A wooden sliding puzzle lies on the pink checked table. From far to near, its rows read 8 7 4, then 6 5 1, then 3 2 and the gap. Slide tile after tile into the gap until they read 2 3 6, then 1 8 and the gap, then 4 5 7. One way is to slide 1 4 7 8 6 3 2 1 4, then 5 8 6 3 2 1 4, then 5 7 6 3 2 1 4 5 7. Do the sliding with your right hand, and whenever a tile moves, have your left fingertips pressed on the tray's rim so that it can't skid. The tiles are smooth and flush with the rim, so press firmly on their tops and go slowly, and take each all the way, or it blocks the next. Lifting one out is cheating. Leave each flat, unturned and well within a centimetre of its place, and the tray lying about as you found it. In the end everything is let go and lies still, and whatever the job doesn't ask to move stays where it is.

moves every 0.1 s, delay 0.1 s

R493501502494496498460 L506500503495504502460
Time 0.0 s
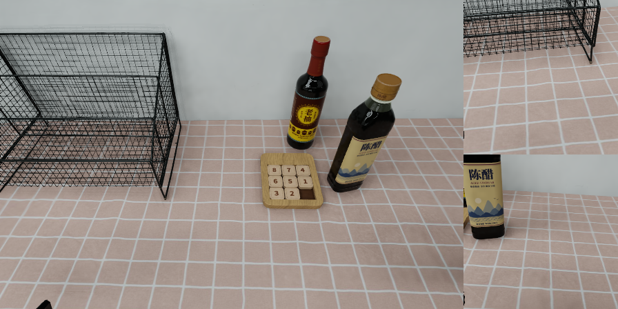C546 R579577279499528596600491504100 L439579275512535593599504486100

R487501504487491497460 L513500505490508504460
R481499507484487494460 L520499509488513506460
R478497509484485493460 L525495512490515507460
R476499510485484492460 L529495514492516507460
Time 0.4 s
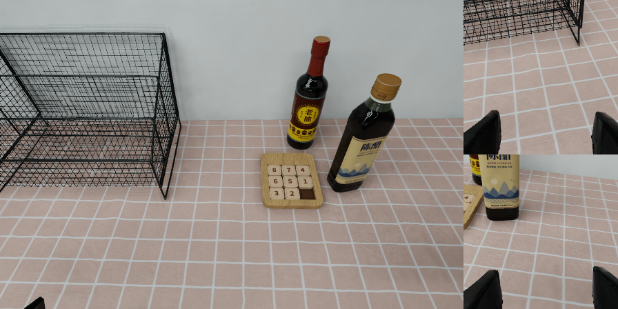C546 R575578280491541591598490514046 L443581276518547587597507476045

R475500510485483491462 L532496516493517508463
R474501511487483489478 L536497518495518509478
R474501512488482488500 L538497520497518509500
R474501513489483488500 L540498522499517508500
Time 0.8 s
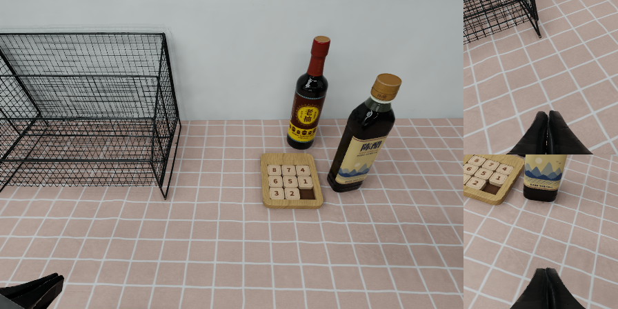C546 R566579283478559578592485537000 L454581282531558575588513454000

R475501514490483488500 L542499523500516506500
R481501511493487490500 L533498519501512504500
R481502513494487490500 L533499519502511502500
R477503514493486490500 L535501521502511502500
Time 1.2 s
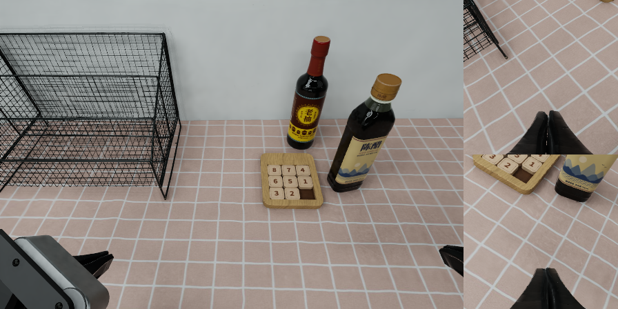C546 R559579286474568569583480552000 L464582287537561570579518442000

R481502513495488491500 L530501518502509501500
R479502515495487490500 L531501520502510500500
R477504518495486488500 L534504521502511500500
R481504515496487490500 L530502518502510499500
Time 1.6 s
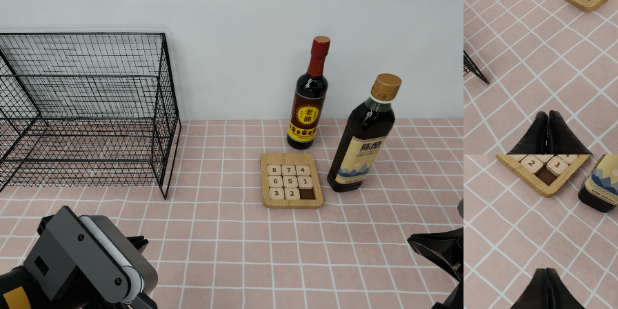C546 R552581291472575560574477564000 L473583293542562566572521434000

R480505519497487489500 L533504519502511497500
R477507521497485488500 L535506521501511496500
R480505519497488490500 L530504518501508496500
R480507523498487489500 L529505520500508495500
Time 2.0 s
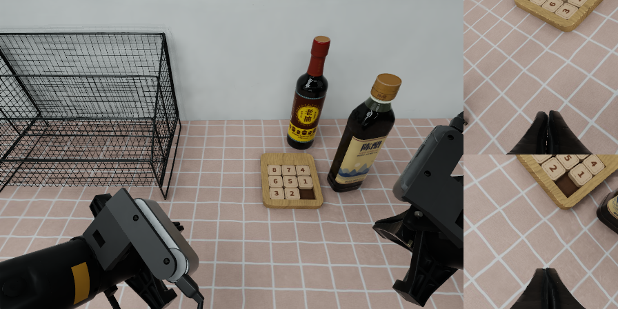C546 R545583297473582551561473575000 L483586299550561561563522426000

R479510527498485487500 L531508522500509495500
R482509524499487488500 L527507519500508495500
R483510527499487488500 L527508520500509494500
R484512531499487488500 L527509522499509493500
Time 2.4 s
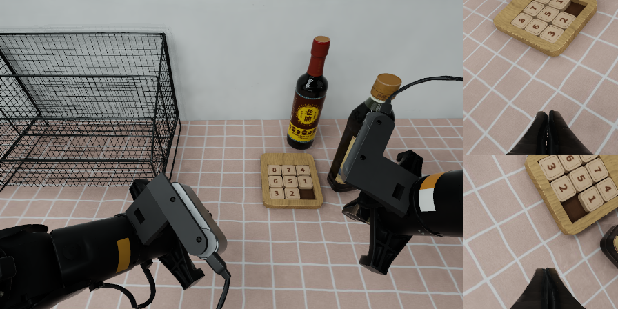C546 R539586304477586546547469583000 L492589306558559556557520420000

R486512530499488488500 L526509520499508493500
R488514532500488488500 L526511520499509492500
R490516534500488488500 L527512522498510491500
R491515532500489490500 L524511521498509492500
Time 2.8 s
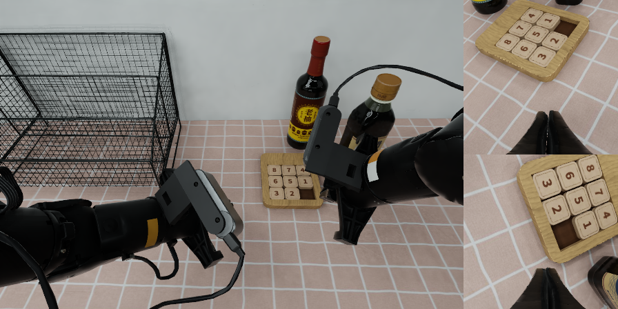C546 R534591315481589542532465588000 L500593312567556550550516415000

R494515533500490490500 L523512520498510491500
R497514532500491490500 L521512519498509491500
R500513529501493491500 L519511517498508492500
R503511525501494492500 L516510514498507493500
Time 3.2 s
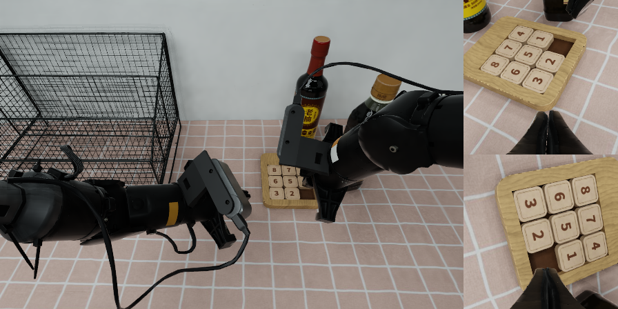C546 R531597325486591540519463591000 L507597319576551541541511410000

R504510521501496494500 L513508512498507494500
R504508518500496495500 L511507510498506494500
R504506515500497496500 L509506508498505495500
R504504511500497496500 L507504505499503496500
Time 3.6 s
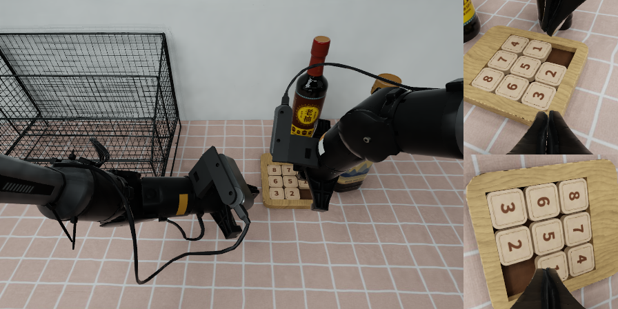C546 R531601331489591539512462592000 L511601324582546534535508407000

R504503510500498497500 L505503504499502496500
R504503509500498497500 L505503505499502497500
R504504510500499497500 L505504506499503497500
R504504510500499497500 L505504506499503497500
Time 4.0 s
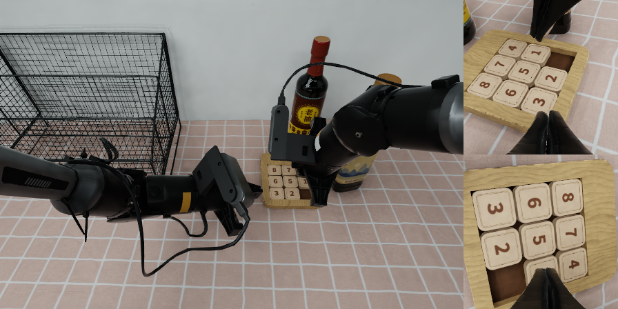C546 R531602333490592539510462592000 L512602325583545533533507406000

R504503509501499497500 L504504504498502497500
R504501507 L503502502498501497500
R504500505 L502501501
R504499504
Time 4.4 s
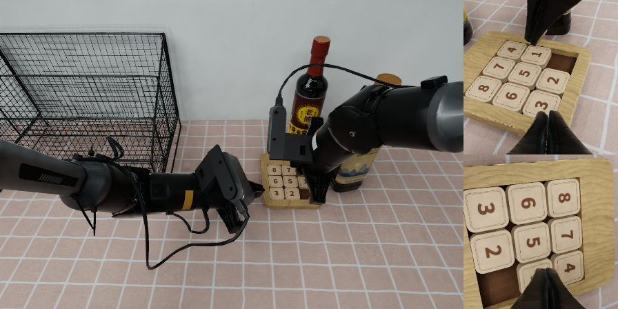C546 R531603335491592539508462592000 L513603326585543531531506405000

R503499503
R503499503
R503499503
R503500503
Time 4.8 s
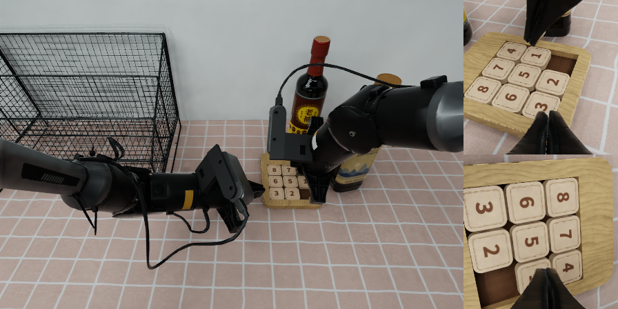C546 R531603335491592539508461592000 L513603326585543530531505405000

R502500502
hold
hold
hold
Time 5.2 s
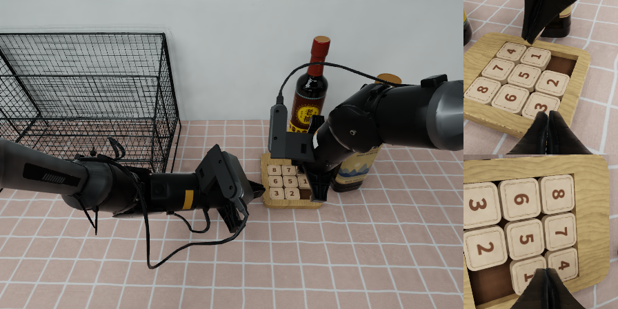C546 R532603336492591540508461592000 L513603326585542530531505405000

R501502500 L503503500
R501504502 L506507500
R502508503 L508509499501501501500
R502509504 L509510500
R501509506500499501500 L508508499
R500509507 L505507500
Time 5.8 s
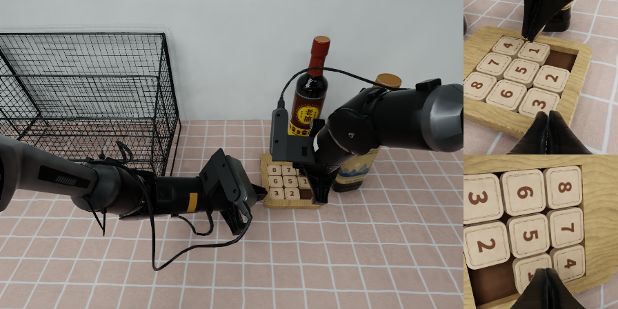C546 R533605336493592538508462592000 L515606326585543530531504405000

R499508507 L502506500
R497506506 L501506500
R496504505 L500507499
R496504504 L500508499
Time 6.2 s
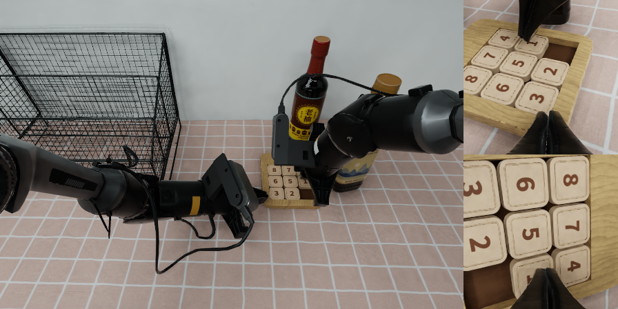C546 R534609338494593537506463593000 L515608326585543530531505405000

R496505503 L498510498
R497506502 L498511498
R497506501 L497511497
R499507499 L497511497
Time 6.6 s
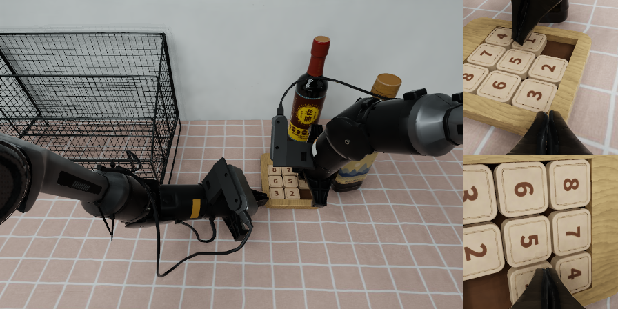C546 R534610339492592538506462592000 L516609326586541530530506405000

R500509497 L497510497
R502511495 L496511497
R503513493 L496511497
R503513492 L496511497
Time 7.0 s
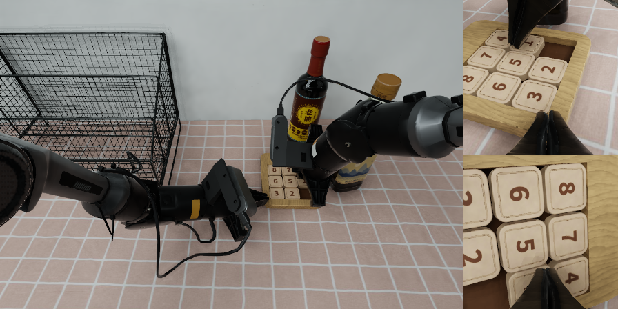C546 R533610339491591540506460592000 L516609326587540530530506405000

R503513492 L496511497499499502500
R503513492 L497510497498499502500
R503513492497501499500 L497509497498499502500
R503513492497501499500 L497509497498499503500
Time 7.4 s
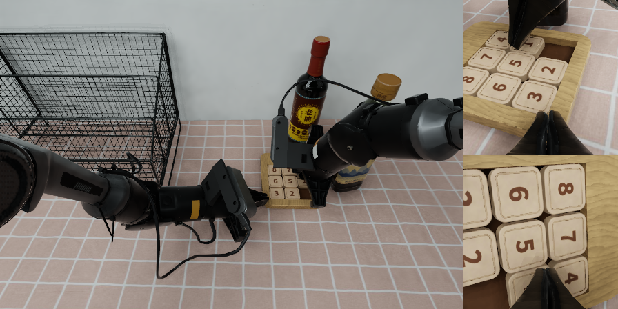C546 R533610339490590542507459591000 L516609326587539530530507405000

R503512492497501499500 L497509498498499503500
R503512492497500499500 L497508498498500503500
R503512493497500499500 L498507498
R503512493496500499500 L498506498
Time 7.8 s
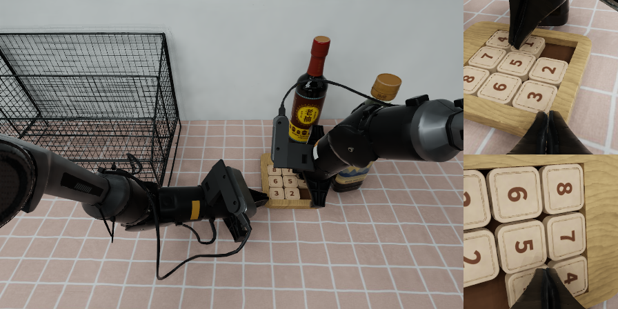C546 R533610339490590542507458591000 L516609326587539530530506405000

R503512493496500499500 L498506498
R503512492496500499500 L498506498
R503512493496500499500 L498505499
R503512493496501499500 L499504499
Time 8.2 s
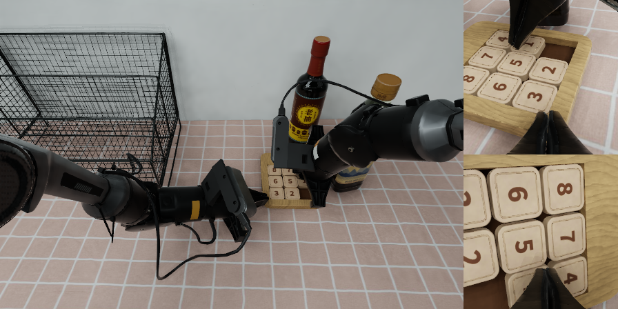C546 R533610339490590542507458591000 L516609326587539530530506405000

R503512493496501499500 L499504499
R503512492496501499500 L499504499
R503512492496501499500 L498504500
R503512492496501499500 L499504499
R503512493496501499500 L499505499
R503512493496501499500 L498504499
R503511493497501499500 L499504499
R503511493497501499500 L499504499
R503511493496501499500 L500493500
R503511493496500499500 L502481500
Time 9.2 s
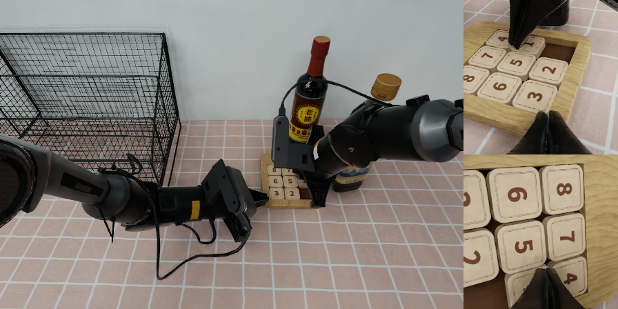C546 R533610339490590542507458591000 L516609326587539530531506405000

R503511493496500499500 L505483501
R503511493496500498500 L509484501
R503511493496501499500 L509487502503501498500
R503511493496501499500 L509489503503501497500
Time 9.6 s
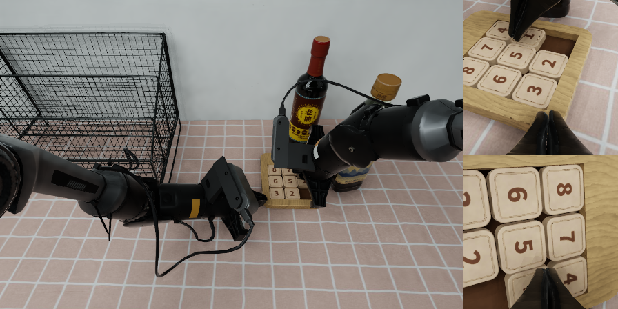C546 R533610339490590542507458591000 L515610326584544530531504405000

R503511493496501498500 L509491502504501497500
R503511493496501498500 L509494502504501497500
R503511493497501498500 L507498502504501497500
R503511493496501499500 L506501501503502497500
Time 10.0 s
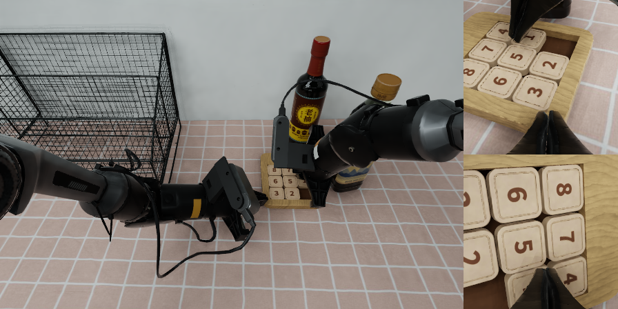C546 R533610339490590542508458591000 L515610326585544531532505405000

R503511492496500498500 L505502501502502497500
R503511492496500498500 L504504500
R503511493496500498500 L503507500
R503511492496500498500 L503510500
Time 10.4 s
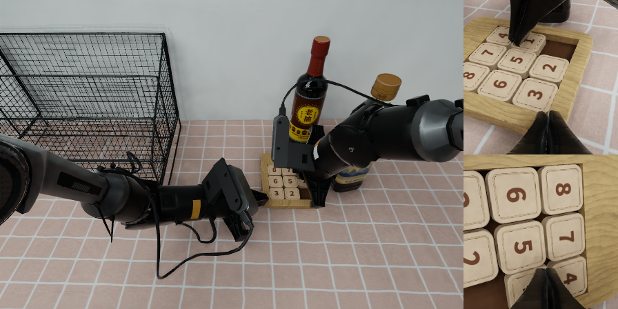C546 R533610339490590542508458591000 L515610326586541530531505405000

R503511492496500498500 L502512500
R503511493496500498500 L502512500
R503511493496500498500 L502511499
R503511492496500498500 L502511499
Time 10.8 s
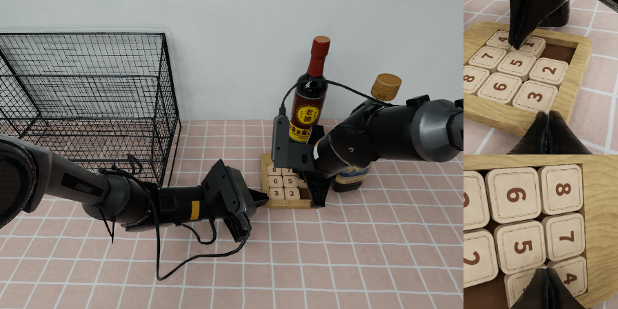C546 R533610339490590542508458591000 L516609326587539530531506405000

R503511493496500498500 L502512499
R503511493496500498500 L502512499
R503511492496500498500 L501511499
R503511492496500498500 L501512499
R503511493496500498500 L502512500
R503511493496500498500 L502511499
R503511492496500498500 L501511499
R503511492496500498500 L501512499
R503511493496500498500 L502512499
R503511492496500498500 L501512499
R503511492496500498500 L500492499
R503511493496500498500 L499473499
R503511492496500498500 L502474501
R503511492496500498500 L509473502
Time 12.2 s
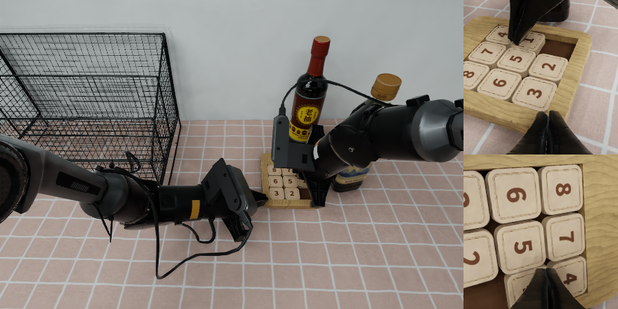C546 R533610339490590542507458591000 L514610325584546530531504405000

R503511493496500498500 L512478503503501496500
R503511492496500499500 L515475504505502493500
R503511492496500499500 L515475504506502492500
R503511493497501498500 L515477504506502492500
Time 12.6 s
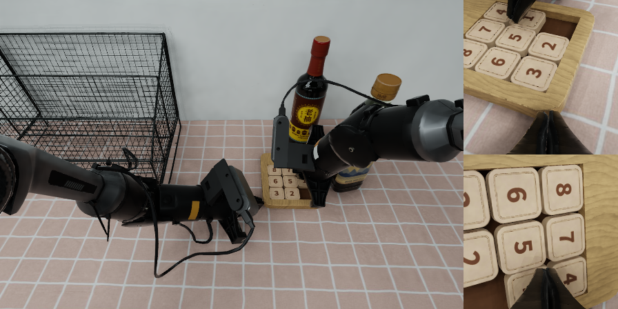C546 R533610339490590542507458591000 L513612325582550529532503405000

R503510493497501498500 L515479504506502492500
R503510493496501499500 L515481504505502492500
R503511492496500499500 L514484504505502492500
R502510492496500498500 L513487503504502492500
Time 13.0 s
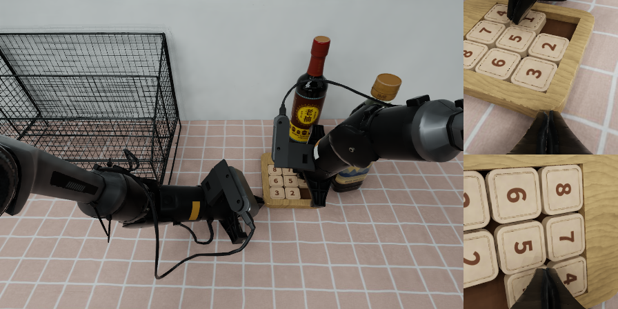C546 R533610340490590543507458590000 L514612325582548530532504405000

R502510492496500499500 L512490503504502493500
R502510492496500499500 L511493502504502494500
R501510492497500499500 L510494502504502495500
R501510492496501499500 L509497502503502495500
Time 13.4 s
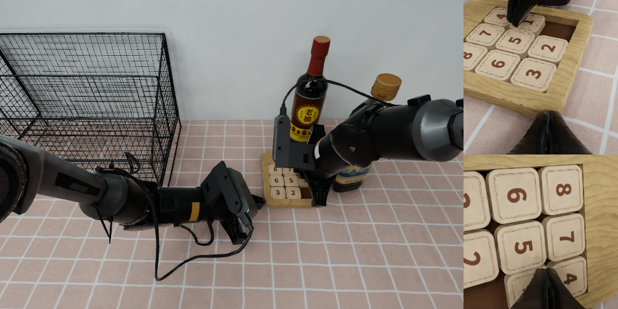C546 R534610340490590543507458590000 L514612326584546530532504405000

R501510492497501499500 L508499502503502496500
R502510492497501499500 L508502501502501497500
R502510493497501499500 L509501501503501497500
R502509493497500499500 L509499501502501497500
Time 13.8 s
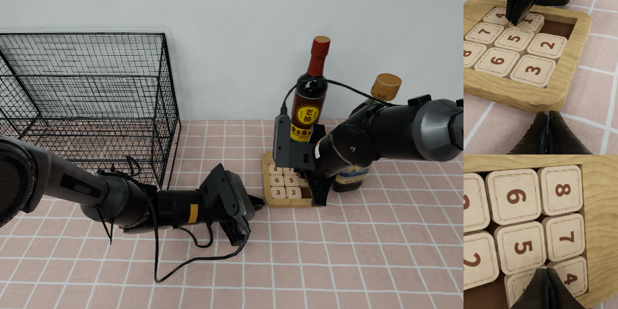C546 R534610340490590543508458590000 L514613326585543530531505405000

R502509493497500498500 L508499501502501498500
R502509493496500498500 L508499501
R502509493497500498500 L508500501
R502510492496500498500 L508500501
R502510492496500498500 L508499501
R502509492496500498500 L508499501
R502510492497500498500 L508500501
R502510492497500498500 L508500501
R502510492496500498500 L508499501
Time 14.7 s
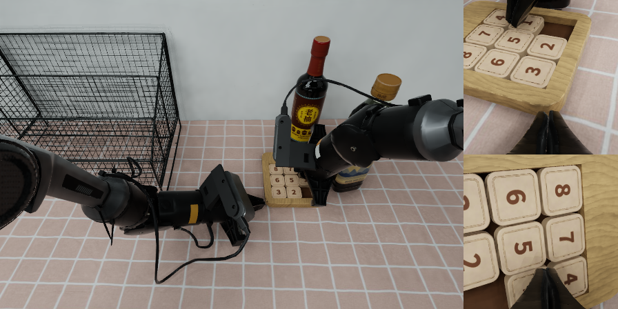C546 R534610340490590543508458590000 L514613326585542531532505405000

R501509492496500498500 L508499501
R502509492496500498500 L508500501
R502510492497500498500 L508499501
R502510492497500498500 L503490501
R502510492496500498500 L499482501
R501509492496499498500 L500473501
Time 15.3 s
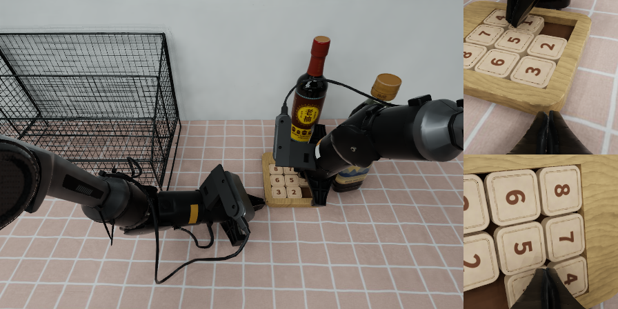C546 R534610340490590543509458590000 L514613326585543531532505405000

R502509492496499498500 L501464501
R502510492496500498500 L507462503503501497500
R502510492496500498500 L514461506504502495500
R502509492496500499500 L519463508505502492500
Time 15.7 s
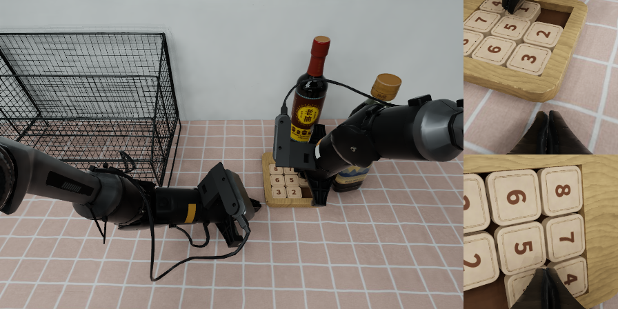C546 R534610340490590543508458590000 L512613324581551529532503405000

R502510492496500498500 L521465509506502491500
R502510492496500498500 L523466510507502491500
R502510492496501498500 L520467510507502491500
R502509492496500498500 L517471510506501491500
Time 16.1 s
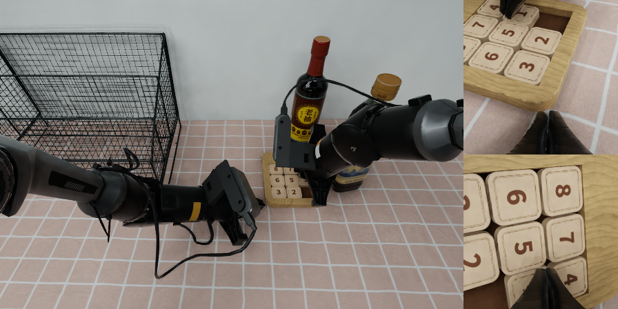C546 R534610340490590543508458590000 L514612324581551529531503405000

R502509492496500498500 L516474509506501491500
R502510492496500498500 L515474509506501491500
R502510492496500498500 L515473509506502491500
R502510492496500498500 L515473508506502491500
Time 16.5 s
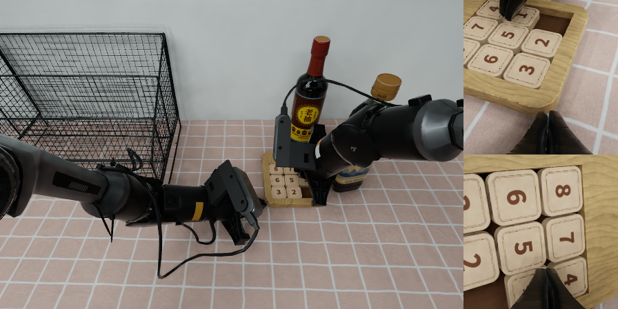C546 R534610340490590543508458590000 L514612325581551529531503405000

R502510492496500498500 L515473508506502491500
R502510492496500498500 L515473509506501491500
R502510492496500498500 L515473508506501491500
R502510492496500498500 L515473508506501491500
R502510492496500498500 L515473508505501491500
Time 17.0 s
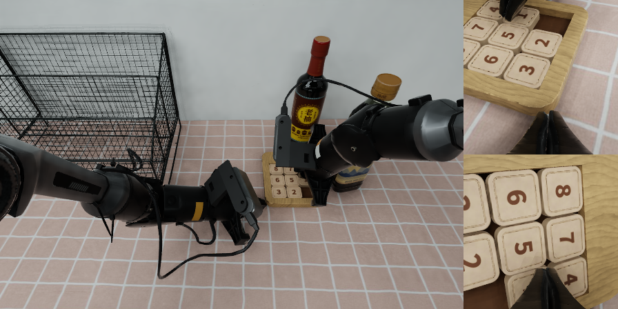C546 R534610340490590543508458590000 L514612325581550529531504405000

R502510492496500498500 L515473508505502491500
R502510492496500498500 L515473508505501491500
R502509492496500498500 L515473508505501491500
R501509492496500498500 L514474507505502491500
R501510492496500498500 L514474507505502492500
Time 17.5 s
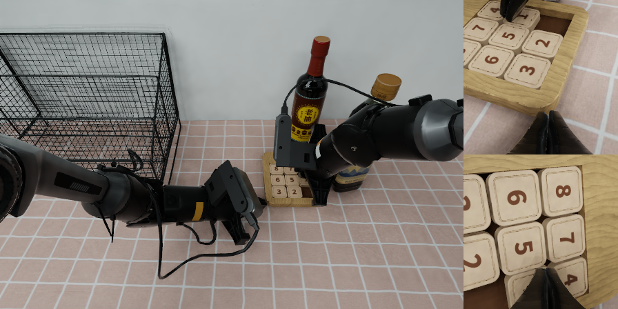C546 R534610340490590543508458590000 L515612325582550529532504405000

R501510492496500498500 L514474507505502492500
R501509492496500498500 L513474507505502492500
R501509492496500498500 L514474507505502492500
R501510492496500498500 L513474507505502492500
R501510492496500498500 L513474507505502492500
R501509492496500498500 L513474507505502492500
R501509492496500498500 L513474507505502492500
R501510491496500498500 L512477506504501493500
R501510491496500498500 L510479504503501494500
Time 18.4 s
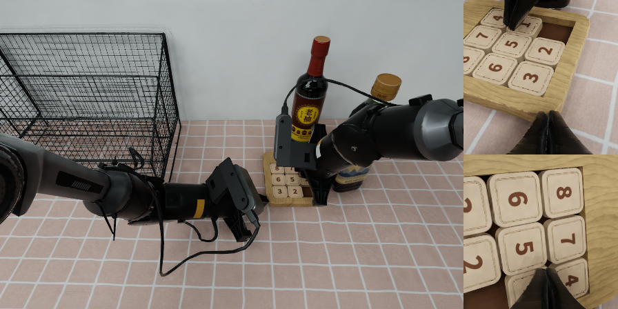C546 R534610340490590543508458590000 L516610326583547530531505405000

R501510491496500498500 L508483502503501495500
R501510491496500498500 L507485501503501495500
R500509491496500498500 L507485501503501496500
R500509491496500498500 L504490501502501498500
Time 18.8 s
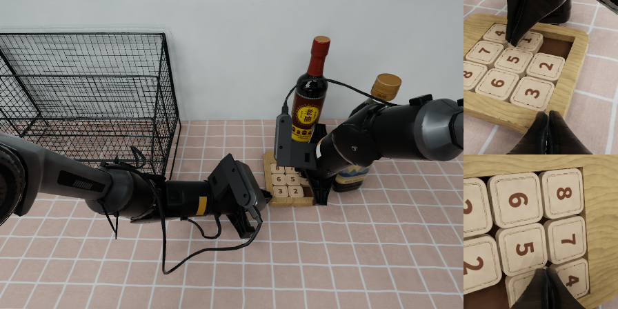C546 R534610340490590543508458590000 L518608327585544530531504405000

R501510491496500498500 L497498501
R500510491496500498500 L495502500
R500510491496500498500 L496503499
R501510491496500498500 L496504499
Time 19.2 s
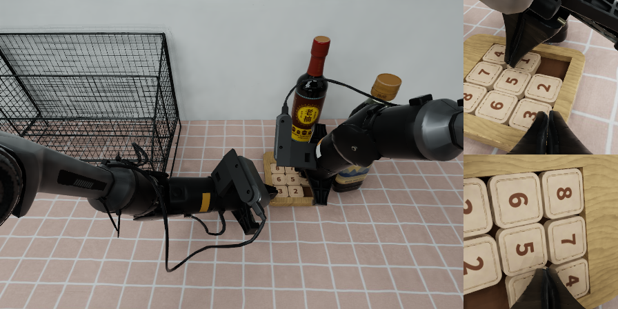C546 R534610340490590543508458590000 L519605327586541530530506405000

R501510491496500498500 L497504499
R500509491496500498500 L497504499
R501510491496500498500 L497504500
R500510491496500498500 L497503500
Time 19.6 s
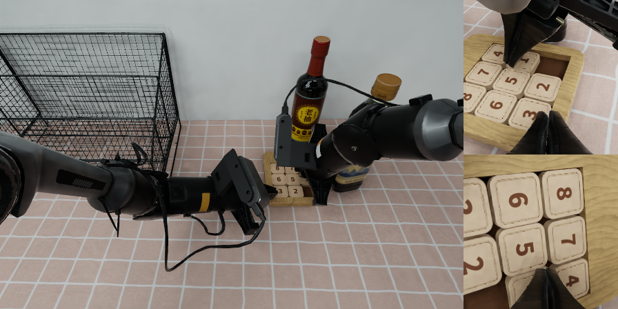C546 R534610340490590543508458590000 L519606327586542530530506405000

R500510491496500498500 L498502500
R501510491496500498500
R501510491496500498500
R500510491496500498500
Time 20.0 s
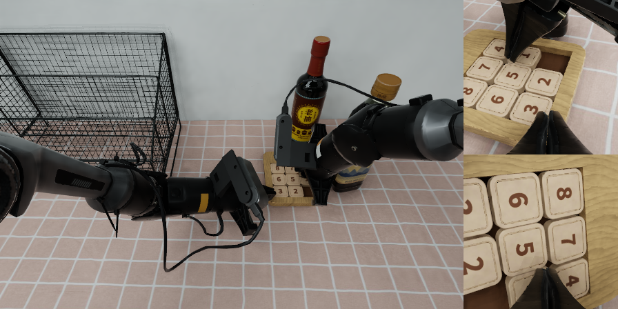C546 R534610340490590543508458590000 L519606327585543530530506405000

R500510491496500498500
R501509491496500498500 L503500501
R501510491496500498500 L505501502
R500510491496500498500 L505502501
R500510491496500498500 L504503502
R501510491496500498500 L504504502
R500510491496500498500 L504505502
R500510491496500498500 L504507502
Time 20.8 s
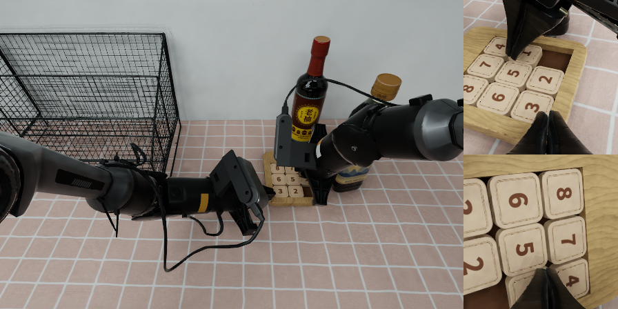C546 R534610340490590543508458590000 L518607327585543530531505405000

R501510491496500498500 L504507502
R500510491496500498500 L504507502
R500510491496500498500 L505507501
R500509491496500498500 L504509501
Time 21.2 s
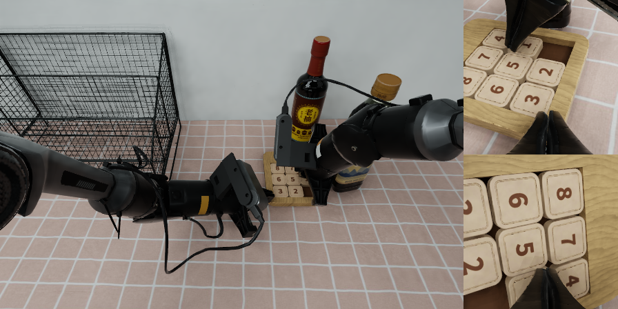C546 R534610340490590543508458590000 L518609327585544530531505405000

R501510491496500498500 L504509501
R500510491496500498500 L504508501
R500510491496500498500 L503511500
R501509491496500498500 L502514500
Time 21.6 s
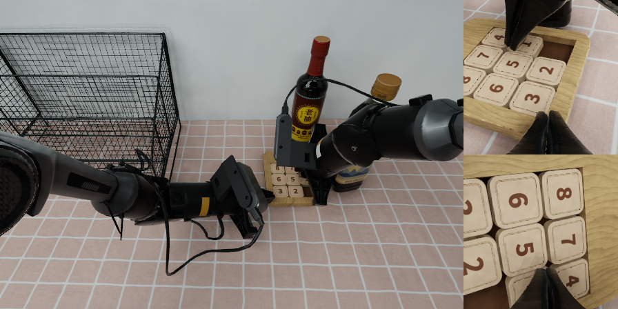C546 R534610340490590543508458590000 L518610327585543530531506405000

R500510491496500498500 L501517500
R500510491496500498500 L500518499
R501510491496500498500 L500517499
R501510491496500498500 L499517498
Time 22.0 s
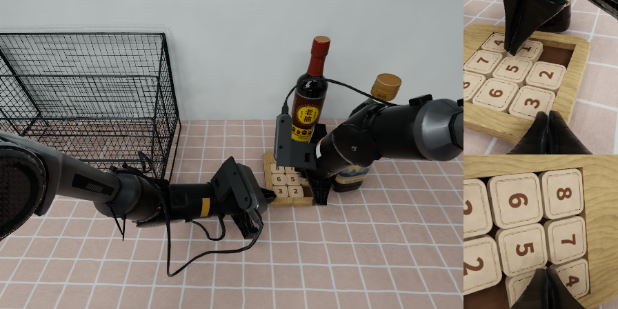C546 R534610340490590543508458590000 L519609327586540531531506405000

R500510491496500498500 L499517498498500503500
R501510491496500498500 L499517498498500503500
R500510491496500498500 L499517498498500503500
R500510491496500498500 L498516499498500503500
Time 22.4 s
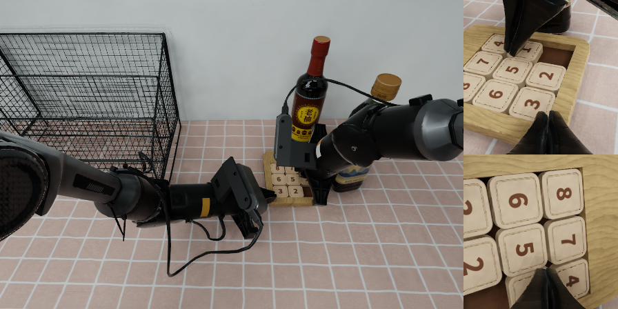C546 R534610340490590543508458590000 L519609328587539531531507405000

R501510491496500498500 L498516499498499503500
R501510491496500498500 L498516498498499503500
R500510491496500498500 L497514498498499503500
R501509491496500498500 L497514498498500503500
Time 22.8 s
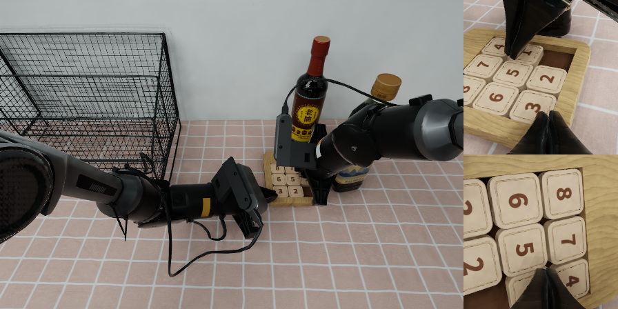C546 R534610340490590543508458590000 L520609328587538531531507405000

R501510491496500498500 L497514497498500504500
R501510491496500498500 L497514497498500504500
R501510491496500498500 L497514497498500504500
R500509491496500498500 L497514497498500504500
R501509491496500498500 L497513497498499504500
R501510491496500498500 L497513497498500504500
R501510491496500498500 L497514497498500504500
R501510491496500498500 L497514497498499504500
R504510491498500497500 L497513497498499504500
R508510491500501496500 L497514497498500504500
R507509487500500496500 L497514497497500504500
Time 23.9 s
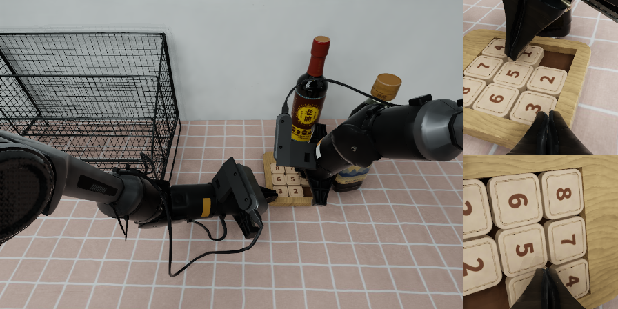C546 R534610340490589544509456590000 L520609328587537531530507405000

R507509484499498497500 L497513497497499504500
R506509480497497497500 L497513497498499504500
R506509478496497497500 L497514497498500504500
R506509478495498497500 L497514497497500504500
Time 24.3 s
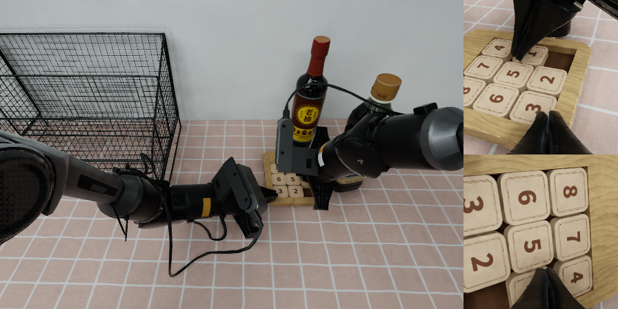C546 R535610339489588547507454588000 L520609328587537531530507405000

R505508477495497497500 L497513497497499504500
R505509477495497497500 L497513497498500504500
R504508476496497498500 L497514497498500504500
R503508476496497498500 L497513497498500504500
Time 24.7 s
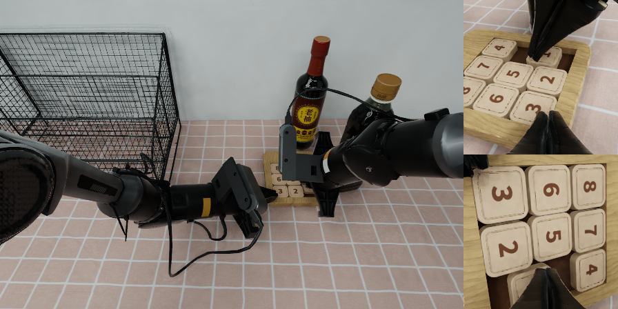C546 R535610335488588546503454589000 L520609328587537531530507405000

R503508476495498498500 L497513497498499504500
R503508476495497498500 L497513497497499504500
R503508476495497498500 L497514497497500504500
R500499482496498498500 L497514497497500504500
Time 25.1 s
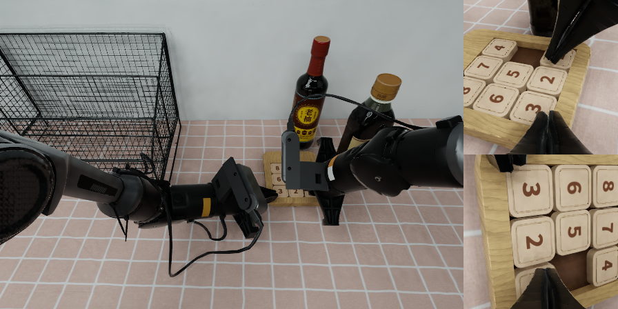C546 R535610331486588545501454589000 L520609328587537531530507405000

R497491489496499498500 L497513497498500504500
R498481491496500498500 L497513498498499504500
R499472493497500498500 L497513498497499504500
R500471506500501492500 L497514497497500504500
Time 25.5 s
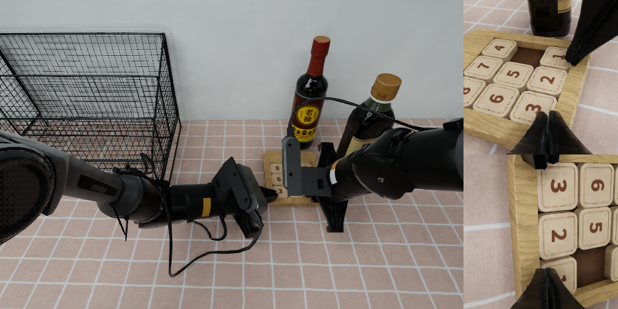C546 R537610326489592539499461592000 L520609328587537531530507405000

R499470521504502487500 L497514497497500504500
R497471540509503484500 L497513497497499504500
R499477547509502483500 L497513497498499504500
R500481543508502486500 L496513497498499504500
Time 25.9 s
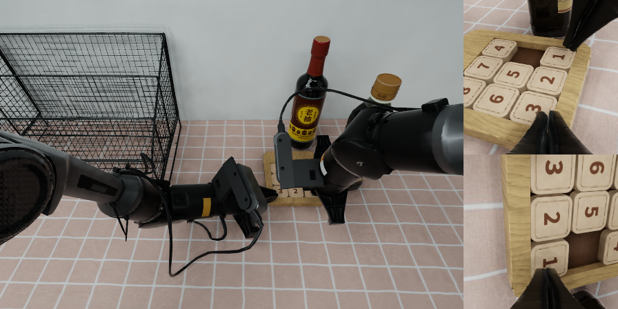C546 R538608332508592538494463593000 L520609328587537531530507405000

R499484537508501488500 L496513497498500504500
R497484532508501491500 L497514497497500504500
R496484529508501492500 L497514497497499504500
R495483526508500494500 L497513497498499504500
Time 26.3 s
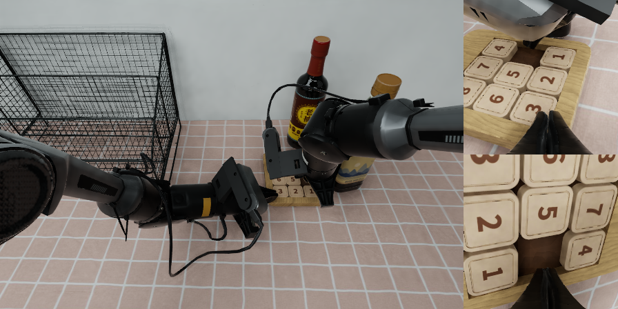C546 R540610339520590539490462592000 L520609328587537531530507405000

R495482523507500496500 L497513497498500504500
R495483520506500497500 L496514497497500504500
R494485519507500498500 L496513497497499504500
R495488520507499498500 L496513497497500504500
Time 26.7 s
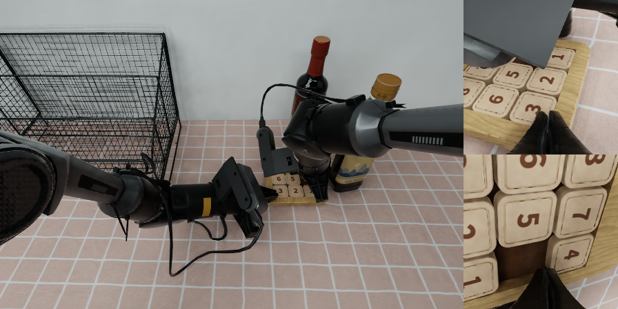C546 R540610342528588539487463592000 L520609328587537531530507405000

R495490520507499497500 L496514497497499504500
R496491520507499498500 L496513496497500504500
R497491518506500500500 L496513496497500503500
R497491516506500501500 L496513496497500503500
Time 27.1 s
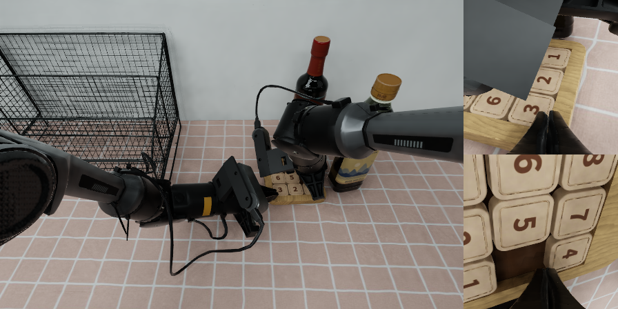C546 R539610343533585541485462591000 L520609329587537531531507405000

R497491516506499502500 L496512496498499503500
R497492516506499503500 L496512496497500503500
R497492516506499503500 L496512496498500503500
R497492516505499503500 L496512496498500503500
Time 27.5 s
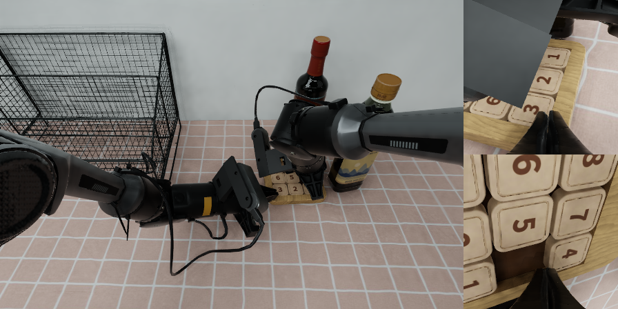C546 R539610343534585541485462591000 L520609329587537531531507405000

R497492516505499503500 L496512496497500503500
R497491516505499503500 L496512496497500503500
R497492516505499503500 L496512496498500503500
R497492515505498503500 L496512495498500503500
R497492515505498503500 L496512495498500503500
R497492515505498503500 L496512496497500503500
R497492515505499503500 L496512496497500503500
R497491506505498503500 L496512496498500503500
R496491496505498503500 L496512495497500503500
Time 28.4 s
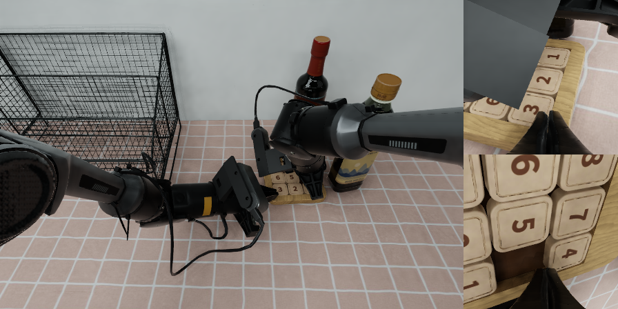C546 R539610343534585541485462591000 L520609329587537531531507405000

R496485496505499503500 L496512495498500503500
R495478497504499502500 L496512496498500503500
R494476506504499503500 L496512496498500503500
R493475512504500503500 L496512496497500503500
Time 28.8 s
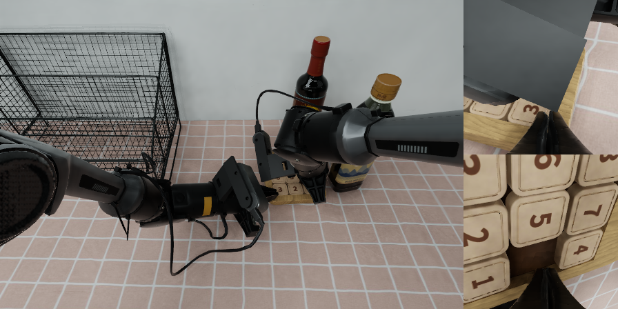C546 R540610341533584542485461591000 L520609329587537531531507405000

R492477518505500503500 L496512495497500503500
R491480521505500503500 L496512496498500503500
R492483522505499503500 L496512495498500503500
R494483517505500503500 L496512495497500503500
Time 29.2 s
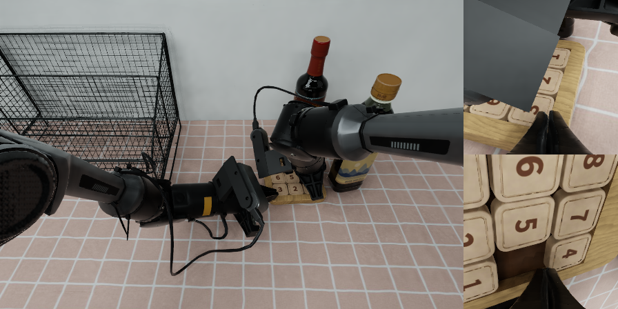C546 R539610344534584541484462591000 L520609329587537531531507405000

R494484517505500504500 L496512496497500503500
R495487518506500504500 L496512496498500503500
R494489519506499504500 L496512496498500503500
R494491519506499504500 L496512496498500503500
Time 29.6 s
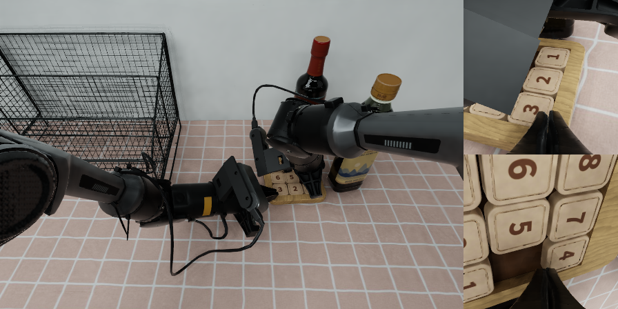C546 R539610344535585540484463591000 L520609329587537531531507405000

R495493518506499504500 L496512495497500503500
R495493517506499504500 L496512495497500503500
R496492516506499504500 L496512495498500503500
R496492516506499504500 L496512495498500503500
R496492516506499504500 L496512495498500503500
R496492516506499504500 L496511496498500503500
R496492516506499504500 L496511496498500503500
R495492516506499504500 L496511496498500503500
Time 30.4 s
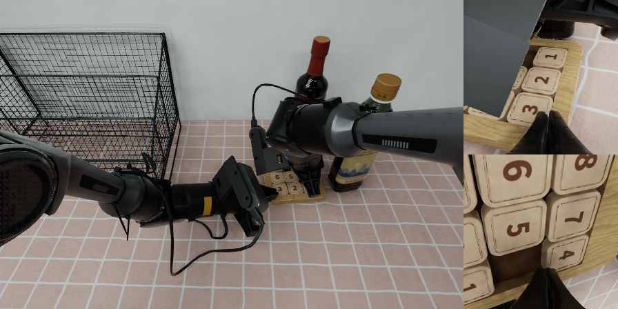C546 R539610344535585541485462591000 L520609329587537531531507405000

R496492516506499504500 L496512496497500503500
R496492516506498504500 L496511496498500503500
R496492516506498504500 L496512495498500503500
R495492516505498504500 L496512495498500503500
R495492516506498504500 L496511496498500503500
R496492516506498504500 L496511496498500503500
R496490506505498504500 L496512496498500503500
R497489498506498504500 L496511496498500503500
R497488492505498504500 L496511496498500503500
R497487488504499503500 L496512495497500503500
R496487492503500502500 L496512495497500503500
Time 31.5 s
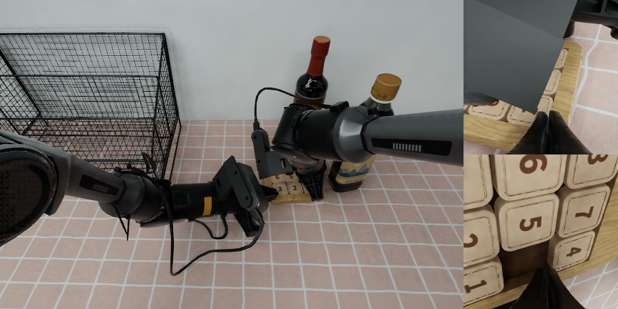C546 R539610342533584543485460590000 L520609329587537531531507405000

R495479498504500503500 L496512495498500503500
R495471501504500503500 L496512496498500503500
R495470506504500503500 L496511496498500503500
R495470510505500503500 L496511496498500503500
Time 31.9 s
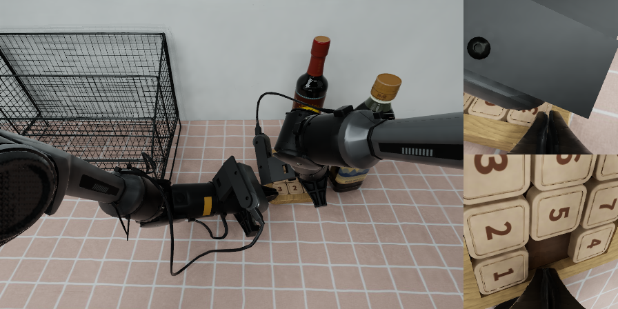C546 R540609339534585541485462591000 L520609329587537531531507405000

R493472512505499503500 L496512495497500503500
R491473512506499504500 L496512496498500503500
R491474511506499504500 L496512496498500503500
R492475511506500504500 L496511496498500503500
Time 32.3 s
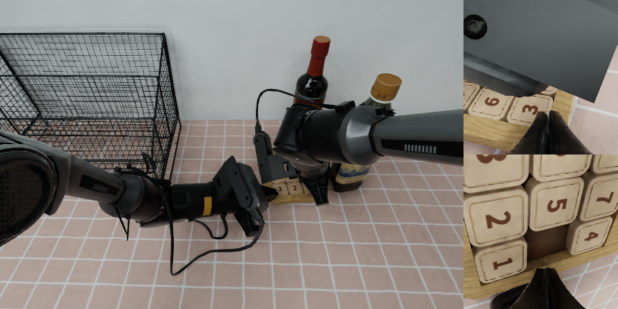C546 R540608339534585541484463591000 L520609329587537531531507405000

R492475511506500504500 L496512495497500503500
R492475511506500504500 L496512495497500503500
R493479508506499504500 L496512495498500503500
R496486505504499503500 L496512495498500503500
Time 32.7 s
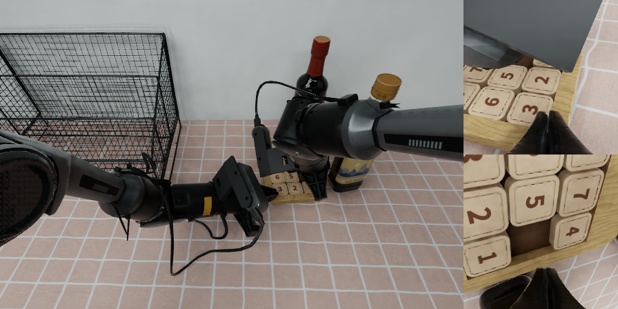C546 R539604341532584544485459590000 L520609329587537531531507405000

R497494503 L496512496498500503500
R498499501 L497511496498500503500
L496511496498500503500
L496512495497500503500
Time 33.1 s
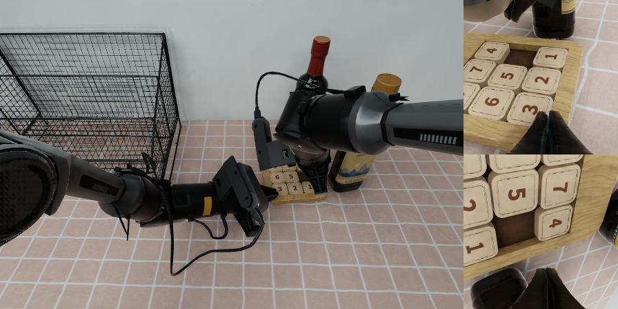C546 R539602342532584545486458589000 L520609329587537531531507405000

L496512495497500503500
R498501506 L496512496498500503500
R498501512502499501500 L496512496498500503500
R497500518502499502500 L496512495498500503500
R499502520502500503500 L496512495497500503500
R501503516 L496512495497500503500
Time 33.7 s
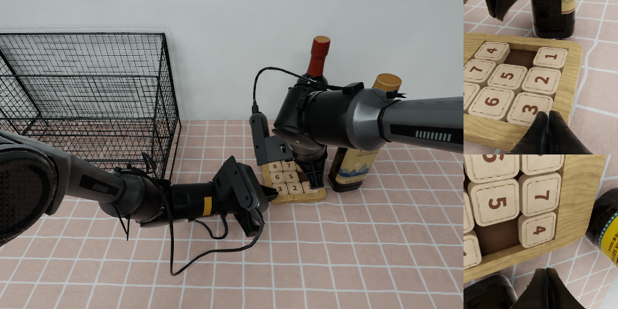C546 R537601346529583547485455588000 L520609329587537531531507405000

R501508511501500502500 L496511496498500503500
R500512508 L496512496498500503500
R499513507501501502500 L496512496498500503500
R501513505 L496512495498500503500
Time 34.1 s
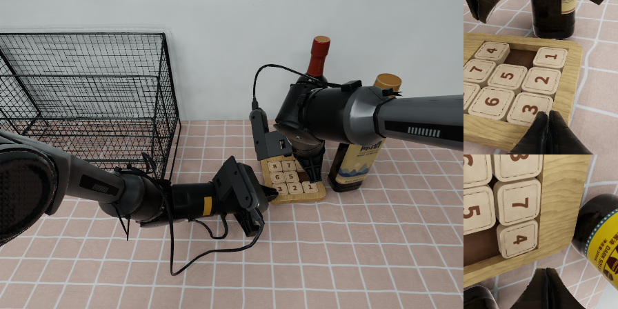C546 R537603348528583548485454588000 L520609329587537531531507405000

R502512504 L496512495497500503500
R502512503 L496512495497500503500
R503513501 L496511496498500503500
R504512500 L496512496498500503500
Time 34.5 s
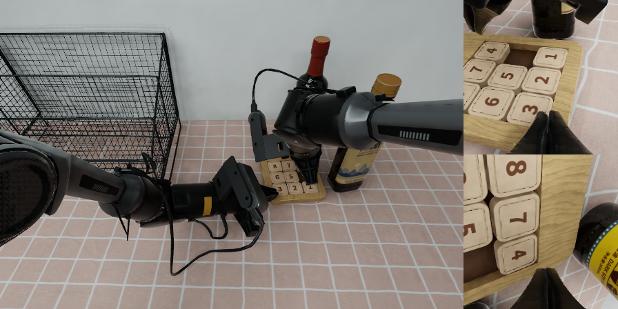C546 R536605349526583549486453587000 L520609329587537531531507405000

R504509500 L496512496498500503500
R504508499 L496512495498500503500
R504507499 L496512495497500503500
R504507499 L496512495497500503500
R504507499 L496511496498500503500
R504506499 L496512496498500503500
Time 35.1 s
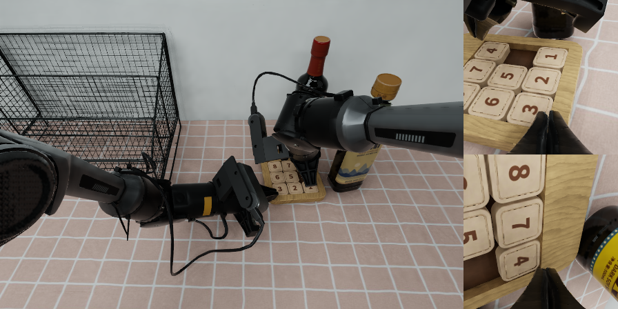C546 R536606350527583549487452587000 L520609329587537531531507405000

R503504500 L496512496498500503500
R502502500 L496512495498500503500
L496512495497500503500
L496512496497500503500
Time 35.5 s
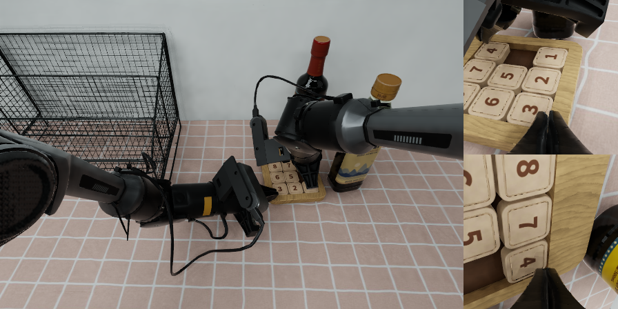C546 R537608349527583549487453587000 L520609329587537531531507405000

L496511496498500503500
L496512495498500503500
R500506500501499501500 L496512495498500503500
R501513500 L496512495498500503500
R502516498 L496511496498500503500
R503517496 L496511496498500503500
R503516494 L496511496498500503500
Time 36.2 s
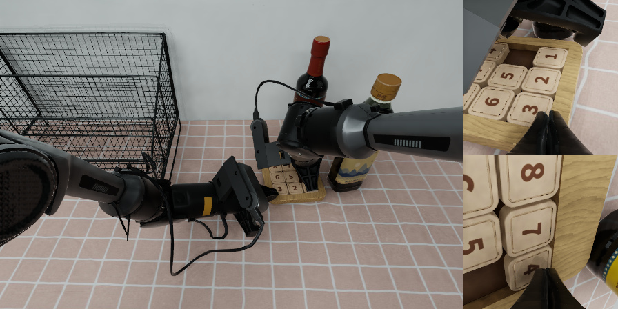C546 R537609350526582551486451586000 L520609329587537531531507405000

R503515494 L496511496498500503500
R504515491496501500500 L496511496498500503500
R505515489495500500500 L496511496498500503500
R506515486495500500500 L496512496498500503500
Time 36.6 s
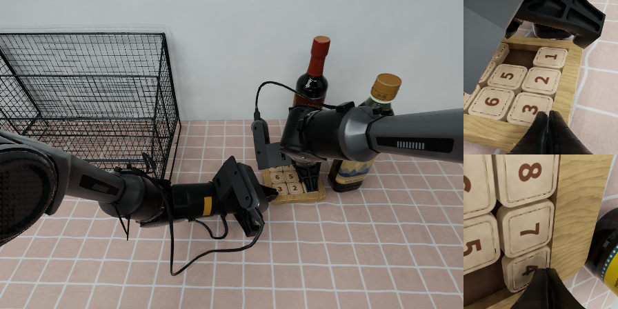C546 R537609350525581553487449585000 L520609329587537531531507405000

R507515483494500500500 L496511496498500503500
R507515480493501500500 L496512495497500503500
R506515479493501500500 L496512495497500503500
R506515478492501500500 L496512496498500503500
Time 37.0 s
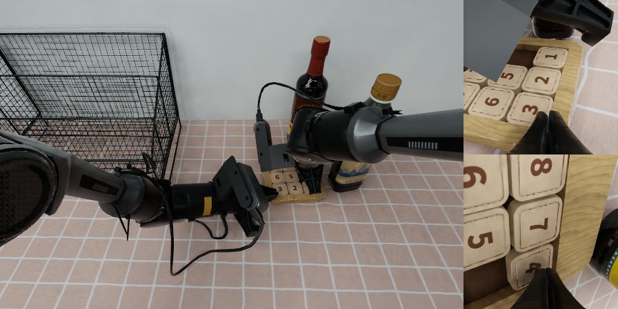C546 R538609348522582553486449585000 L520609329587537531531507405000

R505515478492501501500 L496512496498500503500
R505515477492501501500 L496512495498500503500
R505515478492501501500 L496512495497500503500
R505515478492501501500 L496512496497500503500
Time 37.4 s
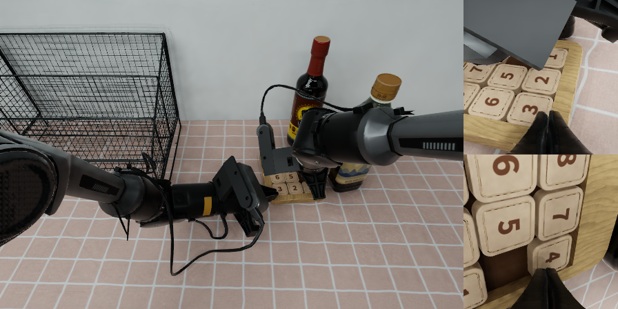C546 R538609345521584550487451586000 L520609329587537531531507405000

R505514478492501501500 L496511496498500503500
R505514478493501501500 L496512495498500503500
R504511480494501501500 L496512495498500503500
R504507482494501501500 L496512495498500503500
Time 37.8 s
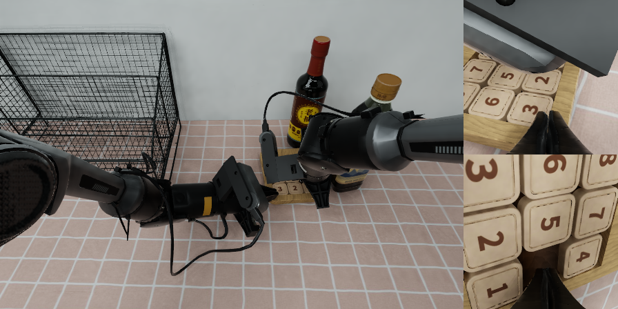C546 R539611340518587547488455588000 L520609329587537531531507405000

R504507481494501501500 L496511496498500503500
R501499487495501500500 L496511496498500503500
R499490492496501500500 L496511496498500503500
R499480494496501499500 L496511496498500503500
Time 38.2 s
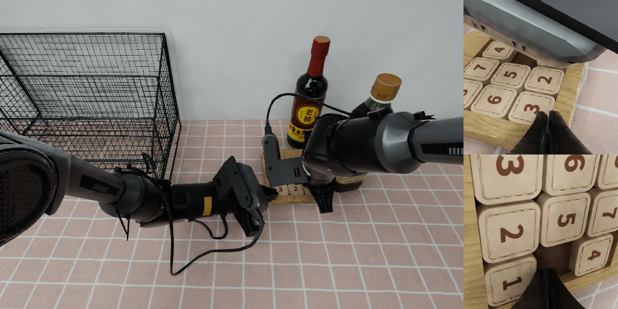C546 R539611338517588544488457590000 L520609329587537531531507405000

R499471496 L496511496498500503500
R497468503498502500500 L496511496498500503500
R493468510499504501500 L496512496497500503500
R488477516498505501500 L496512496497500503500
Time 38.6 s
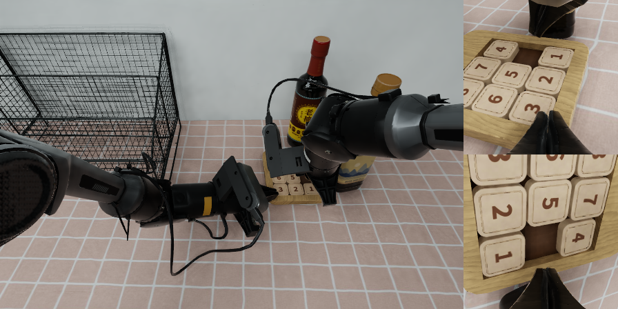C546 R539603338519589541490460591000 L520609329587537531531507405000

R485486519497507501500 L496512495498500503500
R481497518496507500500 L496512495498500504500
R480503515496506500500 L496512495498500504500
R483503510496505500500 L496512496497500503500
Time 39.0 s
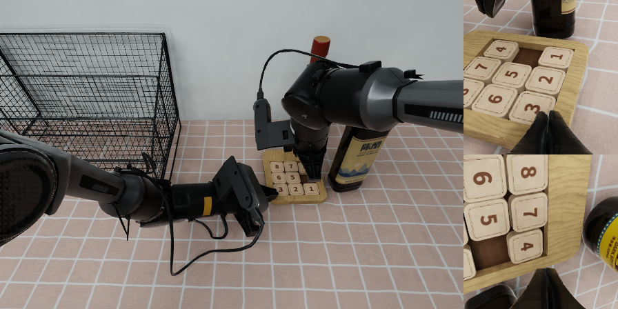C546 R535600345521590539496461592000 L520609329587537531531507405000

R484505505496504501500 L496512496498500503500
R486507502497504501500 L496512496498500503500
R488507501497503501500 L496512495498500504500
R491508499498503501500 L496512495497500503500
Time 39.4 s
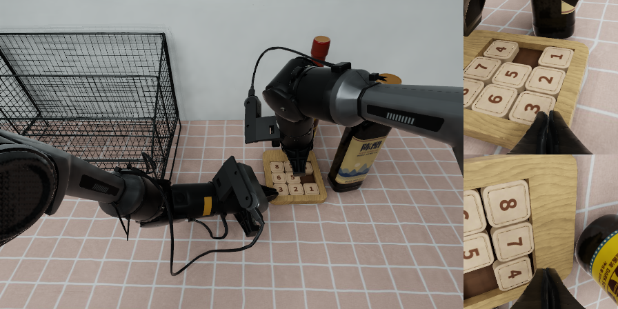C546 R531603349523591536501463593000 L520609329587537531531507405000

R493507497 L496512495497500503500
R494507497 L496512496498500503500
R495507497 L496512495498500503500
R495507497 L496512495498500504500
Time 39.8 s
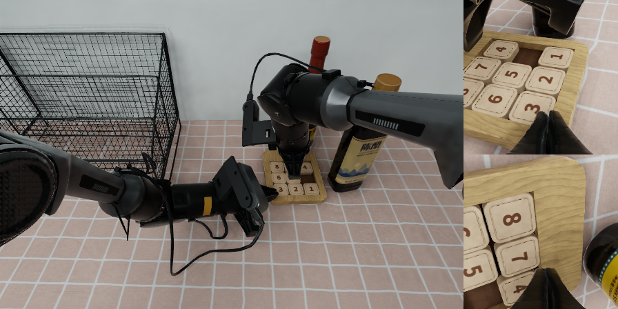C546 R531606349524591534503464593000 L520609329587537531531507405000

R495506497 L496512496498500503500
R495504497 L496511496498500503500
R495502497 L496511496498500503500
R495501498 L496512496497500503500
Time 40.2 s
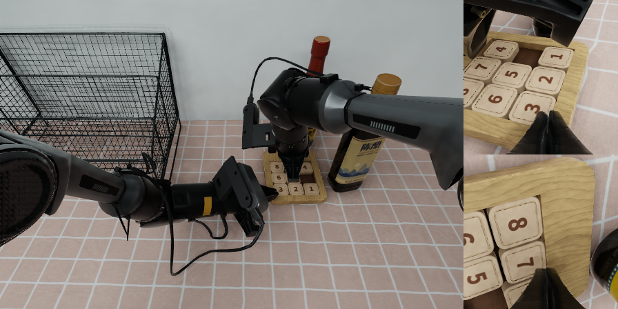C546 R531608348524591534504465593000 L520609329587537531531507405000

R495501498 L496512496497500503500
R495500498 L496512495498500503500
R497500499 L496512495498500504500
L496512495498500504500
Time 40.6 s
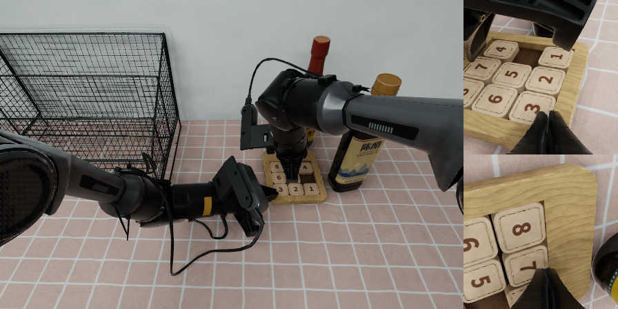C546 R530608348523591534503464593000 L520609329587537531531507405000

L496512496497500503500
L496511496498500503500
L496511496498500503500
L496512495498500504500
L496512495498500503500
L496512496498500503500
R505497500501498498500 L496511496498500503500
R511495499503496497500 L496511496498500503500
R517495498506494495500 L496512495497500503500
R521493500508493494500 L496512496497500503500
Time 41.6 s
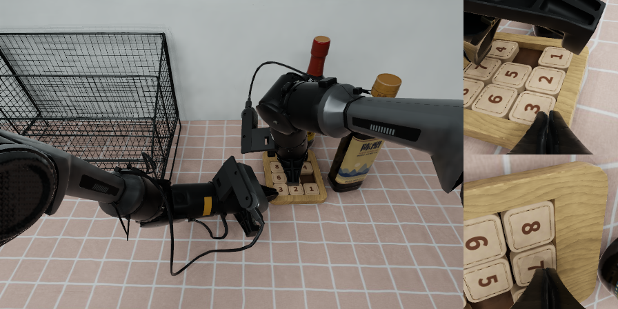C546 R532608346524591535499464593000 L520609329587537531531507405000

R520494502509493494500 L496512496498500503500
R520497503509493495500 L496512495498500503500
R514500504508494496500 L496512495498500504500
R509501504507496497500 L496512495497500503500
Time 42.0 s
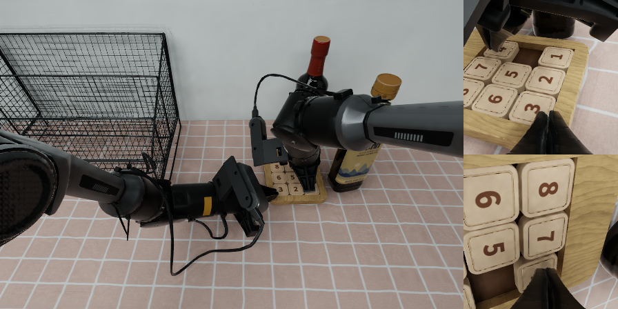C546 R536609346526587543491458590000 L520609329587537531531507405000

R505500504505498498500 L496512496497500503500
R504500503503499499500 L496511496498500503500
R503503501 L496512495498500503500
R503506500 L496512495498500504500
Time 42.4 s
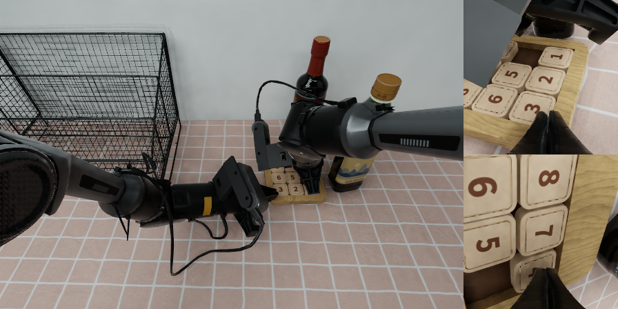C546 R537609347526584548488454588000 L520609329587537531531507405000

R503506499 L496511496498500503500
R503508498 L496511496498500503500
R503511496 L496511496498500503500
R504513494 L496512496498500503500
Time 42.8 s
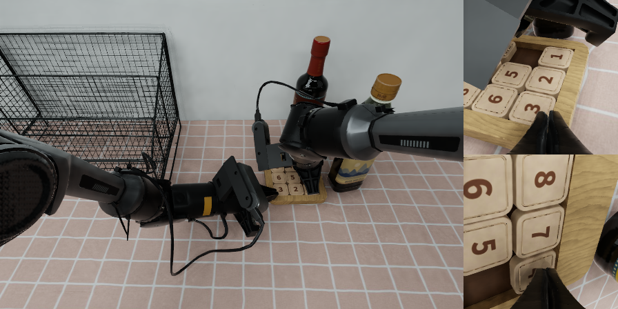C546 R537609348525583549488452587000 L520609329587537531531507405000

R504515493 L496512496497500503500
R504515493 L496512495497500503500
R504515493498499498500 L496512495497500503500
R504515493497499498500 L496512495498500504500
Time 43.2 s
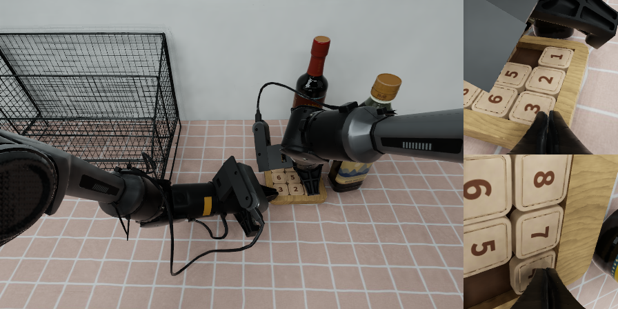C546 R537609348525582551488450586000 L520609329587537531531507405000

R504515493497500498500 L496512495498500503500
R504515493497500498500 L496512495498500503500
R504515493497500498500 L496511496498500503500
R504514493496500498500 L496511496498500503500
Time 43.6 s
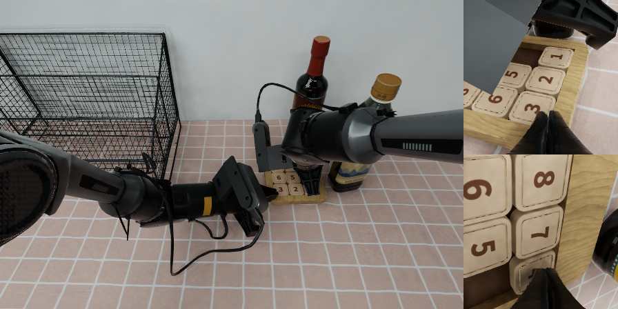C546 R537609348525582551488450586000 L520609329587537531531507405000

R504514493496500499500 L496511496498500503500
R504514493496500498500 L496511496498500503500
R504514493497500498500 L496511496498500503500
R504513493497500499500 L496511496497500503500
R504514493496500499500 L496511496497500503500
R503514493496500498500 L496512496498500503500
R504514493496500498500 L496512495498500503500
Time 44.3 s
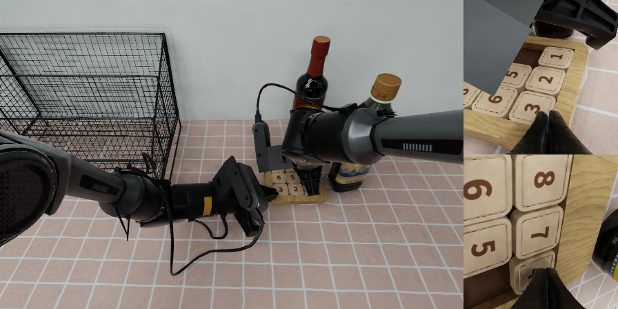C546 R537609348525582552488450586000 L520609329587537531531507405000

R504513493496500498500 L496512495498500504500
R504514493496500498500 L496512495497500503500
R506513493496500498500 L496512496497500503500
R508512492496500499500 L496511496498500503500
R508513490496500499500 L496512495498500503500
R508513489496500498500 L496512495498500504500
R508513487496501498500 L496512495498500503500
R508513485496501497500 L496511496497500503500
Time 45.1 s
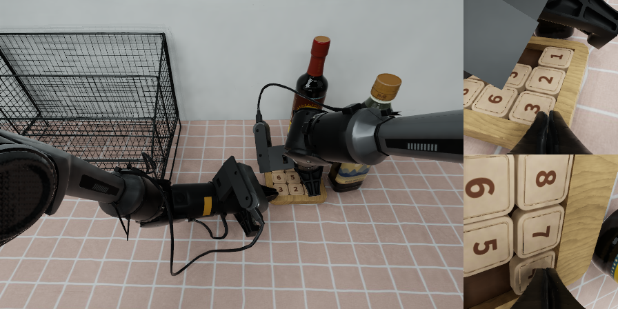C546 R537609348523582552487449585000 L520609329587537531531507405000

R508513484496501497500 L496511496498500503500
R508513483496501497500 L496511496498500503500
R509513483496502497500 L496512495498500504500
R509513484496502497500 L496512495498500503500
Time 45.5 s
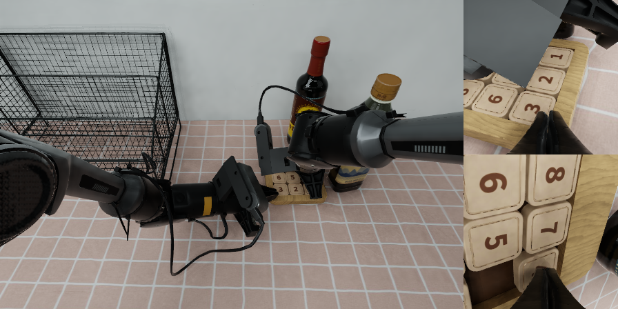C546 R538609346523582553488449585000 L520609329587537531531507405000

R508513486496502497500 L496512496498500503500
R507513488496501497500 L496511496498500503500
R507513489495501496500 L496511496498500503500
R507512489495501496500 L496511496498500503500
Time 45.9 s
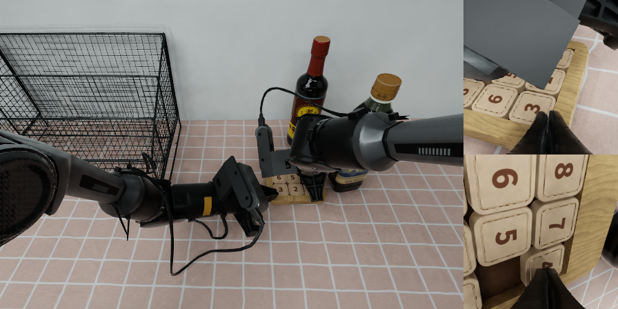C546 R538609345523582553488449585000 L520609329587537531531507405000

R507512489496501496500 L496511496498500503500
R507512490496501497500 L496512496497500503500
R506510492497501497500 L496512495497500503500
R506510492496501497500 L496512495498500503500
R506510492496501498500 L496512495498500504500
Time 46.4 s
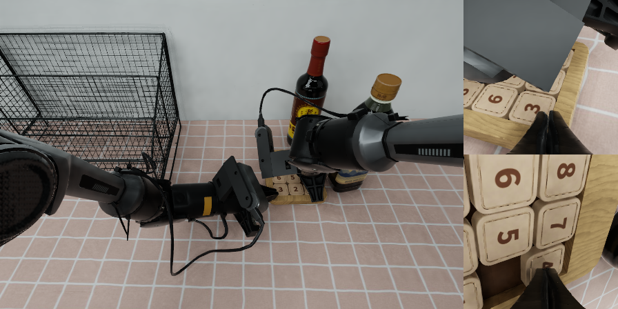C546 R538609345523582553488449585000 L520609329587537531531507405000

R506509492497501498500 L496512496498500503500
R506510492497501498500 L496511496498500503500
R506510492497502498500 L496511496498500503500
R506510493497501498500 L496512496497500503500
R506510493497501498500 L496512496497500503500
R505510493496501498500 L496512495498500503500
R505510493496501498500 L496512495498500504500
R506509494497501498500 L496512495498500504500
R506510493497502498500 L496512496497500503500
R504501495497502498500 L496511496498500503500
R502492498497502498500 L496511496498500503500
R503484498496502498500 L496512495498500504500
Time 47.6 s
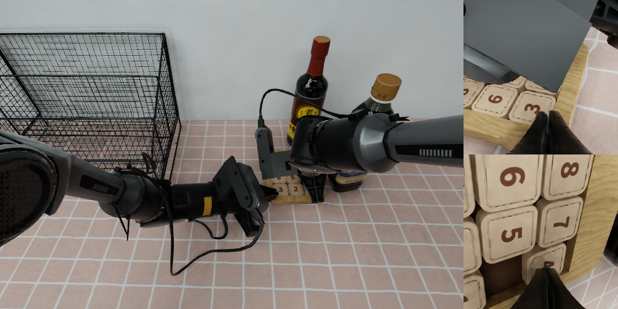C546 R538609344524582552487450586000 L520609329587537531531507405000

R503476499497502498500 L496512495498500503500
R502476507 L496512495498500503500
R501476515 L496511496498500503500
R498480521504500502500 L496511496498500503500
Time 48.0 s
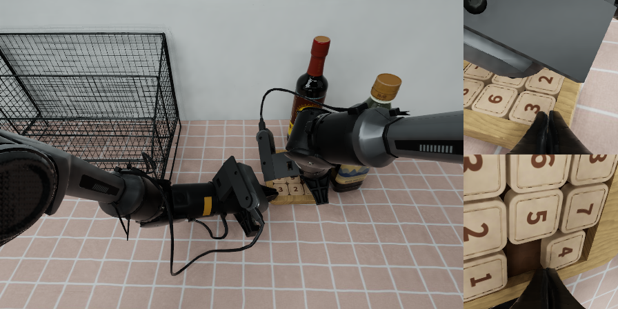C546 R539608342527585545486457589000 L520609329587537531531507405000

R497486520505500502500 L497511496498500503500
R500490518504501502500 L496511496498500503500
R499491515505501502500 L496511496498500503500
R498490515505500502500 L496512496497500503500
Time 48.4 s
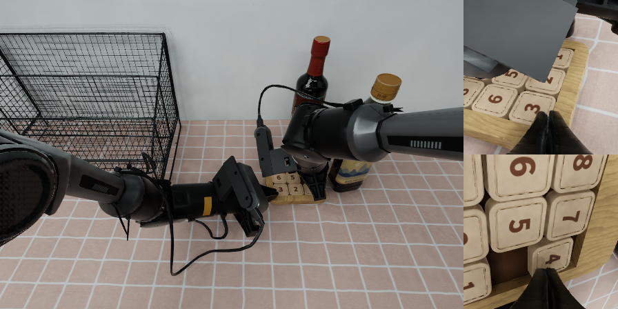C546 R539609344527585545486457589000 L520609329587537531531507405000

R499492513505500502500 L496512496497500503500
R499494513505500502500 L496512495498500503500
R499493513505500502500 L496512495498500504500
R499493512504500502500 L496512495498500504500
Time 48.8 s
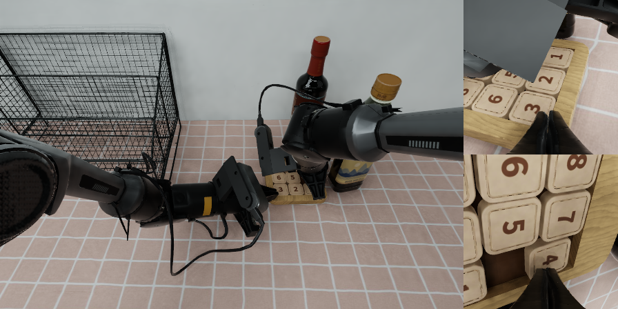C546 R539609344527585546487456589000 L520609329587537531531507405000

R499493511504500502500 L496511496497500503500
R499493511504500502500 L496512496498500503500
R499493511503500502500 L496512496498500503500
R499493510503499501500 L496512495498500504500
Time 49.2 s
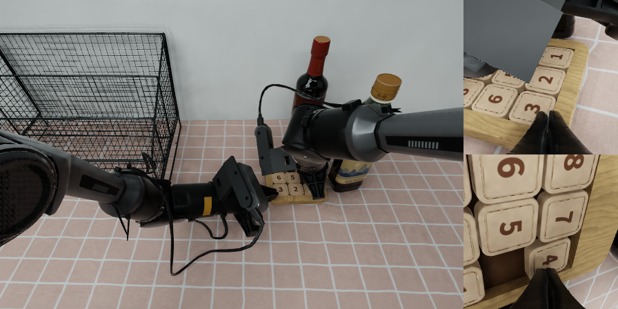C546 R539609345527584546487456589000 L520609329587537531531507405000

R499493509503499501500 L496512495497500503500
R499494507 L496512495497500503500
R499495505 L496511496498500503500
R499495503 L496512496498500503500
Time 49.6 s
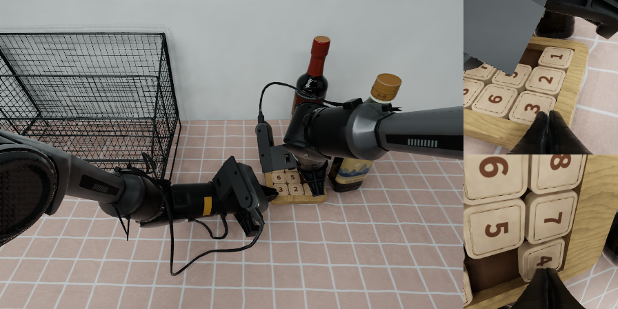C546 R539609346526584547487454588000 L520609329587537531531507405000

R499495502 L496512495498500504500
R499496501 L496512495498500503500
R499496501 L496512496498500503500
R499496501 L496511496498500503500
R499497501 L496511496498500503500
R500497500 L496512495497500503500
R500498500 L496512495497500503500
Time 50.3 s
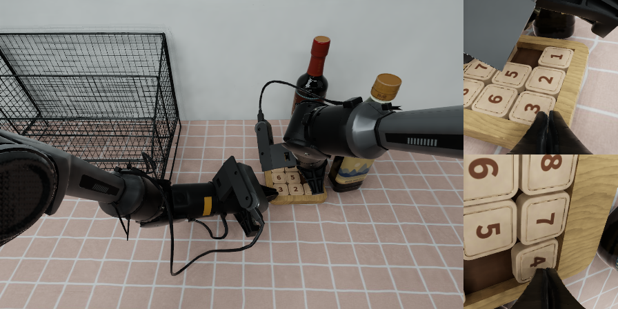C546 R539609347526584548487454588000 L520609329587537531531507405000

L496511496498500503500
R500502501 L496511496498500503500
R500505502 L496512495498500503500
R500507501 L496512495498500503500
R500510501 L496511496498500503500
R501515497 L496511496498500503500
R503518494 L496511496498500503500
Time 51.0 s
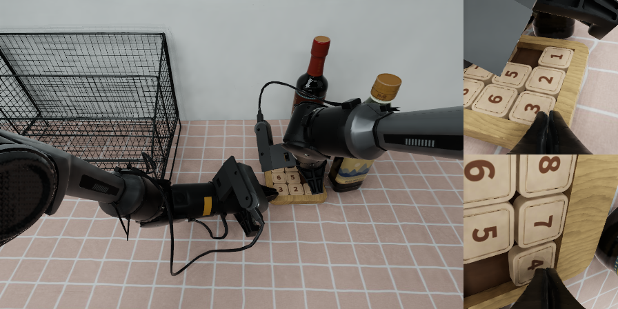C546 R539609348526583549486453587000 L520609329587537531531507405000

R503519492 L496511496498500503500
R504518490 L496511496498500503500
R504517489497501500500 L496511496498500503500
R504517487496501499500 L496512496497500503500
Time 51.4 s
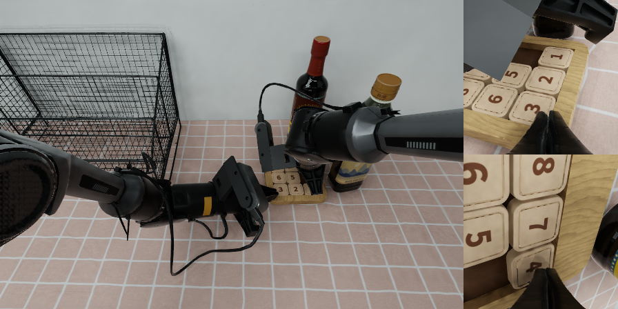C546 R539609348525582552487450585000 L520609329587537531531507405000

R504517485496501499500 L496512496497500503500
R504517483495501499500 L496512495498500503500
R505517482495501499500 L496512495498500504500
R505517481495501499500 L496512495498500504500
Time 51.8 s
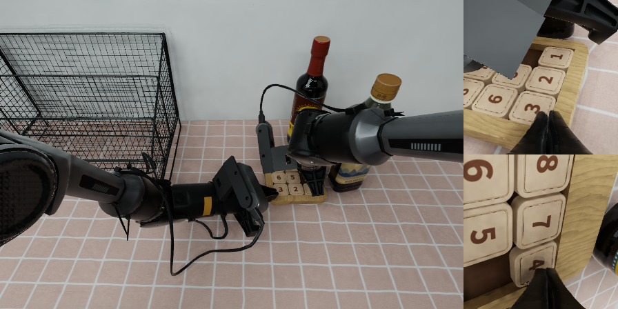C546 R539609347524582552487449585000 L520609329587537531531507405000

R505517481495502499500 L496511496498500503500
R504517482495502498500 L496511496498500503500
R504517482495501498500 L496511496498500503500
R503517484495501498500 L496511496498500503500
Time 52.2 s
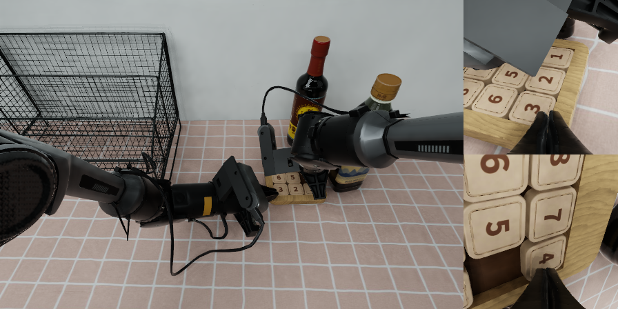C546 R540609346524582552487449585000 L520609329587537531531507405000

R503517485495501499500 L496511496498500503500
R503517486495501499500 L496512495497500503500
R503517486496501499500 L496512496497500503500
R503517487496501498500 L496512496498500503500
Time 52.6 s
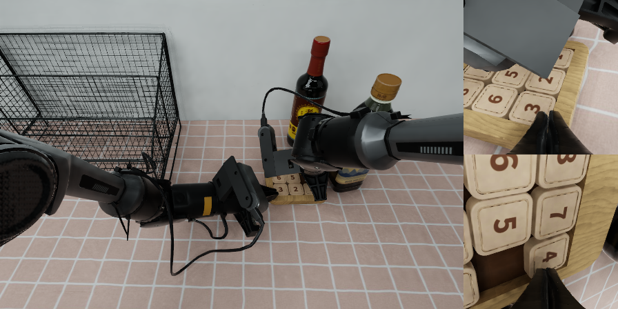C546 R540609345524582552487449585000 L520609329587537531531507405000

R503517487495501498500 L496512495498500503500
R503516488495501498500 L496512495498500504500
R502514489496501499500 L496512495497500503500
R501513491496501499500 L496511496498500503500
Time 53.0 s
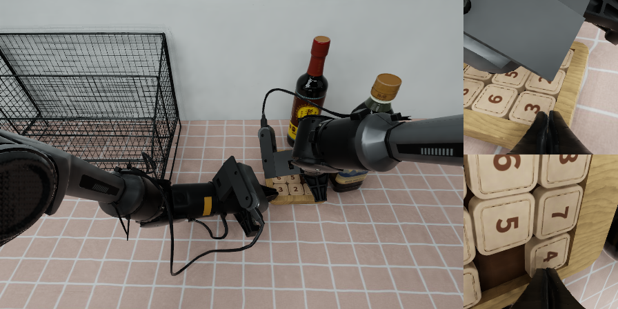C546 R540609345524581553487449585000 L520609329587537531531507405000

R501512491496501499500 L496511496498500503500
R501512492496501499500 L496512496498500504500
R502513491496501499500 L496512496498500503500
R502513491496501499500 L496512495498500503500
R502513491496501499500 L496512495498500503500
R501513491496501499500 L496512496497500503500
R501512491496501499500 L496511496498500503500
R502513491496501499500 L496511496498500503500
R502513491496501499500 L496512495498500504500
R501502494496501499500 L496512495498500503500
R500492496496501499500 L496512495498500503500
R501485495496501499500 L496511496498500503500
R500477498 L496511496498500503500
R497476506497497498500 L496511496498500503500
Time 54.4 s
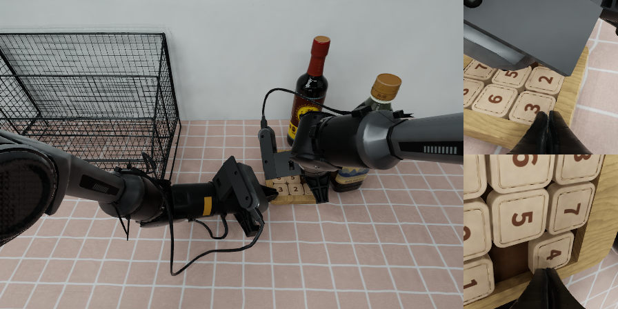C546 R540609342525584548487453588000 L520609329587537531531507405000

R493475514497492498500 L496511496498500503500
R491478521498489498500 L496511496498500503500
R491485521498489498500 L496511496498500503500
R497490519498492498500 L496511496498500503500
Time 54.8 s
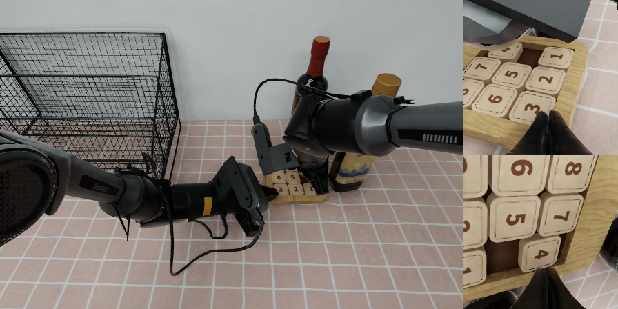C546 R537606344523586545477460589000 L520609329587537531531507405000

R500493515500496499500 L496511496497500503500
R501494513501498500500 L496512496497500503500
R501495512 L496512495498500503500
R500492512 L496512495498500504500
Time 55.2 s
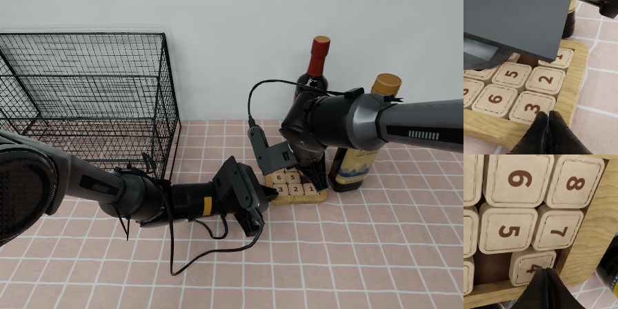C546 R537609346523588542471465589000 L520609329587537531531507405000

R500491511503500501500 L496512495498500504500
R501493511504500501500 L496511496498500503500
R501494511504500501500 L496511496498500503500
R501494511503500501500 L496511496498500503500
R501493510503500501500 L496512496498500503500
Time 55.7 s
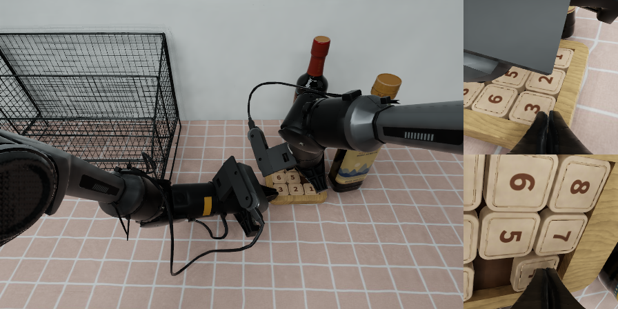C546 R537609346523588543471465589000 L520609329587537531531507405000

R501493510503500501500 L496512496497500503500
R501493510503500501500 L496512496497500503500
R501493510503500501500 L496512495498500503500
R501493509503500501500 L496512495498500504500
R500494507 L496512495498500504500
R499495505 L496511496497500503500
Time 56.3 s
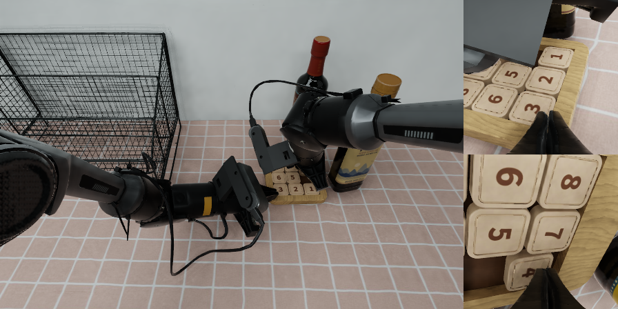C546 R537609347523587543471463589000 L520609329587537531531507405000

R499495503 L496511496498500503500
R499495502 L496512496498500503500
R499496501 L496512495498500504500
R499497501 L496512495498500503500
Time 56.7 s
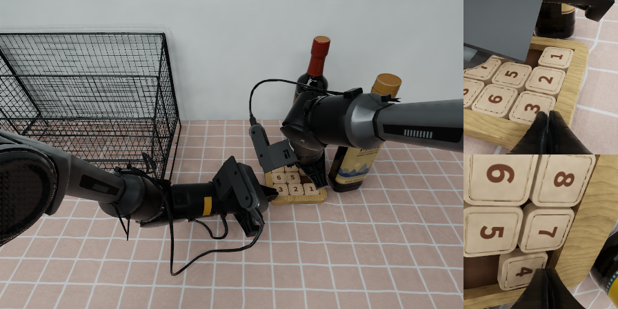C546 R537609348523587544471462588000 L520609329587537531531507405000

R499497500 L496512495497500503500
R499497500 L496511496498500503500
R499498500 L496511496498500503500
R499498500 L496512496498500503500
L496511496498500503500
L496512495498500503500
L496512495497500503500
L496511496498500503500
L496511496498500503500
R500502497 L496512495498500504500
R499503495 L496512496498500503500
R500505495 L496511496498500503500
R501509495 L496511496498500503500
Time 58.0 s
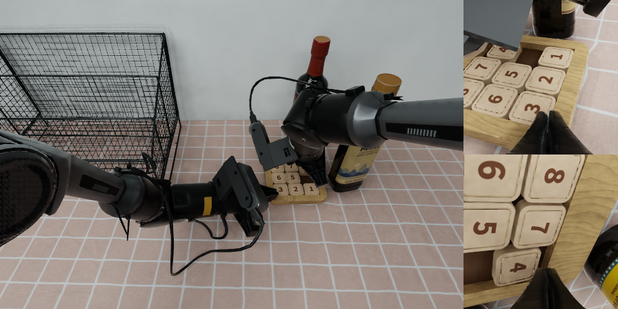C546 R537608348522586545471461588000 L520609329587537531531507405000

R501512494 L496512496497500503500
R501513494 L496512496497500503500
R502516491 L496511495498500503500
R503518489 L496512495498500504500
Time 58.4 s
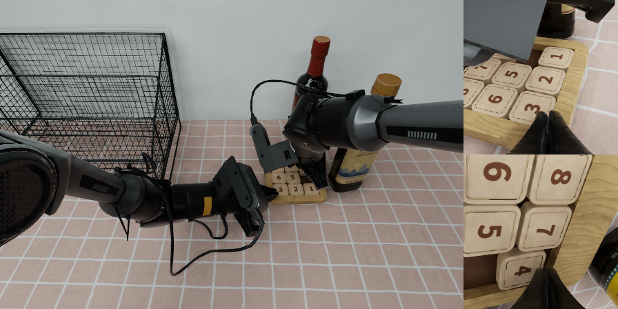C546 R537609348522586546472460587000 L520609329587537531531507405000

R502517489 L496512495498500504500
R503516488497500499500 L496511496498500503500
R503516487496500498500 L496511496498500503500
R503516485496501498500 L496511496498500503500
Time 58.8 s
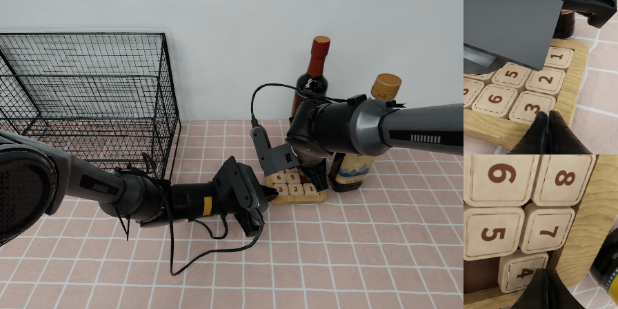C546 R537609348521585548471458586000 L520609329587537531531507405000

R504516483496501498500 L496511496498500503500
R504516482495501498500 L496512496498500503500
R504516481495501498500 L496512496498500503500
R504516482495501498500 L496512495497500503500
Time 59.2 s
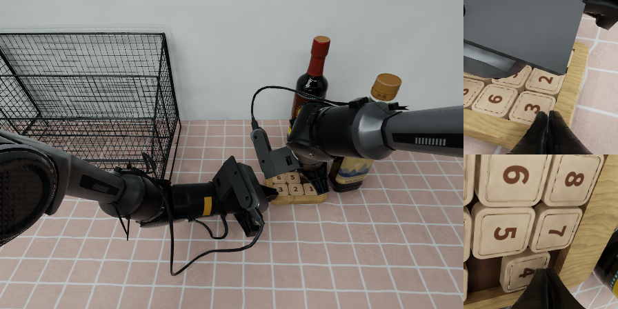C546 R537609346521585549471458586000 L520609329587537531531507405000

R504516482495501498500 L496512495497500503500
R504516484496501498500 L496512495498500503500
R504516486496501498500 L496512496498500503500
R503516488496501498500 L496511496498500503500
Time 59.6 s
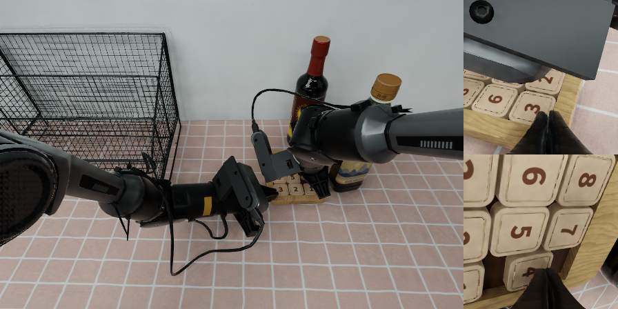C546 R537609344521585549472458586000 L520609329587537531531507405000

R503515488495500498500 L496511496498500503500
R504515488495500498500 L496512495497500503500
R504515488495500498500 L496512495498500503500
R503515489495501498500 L496512496498500503500
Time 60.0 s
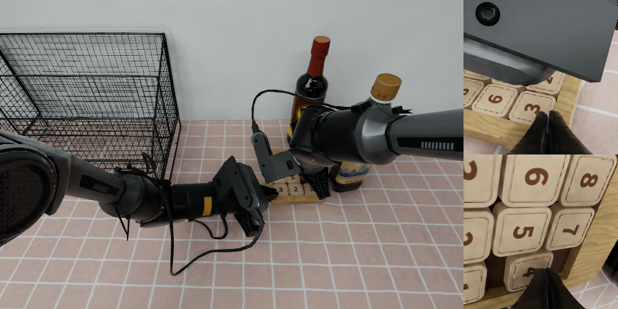C546 R537609344521585549472457586000 L520609329587537531531507405000

R503514491496501498500 L496511496498500503500
R503512492496500498500 L496511496498500503500
R502512492496500499500 L496512495497500503500
R502511493497500499500 L496512495498500503500
R502511493497501499500 L496512496498500503500
R502511493497501499500 L496511496498500503500
R502511493497501499500 L496511496498500503500
R502511493497500499500 L496512496497500503500
R502510494497500499500 L496512495498500503500
R502511493497501499500 L496512495498500503500
R502511493497501498500 L496512495498500504500
R502511494497501499500 L496511496498500503500
R502510494497501499500 L496511496498500503500
R502511491496500499500 L496511496498500503500
R502511488495499500500 L496511496498500503500
R502511486494499501500 L496511496498500503500
R502511485494499501500 L496511496498500503500
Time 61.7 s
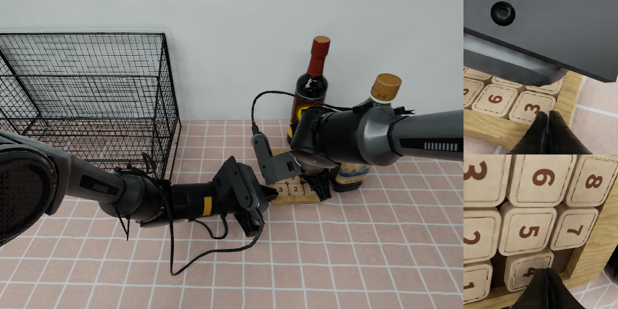C546 R537609343520585548470458586000 L520609329587537531531507405000

R502511486494499502500 L496511496498500503500
R503511486494499502500 L496511496497500503500
R503511485494500502500 L496512495497500503500
R504511485494500501500 L496512495498500503500
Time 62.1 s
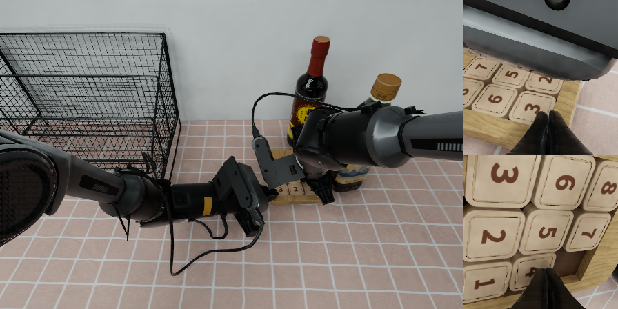C546 R537609341517587547469460586000 L520609329587537531531507405000

R503502490495501500500 L496512495498500504500
R502494495495501500500 L496511496498500503500
R503485495496502499500 L496511496498500503500
R504475497497502499500 L496511496498500503500
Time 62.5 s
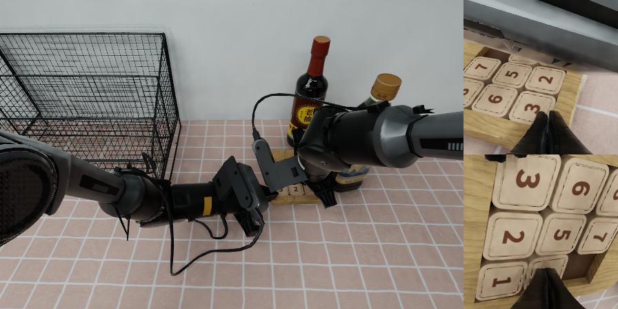C546 R537609337516589542468464588000 L520609329587537531531507405000

R503472504499506501500 L496511496498500503500
R500468512502510503500 L496512496498500503500
R495471521505513505500 L496512496498500503500
R494476525505515505500 L496512496497500503500
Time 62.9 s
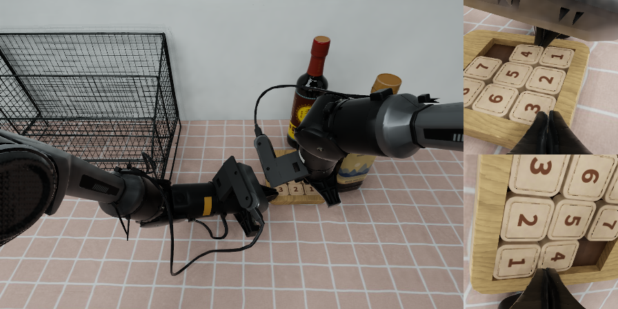C546 R538606336519591537473468591000 L520609329587537531531507405000

R490485526505516505500 L496512495497500503500
R488489525504517505500 L496512495497500503500
R491489519504513504500 L496512495498500504500
R490490516504511504500 L496512495498500504500
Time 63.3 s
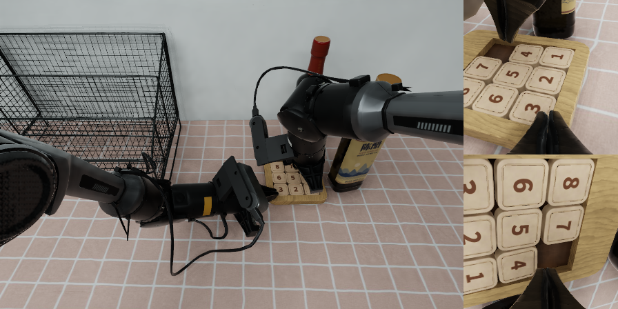C546 R535605342522591536489466593000 L520609329587537531531507405000

R490491515504509504500 L496512495498500503500
R490492515504509504500 L496512496498500503500
R491491514504508503500 L496511496498500503500
R493491512504507503500 L496511496498500503500
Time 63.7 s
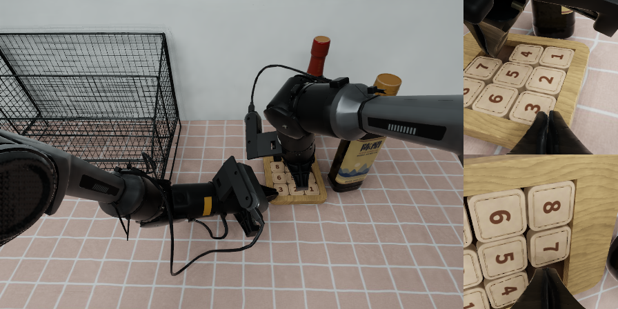C546 R532608344524591534498466594000 L520609329587537531531507405000

R495492510504506503500 L496512495497500503500
R496493509504505503500 L496511496498500503500
R497494510504505503500 L496511496498500503500
R497492510504504503500 L496512496498500504500
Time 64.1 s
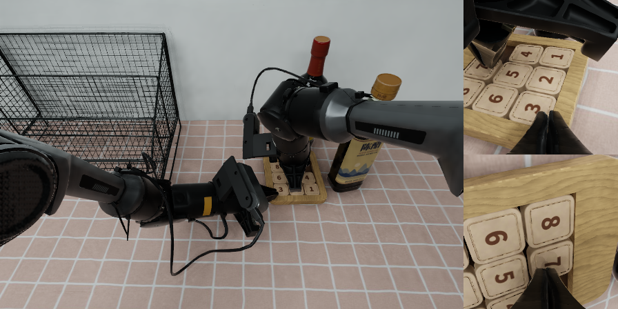C546 R531610345524591533503465594000 L520609329587537531531507405000

R497491509504503502500 L496512495498500503500
R498491509503502502500 L496512495498500503500
R498491508503502501500 L496512496498500503500
R498491508503501501500 L496511496498500503500
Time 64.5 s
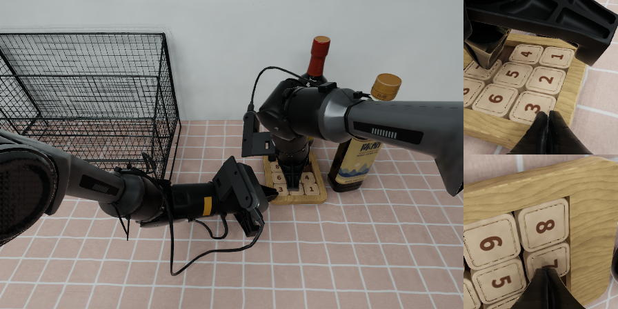C546 R531610345524591533506465593000 L520609329587537531531507405000

R498491508503501501500 L496511496498500503500
R499492507503501501500 L496512495497500503500
R499492505 L496511496498500503500
R500493504 L496511496498500503500
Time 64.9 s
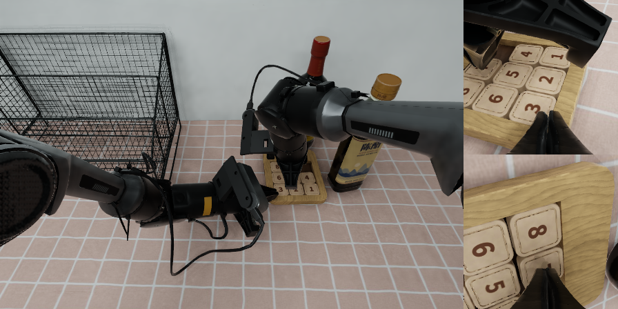C546 R530609346524591534507464593000 L520609329587537531531507405000

R501495503 L496512495498500503500
R501496502 L496512496498500503500
R501497501 L496511496498500503500
R500497501 L496511496498500503500
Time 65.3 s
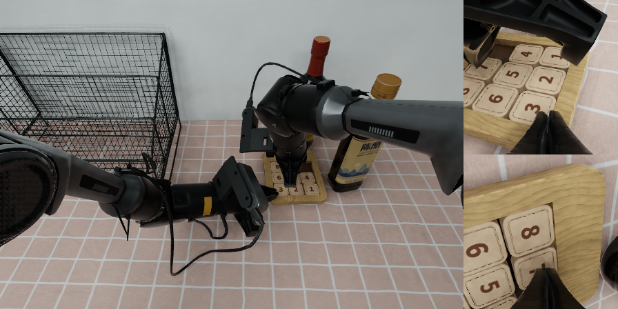C546 R530609347524591535507463593000 L520609329587537531531507405000

R500498500 L496512495497500503500
R500498500 L496512496497500503500
L496511496498500503500
L496512495498500503500
L496512495498500504500
L496512496498500504500
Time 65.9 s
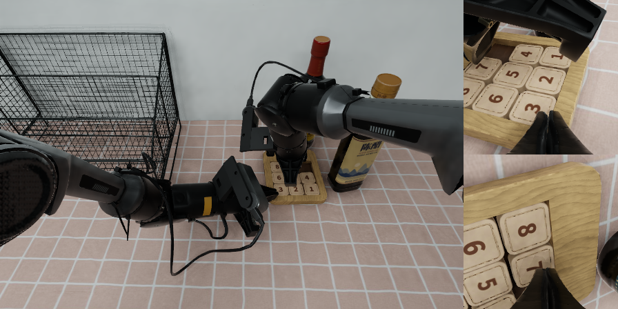C546 R530608347524591535507462592000 L520609329587537531531507405000

L496511496497500503500
L496512495497500503500
R501508499 L496512495498500504500
R501515499 L496512495498500504500
R502519495 L496512496498500503500
R501520492 L496512496498500503500
R501516494 L496512496498500503500
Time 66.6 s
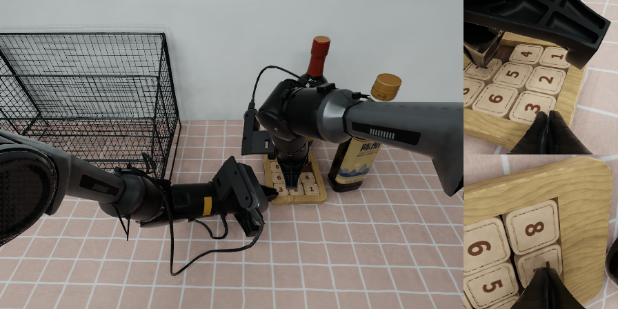C546 R531610346524590536508461592000 L520609329587537531531507405000

R501515495 L496512495497500503500
R504514494498499498500 L496512495497500503500
R505514494498499497500 L496512495497500503500
R509514494498499495500 L496512495498500503500
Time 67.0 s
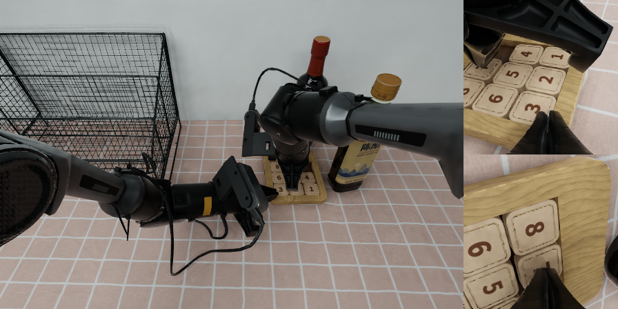C546 R531610346524589538507459591000 L520609329587537531531507405000

R511514494498500494500 L496512495498500504500
R510514494497500495500 L496512496498500504500
R511514494497501494500 L496511496498500503500
R512514494498501494500 L496511496498500503500
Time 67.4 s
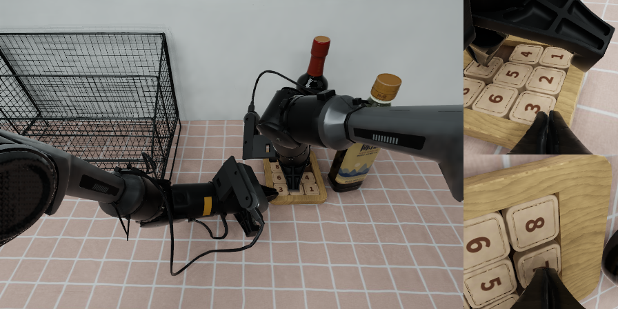C546 R532610347526588540505458590000 L520609329587537531531507405000

R512514493497501494500 L496512496498500503500
R513514493497501493500 L496511496498500503500
R515514493497501493500 L496512495497500503500
R514514493497501493500 L496512495497500503500
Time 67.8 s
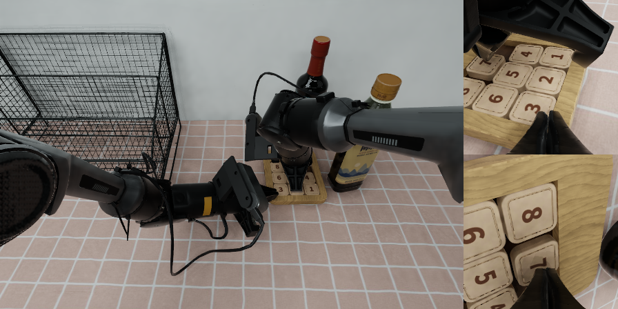C546 R534609347530586541503456590000 L520609329587537531531507405000

R510514492497501495500 L496512496498500503500
R508514492496501496500 L496512495498500503500
R507514492496501497500 L496512495498500504500
R507514492496501497500 L496512495497500503500
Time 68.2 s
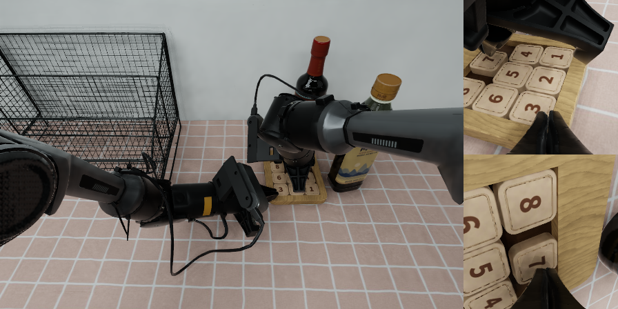C546 R535609347532585542502455589000 L520609329587537531531507405000

R506514492496501497500 L496511496498500503500
R506513492496501498500 L496511496498500503500
R506513493496502498500 L496511496498500503500
R505512493496501498500 L496511496498500503500
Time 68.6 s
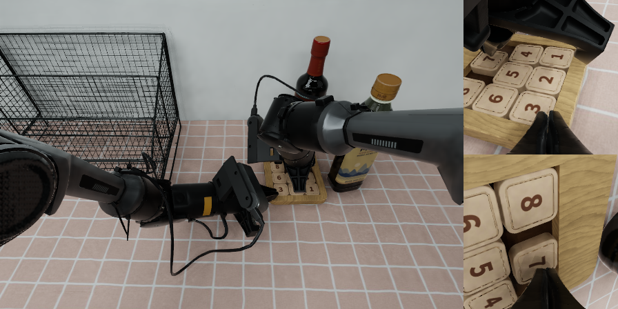C546 R535609347533585542501455589000 L520609329587537531531507405000

R505511494496501498500 L496512496498500503500
R505511494496501498500 L496512495498500503500
R505511494496501498500 L496512495498500503500
R505511494496501499500 L496511496498500503500
R504511494497501499500 L496511496498500503500
R504511494497501499500 L496511496498500503500
R504511494497501499500 L496511496498500503500
R503510495497501499500 L496511496498500503500
R503510496497501499500 L496511496497500503500
R503510495497501499500 L496511496497500503500
R504510495497501499500 L496512496498500503500
R504510495497501499500 L496512495498500504500
R504510495497501499500 L496512495498500504500
R504510495497501499500 L496512495498500503500
R504511495497501499500 L496512496498500503500
R504510495497501499500 L496511496498500503500
R504510495497501499500 L496511496498500503500
R506510495497501497500 L496512495497500503500
R507510496498501496500 L496512496497500503500
R509510496498501495500 L496512496498500503500
R511510496498501494500 L496512495498500504500
R512510496498501494500 L496512495498500504500
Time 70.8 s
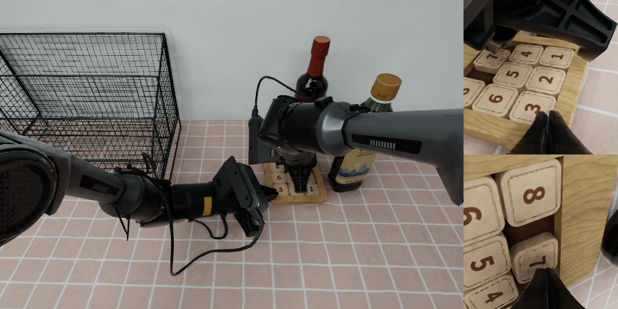C546 R536609347535584542500455589000 L520609329587537531531507405000

R512510496499501494500 L496512495497500503500
R512510496499502494500 L496511496498500503500
R512510496499502495500 L496511496498500503500
R512510496498501495500 L496512495498500504500
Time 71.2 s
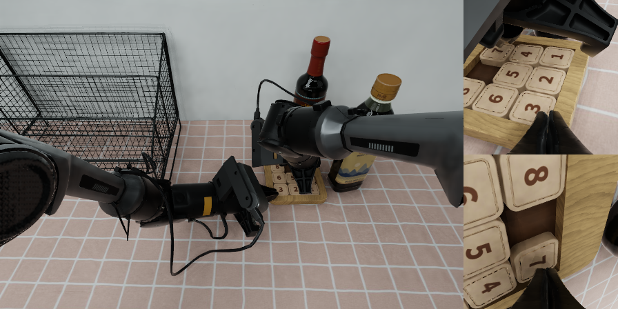C546 R539609347540581543498454589000 L520609329587537531531507405000

R511510496498501496500 L496512495498500503500
R507503499498501497500 L496512496498500503500
R503495502498501498500 L496511496498500503500
R503485502497501499500 L496511496498500503500
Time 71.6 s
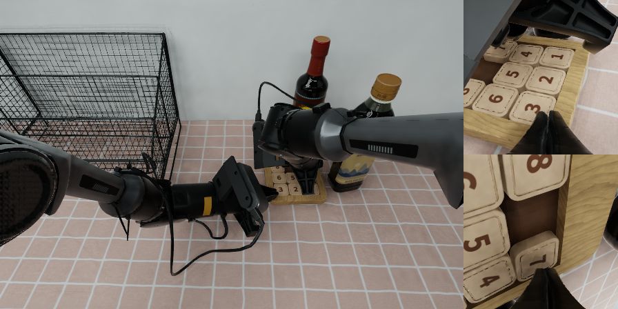C546 R540609347542580543497453588000 L520609329587537531531507405000

R501475502 L496512496497500503500
R494470504500501508500 L496511496498500503500
R485466508504500516500 L496511496498500503500
R476466512507499523500 L496512495498500504500
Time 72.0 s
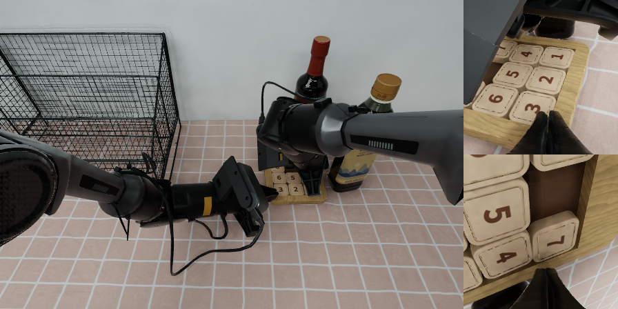C546 R543608344545582535498461592000 L520609329587537531531507405000

R470469514508498527500 L496512495497500503500
R465476514508497529500 L496512495497500503500
R464480514508497529500 L496511496498500503500
R462481514508498530500 L496512496498500503500
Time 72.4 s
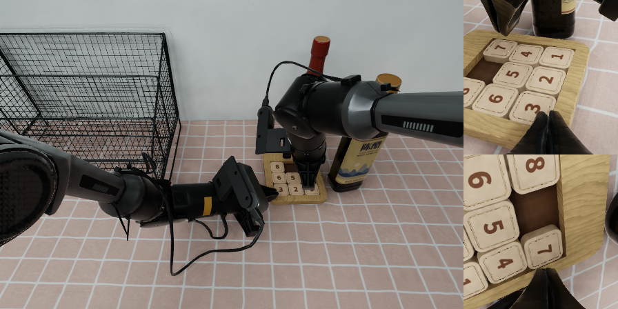C546 R535606343522591535511462592000 L520609329587537531531507405000

R462480515509498530500 L496512495498500504500
R465482515509498528500 L496512496498500504500
R469483515509498525500 L496512496498500503500
R473482516509498522500 L496512496498500503500
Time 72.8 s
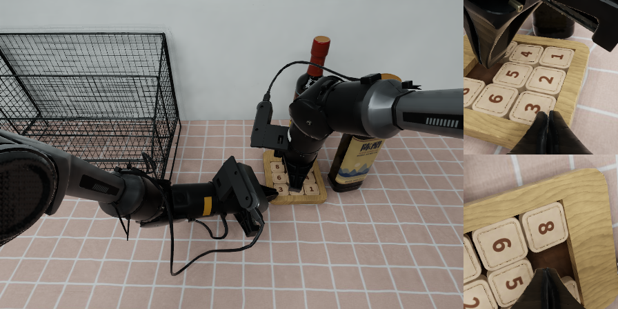C546 R527609343498594535521467592000 L520609329587537531531507405000

R478481516510499518500 L496512495497500504500
R481480517510499515500 L496512495497500503500
R483481516510499513500 L496512495498500503500
R484483515509499512500 L496512495498500504500
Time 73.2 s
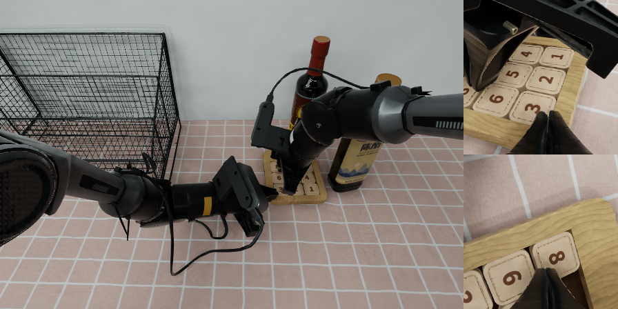C546 R524610344487592536525468592000 L520609329587537531531507405000

R485485515509499511500 L496512496498500504500
R486487514508499510500 L496511496498500503500
R489487512507500508500 L496512496498500503500
R492487511506500505500 L496512495498500504500
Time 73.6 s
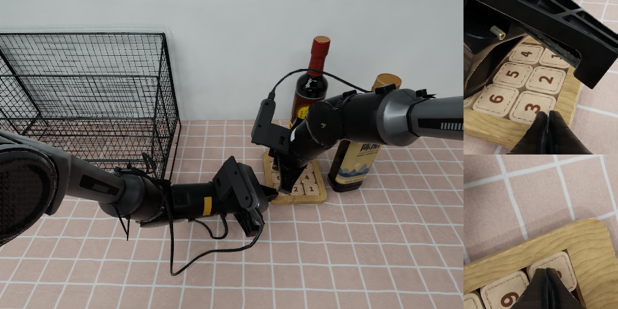C546 R521610345478590538528468591000 L520609329587537531531507405000

R493487510506500504500 L496512495497500503500
R494487510506500503500 L496512495497500503500
R494487510506500503500 L496511496498500503500
R494487510505500503500 L496512496498500504500
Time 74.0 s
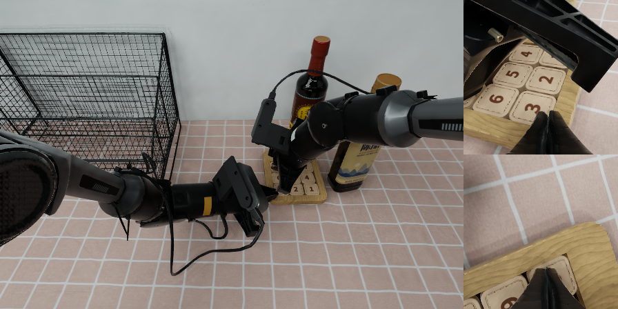C546 R521610345477589539528468590000 L520609329587537531531507405000

R495488509505499502500 L496512496498500504500
R495489507504499502500 L496512495498500503500
R496490507504500502500 L496512495498500503500
R497491505503500501500 L496512495498500504500
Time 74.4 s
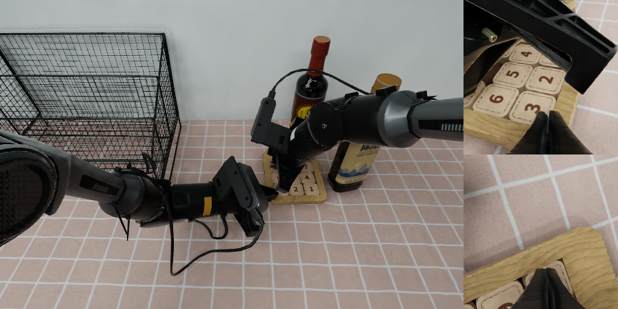C546 R520609346476588540529467590000 L520609329587537531531507405000

R498492504 L496511496498500503500
R498493503 L496511496498500503500
R499494502 L496511496498500503500
R500496501 L496511496498500503500
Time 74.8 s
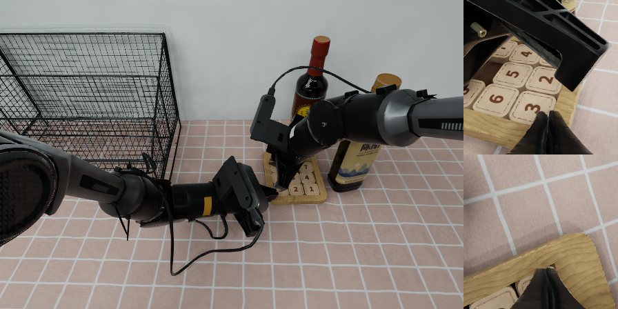C546 R519608347475587542529465589000 L520609329587537531531507405000

R501498500 L496511496498500503500
L496511496498500503500
L496512496497500503500
L496511496497500503500
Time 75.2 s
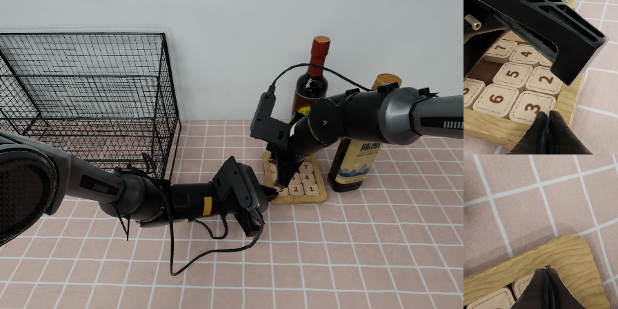C546 R519608347475587542529465589000 L520609329587537531531507405000

L496512495498500504500
L496512495498500504500
R500508499 L496512495498500503500
R500516498 L496512496498500503500
R502520495 L496511496498500503500
R504524491 L496511496498500503500
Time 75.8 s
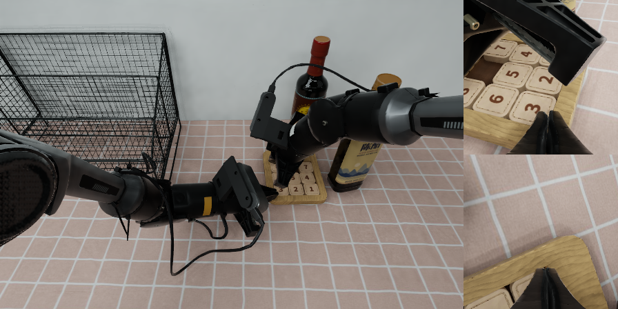C546 R519608348475587543529464589000 L520609329587537531531507405000

R504521491 L496512496497500503500
R503515494 L496512496497500503500
R504515493 L496512495498500504500
R505515492497500498500 L496512495498500504500
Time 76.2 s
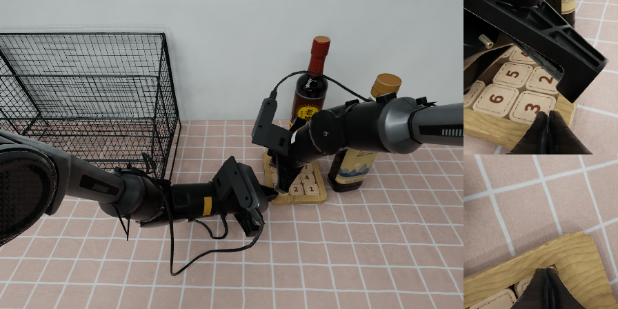C546 R520610347474585545530463588000 L520609329587537531531507405000

R507515492497500497500 L496512495498500504500
R509515491497500496500 L496512496498500503500
R511515491497500495500 L496512496498500503500
R513515491497500494500 L496511496498500503500
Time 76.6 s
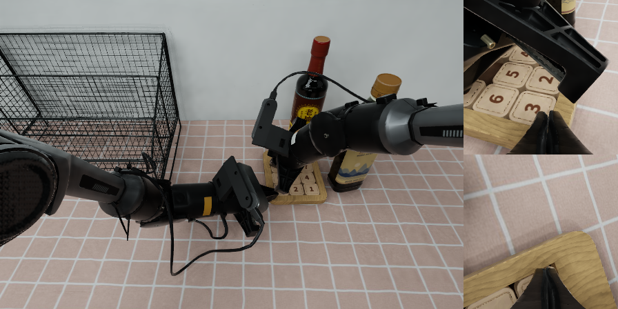C546 R521610347475585546529461587000 L520609329587537531531507405000

R513515491497500494500 L496512495497500503500
R514515491497500494500 L496512495497500503500
R514515491497500493500 L496512496498500503500
R512515491497500495500 L496512496498500504500
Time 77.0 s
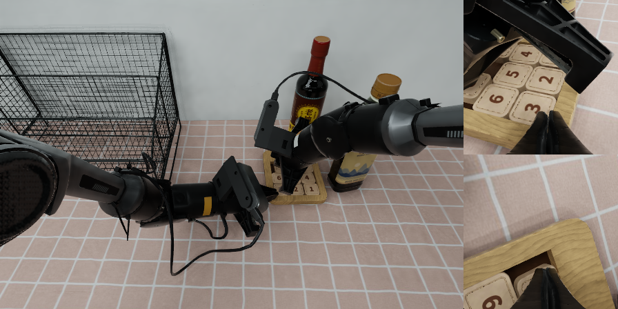C546 R523610347478585547527459587000 L520609329587537531531507405000

R510515491496500496500 L496512495498500504500
R507515491496500497500 L496512495497500503500
R507515492496500497500 L496512495498500503500
R507515492496501498500 L496512496498500503500
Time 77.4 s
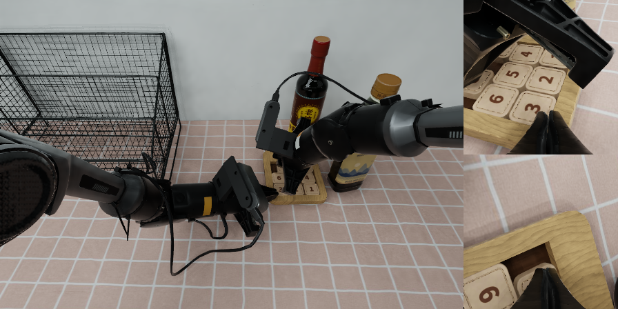C546 R524610347480586548526458587000 L520609329587537531531507405000

R507515492496501498500 L496512496498500504500
R506514492496501498500 L496511496498500503500
R506513492496500498500 L496512495497500503500
R505513493496500498500 L496512495498500503500
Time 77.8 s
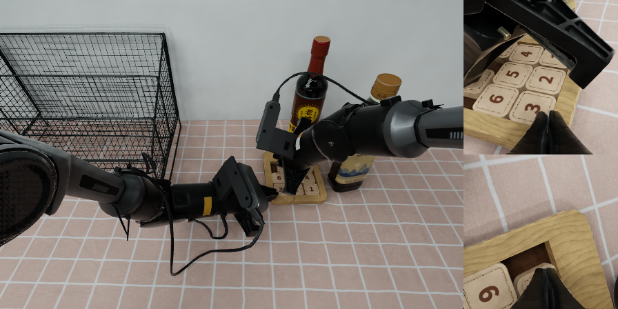C546 R524610347480585548526457586000 L520609329587537531531507405000

R505512493496500498500 L496512495498500504500
R505511494496500498500 L496512496498500504500
R504510494496500498500 L496511496498500503500
R504510494496501498500 L496511496498500503500
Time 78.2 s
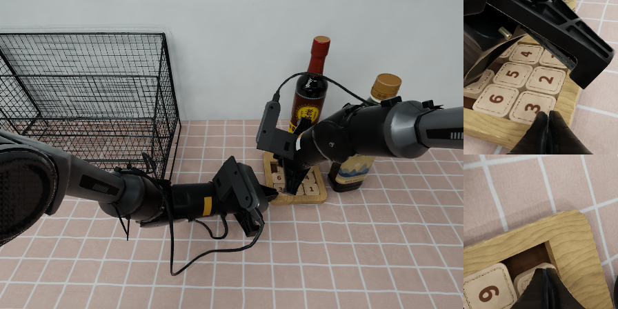C546 R524610347480585549526457586000 L520609329587537531531507405000

R505510494496501498500 L496512496498500503500
R504510494496501498500 L496512496498500503500
R504510494496501498500 L496512496497500503500
R504510494496501499500 L496512495497500503500
R504510494496501498500 L496512495497500504500
R504510494496500498500 L496512495498500504500
R504510494496500498500 L496512495498500503500
R507510494497501497500 L496512495498500503500
R510510494497501496500 L496512495498500503500
R512511494497501495500 L496511496498500503500
R513510495498500494500 L496511496498500503500
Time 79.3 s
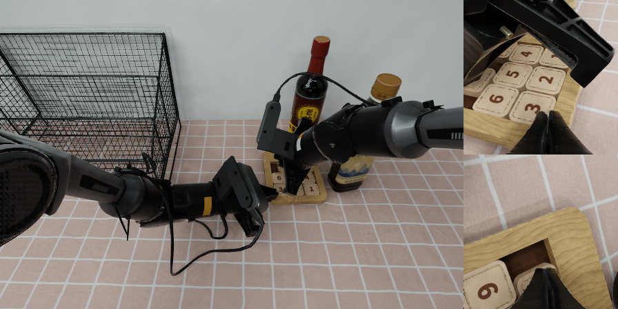C546 R524610347481585549526456586000 L520609329587537531531507405000

R514510495498500493500 L497511496498500503500
R515510495498501493500 L496511496498500503500
R516510494497501493500 L496511496498500503500
R516510494497501493500 L496512495497500503500
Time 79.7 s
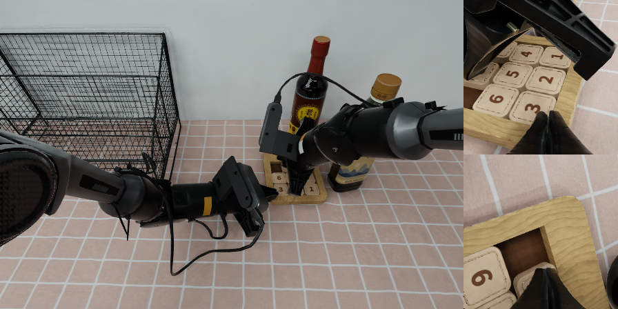C546 R526610347484585550523454586000 L520609329587537531531507405000

R517511494497501493500 L496512496497500503500
R518511494497502493500 L496511496498500503500
R513502497496502494500 L496512495498500503500
R509494500496502495500 L496512495498500504500
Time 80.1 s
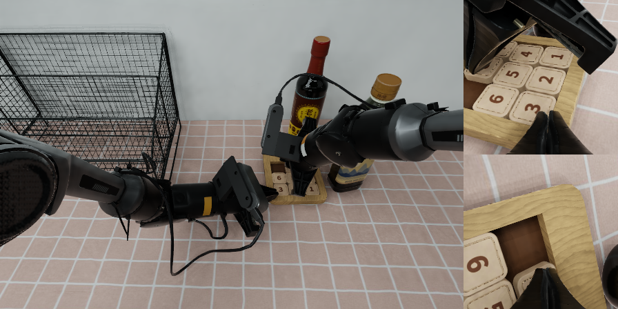C546 R528610347487585551520452585000 L520609329587537531531507405000

R507484499496502496500 L496512495498500503500
R505474500497502498500 L496512496497500503500
R497474498496503503500 L496511496498500503500
R487473499495504507500 L496511496498500503500
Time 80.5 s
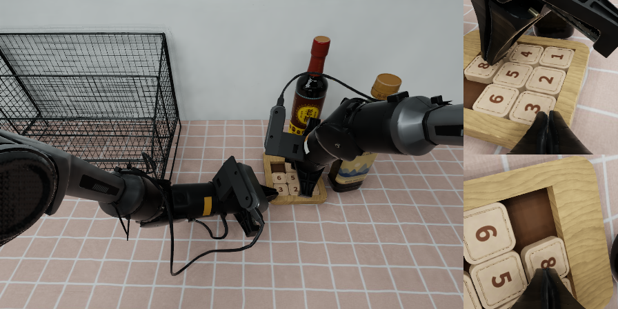C546 R532610344494589544519457589000 L520609329587537531531507405000

R476473500495505512500 L496512495498500504500
R471474499495505513500 L496511496498500503500
R474475503498503511500 L496512496498500503500
R476480504499502510500 L496511496498500503500
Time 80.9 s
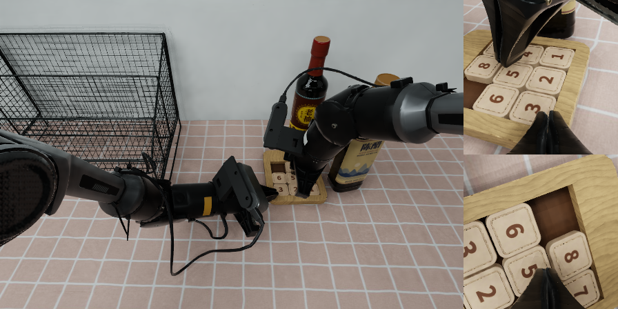C546 R530608340491594532529472592000 L520609329587537531531507405000

R477484505500502510500 L496512495497500503500
R477486505500502510500 L496512495497500503500
R478486507501502509500 L496512496498500503500
R481483510504501507500 L496512496498500504500
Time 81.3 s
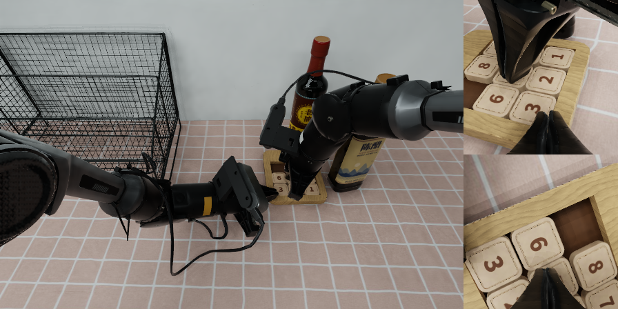C546 R527610337487596525534480592000 L520609329587537531531507405000

R483484511505500507500 L496512495498500504500
R484487511504500507500 L496512495497500503500
R484489511503500507500 L496512495498500504500
R485491511503501507500 L496511496498500503500
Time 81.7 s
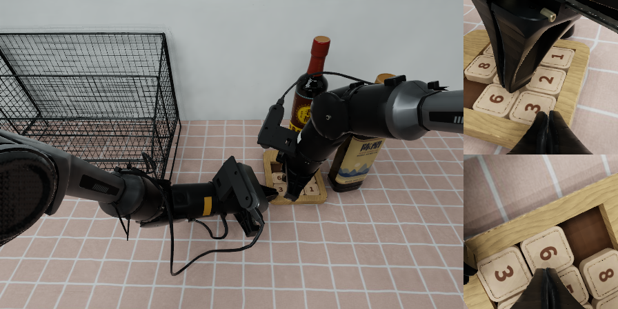C546 R525610337484596524535482592000 L520609329587537531531507405000

R486491511503501506500 L496512496498500503500
R488491511504500505500 L496511496498500503500
R489490511504500504500 L496512495498500504500
R489490510504500504500 L496512495497500503500
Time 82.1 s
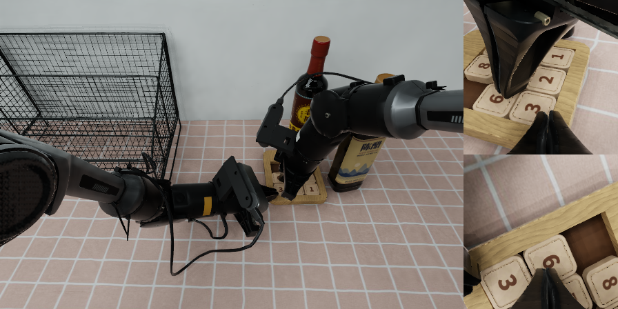C546 R524610337482596523536484592000 L520609329587537531531507405000

R489490510504500503500 L496512496498500503500
R489490510504500503500 L496511496498500503500
R491491509504500503500 L496512495498500504500
R494492507504500502500 L496512495497500503500
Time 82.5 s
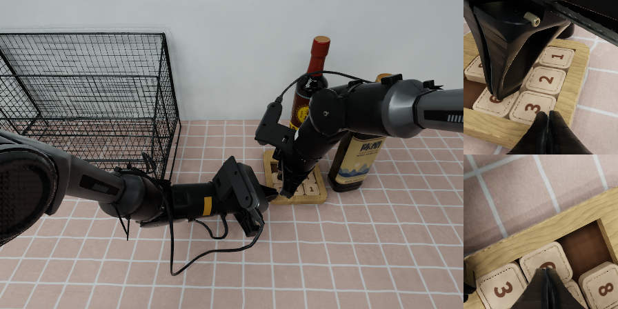C546 R523610338481595524537484592000 L520609329587537531531507405000

R495492506503500502500 L496511496498500503500
R496493505503499501500 L496511496498500503500
R498494504 L496512496498500504500
R499495502 L496512496498500504500
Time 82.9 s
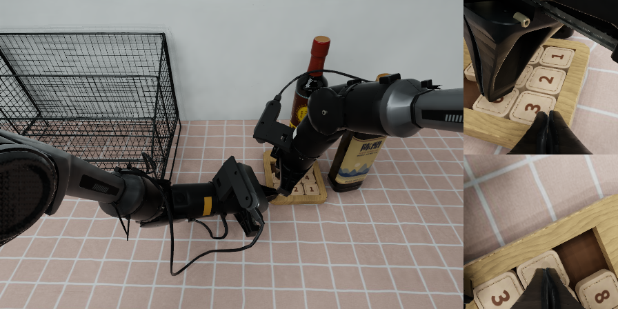C546 R522610339480595525537484592000 L520609329587537531531507405000

R500496502 L496512495498500503500
R500496501 L496512495498500504500
R500497501 L496512495498500504500
R500497501 L496511496497500503500
R500497500 L496511496498500503500
R500498500 L496511496498500503500
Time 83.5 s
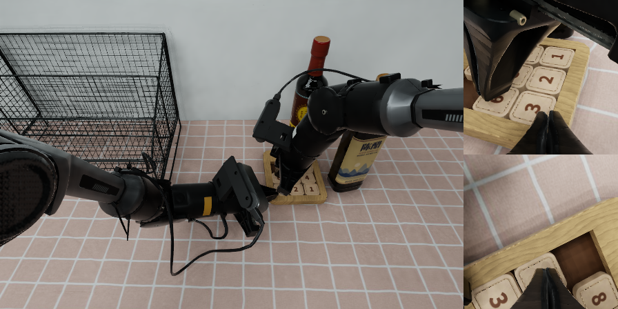C546 R522609339480594526536483592000 L520609329587537531531507405000

L496512495498500504500
L496512496498500503500
L496512496498500503500
L496511496498500503500
R499506500 L496512495497500503500
R498512500 L496512495497500503500
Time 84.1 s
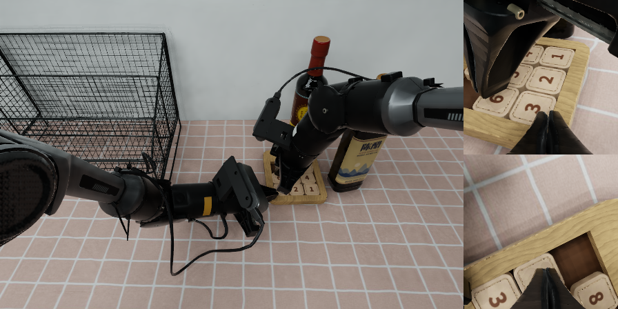C546 R522608340479594526536482591000 L520609329587537531531507405000

R501516496 L496512496498500503500
R505520492 L496512496498500504500
R507519491 L496512495498500504500
R505514493 L496512495497500503500
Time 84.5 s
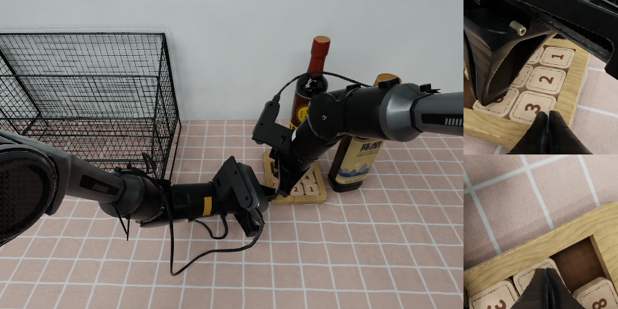C546 R521610340479593529536480591000 L520609329587537531531507405000

R504514493496501499500 L496512495498500504500
R505514495497501499500 L496511496498500503500
R505514496499501499500 L496512496498500503500
R505513499500501499500 L496511496498500503500
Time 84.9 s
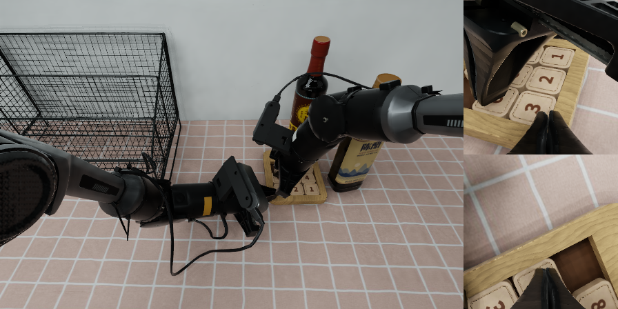C546 R521610340478593530536479591000 L520609329587537531531507405000

R506513501501501498500 L496512496498500504500
R506514502502500498500 L496512495497500503500
R506514503502500497500 L496512495498500503500
R505514503503500497500 L496512495498500504500
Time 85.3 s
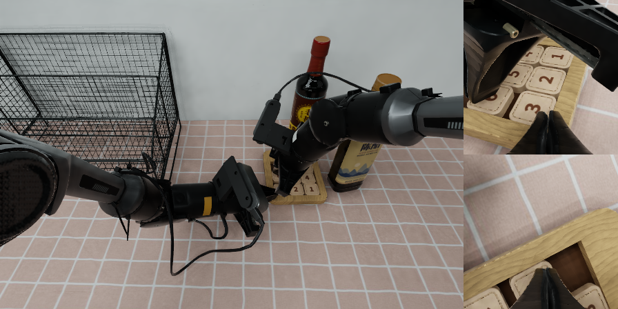C546 R521610342478591535536474590000 L520609329587537531531507405000

R505514503502500497500 L496512496498500504500
R506514500 L496511496498500503500
R505515497 L496511496498500503500
R505515495497501498500 L496512495498500504500
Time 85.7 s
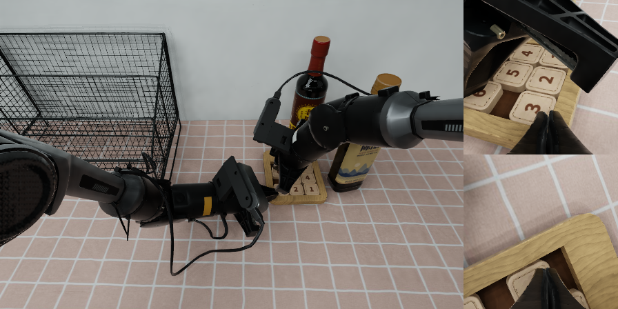C546 R522610345478589540535469588000 L520609329587537531531507405000

R505514495497501498500 L496512496498500503500
R505514494497501498500 L496512496498500503500
R505514494497501498500 L496511496498500503500
R505514494497500498500 L496512495497500503500
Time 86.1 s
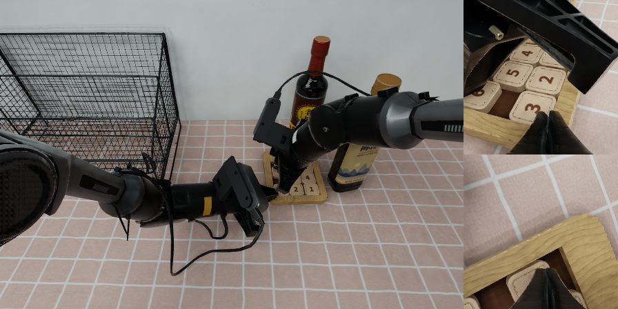C546 R522610345478589540535469588000 L520609329587537531531507405000

R505513494497500499500 L496512496497500503500
R504512494496500499500 L496512496498500503500
R503511493496500499500 L496512495498500504500
R503511493496500498500 L496512495498500504500
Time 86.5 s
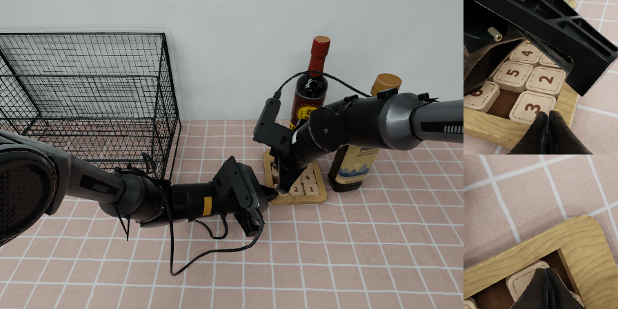C546 R522610345478588541535468588000 L520609329587537531531507405000

R503512493496500498500 L496512495497500503500
R503511493496501499500 L496512496498500503500
R503510493496500499500 L496511496498500503500
R502509494497500499500 L496512495498500504500
R502509494497500499500 L496512495497500503500
R502509494497500499500 L496512495498500503500
R503510494497500498500 L496511496498500503500
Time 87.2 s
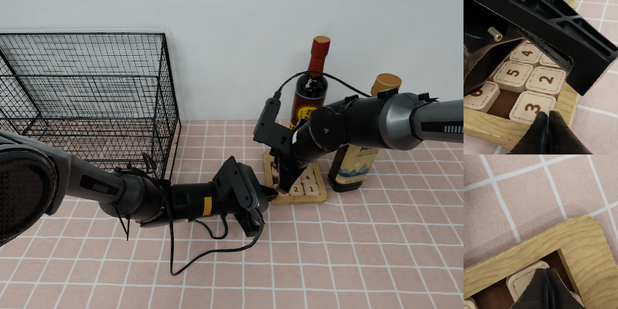C546 R522610345478588541535468588000 L520609329587537531531507405000

R503510494497500498500 L496511496498500503500
R502510494496501499500 L496511496498500503500
R502509494497500499500 L496512496498500503500
R502509494497500498500 L496511496498500503500
R502509494497500499500 L496511496498500503500
R502509497498500498500 L496512495497500503500
R501509500501500498500 L496512496497500503500
R501509502502500498500 L496512496498500503500
R502509505503500498500 L496512495498500504500
R502509506504499498500 L496512495498500504500
R502509506504499498500 L496512495497500503500
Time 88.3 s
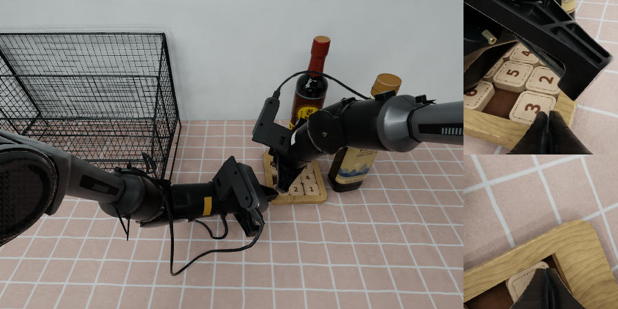C546 R521610347478587545535464586000 L520609329587537531531507405000

R502509507504499498500 L496512496498500503500
R502510506504500497500 L496512496498500503500
R501502505503500498500 L496512495498500504500
R499493504 L496512496497500503500
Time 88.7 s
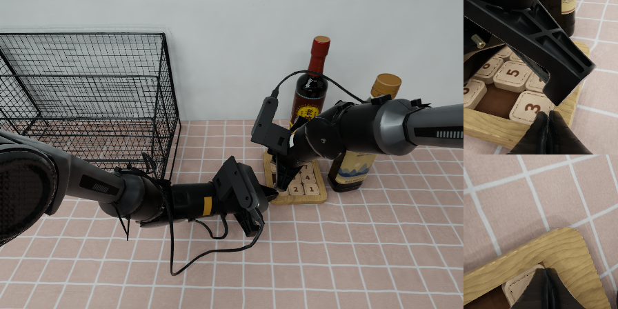C546 R521610349479584549534459584000 L520609329587537531531507405000

R499483503 L496512496497500503500
R500474503 L496511496498500503500
R499473495494501501500 L496512495498500504500
R498473487490503503500 L496512495498500504500
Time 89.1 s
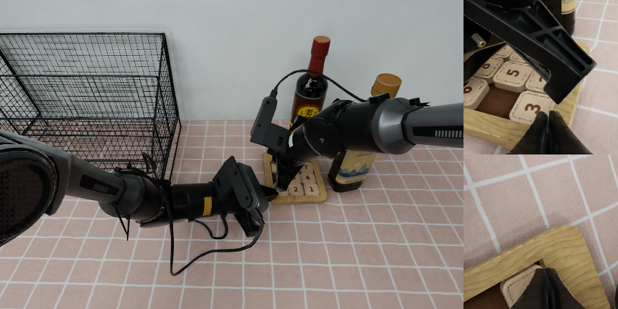C546 R522610348482587545533462586000 L520609329587537531531507405000

R497474479487504505500 L496512495498500504500
R496474478487505506500 L496512496498500503500
R496474486492504506500 L496511496498500503500
R496476491495503506500 L496511496498500503500
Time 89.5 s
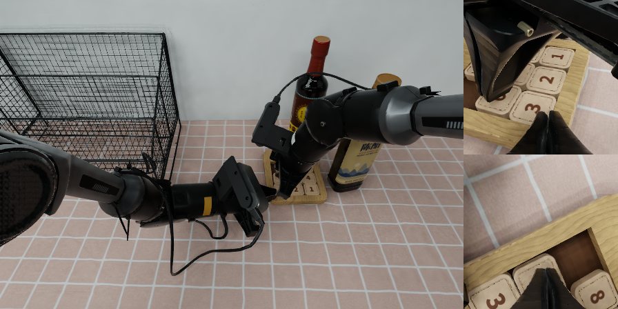C546 R522610337482595527538481591000 L520609329587537531531507405000

R496478496497503506500 L496512495497500503500
R496480497497503506500 L496512495497500503500
R496481498498502505500 L496512496498500503500
R496481500499502505500 L496512496498500504500
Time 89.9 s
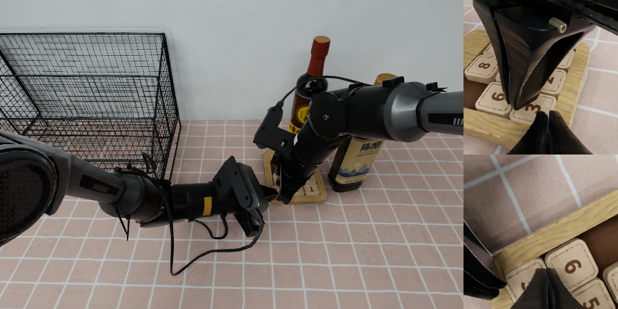C546 R522610333480596520541490591000 L520609329587537531531507405000

R496484502499501504500 L496512495498500504500
R497486503499501504500 L496512495498500503500
R497488504499501504500 L496512495498500503500
R497491506499502503500 L496511496498500503500
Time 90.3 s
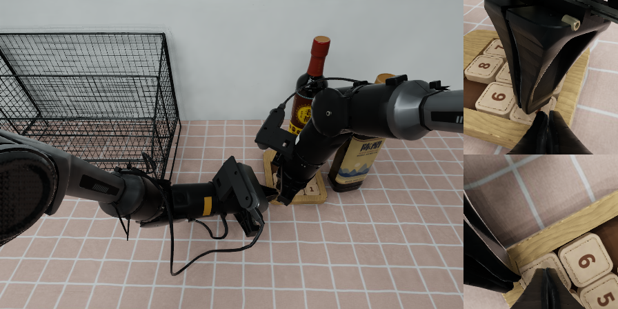C546 R522610332478596516542495591000 L520609329587537531531507405000

R497491506500501503500 L496511496498500503500
R497490506 L496511496498500503500
R497490506 L496511496498500503500
R497490506 L496511496498500503500
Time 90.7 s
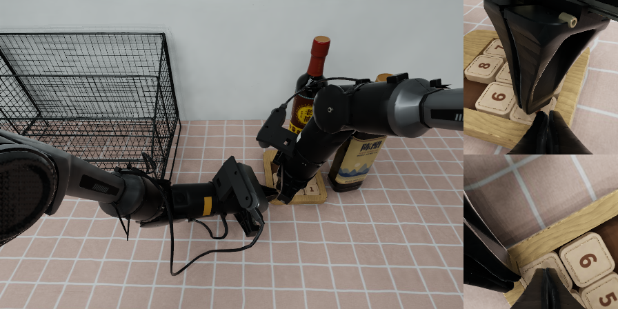C546 R522610332477596514543498590000 L520609329587537531531507405000

R497490507 L496511496498500503500
R497490507 L496512496497500503500
R497491506 L496511496497500503500
R497491506503501501500 L496512495498500503500
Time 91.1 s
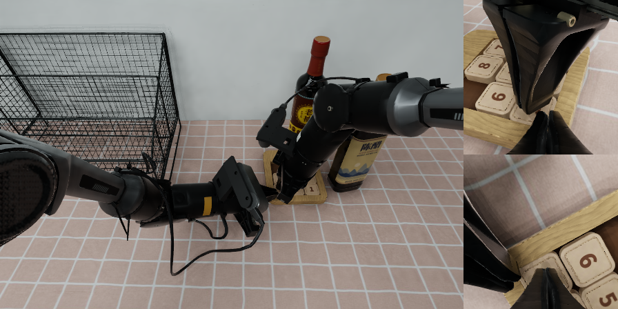C546 R522610332477596513543498590000 L520609329587537531531507405000

R498492505 L496512495498500504500
R498493504 L496512495498500504500
R498493504 L496512496497500503500
R498494504 L496511496498500503500
R499494503 L496511496498500503500
R499495502 L496512495498500504500
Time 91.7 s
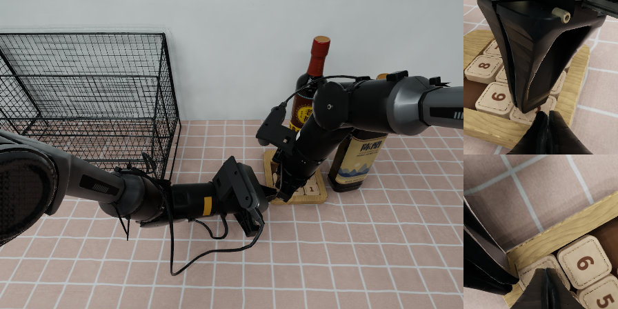C546 R522609332476596513544498590000 L520609329587537531531507405000

R500497502 L496512496498500503500
R500498502 L496512496498500503500
L496511496498500503500
L496512495497500503500
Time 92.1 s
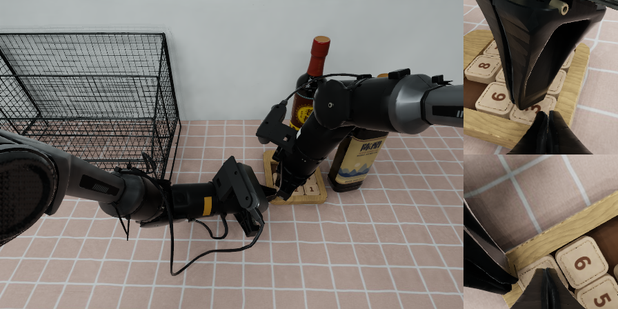C546 R522609332476596514544498590000 L520609329587537531531507405000

R500492505503498499500 L496512495497500503500
R500484509505497498500 L496512495498500504500
R499486513507496498500 L496512495498500504500
R499492514507496497500 L496512496498500503500
R499502512506496497500 L496511496498500503500
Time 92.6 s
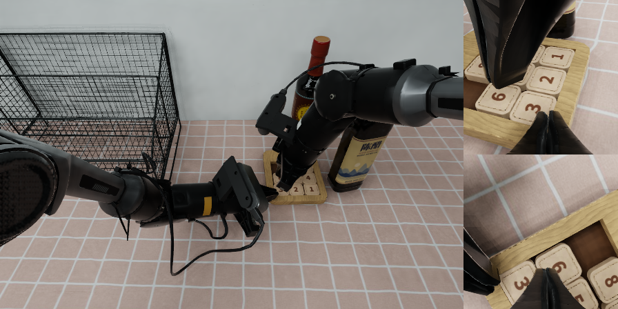C546 R522605336477595520542491590000 L520609329587537531531507405000

R499508513506496497500 L496511496498500503500
R499514508505496497500 L496512495497500503500
R499517504504497497500 L496512496498500503500
R499516500502497498500 L496512496498500503500
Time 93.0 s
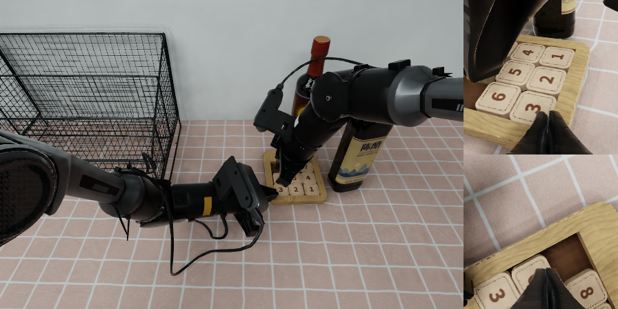C546 R521605340478594526539483591000 L520609329587537531531507405000

R500517497 L496512495498500504500
R501519495 L496512495497500503500
R502520494 L496512496497500503500
R504522491 L496511496498500503500
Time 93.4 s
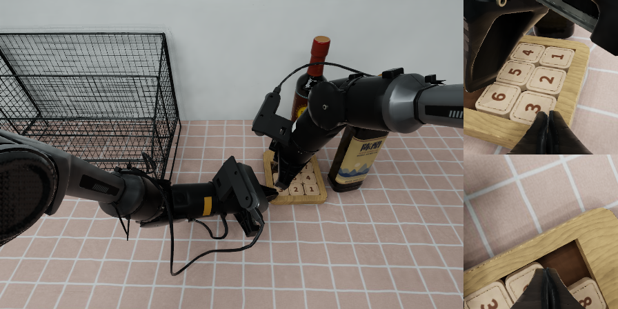C546 R521607341479593529537481591000 L520609329587537531531507405000

R506524488 L496512495498500504500
R505520490 L496512495498500504500
R503514493 L496512496498500503500
R503514492496500499500 L496511496498500503500
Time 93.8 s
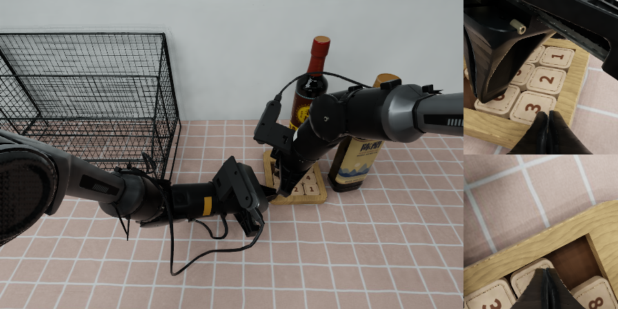C546 R522610340478593530536479591000 L520609329587537531531507405000

R503514492496500499500 L496511496498500503500
R502514493497500499500 L496512495497500503500
R502513495498500499500 L496512495498500503500
R503512497500500499500 L496512496498500504500
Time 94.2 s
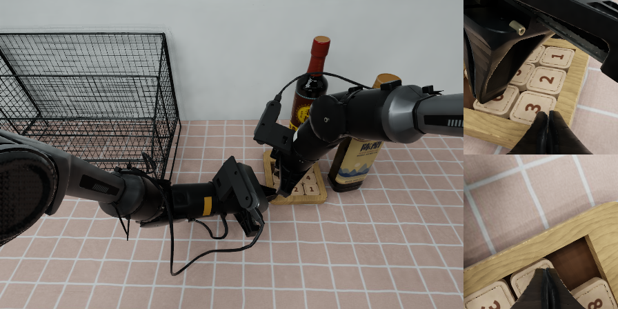C546 R522610341478593531536478591000 L520609329587537531531507405000

R503512500501500498500 L496511496498500503500
R504512501502500498500 L496511496497500503500
R504512502502500497500 L496512495498500504500
R504512503502499497500 L496512495498500504500
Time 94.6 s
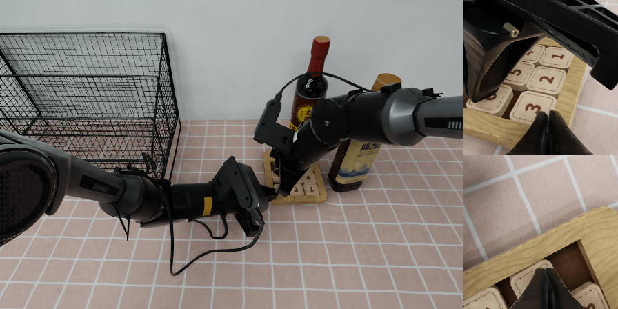C546 R521610342477591535536474589000 L520609329587537531531507405000

R504512503502499497500 L496512495498500503500
R504512503502499497500 L496511496498500503500
R504512503502500497500 L496511496498500503500
R504512503502500497500 L496511496498500503500
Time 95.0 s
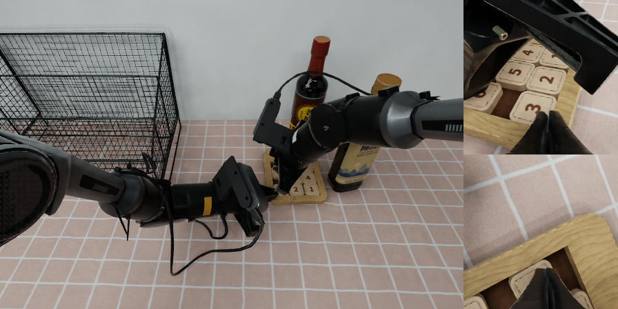C546 R522610345478589540535469588000 L520609329587537531531507405000

R504512504502500497500 L496511496498500503500
R504513504503499498500 L496511496498500503500
R503513504503499498500 L496511496498500503500
R503513503502500497500 L496512495497500503500
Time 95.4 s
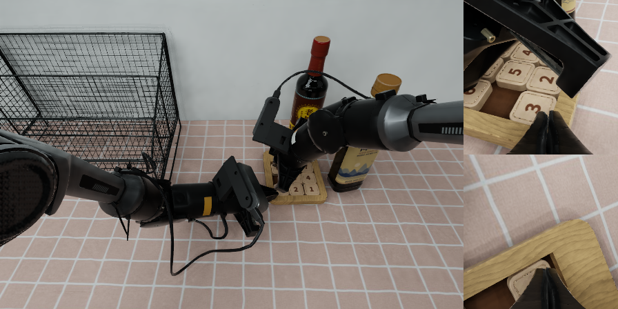C546 R521610347478587545535464587000 L520609329587537531531507405000

R503513503502500497500 L496512496497500503500
R504513503502500497500 L496511496498500503500
R504513504502500497500 L496512495498500504500
R502505502 L496512495498500504500
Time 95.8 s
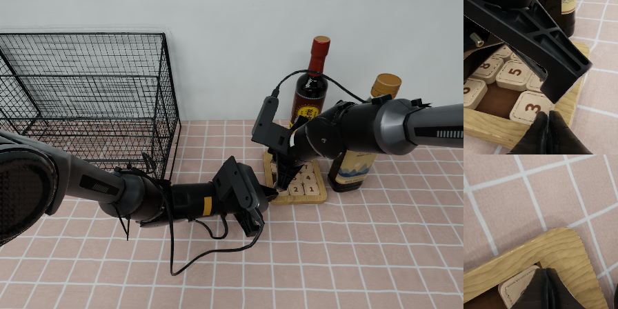C546 R521610350479584550534458584000 L520609329587537531531507405000

R500497500 L496512496498500503500
R500487502 L496512496498500503500
R501478505 L496511495498500503500
R500467505497500500500 L496512495497500503500
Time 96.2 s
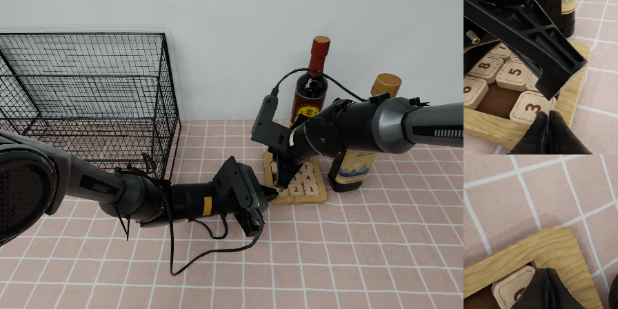C546 R522609350481585548533459585000 L520609329587537531531507405000

R499458503497501501500 L496512496497500503500
R499465494493502503500 L496511496498500503500
R501477487489503504500 L496512495498500504500
R501491478486504504500 L496512495498500504500
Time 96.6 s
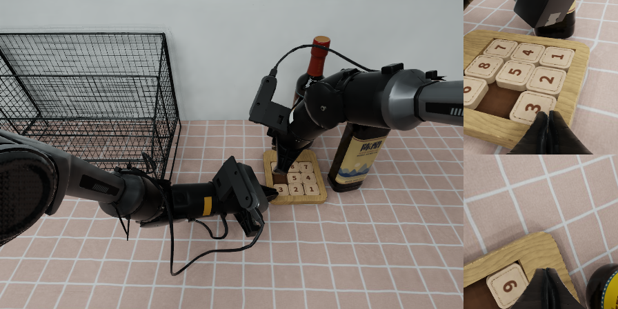C546 R521600350480588544534464587000 L520609329587537531531507405000

R502498473484504504500 L496511496498500503500
R502503473485504504500 L496511496498500503500
R502506475486504504500 L496511496498500503500
R502508478488504503500 L496512496498500503500
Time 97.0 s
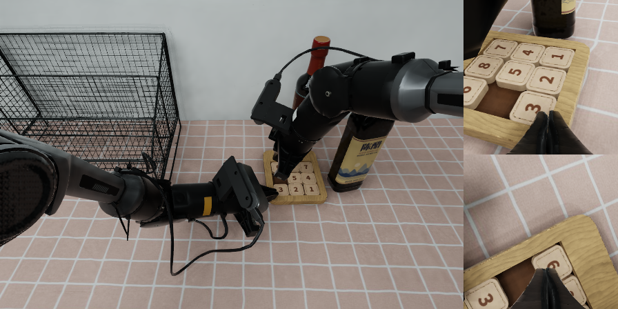C546 R521601341479593530538480590000 L520609329587537531531507405000

R503509484490503502500 L496512496498500503500
R502508488493502502500 L496512495498500503500
R503507492494502501500 L496512495497500503500
R503508493495501501500 L496511495498500503500
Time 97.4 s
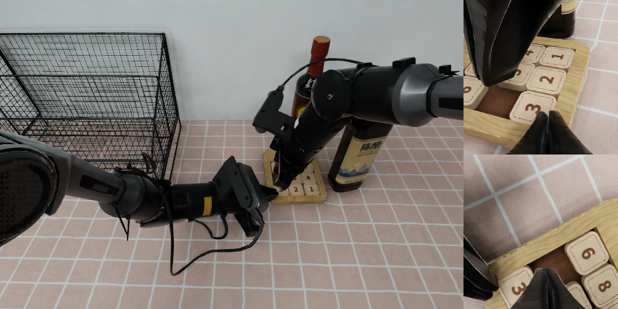C546 R521604336477595522541489590000 L520609329587537531531507405000

R503508494495501501500 L496511496498500503500
R503509493495501501500 L496511496498500503500
R503509493495502501500 L496511496498500503500
R502508494495501500500 L496511496498500503500
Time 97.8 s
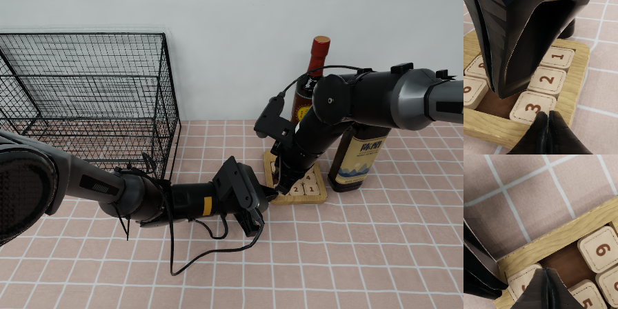C546 R521606334476595518542493590000 L520609329587537531531507405000

R502505496496501500500 L496511496498500503500
R502503498 L496511496498500503500
R502500499 L496511496498500503500
R502499500 L496512496498500503500
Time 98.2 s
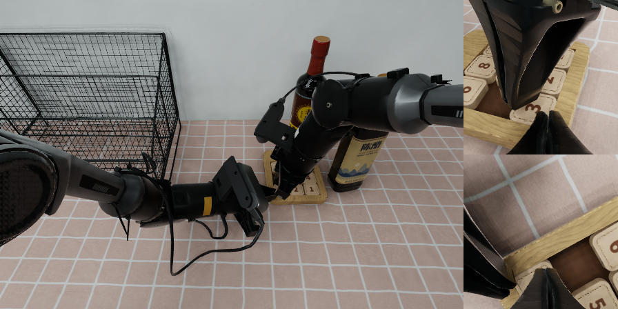C546 R521608333476596516543496590000 L520609329587537531531507405000

R502499500 L496512496497500503500
R502499500 L496511495497500503500
L496512495497500504500
R500499501 L496512495498500504500
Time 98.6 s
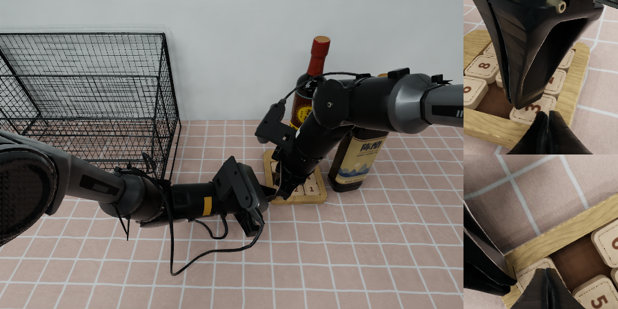C546 R521608333476596515543497590000 L520609329587537531531507405000

R500499502 L496512495498500503500
R500499501 L496512495498500503500
L496511496498500503500
L496511496498500503500
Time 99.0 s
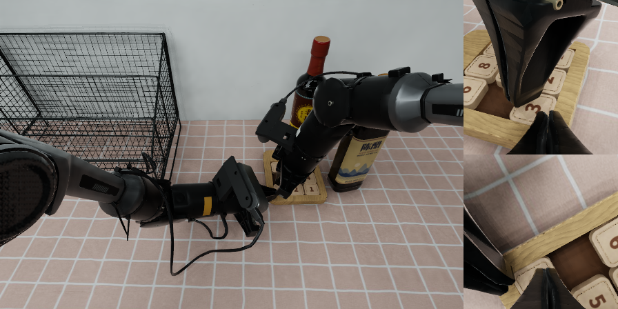C546 R521608333476596514543497590000 L520609329587537531531507405000

L496511496498500503500
R499505499 L496511496498500503500
R499511499 L496512496497500503500
R502516496 L496511496497500503500
R505519493 L496512495498500504500
R504514494 L496512495498500504500
R504512495 L496512495498500504500
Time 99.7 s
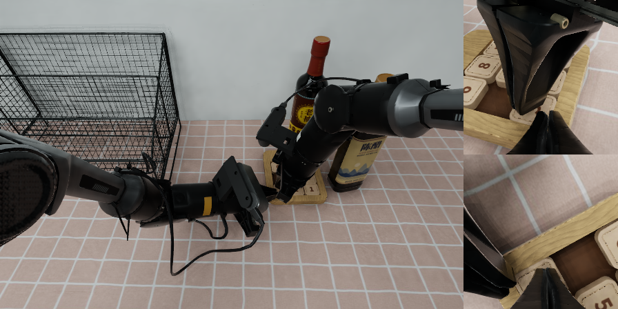C546 R522610333475596515543497590000 L520609329587537531531507405000

R504512495 L496512496498500503500
R504512496 L496512496498500503500
R504511497500500498500 L496511496498500503500
R504511498 L496512495497500503500
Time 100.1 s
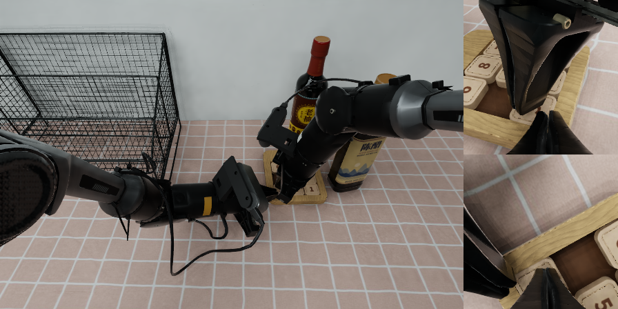C546 R522610333475595516543496590000 L520609329587537531531507405000

R504511501501500498500 L496512495497500503500
R505511503501499498500 L496512496498500503500
R505511505502499497500 L496511496498500503500
R505511506503499497500 L496511495498500504500
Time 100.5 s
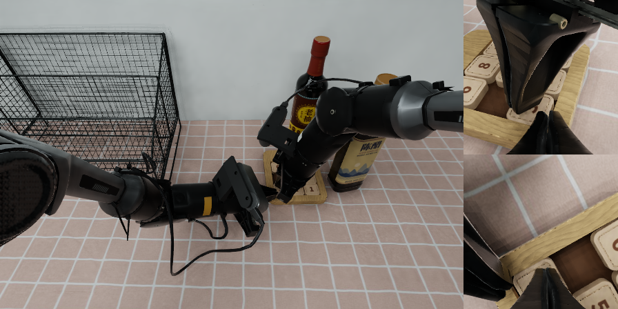C546 R521610334474595518543494590000 L520609329587537531531507405000

R505511507503498496500 L496512495498500504500
R504511508503498496500 L496512496498500503500
R504511507502498496500 L496511496498500503500
R504511507502499496500 L496511496498500503500
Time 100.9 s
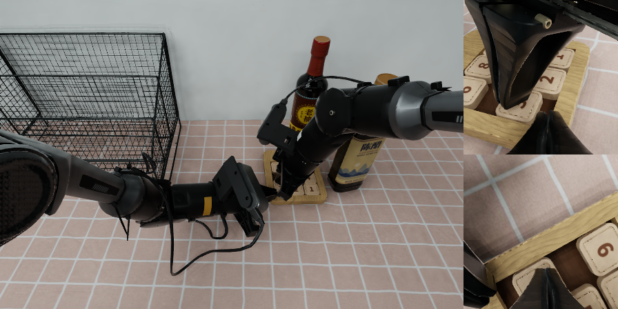C546 R522610336476594522542490590000 L520609329587537531531507405000

R503511507502499497500 L496512496497500503500
R503511507503498497500 L496511496498500503500
R503511507503498497500 L496512495498500504500
R503511507502498496500 L496512495498500504500
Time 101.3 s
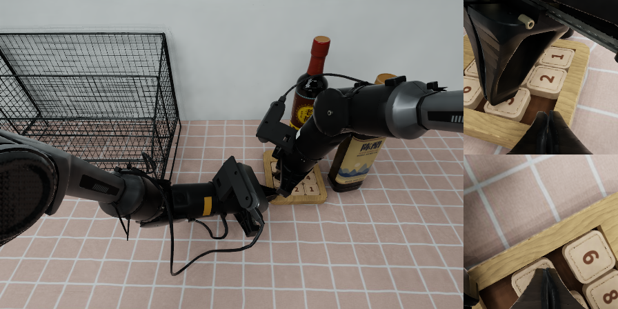C546 R522610339476594525541486590000 L520609329587537531531507405000

R503511507502498496500 L496512496498500503500
R503512507502499496500 L496511496498500503500
R503512506502499496500 L496512496498500503500
R502511507502499496500 L496512495497500503500
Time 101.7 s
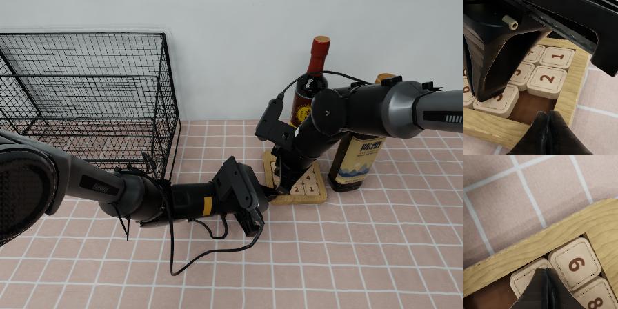C546 R522610341477593527539483590000 L520609329587537531531507405000

R500503507502499497500 L496512495497500503500
R498496506 L496512496497500503500
R498486506 L496512496498500504500
R498477507 L496512495498500504500
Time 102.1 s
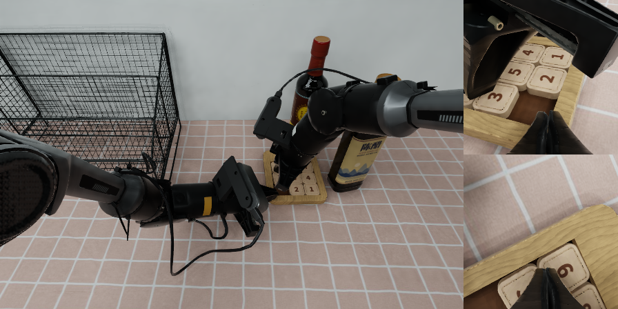C546 R522610343479594529538481590000 L520609329587537531531507405000

R502473499499496498500 L496512495497500504500
R506474492498493497500 L496512495498500504500
R512481483497490495500 L496512496498500503500
R514486479497489495500 L496512495498500504500
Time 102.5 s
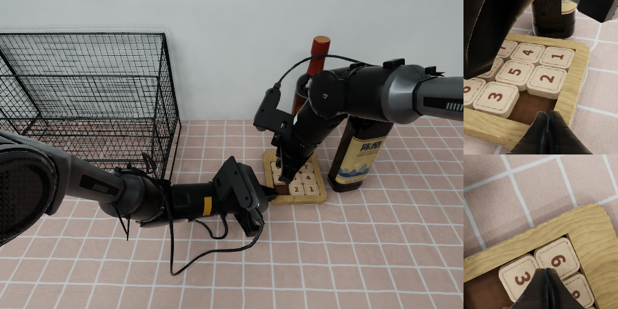C546 R523605342481595525533482593000 L520609329587537531531507405000

R510491484498493497500 L496512495498500504500
R508499485497494498500 L496512495497500503500
R507502487497495498500 L496511496498500503500
R507503487498494498500 L496511496498500503500
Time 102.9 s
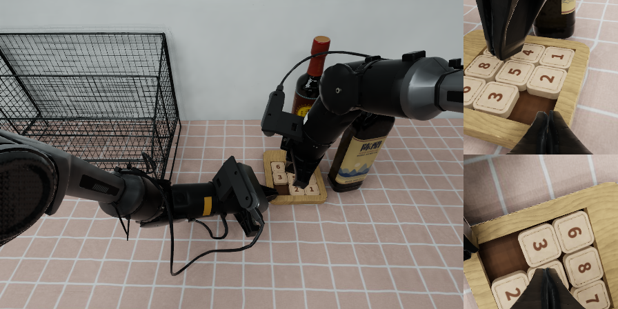C546 R527604336483597520524485596000 L520609329587537531531507405000

R506502489498495498500 L496511496498500504500
R504502493499496499500 L496512496498500504500
R502502496 L496512496498500503500
R502503497500498500500 L496512495498500503500
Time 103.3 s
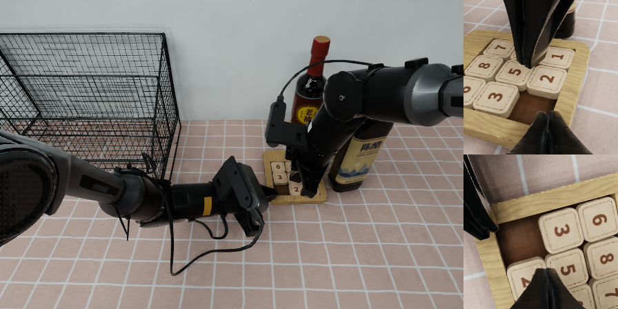C546 R528606334484597516519487597000 L520609329587537531531507405000

R501504498500498500500 L496512495498500504500
R500504500500497500500 L496512496497500503500
R500503501 L496511496498500503500
R499501501 L496511496498500503500
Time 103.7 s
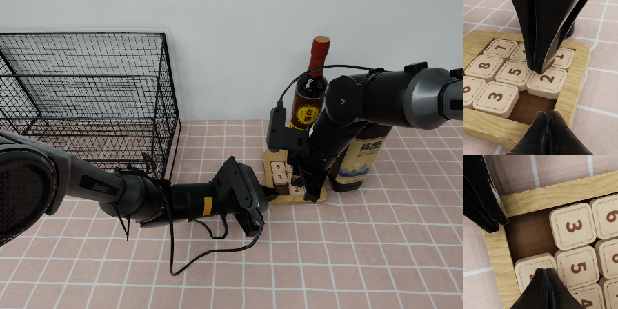C546 R529608332484598514516488598000 L520609329587537531531507405000

R499499502 L496512495498500504500
R499499502 L496512495498500503500
R499498502 L496512496498500503500
R499498502 L496511496498500503500
R499498502 L496511496498500503500
R499498502 L496512495497500503500
R500499502 L496512496497500503500
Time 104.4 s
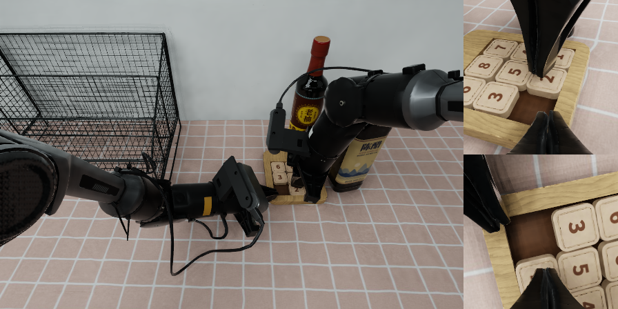C546 R529608332484598514515488598000 L520609329587537531531507405000

R500499501 L496511496498500503500
L496512495498500504500
L496512495498500504500
L496512495498500503500
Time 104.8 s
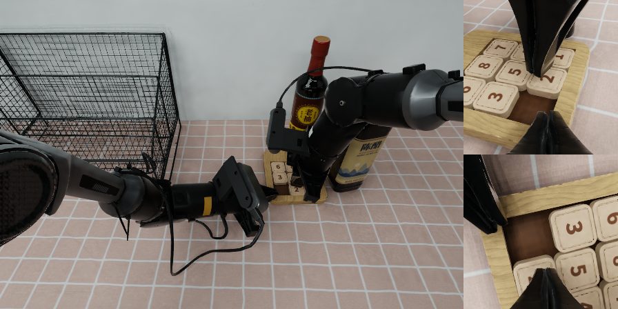C546 R529608333484598515515488598000 L520609329587537531531507405000

L496512496498500503500
R499505499 L496511496498500503500
R498511499 L496511496498500503500
R500515495 L496512496497500503500
R502517491 L496511496498500503500
R502515490 L496512495498500504500
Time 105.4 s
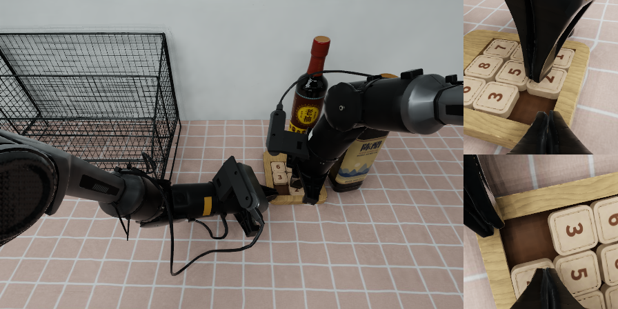C546 R529610333483597516516486598000 L520609329587537531531507405000

R501512491 L496512495498500504500
R501512491 L496512496498500503500
R500512491497500498500 L496511496498500503500
R500512491497500498500 L496511495498500503500
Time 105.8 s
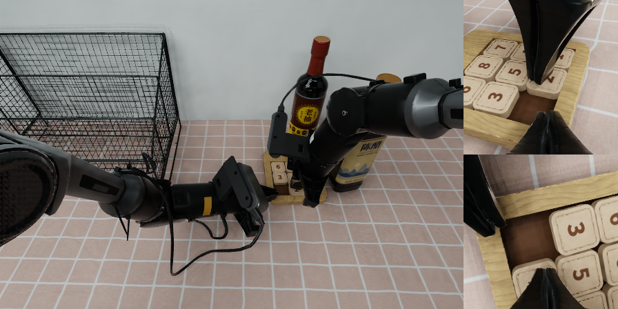C546 R529610333482597518516484597000 L520609329587537531531507405000

R499512491497500499500 L496512495497500503500
R499512491497501501500 L496511496498500503500
R497511491497501502500 L496511496498500503500
R495511491497502503500 L496511496498500503500
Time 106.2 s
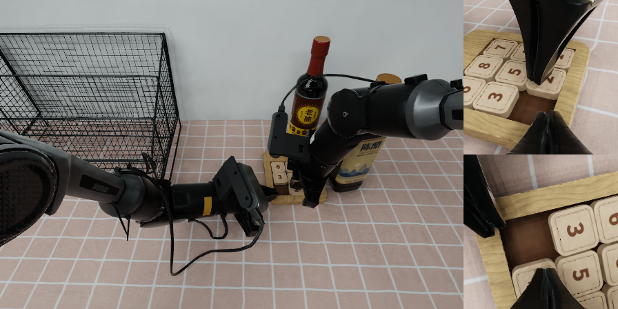C546 R529610333481596519517484597000 L520609329587537531531507405000

R494511490497502504500 L496511496498500503500
R494511490497502504500 L496511496498500503500
R493511490496502504500 L496512496498500503500
R493511490496502504500 L496511496498500503500
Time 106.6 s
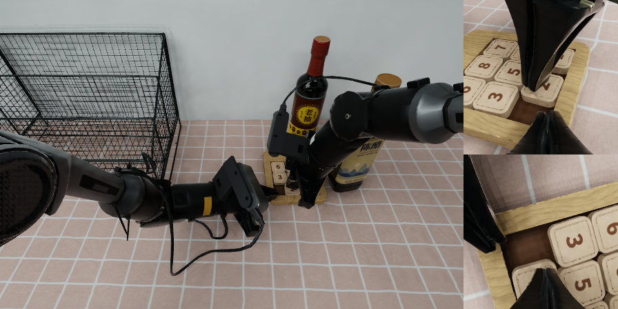C546 R526610333476595522522484596000 L520609329587537531531507405000

R495511490496501503500 L496511496498500503500
R498511490496500501500 L496512496497500503500
R500511490496499499500 L496512495497500504500
R501511490496499499500 L496512495498500504500
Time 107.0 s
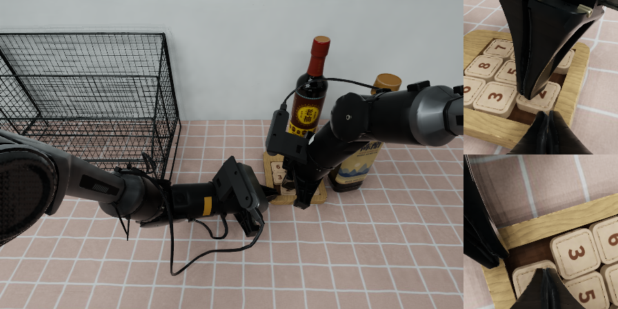C546 R525610333473594522524484596000 L520609329587537531531507405000

R501511489495499499500 L496512495498500504500
R501511490495499498500 L496512495498500504500
R501510490496499498500 L496512496498500503500
R501509491496500499500 L496512496498500503500
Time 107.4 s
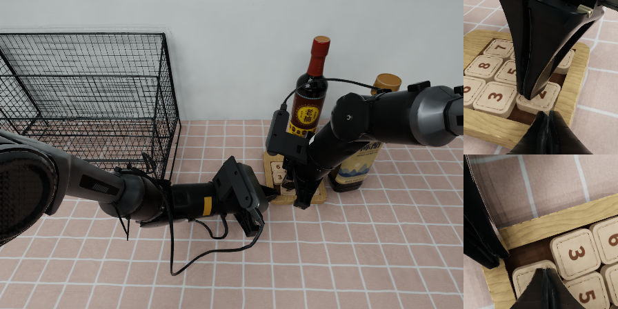C546 R525610333472593522524484596000 L520609329587537531531507405000

R501509492496499499500 L496511496498500503500
R501508493497499499500 L496512495497500503500
R501509492497500499500 L496512495497500503500
R501509492497500499500 L496511496498500503500
R501508493497500499500 L496512496498500504500
R501507494497499499500 L496512496498500504500
R501507494497499499500 L496512495498500503500
R501508493497499498500 L496512495498500504500
R501509492496499498500 L496512495498500504500
R501508492496500499500 L496512496497500503500
R498508492497500500500 L496511496498500503500
R496508492497501502500 L496512496498500503500
R494508493497501504500 L496512495498500504500
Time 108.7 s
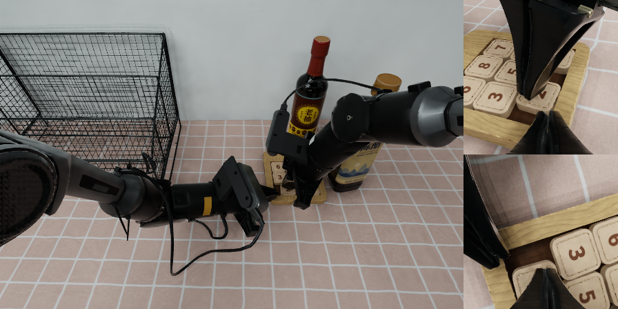C546 R524610333472593523525484596000 L520609329587537531531507405000

R492507493497502505500 L496512495497500504500
R492507493497502505500 L496512495497500503500
R493508493497502505500 L496512496498500503500
R493508493497501505500 L496512496498500504500
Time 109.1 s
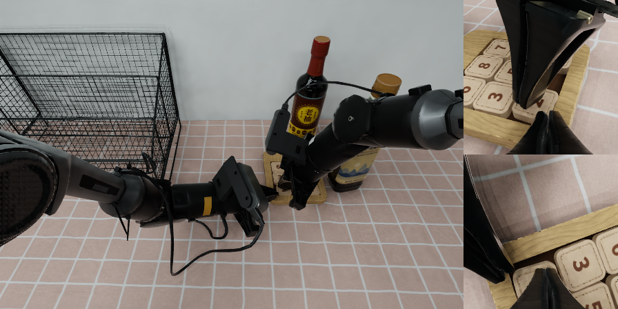C546 R522610333467591523528486595000 L520609329587537531531507405000

R492508493497501505500 L496512495498500504500
R492508493497501504500 L496512495497500504500
R491508493498502504500 L496512495498500504500
R494499497498501503500 L496512496498500503500
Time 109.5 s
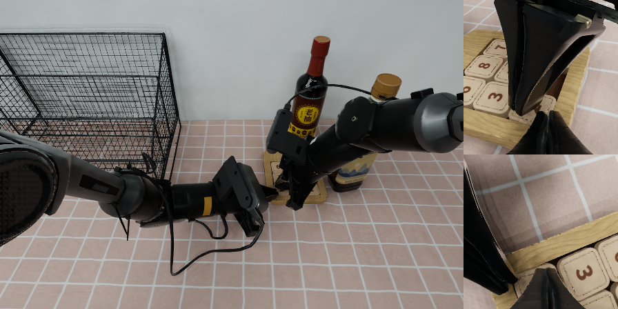C546 R521610333462589524532488594000 L520609329587537531531507405000

R497491501 L496512495498500503500
R497482500 L496511496498500503500
R496472500 L496511496498500503500
R499462503502497498500 L496511496498500503500
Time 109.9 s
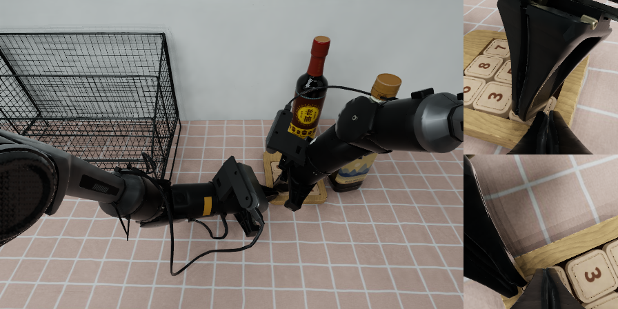C546 R520610331461590520533493594000 L520609329587537531531507405000

R500453506506495497500 L496512496497500503500
R504458508511491495500 L496512495497500503500
R507466510514489493500 L496512495498500504500
R513474512517487491500 L496512495498500504500
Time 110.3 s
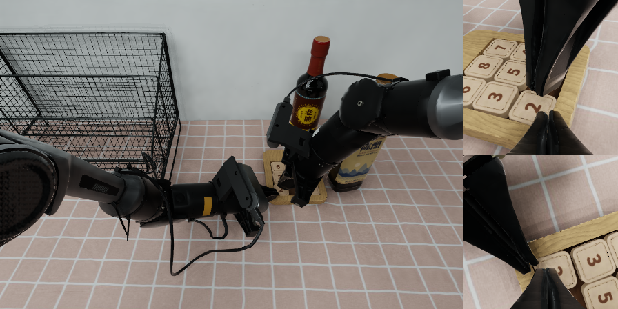C546 R522604329465592518526491596000 L520609329587537531531507405000

R517478511518486490500 L496512496498500503500
R519481512519485490500 L496511496498500503500
R520482514520485490500 L496511496498500503500
R518487515519486490500 L496512496497500503500
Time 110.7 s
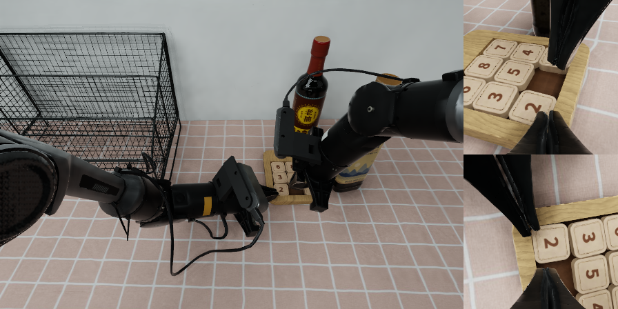C546 R528604328473594523505478597000 L520609329587537531531507405000

R517490516518488492500 L496512495497500504500
R513490517516491494500 L496512495498500504500
R509489518515493496500 L496512495497500504500
R506487518514495497500 L496512495498500504500
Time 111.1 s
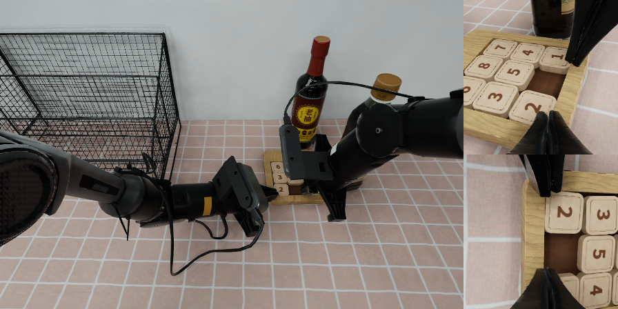C546 R533608327478594528492470595000 L520609329587537531531507405000

R504487518512496498500 L496512496498500503500
R503487517511497499500 L496512496498500503500
R502487517511497499500 L496511496498500503500
R503489516511497499500 L496512495497500504500
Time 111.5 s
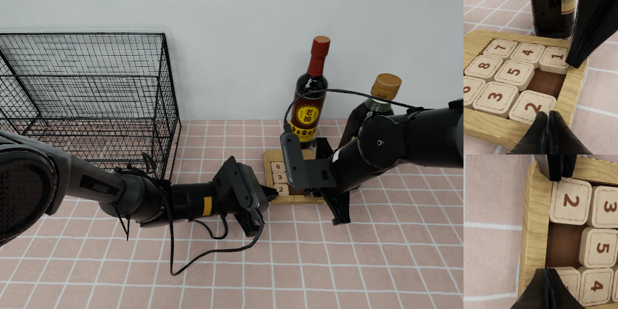C546 R535610328480593532486465593000 L520609329587537531531507405000

R503490516510497499500 L496512495497500504500
R502489515509498500500 L496512496498500503500
R501489513507499500500 L496512495498500504500
R501489513506499500500 L496512495498500504500
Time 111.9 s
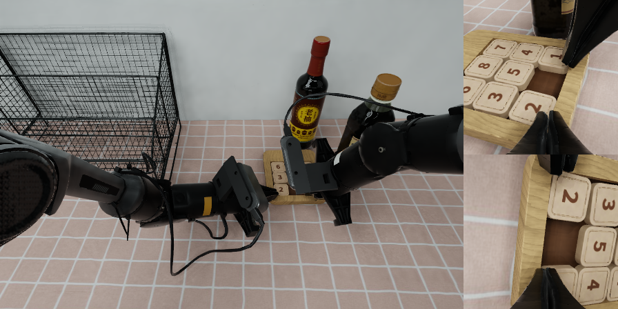C546 R535610329480591535483461591000 L520609329587537531531507405000

R501488512506500500500 L496512495497500503500
R501488512506500501500 L496512496498500503500
R501489512505500501500 L496511496498500504500
R501489510504500501500 L496512495498500504500
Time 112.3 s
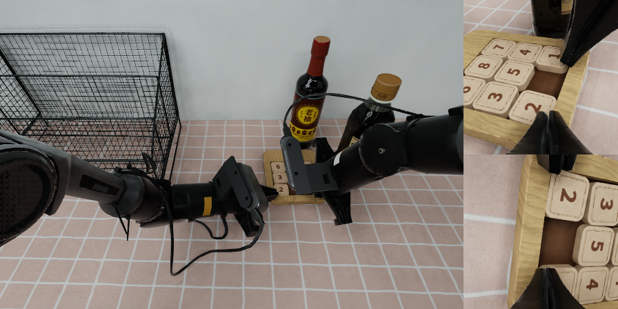C546 R536610330480591537482460590000 L520609329587537531531507405000

R500490509504500501500 L496512495497500503500
R498491507503500501500 L496512496498500503500
R497491507503500501500 L496511496498500503500
R498493505 L496512495498500504500
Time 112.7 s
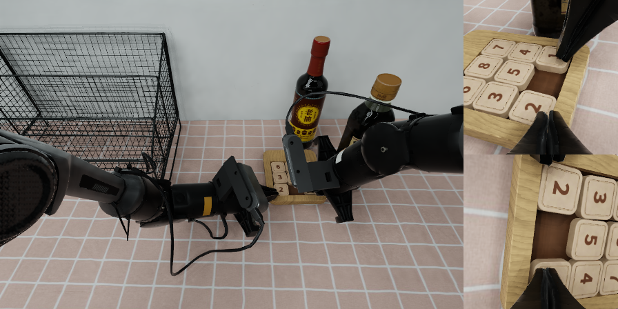C546 R536610331480591538482459589000 L520609329587537531531507405000

R498495503 L496512496498500504500
R499497501 L496512496498500503500
R499498501 L496511496498500503500
L496512495498500504500
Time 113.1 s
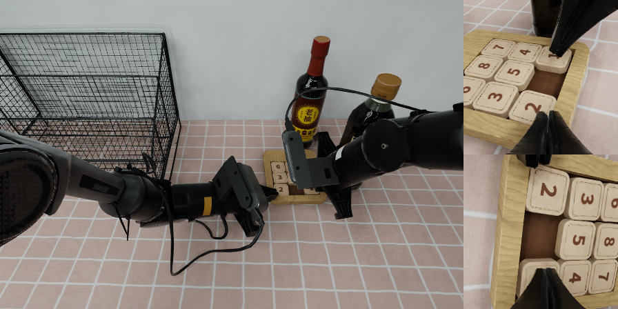C546 R536608332480590539482457589000 L520609329587537531531507405000

L496512495497500504500
L496511496498500503500
L496512496498500503500
R501507498 L496512495498500504500
R502513498 L496512496498500504500
R503518492 L496512496497500503500
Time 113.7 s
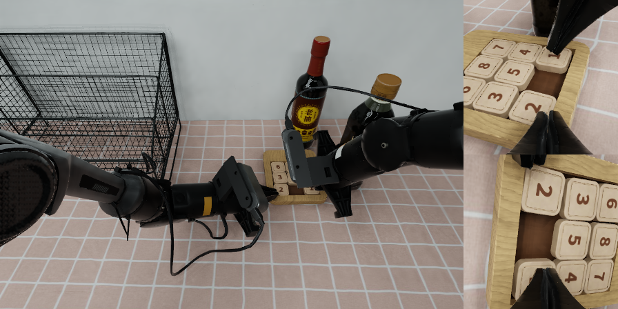C546 R536608333480589540482456588000 L520609329587537531531507405000

R505523484 L496512496498500503500
R504520484497501500500 L496512495498500504500
R502514489497501500500 L496512495498500504500
R501512490496501500500 L496512495497500503500
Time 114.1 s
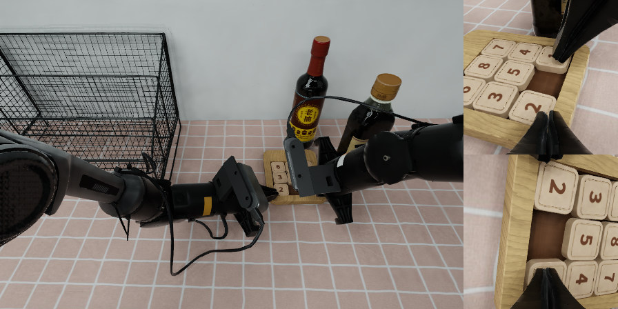C546 R536610332479588543482453587000 L520609329587537531531507405000

R502513490496501500500 L496512496497500503500
R501513490495501500500 L496512496498500504500
R499512490494501501500 L496512495498500504500
R497512490494502501500 L496512495498500504500
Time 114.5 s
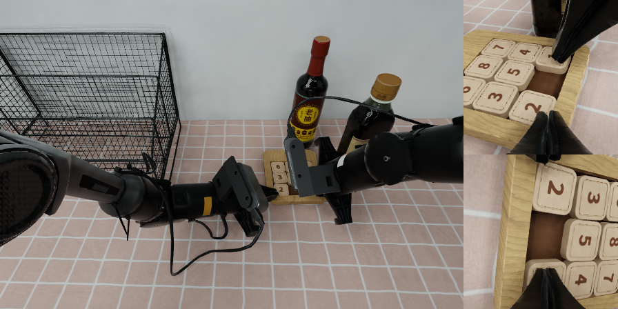C546 R536610332478588543483453587000 L520609329587537531531507405000

R495511490493502501500 L496512495498500503500
R495511491493502502500 L496512496498500503500
R492511491493501502500 L496511496498500503500
R491511491493500502500 L496511496498500503500
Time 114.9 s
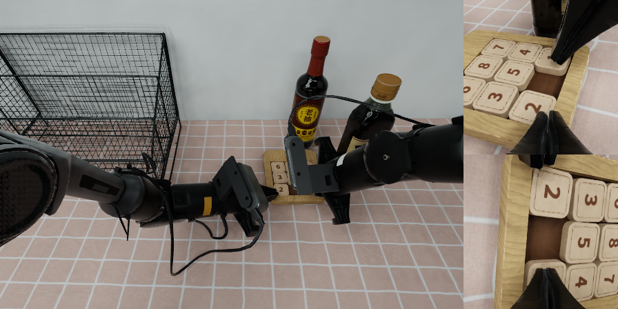C546 R535610332477588543488454588000 L520609329587537531531507405000

R490511491493500502500 L496512496497500503500
R490511491492500502500 L496512496497500503500
R489511491492500502500 L496512495498500504500
R489511491492500501500 L496512495498500504500
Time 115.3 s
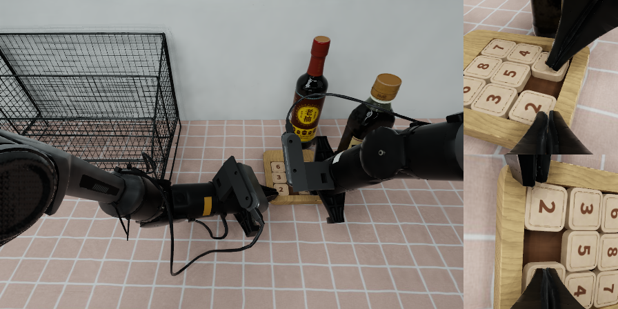C546 R533610332475588541489455589000 L520609329587537531531507405000

R489511491492500501500 L496512495498500504500
R489511490492500502500 L496511496498500503500
R490511490492500502500 L496512496498500503500
R489511490492500502500 L496511496498500503500
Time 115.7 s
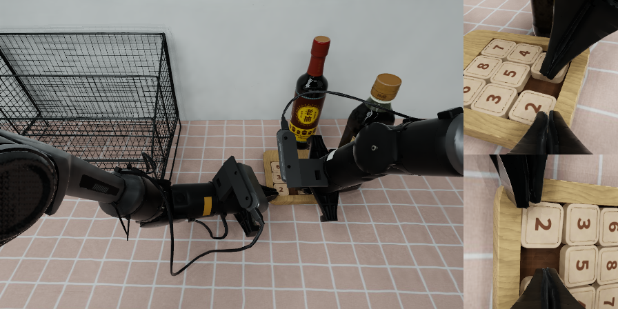C546 R530610332474588539492457590000 L520609329587537531531507405000

R489511490492499502500 L496511496498500503500
R490510491493500502500 L496512495497500503500
R490505495495500502500 L496512496497500503500
R490496500496500501500 L496512496498500504500
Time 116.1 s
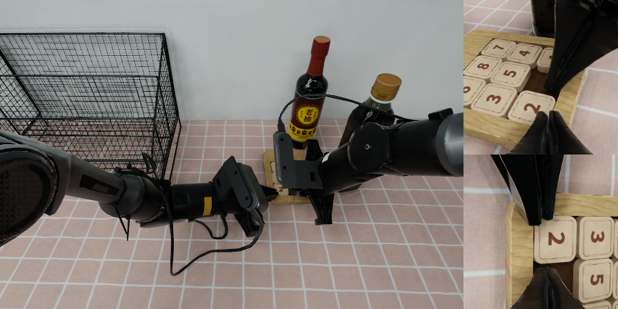C546 R529612331472589535494462592000 L520609329587537531531507405000

R489488505496499501500 L496512495498500504500
R488478504497499501500 L496512495497500504500
R487468502 L496512495498500504500
R493470507502502499500 L496512496498500503500
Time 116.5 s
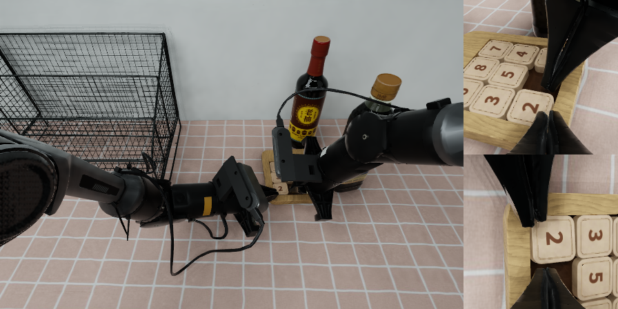C546 R528610331473591530494467594000 L520609329587537531531507405000

R499475512505506497500 L496512495498500504500
R509485517506509495500 L496512496498500504500
R516491519506510494500 L496512496497500503500
R513492517505507496500 L496512496498500503500
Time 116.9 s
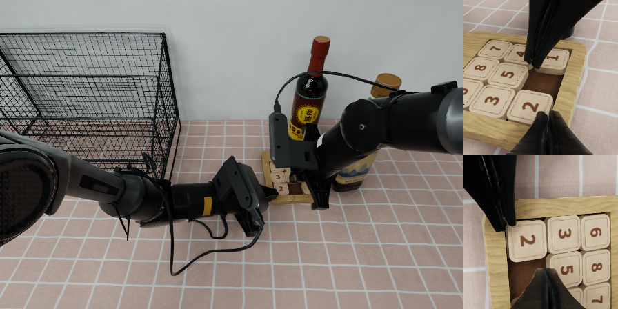C546 R529605334480591535499464593000 L520609329587537531531507405000

R511496516505506496500 L496512495498500504500
R510499516505506497500 L496512495498500504500
R510502516505507497500 L496512495497500503500
R508501515505506498500 L496512496498500503500
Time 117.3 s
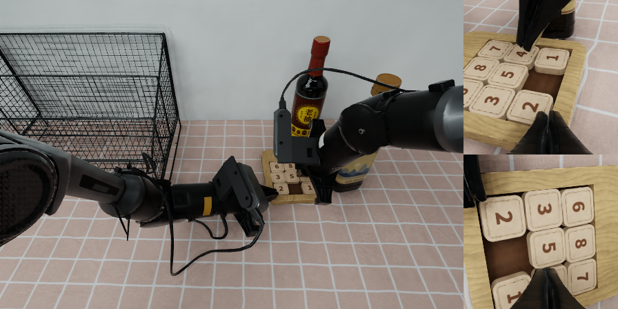C546 R532605337485591539503461592000 L520609329587537531531507405000

R505499513504504498500 L496512496498500504500
R503499511504503499500 L496512495498500504500
R501501510504503499500 L496512495497500503500
R500503509504503499500 L496512496498500503500
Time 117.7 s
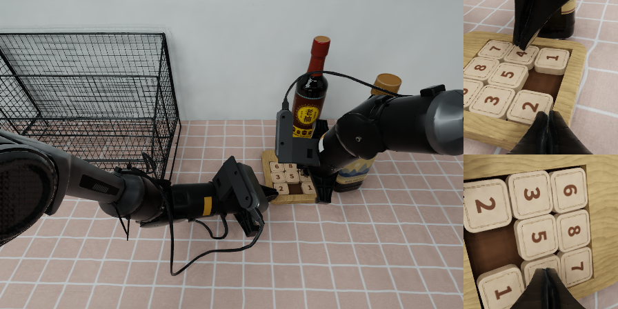C546 R535607339490590541506459591000 L520609329587537531531507405000

R500504507504503499500 L496511496498500504500
R500502506503502499500 L496512495498500504500
R498500504 L496512495498500504500
R498500502 L496512496498500504500
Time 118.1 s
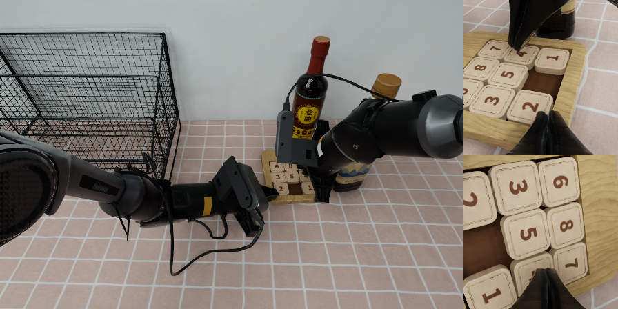C546 R536608341493589544509456590000 L520609329587537531531507405000

R498499502 L496511496498500503500
R498499502 L496512496498500503500
R498499502 L496512495498500504500
R498499502 L496511496498500503500
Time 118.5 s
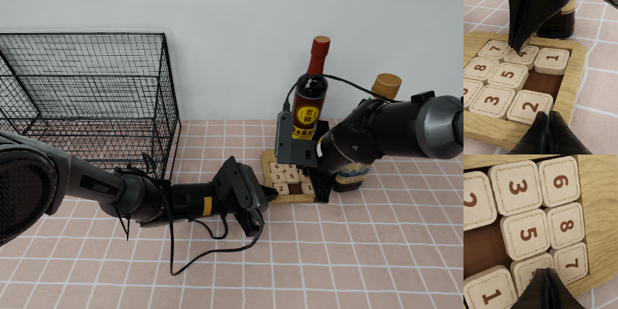C546 R536608341493589545509456589000 L520609329587537531531507405000

R498499502 L496512496497500503500
R499499502 L496511496498500503500
R499499501 L496512495498500504500
R499498501 L496512495498500504500
R499498501 L496512496498500503500
L496512496498500503500
L496511496498500504500
L496512495497500503500
R500487500500498500500 L496512495497500503500
R501475498500496500500 L496512495498500504500
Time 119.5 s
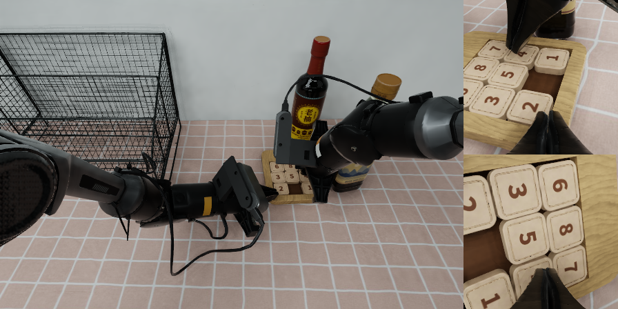C546 R535608341493589545509456589000 L520609329587537531531507405000

R502477493500492500500 L496512496498500504500
R502485489499490500500 L496512496498500503500
R504496485498489500500 L496512496498500503500
R507504481497489499500 L496512495498500504500
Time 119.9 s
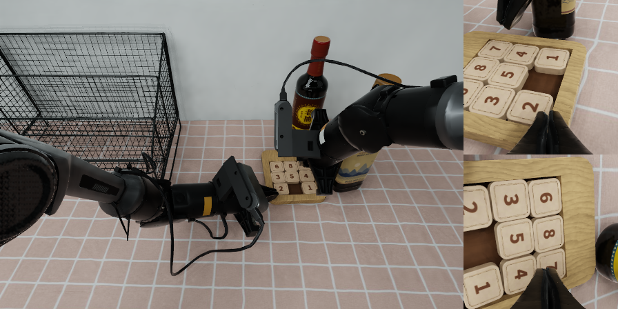C546 R534602339488589545498455589000 L520609329587537531531507405000

R507507483498489500500 L496512495497500504500
R505506487499491500500 L496512495497500503500
R504505490499492501500 L496512496498500503500
R504506493499495501500 L496512496498500504500
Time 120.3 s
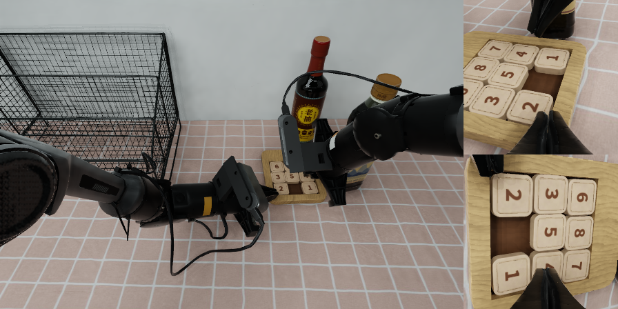C546 R535604335483590541487457589000 L520609329587537531531507405000

R504507495499496501500 L496512495498500504500
R504508496499497501500 L496512495498500504500
R504509496499498500500 L496512495498500504500
R504508496 L496511496498500503500
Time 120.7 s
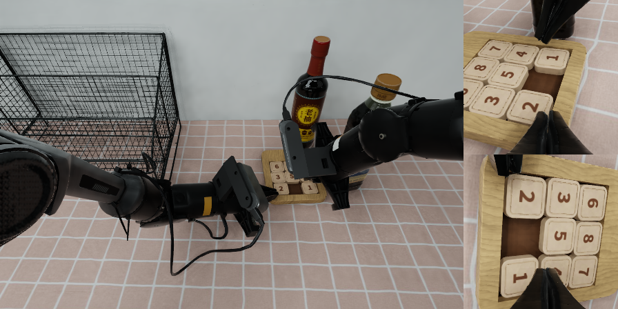C546 R534605334480589541482456588000 L520609329587537531531507405000

R504507496 L496511496498500503500
R504506497 L496511496498500503500
R504506497 L496512496498500503500
R504506496 L496511496498500503500
R504506497 L496511496497500503500
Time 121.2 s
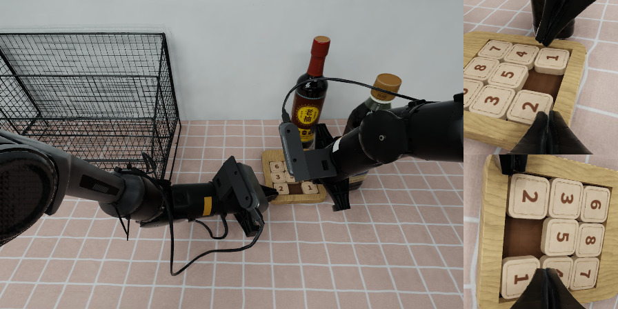C546 R535605334480589541481456588000 L520609329587537531531507405000

R504505497 L496512495497500503500
R503503498 L496512495498500504500
R502501499 L496512495498500504500
L496512496498500504500
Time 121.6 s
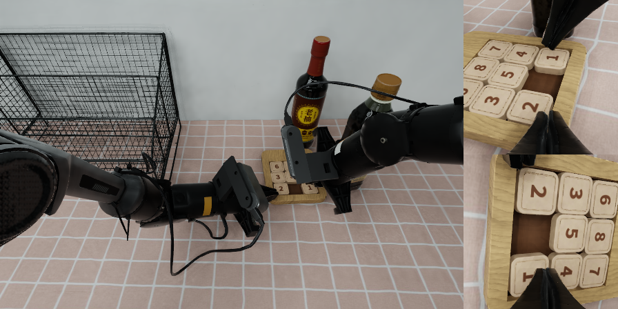C546 R536607333480590539483457589000 L520609329587537531531507405000

L496511496498500503500
L496512496498500503500
L496512495498500504500
R499507499 L496512495498500504500
R498515498500499501500 L496512496497500503500
R499518493 L496511496498500503500
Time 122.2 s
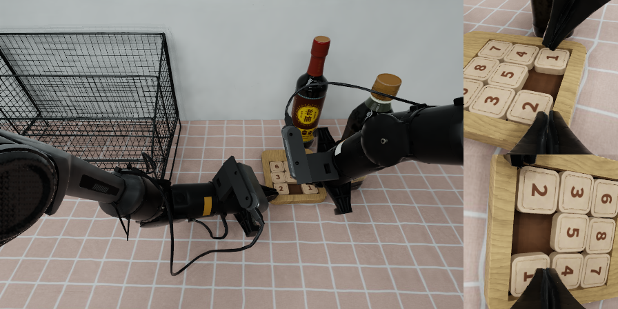C546 R536608333480590540483457589000 L520609329587537531531507405000

R501517490 L496511496498500503500
R502512490 L496512495498500504500
R501512490 L496512495498500504500
R501511490497500499500 L496512496498500504500
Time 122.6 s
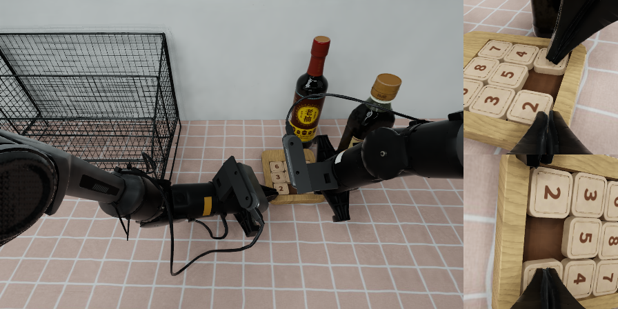C546 R535610333478588542483454587000 L520609329587537531531507405000

R501511490496500498500 L496511496498500503500
R501511490496499498500 L496511496498500503500
R499511490495499499500 L496512495498500504500
R497511489495499500500 L496512496498500504500
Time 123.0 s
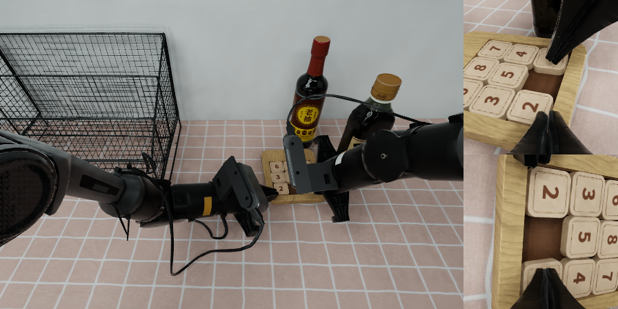C546 R535610333478588543484453587000 L520609329587537531531507405000

R494511490494500501500 L496512496498500503500
R492510490493501502500 L496511496498500503500
R494510490493501501500 L496512495497500504500
R492510491493500501500 L496512495497500503500
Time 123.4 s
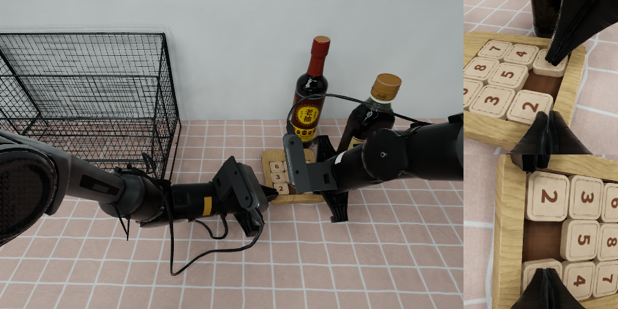C546 R535610333477587543486453587000 L520609329587537531531507405000

R489510491493500501500 L496512496498500503500
R490510491493500501500 L496512495498500504500
R492510490494499501500 L496512495498500504500
R494510490494499500500 L496512495498500503500
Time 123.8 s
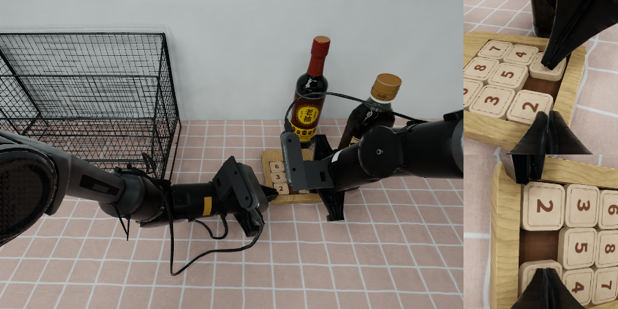C546 R533610333476588542489455588000 L520609329587537531531507405000

R495510490494499500500 L496511496498500503500
R496510490494499499500 L496511496498500503500
R496510490494498499500 L496511496498500503500
R496509490495499499500 L496511496498500503500
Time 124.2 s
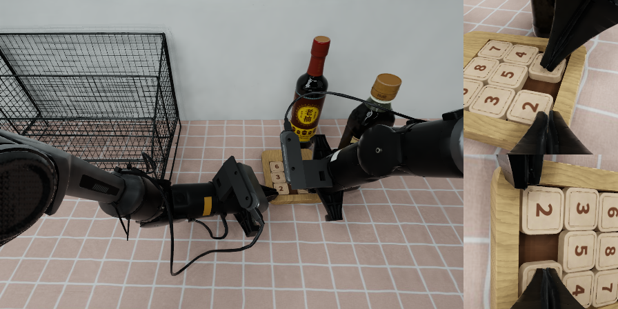C546 R533610333475588541489455589000 L520609329587537531531507405000

R498509491496498499500 L496511496498500503500
R499509492496499499500 L496511496498500503500
R500509492497499499500 L496511496497500503500
R500508492496499499500 L496512496497500503500
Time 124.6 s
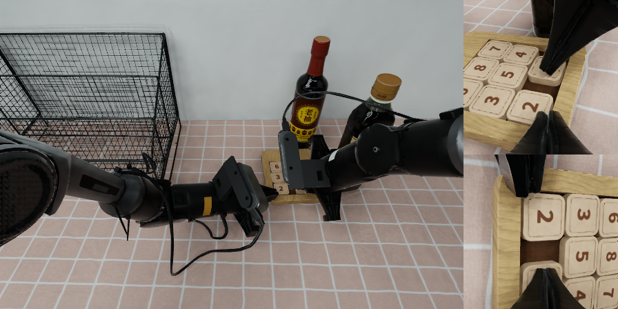C546 R532610333475588541489456589000 L520609329587537531531507405000

R500508492497499499500 L496512496498500504500
R500509492496499499500 L496512495498500504500
R500509492496499499500 L496512495497500504500
R500508492497499499500 L496512495498500504500
R500508492497499499500 L496512496498500503500
R501509492496499499500 L496512495498500504500
R501509492496499499500 L496512496498500504500
R497508492496500500500 L496512495497500503500
R494508492495501501500 L496512496498500503500
R491508492494501502500 L496512495498500504500
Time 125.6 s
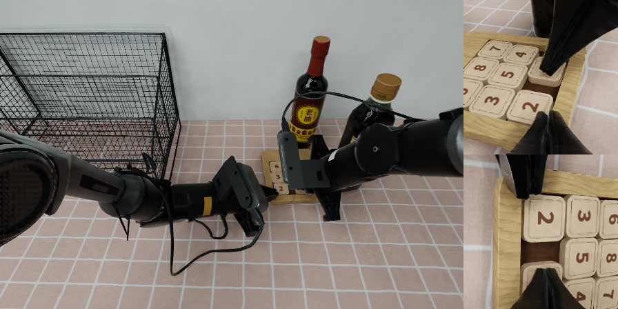C546 R531610333475588540489456589000 L520609329587537531531507405000

R490508492493501502500 L496512495498500504500
R490508492493501503500 L496512495497500503500
R490508492493501503500 L496511496498500503500
R490509492493501503500 L496511496498500503500
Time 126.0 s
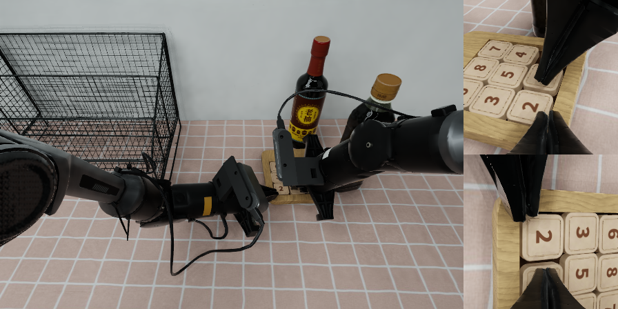C546 R529610333472588538492458591000 L520609329587537531531507405000

R489509492493501502500 L496512496498500504500
R491500497495500501500 L496511496498500504500
R492492502496500500500 L496512496498500503500
R493482501497499500500 L496512495498500504500
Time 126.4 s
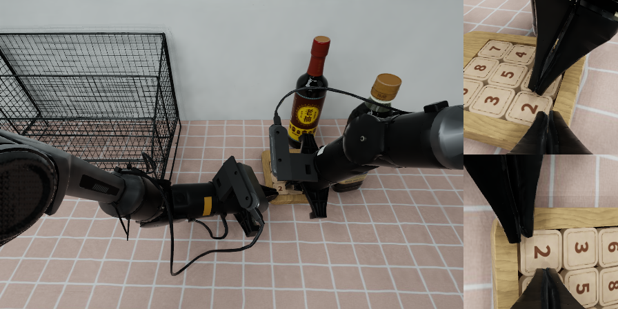C546 R526610332470589534494463593000 L520609329587537531531507405000

R495473501 L496512495498500504500
R498464505502501499500 L496512496497500503500
R501456511506504499500 L496512496498500503500
R507459521510507498500 L496512496498500504500
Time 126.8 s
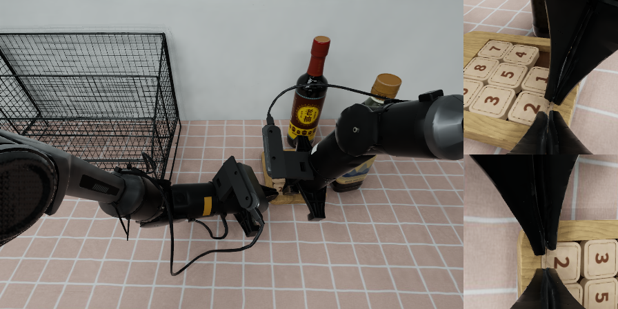C546 R524608329473593525493472596000 L520609329587537531531507405000

R512468526512509497500 L496512495498500504500
R517477530512510496500 L496512495497500503500
R519481532512510496500 L496512495498500504500
R513481529512507498500 L496512496498500504500
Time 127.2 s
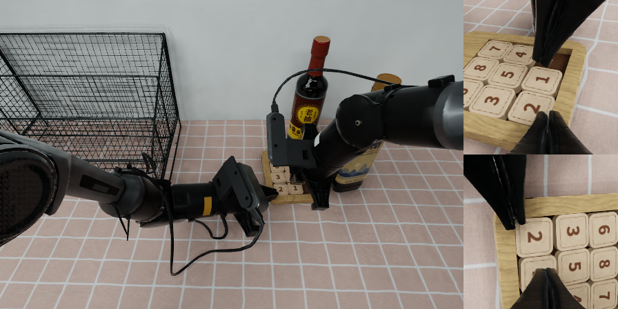C546 R528604332481593531498468595000 L520609329587537531531507405000

R510486527511507499500 L496512496498500504500
R510488527511507499500 L496512496498500503500
R510489527512507499500 L496512495498500504500
R506486525511505501500 L496512495498500504500
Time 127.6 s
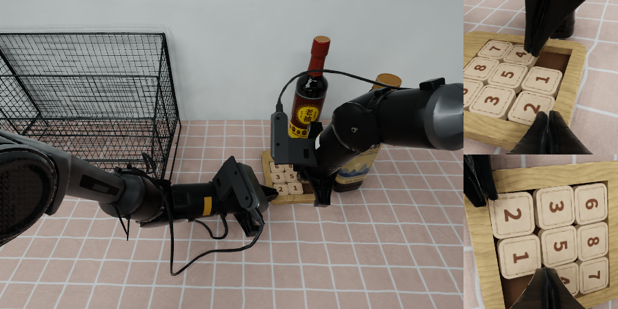C546 R532606335489593535503465594000 L520609329587537531531507405000

R502486522511503502500 L496512495497500503500
R500488519510502502500 L496512496498500503500
R500489518510502502500 L496511496498500503500
R499491516509502502500 L496512495498500504500
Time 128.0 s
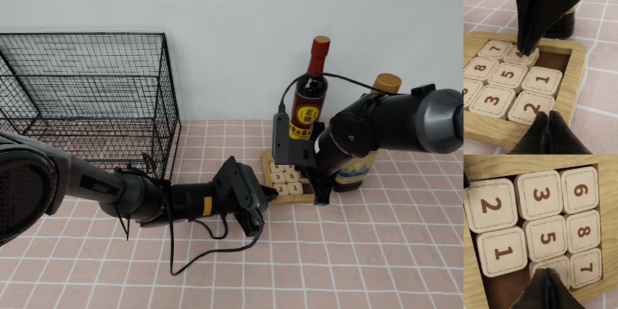C546 R534608338493592538506462592000 L520609329587537531531507405000

R499492515508501502500 L496512495497500504500
R499492514508501502500 L496512496498500503500
R497489513508500503500 L496511496498500503500
R497487512507500503500 L496512495498500504500
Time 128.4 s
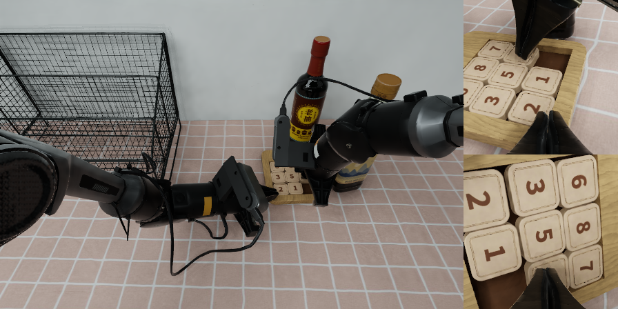C546 R535610339495591540508460591000 L520609329587537531531507405000

R496487511506499503500 L496512495498500504500
R496487510506499503500 L496512496498500503500
R497487510506499503500 L496511496498500503500
R497487510506499503500 L496511496498500503500
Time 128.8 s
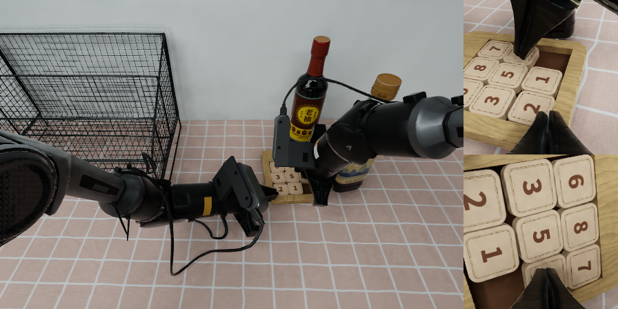C546 R535610340495591542508459591000 L520609329587537531531507405000

R497488509505499502500 L496512496497500503500
R498490507504500502500 L496511496498500503500
R499491505503500501500 L496512495498500504500
R499492504 L496512495498500504500
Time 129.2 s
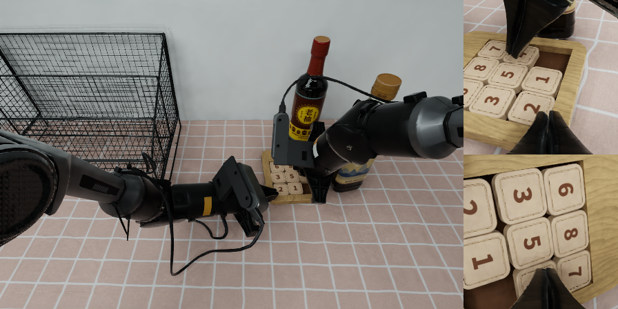C546 R534609341493590544508457590000 L520609329587537531531507405000

R499495502 L496512496498500503500
R499497502 L496512496498500503500
R499498501 L496511496498500503500
L496512495497500504500
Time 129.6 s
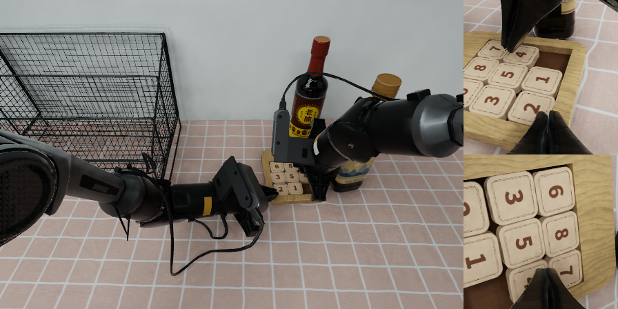C546 R534608341493589545508455589000 L520609329587537531531507405000

L496512495497500503500
R500506501 L496512496498500503500
R501514501 L496512495498500504500
R504519497 L496512495498500504500
R507525492 L496512495498500503500
R508522490 L496511496498500503500
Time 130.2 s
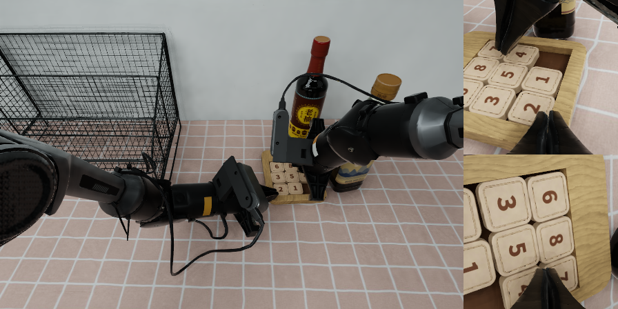C546 R534609342492588547508453588000 L520609329587537531531507405000

R507517492 L496511496498500503500
R507514491496500499500 L496511496498500503500
R507514488495499499500 L496511496498500503500
R508514486494498498500 L496511496498500503500
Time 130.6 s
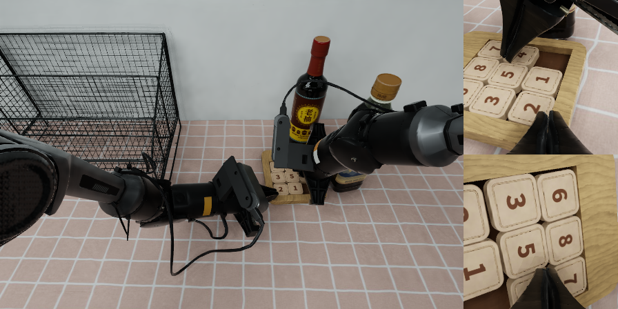C546 R534610342490587549507452587000 L520609329587537531531507405000

R508514483494498498500 L496511496498500503500
R508515481493497498500 L496511496498500503500
R508515480493497498500 L496511496497500503500
R508514480493497498500 L496512496497500503500
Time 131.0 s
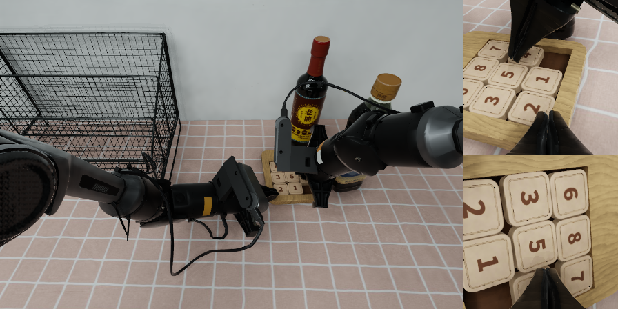C546 R534610340489587547504453588000 L520609329587537531531507405000

R508514480493497498500 L496512495498500504500
R507514480492497498500 L496512495498500504500
R507514481492497498500 L496512495498500504500
R507514480492497498500 L496512496498500503500
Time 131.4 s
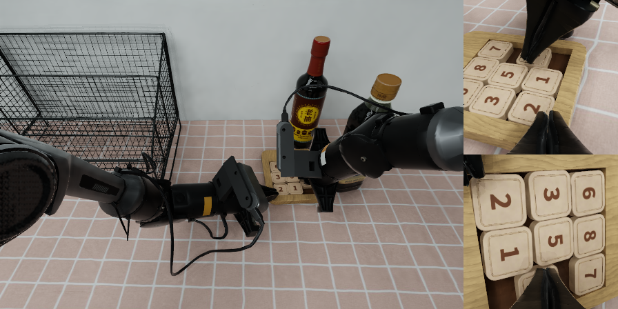C546 R534610337486589544499455589000 L520609329587537531531507405000

R508514479492497498500 L496512496498500503500
R508514478492497498500 L496511496498500503500
R508514478492497498500 L496512495497500503500
R508514478492497498500 L496512495497500504500
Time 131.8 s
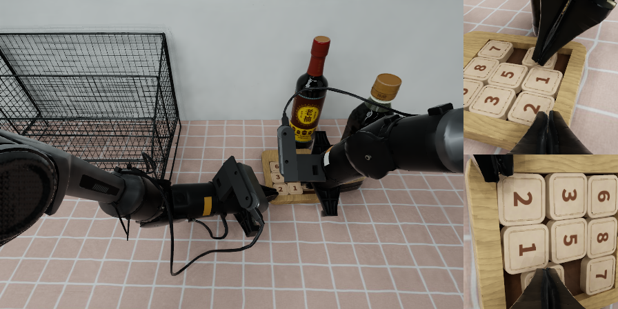C546 R534610334484589542495457590000 L520609329587537531531507405000

R508514478492497498500 L496512496498500504500
R508514478492497498500 L496512496498500503500
R507514478492497498500 L496512495498500504500
R504505483492498498500 L496512495498500504500
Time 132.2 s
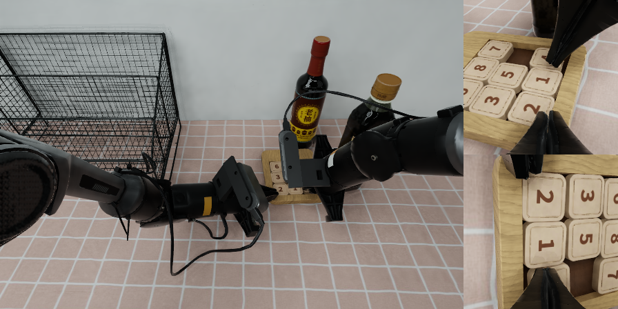C546 R535610332483590540491458590000 L520609329587537531531507405000

R502496488492499498500 L496512495497500503500
R502486490493500498500 L496512496498500503500
R501476494496500499500 L496511496498500504500
R499469498497499498500 L496512495498500504500
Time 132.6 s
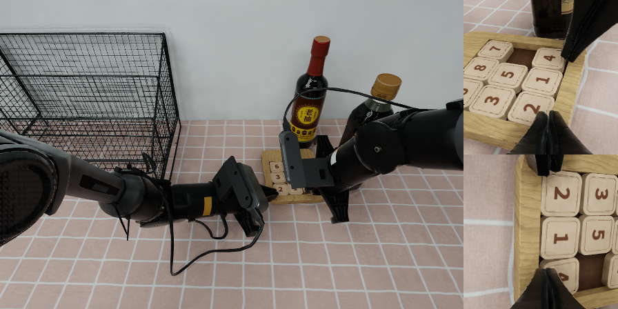C546 R535606329484592535489463592000 L520609329587537531531507405000

R499466500496498496500 L496512496497500503500
R498479503495497493500 L496512496498500503500
R497492506494495491500 L496512496498500504500
R496502508494494490500 L496512495498500504500
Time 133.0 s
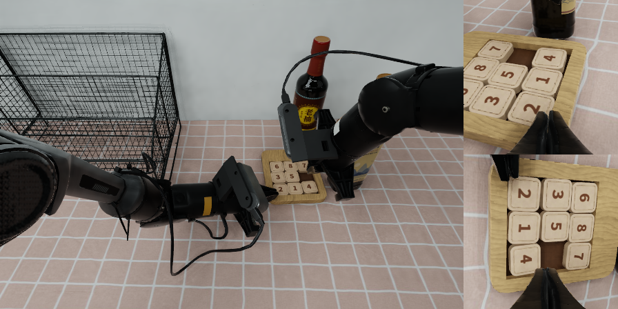C546 R534595333487593534485464592000 L520609329587537531531507405000

R495509509493494489500 L496512495497500504500
R495510510492493488500 L496512495498500504500
R495509511492493488500 L496512496498500503500
R496510510493493488500 L496512495498500504500
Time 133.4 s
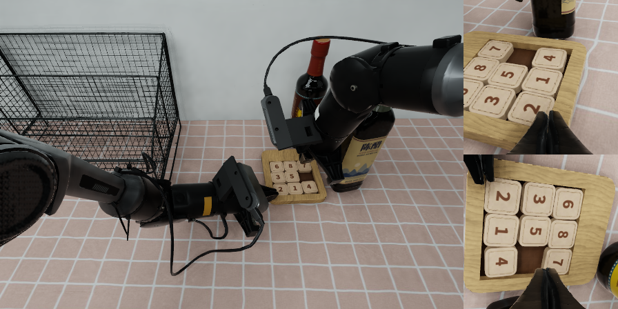C546 R532596338493595530477469592000 L520609329587537531531507405000

R496512509493493488500 L496512496498500504500
R498518505493493488500 L496512496497500503500
R500521501493494489500 L496512496498500503500
R501519497494495491500 L496512495498500504500
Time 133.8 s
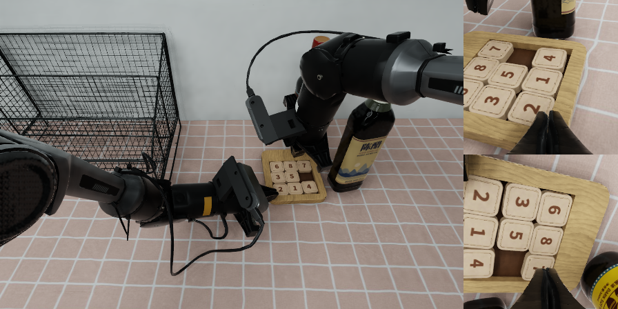C546 R530598343503597526467476591000 L520609329587537531531507405000

R502518495495497494500 L496512495498500504500
R502517495496498496500 L496512495497500503500
R502516495496498497500 L496512496498500503500
R502517495497498497500 L496512496498500504500
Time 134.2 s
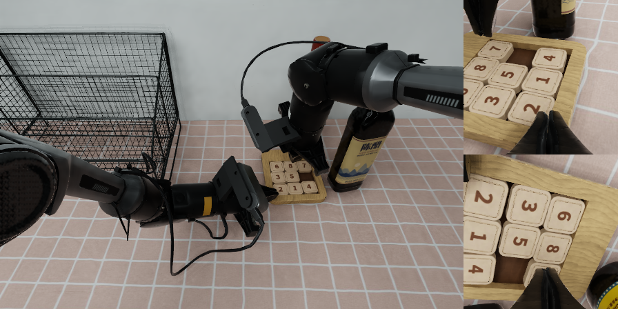C546 R530601343506597524465479591000 L520609329587537531531507405000

R502517496497498497500 L496512495498500504500
R501518496497498497500 L496512495497500503500
R501517495497499498500 L496512495498500504500
R501514495497499498500 L496512496498500504500
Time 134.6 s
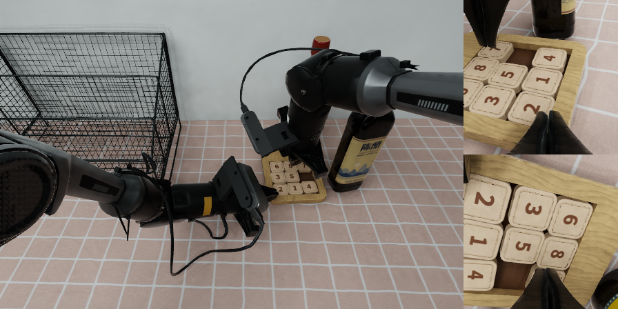C546 R530604343507597523464481591000 L520609329587537531531507405000

R501511495498499498500 L496511496498500503500
R502510495497499498500 L496511496498500503500
R501510495497499498500 L496512495498500504500
R501510494497499499500 L496512495498500504500
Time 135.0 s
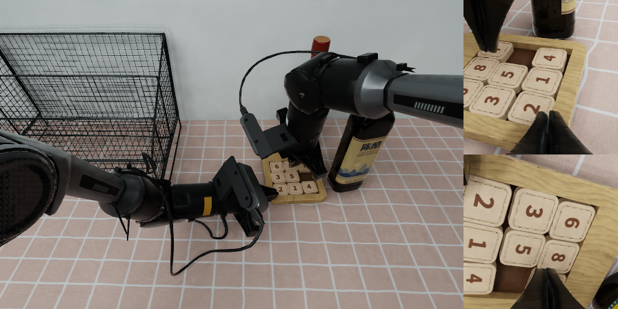C546 R530605343507597523463481591000 L520609329587537531531507405000

R501508495 L496512496498500503500
R501505496 L496511496498500503500
R500502498 L496511496498500503500
L496512496497500503500
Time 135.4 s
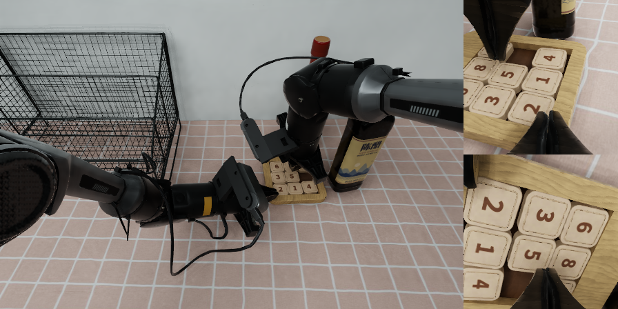C546 R530607342508597522463483591000 L520609329587537531531507405000

L496511496498500503500
L496512496498500504500
L496512495498500504500
L496512495498500504500
R499508499 L496512495498500504500
R498516499 L496512496498500503500
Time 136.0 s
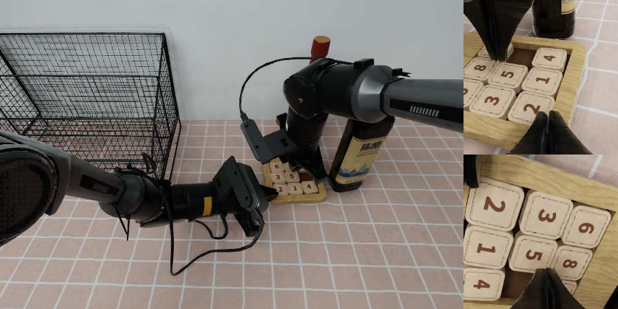C546 R530607342508597522462483591000 L520609329587537531531507405000

R498515499 L496511496498500503500
R499515498 L496511496498500503500
R500514496 L496512496497500503500
R501514496 L496511496498500503500
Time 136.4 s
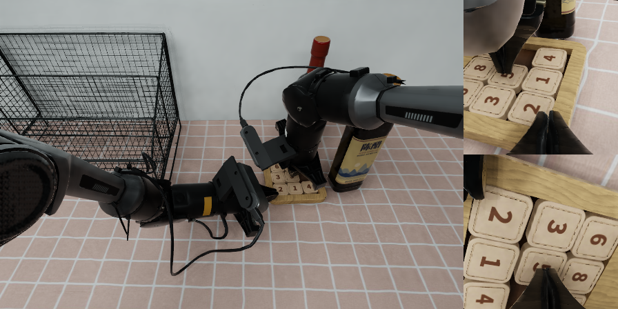C546 R530610341508597522462482591000 L520609329587537531531507405000

R501514496 L496512495498500504500
R501514496 L496512495498500504500
R502513496499501497500 L496512496498500503500
R504513496499501496500 L496511496498500503500
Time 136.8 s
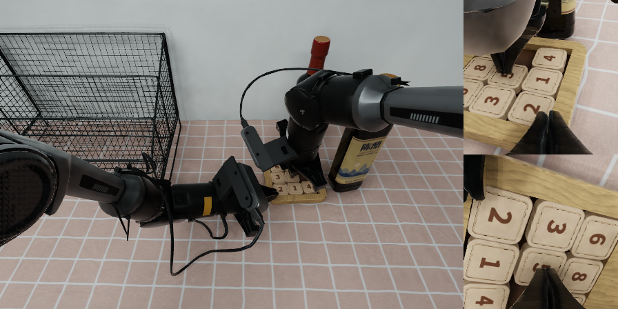C546 R530610341507597523462481590000 L520609329587537531531507405000

R507513496499502495500 L496511496498500503500
R509513496499502494500 L496512495497500503500
R511513496499502493500 L496512496497500503500
R513513495499502492500 L496512496498500504500
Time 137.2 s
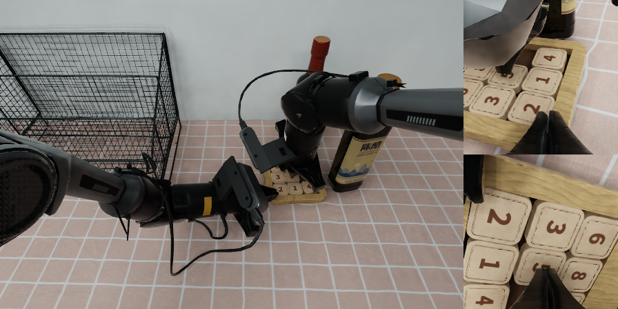C546 R530610341510596525462480590000 L520609329587537531531507405000

R515513495499502491500 L496512495498500504500
R517513495499503491500 L496512495498500504500
R516513495498502492500 L496512495498500504500
R515513495497502494500 L496512496498500503500
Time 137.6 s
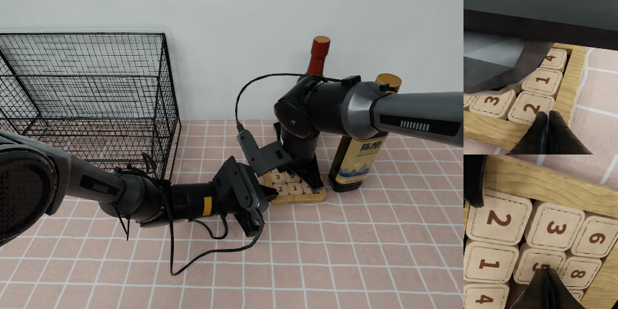C546 R530610341514595528461479590000 L520609329587537531531507405000

R515513495496502495500 L496512496498500503500
R515514495496502495500 L496511496498500503500
R514514495496502495500 L496512495497500504500
R515513495496502495500 L496512495497500504500
R513513495496502496500 L496512496498500503500
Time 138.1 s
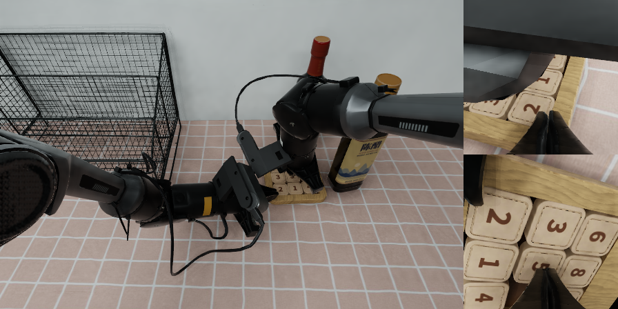C546 R531610341515595529461479590000 L520609329587537531531507405000

R512512495496502496500 L496512496498500503500
R511512495496502496500 L496512495498500504500
R511512495496502497500 L496512495497500504500
R511512495496502497500 L496512495497500503500
R511512495496502497500 L496512496498500503500
R511512495496502497500 L496512495498500504500
R511512495496502497500 L496512495498500504500
R511512495496502497500 L496512495497500503500
R511512495496502497500 L496512496498500503500
R511512495496502497500 L496511496498500504500
R511512495497502497500 L496512496498500504500
R510511493497502496500 L496512496498500503500
R509511491497502496500 L496512495498500504500
R510511490496502496500 L496512495497500504500
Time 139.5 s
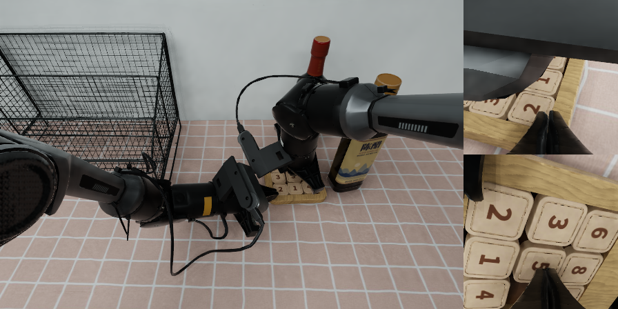C546 R531610341516594529462479590000 L520609329587537531531507405000

R511511490496502496500 L496512495497500503500
R511511491496501496500 L496512496498500503500
R512511491496502496500 L496512495498500504500
R513511492497502495500 L496512495498500504500
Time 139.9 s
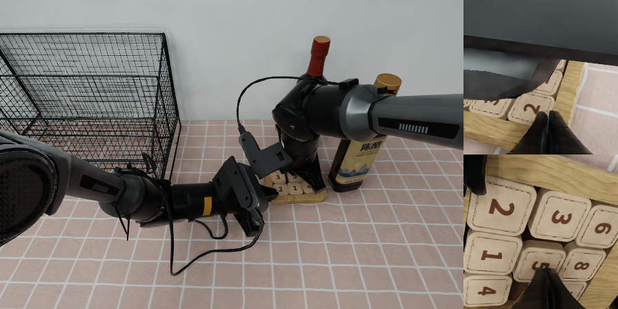C546 R532610341518594530461479590000 L520609329587537531531507405000

R514511493497502494500 L496512495498500504500
R512511493496502495500 L496512496498500503500
R510511492496502496500 L496511496498500503500
R509511492496502497500 L496511496498500503500
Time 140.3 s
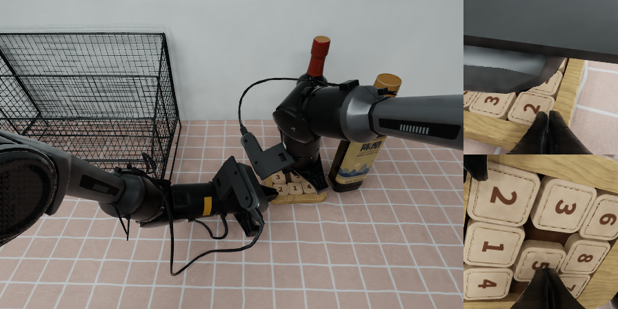C546 R534609341520593531461479590000 L520609329587537531531507405000

R508511492496502497500 L496512496497500503500
R508511492496501497500 L496512496498500503500
R508511492496501497500 L496512496498500504500
R508511492495501497500 L496512495498500504500
R508511492495501497500 L496512495497500503500
R508511492496501497500 L496512495498500504500
R508511492496502497500 L496511496498500504500
R508511492496502497500 L496512496498500504500
R508511492495501497500 L496512496498500503500
R507511492495501497500 L496512495498500504500
R510511492496502496500 L496512495498500504500
R512511492497502495500 L496512495497500503500
R515511492497503493500 L496511496498500503500
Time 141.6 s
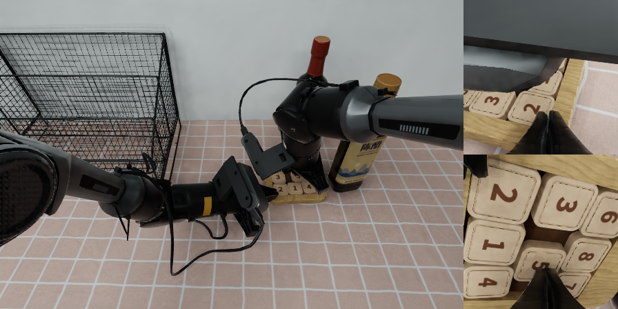C546 R534609341521593531462479590000 L520609329587537531531507405000

R516511492497503492500 L496511496498500504500
R518511492497503491500 L496512496498500504500
R517511492497503491500 L496512496498500503500
R516511492498503492500 L496512495498500504500
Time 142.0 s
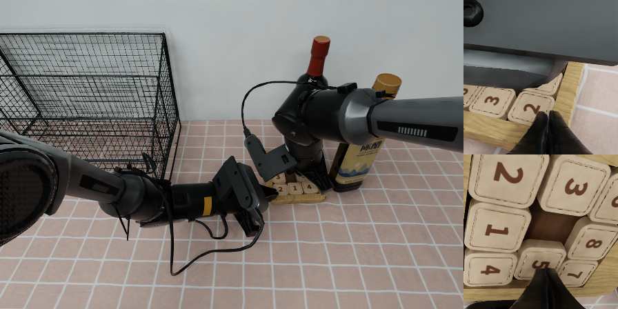C546 R537609341528591532462480590000 L520609329587537531531507405000

R515511492498503492500 L496512495498500504500
R515511492498503492500 L496512495498500503500
R517511492497503492500 L496512496498500503500
R512503496497503493500 L496511496498500503500
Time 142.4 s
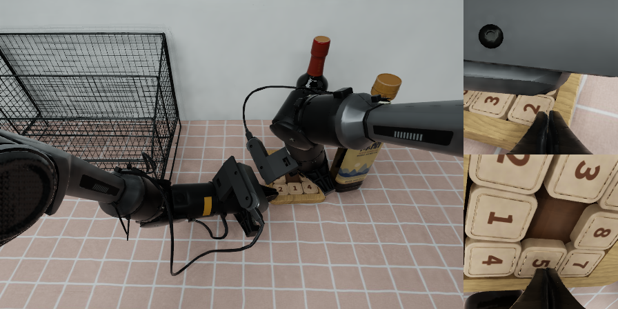C546 R539609341532588534461479590000 L520609329587537531531507405000

R508496499496503495500 L496511496498500503500
R506486498496503496500 L496512496497500503500
R503476499497502498500 L496511496498500503500
R496469502501504506500 L496511496498500504500
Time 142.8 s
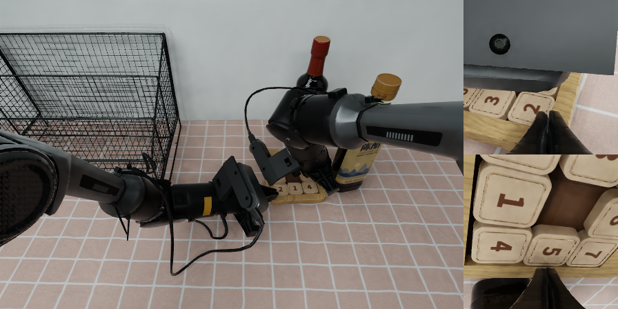C546 R542609340539587530462486592000 L520609329587537531531507405000

R488463508506505514500 L496512495498500504500
R482467512510507520500 L496512495498500503500
R479474515512508523500 L496512495498500504500
R475481518513509525500 L496511496498500504500
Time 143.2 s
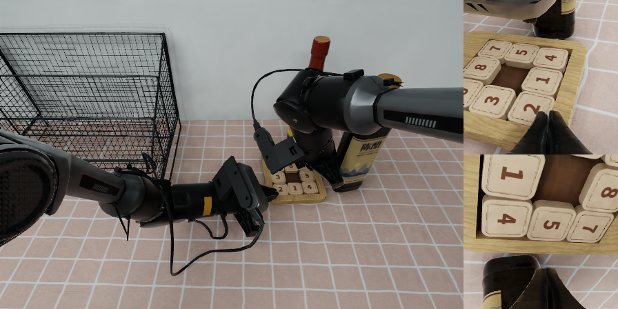C546 R541603341531591528472480594000 L520609329587537531531507405000

R474485517513509526500 L496511496498500503500
R474487517513509526500 L496511496498500503500
R474488517513509527500 L496511496498500503500
R475490518513509526500 L496511496498500503500
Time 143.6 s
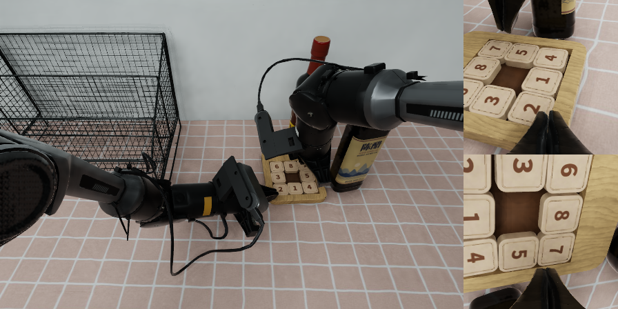C546 R536605343515593533486469594000 L520609329587537531531507405000

R477491517512508523500 L496512496498500504500
R479490515511506519500 L496512496498500504500
R483489513510505516500 L496512496498500503500
R485488512509504513500 L496512495498500503500
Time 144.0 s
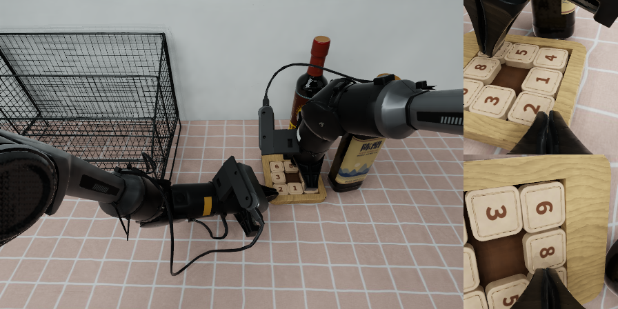C546 R532609345500592539501461592000 L520609329587537531531507405000

R487488512509504512500 L496512495497500504500
R487487512509503512500 L496512495497500504500
R487488512508503512500 L496512496498500503500
R488489511507503511500 L496512496498500503500
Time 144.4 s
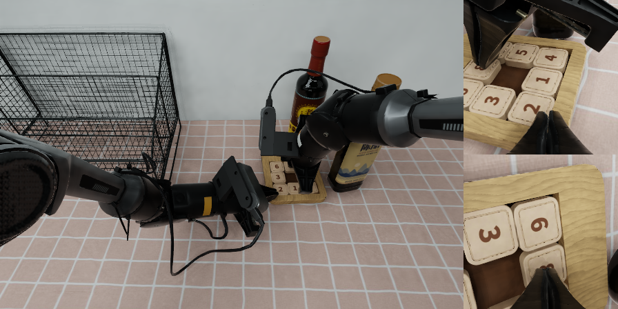C546 R530610347495590543507458590000 L520609329587537531531507405000

R490489509506502508500 L496512495498500504500
R491489507505502506500 L496512495497500504500
R492489505504501505500 L496512495497500503500
R493489505504500504500 L496512496498500503500
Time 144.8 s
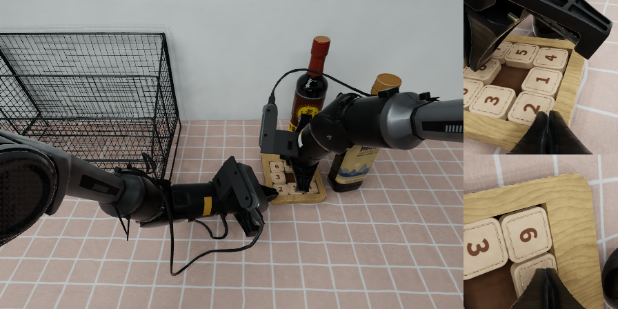C546 R529610348491589545512456589000 L520609329587537531531507405000

R493489505504500503500 L496512495498500504500
R493489505503500503500 L496512495498500504500
R494489504503500503500 L496512496498500503500
R494490504503499502500 L496511496498500503500
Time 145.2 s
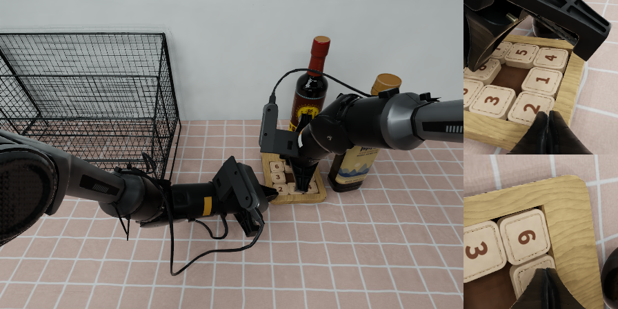C546 R529610348490588546513455589000 L520609329587537531531507405000

R495491503503499502500 L496511496498500503500
R496492503 L496512496497500504500
R498494502 L496512496498500504500
R499497501 L496512495498500503500
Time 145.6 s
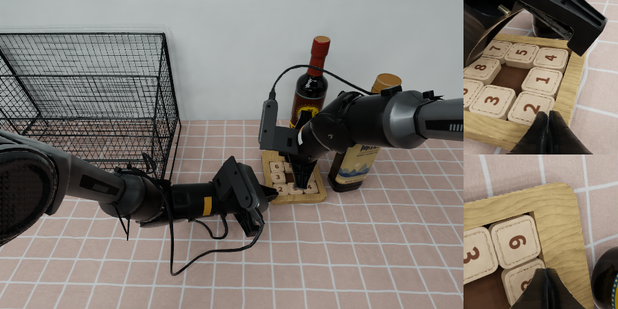C546 R528608349489587548513454588000 L520609329587537531531507405000

L496512495498500504500
L496512495498500504500
L496512496497500503500
R500507500 L496511496498500503500
R501514500 L496511496498500504500
R502519496 L496512495498500504500
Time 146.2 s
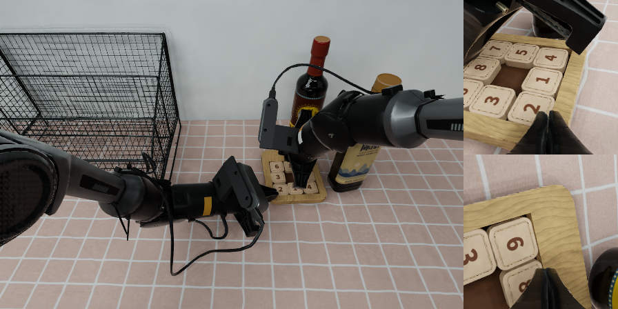C546 R528608349488587549514453587000 L520609329587537531531507405000

R504524491 L496512495498500503500
R505522491 L496512495498500504500
R504516494 L496511496498500503500
R505515493496500498500 L496511496498500503500
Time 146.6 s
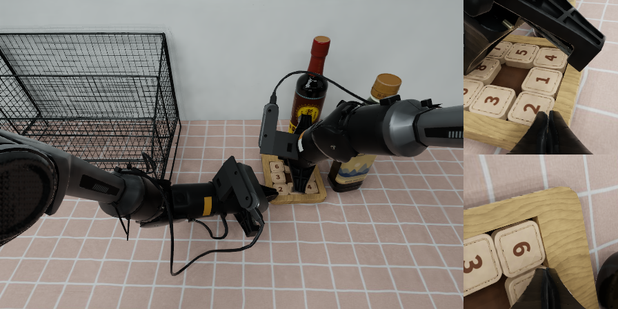C546 R527610349486585551514451586000 L520609329587537531531507405000

R505515490495500498500 L496511496498500503500
R505515488495500498500 L496511496498500503500
R505515486494500498500 L496511496498500503500
R506515483493500498500 L496511496498500503500
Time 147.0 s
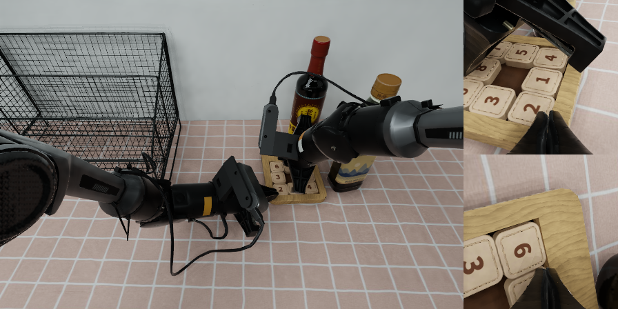C546 R527610349486585551514451586000 L520609329587537531531507405000

R506515482492500498500 L496511496498500503500
R506515480492500498500 L496511496498500503500
R507515483493500498500 L496512496497500504500
R507515482493500498500 L496512496497500504500
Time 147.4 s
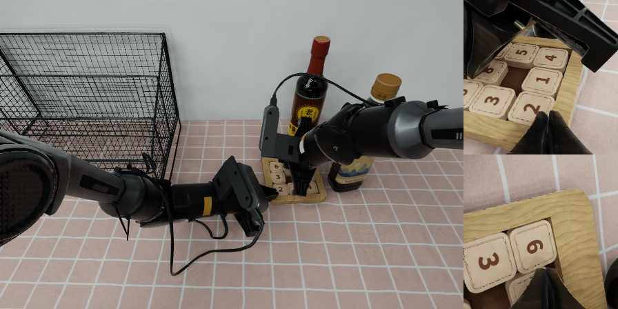C546 R527610347484586549513452587000 L520609329587537531531507405000

R507515482492500498500 L496512495498500503500
R507514484493500498500 L496512495498500504500
R506514486493500498500 L496512495498500504500
R506514487494501497500 L496512496498500503500
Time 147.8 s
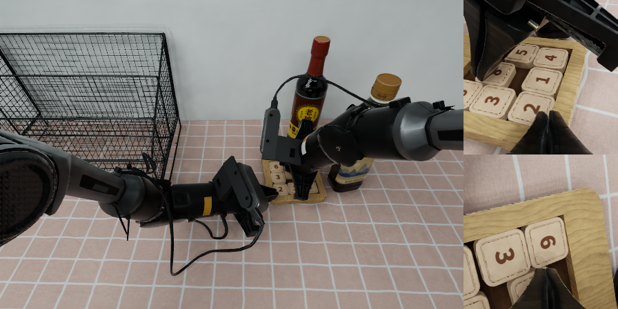C546 R527610344483586547512454588000 L520609329587537531531507405000

R507514488494501497500 L496512496498500503500
R507514489494501497500 L496511496498500503500
R508514489494501497500 L496512495497500504500
R506513490495501497500 L496512495497500504500
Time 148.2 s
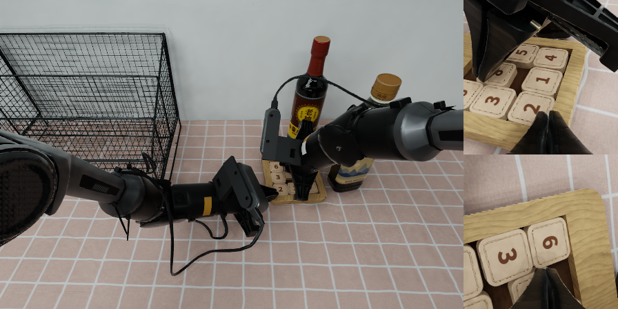C546 R527610344483587547513455588000 L520609329587537531531507405000

R505512491495501498500 L496512496498500503500
R505512491496500498500 L496512496498500503500
R505511492496500497500 L496512495498500504500
R504509493496501498500 L496512495498500504500
R504509494497501498500 L496512495497500504500
R504509494497500498500 L496512496498500503500
R504509495497500498500 L496511496498500503500
R504508495497500498500 L496512495498500504500
R504508495497500498500 L496512495498500504500
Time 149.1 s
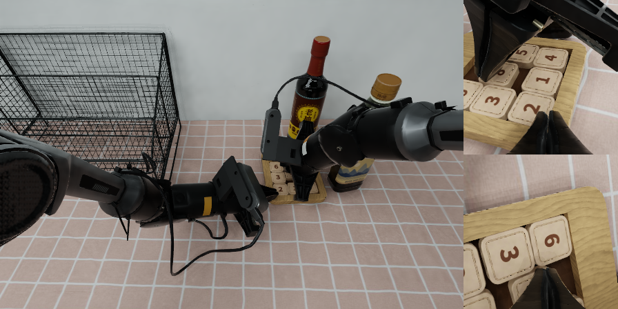C546 R527610344483587547513455588000 L520609329587537531531507405000

R504508495497500498500 L496512496498500504500
R503509495497500498500 L496511496498500503500
R503509495497500498500 L496511496498500503500
R503508495497500498500 L496512495498500504500
R504509494497500498500 L496511496498500503500
R504509491496500498500 L496512496498500503500
R504509488495499499500 L496511496498500503500
R504508486495499499500 L496511496498500503500
R504509485494499499500 L496512495497500504500
R503509485494500500500 L496512496497500504500
R503508485494499500500 L496512496498500503500
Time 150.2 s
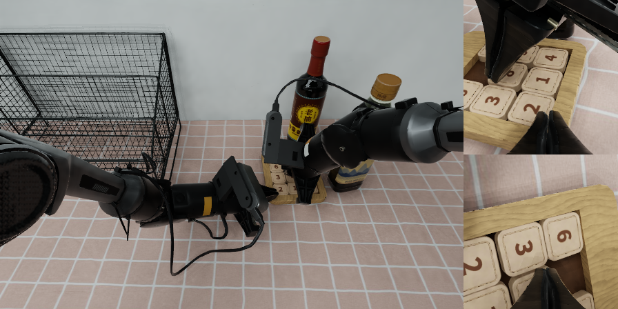C546 R527610341482588545512457589000 L520609329587537531531507405000

R504508484494499500500 L496512495498500504500
R504508484494499499500 L496512495498500504500
R504508484494500499500 L496512495498500504500
R504508484494500499500 L496512496498500503500
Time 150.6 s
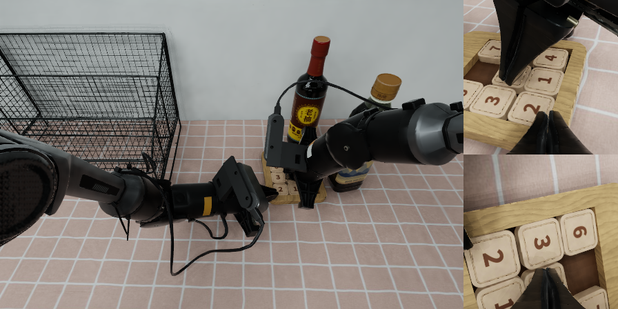C546 R527610338481589542511460591000 L520609329587537531531507405000

R502500489495499499500 L496511496498500503500
R501491495496499499500 L496511496498500503500
R500481497497500499500 L496512496497500503500
R500473498 L496512496497500504500
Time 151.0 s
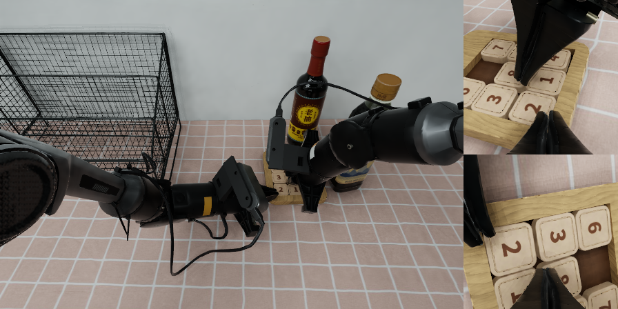C546 R529610334482592536510465593000 L520609329587537531531507405000

R496466505501501502500 L496512495498500504500
R491459516505502505500 L496512495498500504500
R482460531510504509500 L496512495498500504500
R475462542512506511500 L496512496498500503500
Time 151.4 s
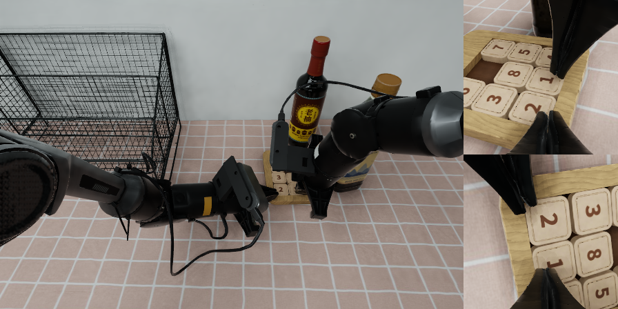C546 R530608330486595527511474596000 L520609329587537531531507405000

R472468547513507512500 L496512496498500503500
R473475546512507511500 L496511496498500504500
R478478538511506509500 L496512495498500504500
R480479535511505509500 L496512495497500504500
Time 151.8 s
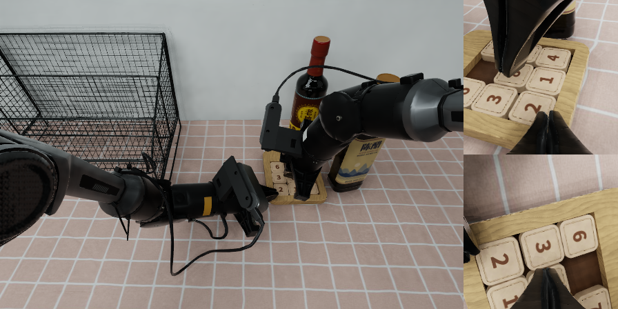C546 R526607338482593531519472594000 L520609329587537531531507405000

R480480533512504509500 L496512496498500504500
R480480533512504509500 L496511496498500503500
R481477532513504509500 L496512495498500504500
R483476529513503509500 L496512495498500504500
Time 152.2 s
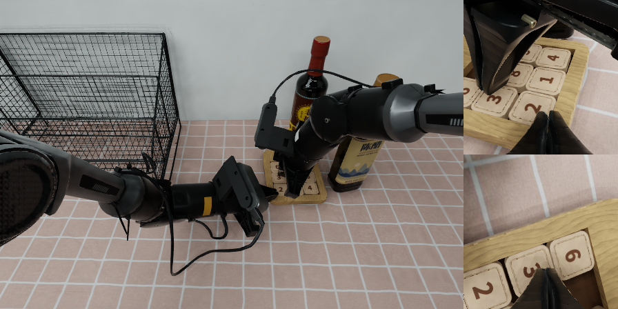C546 R523610341481593532524473593000 L520609329587537531531507405000

R485478526513502508500 L496512496498500504500
R486481524512502508500 L496511496498500503500
R488484522511502507500 L496511496498500503500
R489487520511502507500 L496512495498500504500
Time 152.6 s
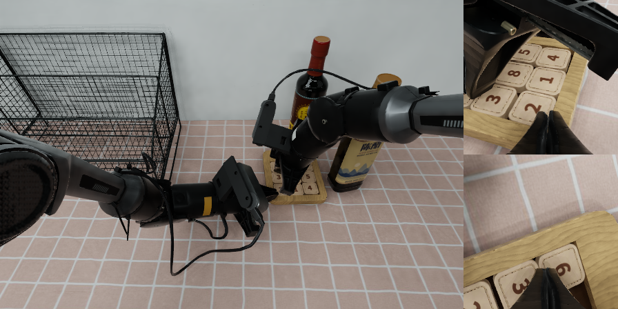C546 R522610343479591535526471592000 L520609329587537531531507405000

R490487519510501506500 L496512496498500504500
R490486518509501505500 L496512496498500503500
R491486518509501505500 L496511496498500503500
R491486518509501505500 L496512495498500504500
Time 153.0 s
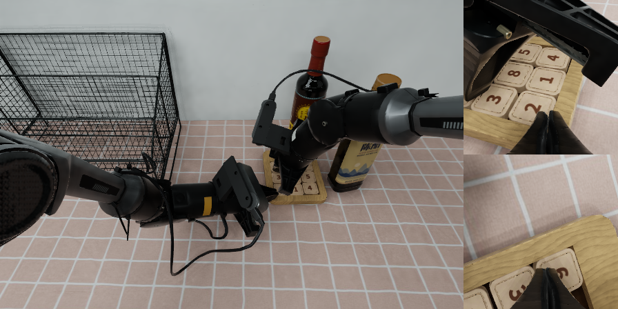C546 R521610344478591536528470591000 L520609329587537531531507405000

R491486518509501505500 L496512495498500504500
R491486518509501505500 L496511496498500503500
R491486518509501505500 L496511496498500503500
R491486518509501505500 L496511496498500503500
R491486518509501504500 L496512496498500504500
R491486518509501504500 L496511496498500503500
R491486518509501505500 L496512496497500503500
R491486518509500504500 L496512495498500504500
R492487516508500504500 L496512495498500504500
R494488511506500503500 L496512495498500504500
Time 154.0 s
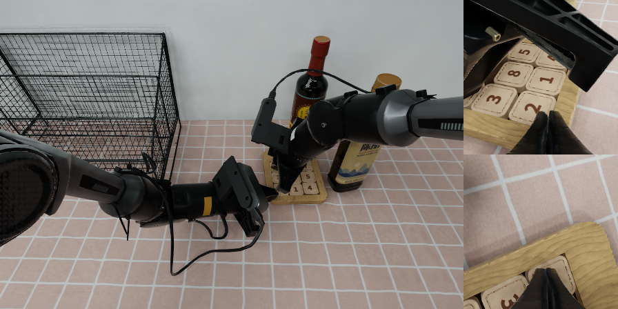C546 R520610346477589540529468590000 L520609329587537531531507405000

R495488508504499502500 L496511496498500503500
R497489506503500501500 L496511496498500503500
R498491505 L496511496498500504500
R499493502 L496512496498500504500
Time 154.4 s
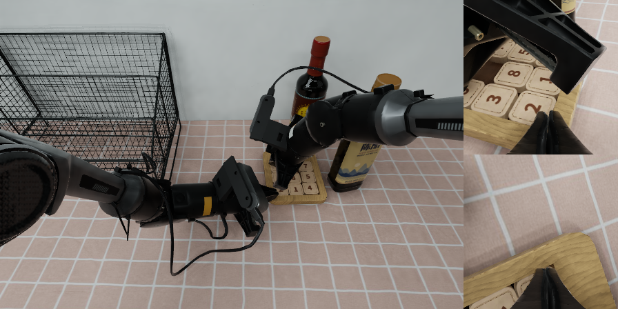C546 R519609347476588542529466589000 L520609329587537531531507405000

R499495501 L496512496498500503500
R500496501 L496512495498500504500
R500496501 L496512495498500504500
R500497500 L496512496498500503500
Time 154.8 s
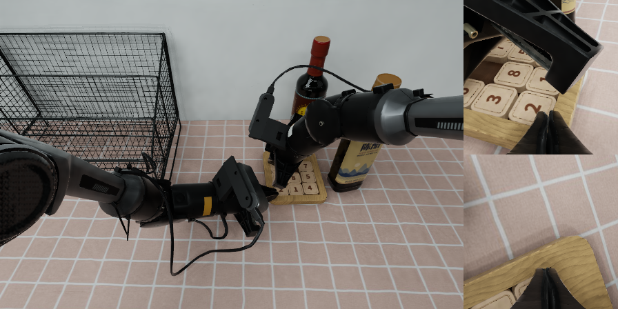C546 R519608348476587542530466589000 L520609329587537531531507405000

R500497500 L496511496498500503500
L496511496498500504500
L496512496497500504500
L496512496497500503500
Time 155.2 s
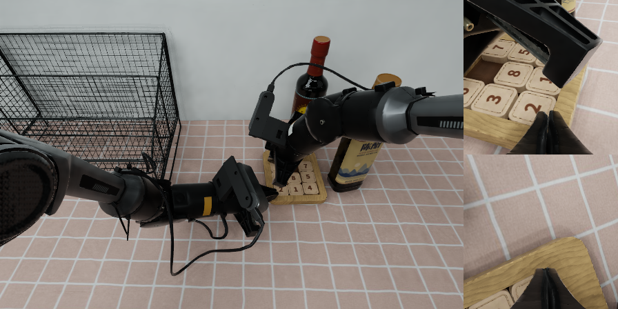C546 R519607348476587543530465589000 L520609329587537531531507405000

L496512495498500504500
R502509498 L496512495498500504500
R504516497 L496512495498500504500
R506521493 L496512496498500504500
R507525490 L496512496498500504500
R506521491 L496512496498500503500
R504515494 L496512495498500504500
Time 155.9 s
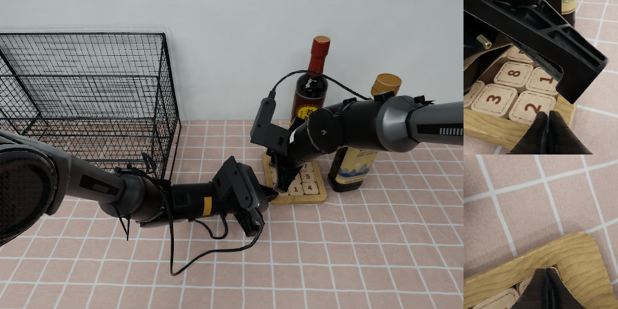C546 R520610347475586545530463588000 L520609329587537531531507405000

R506515493497499498500 L496512495498500504500
R508515492497499497500 L496512496497500504500
R510516491497500496500 L496511496498500503500
R512516491497500495500 L496512496498500503500
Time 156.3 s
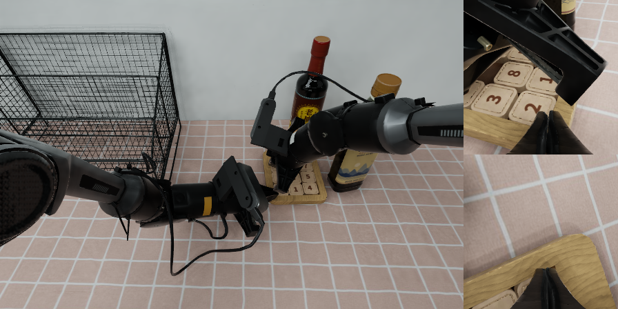C546 R520610347475585546528461588000 L520609329587537531531507405000

R514516491497500494500 L496512495498500504500
R515516491497500494500 L496512495498500504500
R516516491497501494500 L496512495497500504500
R516516491497501494500 L496512496498500503500
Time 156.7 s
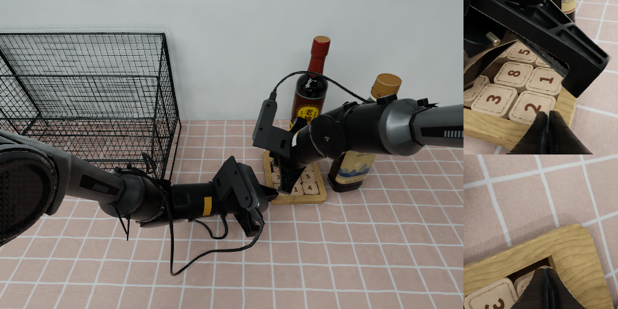C546 R522610347478585547526459587000 L520609329587537531531507405000

R517516491497501494500 L496512496498500504500
R517516492497501493500 L496512495498500504500
R517516492496501493500 L496512495498500503500
R517516492496501493500 L496512495498500504500
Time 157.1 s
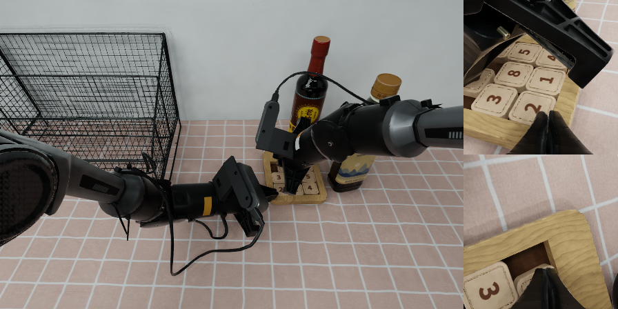C546 R524610347481585549525456586000 L520609329587537531531507405000

R518516491496501493500 L496511496498500504500
R519516490496501493500 L496511496498500503500
R520516490496501493500 L496511496498500503500
R520516490496501493500 L496511496498500504500
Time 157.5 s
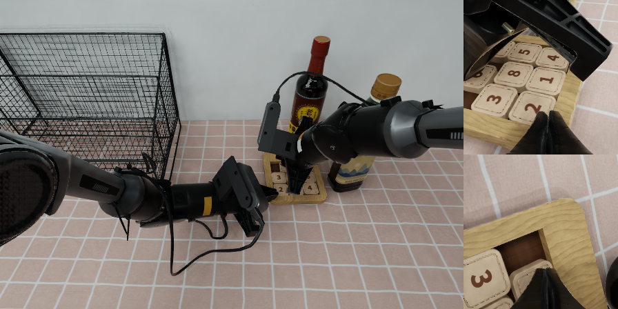C546 R526610348485585550522453586000 L520609329587537531531507405000

R520516491496502493500 L496511496498500504500
R521516491496502493500 L496512496498500503500
R517508494495502494500 L496512496498500504500
R512499497495502495500 L496512496498500504500
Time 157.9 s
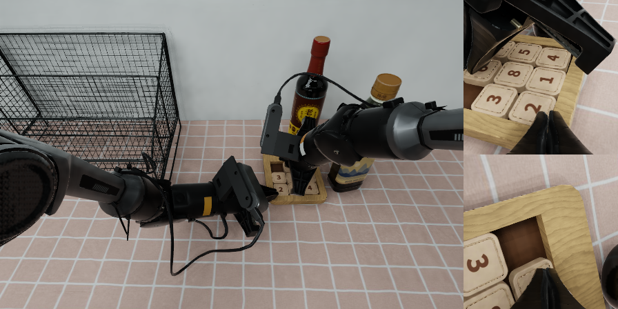C546 R528610348487585551520452585000 L520609329587537531531507405000

R510489497495502496500 L496512495498500503500
R508480498496502497500 L496512495498500504500
R503473498496502501500 L496512495498500504500
R500473496494503503500 L496511496498500503500
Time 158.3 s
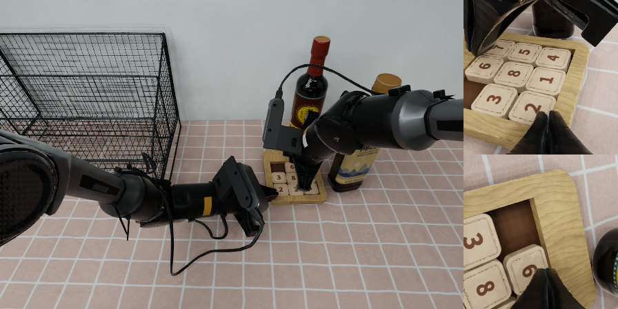C546 R530604347492587548519454587000 L520609329587537531531507405000

R494484492491504505500 L496511496498500503500
R491495488489505507500 L496511496498500503500
R487503485488505508500 L496511496498500504500
R483507484487505508500 L496512496498500504500
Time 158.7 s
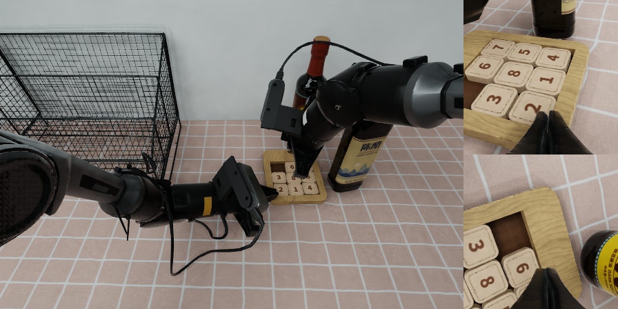C546 R528599346488590542525461589000 L520609329587537531531507405000

R483512485488505508500 L496512496498500503500
R486516487489504507500 L496512496498500504500
R488519488490503505500 L496512495498500504500
R493516491492502503500 L496512495497500504500
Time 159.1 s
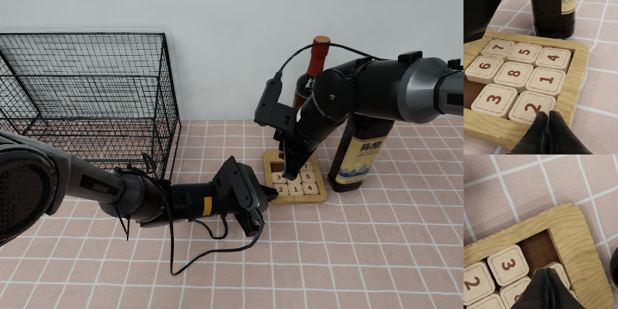C546 R523601342482593533534474590000 L520609329587537531531507405000

R496514493494501502500 L496512495498500504500
R498514495495501502500 L496512496498500504500
R498516495495501502500 L496512496498500504500
R499517496495501502500 L496512496498500503500
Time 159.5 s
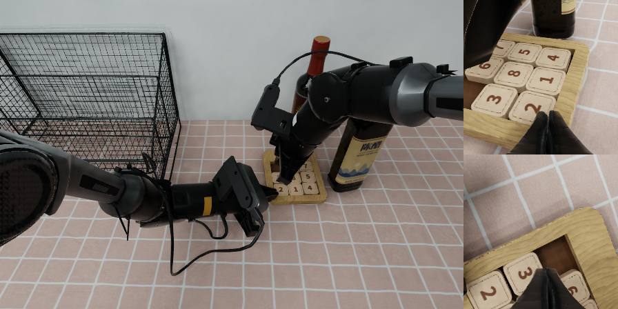C546 R521603341481593530535478591000 L520609329587537531531507405000

R499517496496501502500 L496512495498500504500
R499515497496500501500 L496512495498500504500
R500512498 L496512495498500504500
R501511498 L496512496498500503500
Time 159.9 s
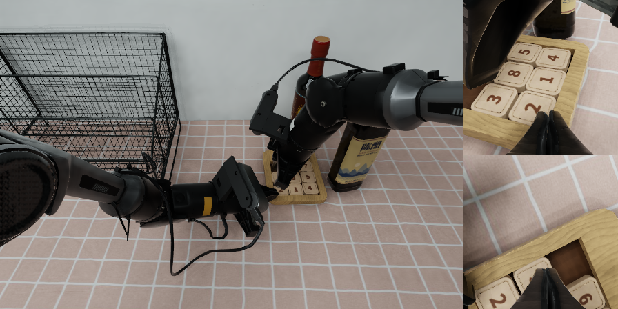C546 R520606340480594528535481592000 L520609329587537531531507405000

R501508499 L496511496498500503500
R501507499 L496511496498500503500
R501507499 L496512496498500504500
R501507499 L496511496498500503500
R502506500 L496512495498500503500
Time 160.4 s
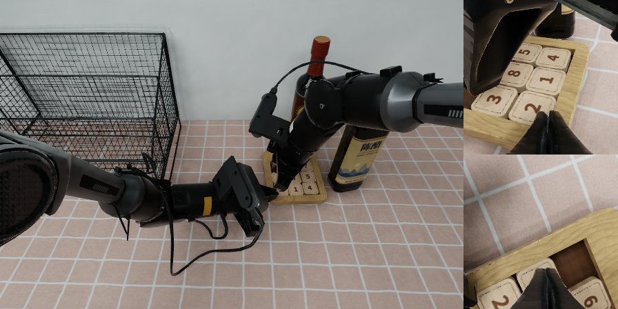C546 R520606340480594527535482592000 L520609329587537531531507405000

R502504500 L496512495497500504500
R502502500 L496511496498500504500
R501500500 L496511496498500503500
L496512496498500504500
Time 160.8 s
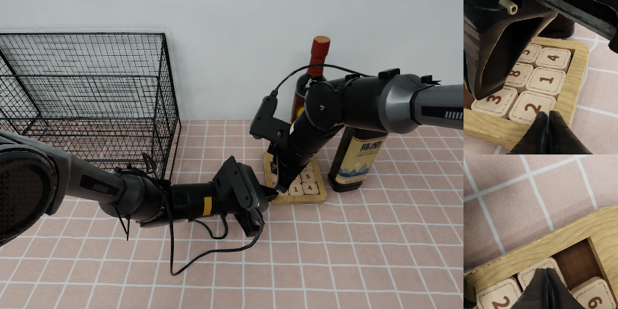C546 R521607340479594526536483592000 L520609329587537531531507405000

L496512495498500504500
L496512496498500503500
R500507499 L496512496498500504500
R500514499501501500500 L496511496498500504500
R503519495 L496512495498500504500
R505521492 L496512495498500504500
R504514494 L496512495498500504500
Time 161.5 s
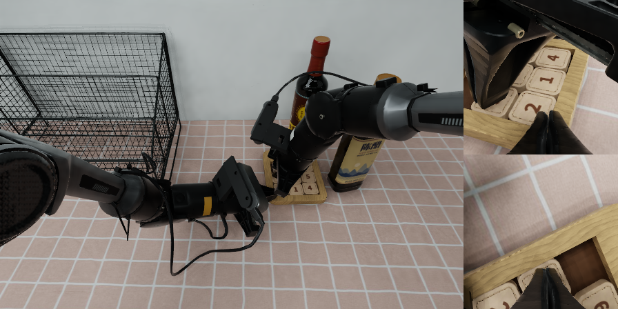C546 R521610340479594528536481591000 L520609329587537531531507405000

R503513493 L496512496498500503500
R504512495498500498500 L496511496498500503500
R504512496499499498500 L496511496498500504500
R504512499501499498500 L496512496498500504500
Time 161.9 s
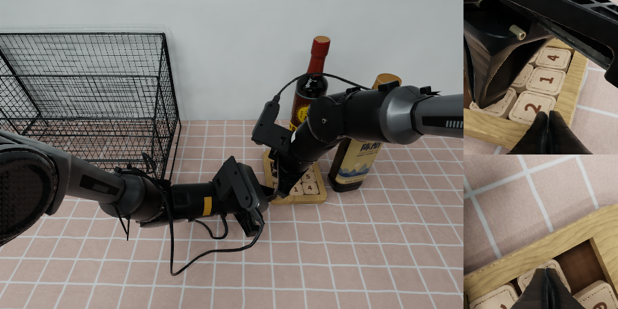C546 R521610340478593530537479591000 L520609329587537531531507405000

R504512501502499498500 L496512496498500503500
R504512502502499497500 L496512496498500504500
R505513503503499497500 L496512495498500504500
R504513503503499497500 L496512495497500503500
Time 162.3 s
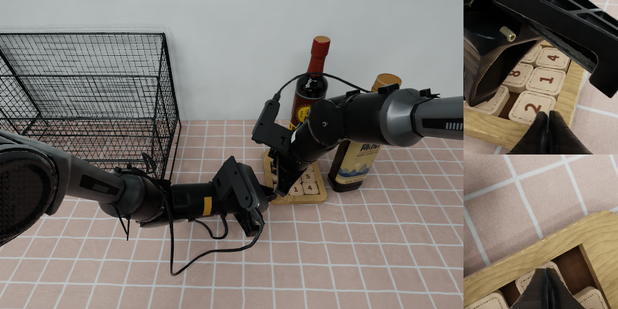C546 R521610342477591535537475590000 L520609329587537531531507405000

R504513503503499497500 L496512495498500504500
R504513502503499496500 L496512496498500504500
R504513502502499496500 L496512496498500504500
R503513502502499496500 L496512496498500503500
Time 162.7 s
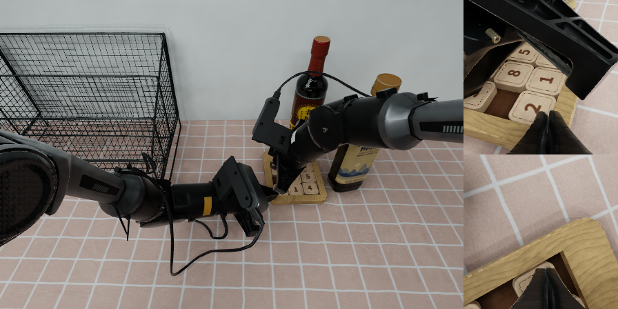C546 R521610346478588542536467587000 L520609329587537531531507405000

R502513501502499497500 L496512495498500504500
R502513502503499497500 L496512495498500504500
R502513501503499497500 L496512495497500504500
R502514501502499496500 L496511496498500503500
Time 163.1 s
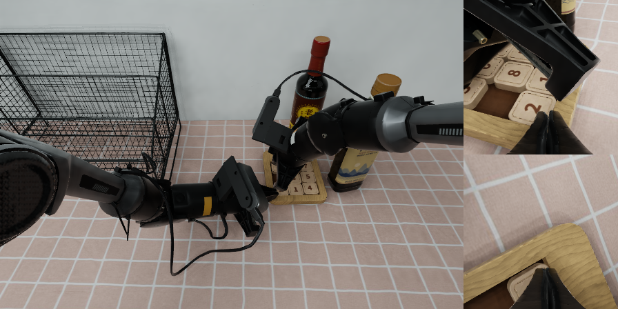C546 R521610349478585548536461585000 L520609329587537531531507405000

R501514501502499496500 L496512496498500503500
R499506500501499497500 L496512495498500504500
R497498498499499497500 L496512496498500504500
R498488500498499497500 L496512496498500504500
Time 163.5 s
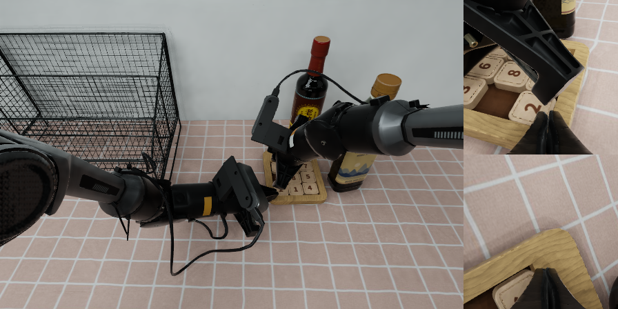C546 R521610351479584551535458584000 L520609329587537531531507405000

R498478503498499497500 L496511496498500503500
R498468502497499499500 L496512495498500504500
R497460499496500500500 L496512495498500504500
R498469490492501502500 L496512496498500503500
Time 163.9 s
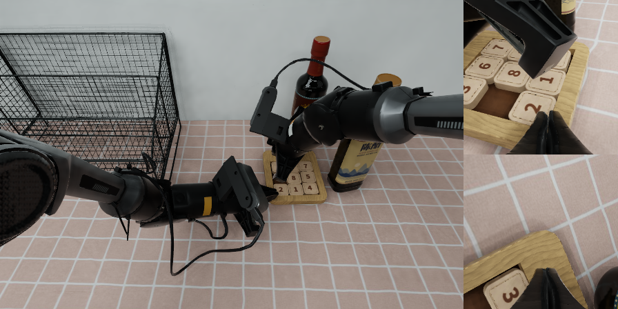C546 R521605351481586548534460585000 L520609329587537531531507405000

R499481483488503503500 L496511496498500503500
R501494474484503503500 L496511496498500504500
R501500469482503503500 L496512496497500504500
R501505469484503503500 L496512496498500504500
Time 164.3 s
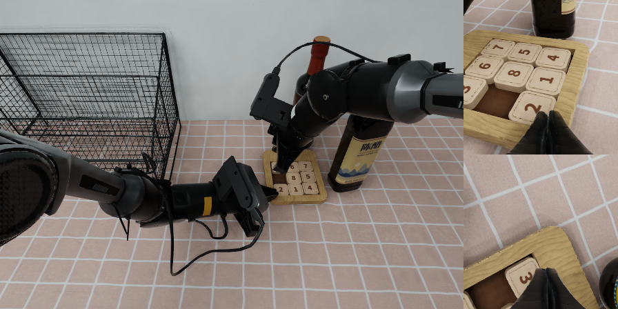C546 R521600346480590537537472588000 L520609329587537531531507405000

R500506472486503503500 L496512495498500504500
R501508476488503502500 L496512495498500504500
R502511480490502501500 L496512495498500504500
R502510484492501501500 L496512496498500504500
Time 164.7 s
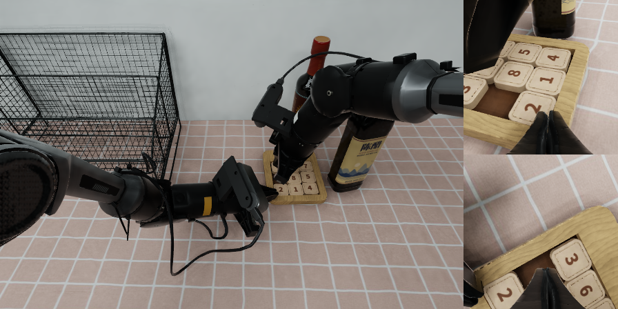C546 R520602339478594525541486590000 L520609329587537531531507405000

R502509487493501501500 L496512496498500503500
R502509489494501501500 L496511496498500503500
R502510489494500500500 L496512495498500504500
R502511489494500500500 L496512495497500504500
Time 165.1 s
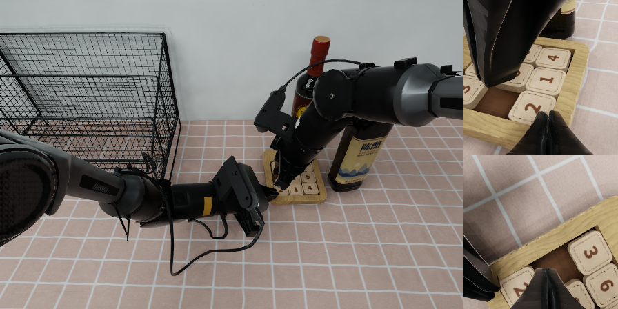C546 R521604336476595521543491590000 L520609329587537531531507405000

R502512489494500499500 L496512496498500503500
R502510490494500499500 L496512496498500504500
R502508491495500499500 L496512495498500504500
R502505492496500499500 L496512495498500504500
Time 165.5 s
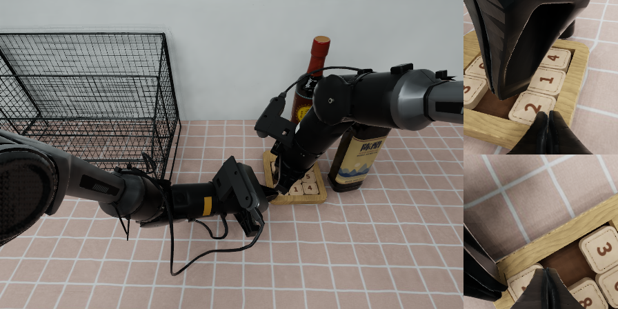C546 R521607334476595518544494590000 L520609329587537531531507405000

R502504494497500499500 L496512496498500504500
R502504494497500499500 L496511496498500503500
R502504494497500499500 L496511496498500503500
R501503495 L496512495498500504500
R501502496 L496511496498500504500
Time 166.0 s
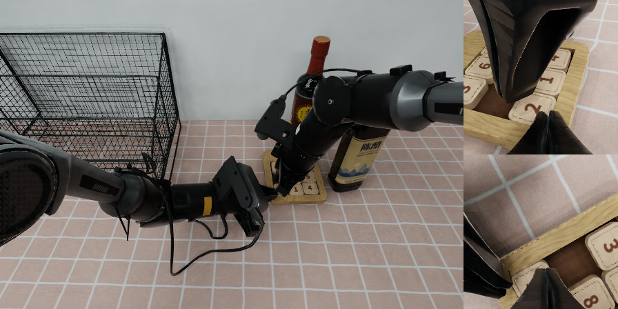C546 R521607334476596516544496590000 L520609329587537531531507405000

R500501498 L496512496498500503500
L496512496498500503500
L496512495498500504500
L496512495497500504500
L496512496498500503500
L496511496498500503500
R500506500 L496512495498500504500
R500513499 L496512495497500504500
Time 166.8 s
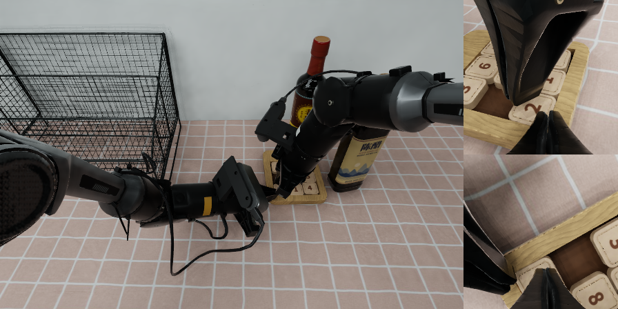C546 R521608333476596515543497590000 L520609329587537531531507405000

R503517497 L496512496498500504500
R504517496 L496511496498500503500
R503512498 L496512495498500504500
R503511499 L496512495498500504500
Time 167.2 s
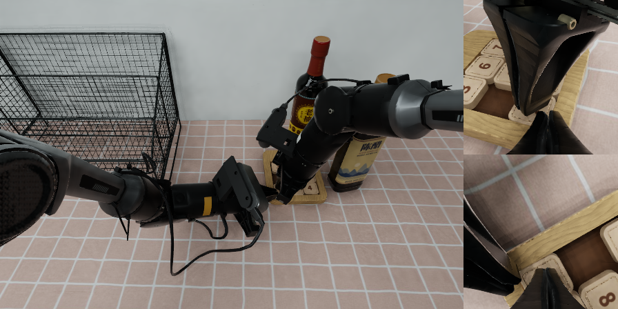C546 R522610332475596516544497590000 L520609329587537531531507405000

R503511501500499499500 L496512496498500504500
R504511503501498499500 L496511496498500503500
R504511505502498498500 L496511496498500503500
R505511508503498498500 L496512496498500504500
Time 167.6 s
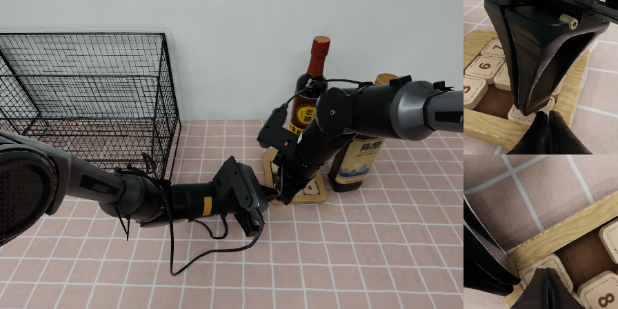C546 R522610332475595516543496590000 L520609329587537531531507405000

R505511510503499497500 L496512496498500504500
R504511511504498497500 L496512495498500504500
R504510512504498497500 L496512495498500504500
R504511512504498497500 L496512495498500504500
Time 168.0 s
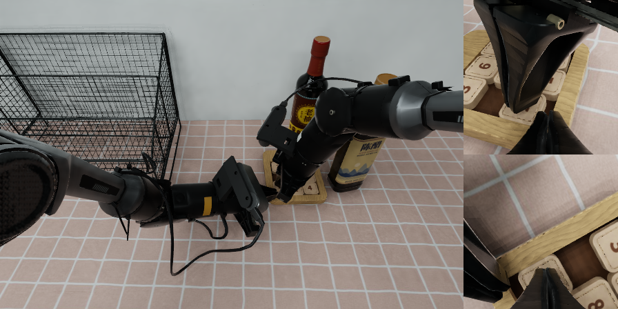C546 R521610334475595519542493590000 L520609329587537531531507405000

R504511512504498496500 L496511496498500503500
R505511513505498496500 L496512496498500503500
R504511512505498496500 L496511496498500504500
R504511511504498496500 L496511496498500504500
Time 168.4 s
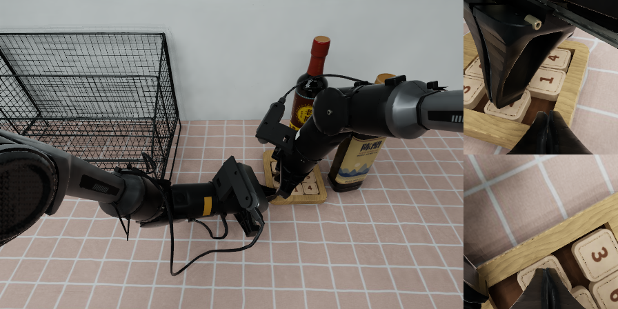C546 R522610338476594524541488590000 L520609329587537531531507405000

R504511511503498496500 L496512496498500503500
R503511510503498496500 L496512496498500504500
R503511510504498496500 L496512495498500504500
R503511510504498497500 L496512495497500504500
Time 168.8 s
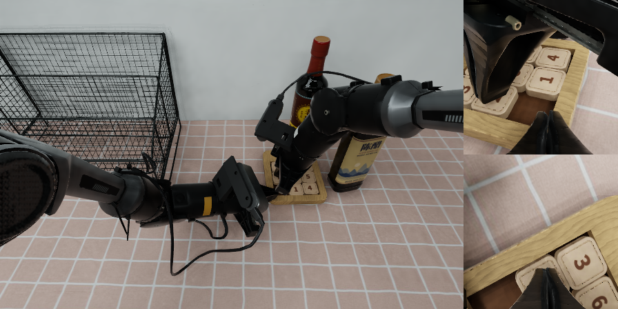C546 R522610340478594526540484590000 L520609329587537531531507405000

R500503511503498497500 L496512495498500504500
R498495510503499498500 L496512496498500503500
R499486511502499498500 L496512496498500504500
R500476509 L496512496498500504500
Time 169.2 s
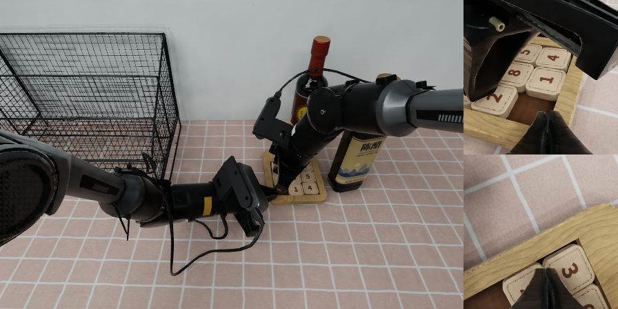C546 R522610342479594528539482590000 L520609329587537531531507405000

R500469506500497498500 L496512495498500504500
R502467503500496498500 L496512495498500504500
R506475496500494497500 L496512495498500504500
R510482491500492496500 L496512496498500503500
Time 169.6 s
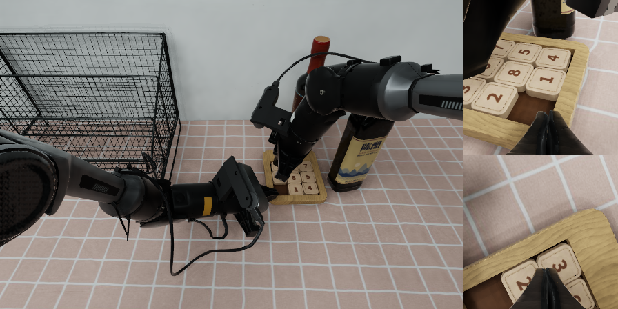C546 R521604342480595524536484592000 L520609329587537531531507405000

R512490486499490496500 L496511496498500503500
R514496481498489496500 L496511496498500503500
R511498487499492497500 L496512496498500504500
R509500489499494498500 L496512496498500504500
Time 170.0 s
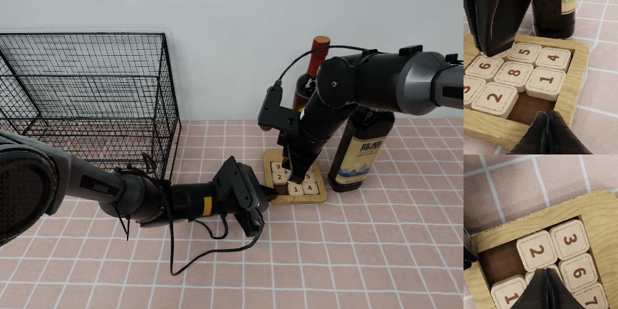C546 R525602338482596520526485595000 L520609329587537531531507405000

R507502491499494498500 L496512495497500503500
R507503491499494498500 L496512495497500504500
R505501494500496499500 L496512495498500504500
R503501497501497500500 L496512495498500504500
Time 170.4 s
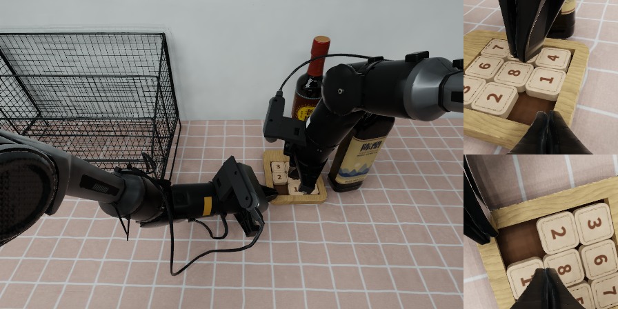C546 R528605333484597515519488597000 L520609329587537531531507405000

R501501500501498500500 L496512495498500504500
R501502502 L496512496498500503500
R500503504502498500500 L496511496498500503500
R500505503502497500500 L496511496498500503500
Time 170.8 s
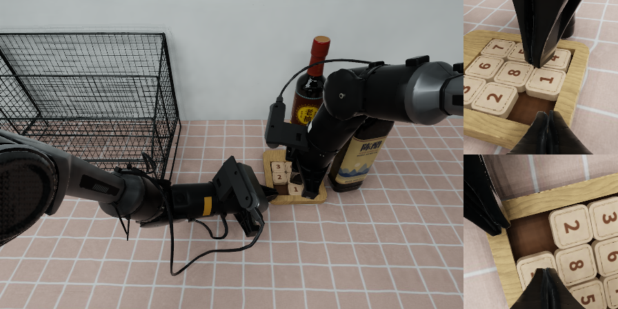C546 R528606332484598514518489598000 L520609329587537531531507405000

R500506504 L496512496498500504500
R500504504 L496511496498500504500
R500502504 L496512495498500503500
R500500504 L496512495498500504500
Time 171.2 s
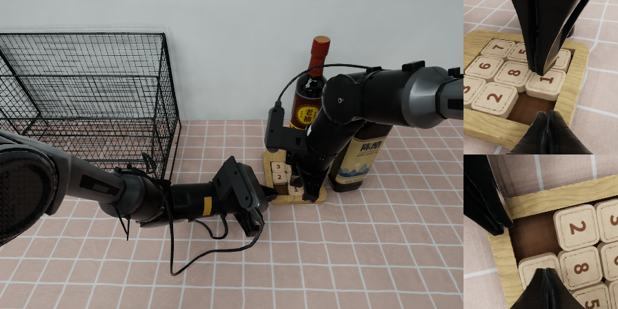C546 R528607332484598514516489598000 L520609329587537531531507405000

R500499504 L496511496498500504500
R500499505 L496511496498500503500
R500499505 L496511496498500503500
R500499504 L496512496498500504500
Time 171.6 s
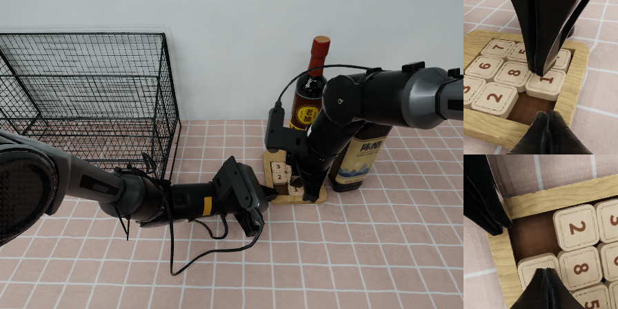C546 R528607332484598514516488598000 L520609329587537531531507405000

R500499502 L496511496498500503500
L496512496498500504500
L496512495498500504500
L496512495498500504500
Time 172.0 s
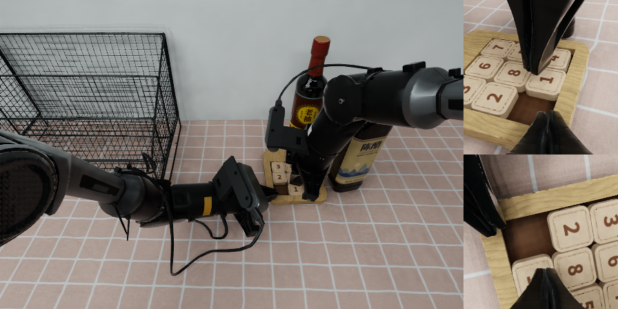C546 R528607333484597515516487598000 L520609329587537531531507405000

L496512495498500504500
L496511496498500503500
R500507499 L496511496498500503500
R500514498 L496511496498500503500
R501518495 L496511496498500504500
R503519491 L496511496498500503500
R502513493 L496512496498500503500
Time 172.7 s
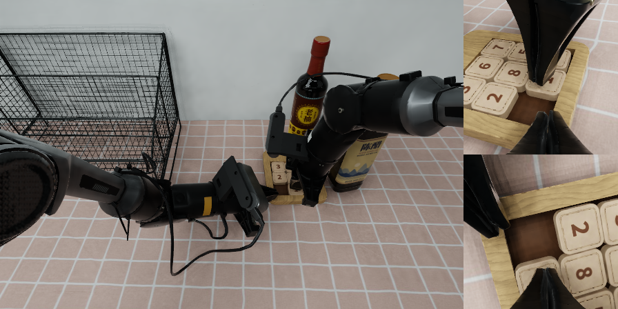C546 R529610333483597517516486598000 L520609329587537531531507405000

R501512494 L496512496498500504500
R499512493497501500500 L496512495498500504500
R497511492497501502500 L496512495497500504500
R495511492497502504500 L496512495498500504500
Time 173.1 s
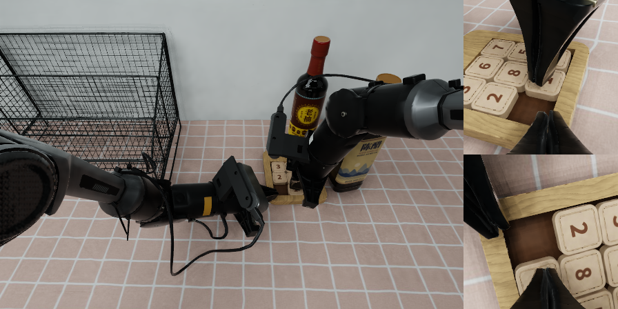C546 R529610333482597519517484597000 L520609329587537531531507405000

R492511491497502505500 L496511496498500503500
R491512491497503506500 L496512496498500504500
R490511490497503506500 L496511496498500504500
R490511490497503506500 L496512496498500504500
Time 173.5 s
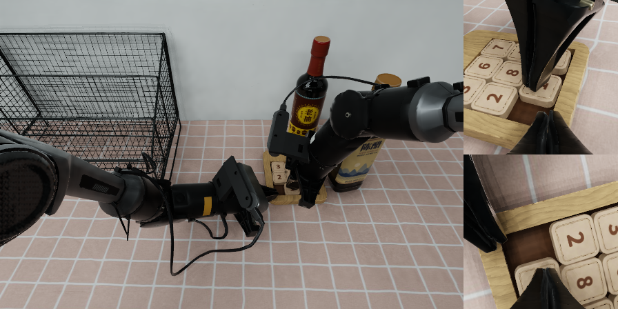C546 R526610333475594521522485596000 L520609329587537531531507405000

R490511490496502506500 L496512495498500504500
R489511490496502506500 L496512495498500504500
R490511490496502506500 L496512495498500504500
R490511490496502506500 L496512496498500503500
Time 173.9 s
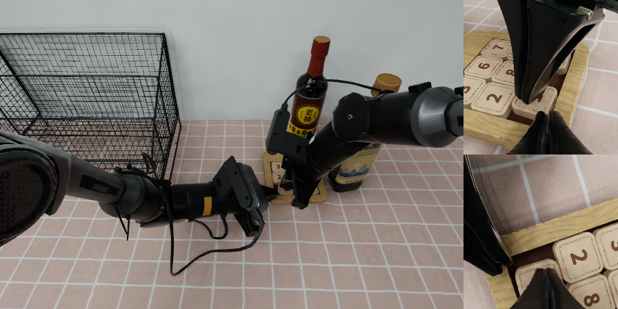C546 R523610333469592522526486595000 L520609329587537531531507405000

R490511490496502506500 L496511496498500503500
R489511490496502506500 L496511496498500503500
R489511490496502506500 L496512496498500504500
R494503494496500503500 L496511496498500504500
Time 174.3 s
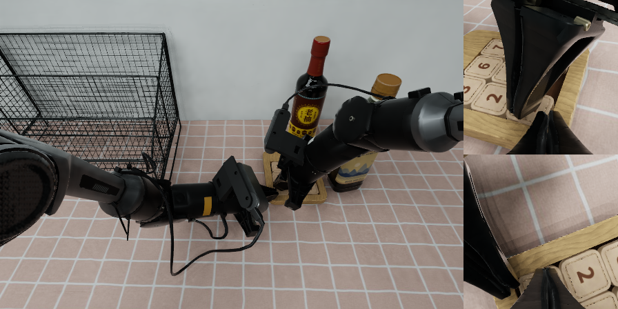C546 R520610333461589524532489594000 L520609329587537531531507405000

R499495498496499501500 L496512495498500503500
R500485497496499500500 L496512495498500504500
R498475498497499500500 L496512496498500504500
R501467499501496497500 L496511496498500503500
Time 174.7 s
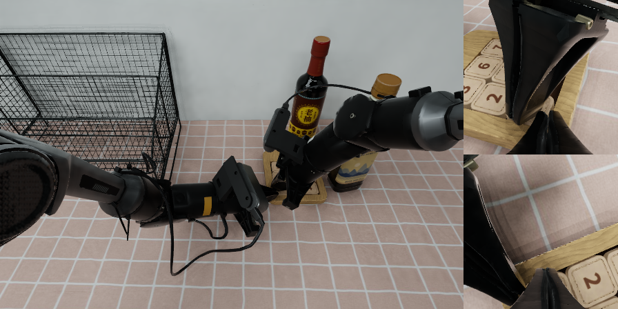C546 R519609332460589521532492594000 L520609329587537531531507405000

R504461500505493494500 L496511496498500503500
R510471500508490491500 L496512496498500504500
R514483499510487489500 L496512496498500504500
R518493498511486488500 L496512495497500503500
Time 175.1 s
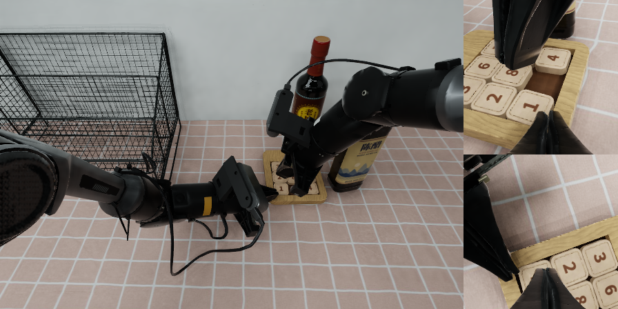C546 R521600333464590523525485596000 L520609329587537531531507405000

R521498497511484487500 L496512495498500504500
R523500499512485486500 L496512495498500504500
R525500501513485486500 L496512496498500504500
R522504502513486487500 L496511496498500503500
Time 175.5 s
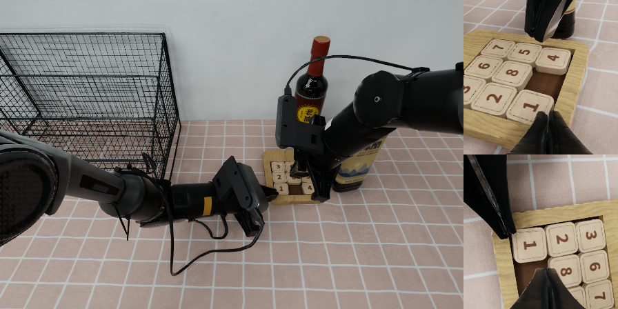C546 R529600331472592529505471596000 L520609329587537531531507405000

R518507503512487489500 L496512496498500503500
R514507503510490491500 L496512495498500504500
R509506503507492493500 L496512495498500504500
R505505503505494495500 L496512496498500504500
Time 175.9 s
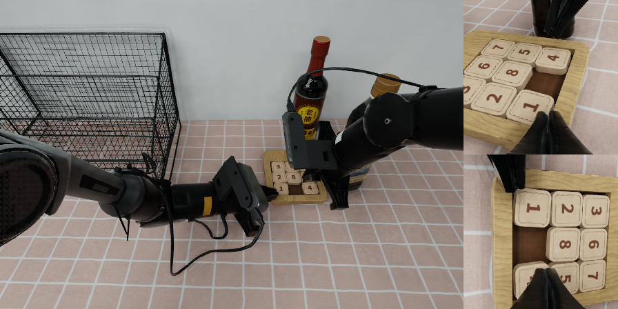C546 R534603331477591534491463592000 L520609329587537531531507405000

R503505502504496496500 L496511496498500503500
R503507502504496497500 L496511496498500503500
R502508501504496497500 L496512495498500504500
R502509500503496497500 L496511496498500504500
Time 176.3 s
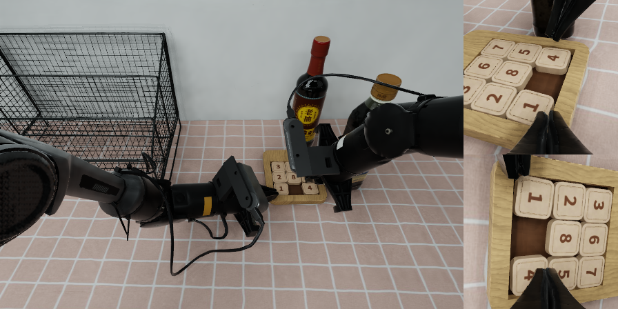C546 R535605332479590538486459590000 L520609329587537531531507405000

R501507500502497497500 L496512496498500503500
R500505500501498498500 L496511496498500503500
R499503500 L496512495498500504500
R499502500 L496512495497500504500
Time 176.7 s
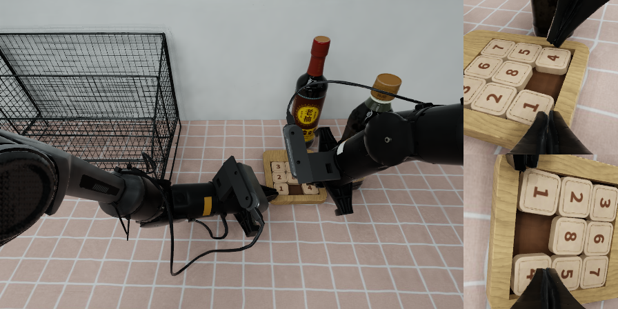C546 R536606332479590539484457589000 L520609329587537531531507405000

R499502500 L496512496498500503500
R499502499 L496511496498500503500
R499502499 L496511495498500504500
L496512495498500504500
L496512496498500504500
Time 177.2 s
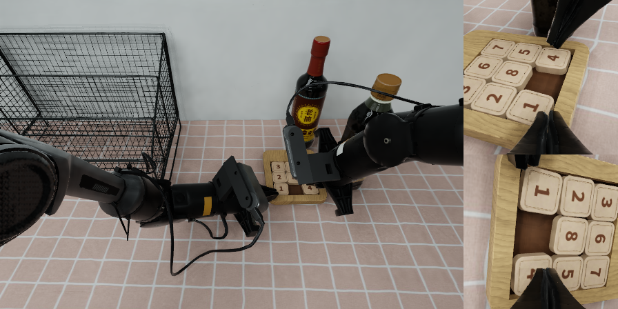C546 R536606332480590539483457589000 L520609329587537531531507405000

L496511496498500503500
L496511496498500503500
L496512496498500504500
L496511496498500504500
L496511496498500503500
R500508500 L496512495498500504500
R500516500 L496512495498500504500
R501518494 L496512496498500504500
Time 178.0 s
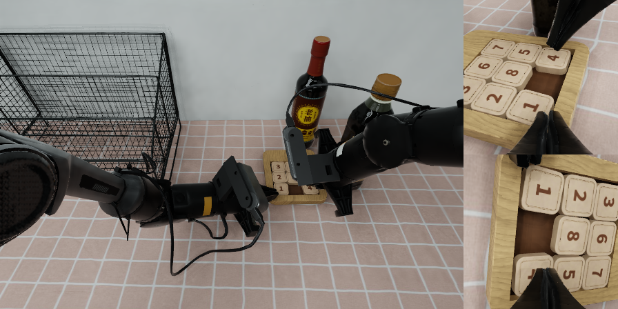C546 R536608332480590539483457589000 L520609329587537531531507405000

R501516490 L496511496498500503500
R501512488 L496511496498500503500
R501512488 L496512495498500504500
R501511489496500500500 L496512496498500504500
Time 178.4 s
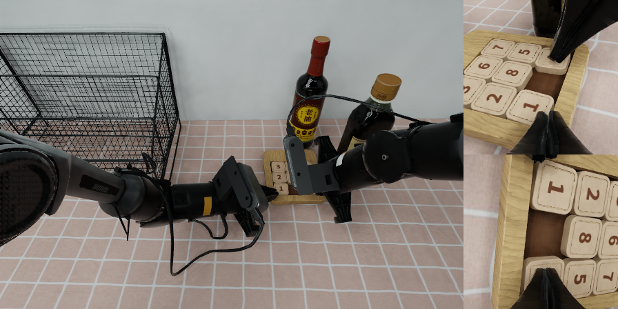C546 R536610332479588544483453587000 L520609329587537531531507405000

R500511489495500499500 L496511496498500504500
R500511488495500499500 L496511496498500503500
R500511489495501499500 L496512495498500504500
R499511488494501500500 L496512495498500504500
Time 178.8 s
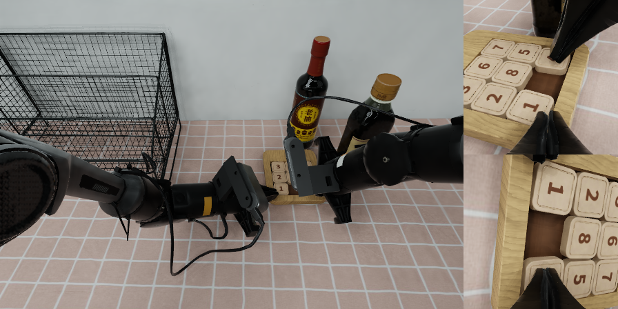C546 R536610332479587544483453586000 L520609329587537531531507405000

R497511489494501501500 L496512496498500504500
R494510490493500501500 L496511496498500503500
R491509490493501502500 L496511496498500503500
R492509490493500501500 L496512495498500504500
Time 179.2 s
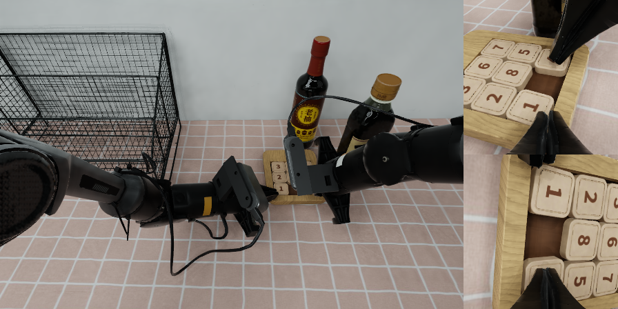C546 R535610332478587543485453587000 L520609329587537531531507405000

R491509491493501502500 L496512496498500504500
R490509491492501502500 L496511496498500503500
R492509491493500501500 L496511496498500503500
R494510491494500500500 L496512496498500504500
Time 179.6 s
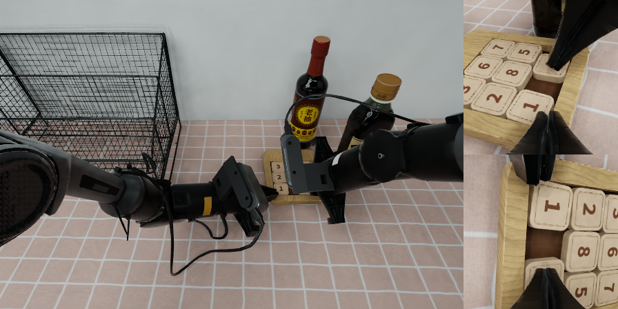C546 R533610332476588542488455588000 L520609329587537531531507405000

R496510492495500500500 L496512496498500504500
R497509492495500500500 L496512495498500504500
R497509492495499500500 L496512495498500504500
R498509492495499500500 L496512495498500504500
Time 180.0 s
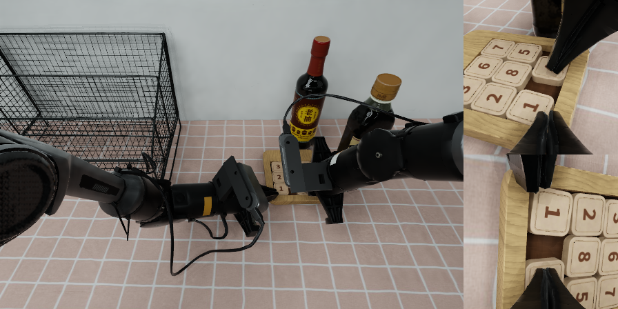C546 R533610332476588541489455589000 L520609329587537531531507405000

R498509492495499499500 L496511496498500503500
R499509492495499499500 L496511496498500503500
R499509493495499499500 L496511496498500503500
R499509492496499499500 L496512496498500504500
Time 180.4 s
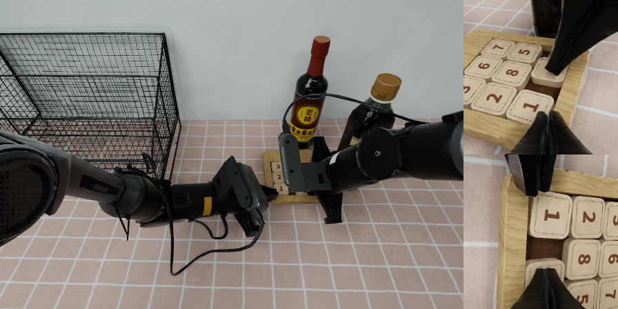C546 R532610332476588541488456589000 L520609329587537531531507405000

R500508493496499499500 L496511496498500504500
R500508493496499499500 L496511496498500503500
R500508493496499499500 L496512495498500504500
R500508493496500499500 L496512496498500504500
R500509493496500499500 L496512496498500503500
R500508493496499499500 L496511496498500503500
R500508493496499499500 L496512495498500504500
R497508493496499500500 L496512495497500504500
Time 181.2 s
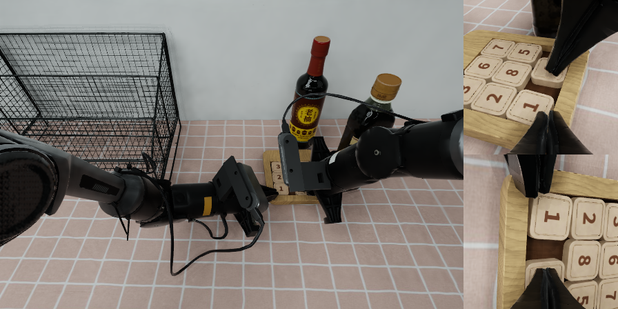C546 R532610332476588540488456589000 L520609329587537531531507405000

R494508493495500501500 L496512496497500503500
R491508493494501502500 L496512496498500503500
R489508493493501502500 L496512495498500504500
R488508493493501503500 L496512495498500504500
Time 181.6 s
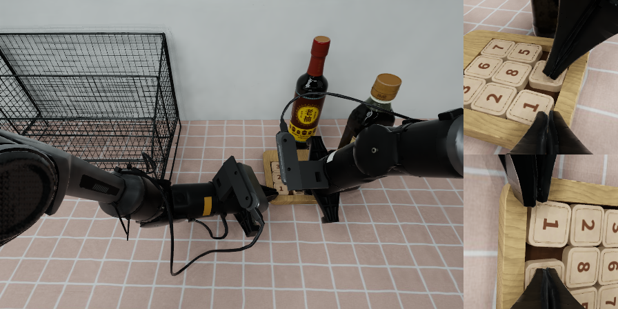C546 R530610332474588539489457590000 L520609329587537531531507405000

R489508493493502503500 L496512495498500504500
R489508493493502503500 L496512496498500504500
R489508493493501503500 L496512496498500503500
R490500498494501502500 L496511496498500503500
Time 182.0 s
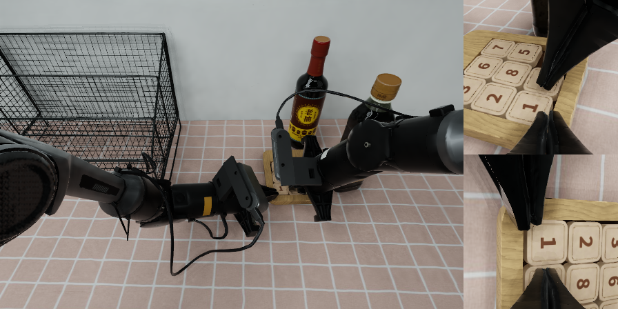C546 R527610332472589536493460592000 L520609329587537531531507405000

R491492503495500501500 L496512495498500504500
R493482502496500500500 L496512495497500504500
R495473502 L496512496498500503500
R498464505502501499500 L496511496498500503500
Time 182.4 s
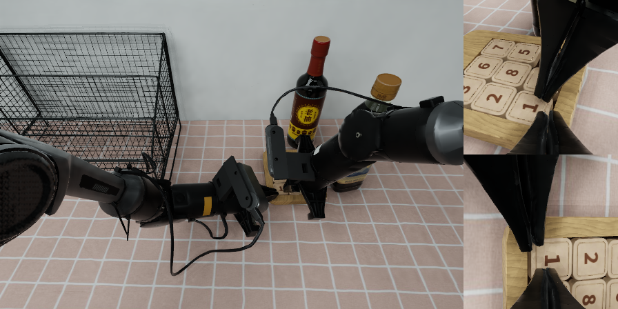C546 R525610329472592527493470595000 L520609329587537531531507405000

R500456512506503499500 L496512495498500504500
R507459522510507498500 L496512495497500504500
R512466528512509497500 L496512496498500503500
R518475532513510497500 L496511496498500503500
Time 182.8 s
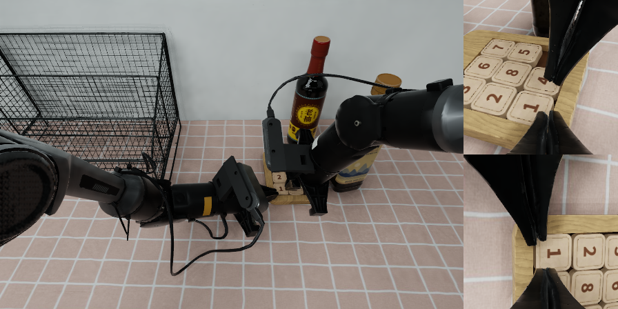C546 R526605330478593528495470595000 L520609329587537531531507405000

R520479534513511496500 L496512496498500504500
R513480530512508499500 L496512496498500504500
R511483530512507499500 L496512495498500504500
R510487529512506500500 L496512495498500504500
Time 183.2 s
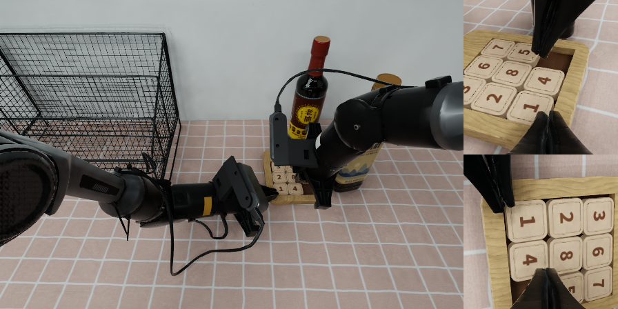C546 R531605333487594533501467594000 L520609329587537531531507405000

R510488529512507500500 L496512495498500504500
R507485527511506501500 L496512496498500503500
R504486523510504501500 L496512496498500503500
R502486521510503502500 L496511496498500503500
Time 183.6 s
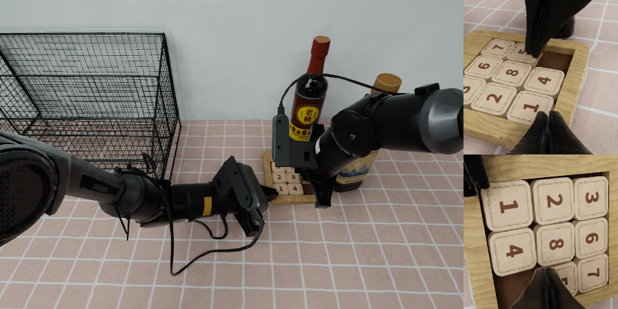C546 R534608336492593536504464593000 L520609329587537531531507405000

R500487521510503502500 L496512495498500504500
R499488519510502503500 L496512496498500504500
R499489517509502503500 L496511496498500503500
R498489516509501503500 L496511496498500503500
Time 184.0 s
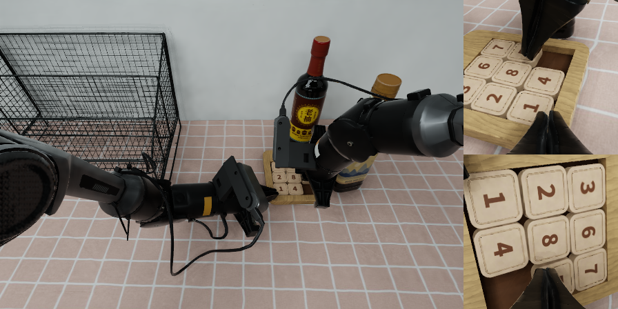C546 R535610338495592538506462592000 L520609329587537531531507405000

R498488515508501503500 L496512495497500504500
R498487514507500502500 L496512496497500504500
R498487512506500502500 L496512496498500504500
R498487512506500503500 L496512495498500504500
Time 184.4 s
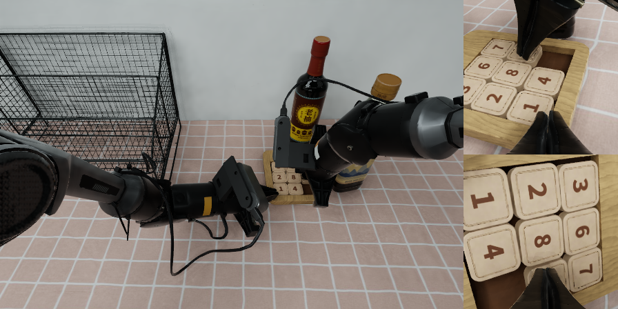C546 R536610339495591541508460591000 L520609329587537531531507405000

R498487512506500503500 L496512495498500504500
R498487512506500503500 L496512495498500504500
R497488510505500502500 L496512496498500504500
R498489508504500502500 L496511496498500503500
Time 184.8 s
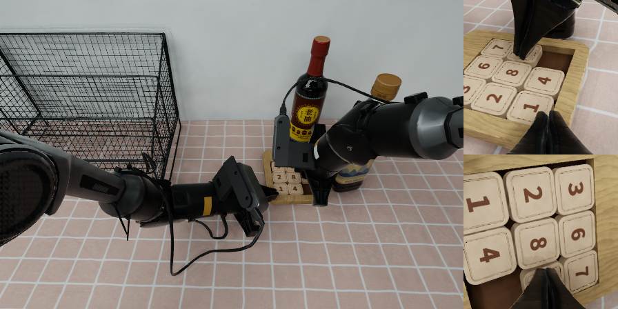C546 R535610340494591542508458591000 L520609329587537531531507405000

R498491506503500502500 L496512496498500503500
R498491506503500501500 L496512495498500504500
R499492504 L496512495498500504500
R500494503 L496512496497500503500
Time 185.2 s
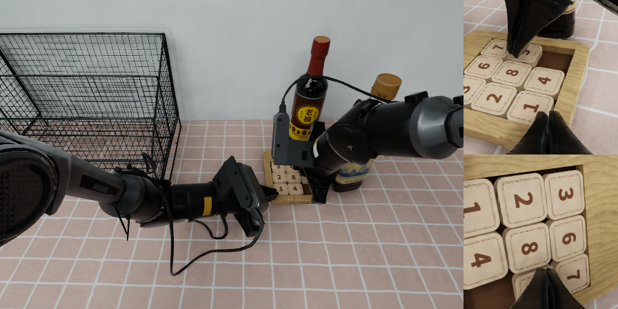C546 R534609341494590544508457590000 L520609329587537531531507405000

R500497501 L496511496498500503500
L496511496498500504500
L496512495498500504500
L496512496498500504500
R503508500 L496512495498500504500
R505515500 L496512495498500504500
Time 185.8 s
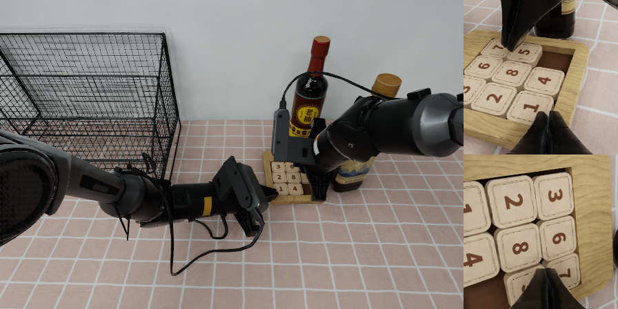C546 R534607342493589545508455589000 L520609329587537531531507405000

R507521496 L496512495498500504500
R509527490 L496511496498500503500
R507524489 L496511496498500503500
R505517491 L496511496498500503500
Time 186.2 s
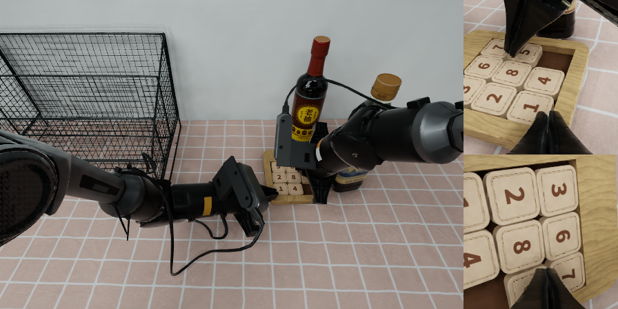C546 R535610342492588548509453588000 L520609329587537531531507405000

R505515489496499499500 L496511496498500504500
R505515487495498499500 L496511496498500504500
R506515484494497498500 L496511496498500503500
R506515481493497498500 L496512496498500504500
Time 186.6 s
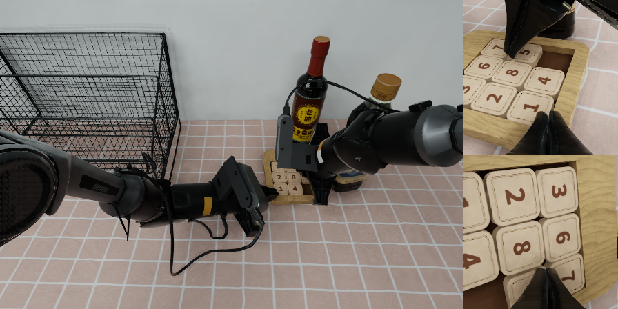C546 R535610342491587549507452587000 L520609329587537531531507405000

R506515479493497498500 L496512496498500504500
R506515478492497498500 L496512495498500504500
R506515479492497498500 L496512495498500504500
R506515479492496498500 L496512495498500504500
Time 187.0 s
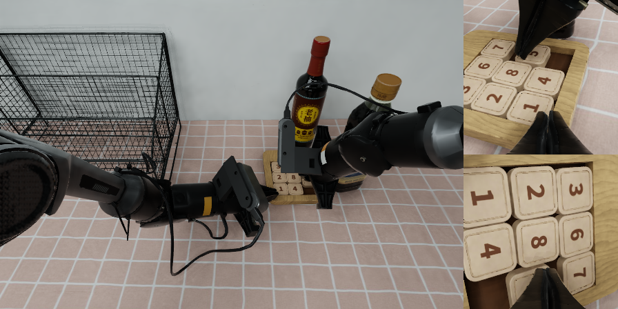C546 R535610339489588546503454589000 L520609329587537531531507405000

R506515478492496498500 L496511496498500503500
R506515477492496498500 L496511496498500503500
R506515477492497498500 L496511496498500504500
R505515477492497498500 L496512496498500504500
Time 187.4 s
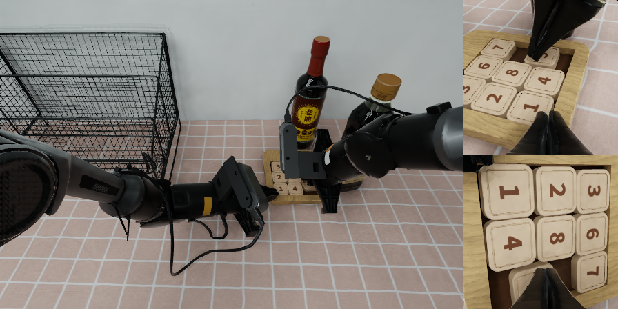C546 R536610336486589543498456590000 L520609329587537531531507405000

R505515477492497498500 L496512496498500503500
R506515477492496498500 L496512495498500504500
R506514477492496498500 L496512495498500504500
R506514477492496498500 L496512496498500503500
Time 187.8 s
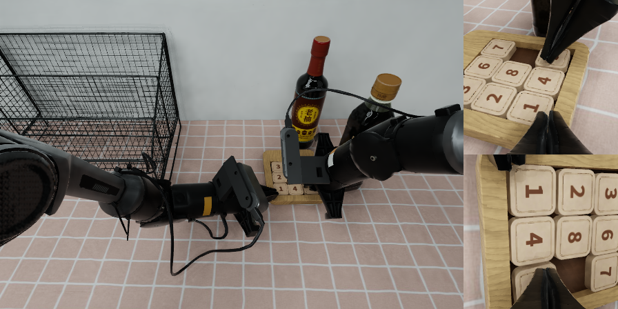C546 R536610333484590541495457590000 L520609329587537531531507405000

R505514476492496498500 L496511496498500503500
R505514476492496498500 L496511496498500503500
R503506481492497498500 L496512496497500504500
R501497487492499498500 L496512496498500504500
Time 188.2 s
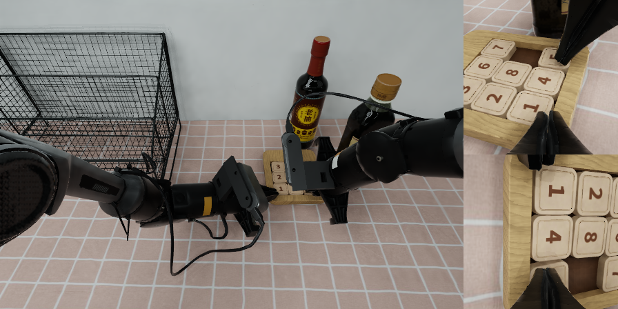C546 R536610330483590539490459591000 L520609329587537531531507405000

R501487490493500498500 L496512495498500504500
R500477493495501499500 L496512495498500504500
R499470498498500497500 L496512495498500504500
R499468501499500495500 L496512496498500504500
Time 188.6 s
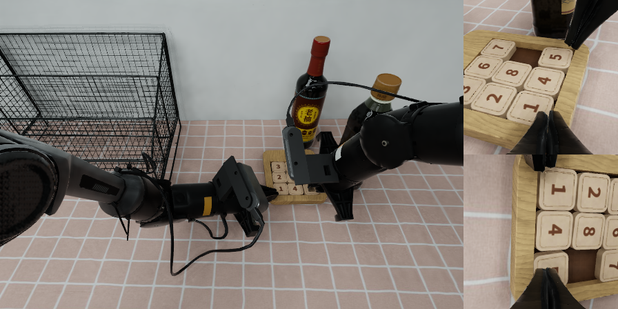C546 R536603329484592535490463592000 L520609329587537531531507405000

R499481508500500491500 L496512496498500503500
R498493513500499488500 L496511496498500503500
R498502519501499486500 L496512495498500504500
R499508522500499485500 L496512495497500504500
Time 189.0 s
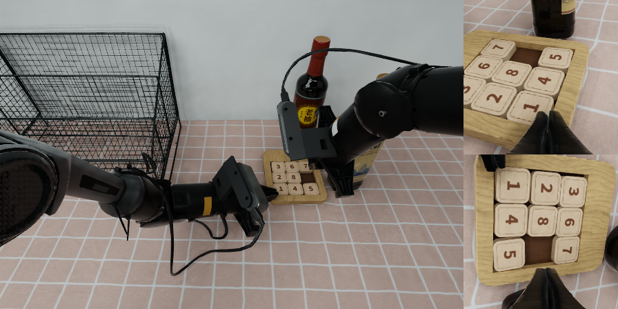C546 R535596335493592539486460590000 L520609329587537531531507405000

R502509523500500484500 L496511496498500503500
R504508524500500484500 L496511496498500503500
R506509522500500485500 L496512495498500504500
R507511520500500485500 L496512496498500504500
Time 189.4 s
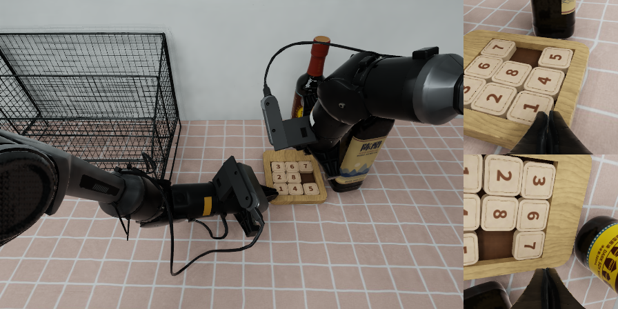C546 R535596344505590542480459589000 L520609329587537531531507405000

R506511511499500489500 L496512496498500504500
R505515505500500489500 L496511496498500503500
R504518502500500489500 L496512495498500504500
R503517501499500491500 L496512495498500504500
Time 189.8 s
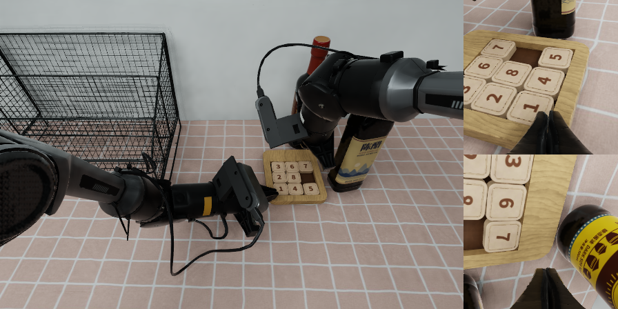C546 R537598350515588545475459588000 L520609329587537531531507405000

R502517499498500493500 L496512496498500504500
R502516497498501495500 L496511496498500503500
R501516496498501496500 L496511496498500503500
R501516495498500497500 L496512496498500504500
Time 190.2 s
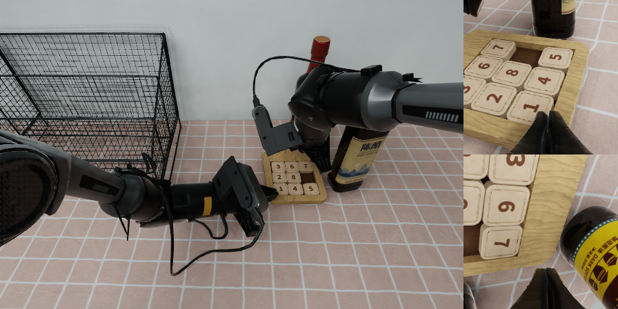C546 R537602351520587546473460587000 L520609329587537531531507405000

R501516495498500497500 L496512496498500504500
R501517495498500497500 L496512495498500504500
R500516494498499497500 L496512495498500504500
R500514494498499498500 L496512495498500504500
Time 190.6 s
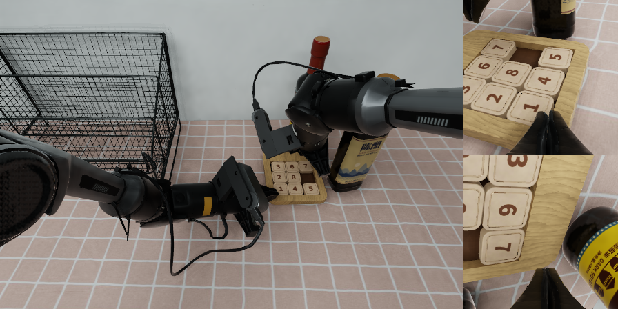C546 R538603351521586546473460587000 L520609329587537531531507405000

R499512494497499498500 L496512496498500503500
R499511494497499498500 L496511496498500503500
R499510494497499498500 L496511496498500503500
R500510494497499498500 L496512496498500504500
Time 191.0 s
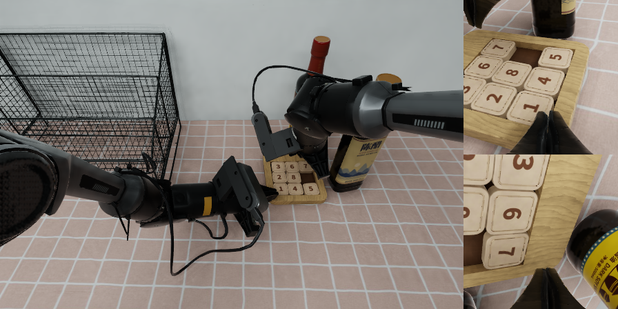C546 R538605351522586546472460587000 L520609329587537531531507405000

R500508495 L496511496498500504500
R501506496 L496512496498500503500
R501504497 L496512495498500504500
R501502498 L496512495498500504500
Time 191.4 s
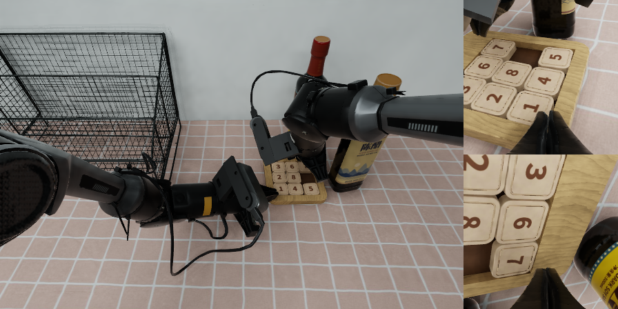C546 R537606350522586545471461588000 L520609329587537531531507405000

L496512495497500504500
L496511496498500503500
L496511496498500503500
L496512496498500504500
R500508497 L496512496498500504500
R500516495500501501500 L496512496498500504500
R501520493 L496512495498500504500
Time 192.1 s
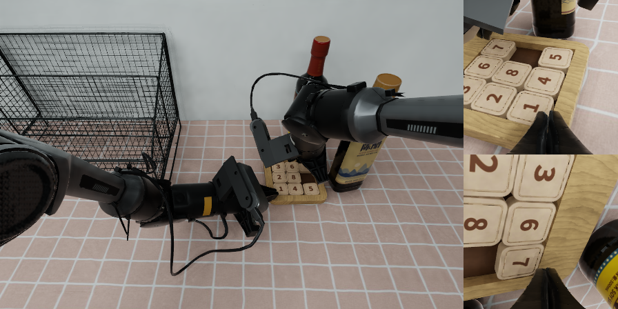C546 R538609348523587544471463588000 L520609329587537531531507405000

R500519494 L496512495498500504500
R500515495 L496512495498500504500
R500515495 L496512496498500504500
R500514495 L496512496498500503500
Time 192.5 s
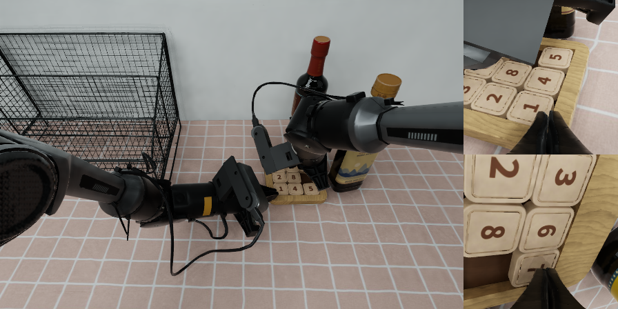C546 R538609348523586547472460587000 L520609329587537531531507405000

R500514493 L496511496498500503500
R501514491 L496512495498500504500
R501514489497499501500 L496512495497500504500
R501515486496499501500 L496512496498500503500
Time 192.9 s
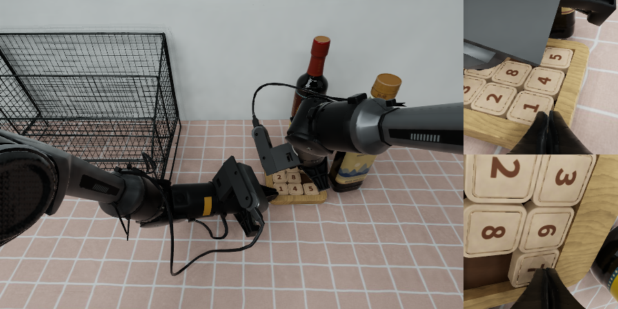C546 R538609348522585547471459587000 L520609329587537531531507405000

R501515487496500500500 L496511496498500503500
R502514486496500500500 L496512495498500504500
R502514484496500500500 L496512495498500504500
R502514485496500500500 L496512496498500504500
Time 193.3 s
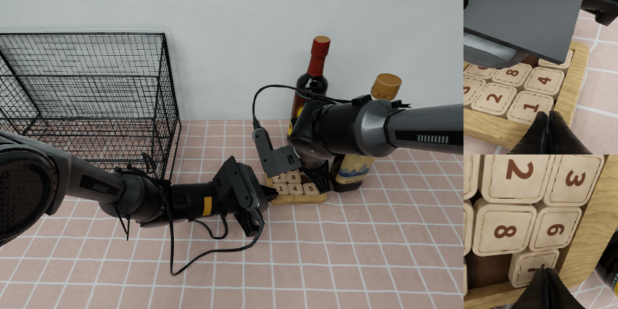C546 R538609346520586548471459586000 L520609329587537531531507405000

R502514485495500500500 L496511496498500503500
R502514485495500500500 L496511496498500503500
R502514486496500500500 L496512495498500504500
R502514488496501500500 L496511496498500504500
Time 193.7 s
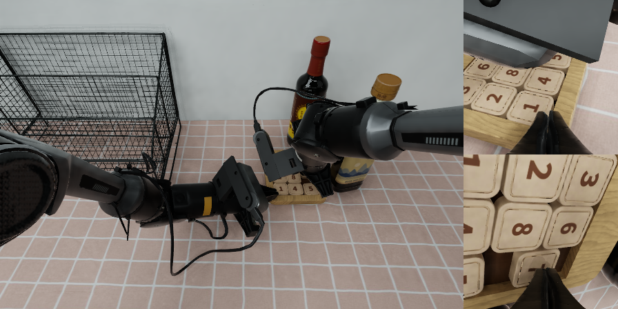C546 R538609344520586547470459586000 L520609329587537531531507405000

R502514490496501500500 L496511496498500503500
R501514491496501499500 L496511496498500503500
R502514491496501499500 L496512496498500504500
R501513491496501500500 L496512496498500504500
R501513492497501500500 L496512495498500504500
R501512492497501500500 L496512495498500504500
R501511492497501500500 L496512495498500504500
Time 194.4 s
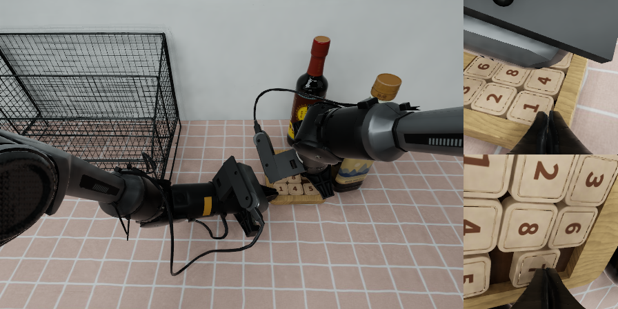C546 R538609344519586547470459586000 L520609329587537531531507405000

R501511493497500500500 L496511496498500503500
R501511493497500499500 L496511496498500503500
R501511494497501499500 L496511496498500503500
R501511494497501499500 L496511496498500504500
R501511493497500499500 L496512496498500504500
R501512493497500499500 L496512496498500503500
R501512493497500499500 L496512495498500504500
R501512489496500500500 L496512495498500504500
R501512487496500500500 L496512496498500503500
R501511485496500500500 L496511496498500503500
R501511484495500500500 L496511496498500504500
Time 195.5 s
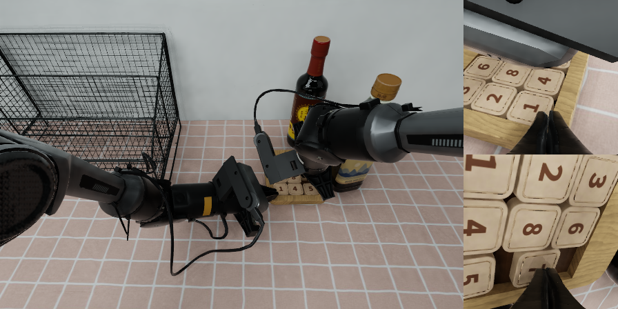C546 R538609343518586547470459586000 L520609329587537531531507405000

R501511483495500500500 L496512496498500504500
R502511483495500500500 L496512496498500503500
R502511483496500501500 L496512495498500504500
R502510483496500501500 L496512495497500504500
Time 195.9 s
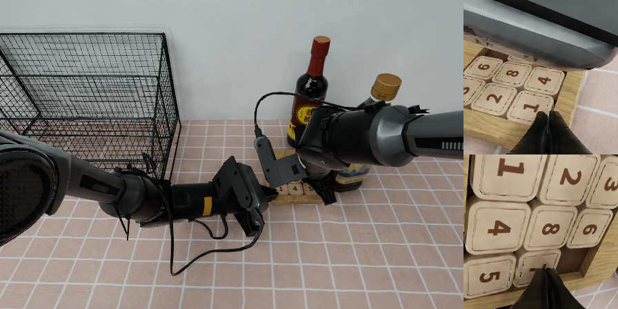C546 R538609340517587546470460587000 L520609329587537531531507405000

R502510483496500500500 L496512496497500503500
R502510483495500500500 L496512496498500504500
R501502489496500500500 L496512495498500504500
R500493494496501500500 L496512495498500504500
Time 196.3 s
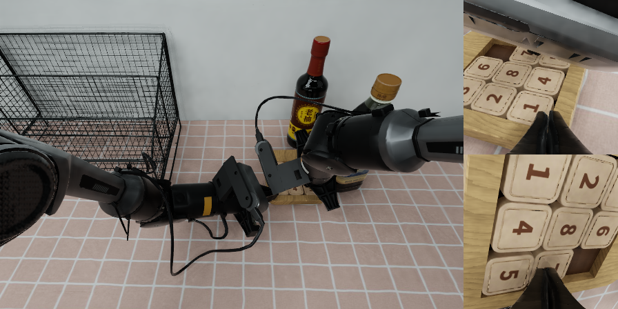C546 R538609337515588545469461587000 L520609329587537531531507405000

R501485495496501499500 L496512495498500504500
R501475496497501499500 L496512496498500504500
R500466502499504500500 L496512496498500504500
R498458511503506502500 L496511496498500503500
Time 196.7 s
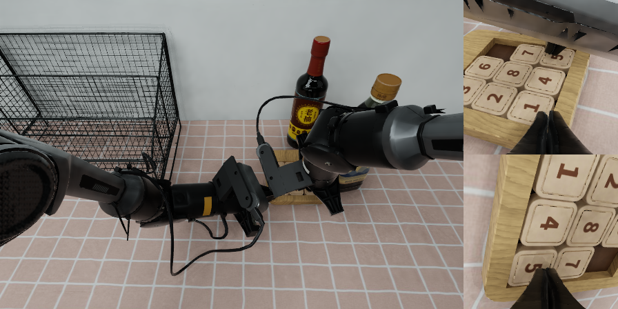C546 R539608333518591537470469590000 L520609329587537531531507405000

R495462521505509504500 L496512495498500504500
R494471525506512504500 L496512495498500504500
R491480527505513505500 L496512496498500504500
R489486527504515504500 L496511496498500503500
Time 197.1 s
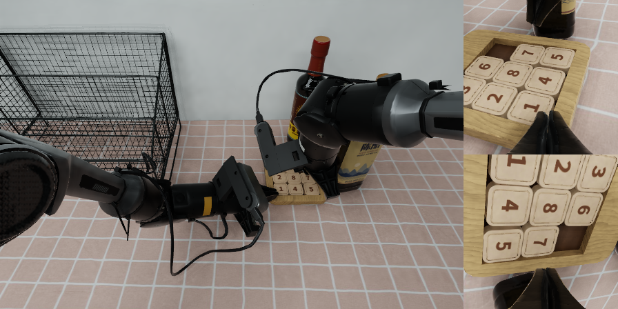C546 R537602337520591537479467592000 L520609329587537531531507405000

R486489527504515504500 L496511496498500503500
R485490526504515505500 L496512495498500504500
R488489519504510504500 L496512495498500504500
R490493514504510504500 L496511496498500503500
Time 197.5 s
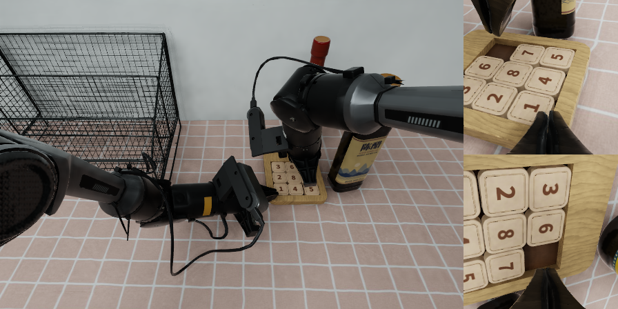C546 R533603344523591534495466594000 L520609329587537531531507405000

R492495512504509503500 L496511496498500503500
R493495512504509503500 L496511496498500503500
R495495510504506503500 L496512496498500504500
R497494509505504503500 L496511496498500504500
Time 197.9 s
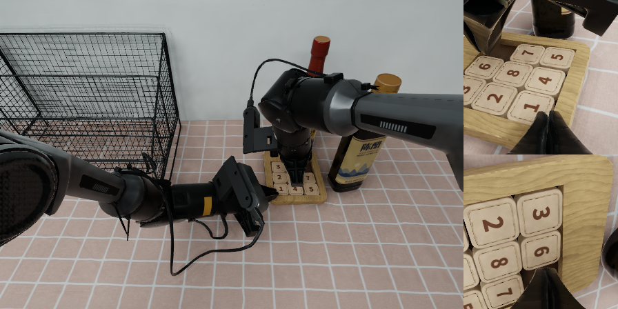C546 R531607345525591532503466594000 L520609329587537531531507405000

R498494509505503503500 L496512496498500503500
R498495509504502502500 L496512495498500504500
R498497509504501502500 L496512495498500504500
R498496509505501502500 L496512496497500503500
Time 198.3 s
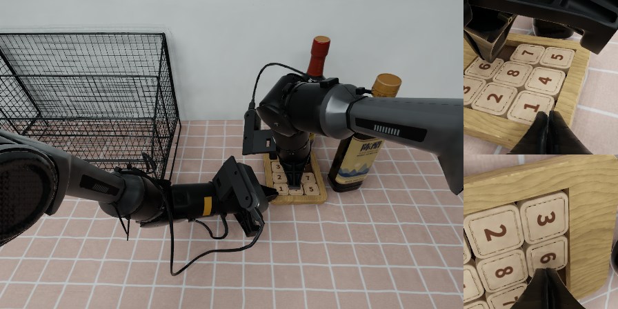C546 R531609344526592531506466594000 L520609329587537531531507405000

R497492510505500502500 L496511496498500503500
R497490510505500502500 L496511496498500504500
R497490510505499501500 L496512495498500504500
R497490510505499501500 L496512495498500504500
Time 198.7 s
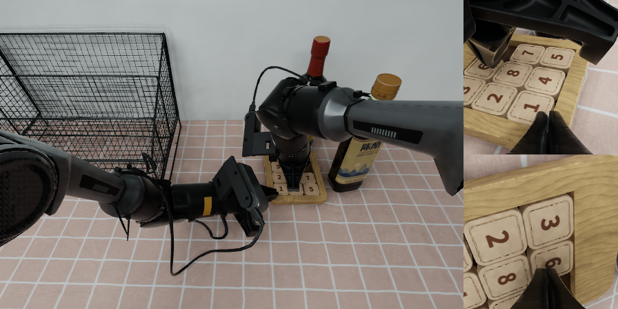C546 R531610344525592531508466594000 L520609329587537531531507405000

R498490510505499501500 L496512495498500504500
R498490508504499501500 L496511496498500503500
R498491507503500501500 L496511496498500503500
R499492505 L496511496498500504500
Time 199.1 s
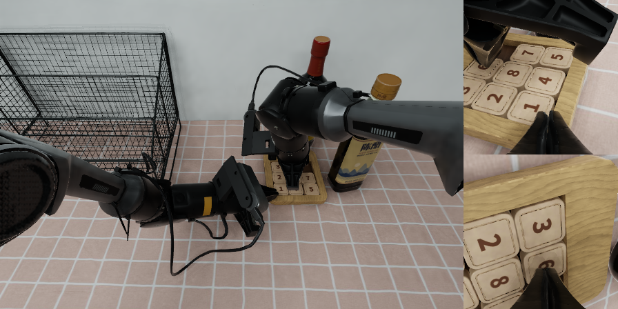C546 R531609346525591533507464593000 L520609329587537531531507405000

R499493504 L496511496498500504500
R500496502 L496511496498500503500
R500497501 L496512496498500504500
R500497500 L496512495498500504500
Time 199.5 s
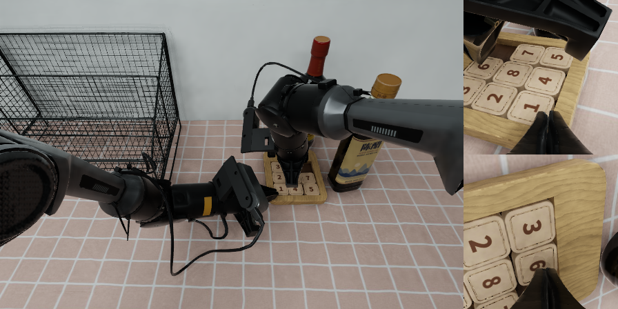C546 R531608347524591534507463593000 L520609329587537531531507405000

R500498500 L496512496498500504500
L496512495498500504500
L496511496498500504500
L496512495498500504500
L496512496498500503500
R502508500 L496512496498500504500
R503516500 L496511496498500504500
R503520496 L496512495498500504500
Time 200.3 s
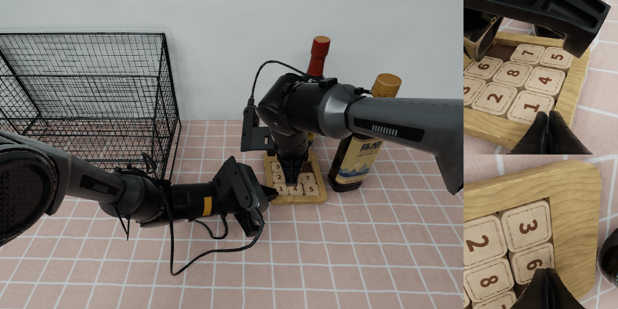C546 R530608347524590535508462592000 L520609329587537531531507405000

R504524491 L496512495498500504500
R503521491 L496512496498500504500
R503516493 L496511496498500503500
R503515493497499499500 L496511496498500503500
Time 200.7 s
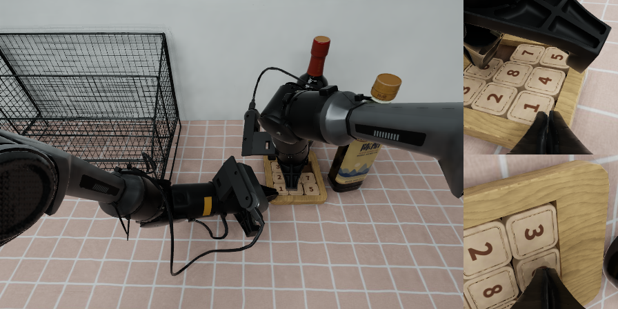C546 R531610347523590538508460591000 L520609329587537531531507405000

R505515493497499498500 L496512495498500504500
R506515493497499497500 L496512496498500504500
R508515493497500495500 L496511496498500503500
R511515492497500494500 L496511496498500503500
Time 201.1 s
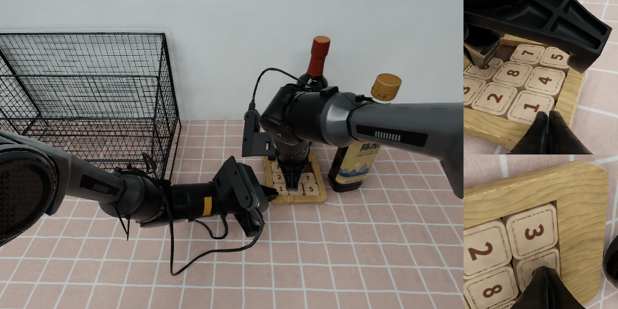C546 R531610347523589539507459591000 L520609329587537531531507405000

R513515492497500493500 L496512495498500504500
R514515492497501493500 L496512496498500504500
R515515492497501493500 L496511496498500503500
R516515491497501492500 L496511496498500503500
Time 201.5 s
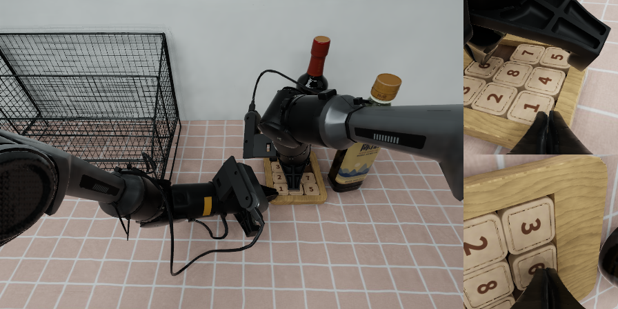C546 R532609347526587541505457590000 L520609329587537531531507405000

R517515491497501491500 L496512495498500504500
R517515490497502491500 L496512495498500504500
R515515490496502493500 L496512496498500503500
R512515490495502495500 L496511496498500503500
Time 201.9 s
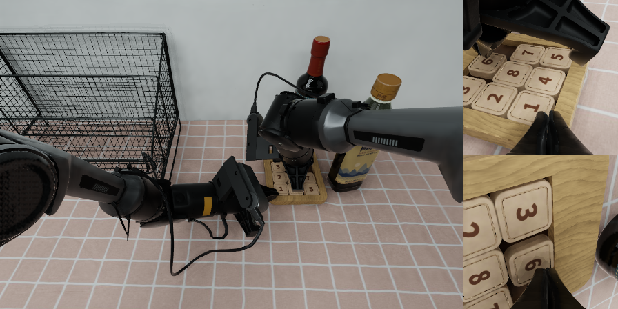C546 R535609348531585542503455589000 L520609329587537531531507405000

R509515490495501496500 L496511496498500503500
R509515490495501496500 L496512496498500504500
R508515490495501496500 L496511496498500504500
R508515490495501496500 L496512496497500503500
R508514491495501497500 L496512495498500504500
R507514492496501497500 L496512495498500504500
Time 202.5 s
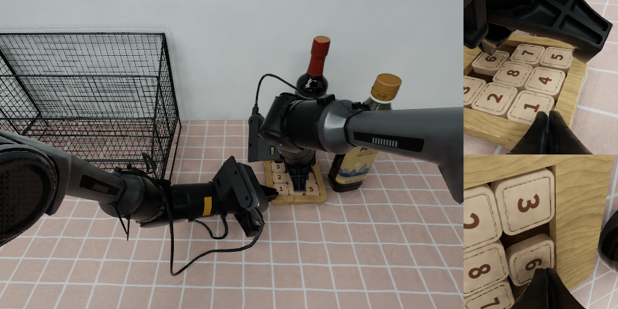C546 R535609347532585542503455589000 L520609329587537531531507405000

R506513492496501498500 L496512495498500504500
R505512493496501498500 L496511496498500503500
R506512493496501498500 L496511496498500503500
R505512493496501498500 L496512496498500504500
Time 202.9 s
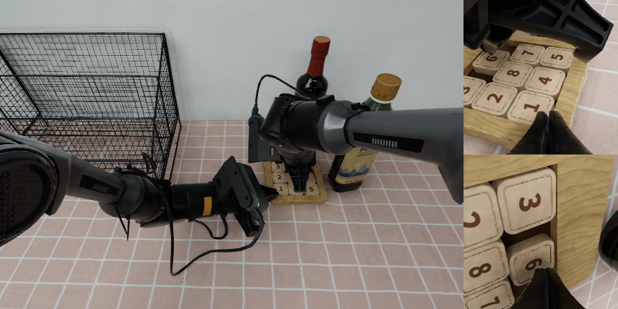C546 R536609347533585542502455589000 L520609329587537531531507405000

R505512493496501498500 L496512496498500504500
R505512493496501498500 L496512496498500504500
R505512493496501498500 L496512495498500504500
R505512493496501499500 L496512495498500504500
R505512493496501499500 L496512495498500504500
R505512493496501498500 L496512496498500503500
R505512493496501498500 L496512496498500503500
R508512493497501497500 L496511496498500504500
R510512493497502496500 L496512496498500504500
R513512493497502494500 L496512495497500503500
R515511493498502494500 L496512495498500504500
R516512493498502493500 L496512495498500504500
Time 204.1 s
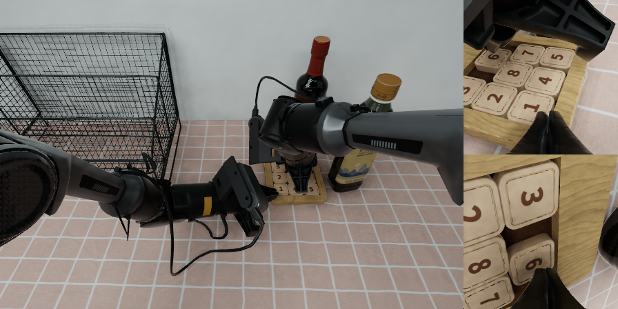C546 R537609347536583543500454589000 L520609329587537531531507405000

R515512494498502493500 L496512496498500504500
R515511494498503494500 L496511496498500503500
R515512494497503494500 L496512496498500504500
R514512495497502496500 L496512495498500504500
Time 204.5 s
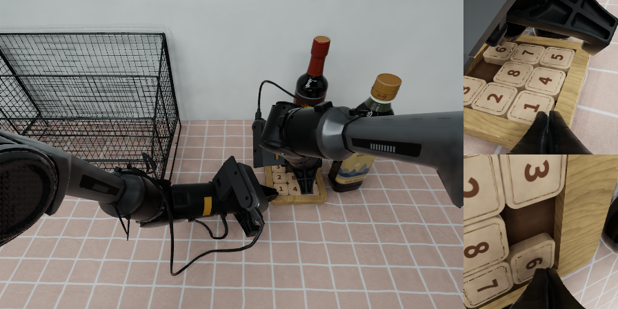C546 R540609347540580544498453588000 L520609329587537531531507405000

R513512495497502497500 L496512495498500504500
R509504498497502498500 L496512495498500504500
R505496501497502498500 L496511496498500503500
R505486501497502498500 L496511496498500503500
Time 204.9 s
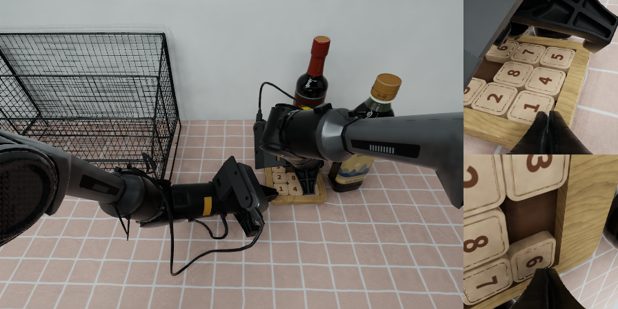C546 R541609347542579544497453588000 L520609329587537531531507405000

R503476501 L496511496498500503500
R494466503500501509500 L496511496498500504500
R484455508503500517500 L496511496498500504500
R475459511505499524500 L496511496498500503500
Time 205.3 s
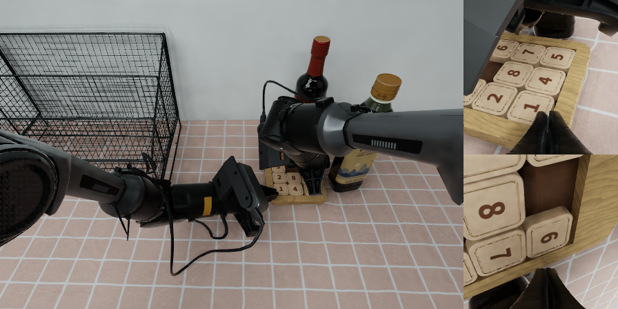C546 R543607344544582537498460592000 L520609329587537531531507405000

R470469512507499527500 L496512496498500504500
R466480513507498528500 L496512496498500504500
R464485513507498529500 L496512496498500504500
R465487512506498529500 L496512495498500504500
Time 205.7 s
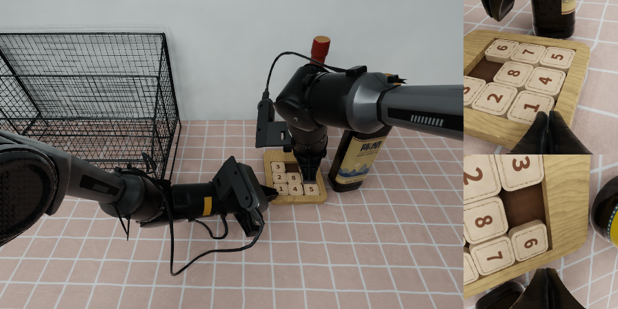C546 R535602344521591536511461591000 L520609329587537531531507405000

R465486512507498529500 L496512495498500504500
R467489512508499528500 L496512495498500504500
R470491513508499526500 L496511496498500503500
R475490513508499521500 L496512496498500503500
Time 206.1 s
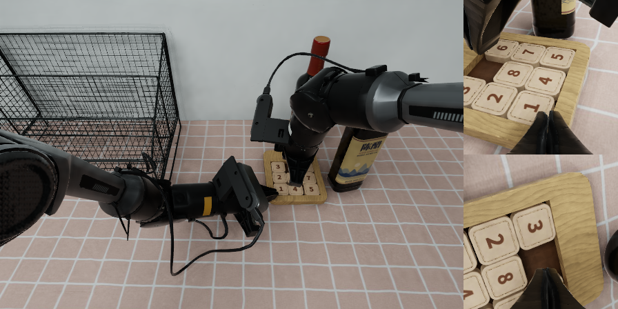C546 R528605344500593536520465591000 L520609329587537531531507405000

R481489514508499517500 L496511496498500504500
R484489514508500514500 L496512495498500504500
R487488514508500512500 L496512496498500503500
R488488514507500511500 L496512496498500504500
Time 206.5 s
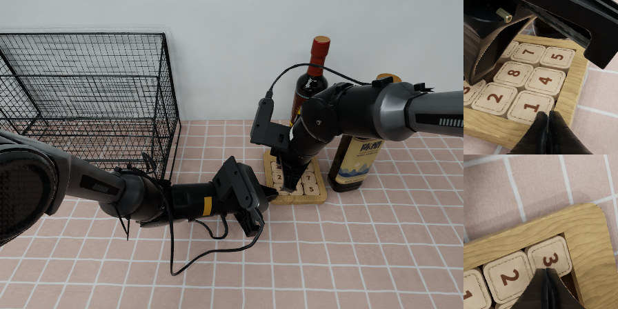C546 R523609344486592537525467591000 L520609329587537531531507405000

R489489514507500510500 L496511496498500504500
R489490514507500510500 L496512495497500503500
R490491513507500509500 L496512495498500504500
R492489513507500508500 L496512496498500504500
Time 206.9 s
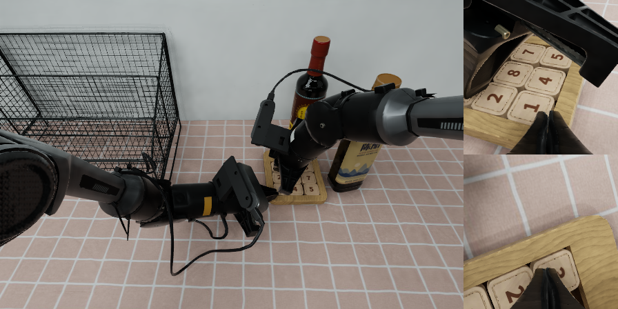C546 R521610344479590538527468591000 L520609329587537531531507405000

R494489512506500505500 L496512496498500504500
R495488511505501504500 L496512496498500504500
R496489510505501503500 L496512495498500504500
R496489510505501503500 L496512495498500504500
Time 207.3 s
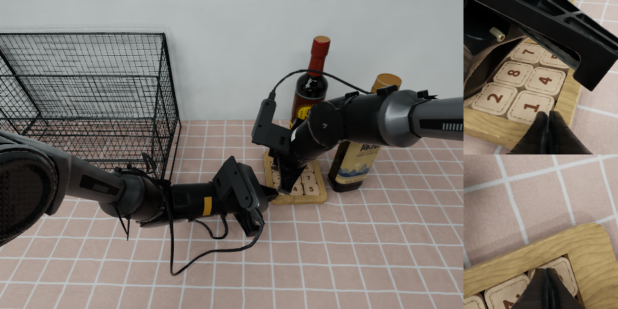C546 R521610345477589538528468591000 L520609329587537531531507405000

R496488510505500503500 L496512495498500504500
R496489509505500503500 L496512496498500504500
R497490508504501502500 L496511496498500503500
R498492506503501501500 L496511496498500503500
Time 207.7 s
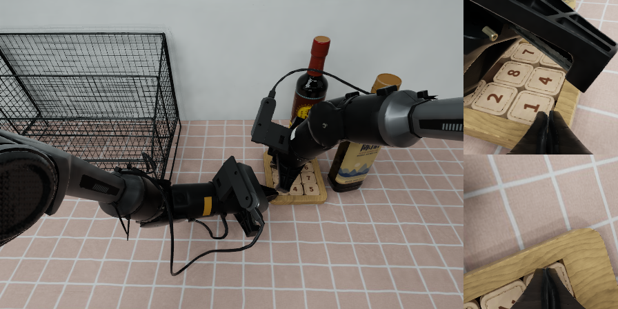C546 R520609346476588540528467590000 L520609329587537531531507405000

R499493504 L496512496498500504500
R499494503 L496512496498500504500
R499494503 L496512495498500504500
R499495503 L496512495498500504500
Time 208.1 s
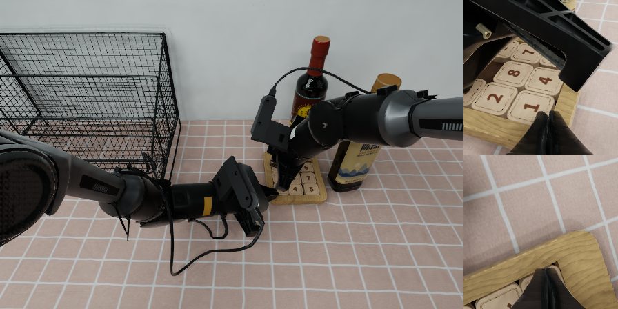C546 R520609347475588541529466589000 L520609329587537531531507405000

R499496502 L496512495498500504500
R500497501 L496512496498500503500
R500499500 L496511496498500503500
L496511496498500503500
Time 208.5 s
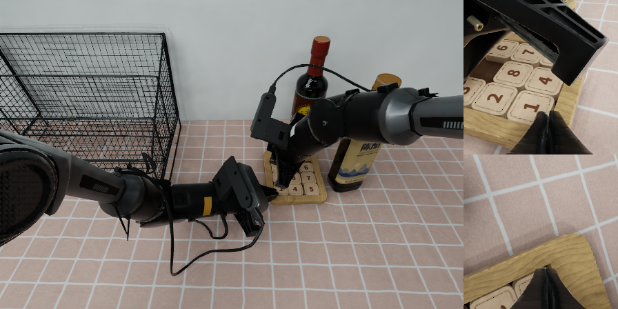C546 R520608347475587542529465589000 L520609329587537531531507405000

L496512496498500504500
L496512496498500504500
R499508498 L496512495497500503500
R499515496 L496512495497500504500
R500520493 L496512495498500504500
R503525488 L496512495498500504500
R504523489 L496512495498500504500
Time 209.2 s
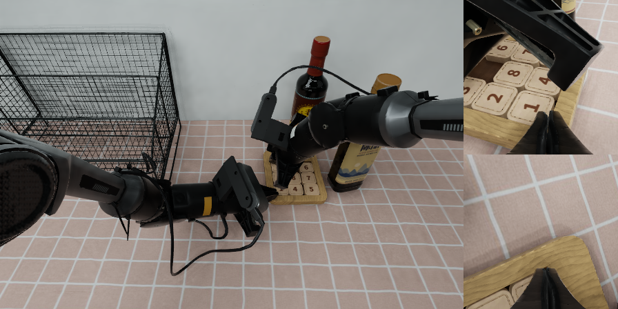C546 R520609348475586544530464588000 L520609329587537531531507405000

R503517491 L496512496498500503500
R504515491497499498500 L496511496498500503500
R506515490497499497500 L496511496498500504500
R509516490497499495500 L496511496498500504500
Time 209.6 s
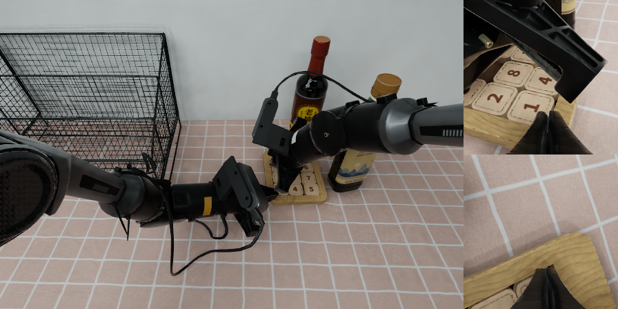C546 R520610348474585546531462587000 L520609329587537531531507405000

R510516489497499494500 L496512496498500503500
R512516489496499494500 L496512496498500504500
R513516489496499493500 L496512495498500504500
R514516489496500493500 L496512495498500504500
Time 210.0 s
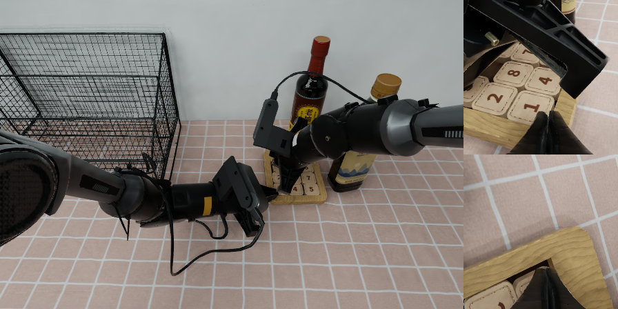C546 R521610348477585547528459587000 L520609329587537531531507405000

R515516489496500493500 L496512495498500504500
R515516489496500493500 L496511496498500503500
R516516489496500493500 L496511496498500503500
R516516489496501493500 L496511496498500504500
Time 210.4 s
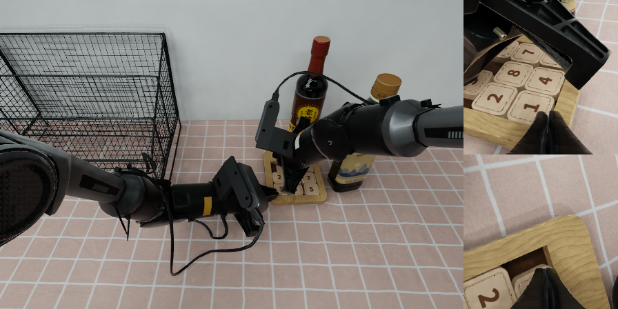C546 R524610348480585549526457586000 L520609329587537531531507405000

R517516489496501493500 L496512496498500504500
R517516489496501493500 L496512496498500503500
R517516489495501493500 L496512495498500504500
R518516489495501493500 L496512495498500504500
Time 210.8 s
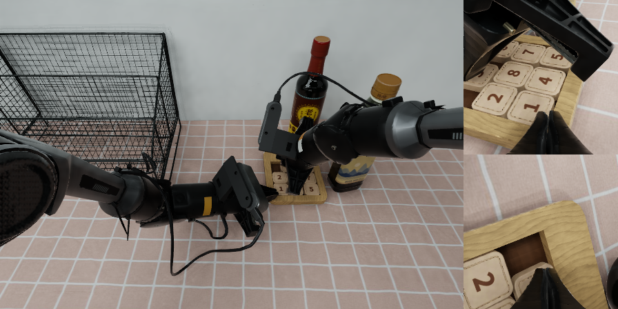C546 R526610348484585550523454586000 L520609329587537531531507405000

R519516489495501492500 L496512496497500503500
R520516489496501492500 L496511496498500503500
R520516489496502492500 L496511496498500504500
R515508493495502493500 L496512495498500504500
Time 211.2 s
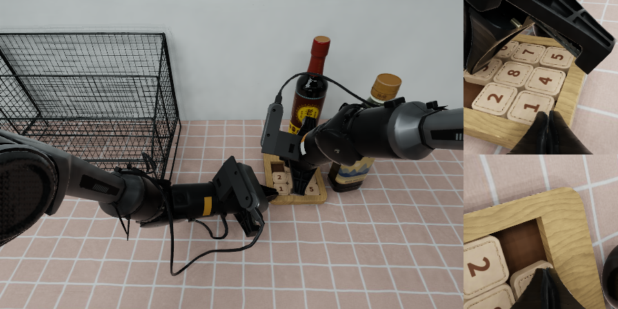C546 R528610348487585551521452585000 L520609329587537531531507405000

R509499496495502495500 L496512495498500504500
R507489496495502496500 L496512495498500504500
R505479496496501498500 L496511496498500503500
R501474496495502501500 L496511496498500503500
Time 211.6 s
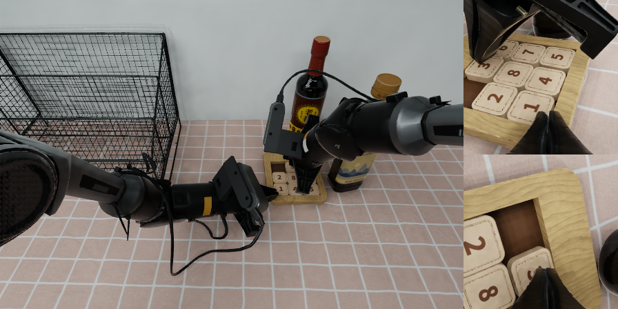C546 R531608347492587549520453586000 L520609329587537531531507405000

R498473494494502502500 L496511496498500503500
R493485490491503505500 L496511496498500504500
R489496486488504506500 L496511496498500504500
R485504484487505507500 L496512496498500504500
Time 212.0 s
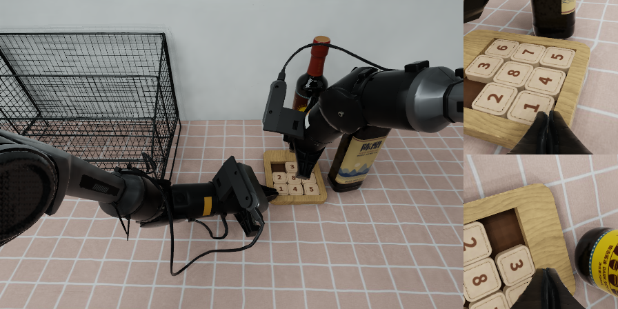C546 R529599347489588546523458588000 L520609329587537531531507405000

R482508482486505508500 L496512496498500504500
R483515483486504507500 L496512495498500504500
R484519484487503506500 L496512495498500504500
R486520485489502505500 L496512495498500504500
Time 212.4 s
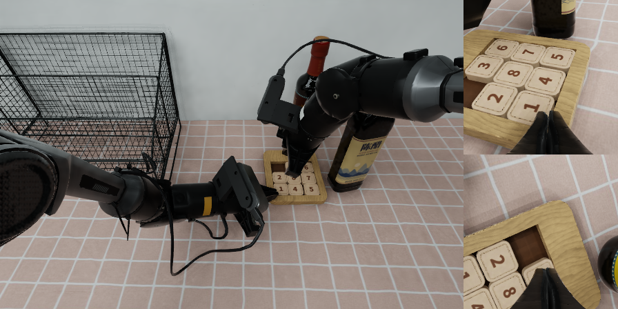C546 R524599343483592536533471590000 L520609329587537531531507405000

R491516488492501503500 L496511496498500503500
R494515491494500502500 L496511496498500503500
R496515492494500501500 L496511496498500504500
R497517493494500501500 L496512496498500504500
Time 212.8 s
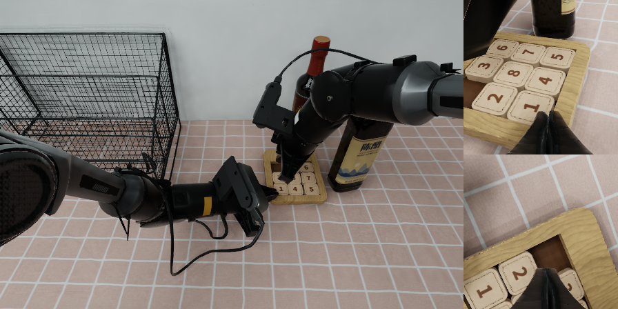C546 R522602342481593532535476590000 L520609329587537531531507405000

R497517493495500501500 L496512496498500503500
R497517493495500501500 L496512495498500504500
R497515494495500501500 L496512495498500504500
R498513495496500501500 L496512496498500503500
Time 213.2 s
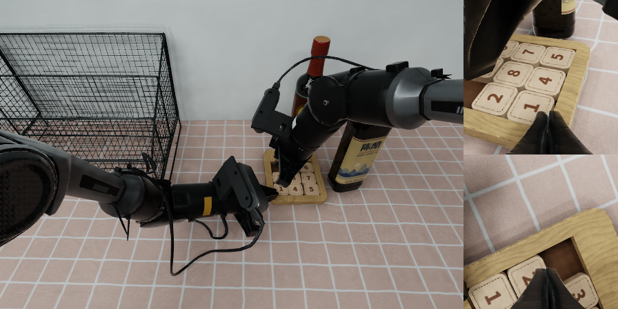C546 R521605341480594529536480591000 L520609329587537531531507405000

R498510495497500501500 L496511496498500503500
R499508496 L496511496498500504500
R499508496 L496512496498500504500
R499508497 L496512496498500503500
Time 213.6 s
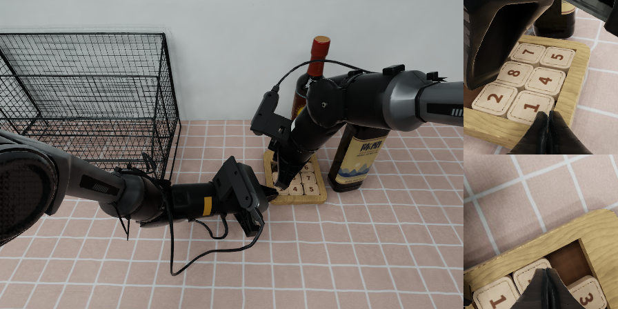C546 R521606340479594528536481591000 L520609329587537531531507405000

R500507497 L496512495498500504500
R500506497 L496512495497500504500
R501503498 L496512495497500504500
R501502499 L496512496498500504500
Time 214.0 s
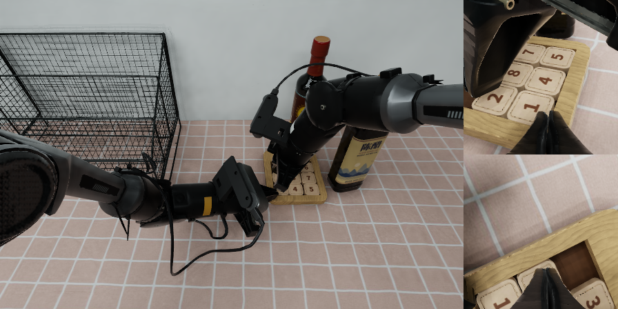C546 R520607340479594527536482591000 L520609329587537531531507405000

L496512495498500504500
L496512495498500504500
L496512495498500504500
L496511496498500503500
R501507499 L496511496498500503500
R501514498 L496511496498500504500
R503518496 L496511496498500504500
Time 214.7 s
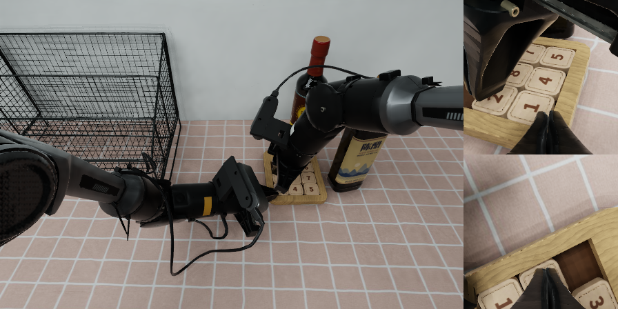C546 R521609339479594526536482592000 L520609329587537531531507405000

R505518494 L496511496498500504500
R504513495 L496512496498500504500
R504512494 L496512495498500504500
R505512496498500498500 L496512495498500504500
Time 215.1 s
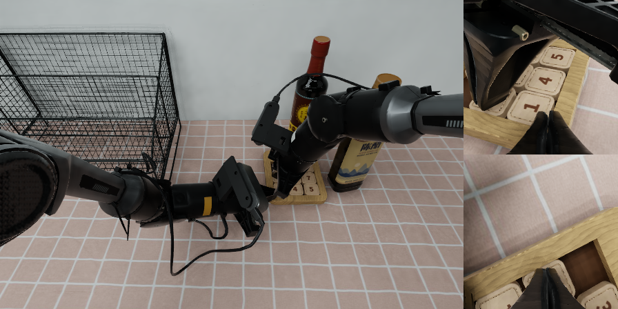C546 R521610339477593529536480591000 L520609329587537531531507405000

R505512497499500497500 L496512495498500504500
R505512500501500497500 L496511496498500503500
R505512502503500497500 L496511496498500503500
R505512503503499497500 L496511496498500504500
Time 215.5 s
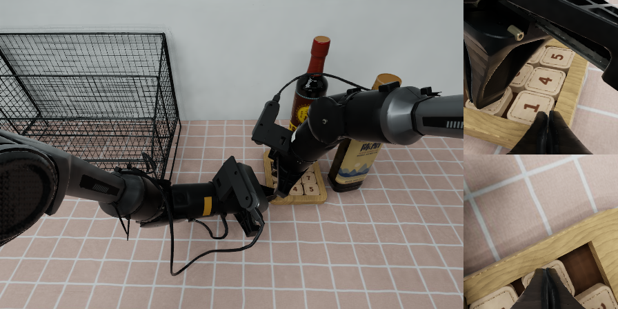C546 R521610341477592533537477590000 L520609329587537531531507405000

R504512502503499497500 L496511496498500504500
R504512502502499497500 L496511496498500503500
R504512502502499496500 L496512496498500504500
R504513502503499496500 L496512495498500504500
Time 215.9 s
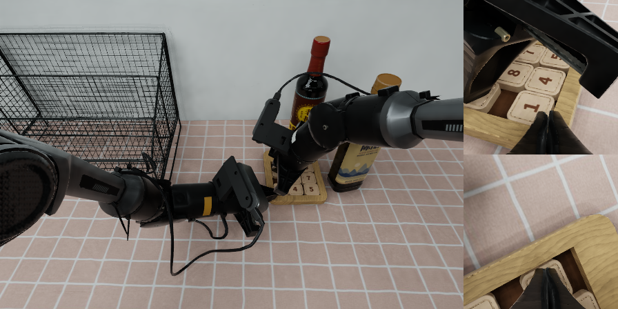C546 R521610344477589539536471589000 L520609329587537531531507405000

R503513503503499496500 L496512495498500504500
R503512503503499497500 L496512495498500504500
R503512502502498497500 L496511496498500503500
R502513502502499497500 L496511496498500503500
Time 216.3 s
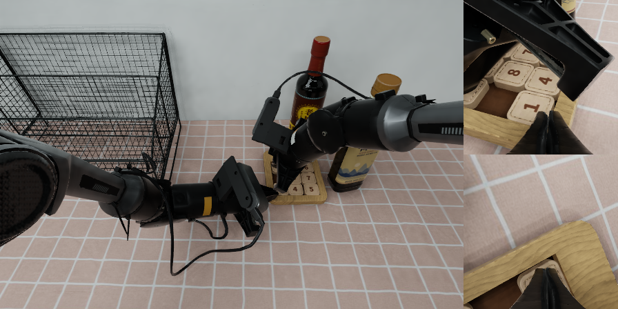C546 R521610347478587544536465587000 L520609329587537531531507405000

R503513503503499496500 L496511496498500504500
R503513503503499496500 L496511496498500504500
R503513502503499496500 L496511496498500503500
R500505500500499497500 L496512496498500504500
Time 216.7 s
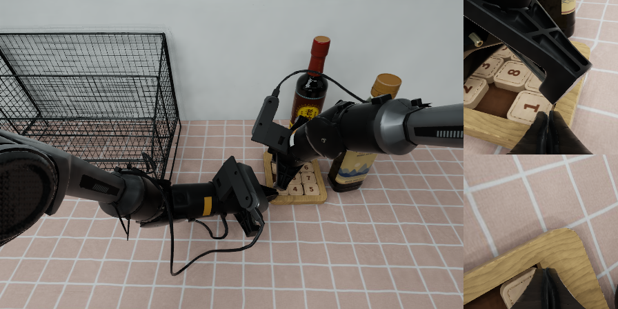C546 R521610350479584550535459584000 L520609329587537531531507405000

R498497498498499497500 L496512496498500504500
R498487500498499497500 L496512495498500504500
R499478503498500498500 L496512495498500504500
R499467503497501500500 L496512495498500504500
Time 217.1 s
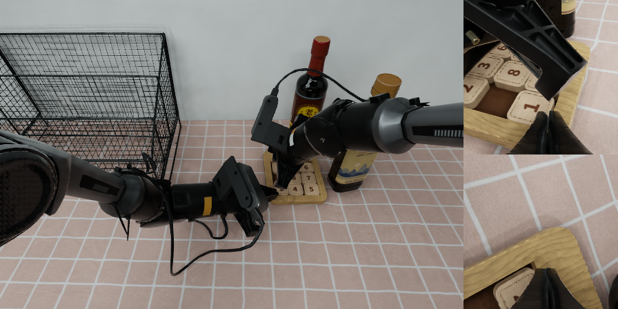C546 R522609350481585549533459585000 L520609329587537531531507405000

R498457501496501501500 L496511496498500503500
R497465492492501502500 L496511496498500503500
R499477485489502503500 L496511496498500503500
R501491476486503503500 L496511496498500504500
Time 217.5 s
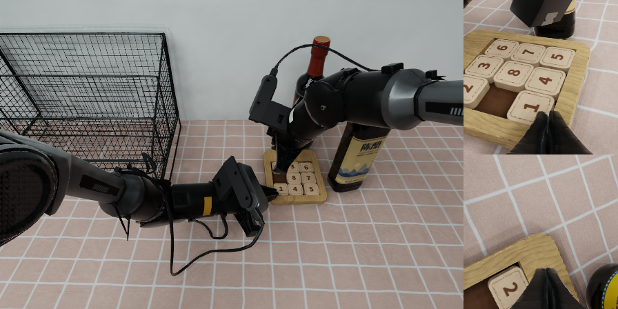C546 R521600350480588544534464587000 L520609329587537531531507405000

R501498471484504503500 L496511496498500504500
R501502471484504504500 L496512496498500503500
R501506473486503503500 L496512495498500504500
R502508476488503503500 L496512495498500504500
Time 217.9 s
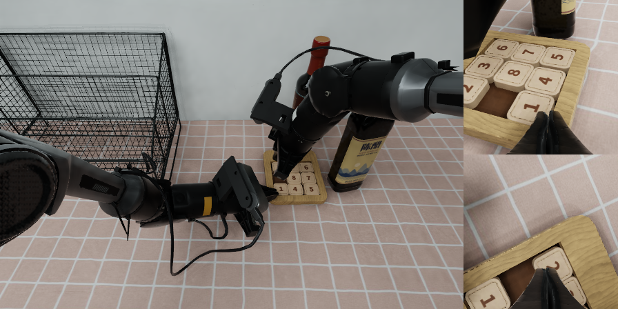C546 R521601341479593530539480590000 L520609329587537531531507405000

R502508481490502502500 L496512496498500503500
R501507486492502501500 L496511496498500503500
R501506489494501501500 L496511496498500503500
R501507490495501501500 L496512496498500504500
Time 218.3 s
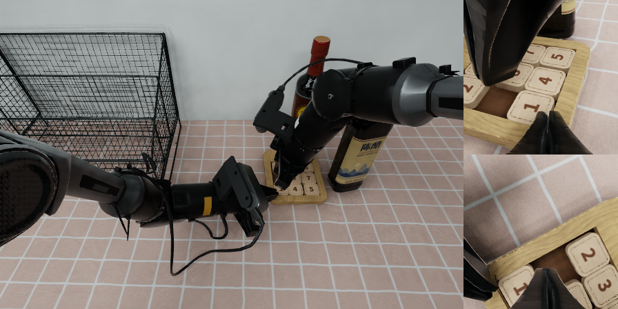C546 R521604336477595522542490590000 L520609329587537531531507405000

R502508491495501500500 L496511496498500504500
R502508492495501500500 L496512496497500503500
R502508492495500500500 L496512495498500504500
R502508492495500500500 L496512495498500504500
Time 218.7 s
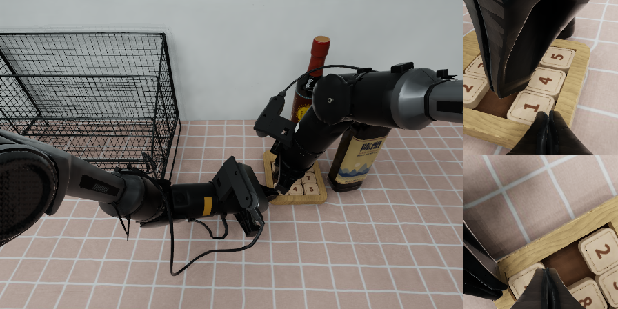C546 R521606334476595518543494590000 L520609329587537531531507405000

R502505493496500500500 L496512495498500504500
R502503495497500499500 L496512496498500504500
R502501495 L496512496498500503500
R502501496 L496511496498500503500
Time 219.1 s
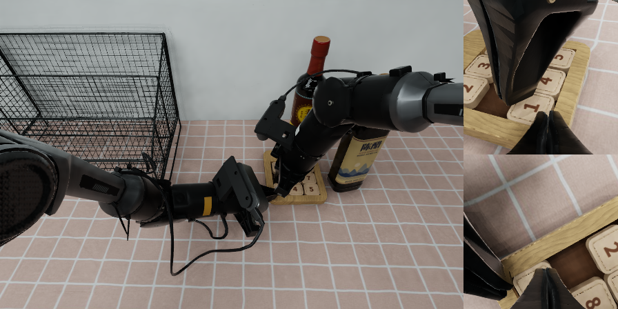C546 R521607334476595517543495590000 L520609329587537531531507405000

R501501496 L496512495498500504500
R501501497 L496512495497500504500
L496512496498500503500
L496512496498500503500
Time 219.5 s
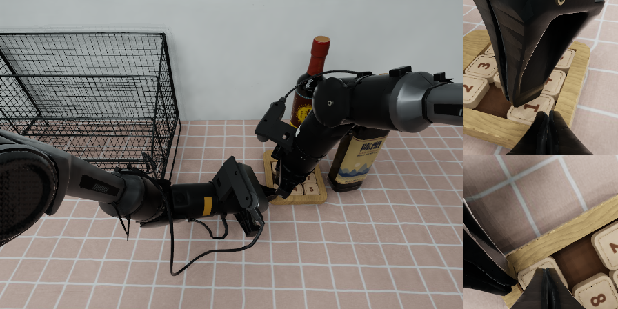C546 R521608333476596515543497590000 L520609329587537531531507405000

L496512495498500504500
L496512495497500504500
L496512496498500503500
L496511496498500504500
L496512495498500504500
R501505500 L496512495498500504500
R501512500 L496512496498500504500
R503516498 L496511496498500503500
R505519495 L496511496498500503500
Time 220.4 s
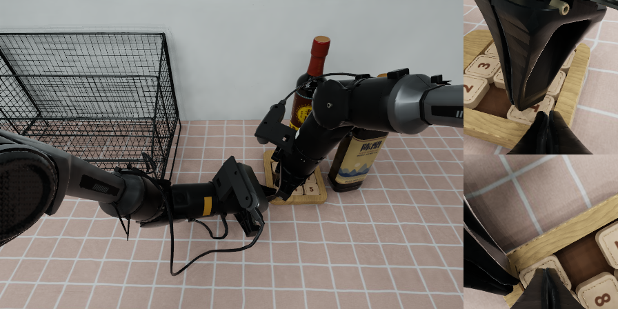C546 R521609332477596514543497590000 L520609329587537531531507405000

R504513497 L496512495498500504500
R504511497 L496512496498500504500
R504511499 L496512496498500504500
R505511501500500500500 L496511496498500503500
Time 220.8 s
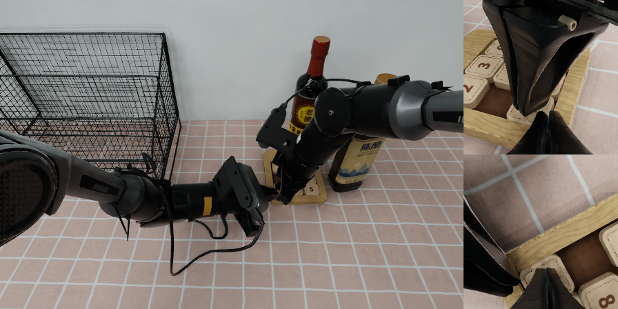C546 R522610332476596516543496590000 L520609329587537531531507405000

R505511504501499499500 L496512495498500504500
R506511507502499499500 L496512495498500504500
R506511508503499498500 L496512496498500504500
R505511510503499498500 L496512496498500503500
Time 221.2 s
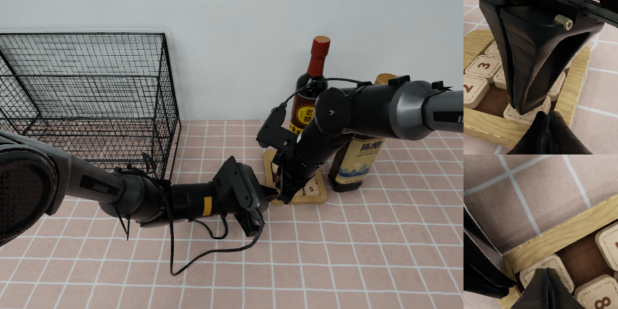C546 R522610333476595518542494590000 L520609329587537531531507405000

R505510511503499498500 L496511496498500503500
R505511511504499497500 L496512495498500504500
R505511511504499497500 L496512495498500504500
R505511511504499497500 L496512496498500503500
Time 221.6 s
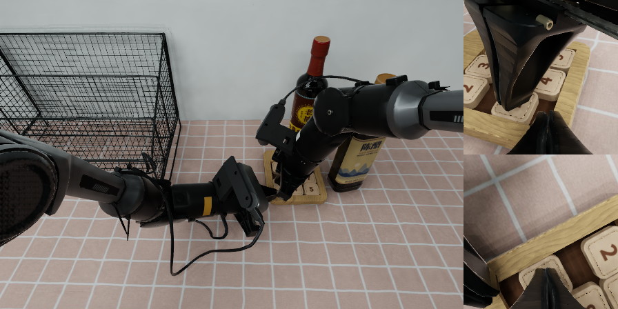C546 R522610336476595522541489591000 L520609329587537531531507405000

R504511510503499497500 L496511496498500503500
R504511510503499497500 L496511496498500503500
R504511510503499498500 L496512496498500504500
R504511510503499498500 L496512496498500504500
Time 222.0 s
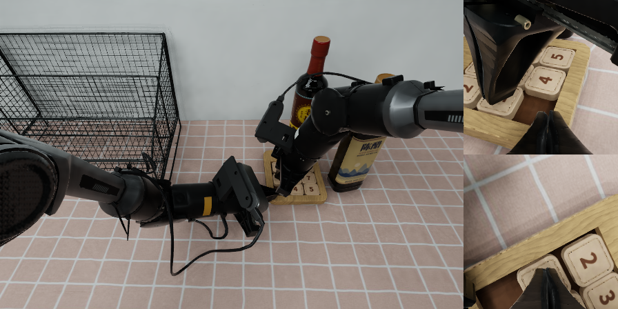C546 R522610339478594525539485591000 L520609329587537531531507405000

R503511510503499497500 L496512495497500503500
R504511510503499497500 L496512495497500504500
R501504509503499498500 L496512495498500504500
R498496506 L496512496498500504500
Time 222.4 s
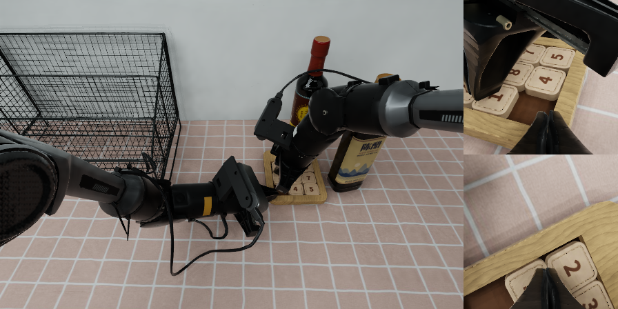C546 R522610342479594528538482591000 L520609329587537531531507405000

R498486506 L496512495498500504500
R499477507 L496512496498500504500
R500470504499498499500 L496512495498500504500
R501468501499497499500 L496512496498500504500
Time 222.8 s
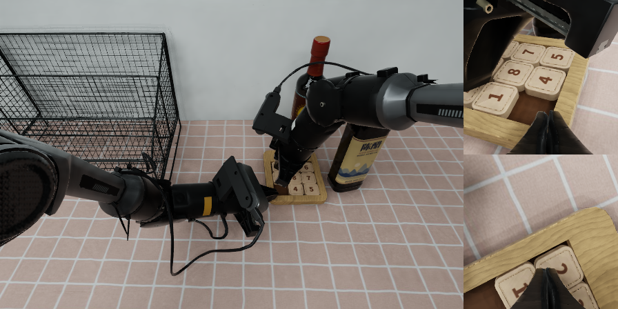C546 R522606344480594527537482591000 L520609329587537531531507405000

R505476493499494498500 L496512495498500504500
R509484488498492497500 L496511496498500503500
R512492483498491497500 L496512495498500504500
R514499478496490496500 L496511496498500504500
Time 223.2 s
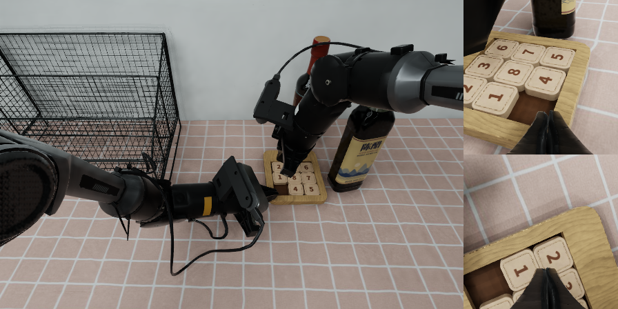C546 R524601341482595523530483594000 L520609329587537531531507405000

R510500483497493498500 L496512496498500504500
R508503486497494498500 L496511496498500503500
R507504488498495499500 L496512495498500504500
R507506488498495499500 L496512495498500504500
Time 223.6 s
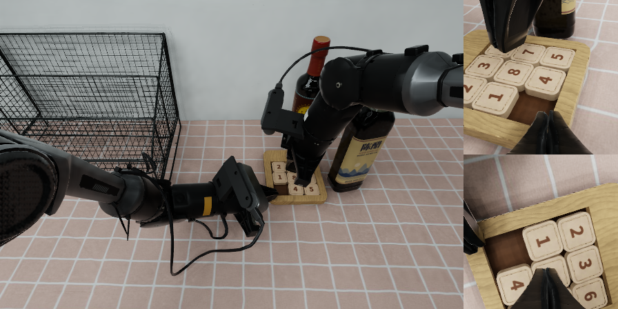C546 R527602336484597518522485597000 L520609329587537531531507405000

R505503491499496500500 L496512496498500504500
R502503496 L496511496498500503500
R501503499500498501500 L496511496498500503500
R500503501 L496512495498500504500
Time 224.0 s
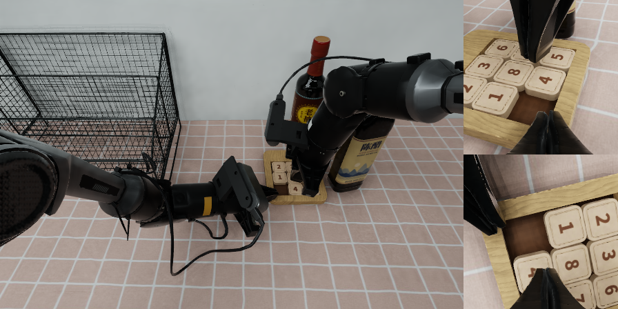C546 R528605333485598515518488598000 L520609329587537531531507405000

R500505501501499501500 L496512496498500504500
R500508501500499501500 L496511496498500503500
R500509500 L496511496498500503500
R500507501 L496512495498500504500
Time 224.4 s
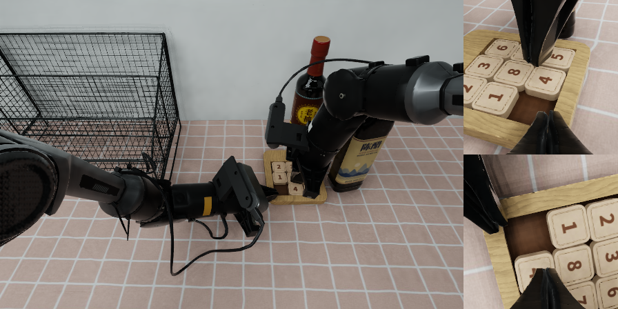C546 R529606333485598514516488598000 L520609329587537531531507405000

R500504501 L496512495498500504500
R500502502 L496512496498500504500
R500501502 L496511496498500503500
R500501502 L496511496498500503500
R499501502 L496512495498500504500
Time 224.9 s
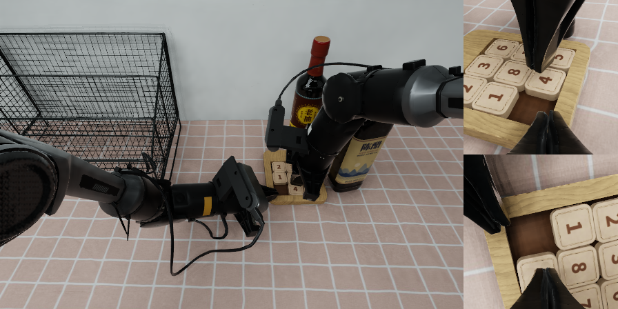C546 R529607332485598514516488598000 L520609329587537531531507405000

L496511496498500504500
L496511496498500503500
L496511496498500503500
L496512496498500504500
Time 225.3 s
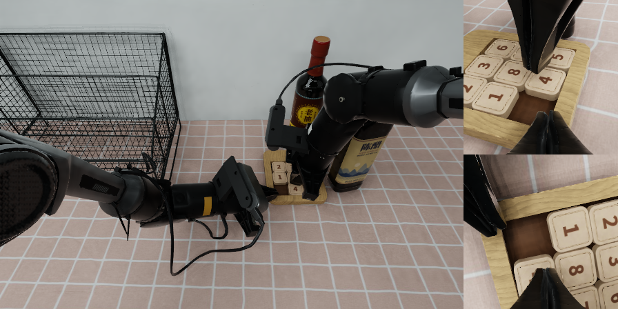C546 R528607333484598515516488598000 L520609329587537531531507405000

L496512496498500504500
L496512495498500503500
L496512495498500504500
R501507499500499499500 L496512496498500504500
R501514498 L496511496498500503500
R502518494 L496511496498500503500
R503519492 L496512495498500504500
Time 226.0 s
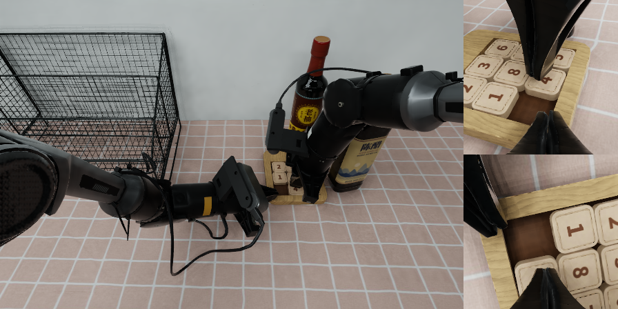C546 R529610333484598515516488598000 L520609329587537531531507405000

R502513493 L496511496498500504500
R501511494 L496511496498500503500
R499511493499500500500 L496511496498500503500
R497511493498501502500 L496512495498500504500
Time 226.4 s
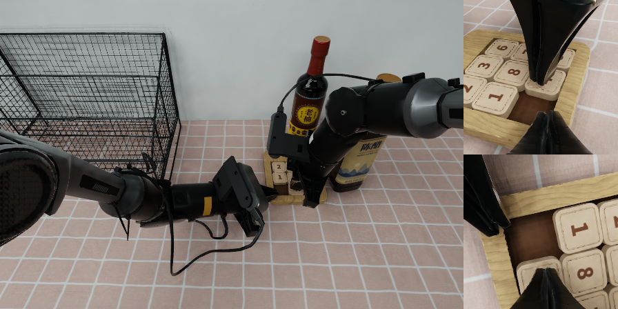C546 R529610332483597517516485598000 L520609329587537531531507405000

R494511492498502504500 L496511496498500504500
R492511491498502505500 L496511496498500503500
R491511491498503506500 L496511496498500503500
R490511491497503506500 L496512496498500504500
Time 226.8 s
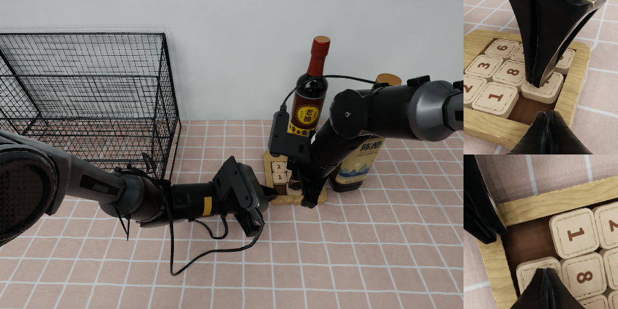C546 R527610333477595520521484597000 L520609329587537531531507405000

R489511491497502506500 L496512496498500504500
R489511491497502506500 L496512496498500504500
R487511490497502506500 L496512495498500504500
R487511490497502507500 L496512495498500504500
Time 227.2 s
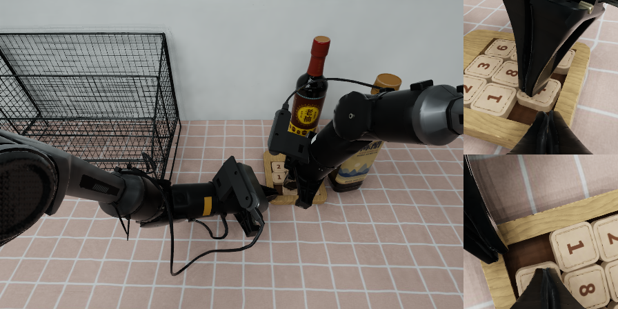C546 R525610333471593522525485596000 L520609329587537531531507405000

R488511490496502506500 L496512495498500504500
R488511490496502506500 L496511496498500503500
R488511489496502506500 L496512496498500503500
R488511490496501506500 L496511496498500503500
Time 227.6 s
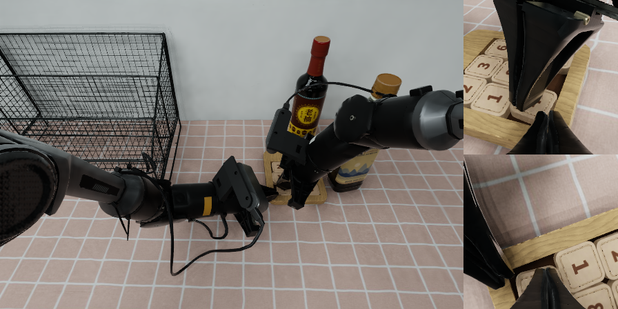C546 R521610333463590524531487594000 L520609329587537531531507405000

R493503493496500504500 L496511496498500504500
R498494497496499502500 L496511496498500504500
R499485496496499500500 L496512495498500504500
R497475497497498500500 L496512495498500504500
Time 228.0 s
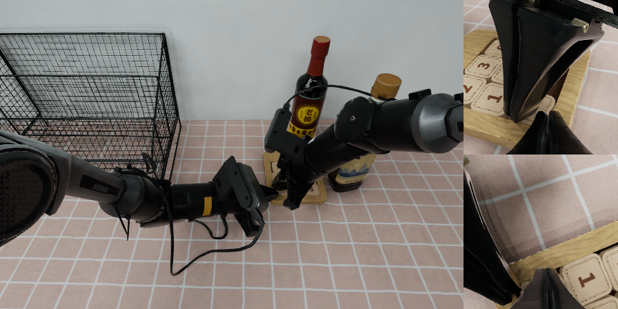C546 R519610332460589522532491594000 L520609329587537531531507405000

R501466499501496497500 L496512496498500504500
R503459500505493495500 L496511496498500503500
R510469500509490491500 L496511496498500503500
R514481499510487489500 L496512495498500504500
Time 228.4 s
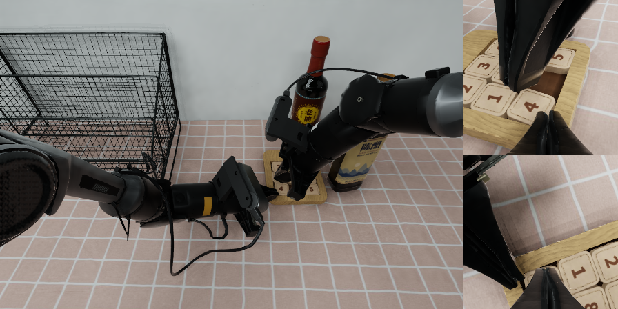C546 R521601332463590522527487595000 L520609329587537531531507405000

R518491499511486488500 L496511496498500504500
R521496497511485487500 L496511496498500503500
R522498499513484486500 L496511496498500503500
R523499501514485486500 L496512496498500504500
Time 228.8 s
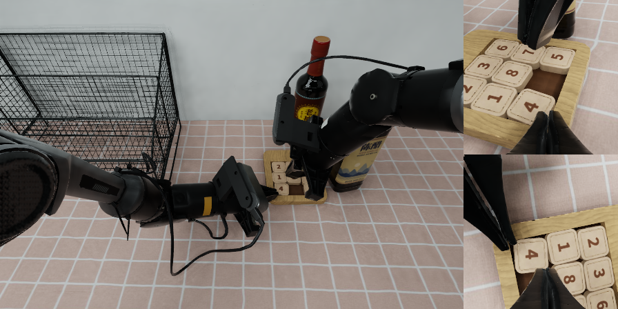C546 R526600331470592526512477596000 L520609329587537531531507405000

R521502503514486488500 L496512495498500504500
R518504503512487489500 L496512495498500504500
R514504503510489491500 L496512496498500504500
R509504503508492493500 L496511496498500503500
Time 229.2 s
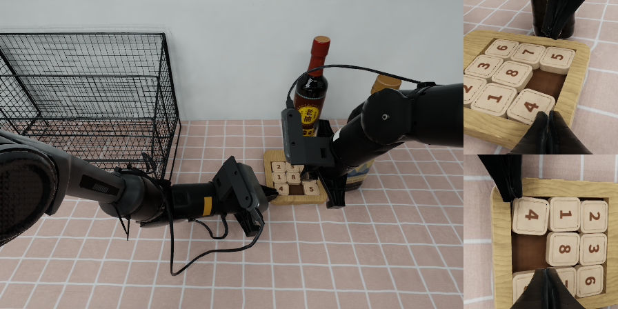C546 R533603331477591534492464593000 L520609329587537531531507405000

R505503503506495496500 L496511496498500503500
R503503503505496497500 L496512495498500504500
R502504503504496497500 L496512496498500504500
R502505502504496497500 L496511496498500503500
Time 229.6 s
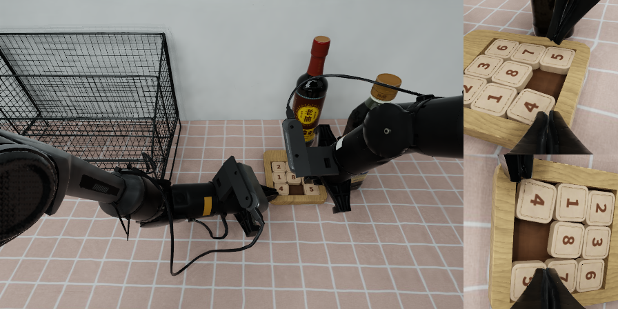C546 R535605332478590537487460591000 L520609329587537531531507405000

R502507501504496496500 L496511496498500503500
R501506501502497497500 L496512495498500504500
R500503501502497498500 L496512496498500504500
L496512496498500503500
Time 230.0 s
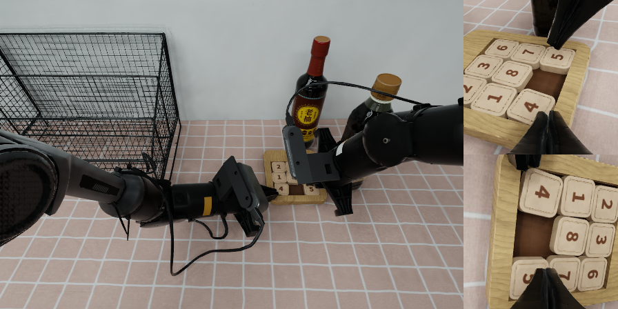C546 R536607332480590539484458589000 L520609329587537531531507405000

R498499500 L496511496498500503500
L496512495497500504500
L496512495497500504500
L496512495498500504500
L496512496498500504500
L496512495498500504500
L496512496498500504500
L496512495498500504500
L496511496498500503500
L496512495498500504500
R500507499 L496511496498500504500
R500515498499501500500 L496511496498500504500
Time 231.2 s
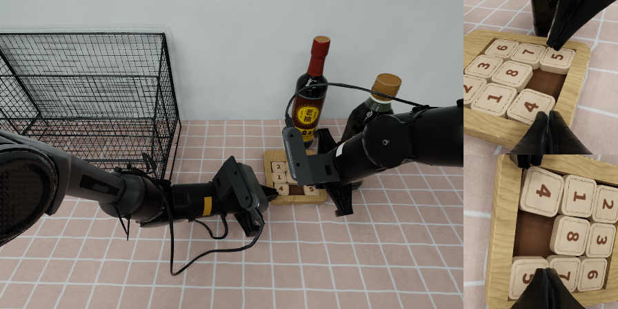C546 R536607332480590540482457589000 L520609329587537531531507405000

R501520493 L496512496498500503500
R502522487 L496512495498500504500
R501515489 L496512495498500504500
R501511491 L496512496498500504500
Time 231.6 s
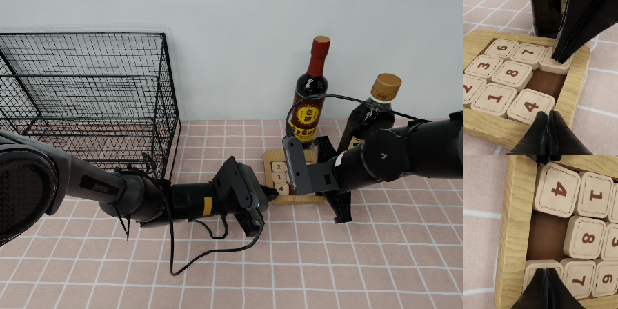C546 R536610332480589542482455588000 L520609329587537531531507405000

R500511491496501500500 L496511496498500503500
R500512491496501500500 L496511496498500503500
R499512491495501500500 L496512496498500504500
R497511491494501501500 L496511496498500504500
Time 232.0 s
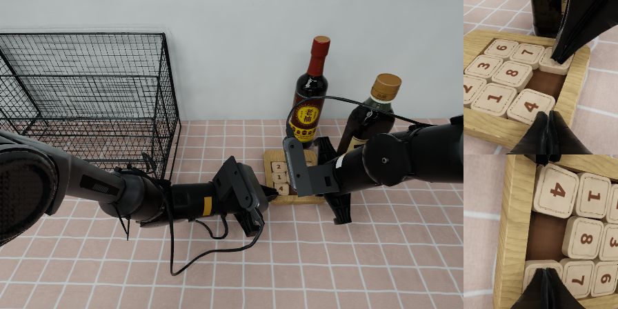C546 R536610332479588543483453587000 L520609329587537531531507405000

R495511490494501502500 L496512495498500504500
R493511490493501502500 L496512495498500504500
R491511491493501502500 L496512496498500504500
R490511491492501502500 L496511496498500503500
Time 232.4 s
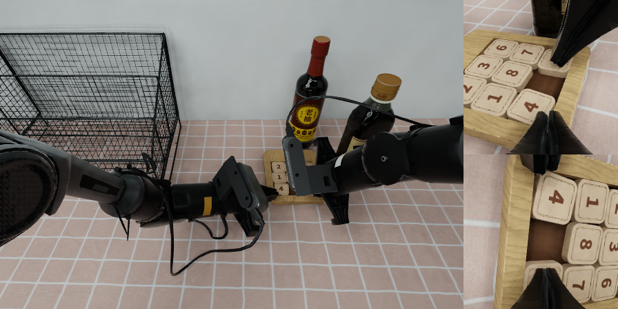C546 R535610332478588543485454587000 L520609329587537531531507405000

R489510492492501502500 L496511496498500503500
R490510492492501502500 L496512495498500504500
R490510491492501502500 L496512496498500504500
R490511491492501503500 L496511496498500503500
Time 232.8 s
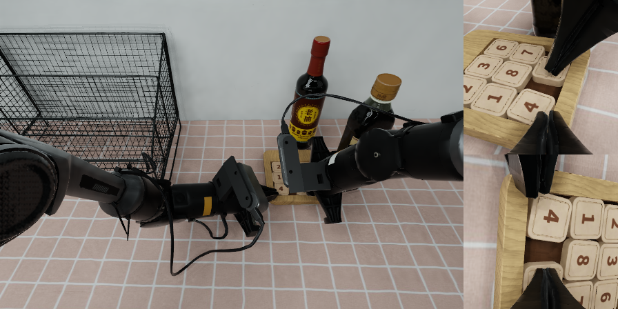C546 R532610332476588541488455588000 L520609329587537531531507405000

R490510492492501503500 L496511496498500503500
R489510492492501502500 L496512495498500504500
R489511491491501502500 L496512495498500504500
R489510491491501502500 L496511496498500503500
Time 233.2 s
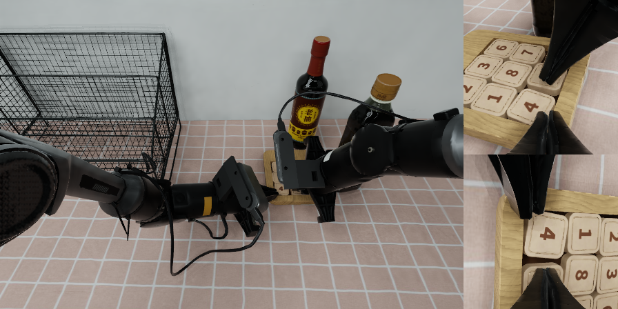C546 R529610332473588539491457590000 L520609329587537531531507405000

R490510491491501502500 L496511496498500503500
R489511491491501503500 L496511496498500503500
R491502496492501502500 L496511496498500504500
R492494501493500501500 L496511496498500503500
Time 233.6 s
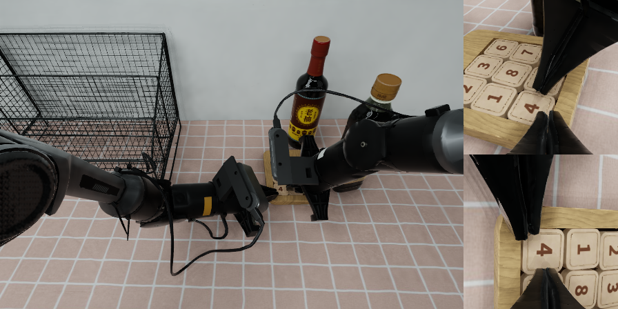C546 R526610332471589537493460591000 L520609329587537531531507405000

R493484500494500500500 L496512496498500503500
R494475500497500500500 L496512496498500504500
R497468502500502499500 L496512495498500504500
R500462505502503499500 L496512495497500503500
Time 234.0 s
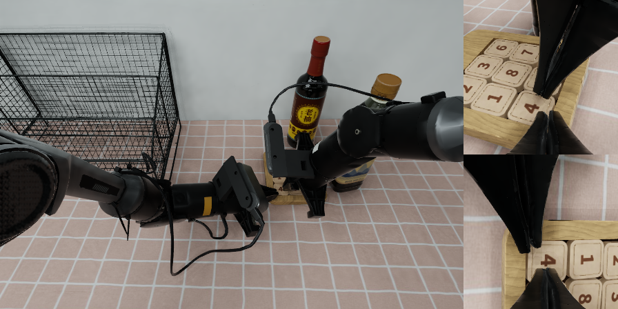C546 R524606331472591530493467594000 L520609329587537531531507405000

R507470511504506497500 L496512495498500504500
R513481516505508496500 L496511496498500504500
R519491520506510495500 L496512496498500504500
R522494523506510494500 L496511496498500503500
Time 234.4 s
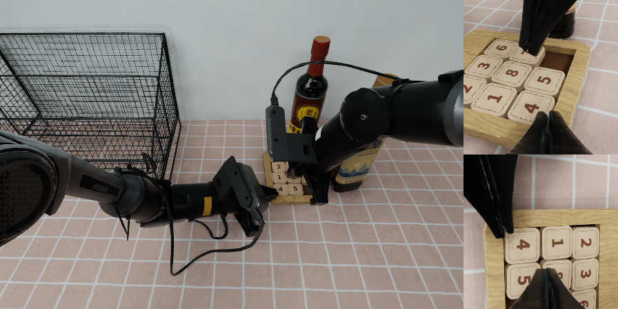C546 R527601333477591534497465593000 L520609329587537531531507405000

R516494519505508496500 L496512495498500504500
R514498520505507497500 L496512495498500504500
R513502519505507498500 L496512496498500504500
R513503519506507498500 L496511496498500503500
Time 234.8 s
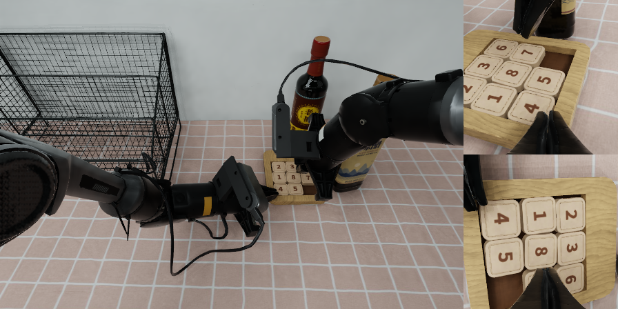C546 R532603337486591539502461592000 L520609329587537531531507405000

R510500516505506499500 L496511496498500503500
R507501513504505499500 L496512495498500504500
R505503509503504499500 L496511496498500504500
R504504508503503499500 L496511496498500503500
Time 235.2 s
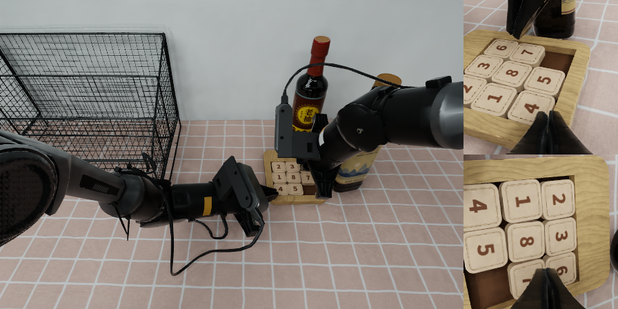C546 R534605339490590542506458591000 L520609329587537531531507405000

R503505508503503500500 L496511496498500503500
R502506506503503500500 L496512496498500504500
R502506505502502500500 L496512496498500504500
R501503504 L496512496498500504500
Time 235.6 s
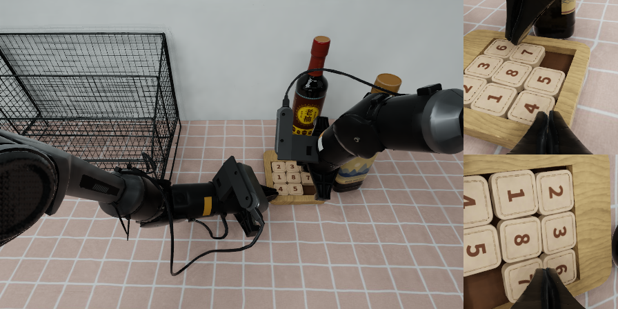C546 R535607341492590544508457590000 L520609329587537531531507405000

R500500504 L496512495498500504500
R500498504 L496512495498500504500
R500498504 L496512495498500504500
R500498504 L496512496498500504500
R500498504 L496512496498500504500
R500498503 L496511496498500503500
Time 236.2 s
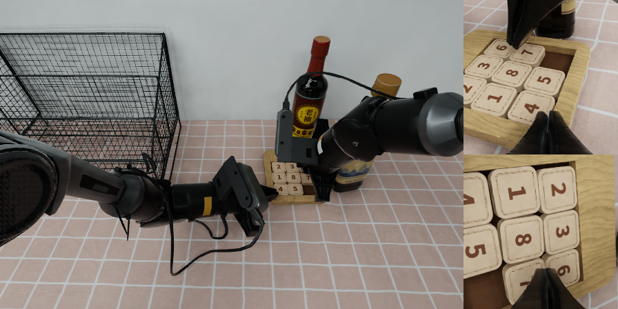C546 R535608341493589544508457590000 L520609329587537531531507405000

R500498503 L496512495498500504500
R499498502 L496512495498500504500
R499498502 L496512496498500504500
R499499501 L496511496498500503500
R500499501 L496511496498500503500
R500498501 L496512495498500504500
L496512496498500504500
L496511496498500503500
R500506500501500499500 L496511496498500503500
R500514500 L496512495498500504500
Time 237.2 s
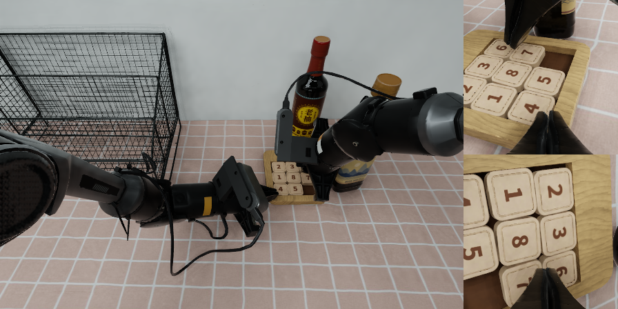C546 R535607341492589545508456589000 L520609329587537531531507405000

R503519496 L496512496498500504500
R506523490 L496512496498500503500
R506517489 L496511496498500503500
R505513490 L496512495498500504500
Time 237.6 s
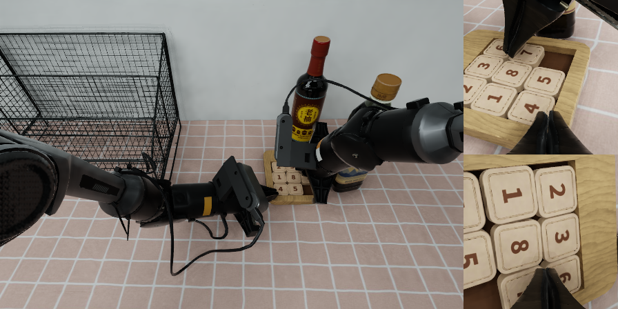C546 R535610342492587548508453588000 L520609329587537531531507405000

R506513487496500499500 L496512495497500504500
R506514485495499499500 L496512496497500504500
R506514482494498498500 L496511496498500503500
R507514480493497498500 L496512495498500504500
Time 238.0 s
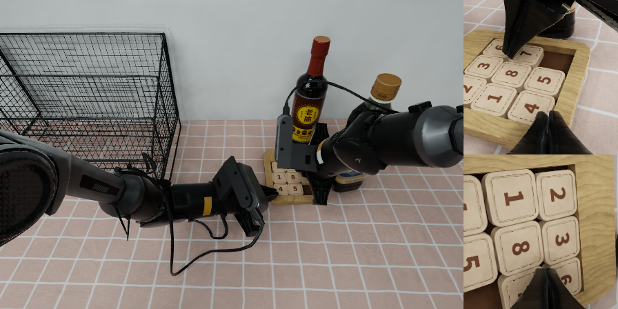C546 R535610342490587549506451587000 L520609329587537531531507405000

R507514478492498498500 L496512495498500504500
R507514477492497498500 L496512495498500504500
R508514476492498498500 L496512496498500504500
R508514476492497497500 L496511496498500503500
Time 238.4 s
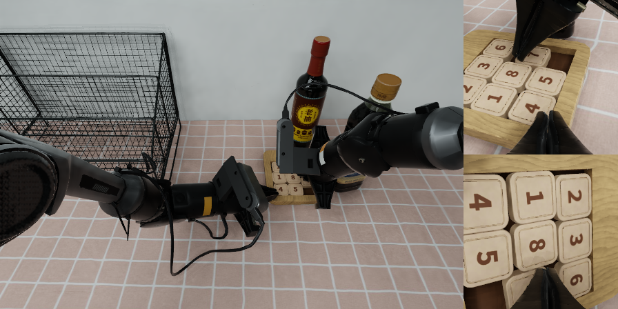C546 R535610339488587547503453588000 L520609329587537531531507405000

R508513476492497497500 L496511496498500503500
R508513477492497498500 L496512496498500504500
R508513476492497498500 L496511496498500504500
R508513476492497498500 L496512495498500504500
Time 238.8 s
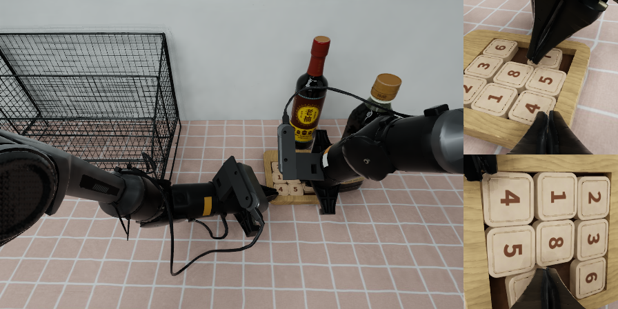C546 R535610336486589544498455589000 L520609329587537531531507405000

R508513476492497498500 L496512495498500504500
R508513476492497498500 L496512496498500504500
R508513476492497498500 L496511496498500503500
R508513476492497498500 L496511496498500503500
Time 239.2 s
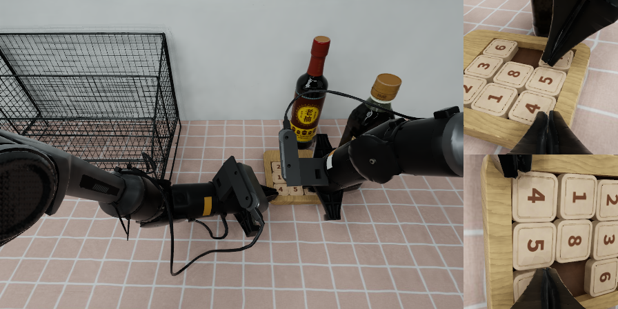C546 R535610332484589542493457590000 L520609329587537531531507405000

R508513476492497498500 L496512495498500504500
R507513475491497498500 L496511496498500504500
R505504481492498498500 L496512496498500504500
R503496486492500498500 L496512496498500503500
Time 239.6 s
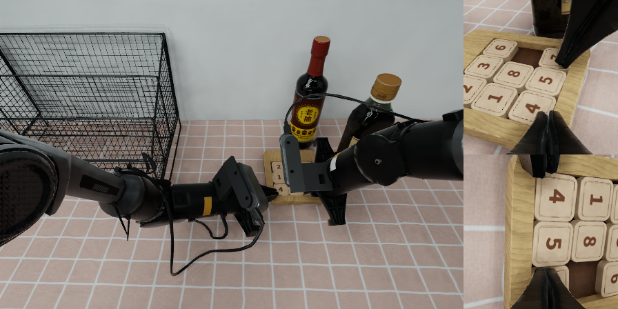C546 R535610330482590539489458590000 L520609329587537531531507405000

R503485488493501498500 L496512495498500504500
R502475492495501499500 L496512495498500504500
R501479495 L496512496498500504500
R501487496 L496511496498500503500
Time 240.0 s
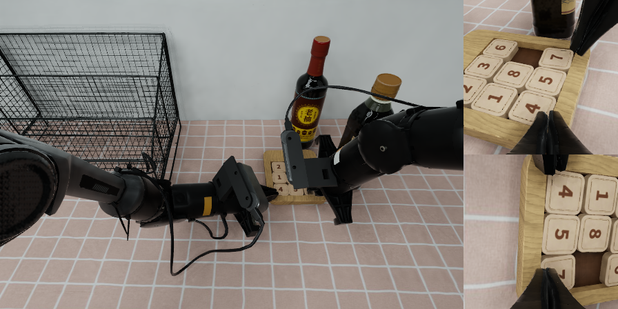C546 R536606328484592535489463592000 L520609329587537531531507405000

R501496495 L496511496498500503500
R502499495 L496512496498500504500
R501499495 L496512496498500504500
R501499495 L496512495498500504500
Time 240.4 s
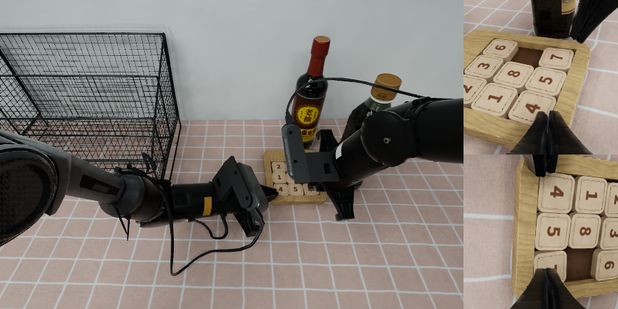C546 R536604328484593534489464592000 L520609329587537531531507405000

R501499496 L496512495497500504500
R501500497 L496512495497500504500
L496512496498500504500
L496512495498500504500
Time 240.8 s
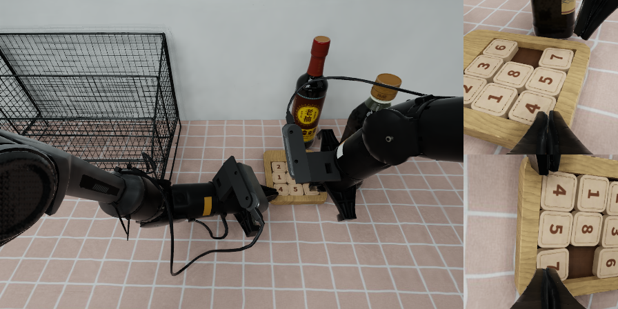C546 R536604327484593534489464593000 L520609329587537531531507405000

L496512495498500504500
L496512495498500504500
L496512496498500504500
R500497499501500500500 L496499496500500502500
R500493499 L496486496502500500500
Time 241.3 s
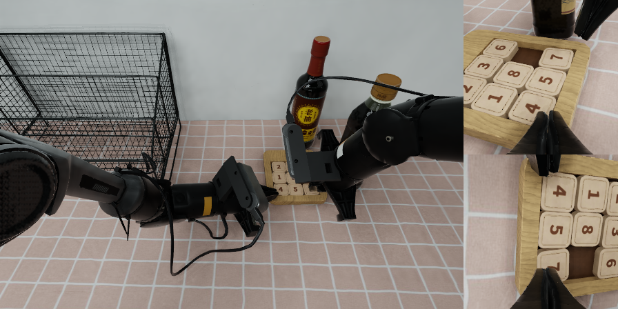C546 R536603327484593534489464593000 L520609329587537531531507405000

R501481498504500501500 L496478495503500499500
R502472497506500502500 L496471495504500498500
R506467490507501503500 L495464492505500497500
R510467483507501503500 L494458490505500496500
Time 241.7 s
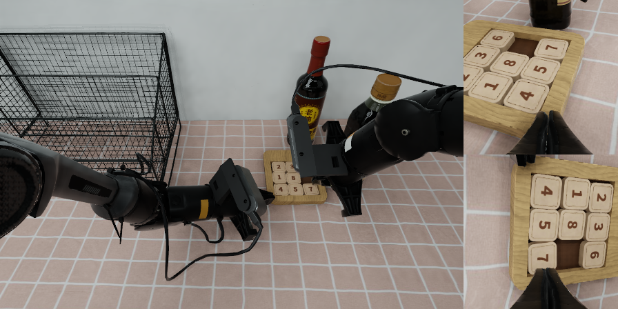C546 R536595326482590539491459591000 L517610326585542532532507406000

R513472477506501502540 L493453489506500495540
R513478476505500502540 L494449491507500493540
R511485480504500501540 L496452494507501492540
R509489484503500500539 L497457495506501492539
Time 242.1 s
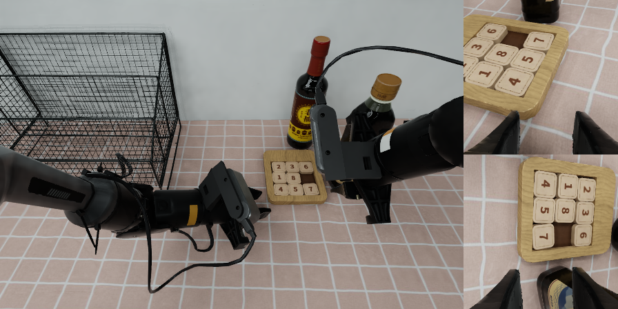C546 R539587318480588544492454589037 L514606321583545533533507406037

R508493487502500500526 L498460496506501492525
R507495488502500500511 L499462496506500492510
R507497489 L501463497506500492500
R506497492 L502463499506501492500
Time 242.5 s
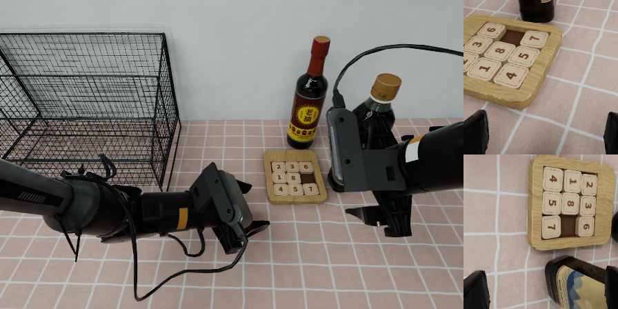C546 R542584313479587545493452588069 L511604318583545533533507406069

R506497494 L502463501506500492500
R506498494501500500500 L502464501506500492500
R506499493 L502465500506500492500
R506500493 L502466501506501492500
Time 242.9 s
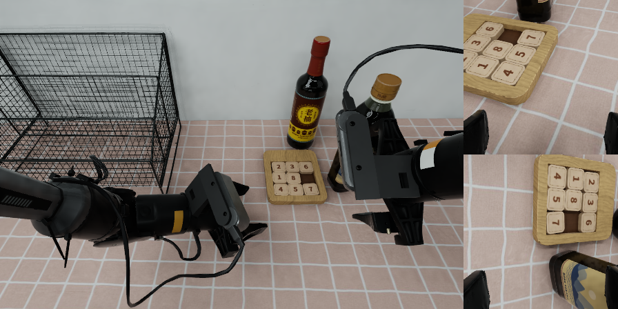C546 R543583311478586546493451587069 L510603317583546533534506406069

R504500497 L503466503506501492500
R503500499 L505466504506501491500
R502501501 L506466504506501491500
R502501501 L506467503506501491500
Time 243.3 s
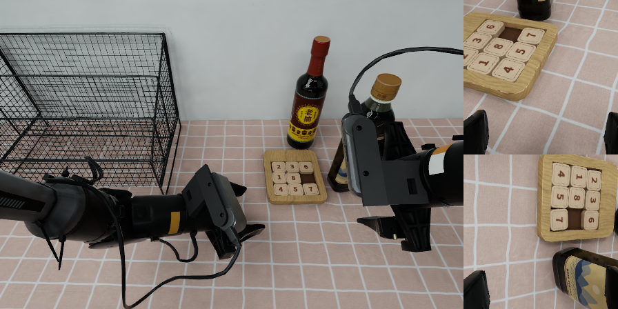C546 R544583309478586547493451587069 L509602316582546533534506406069

R502501501 L507467503506501491500
R502501501 L506472503505501492500
R502501501 L505481502503501494500
L502489502502500497500
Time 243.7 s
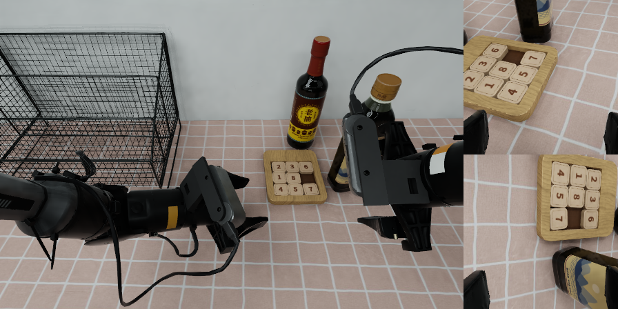C546 R544583309479586547493451587069 L510595317585539534533509406069

L501495502
L501497502
hold
hold
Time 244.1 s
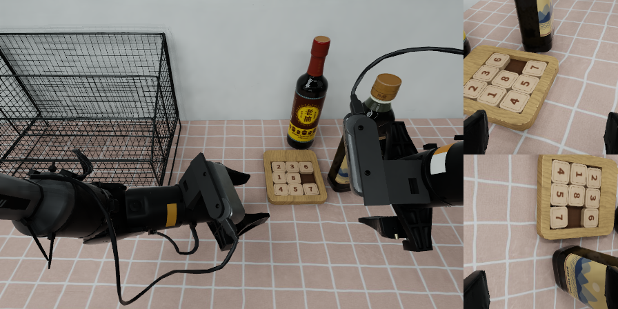C546 R544583309479586547493451587069 L510594317586538535534509406069

hold
hold
hold
hold
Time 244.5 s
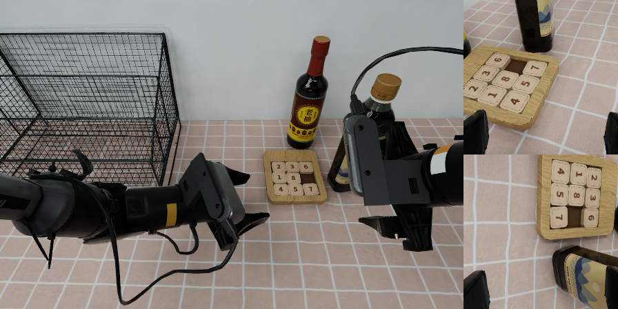C546 R544583309479586547493451587069 L510594317586538535534509406069

hold
hold
hold
hold
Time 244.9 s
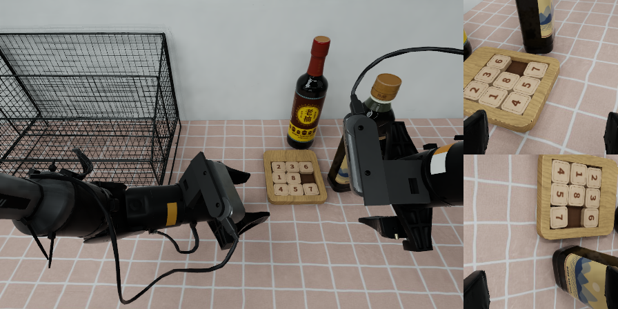C546 R544583309479586547493451587069 L510594317586538535534509406069

hold
hold
hold
hold
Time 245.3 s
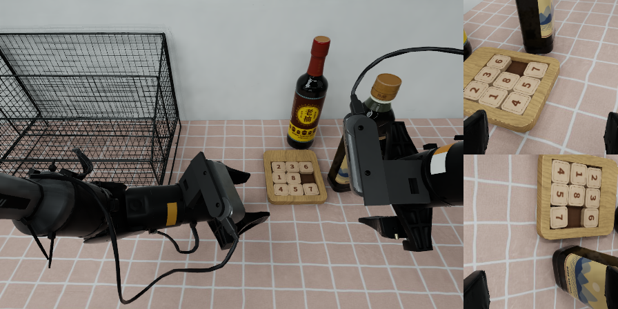C546 R544583309479586547493451587069 L510594317586538535534509406069

done
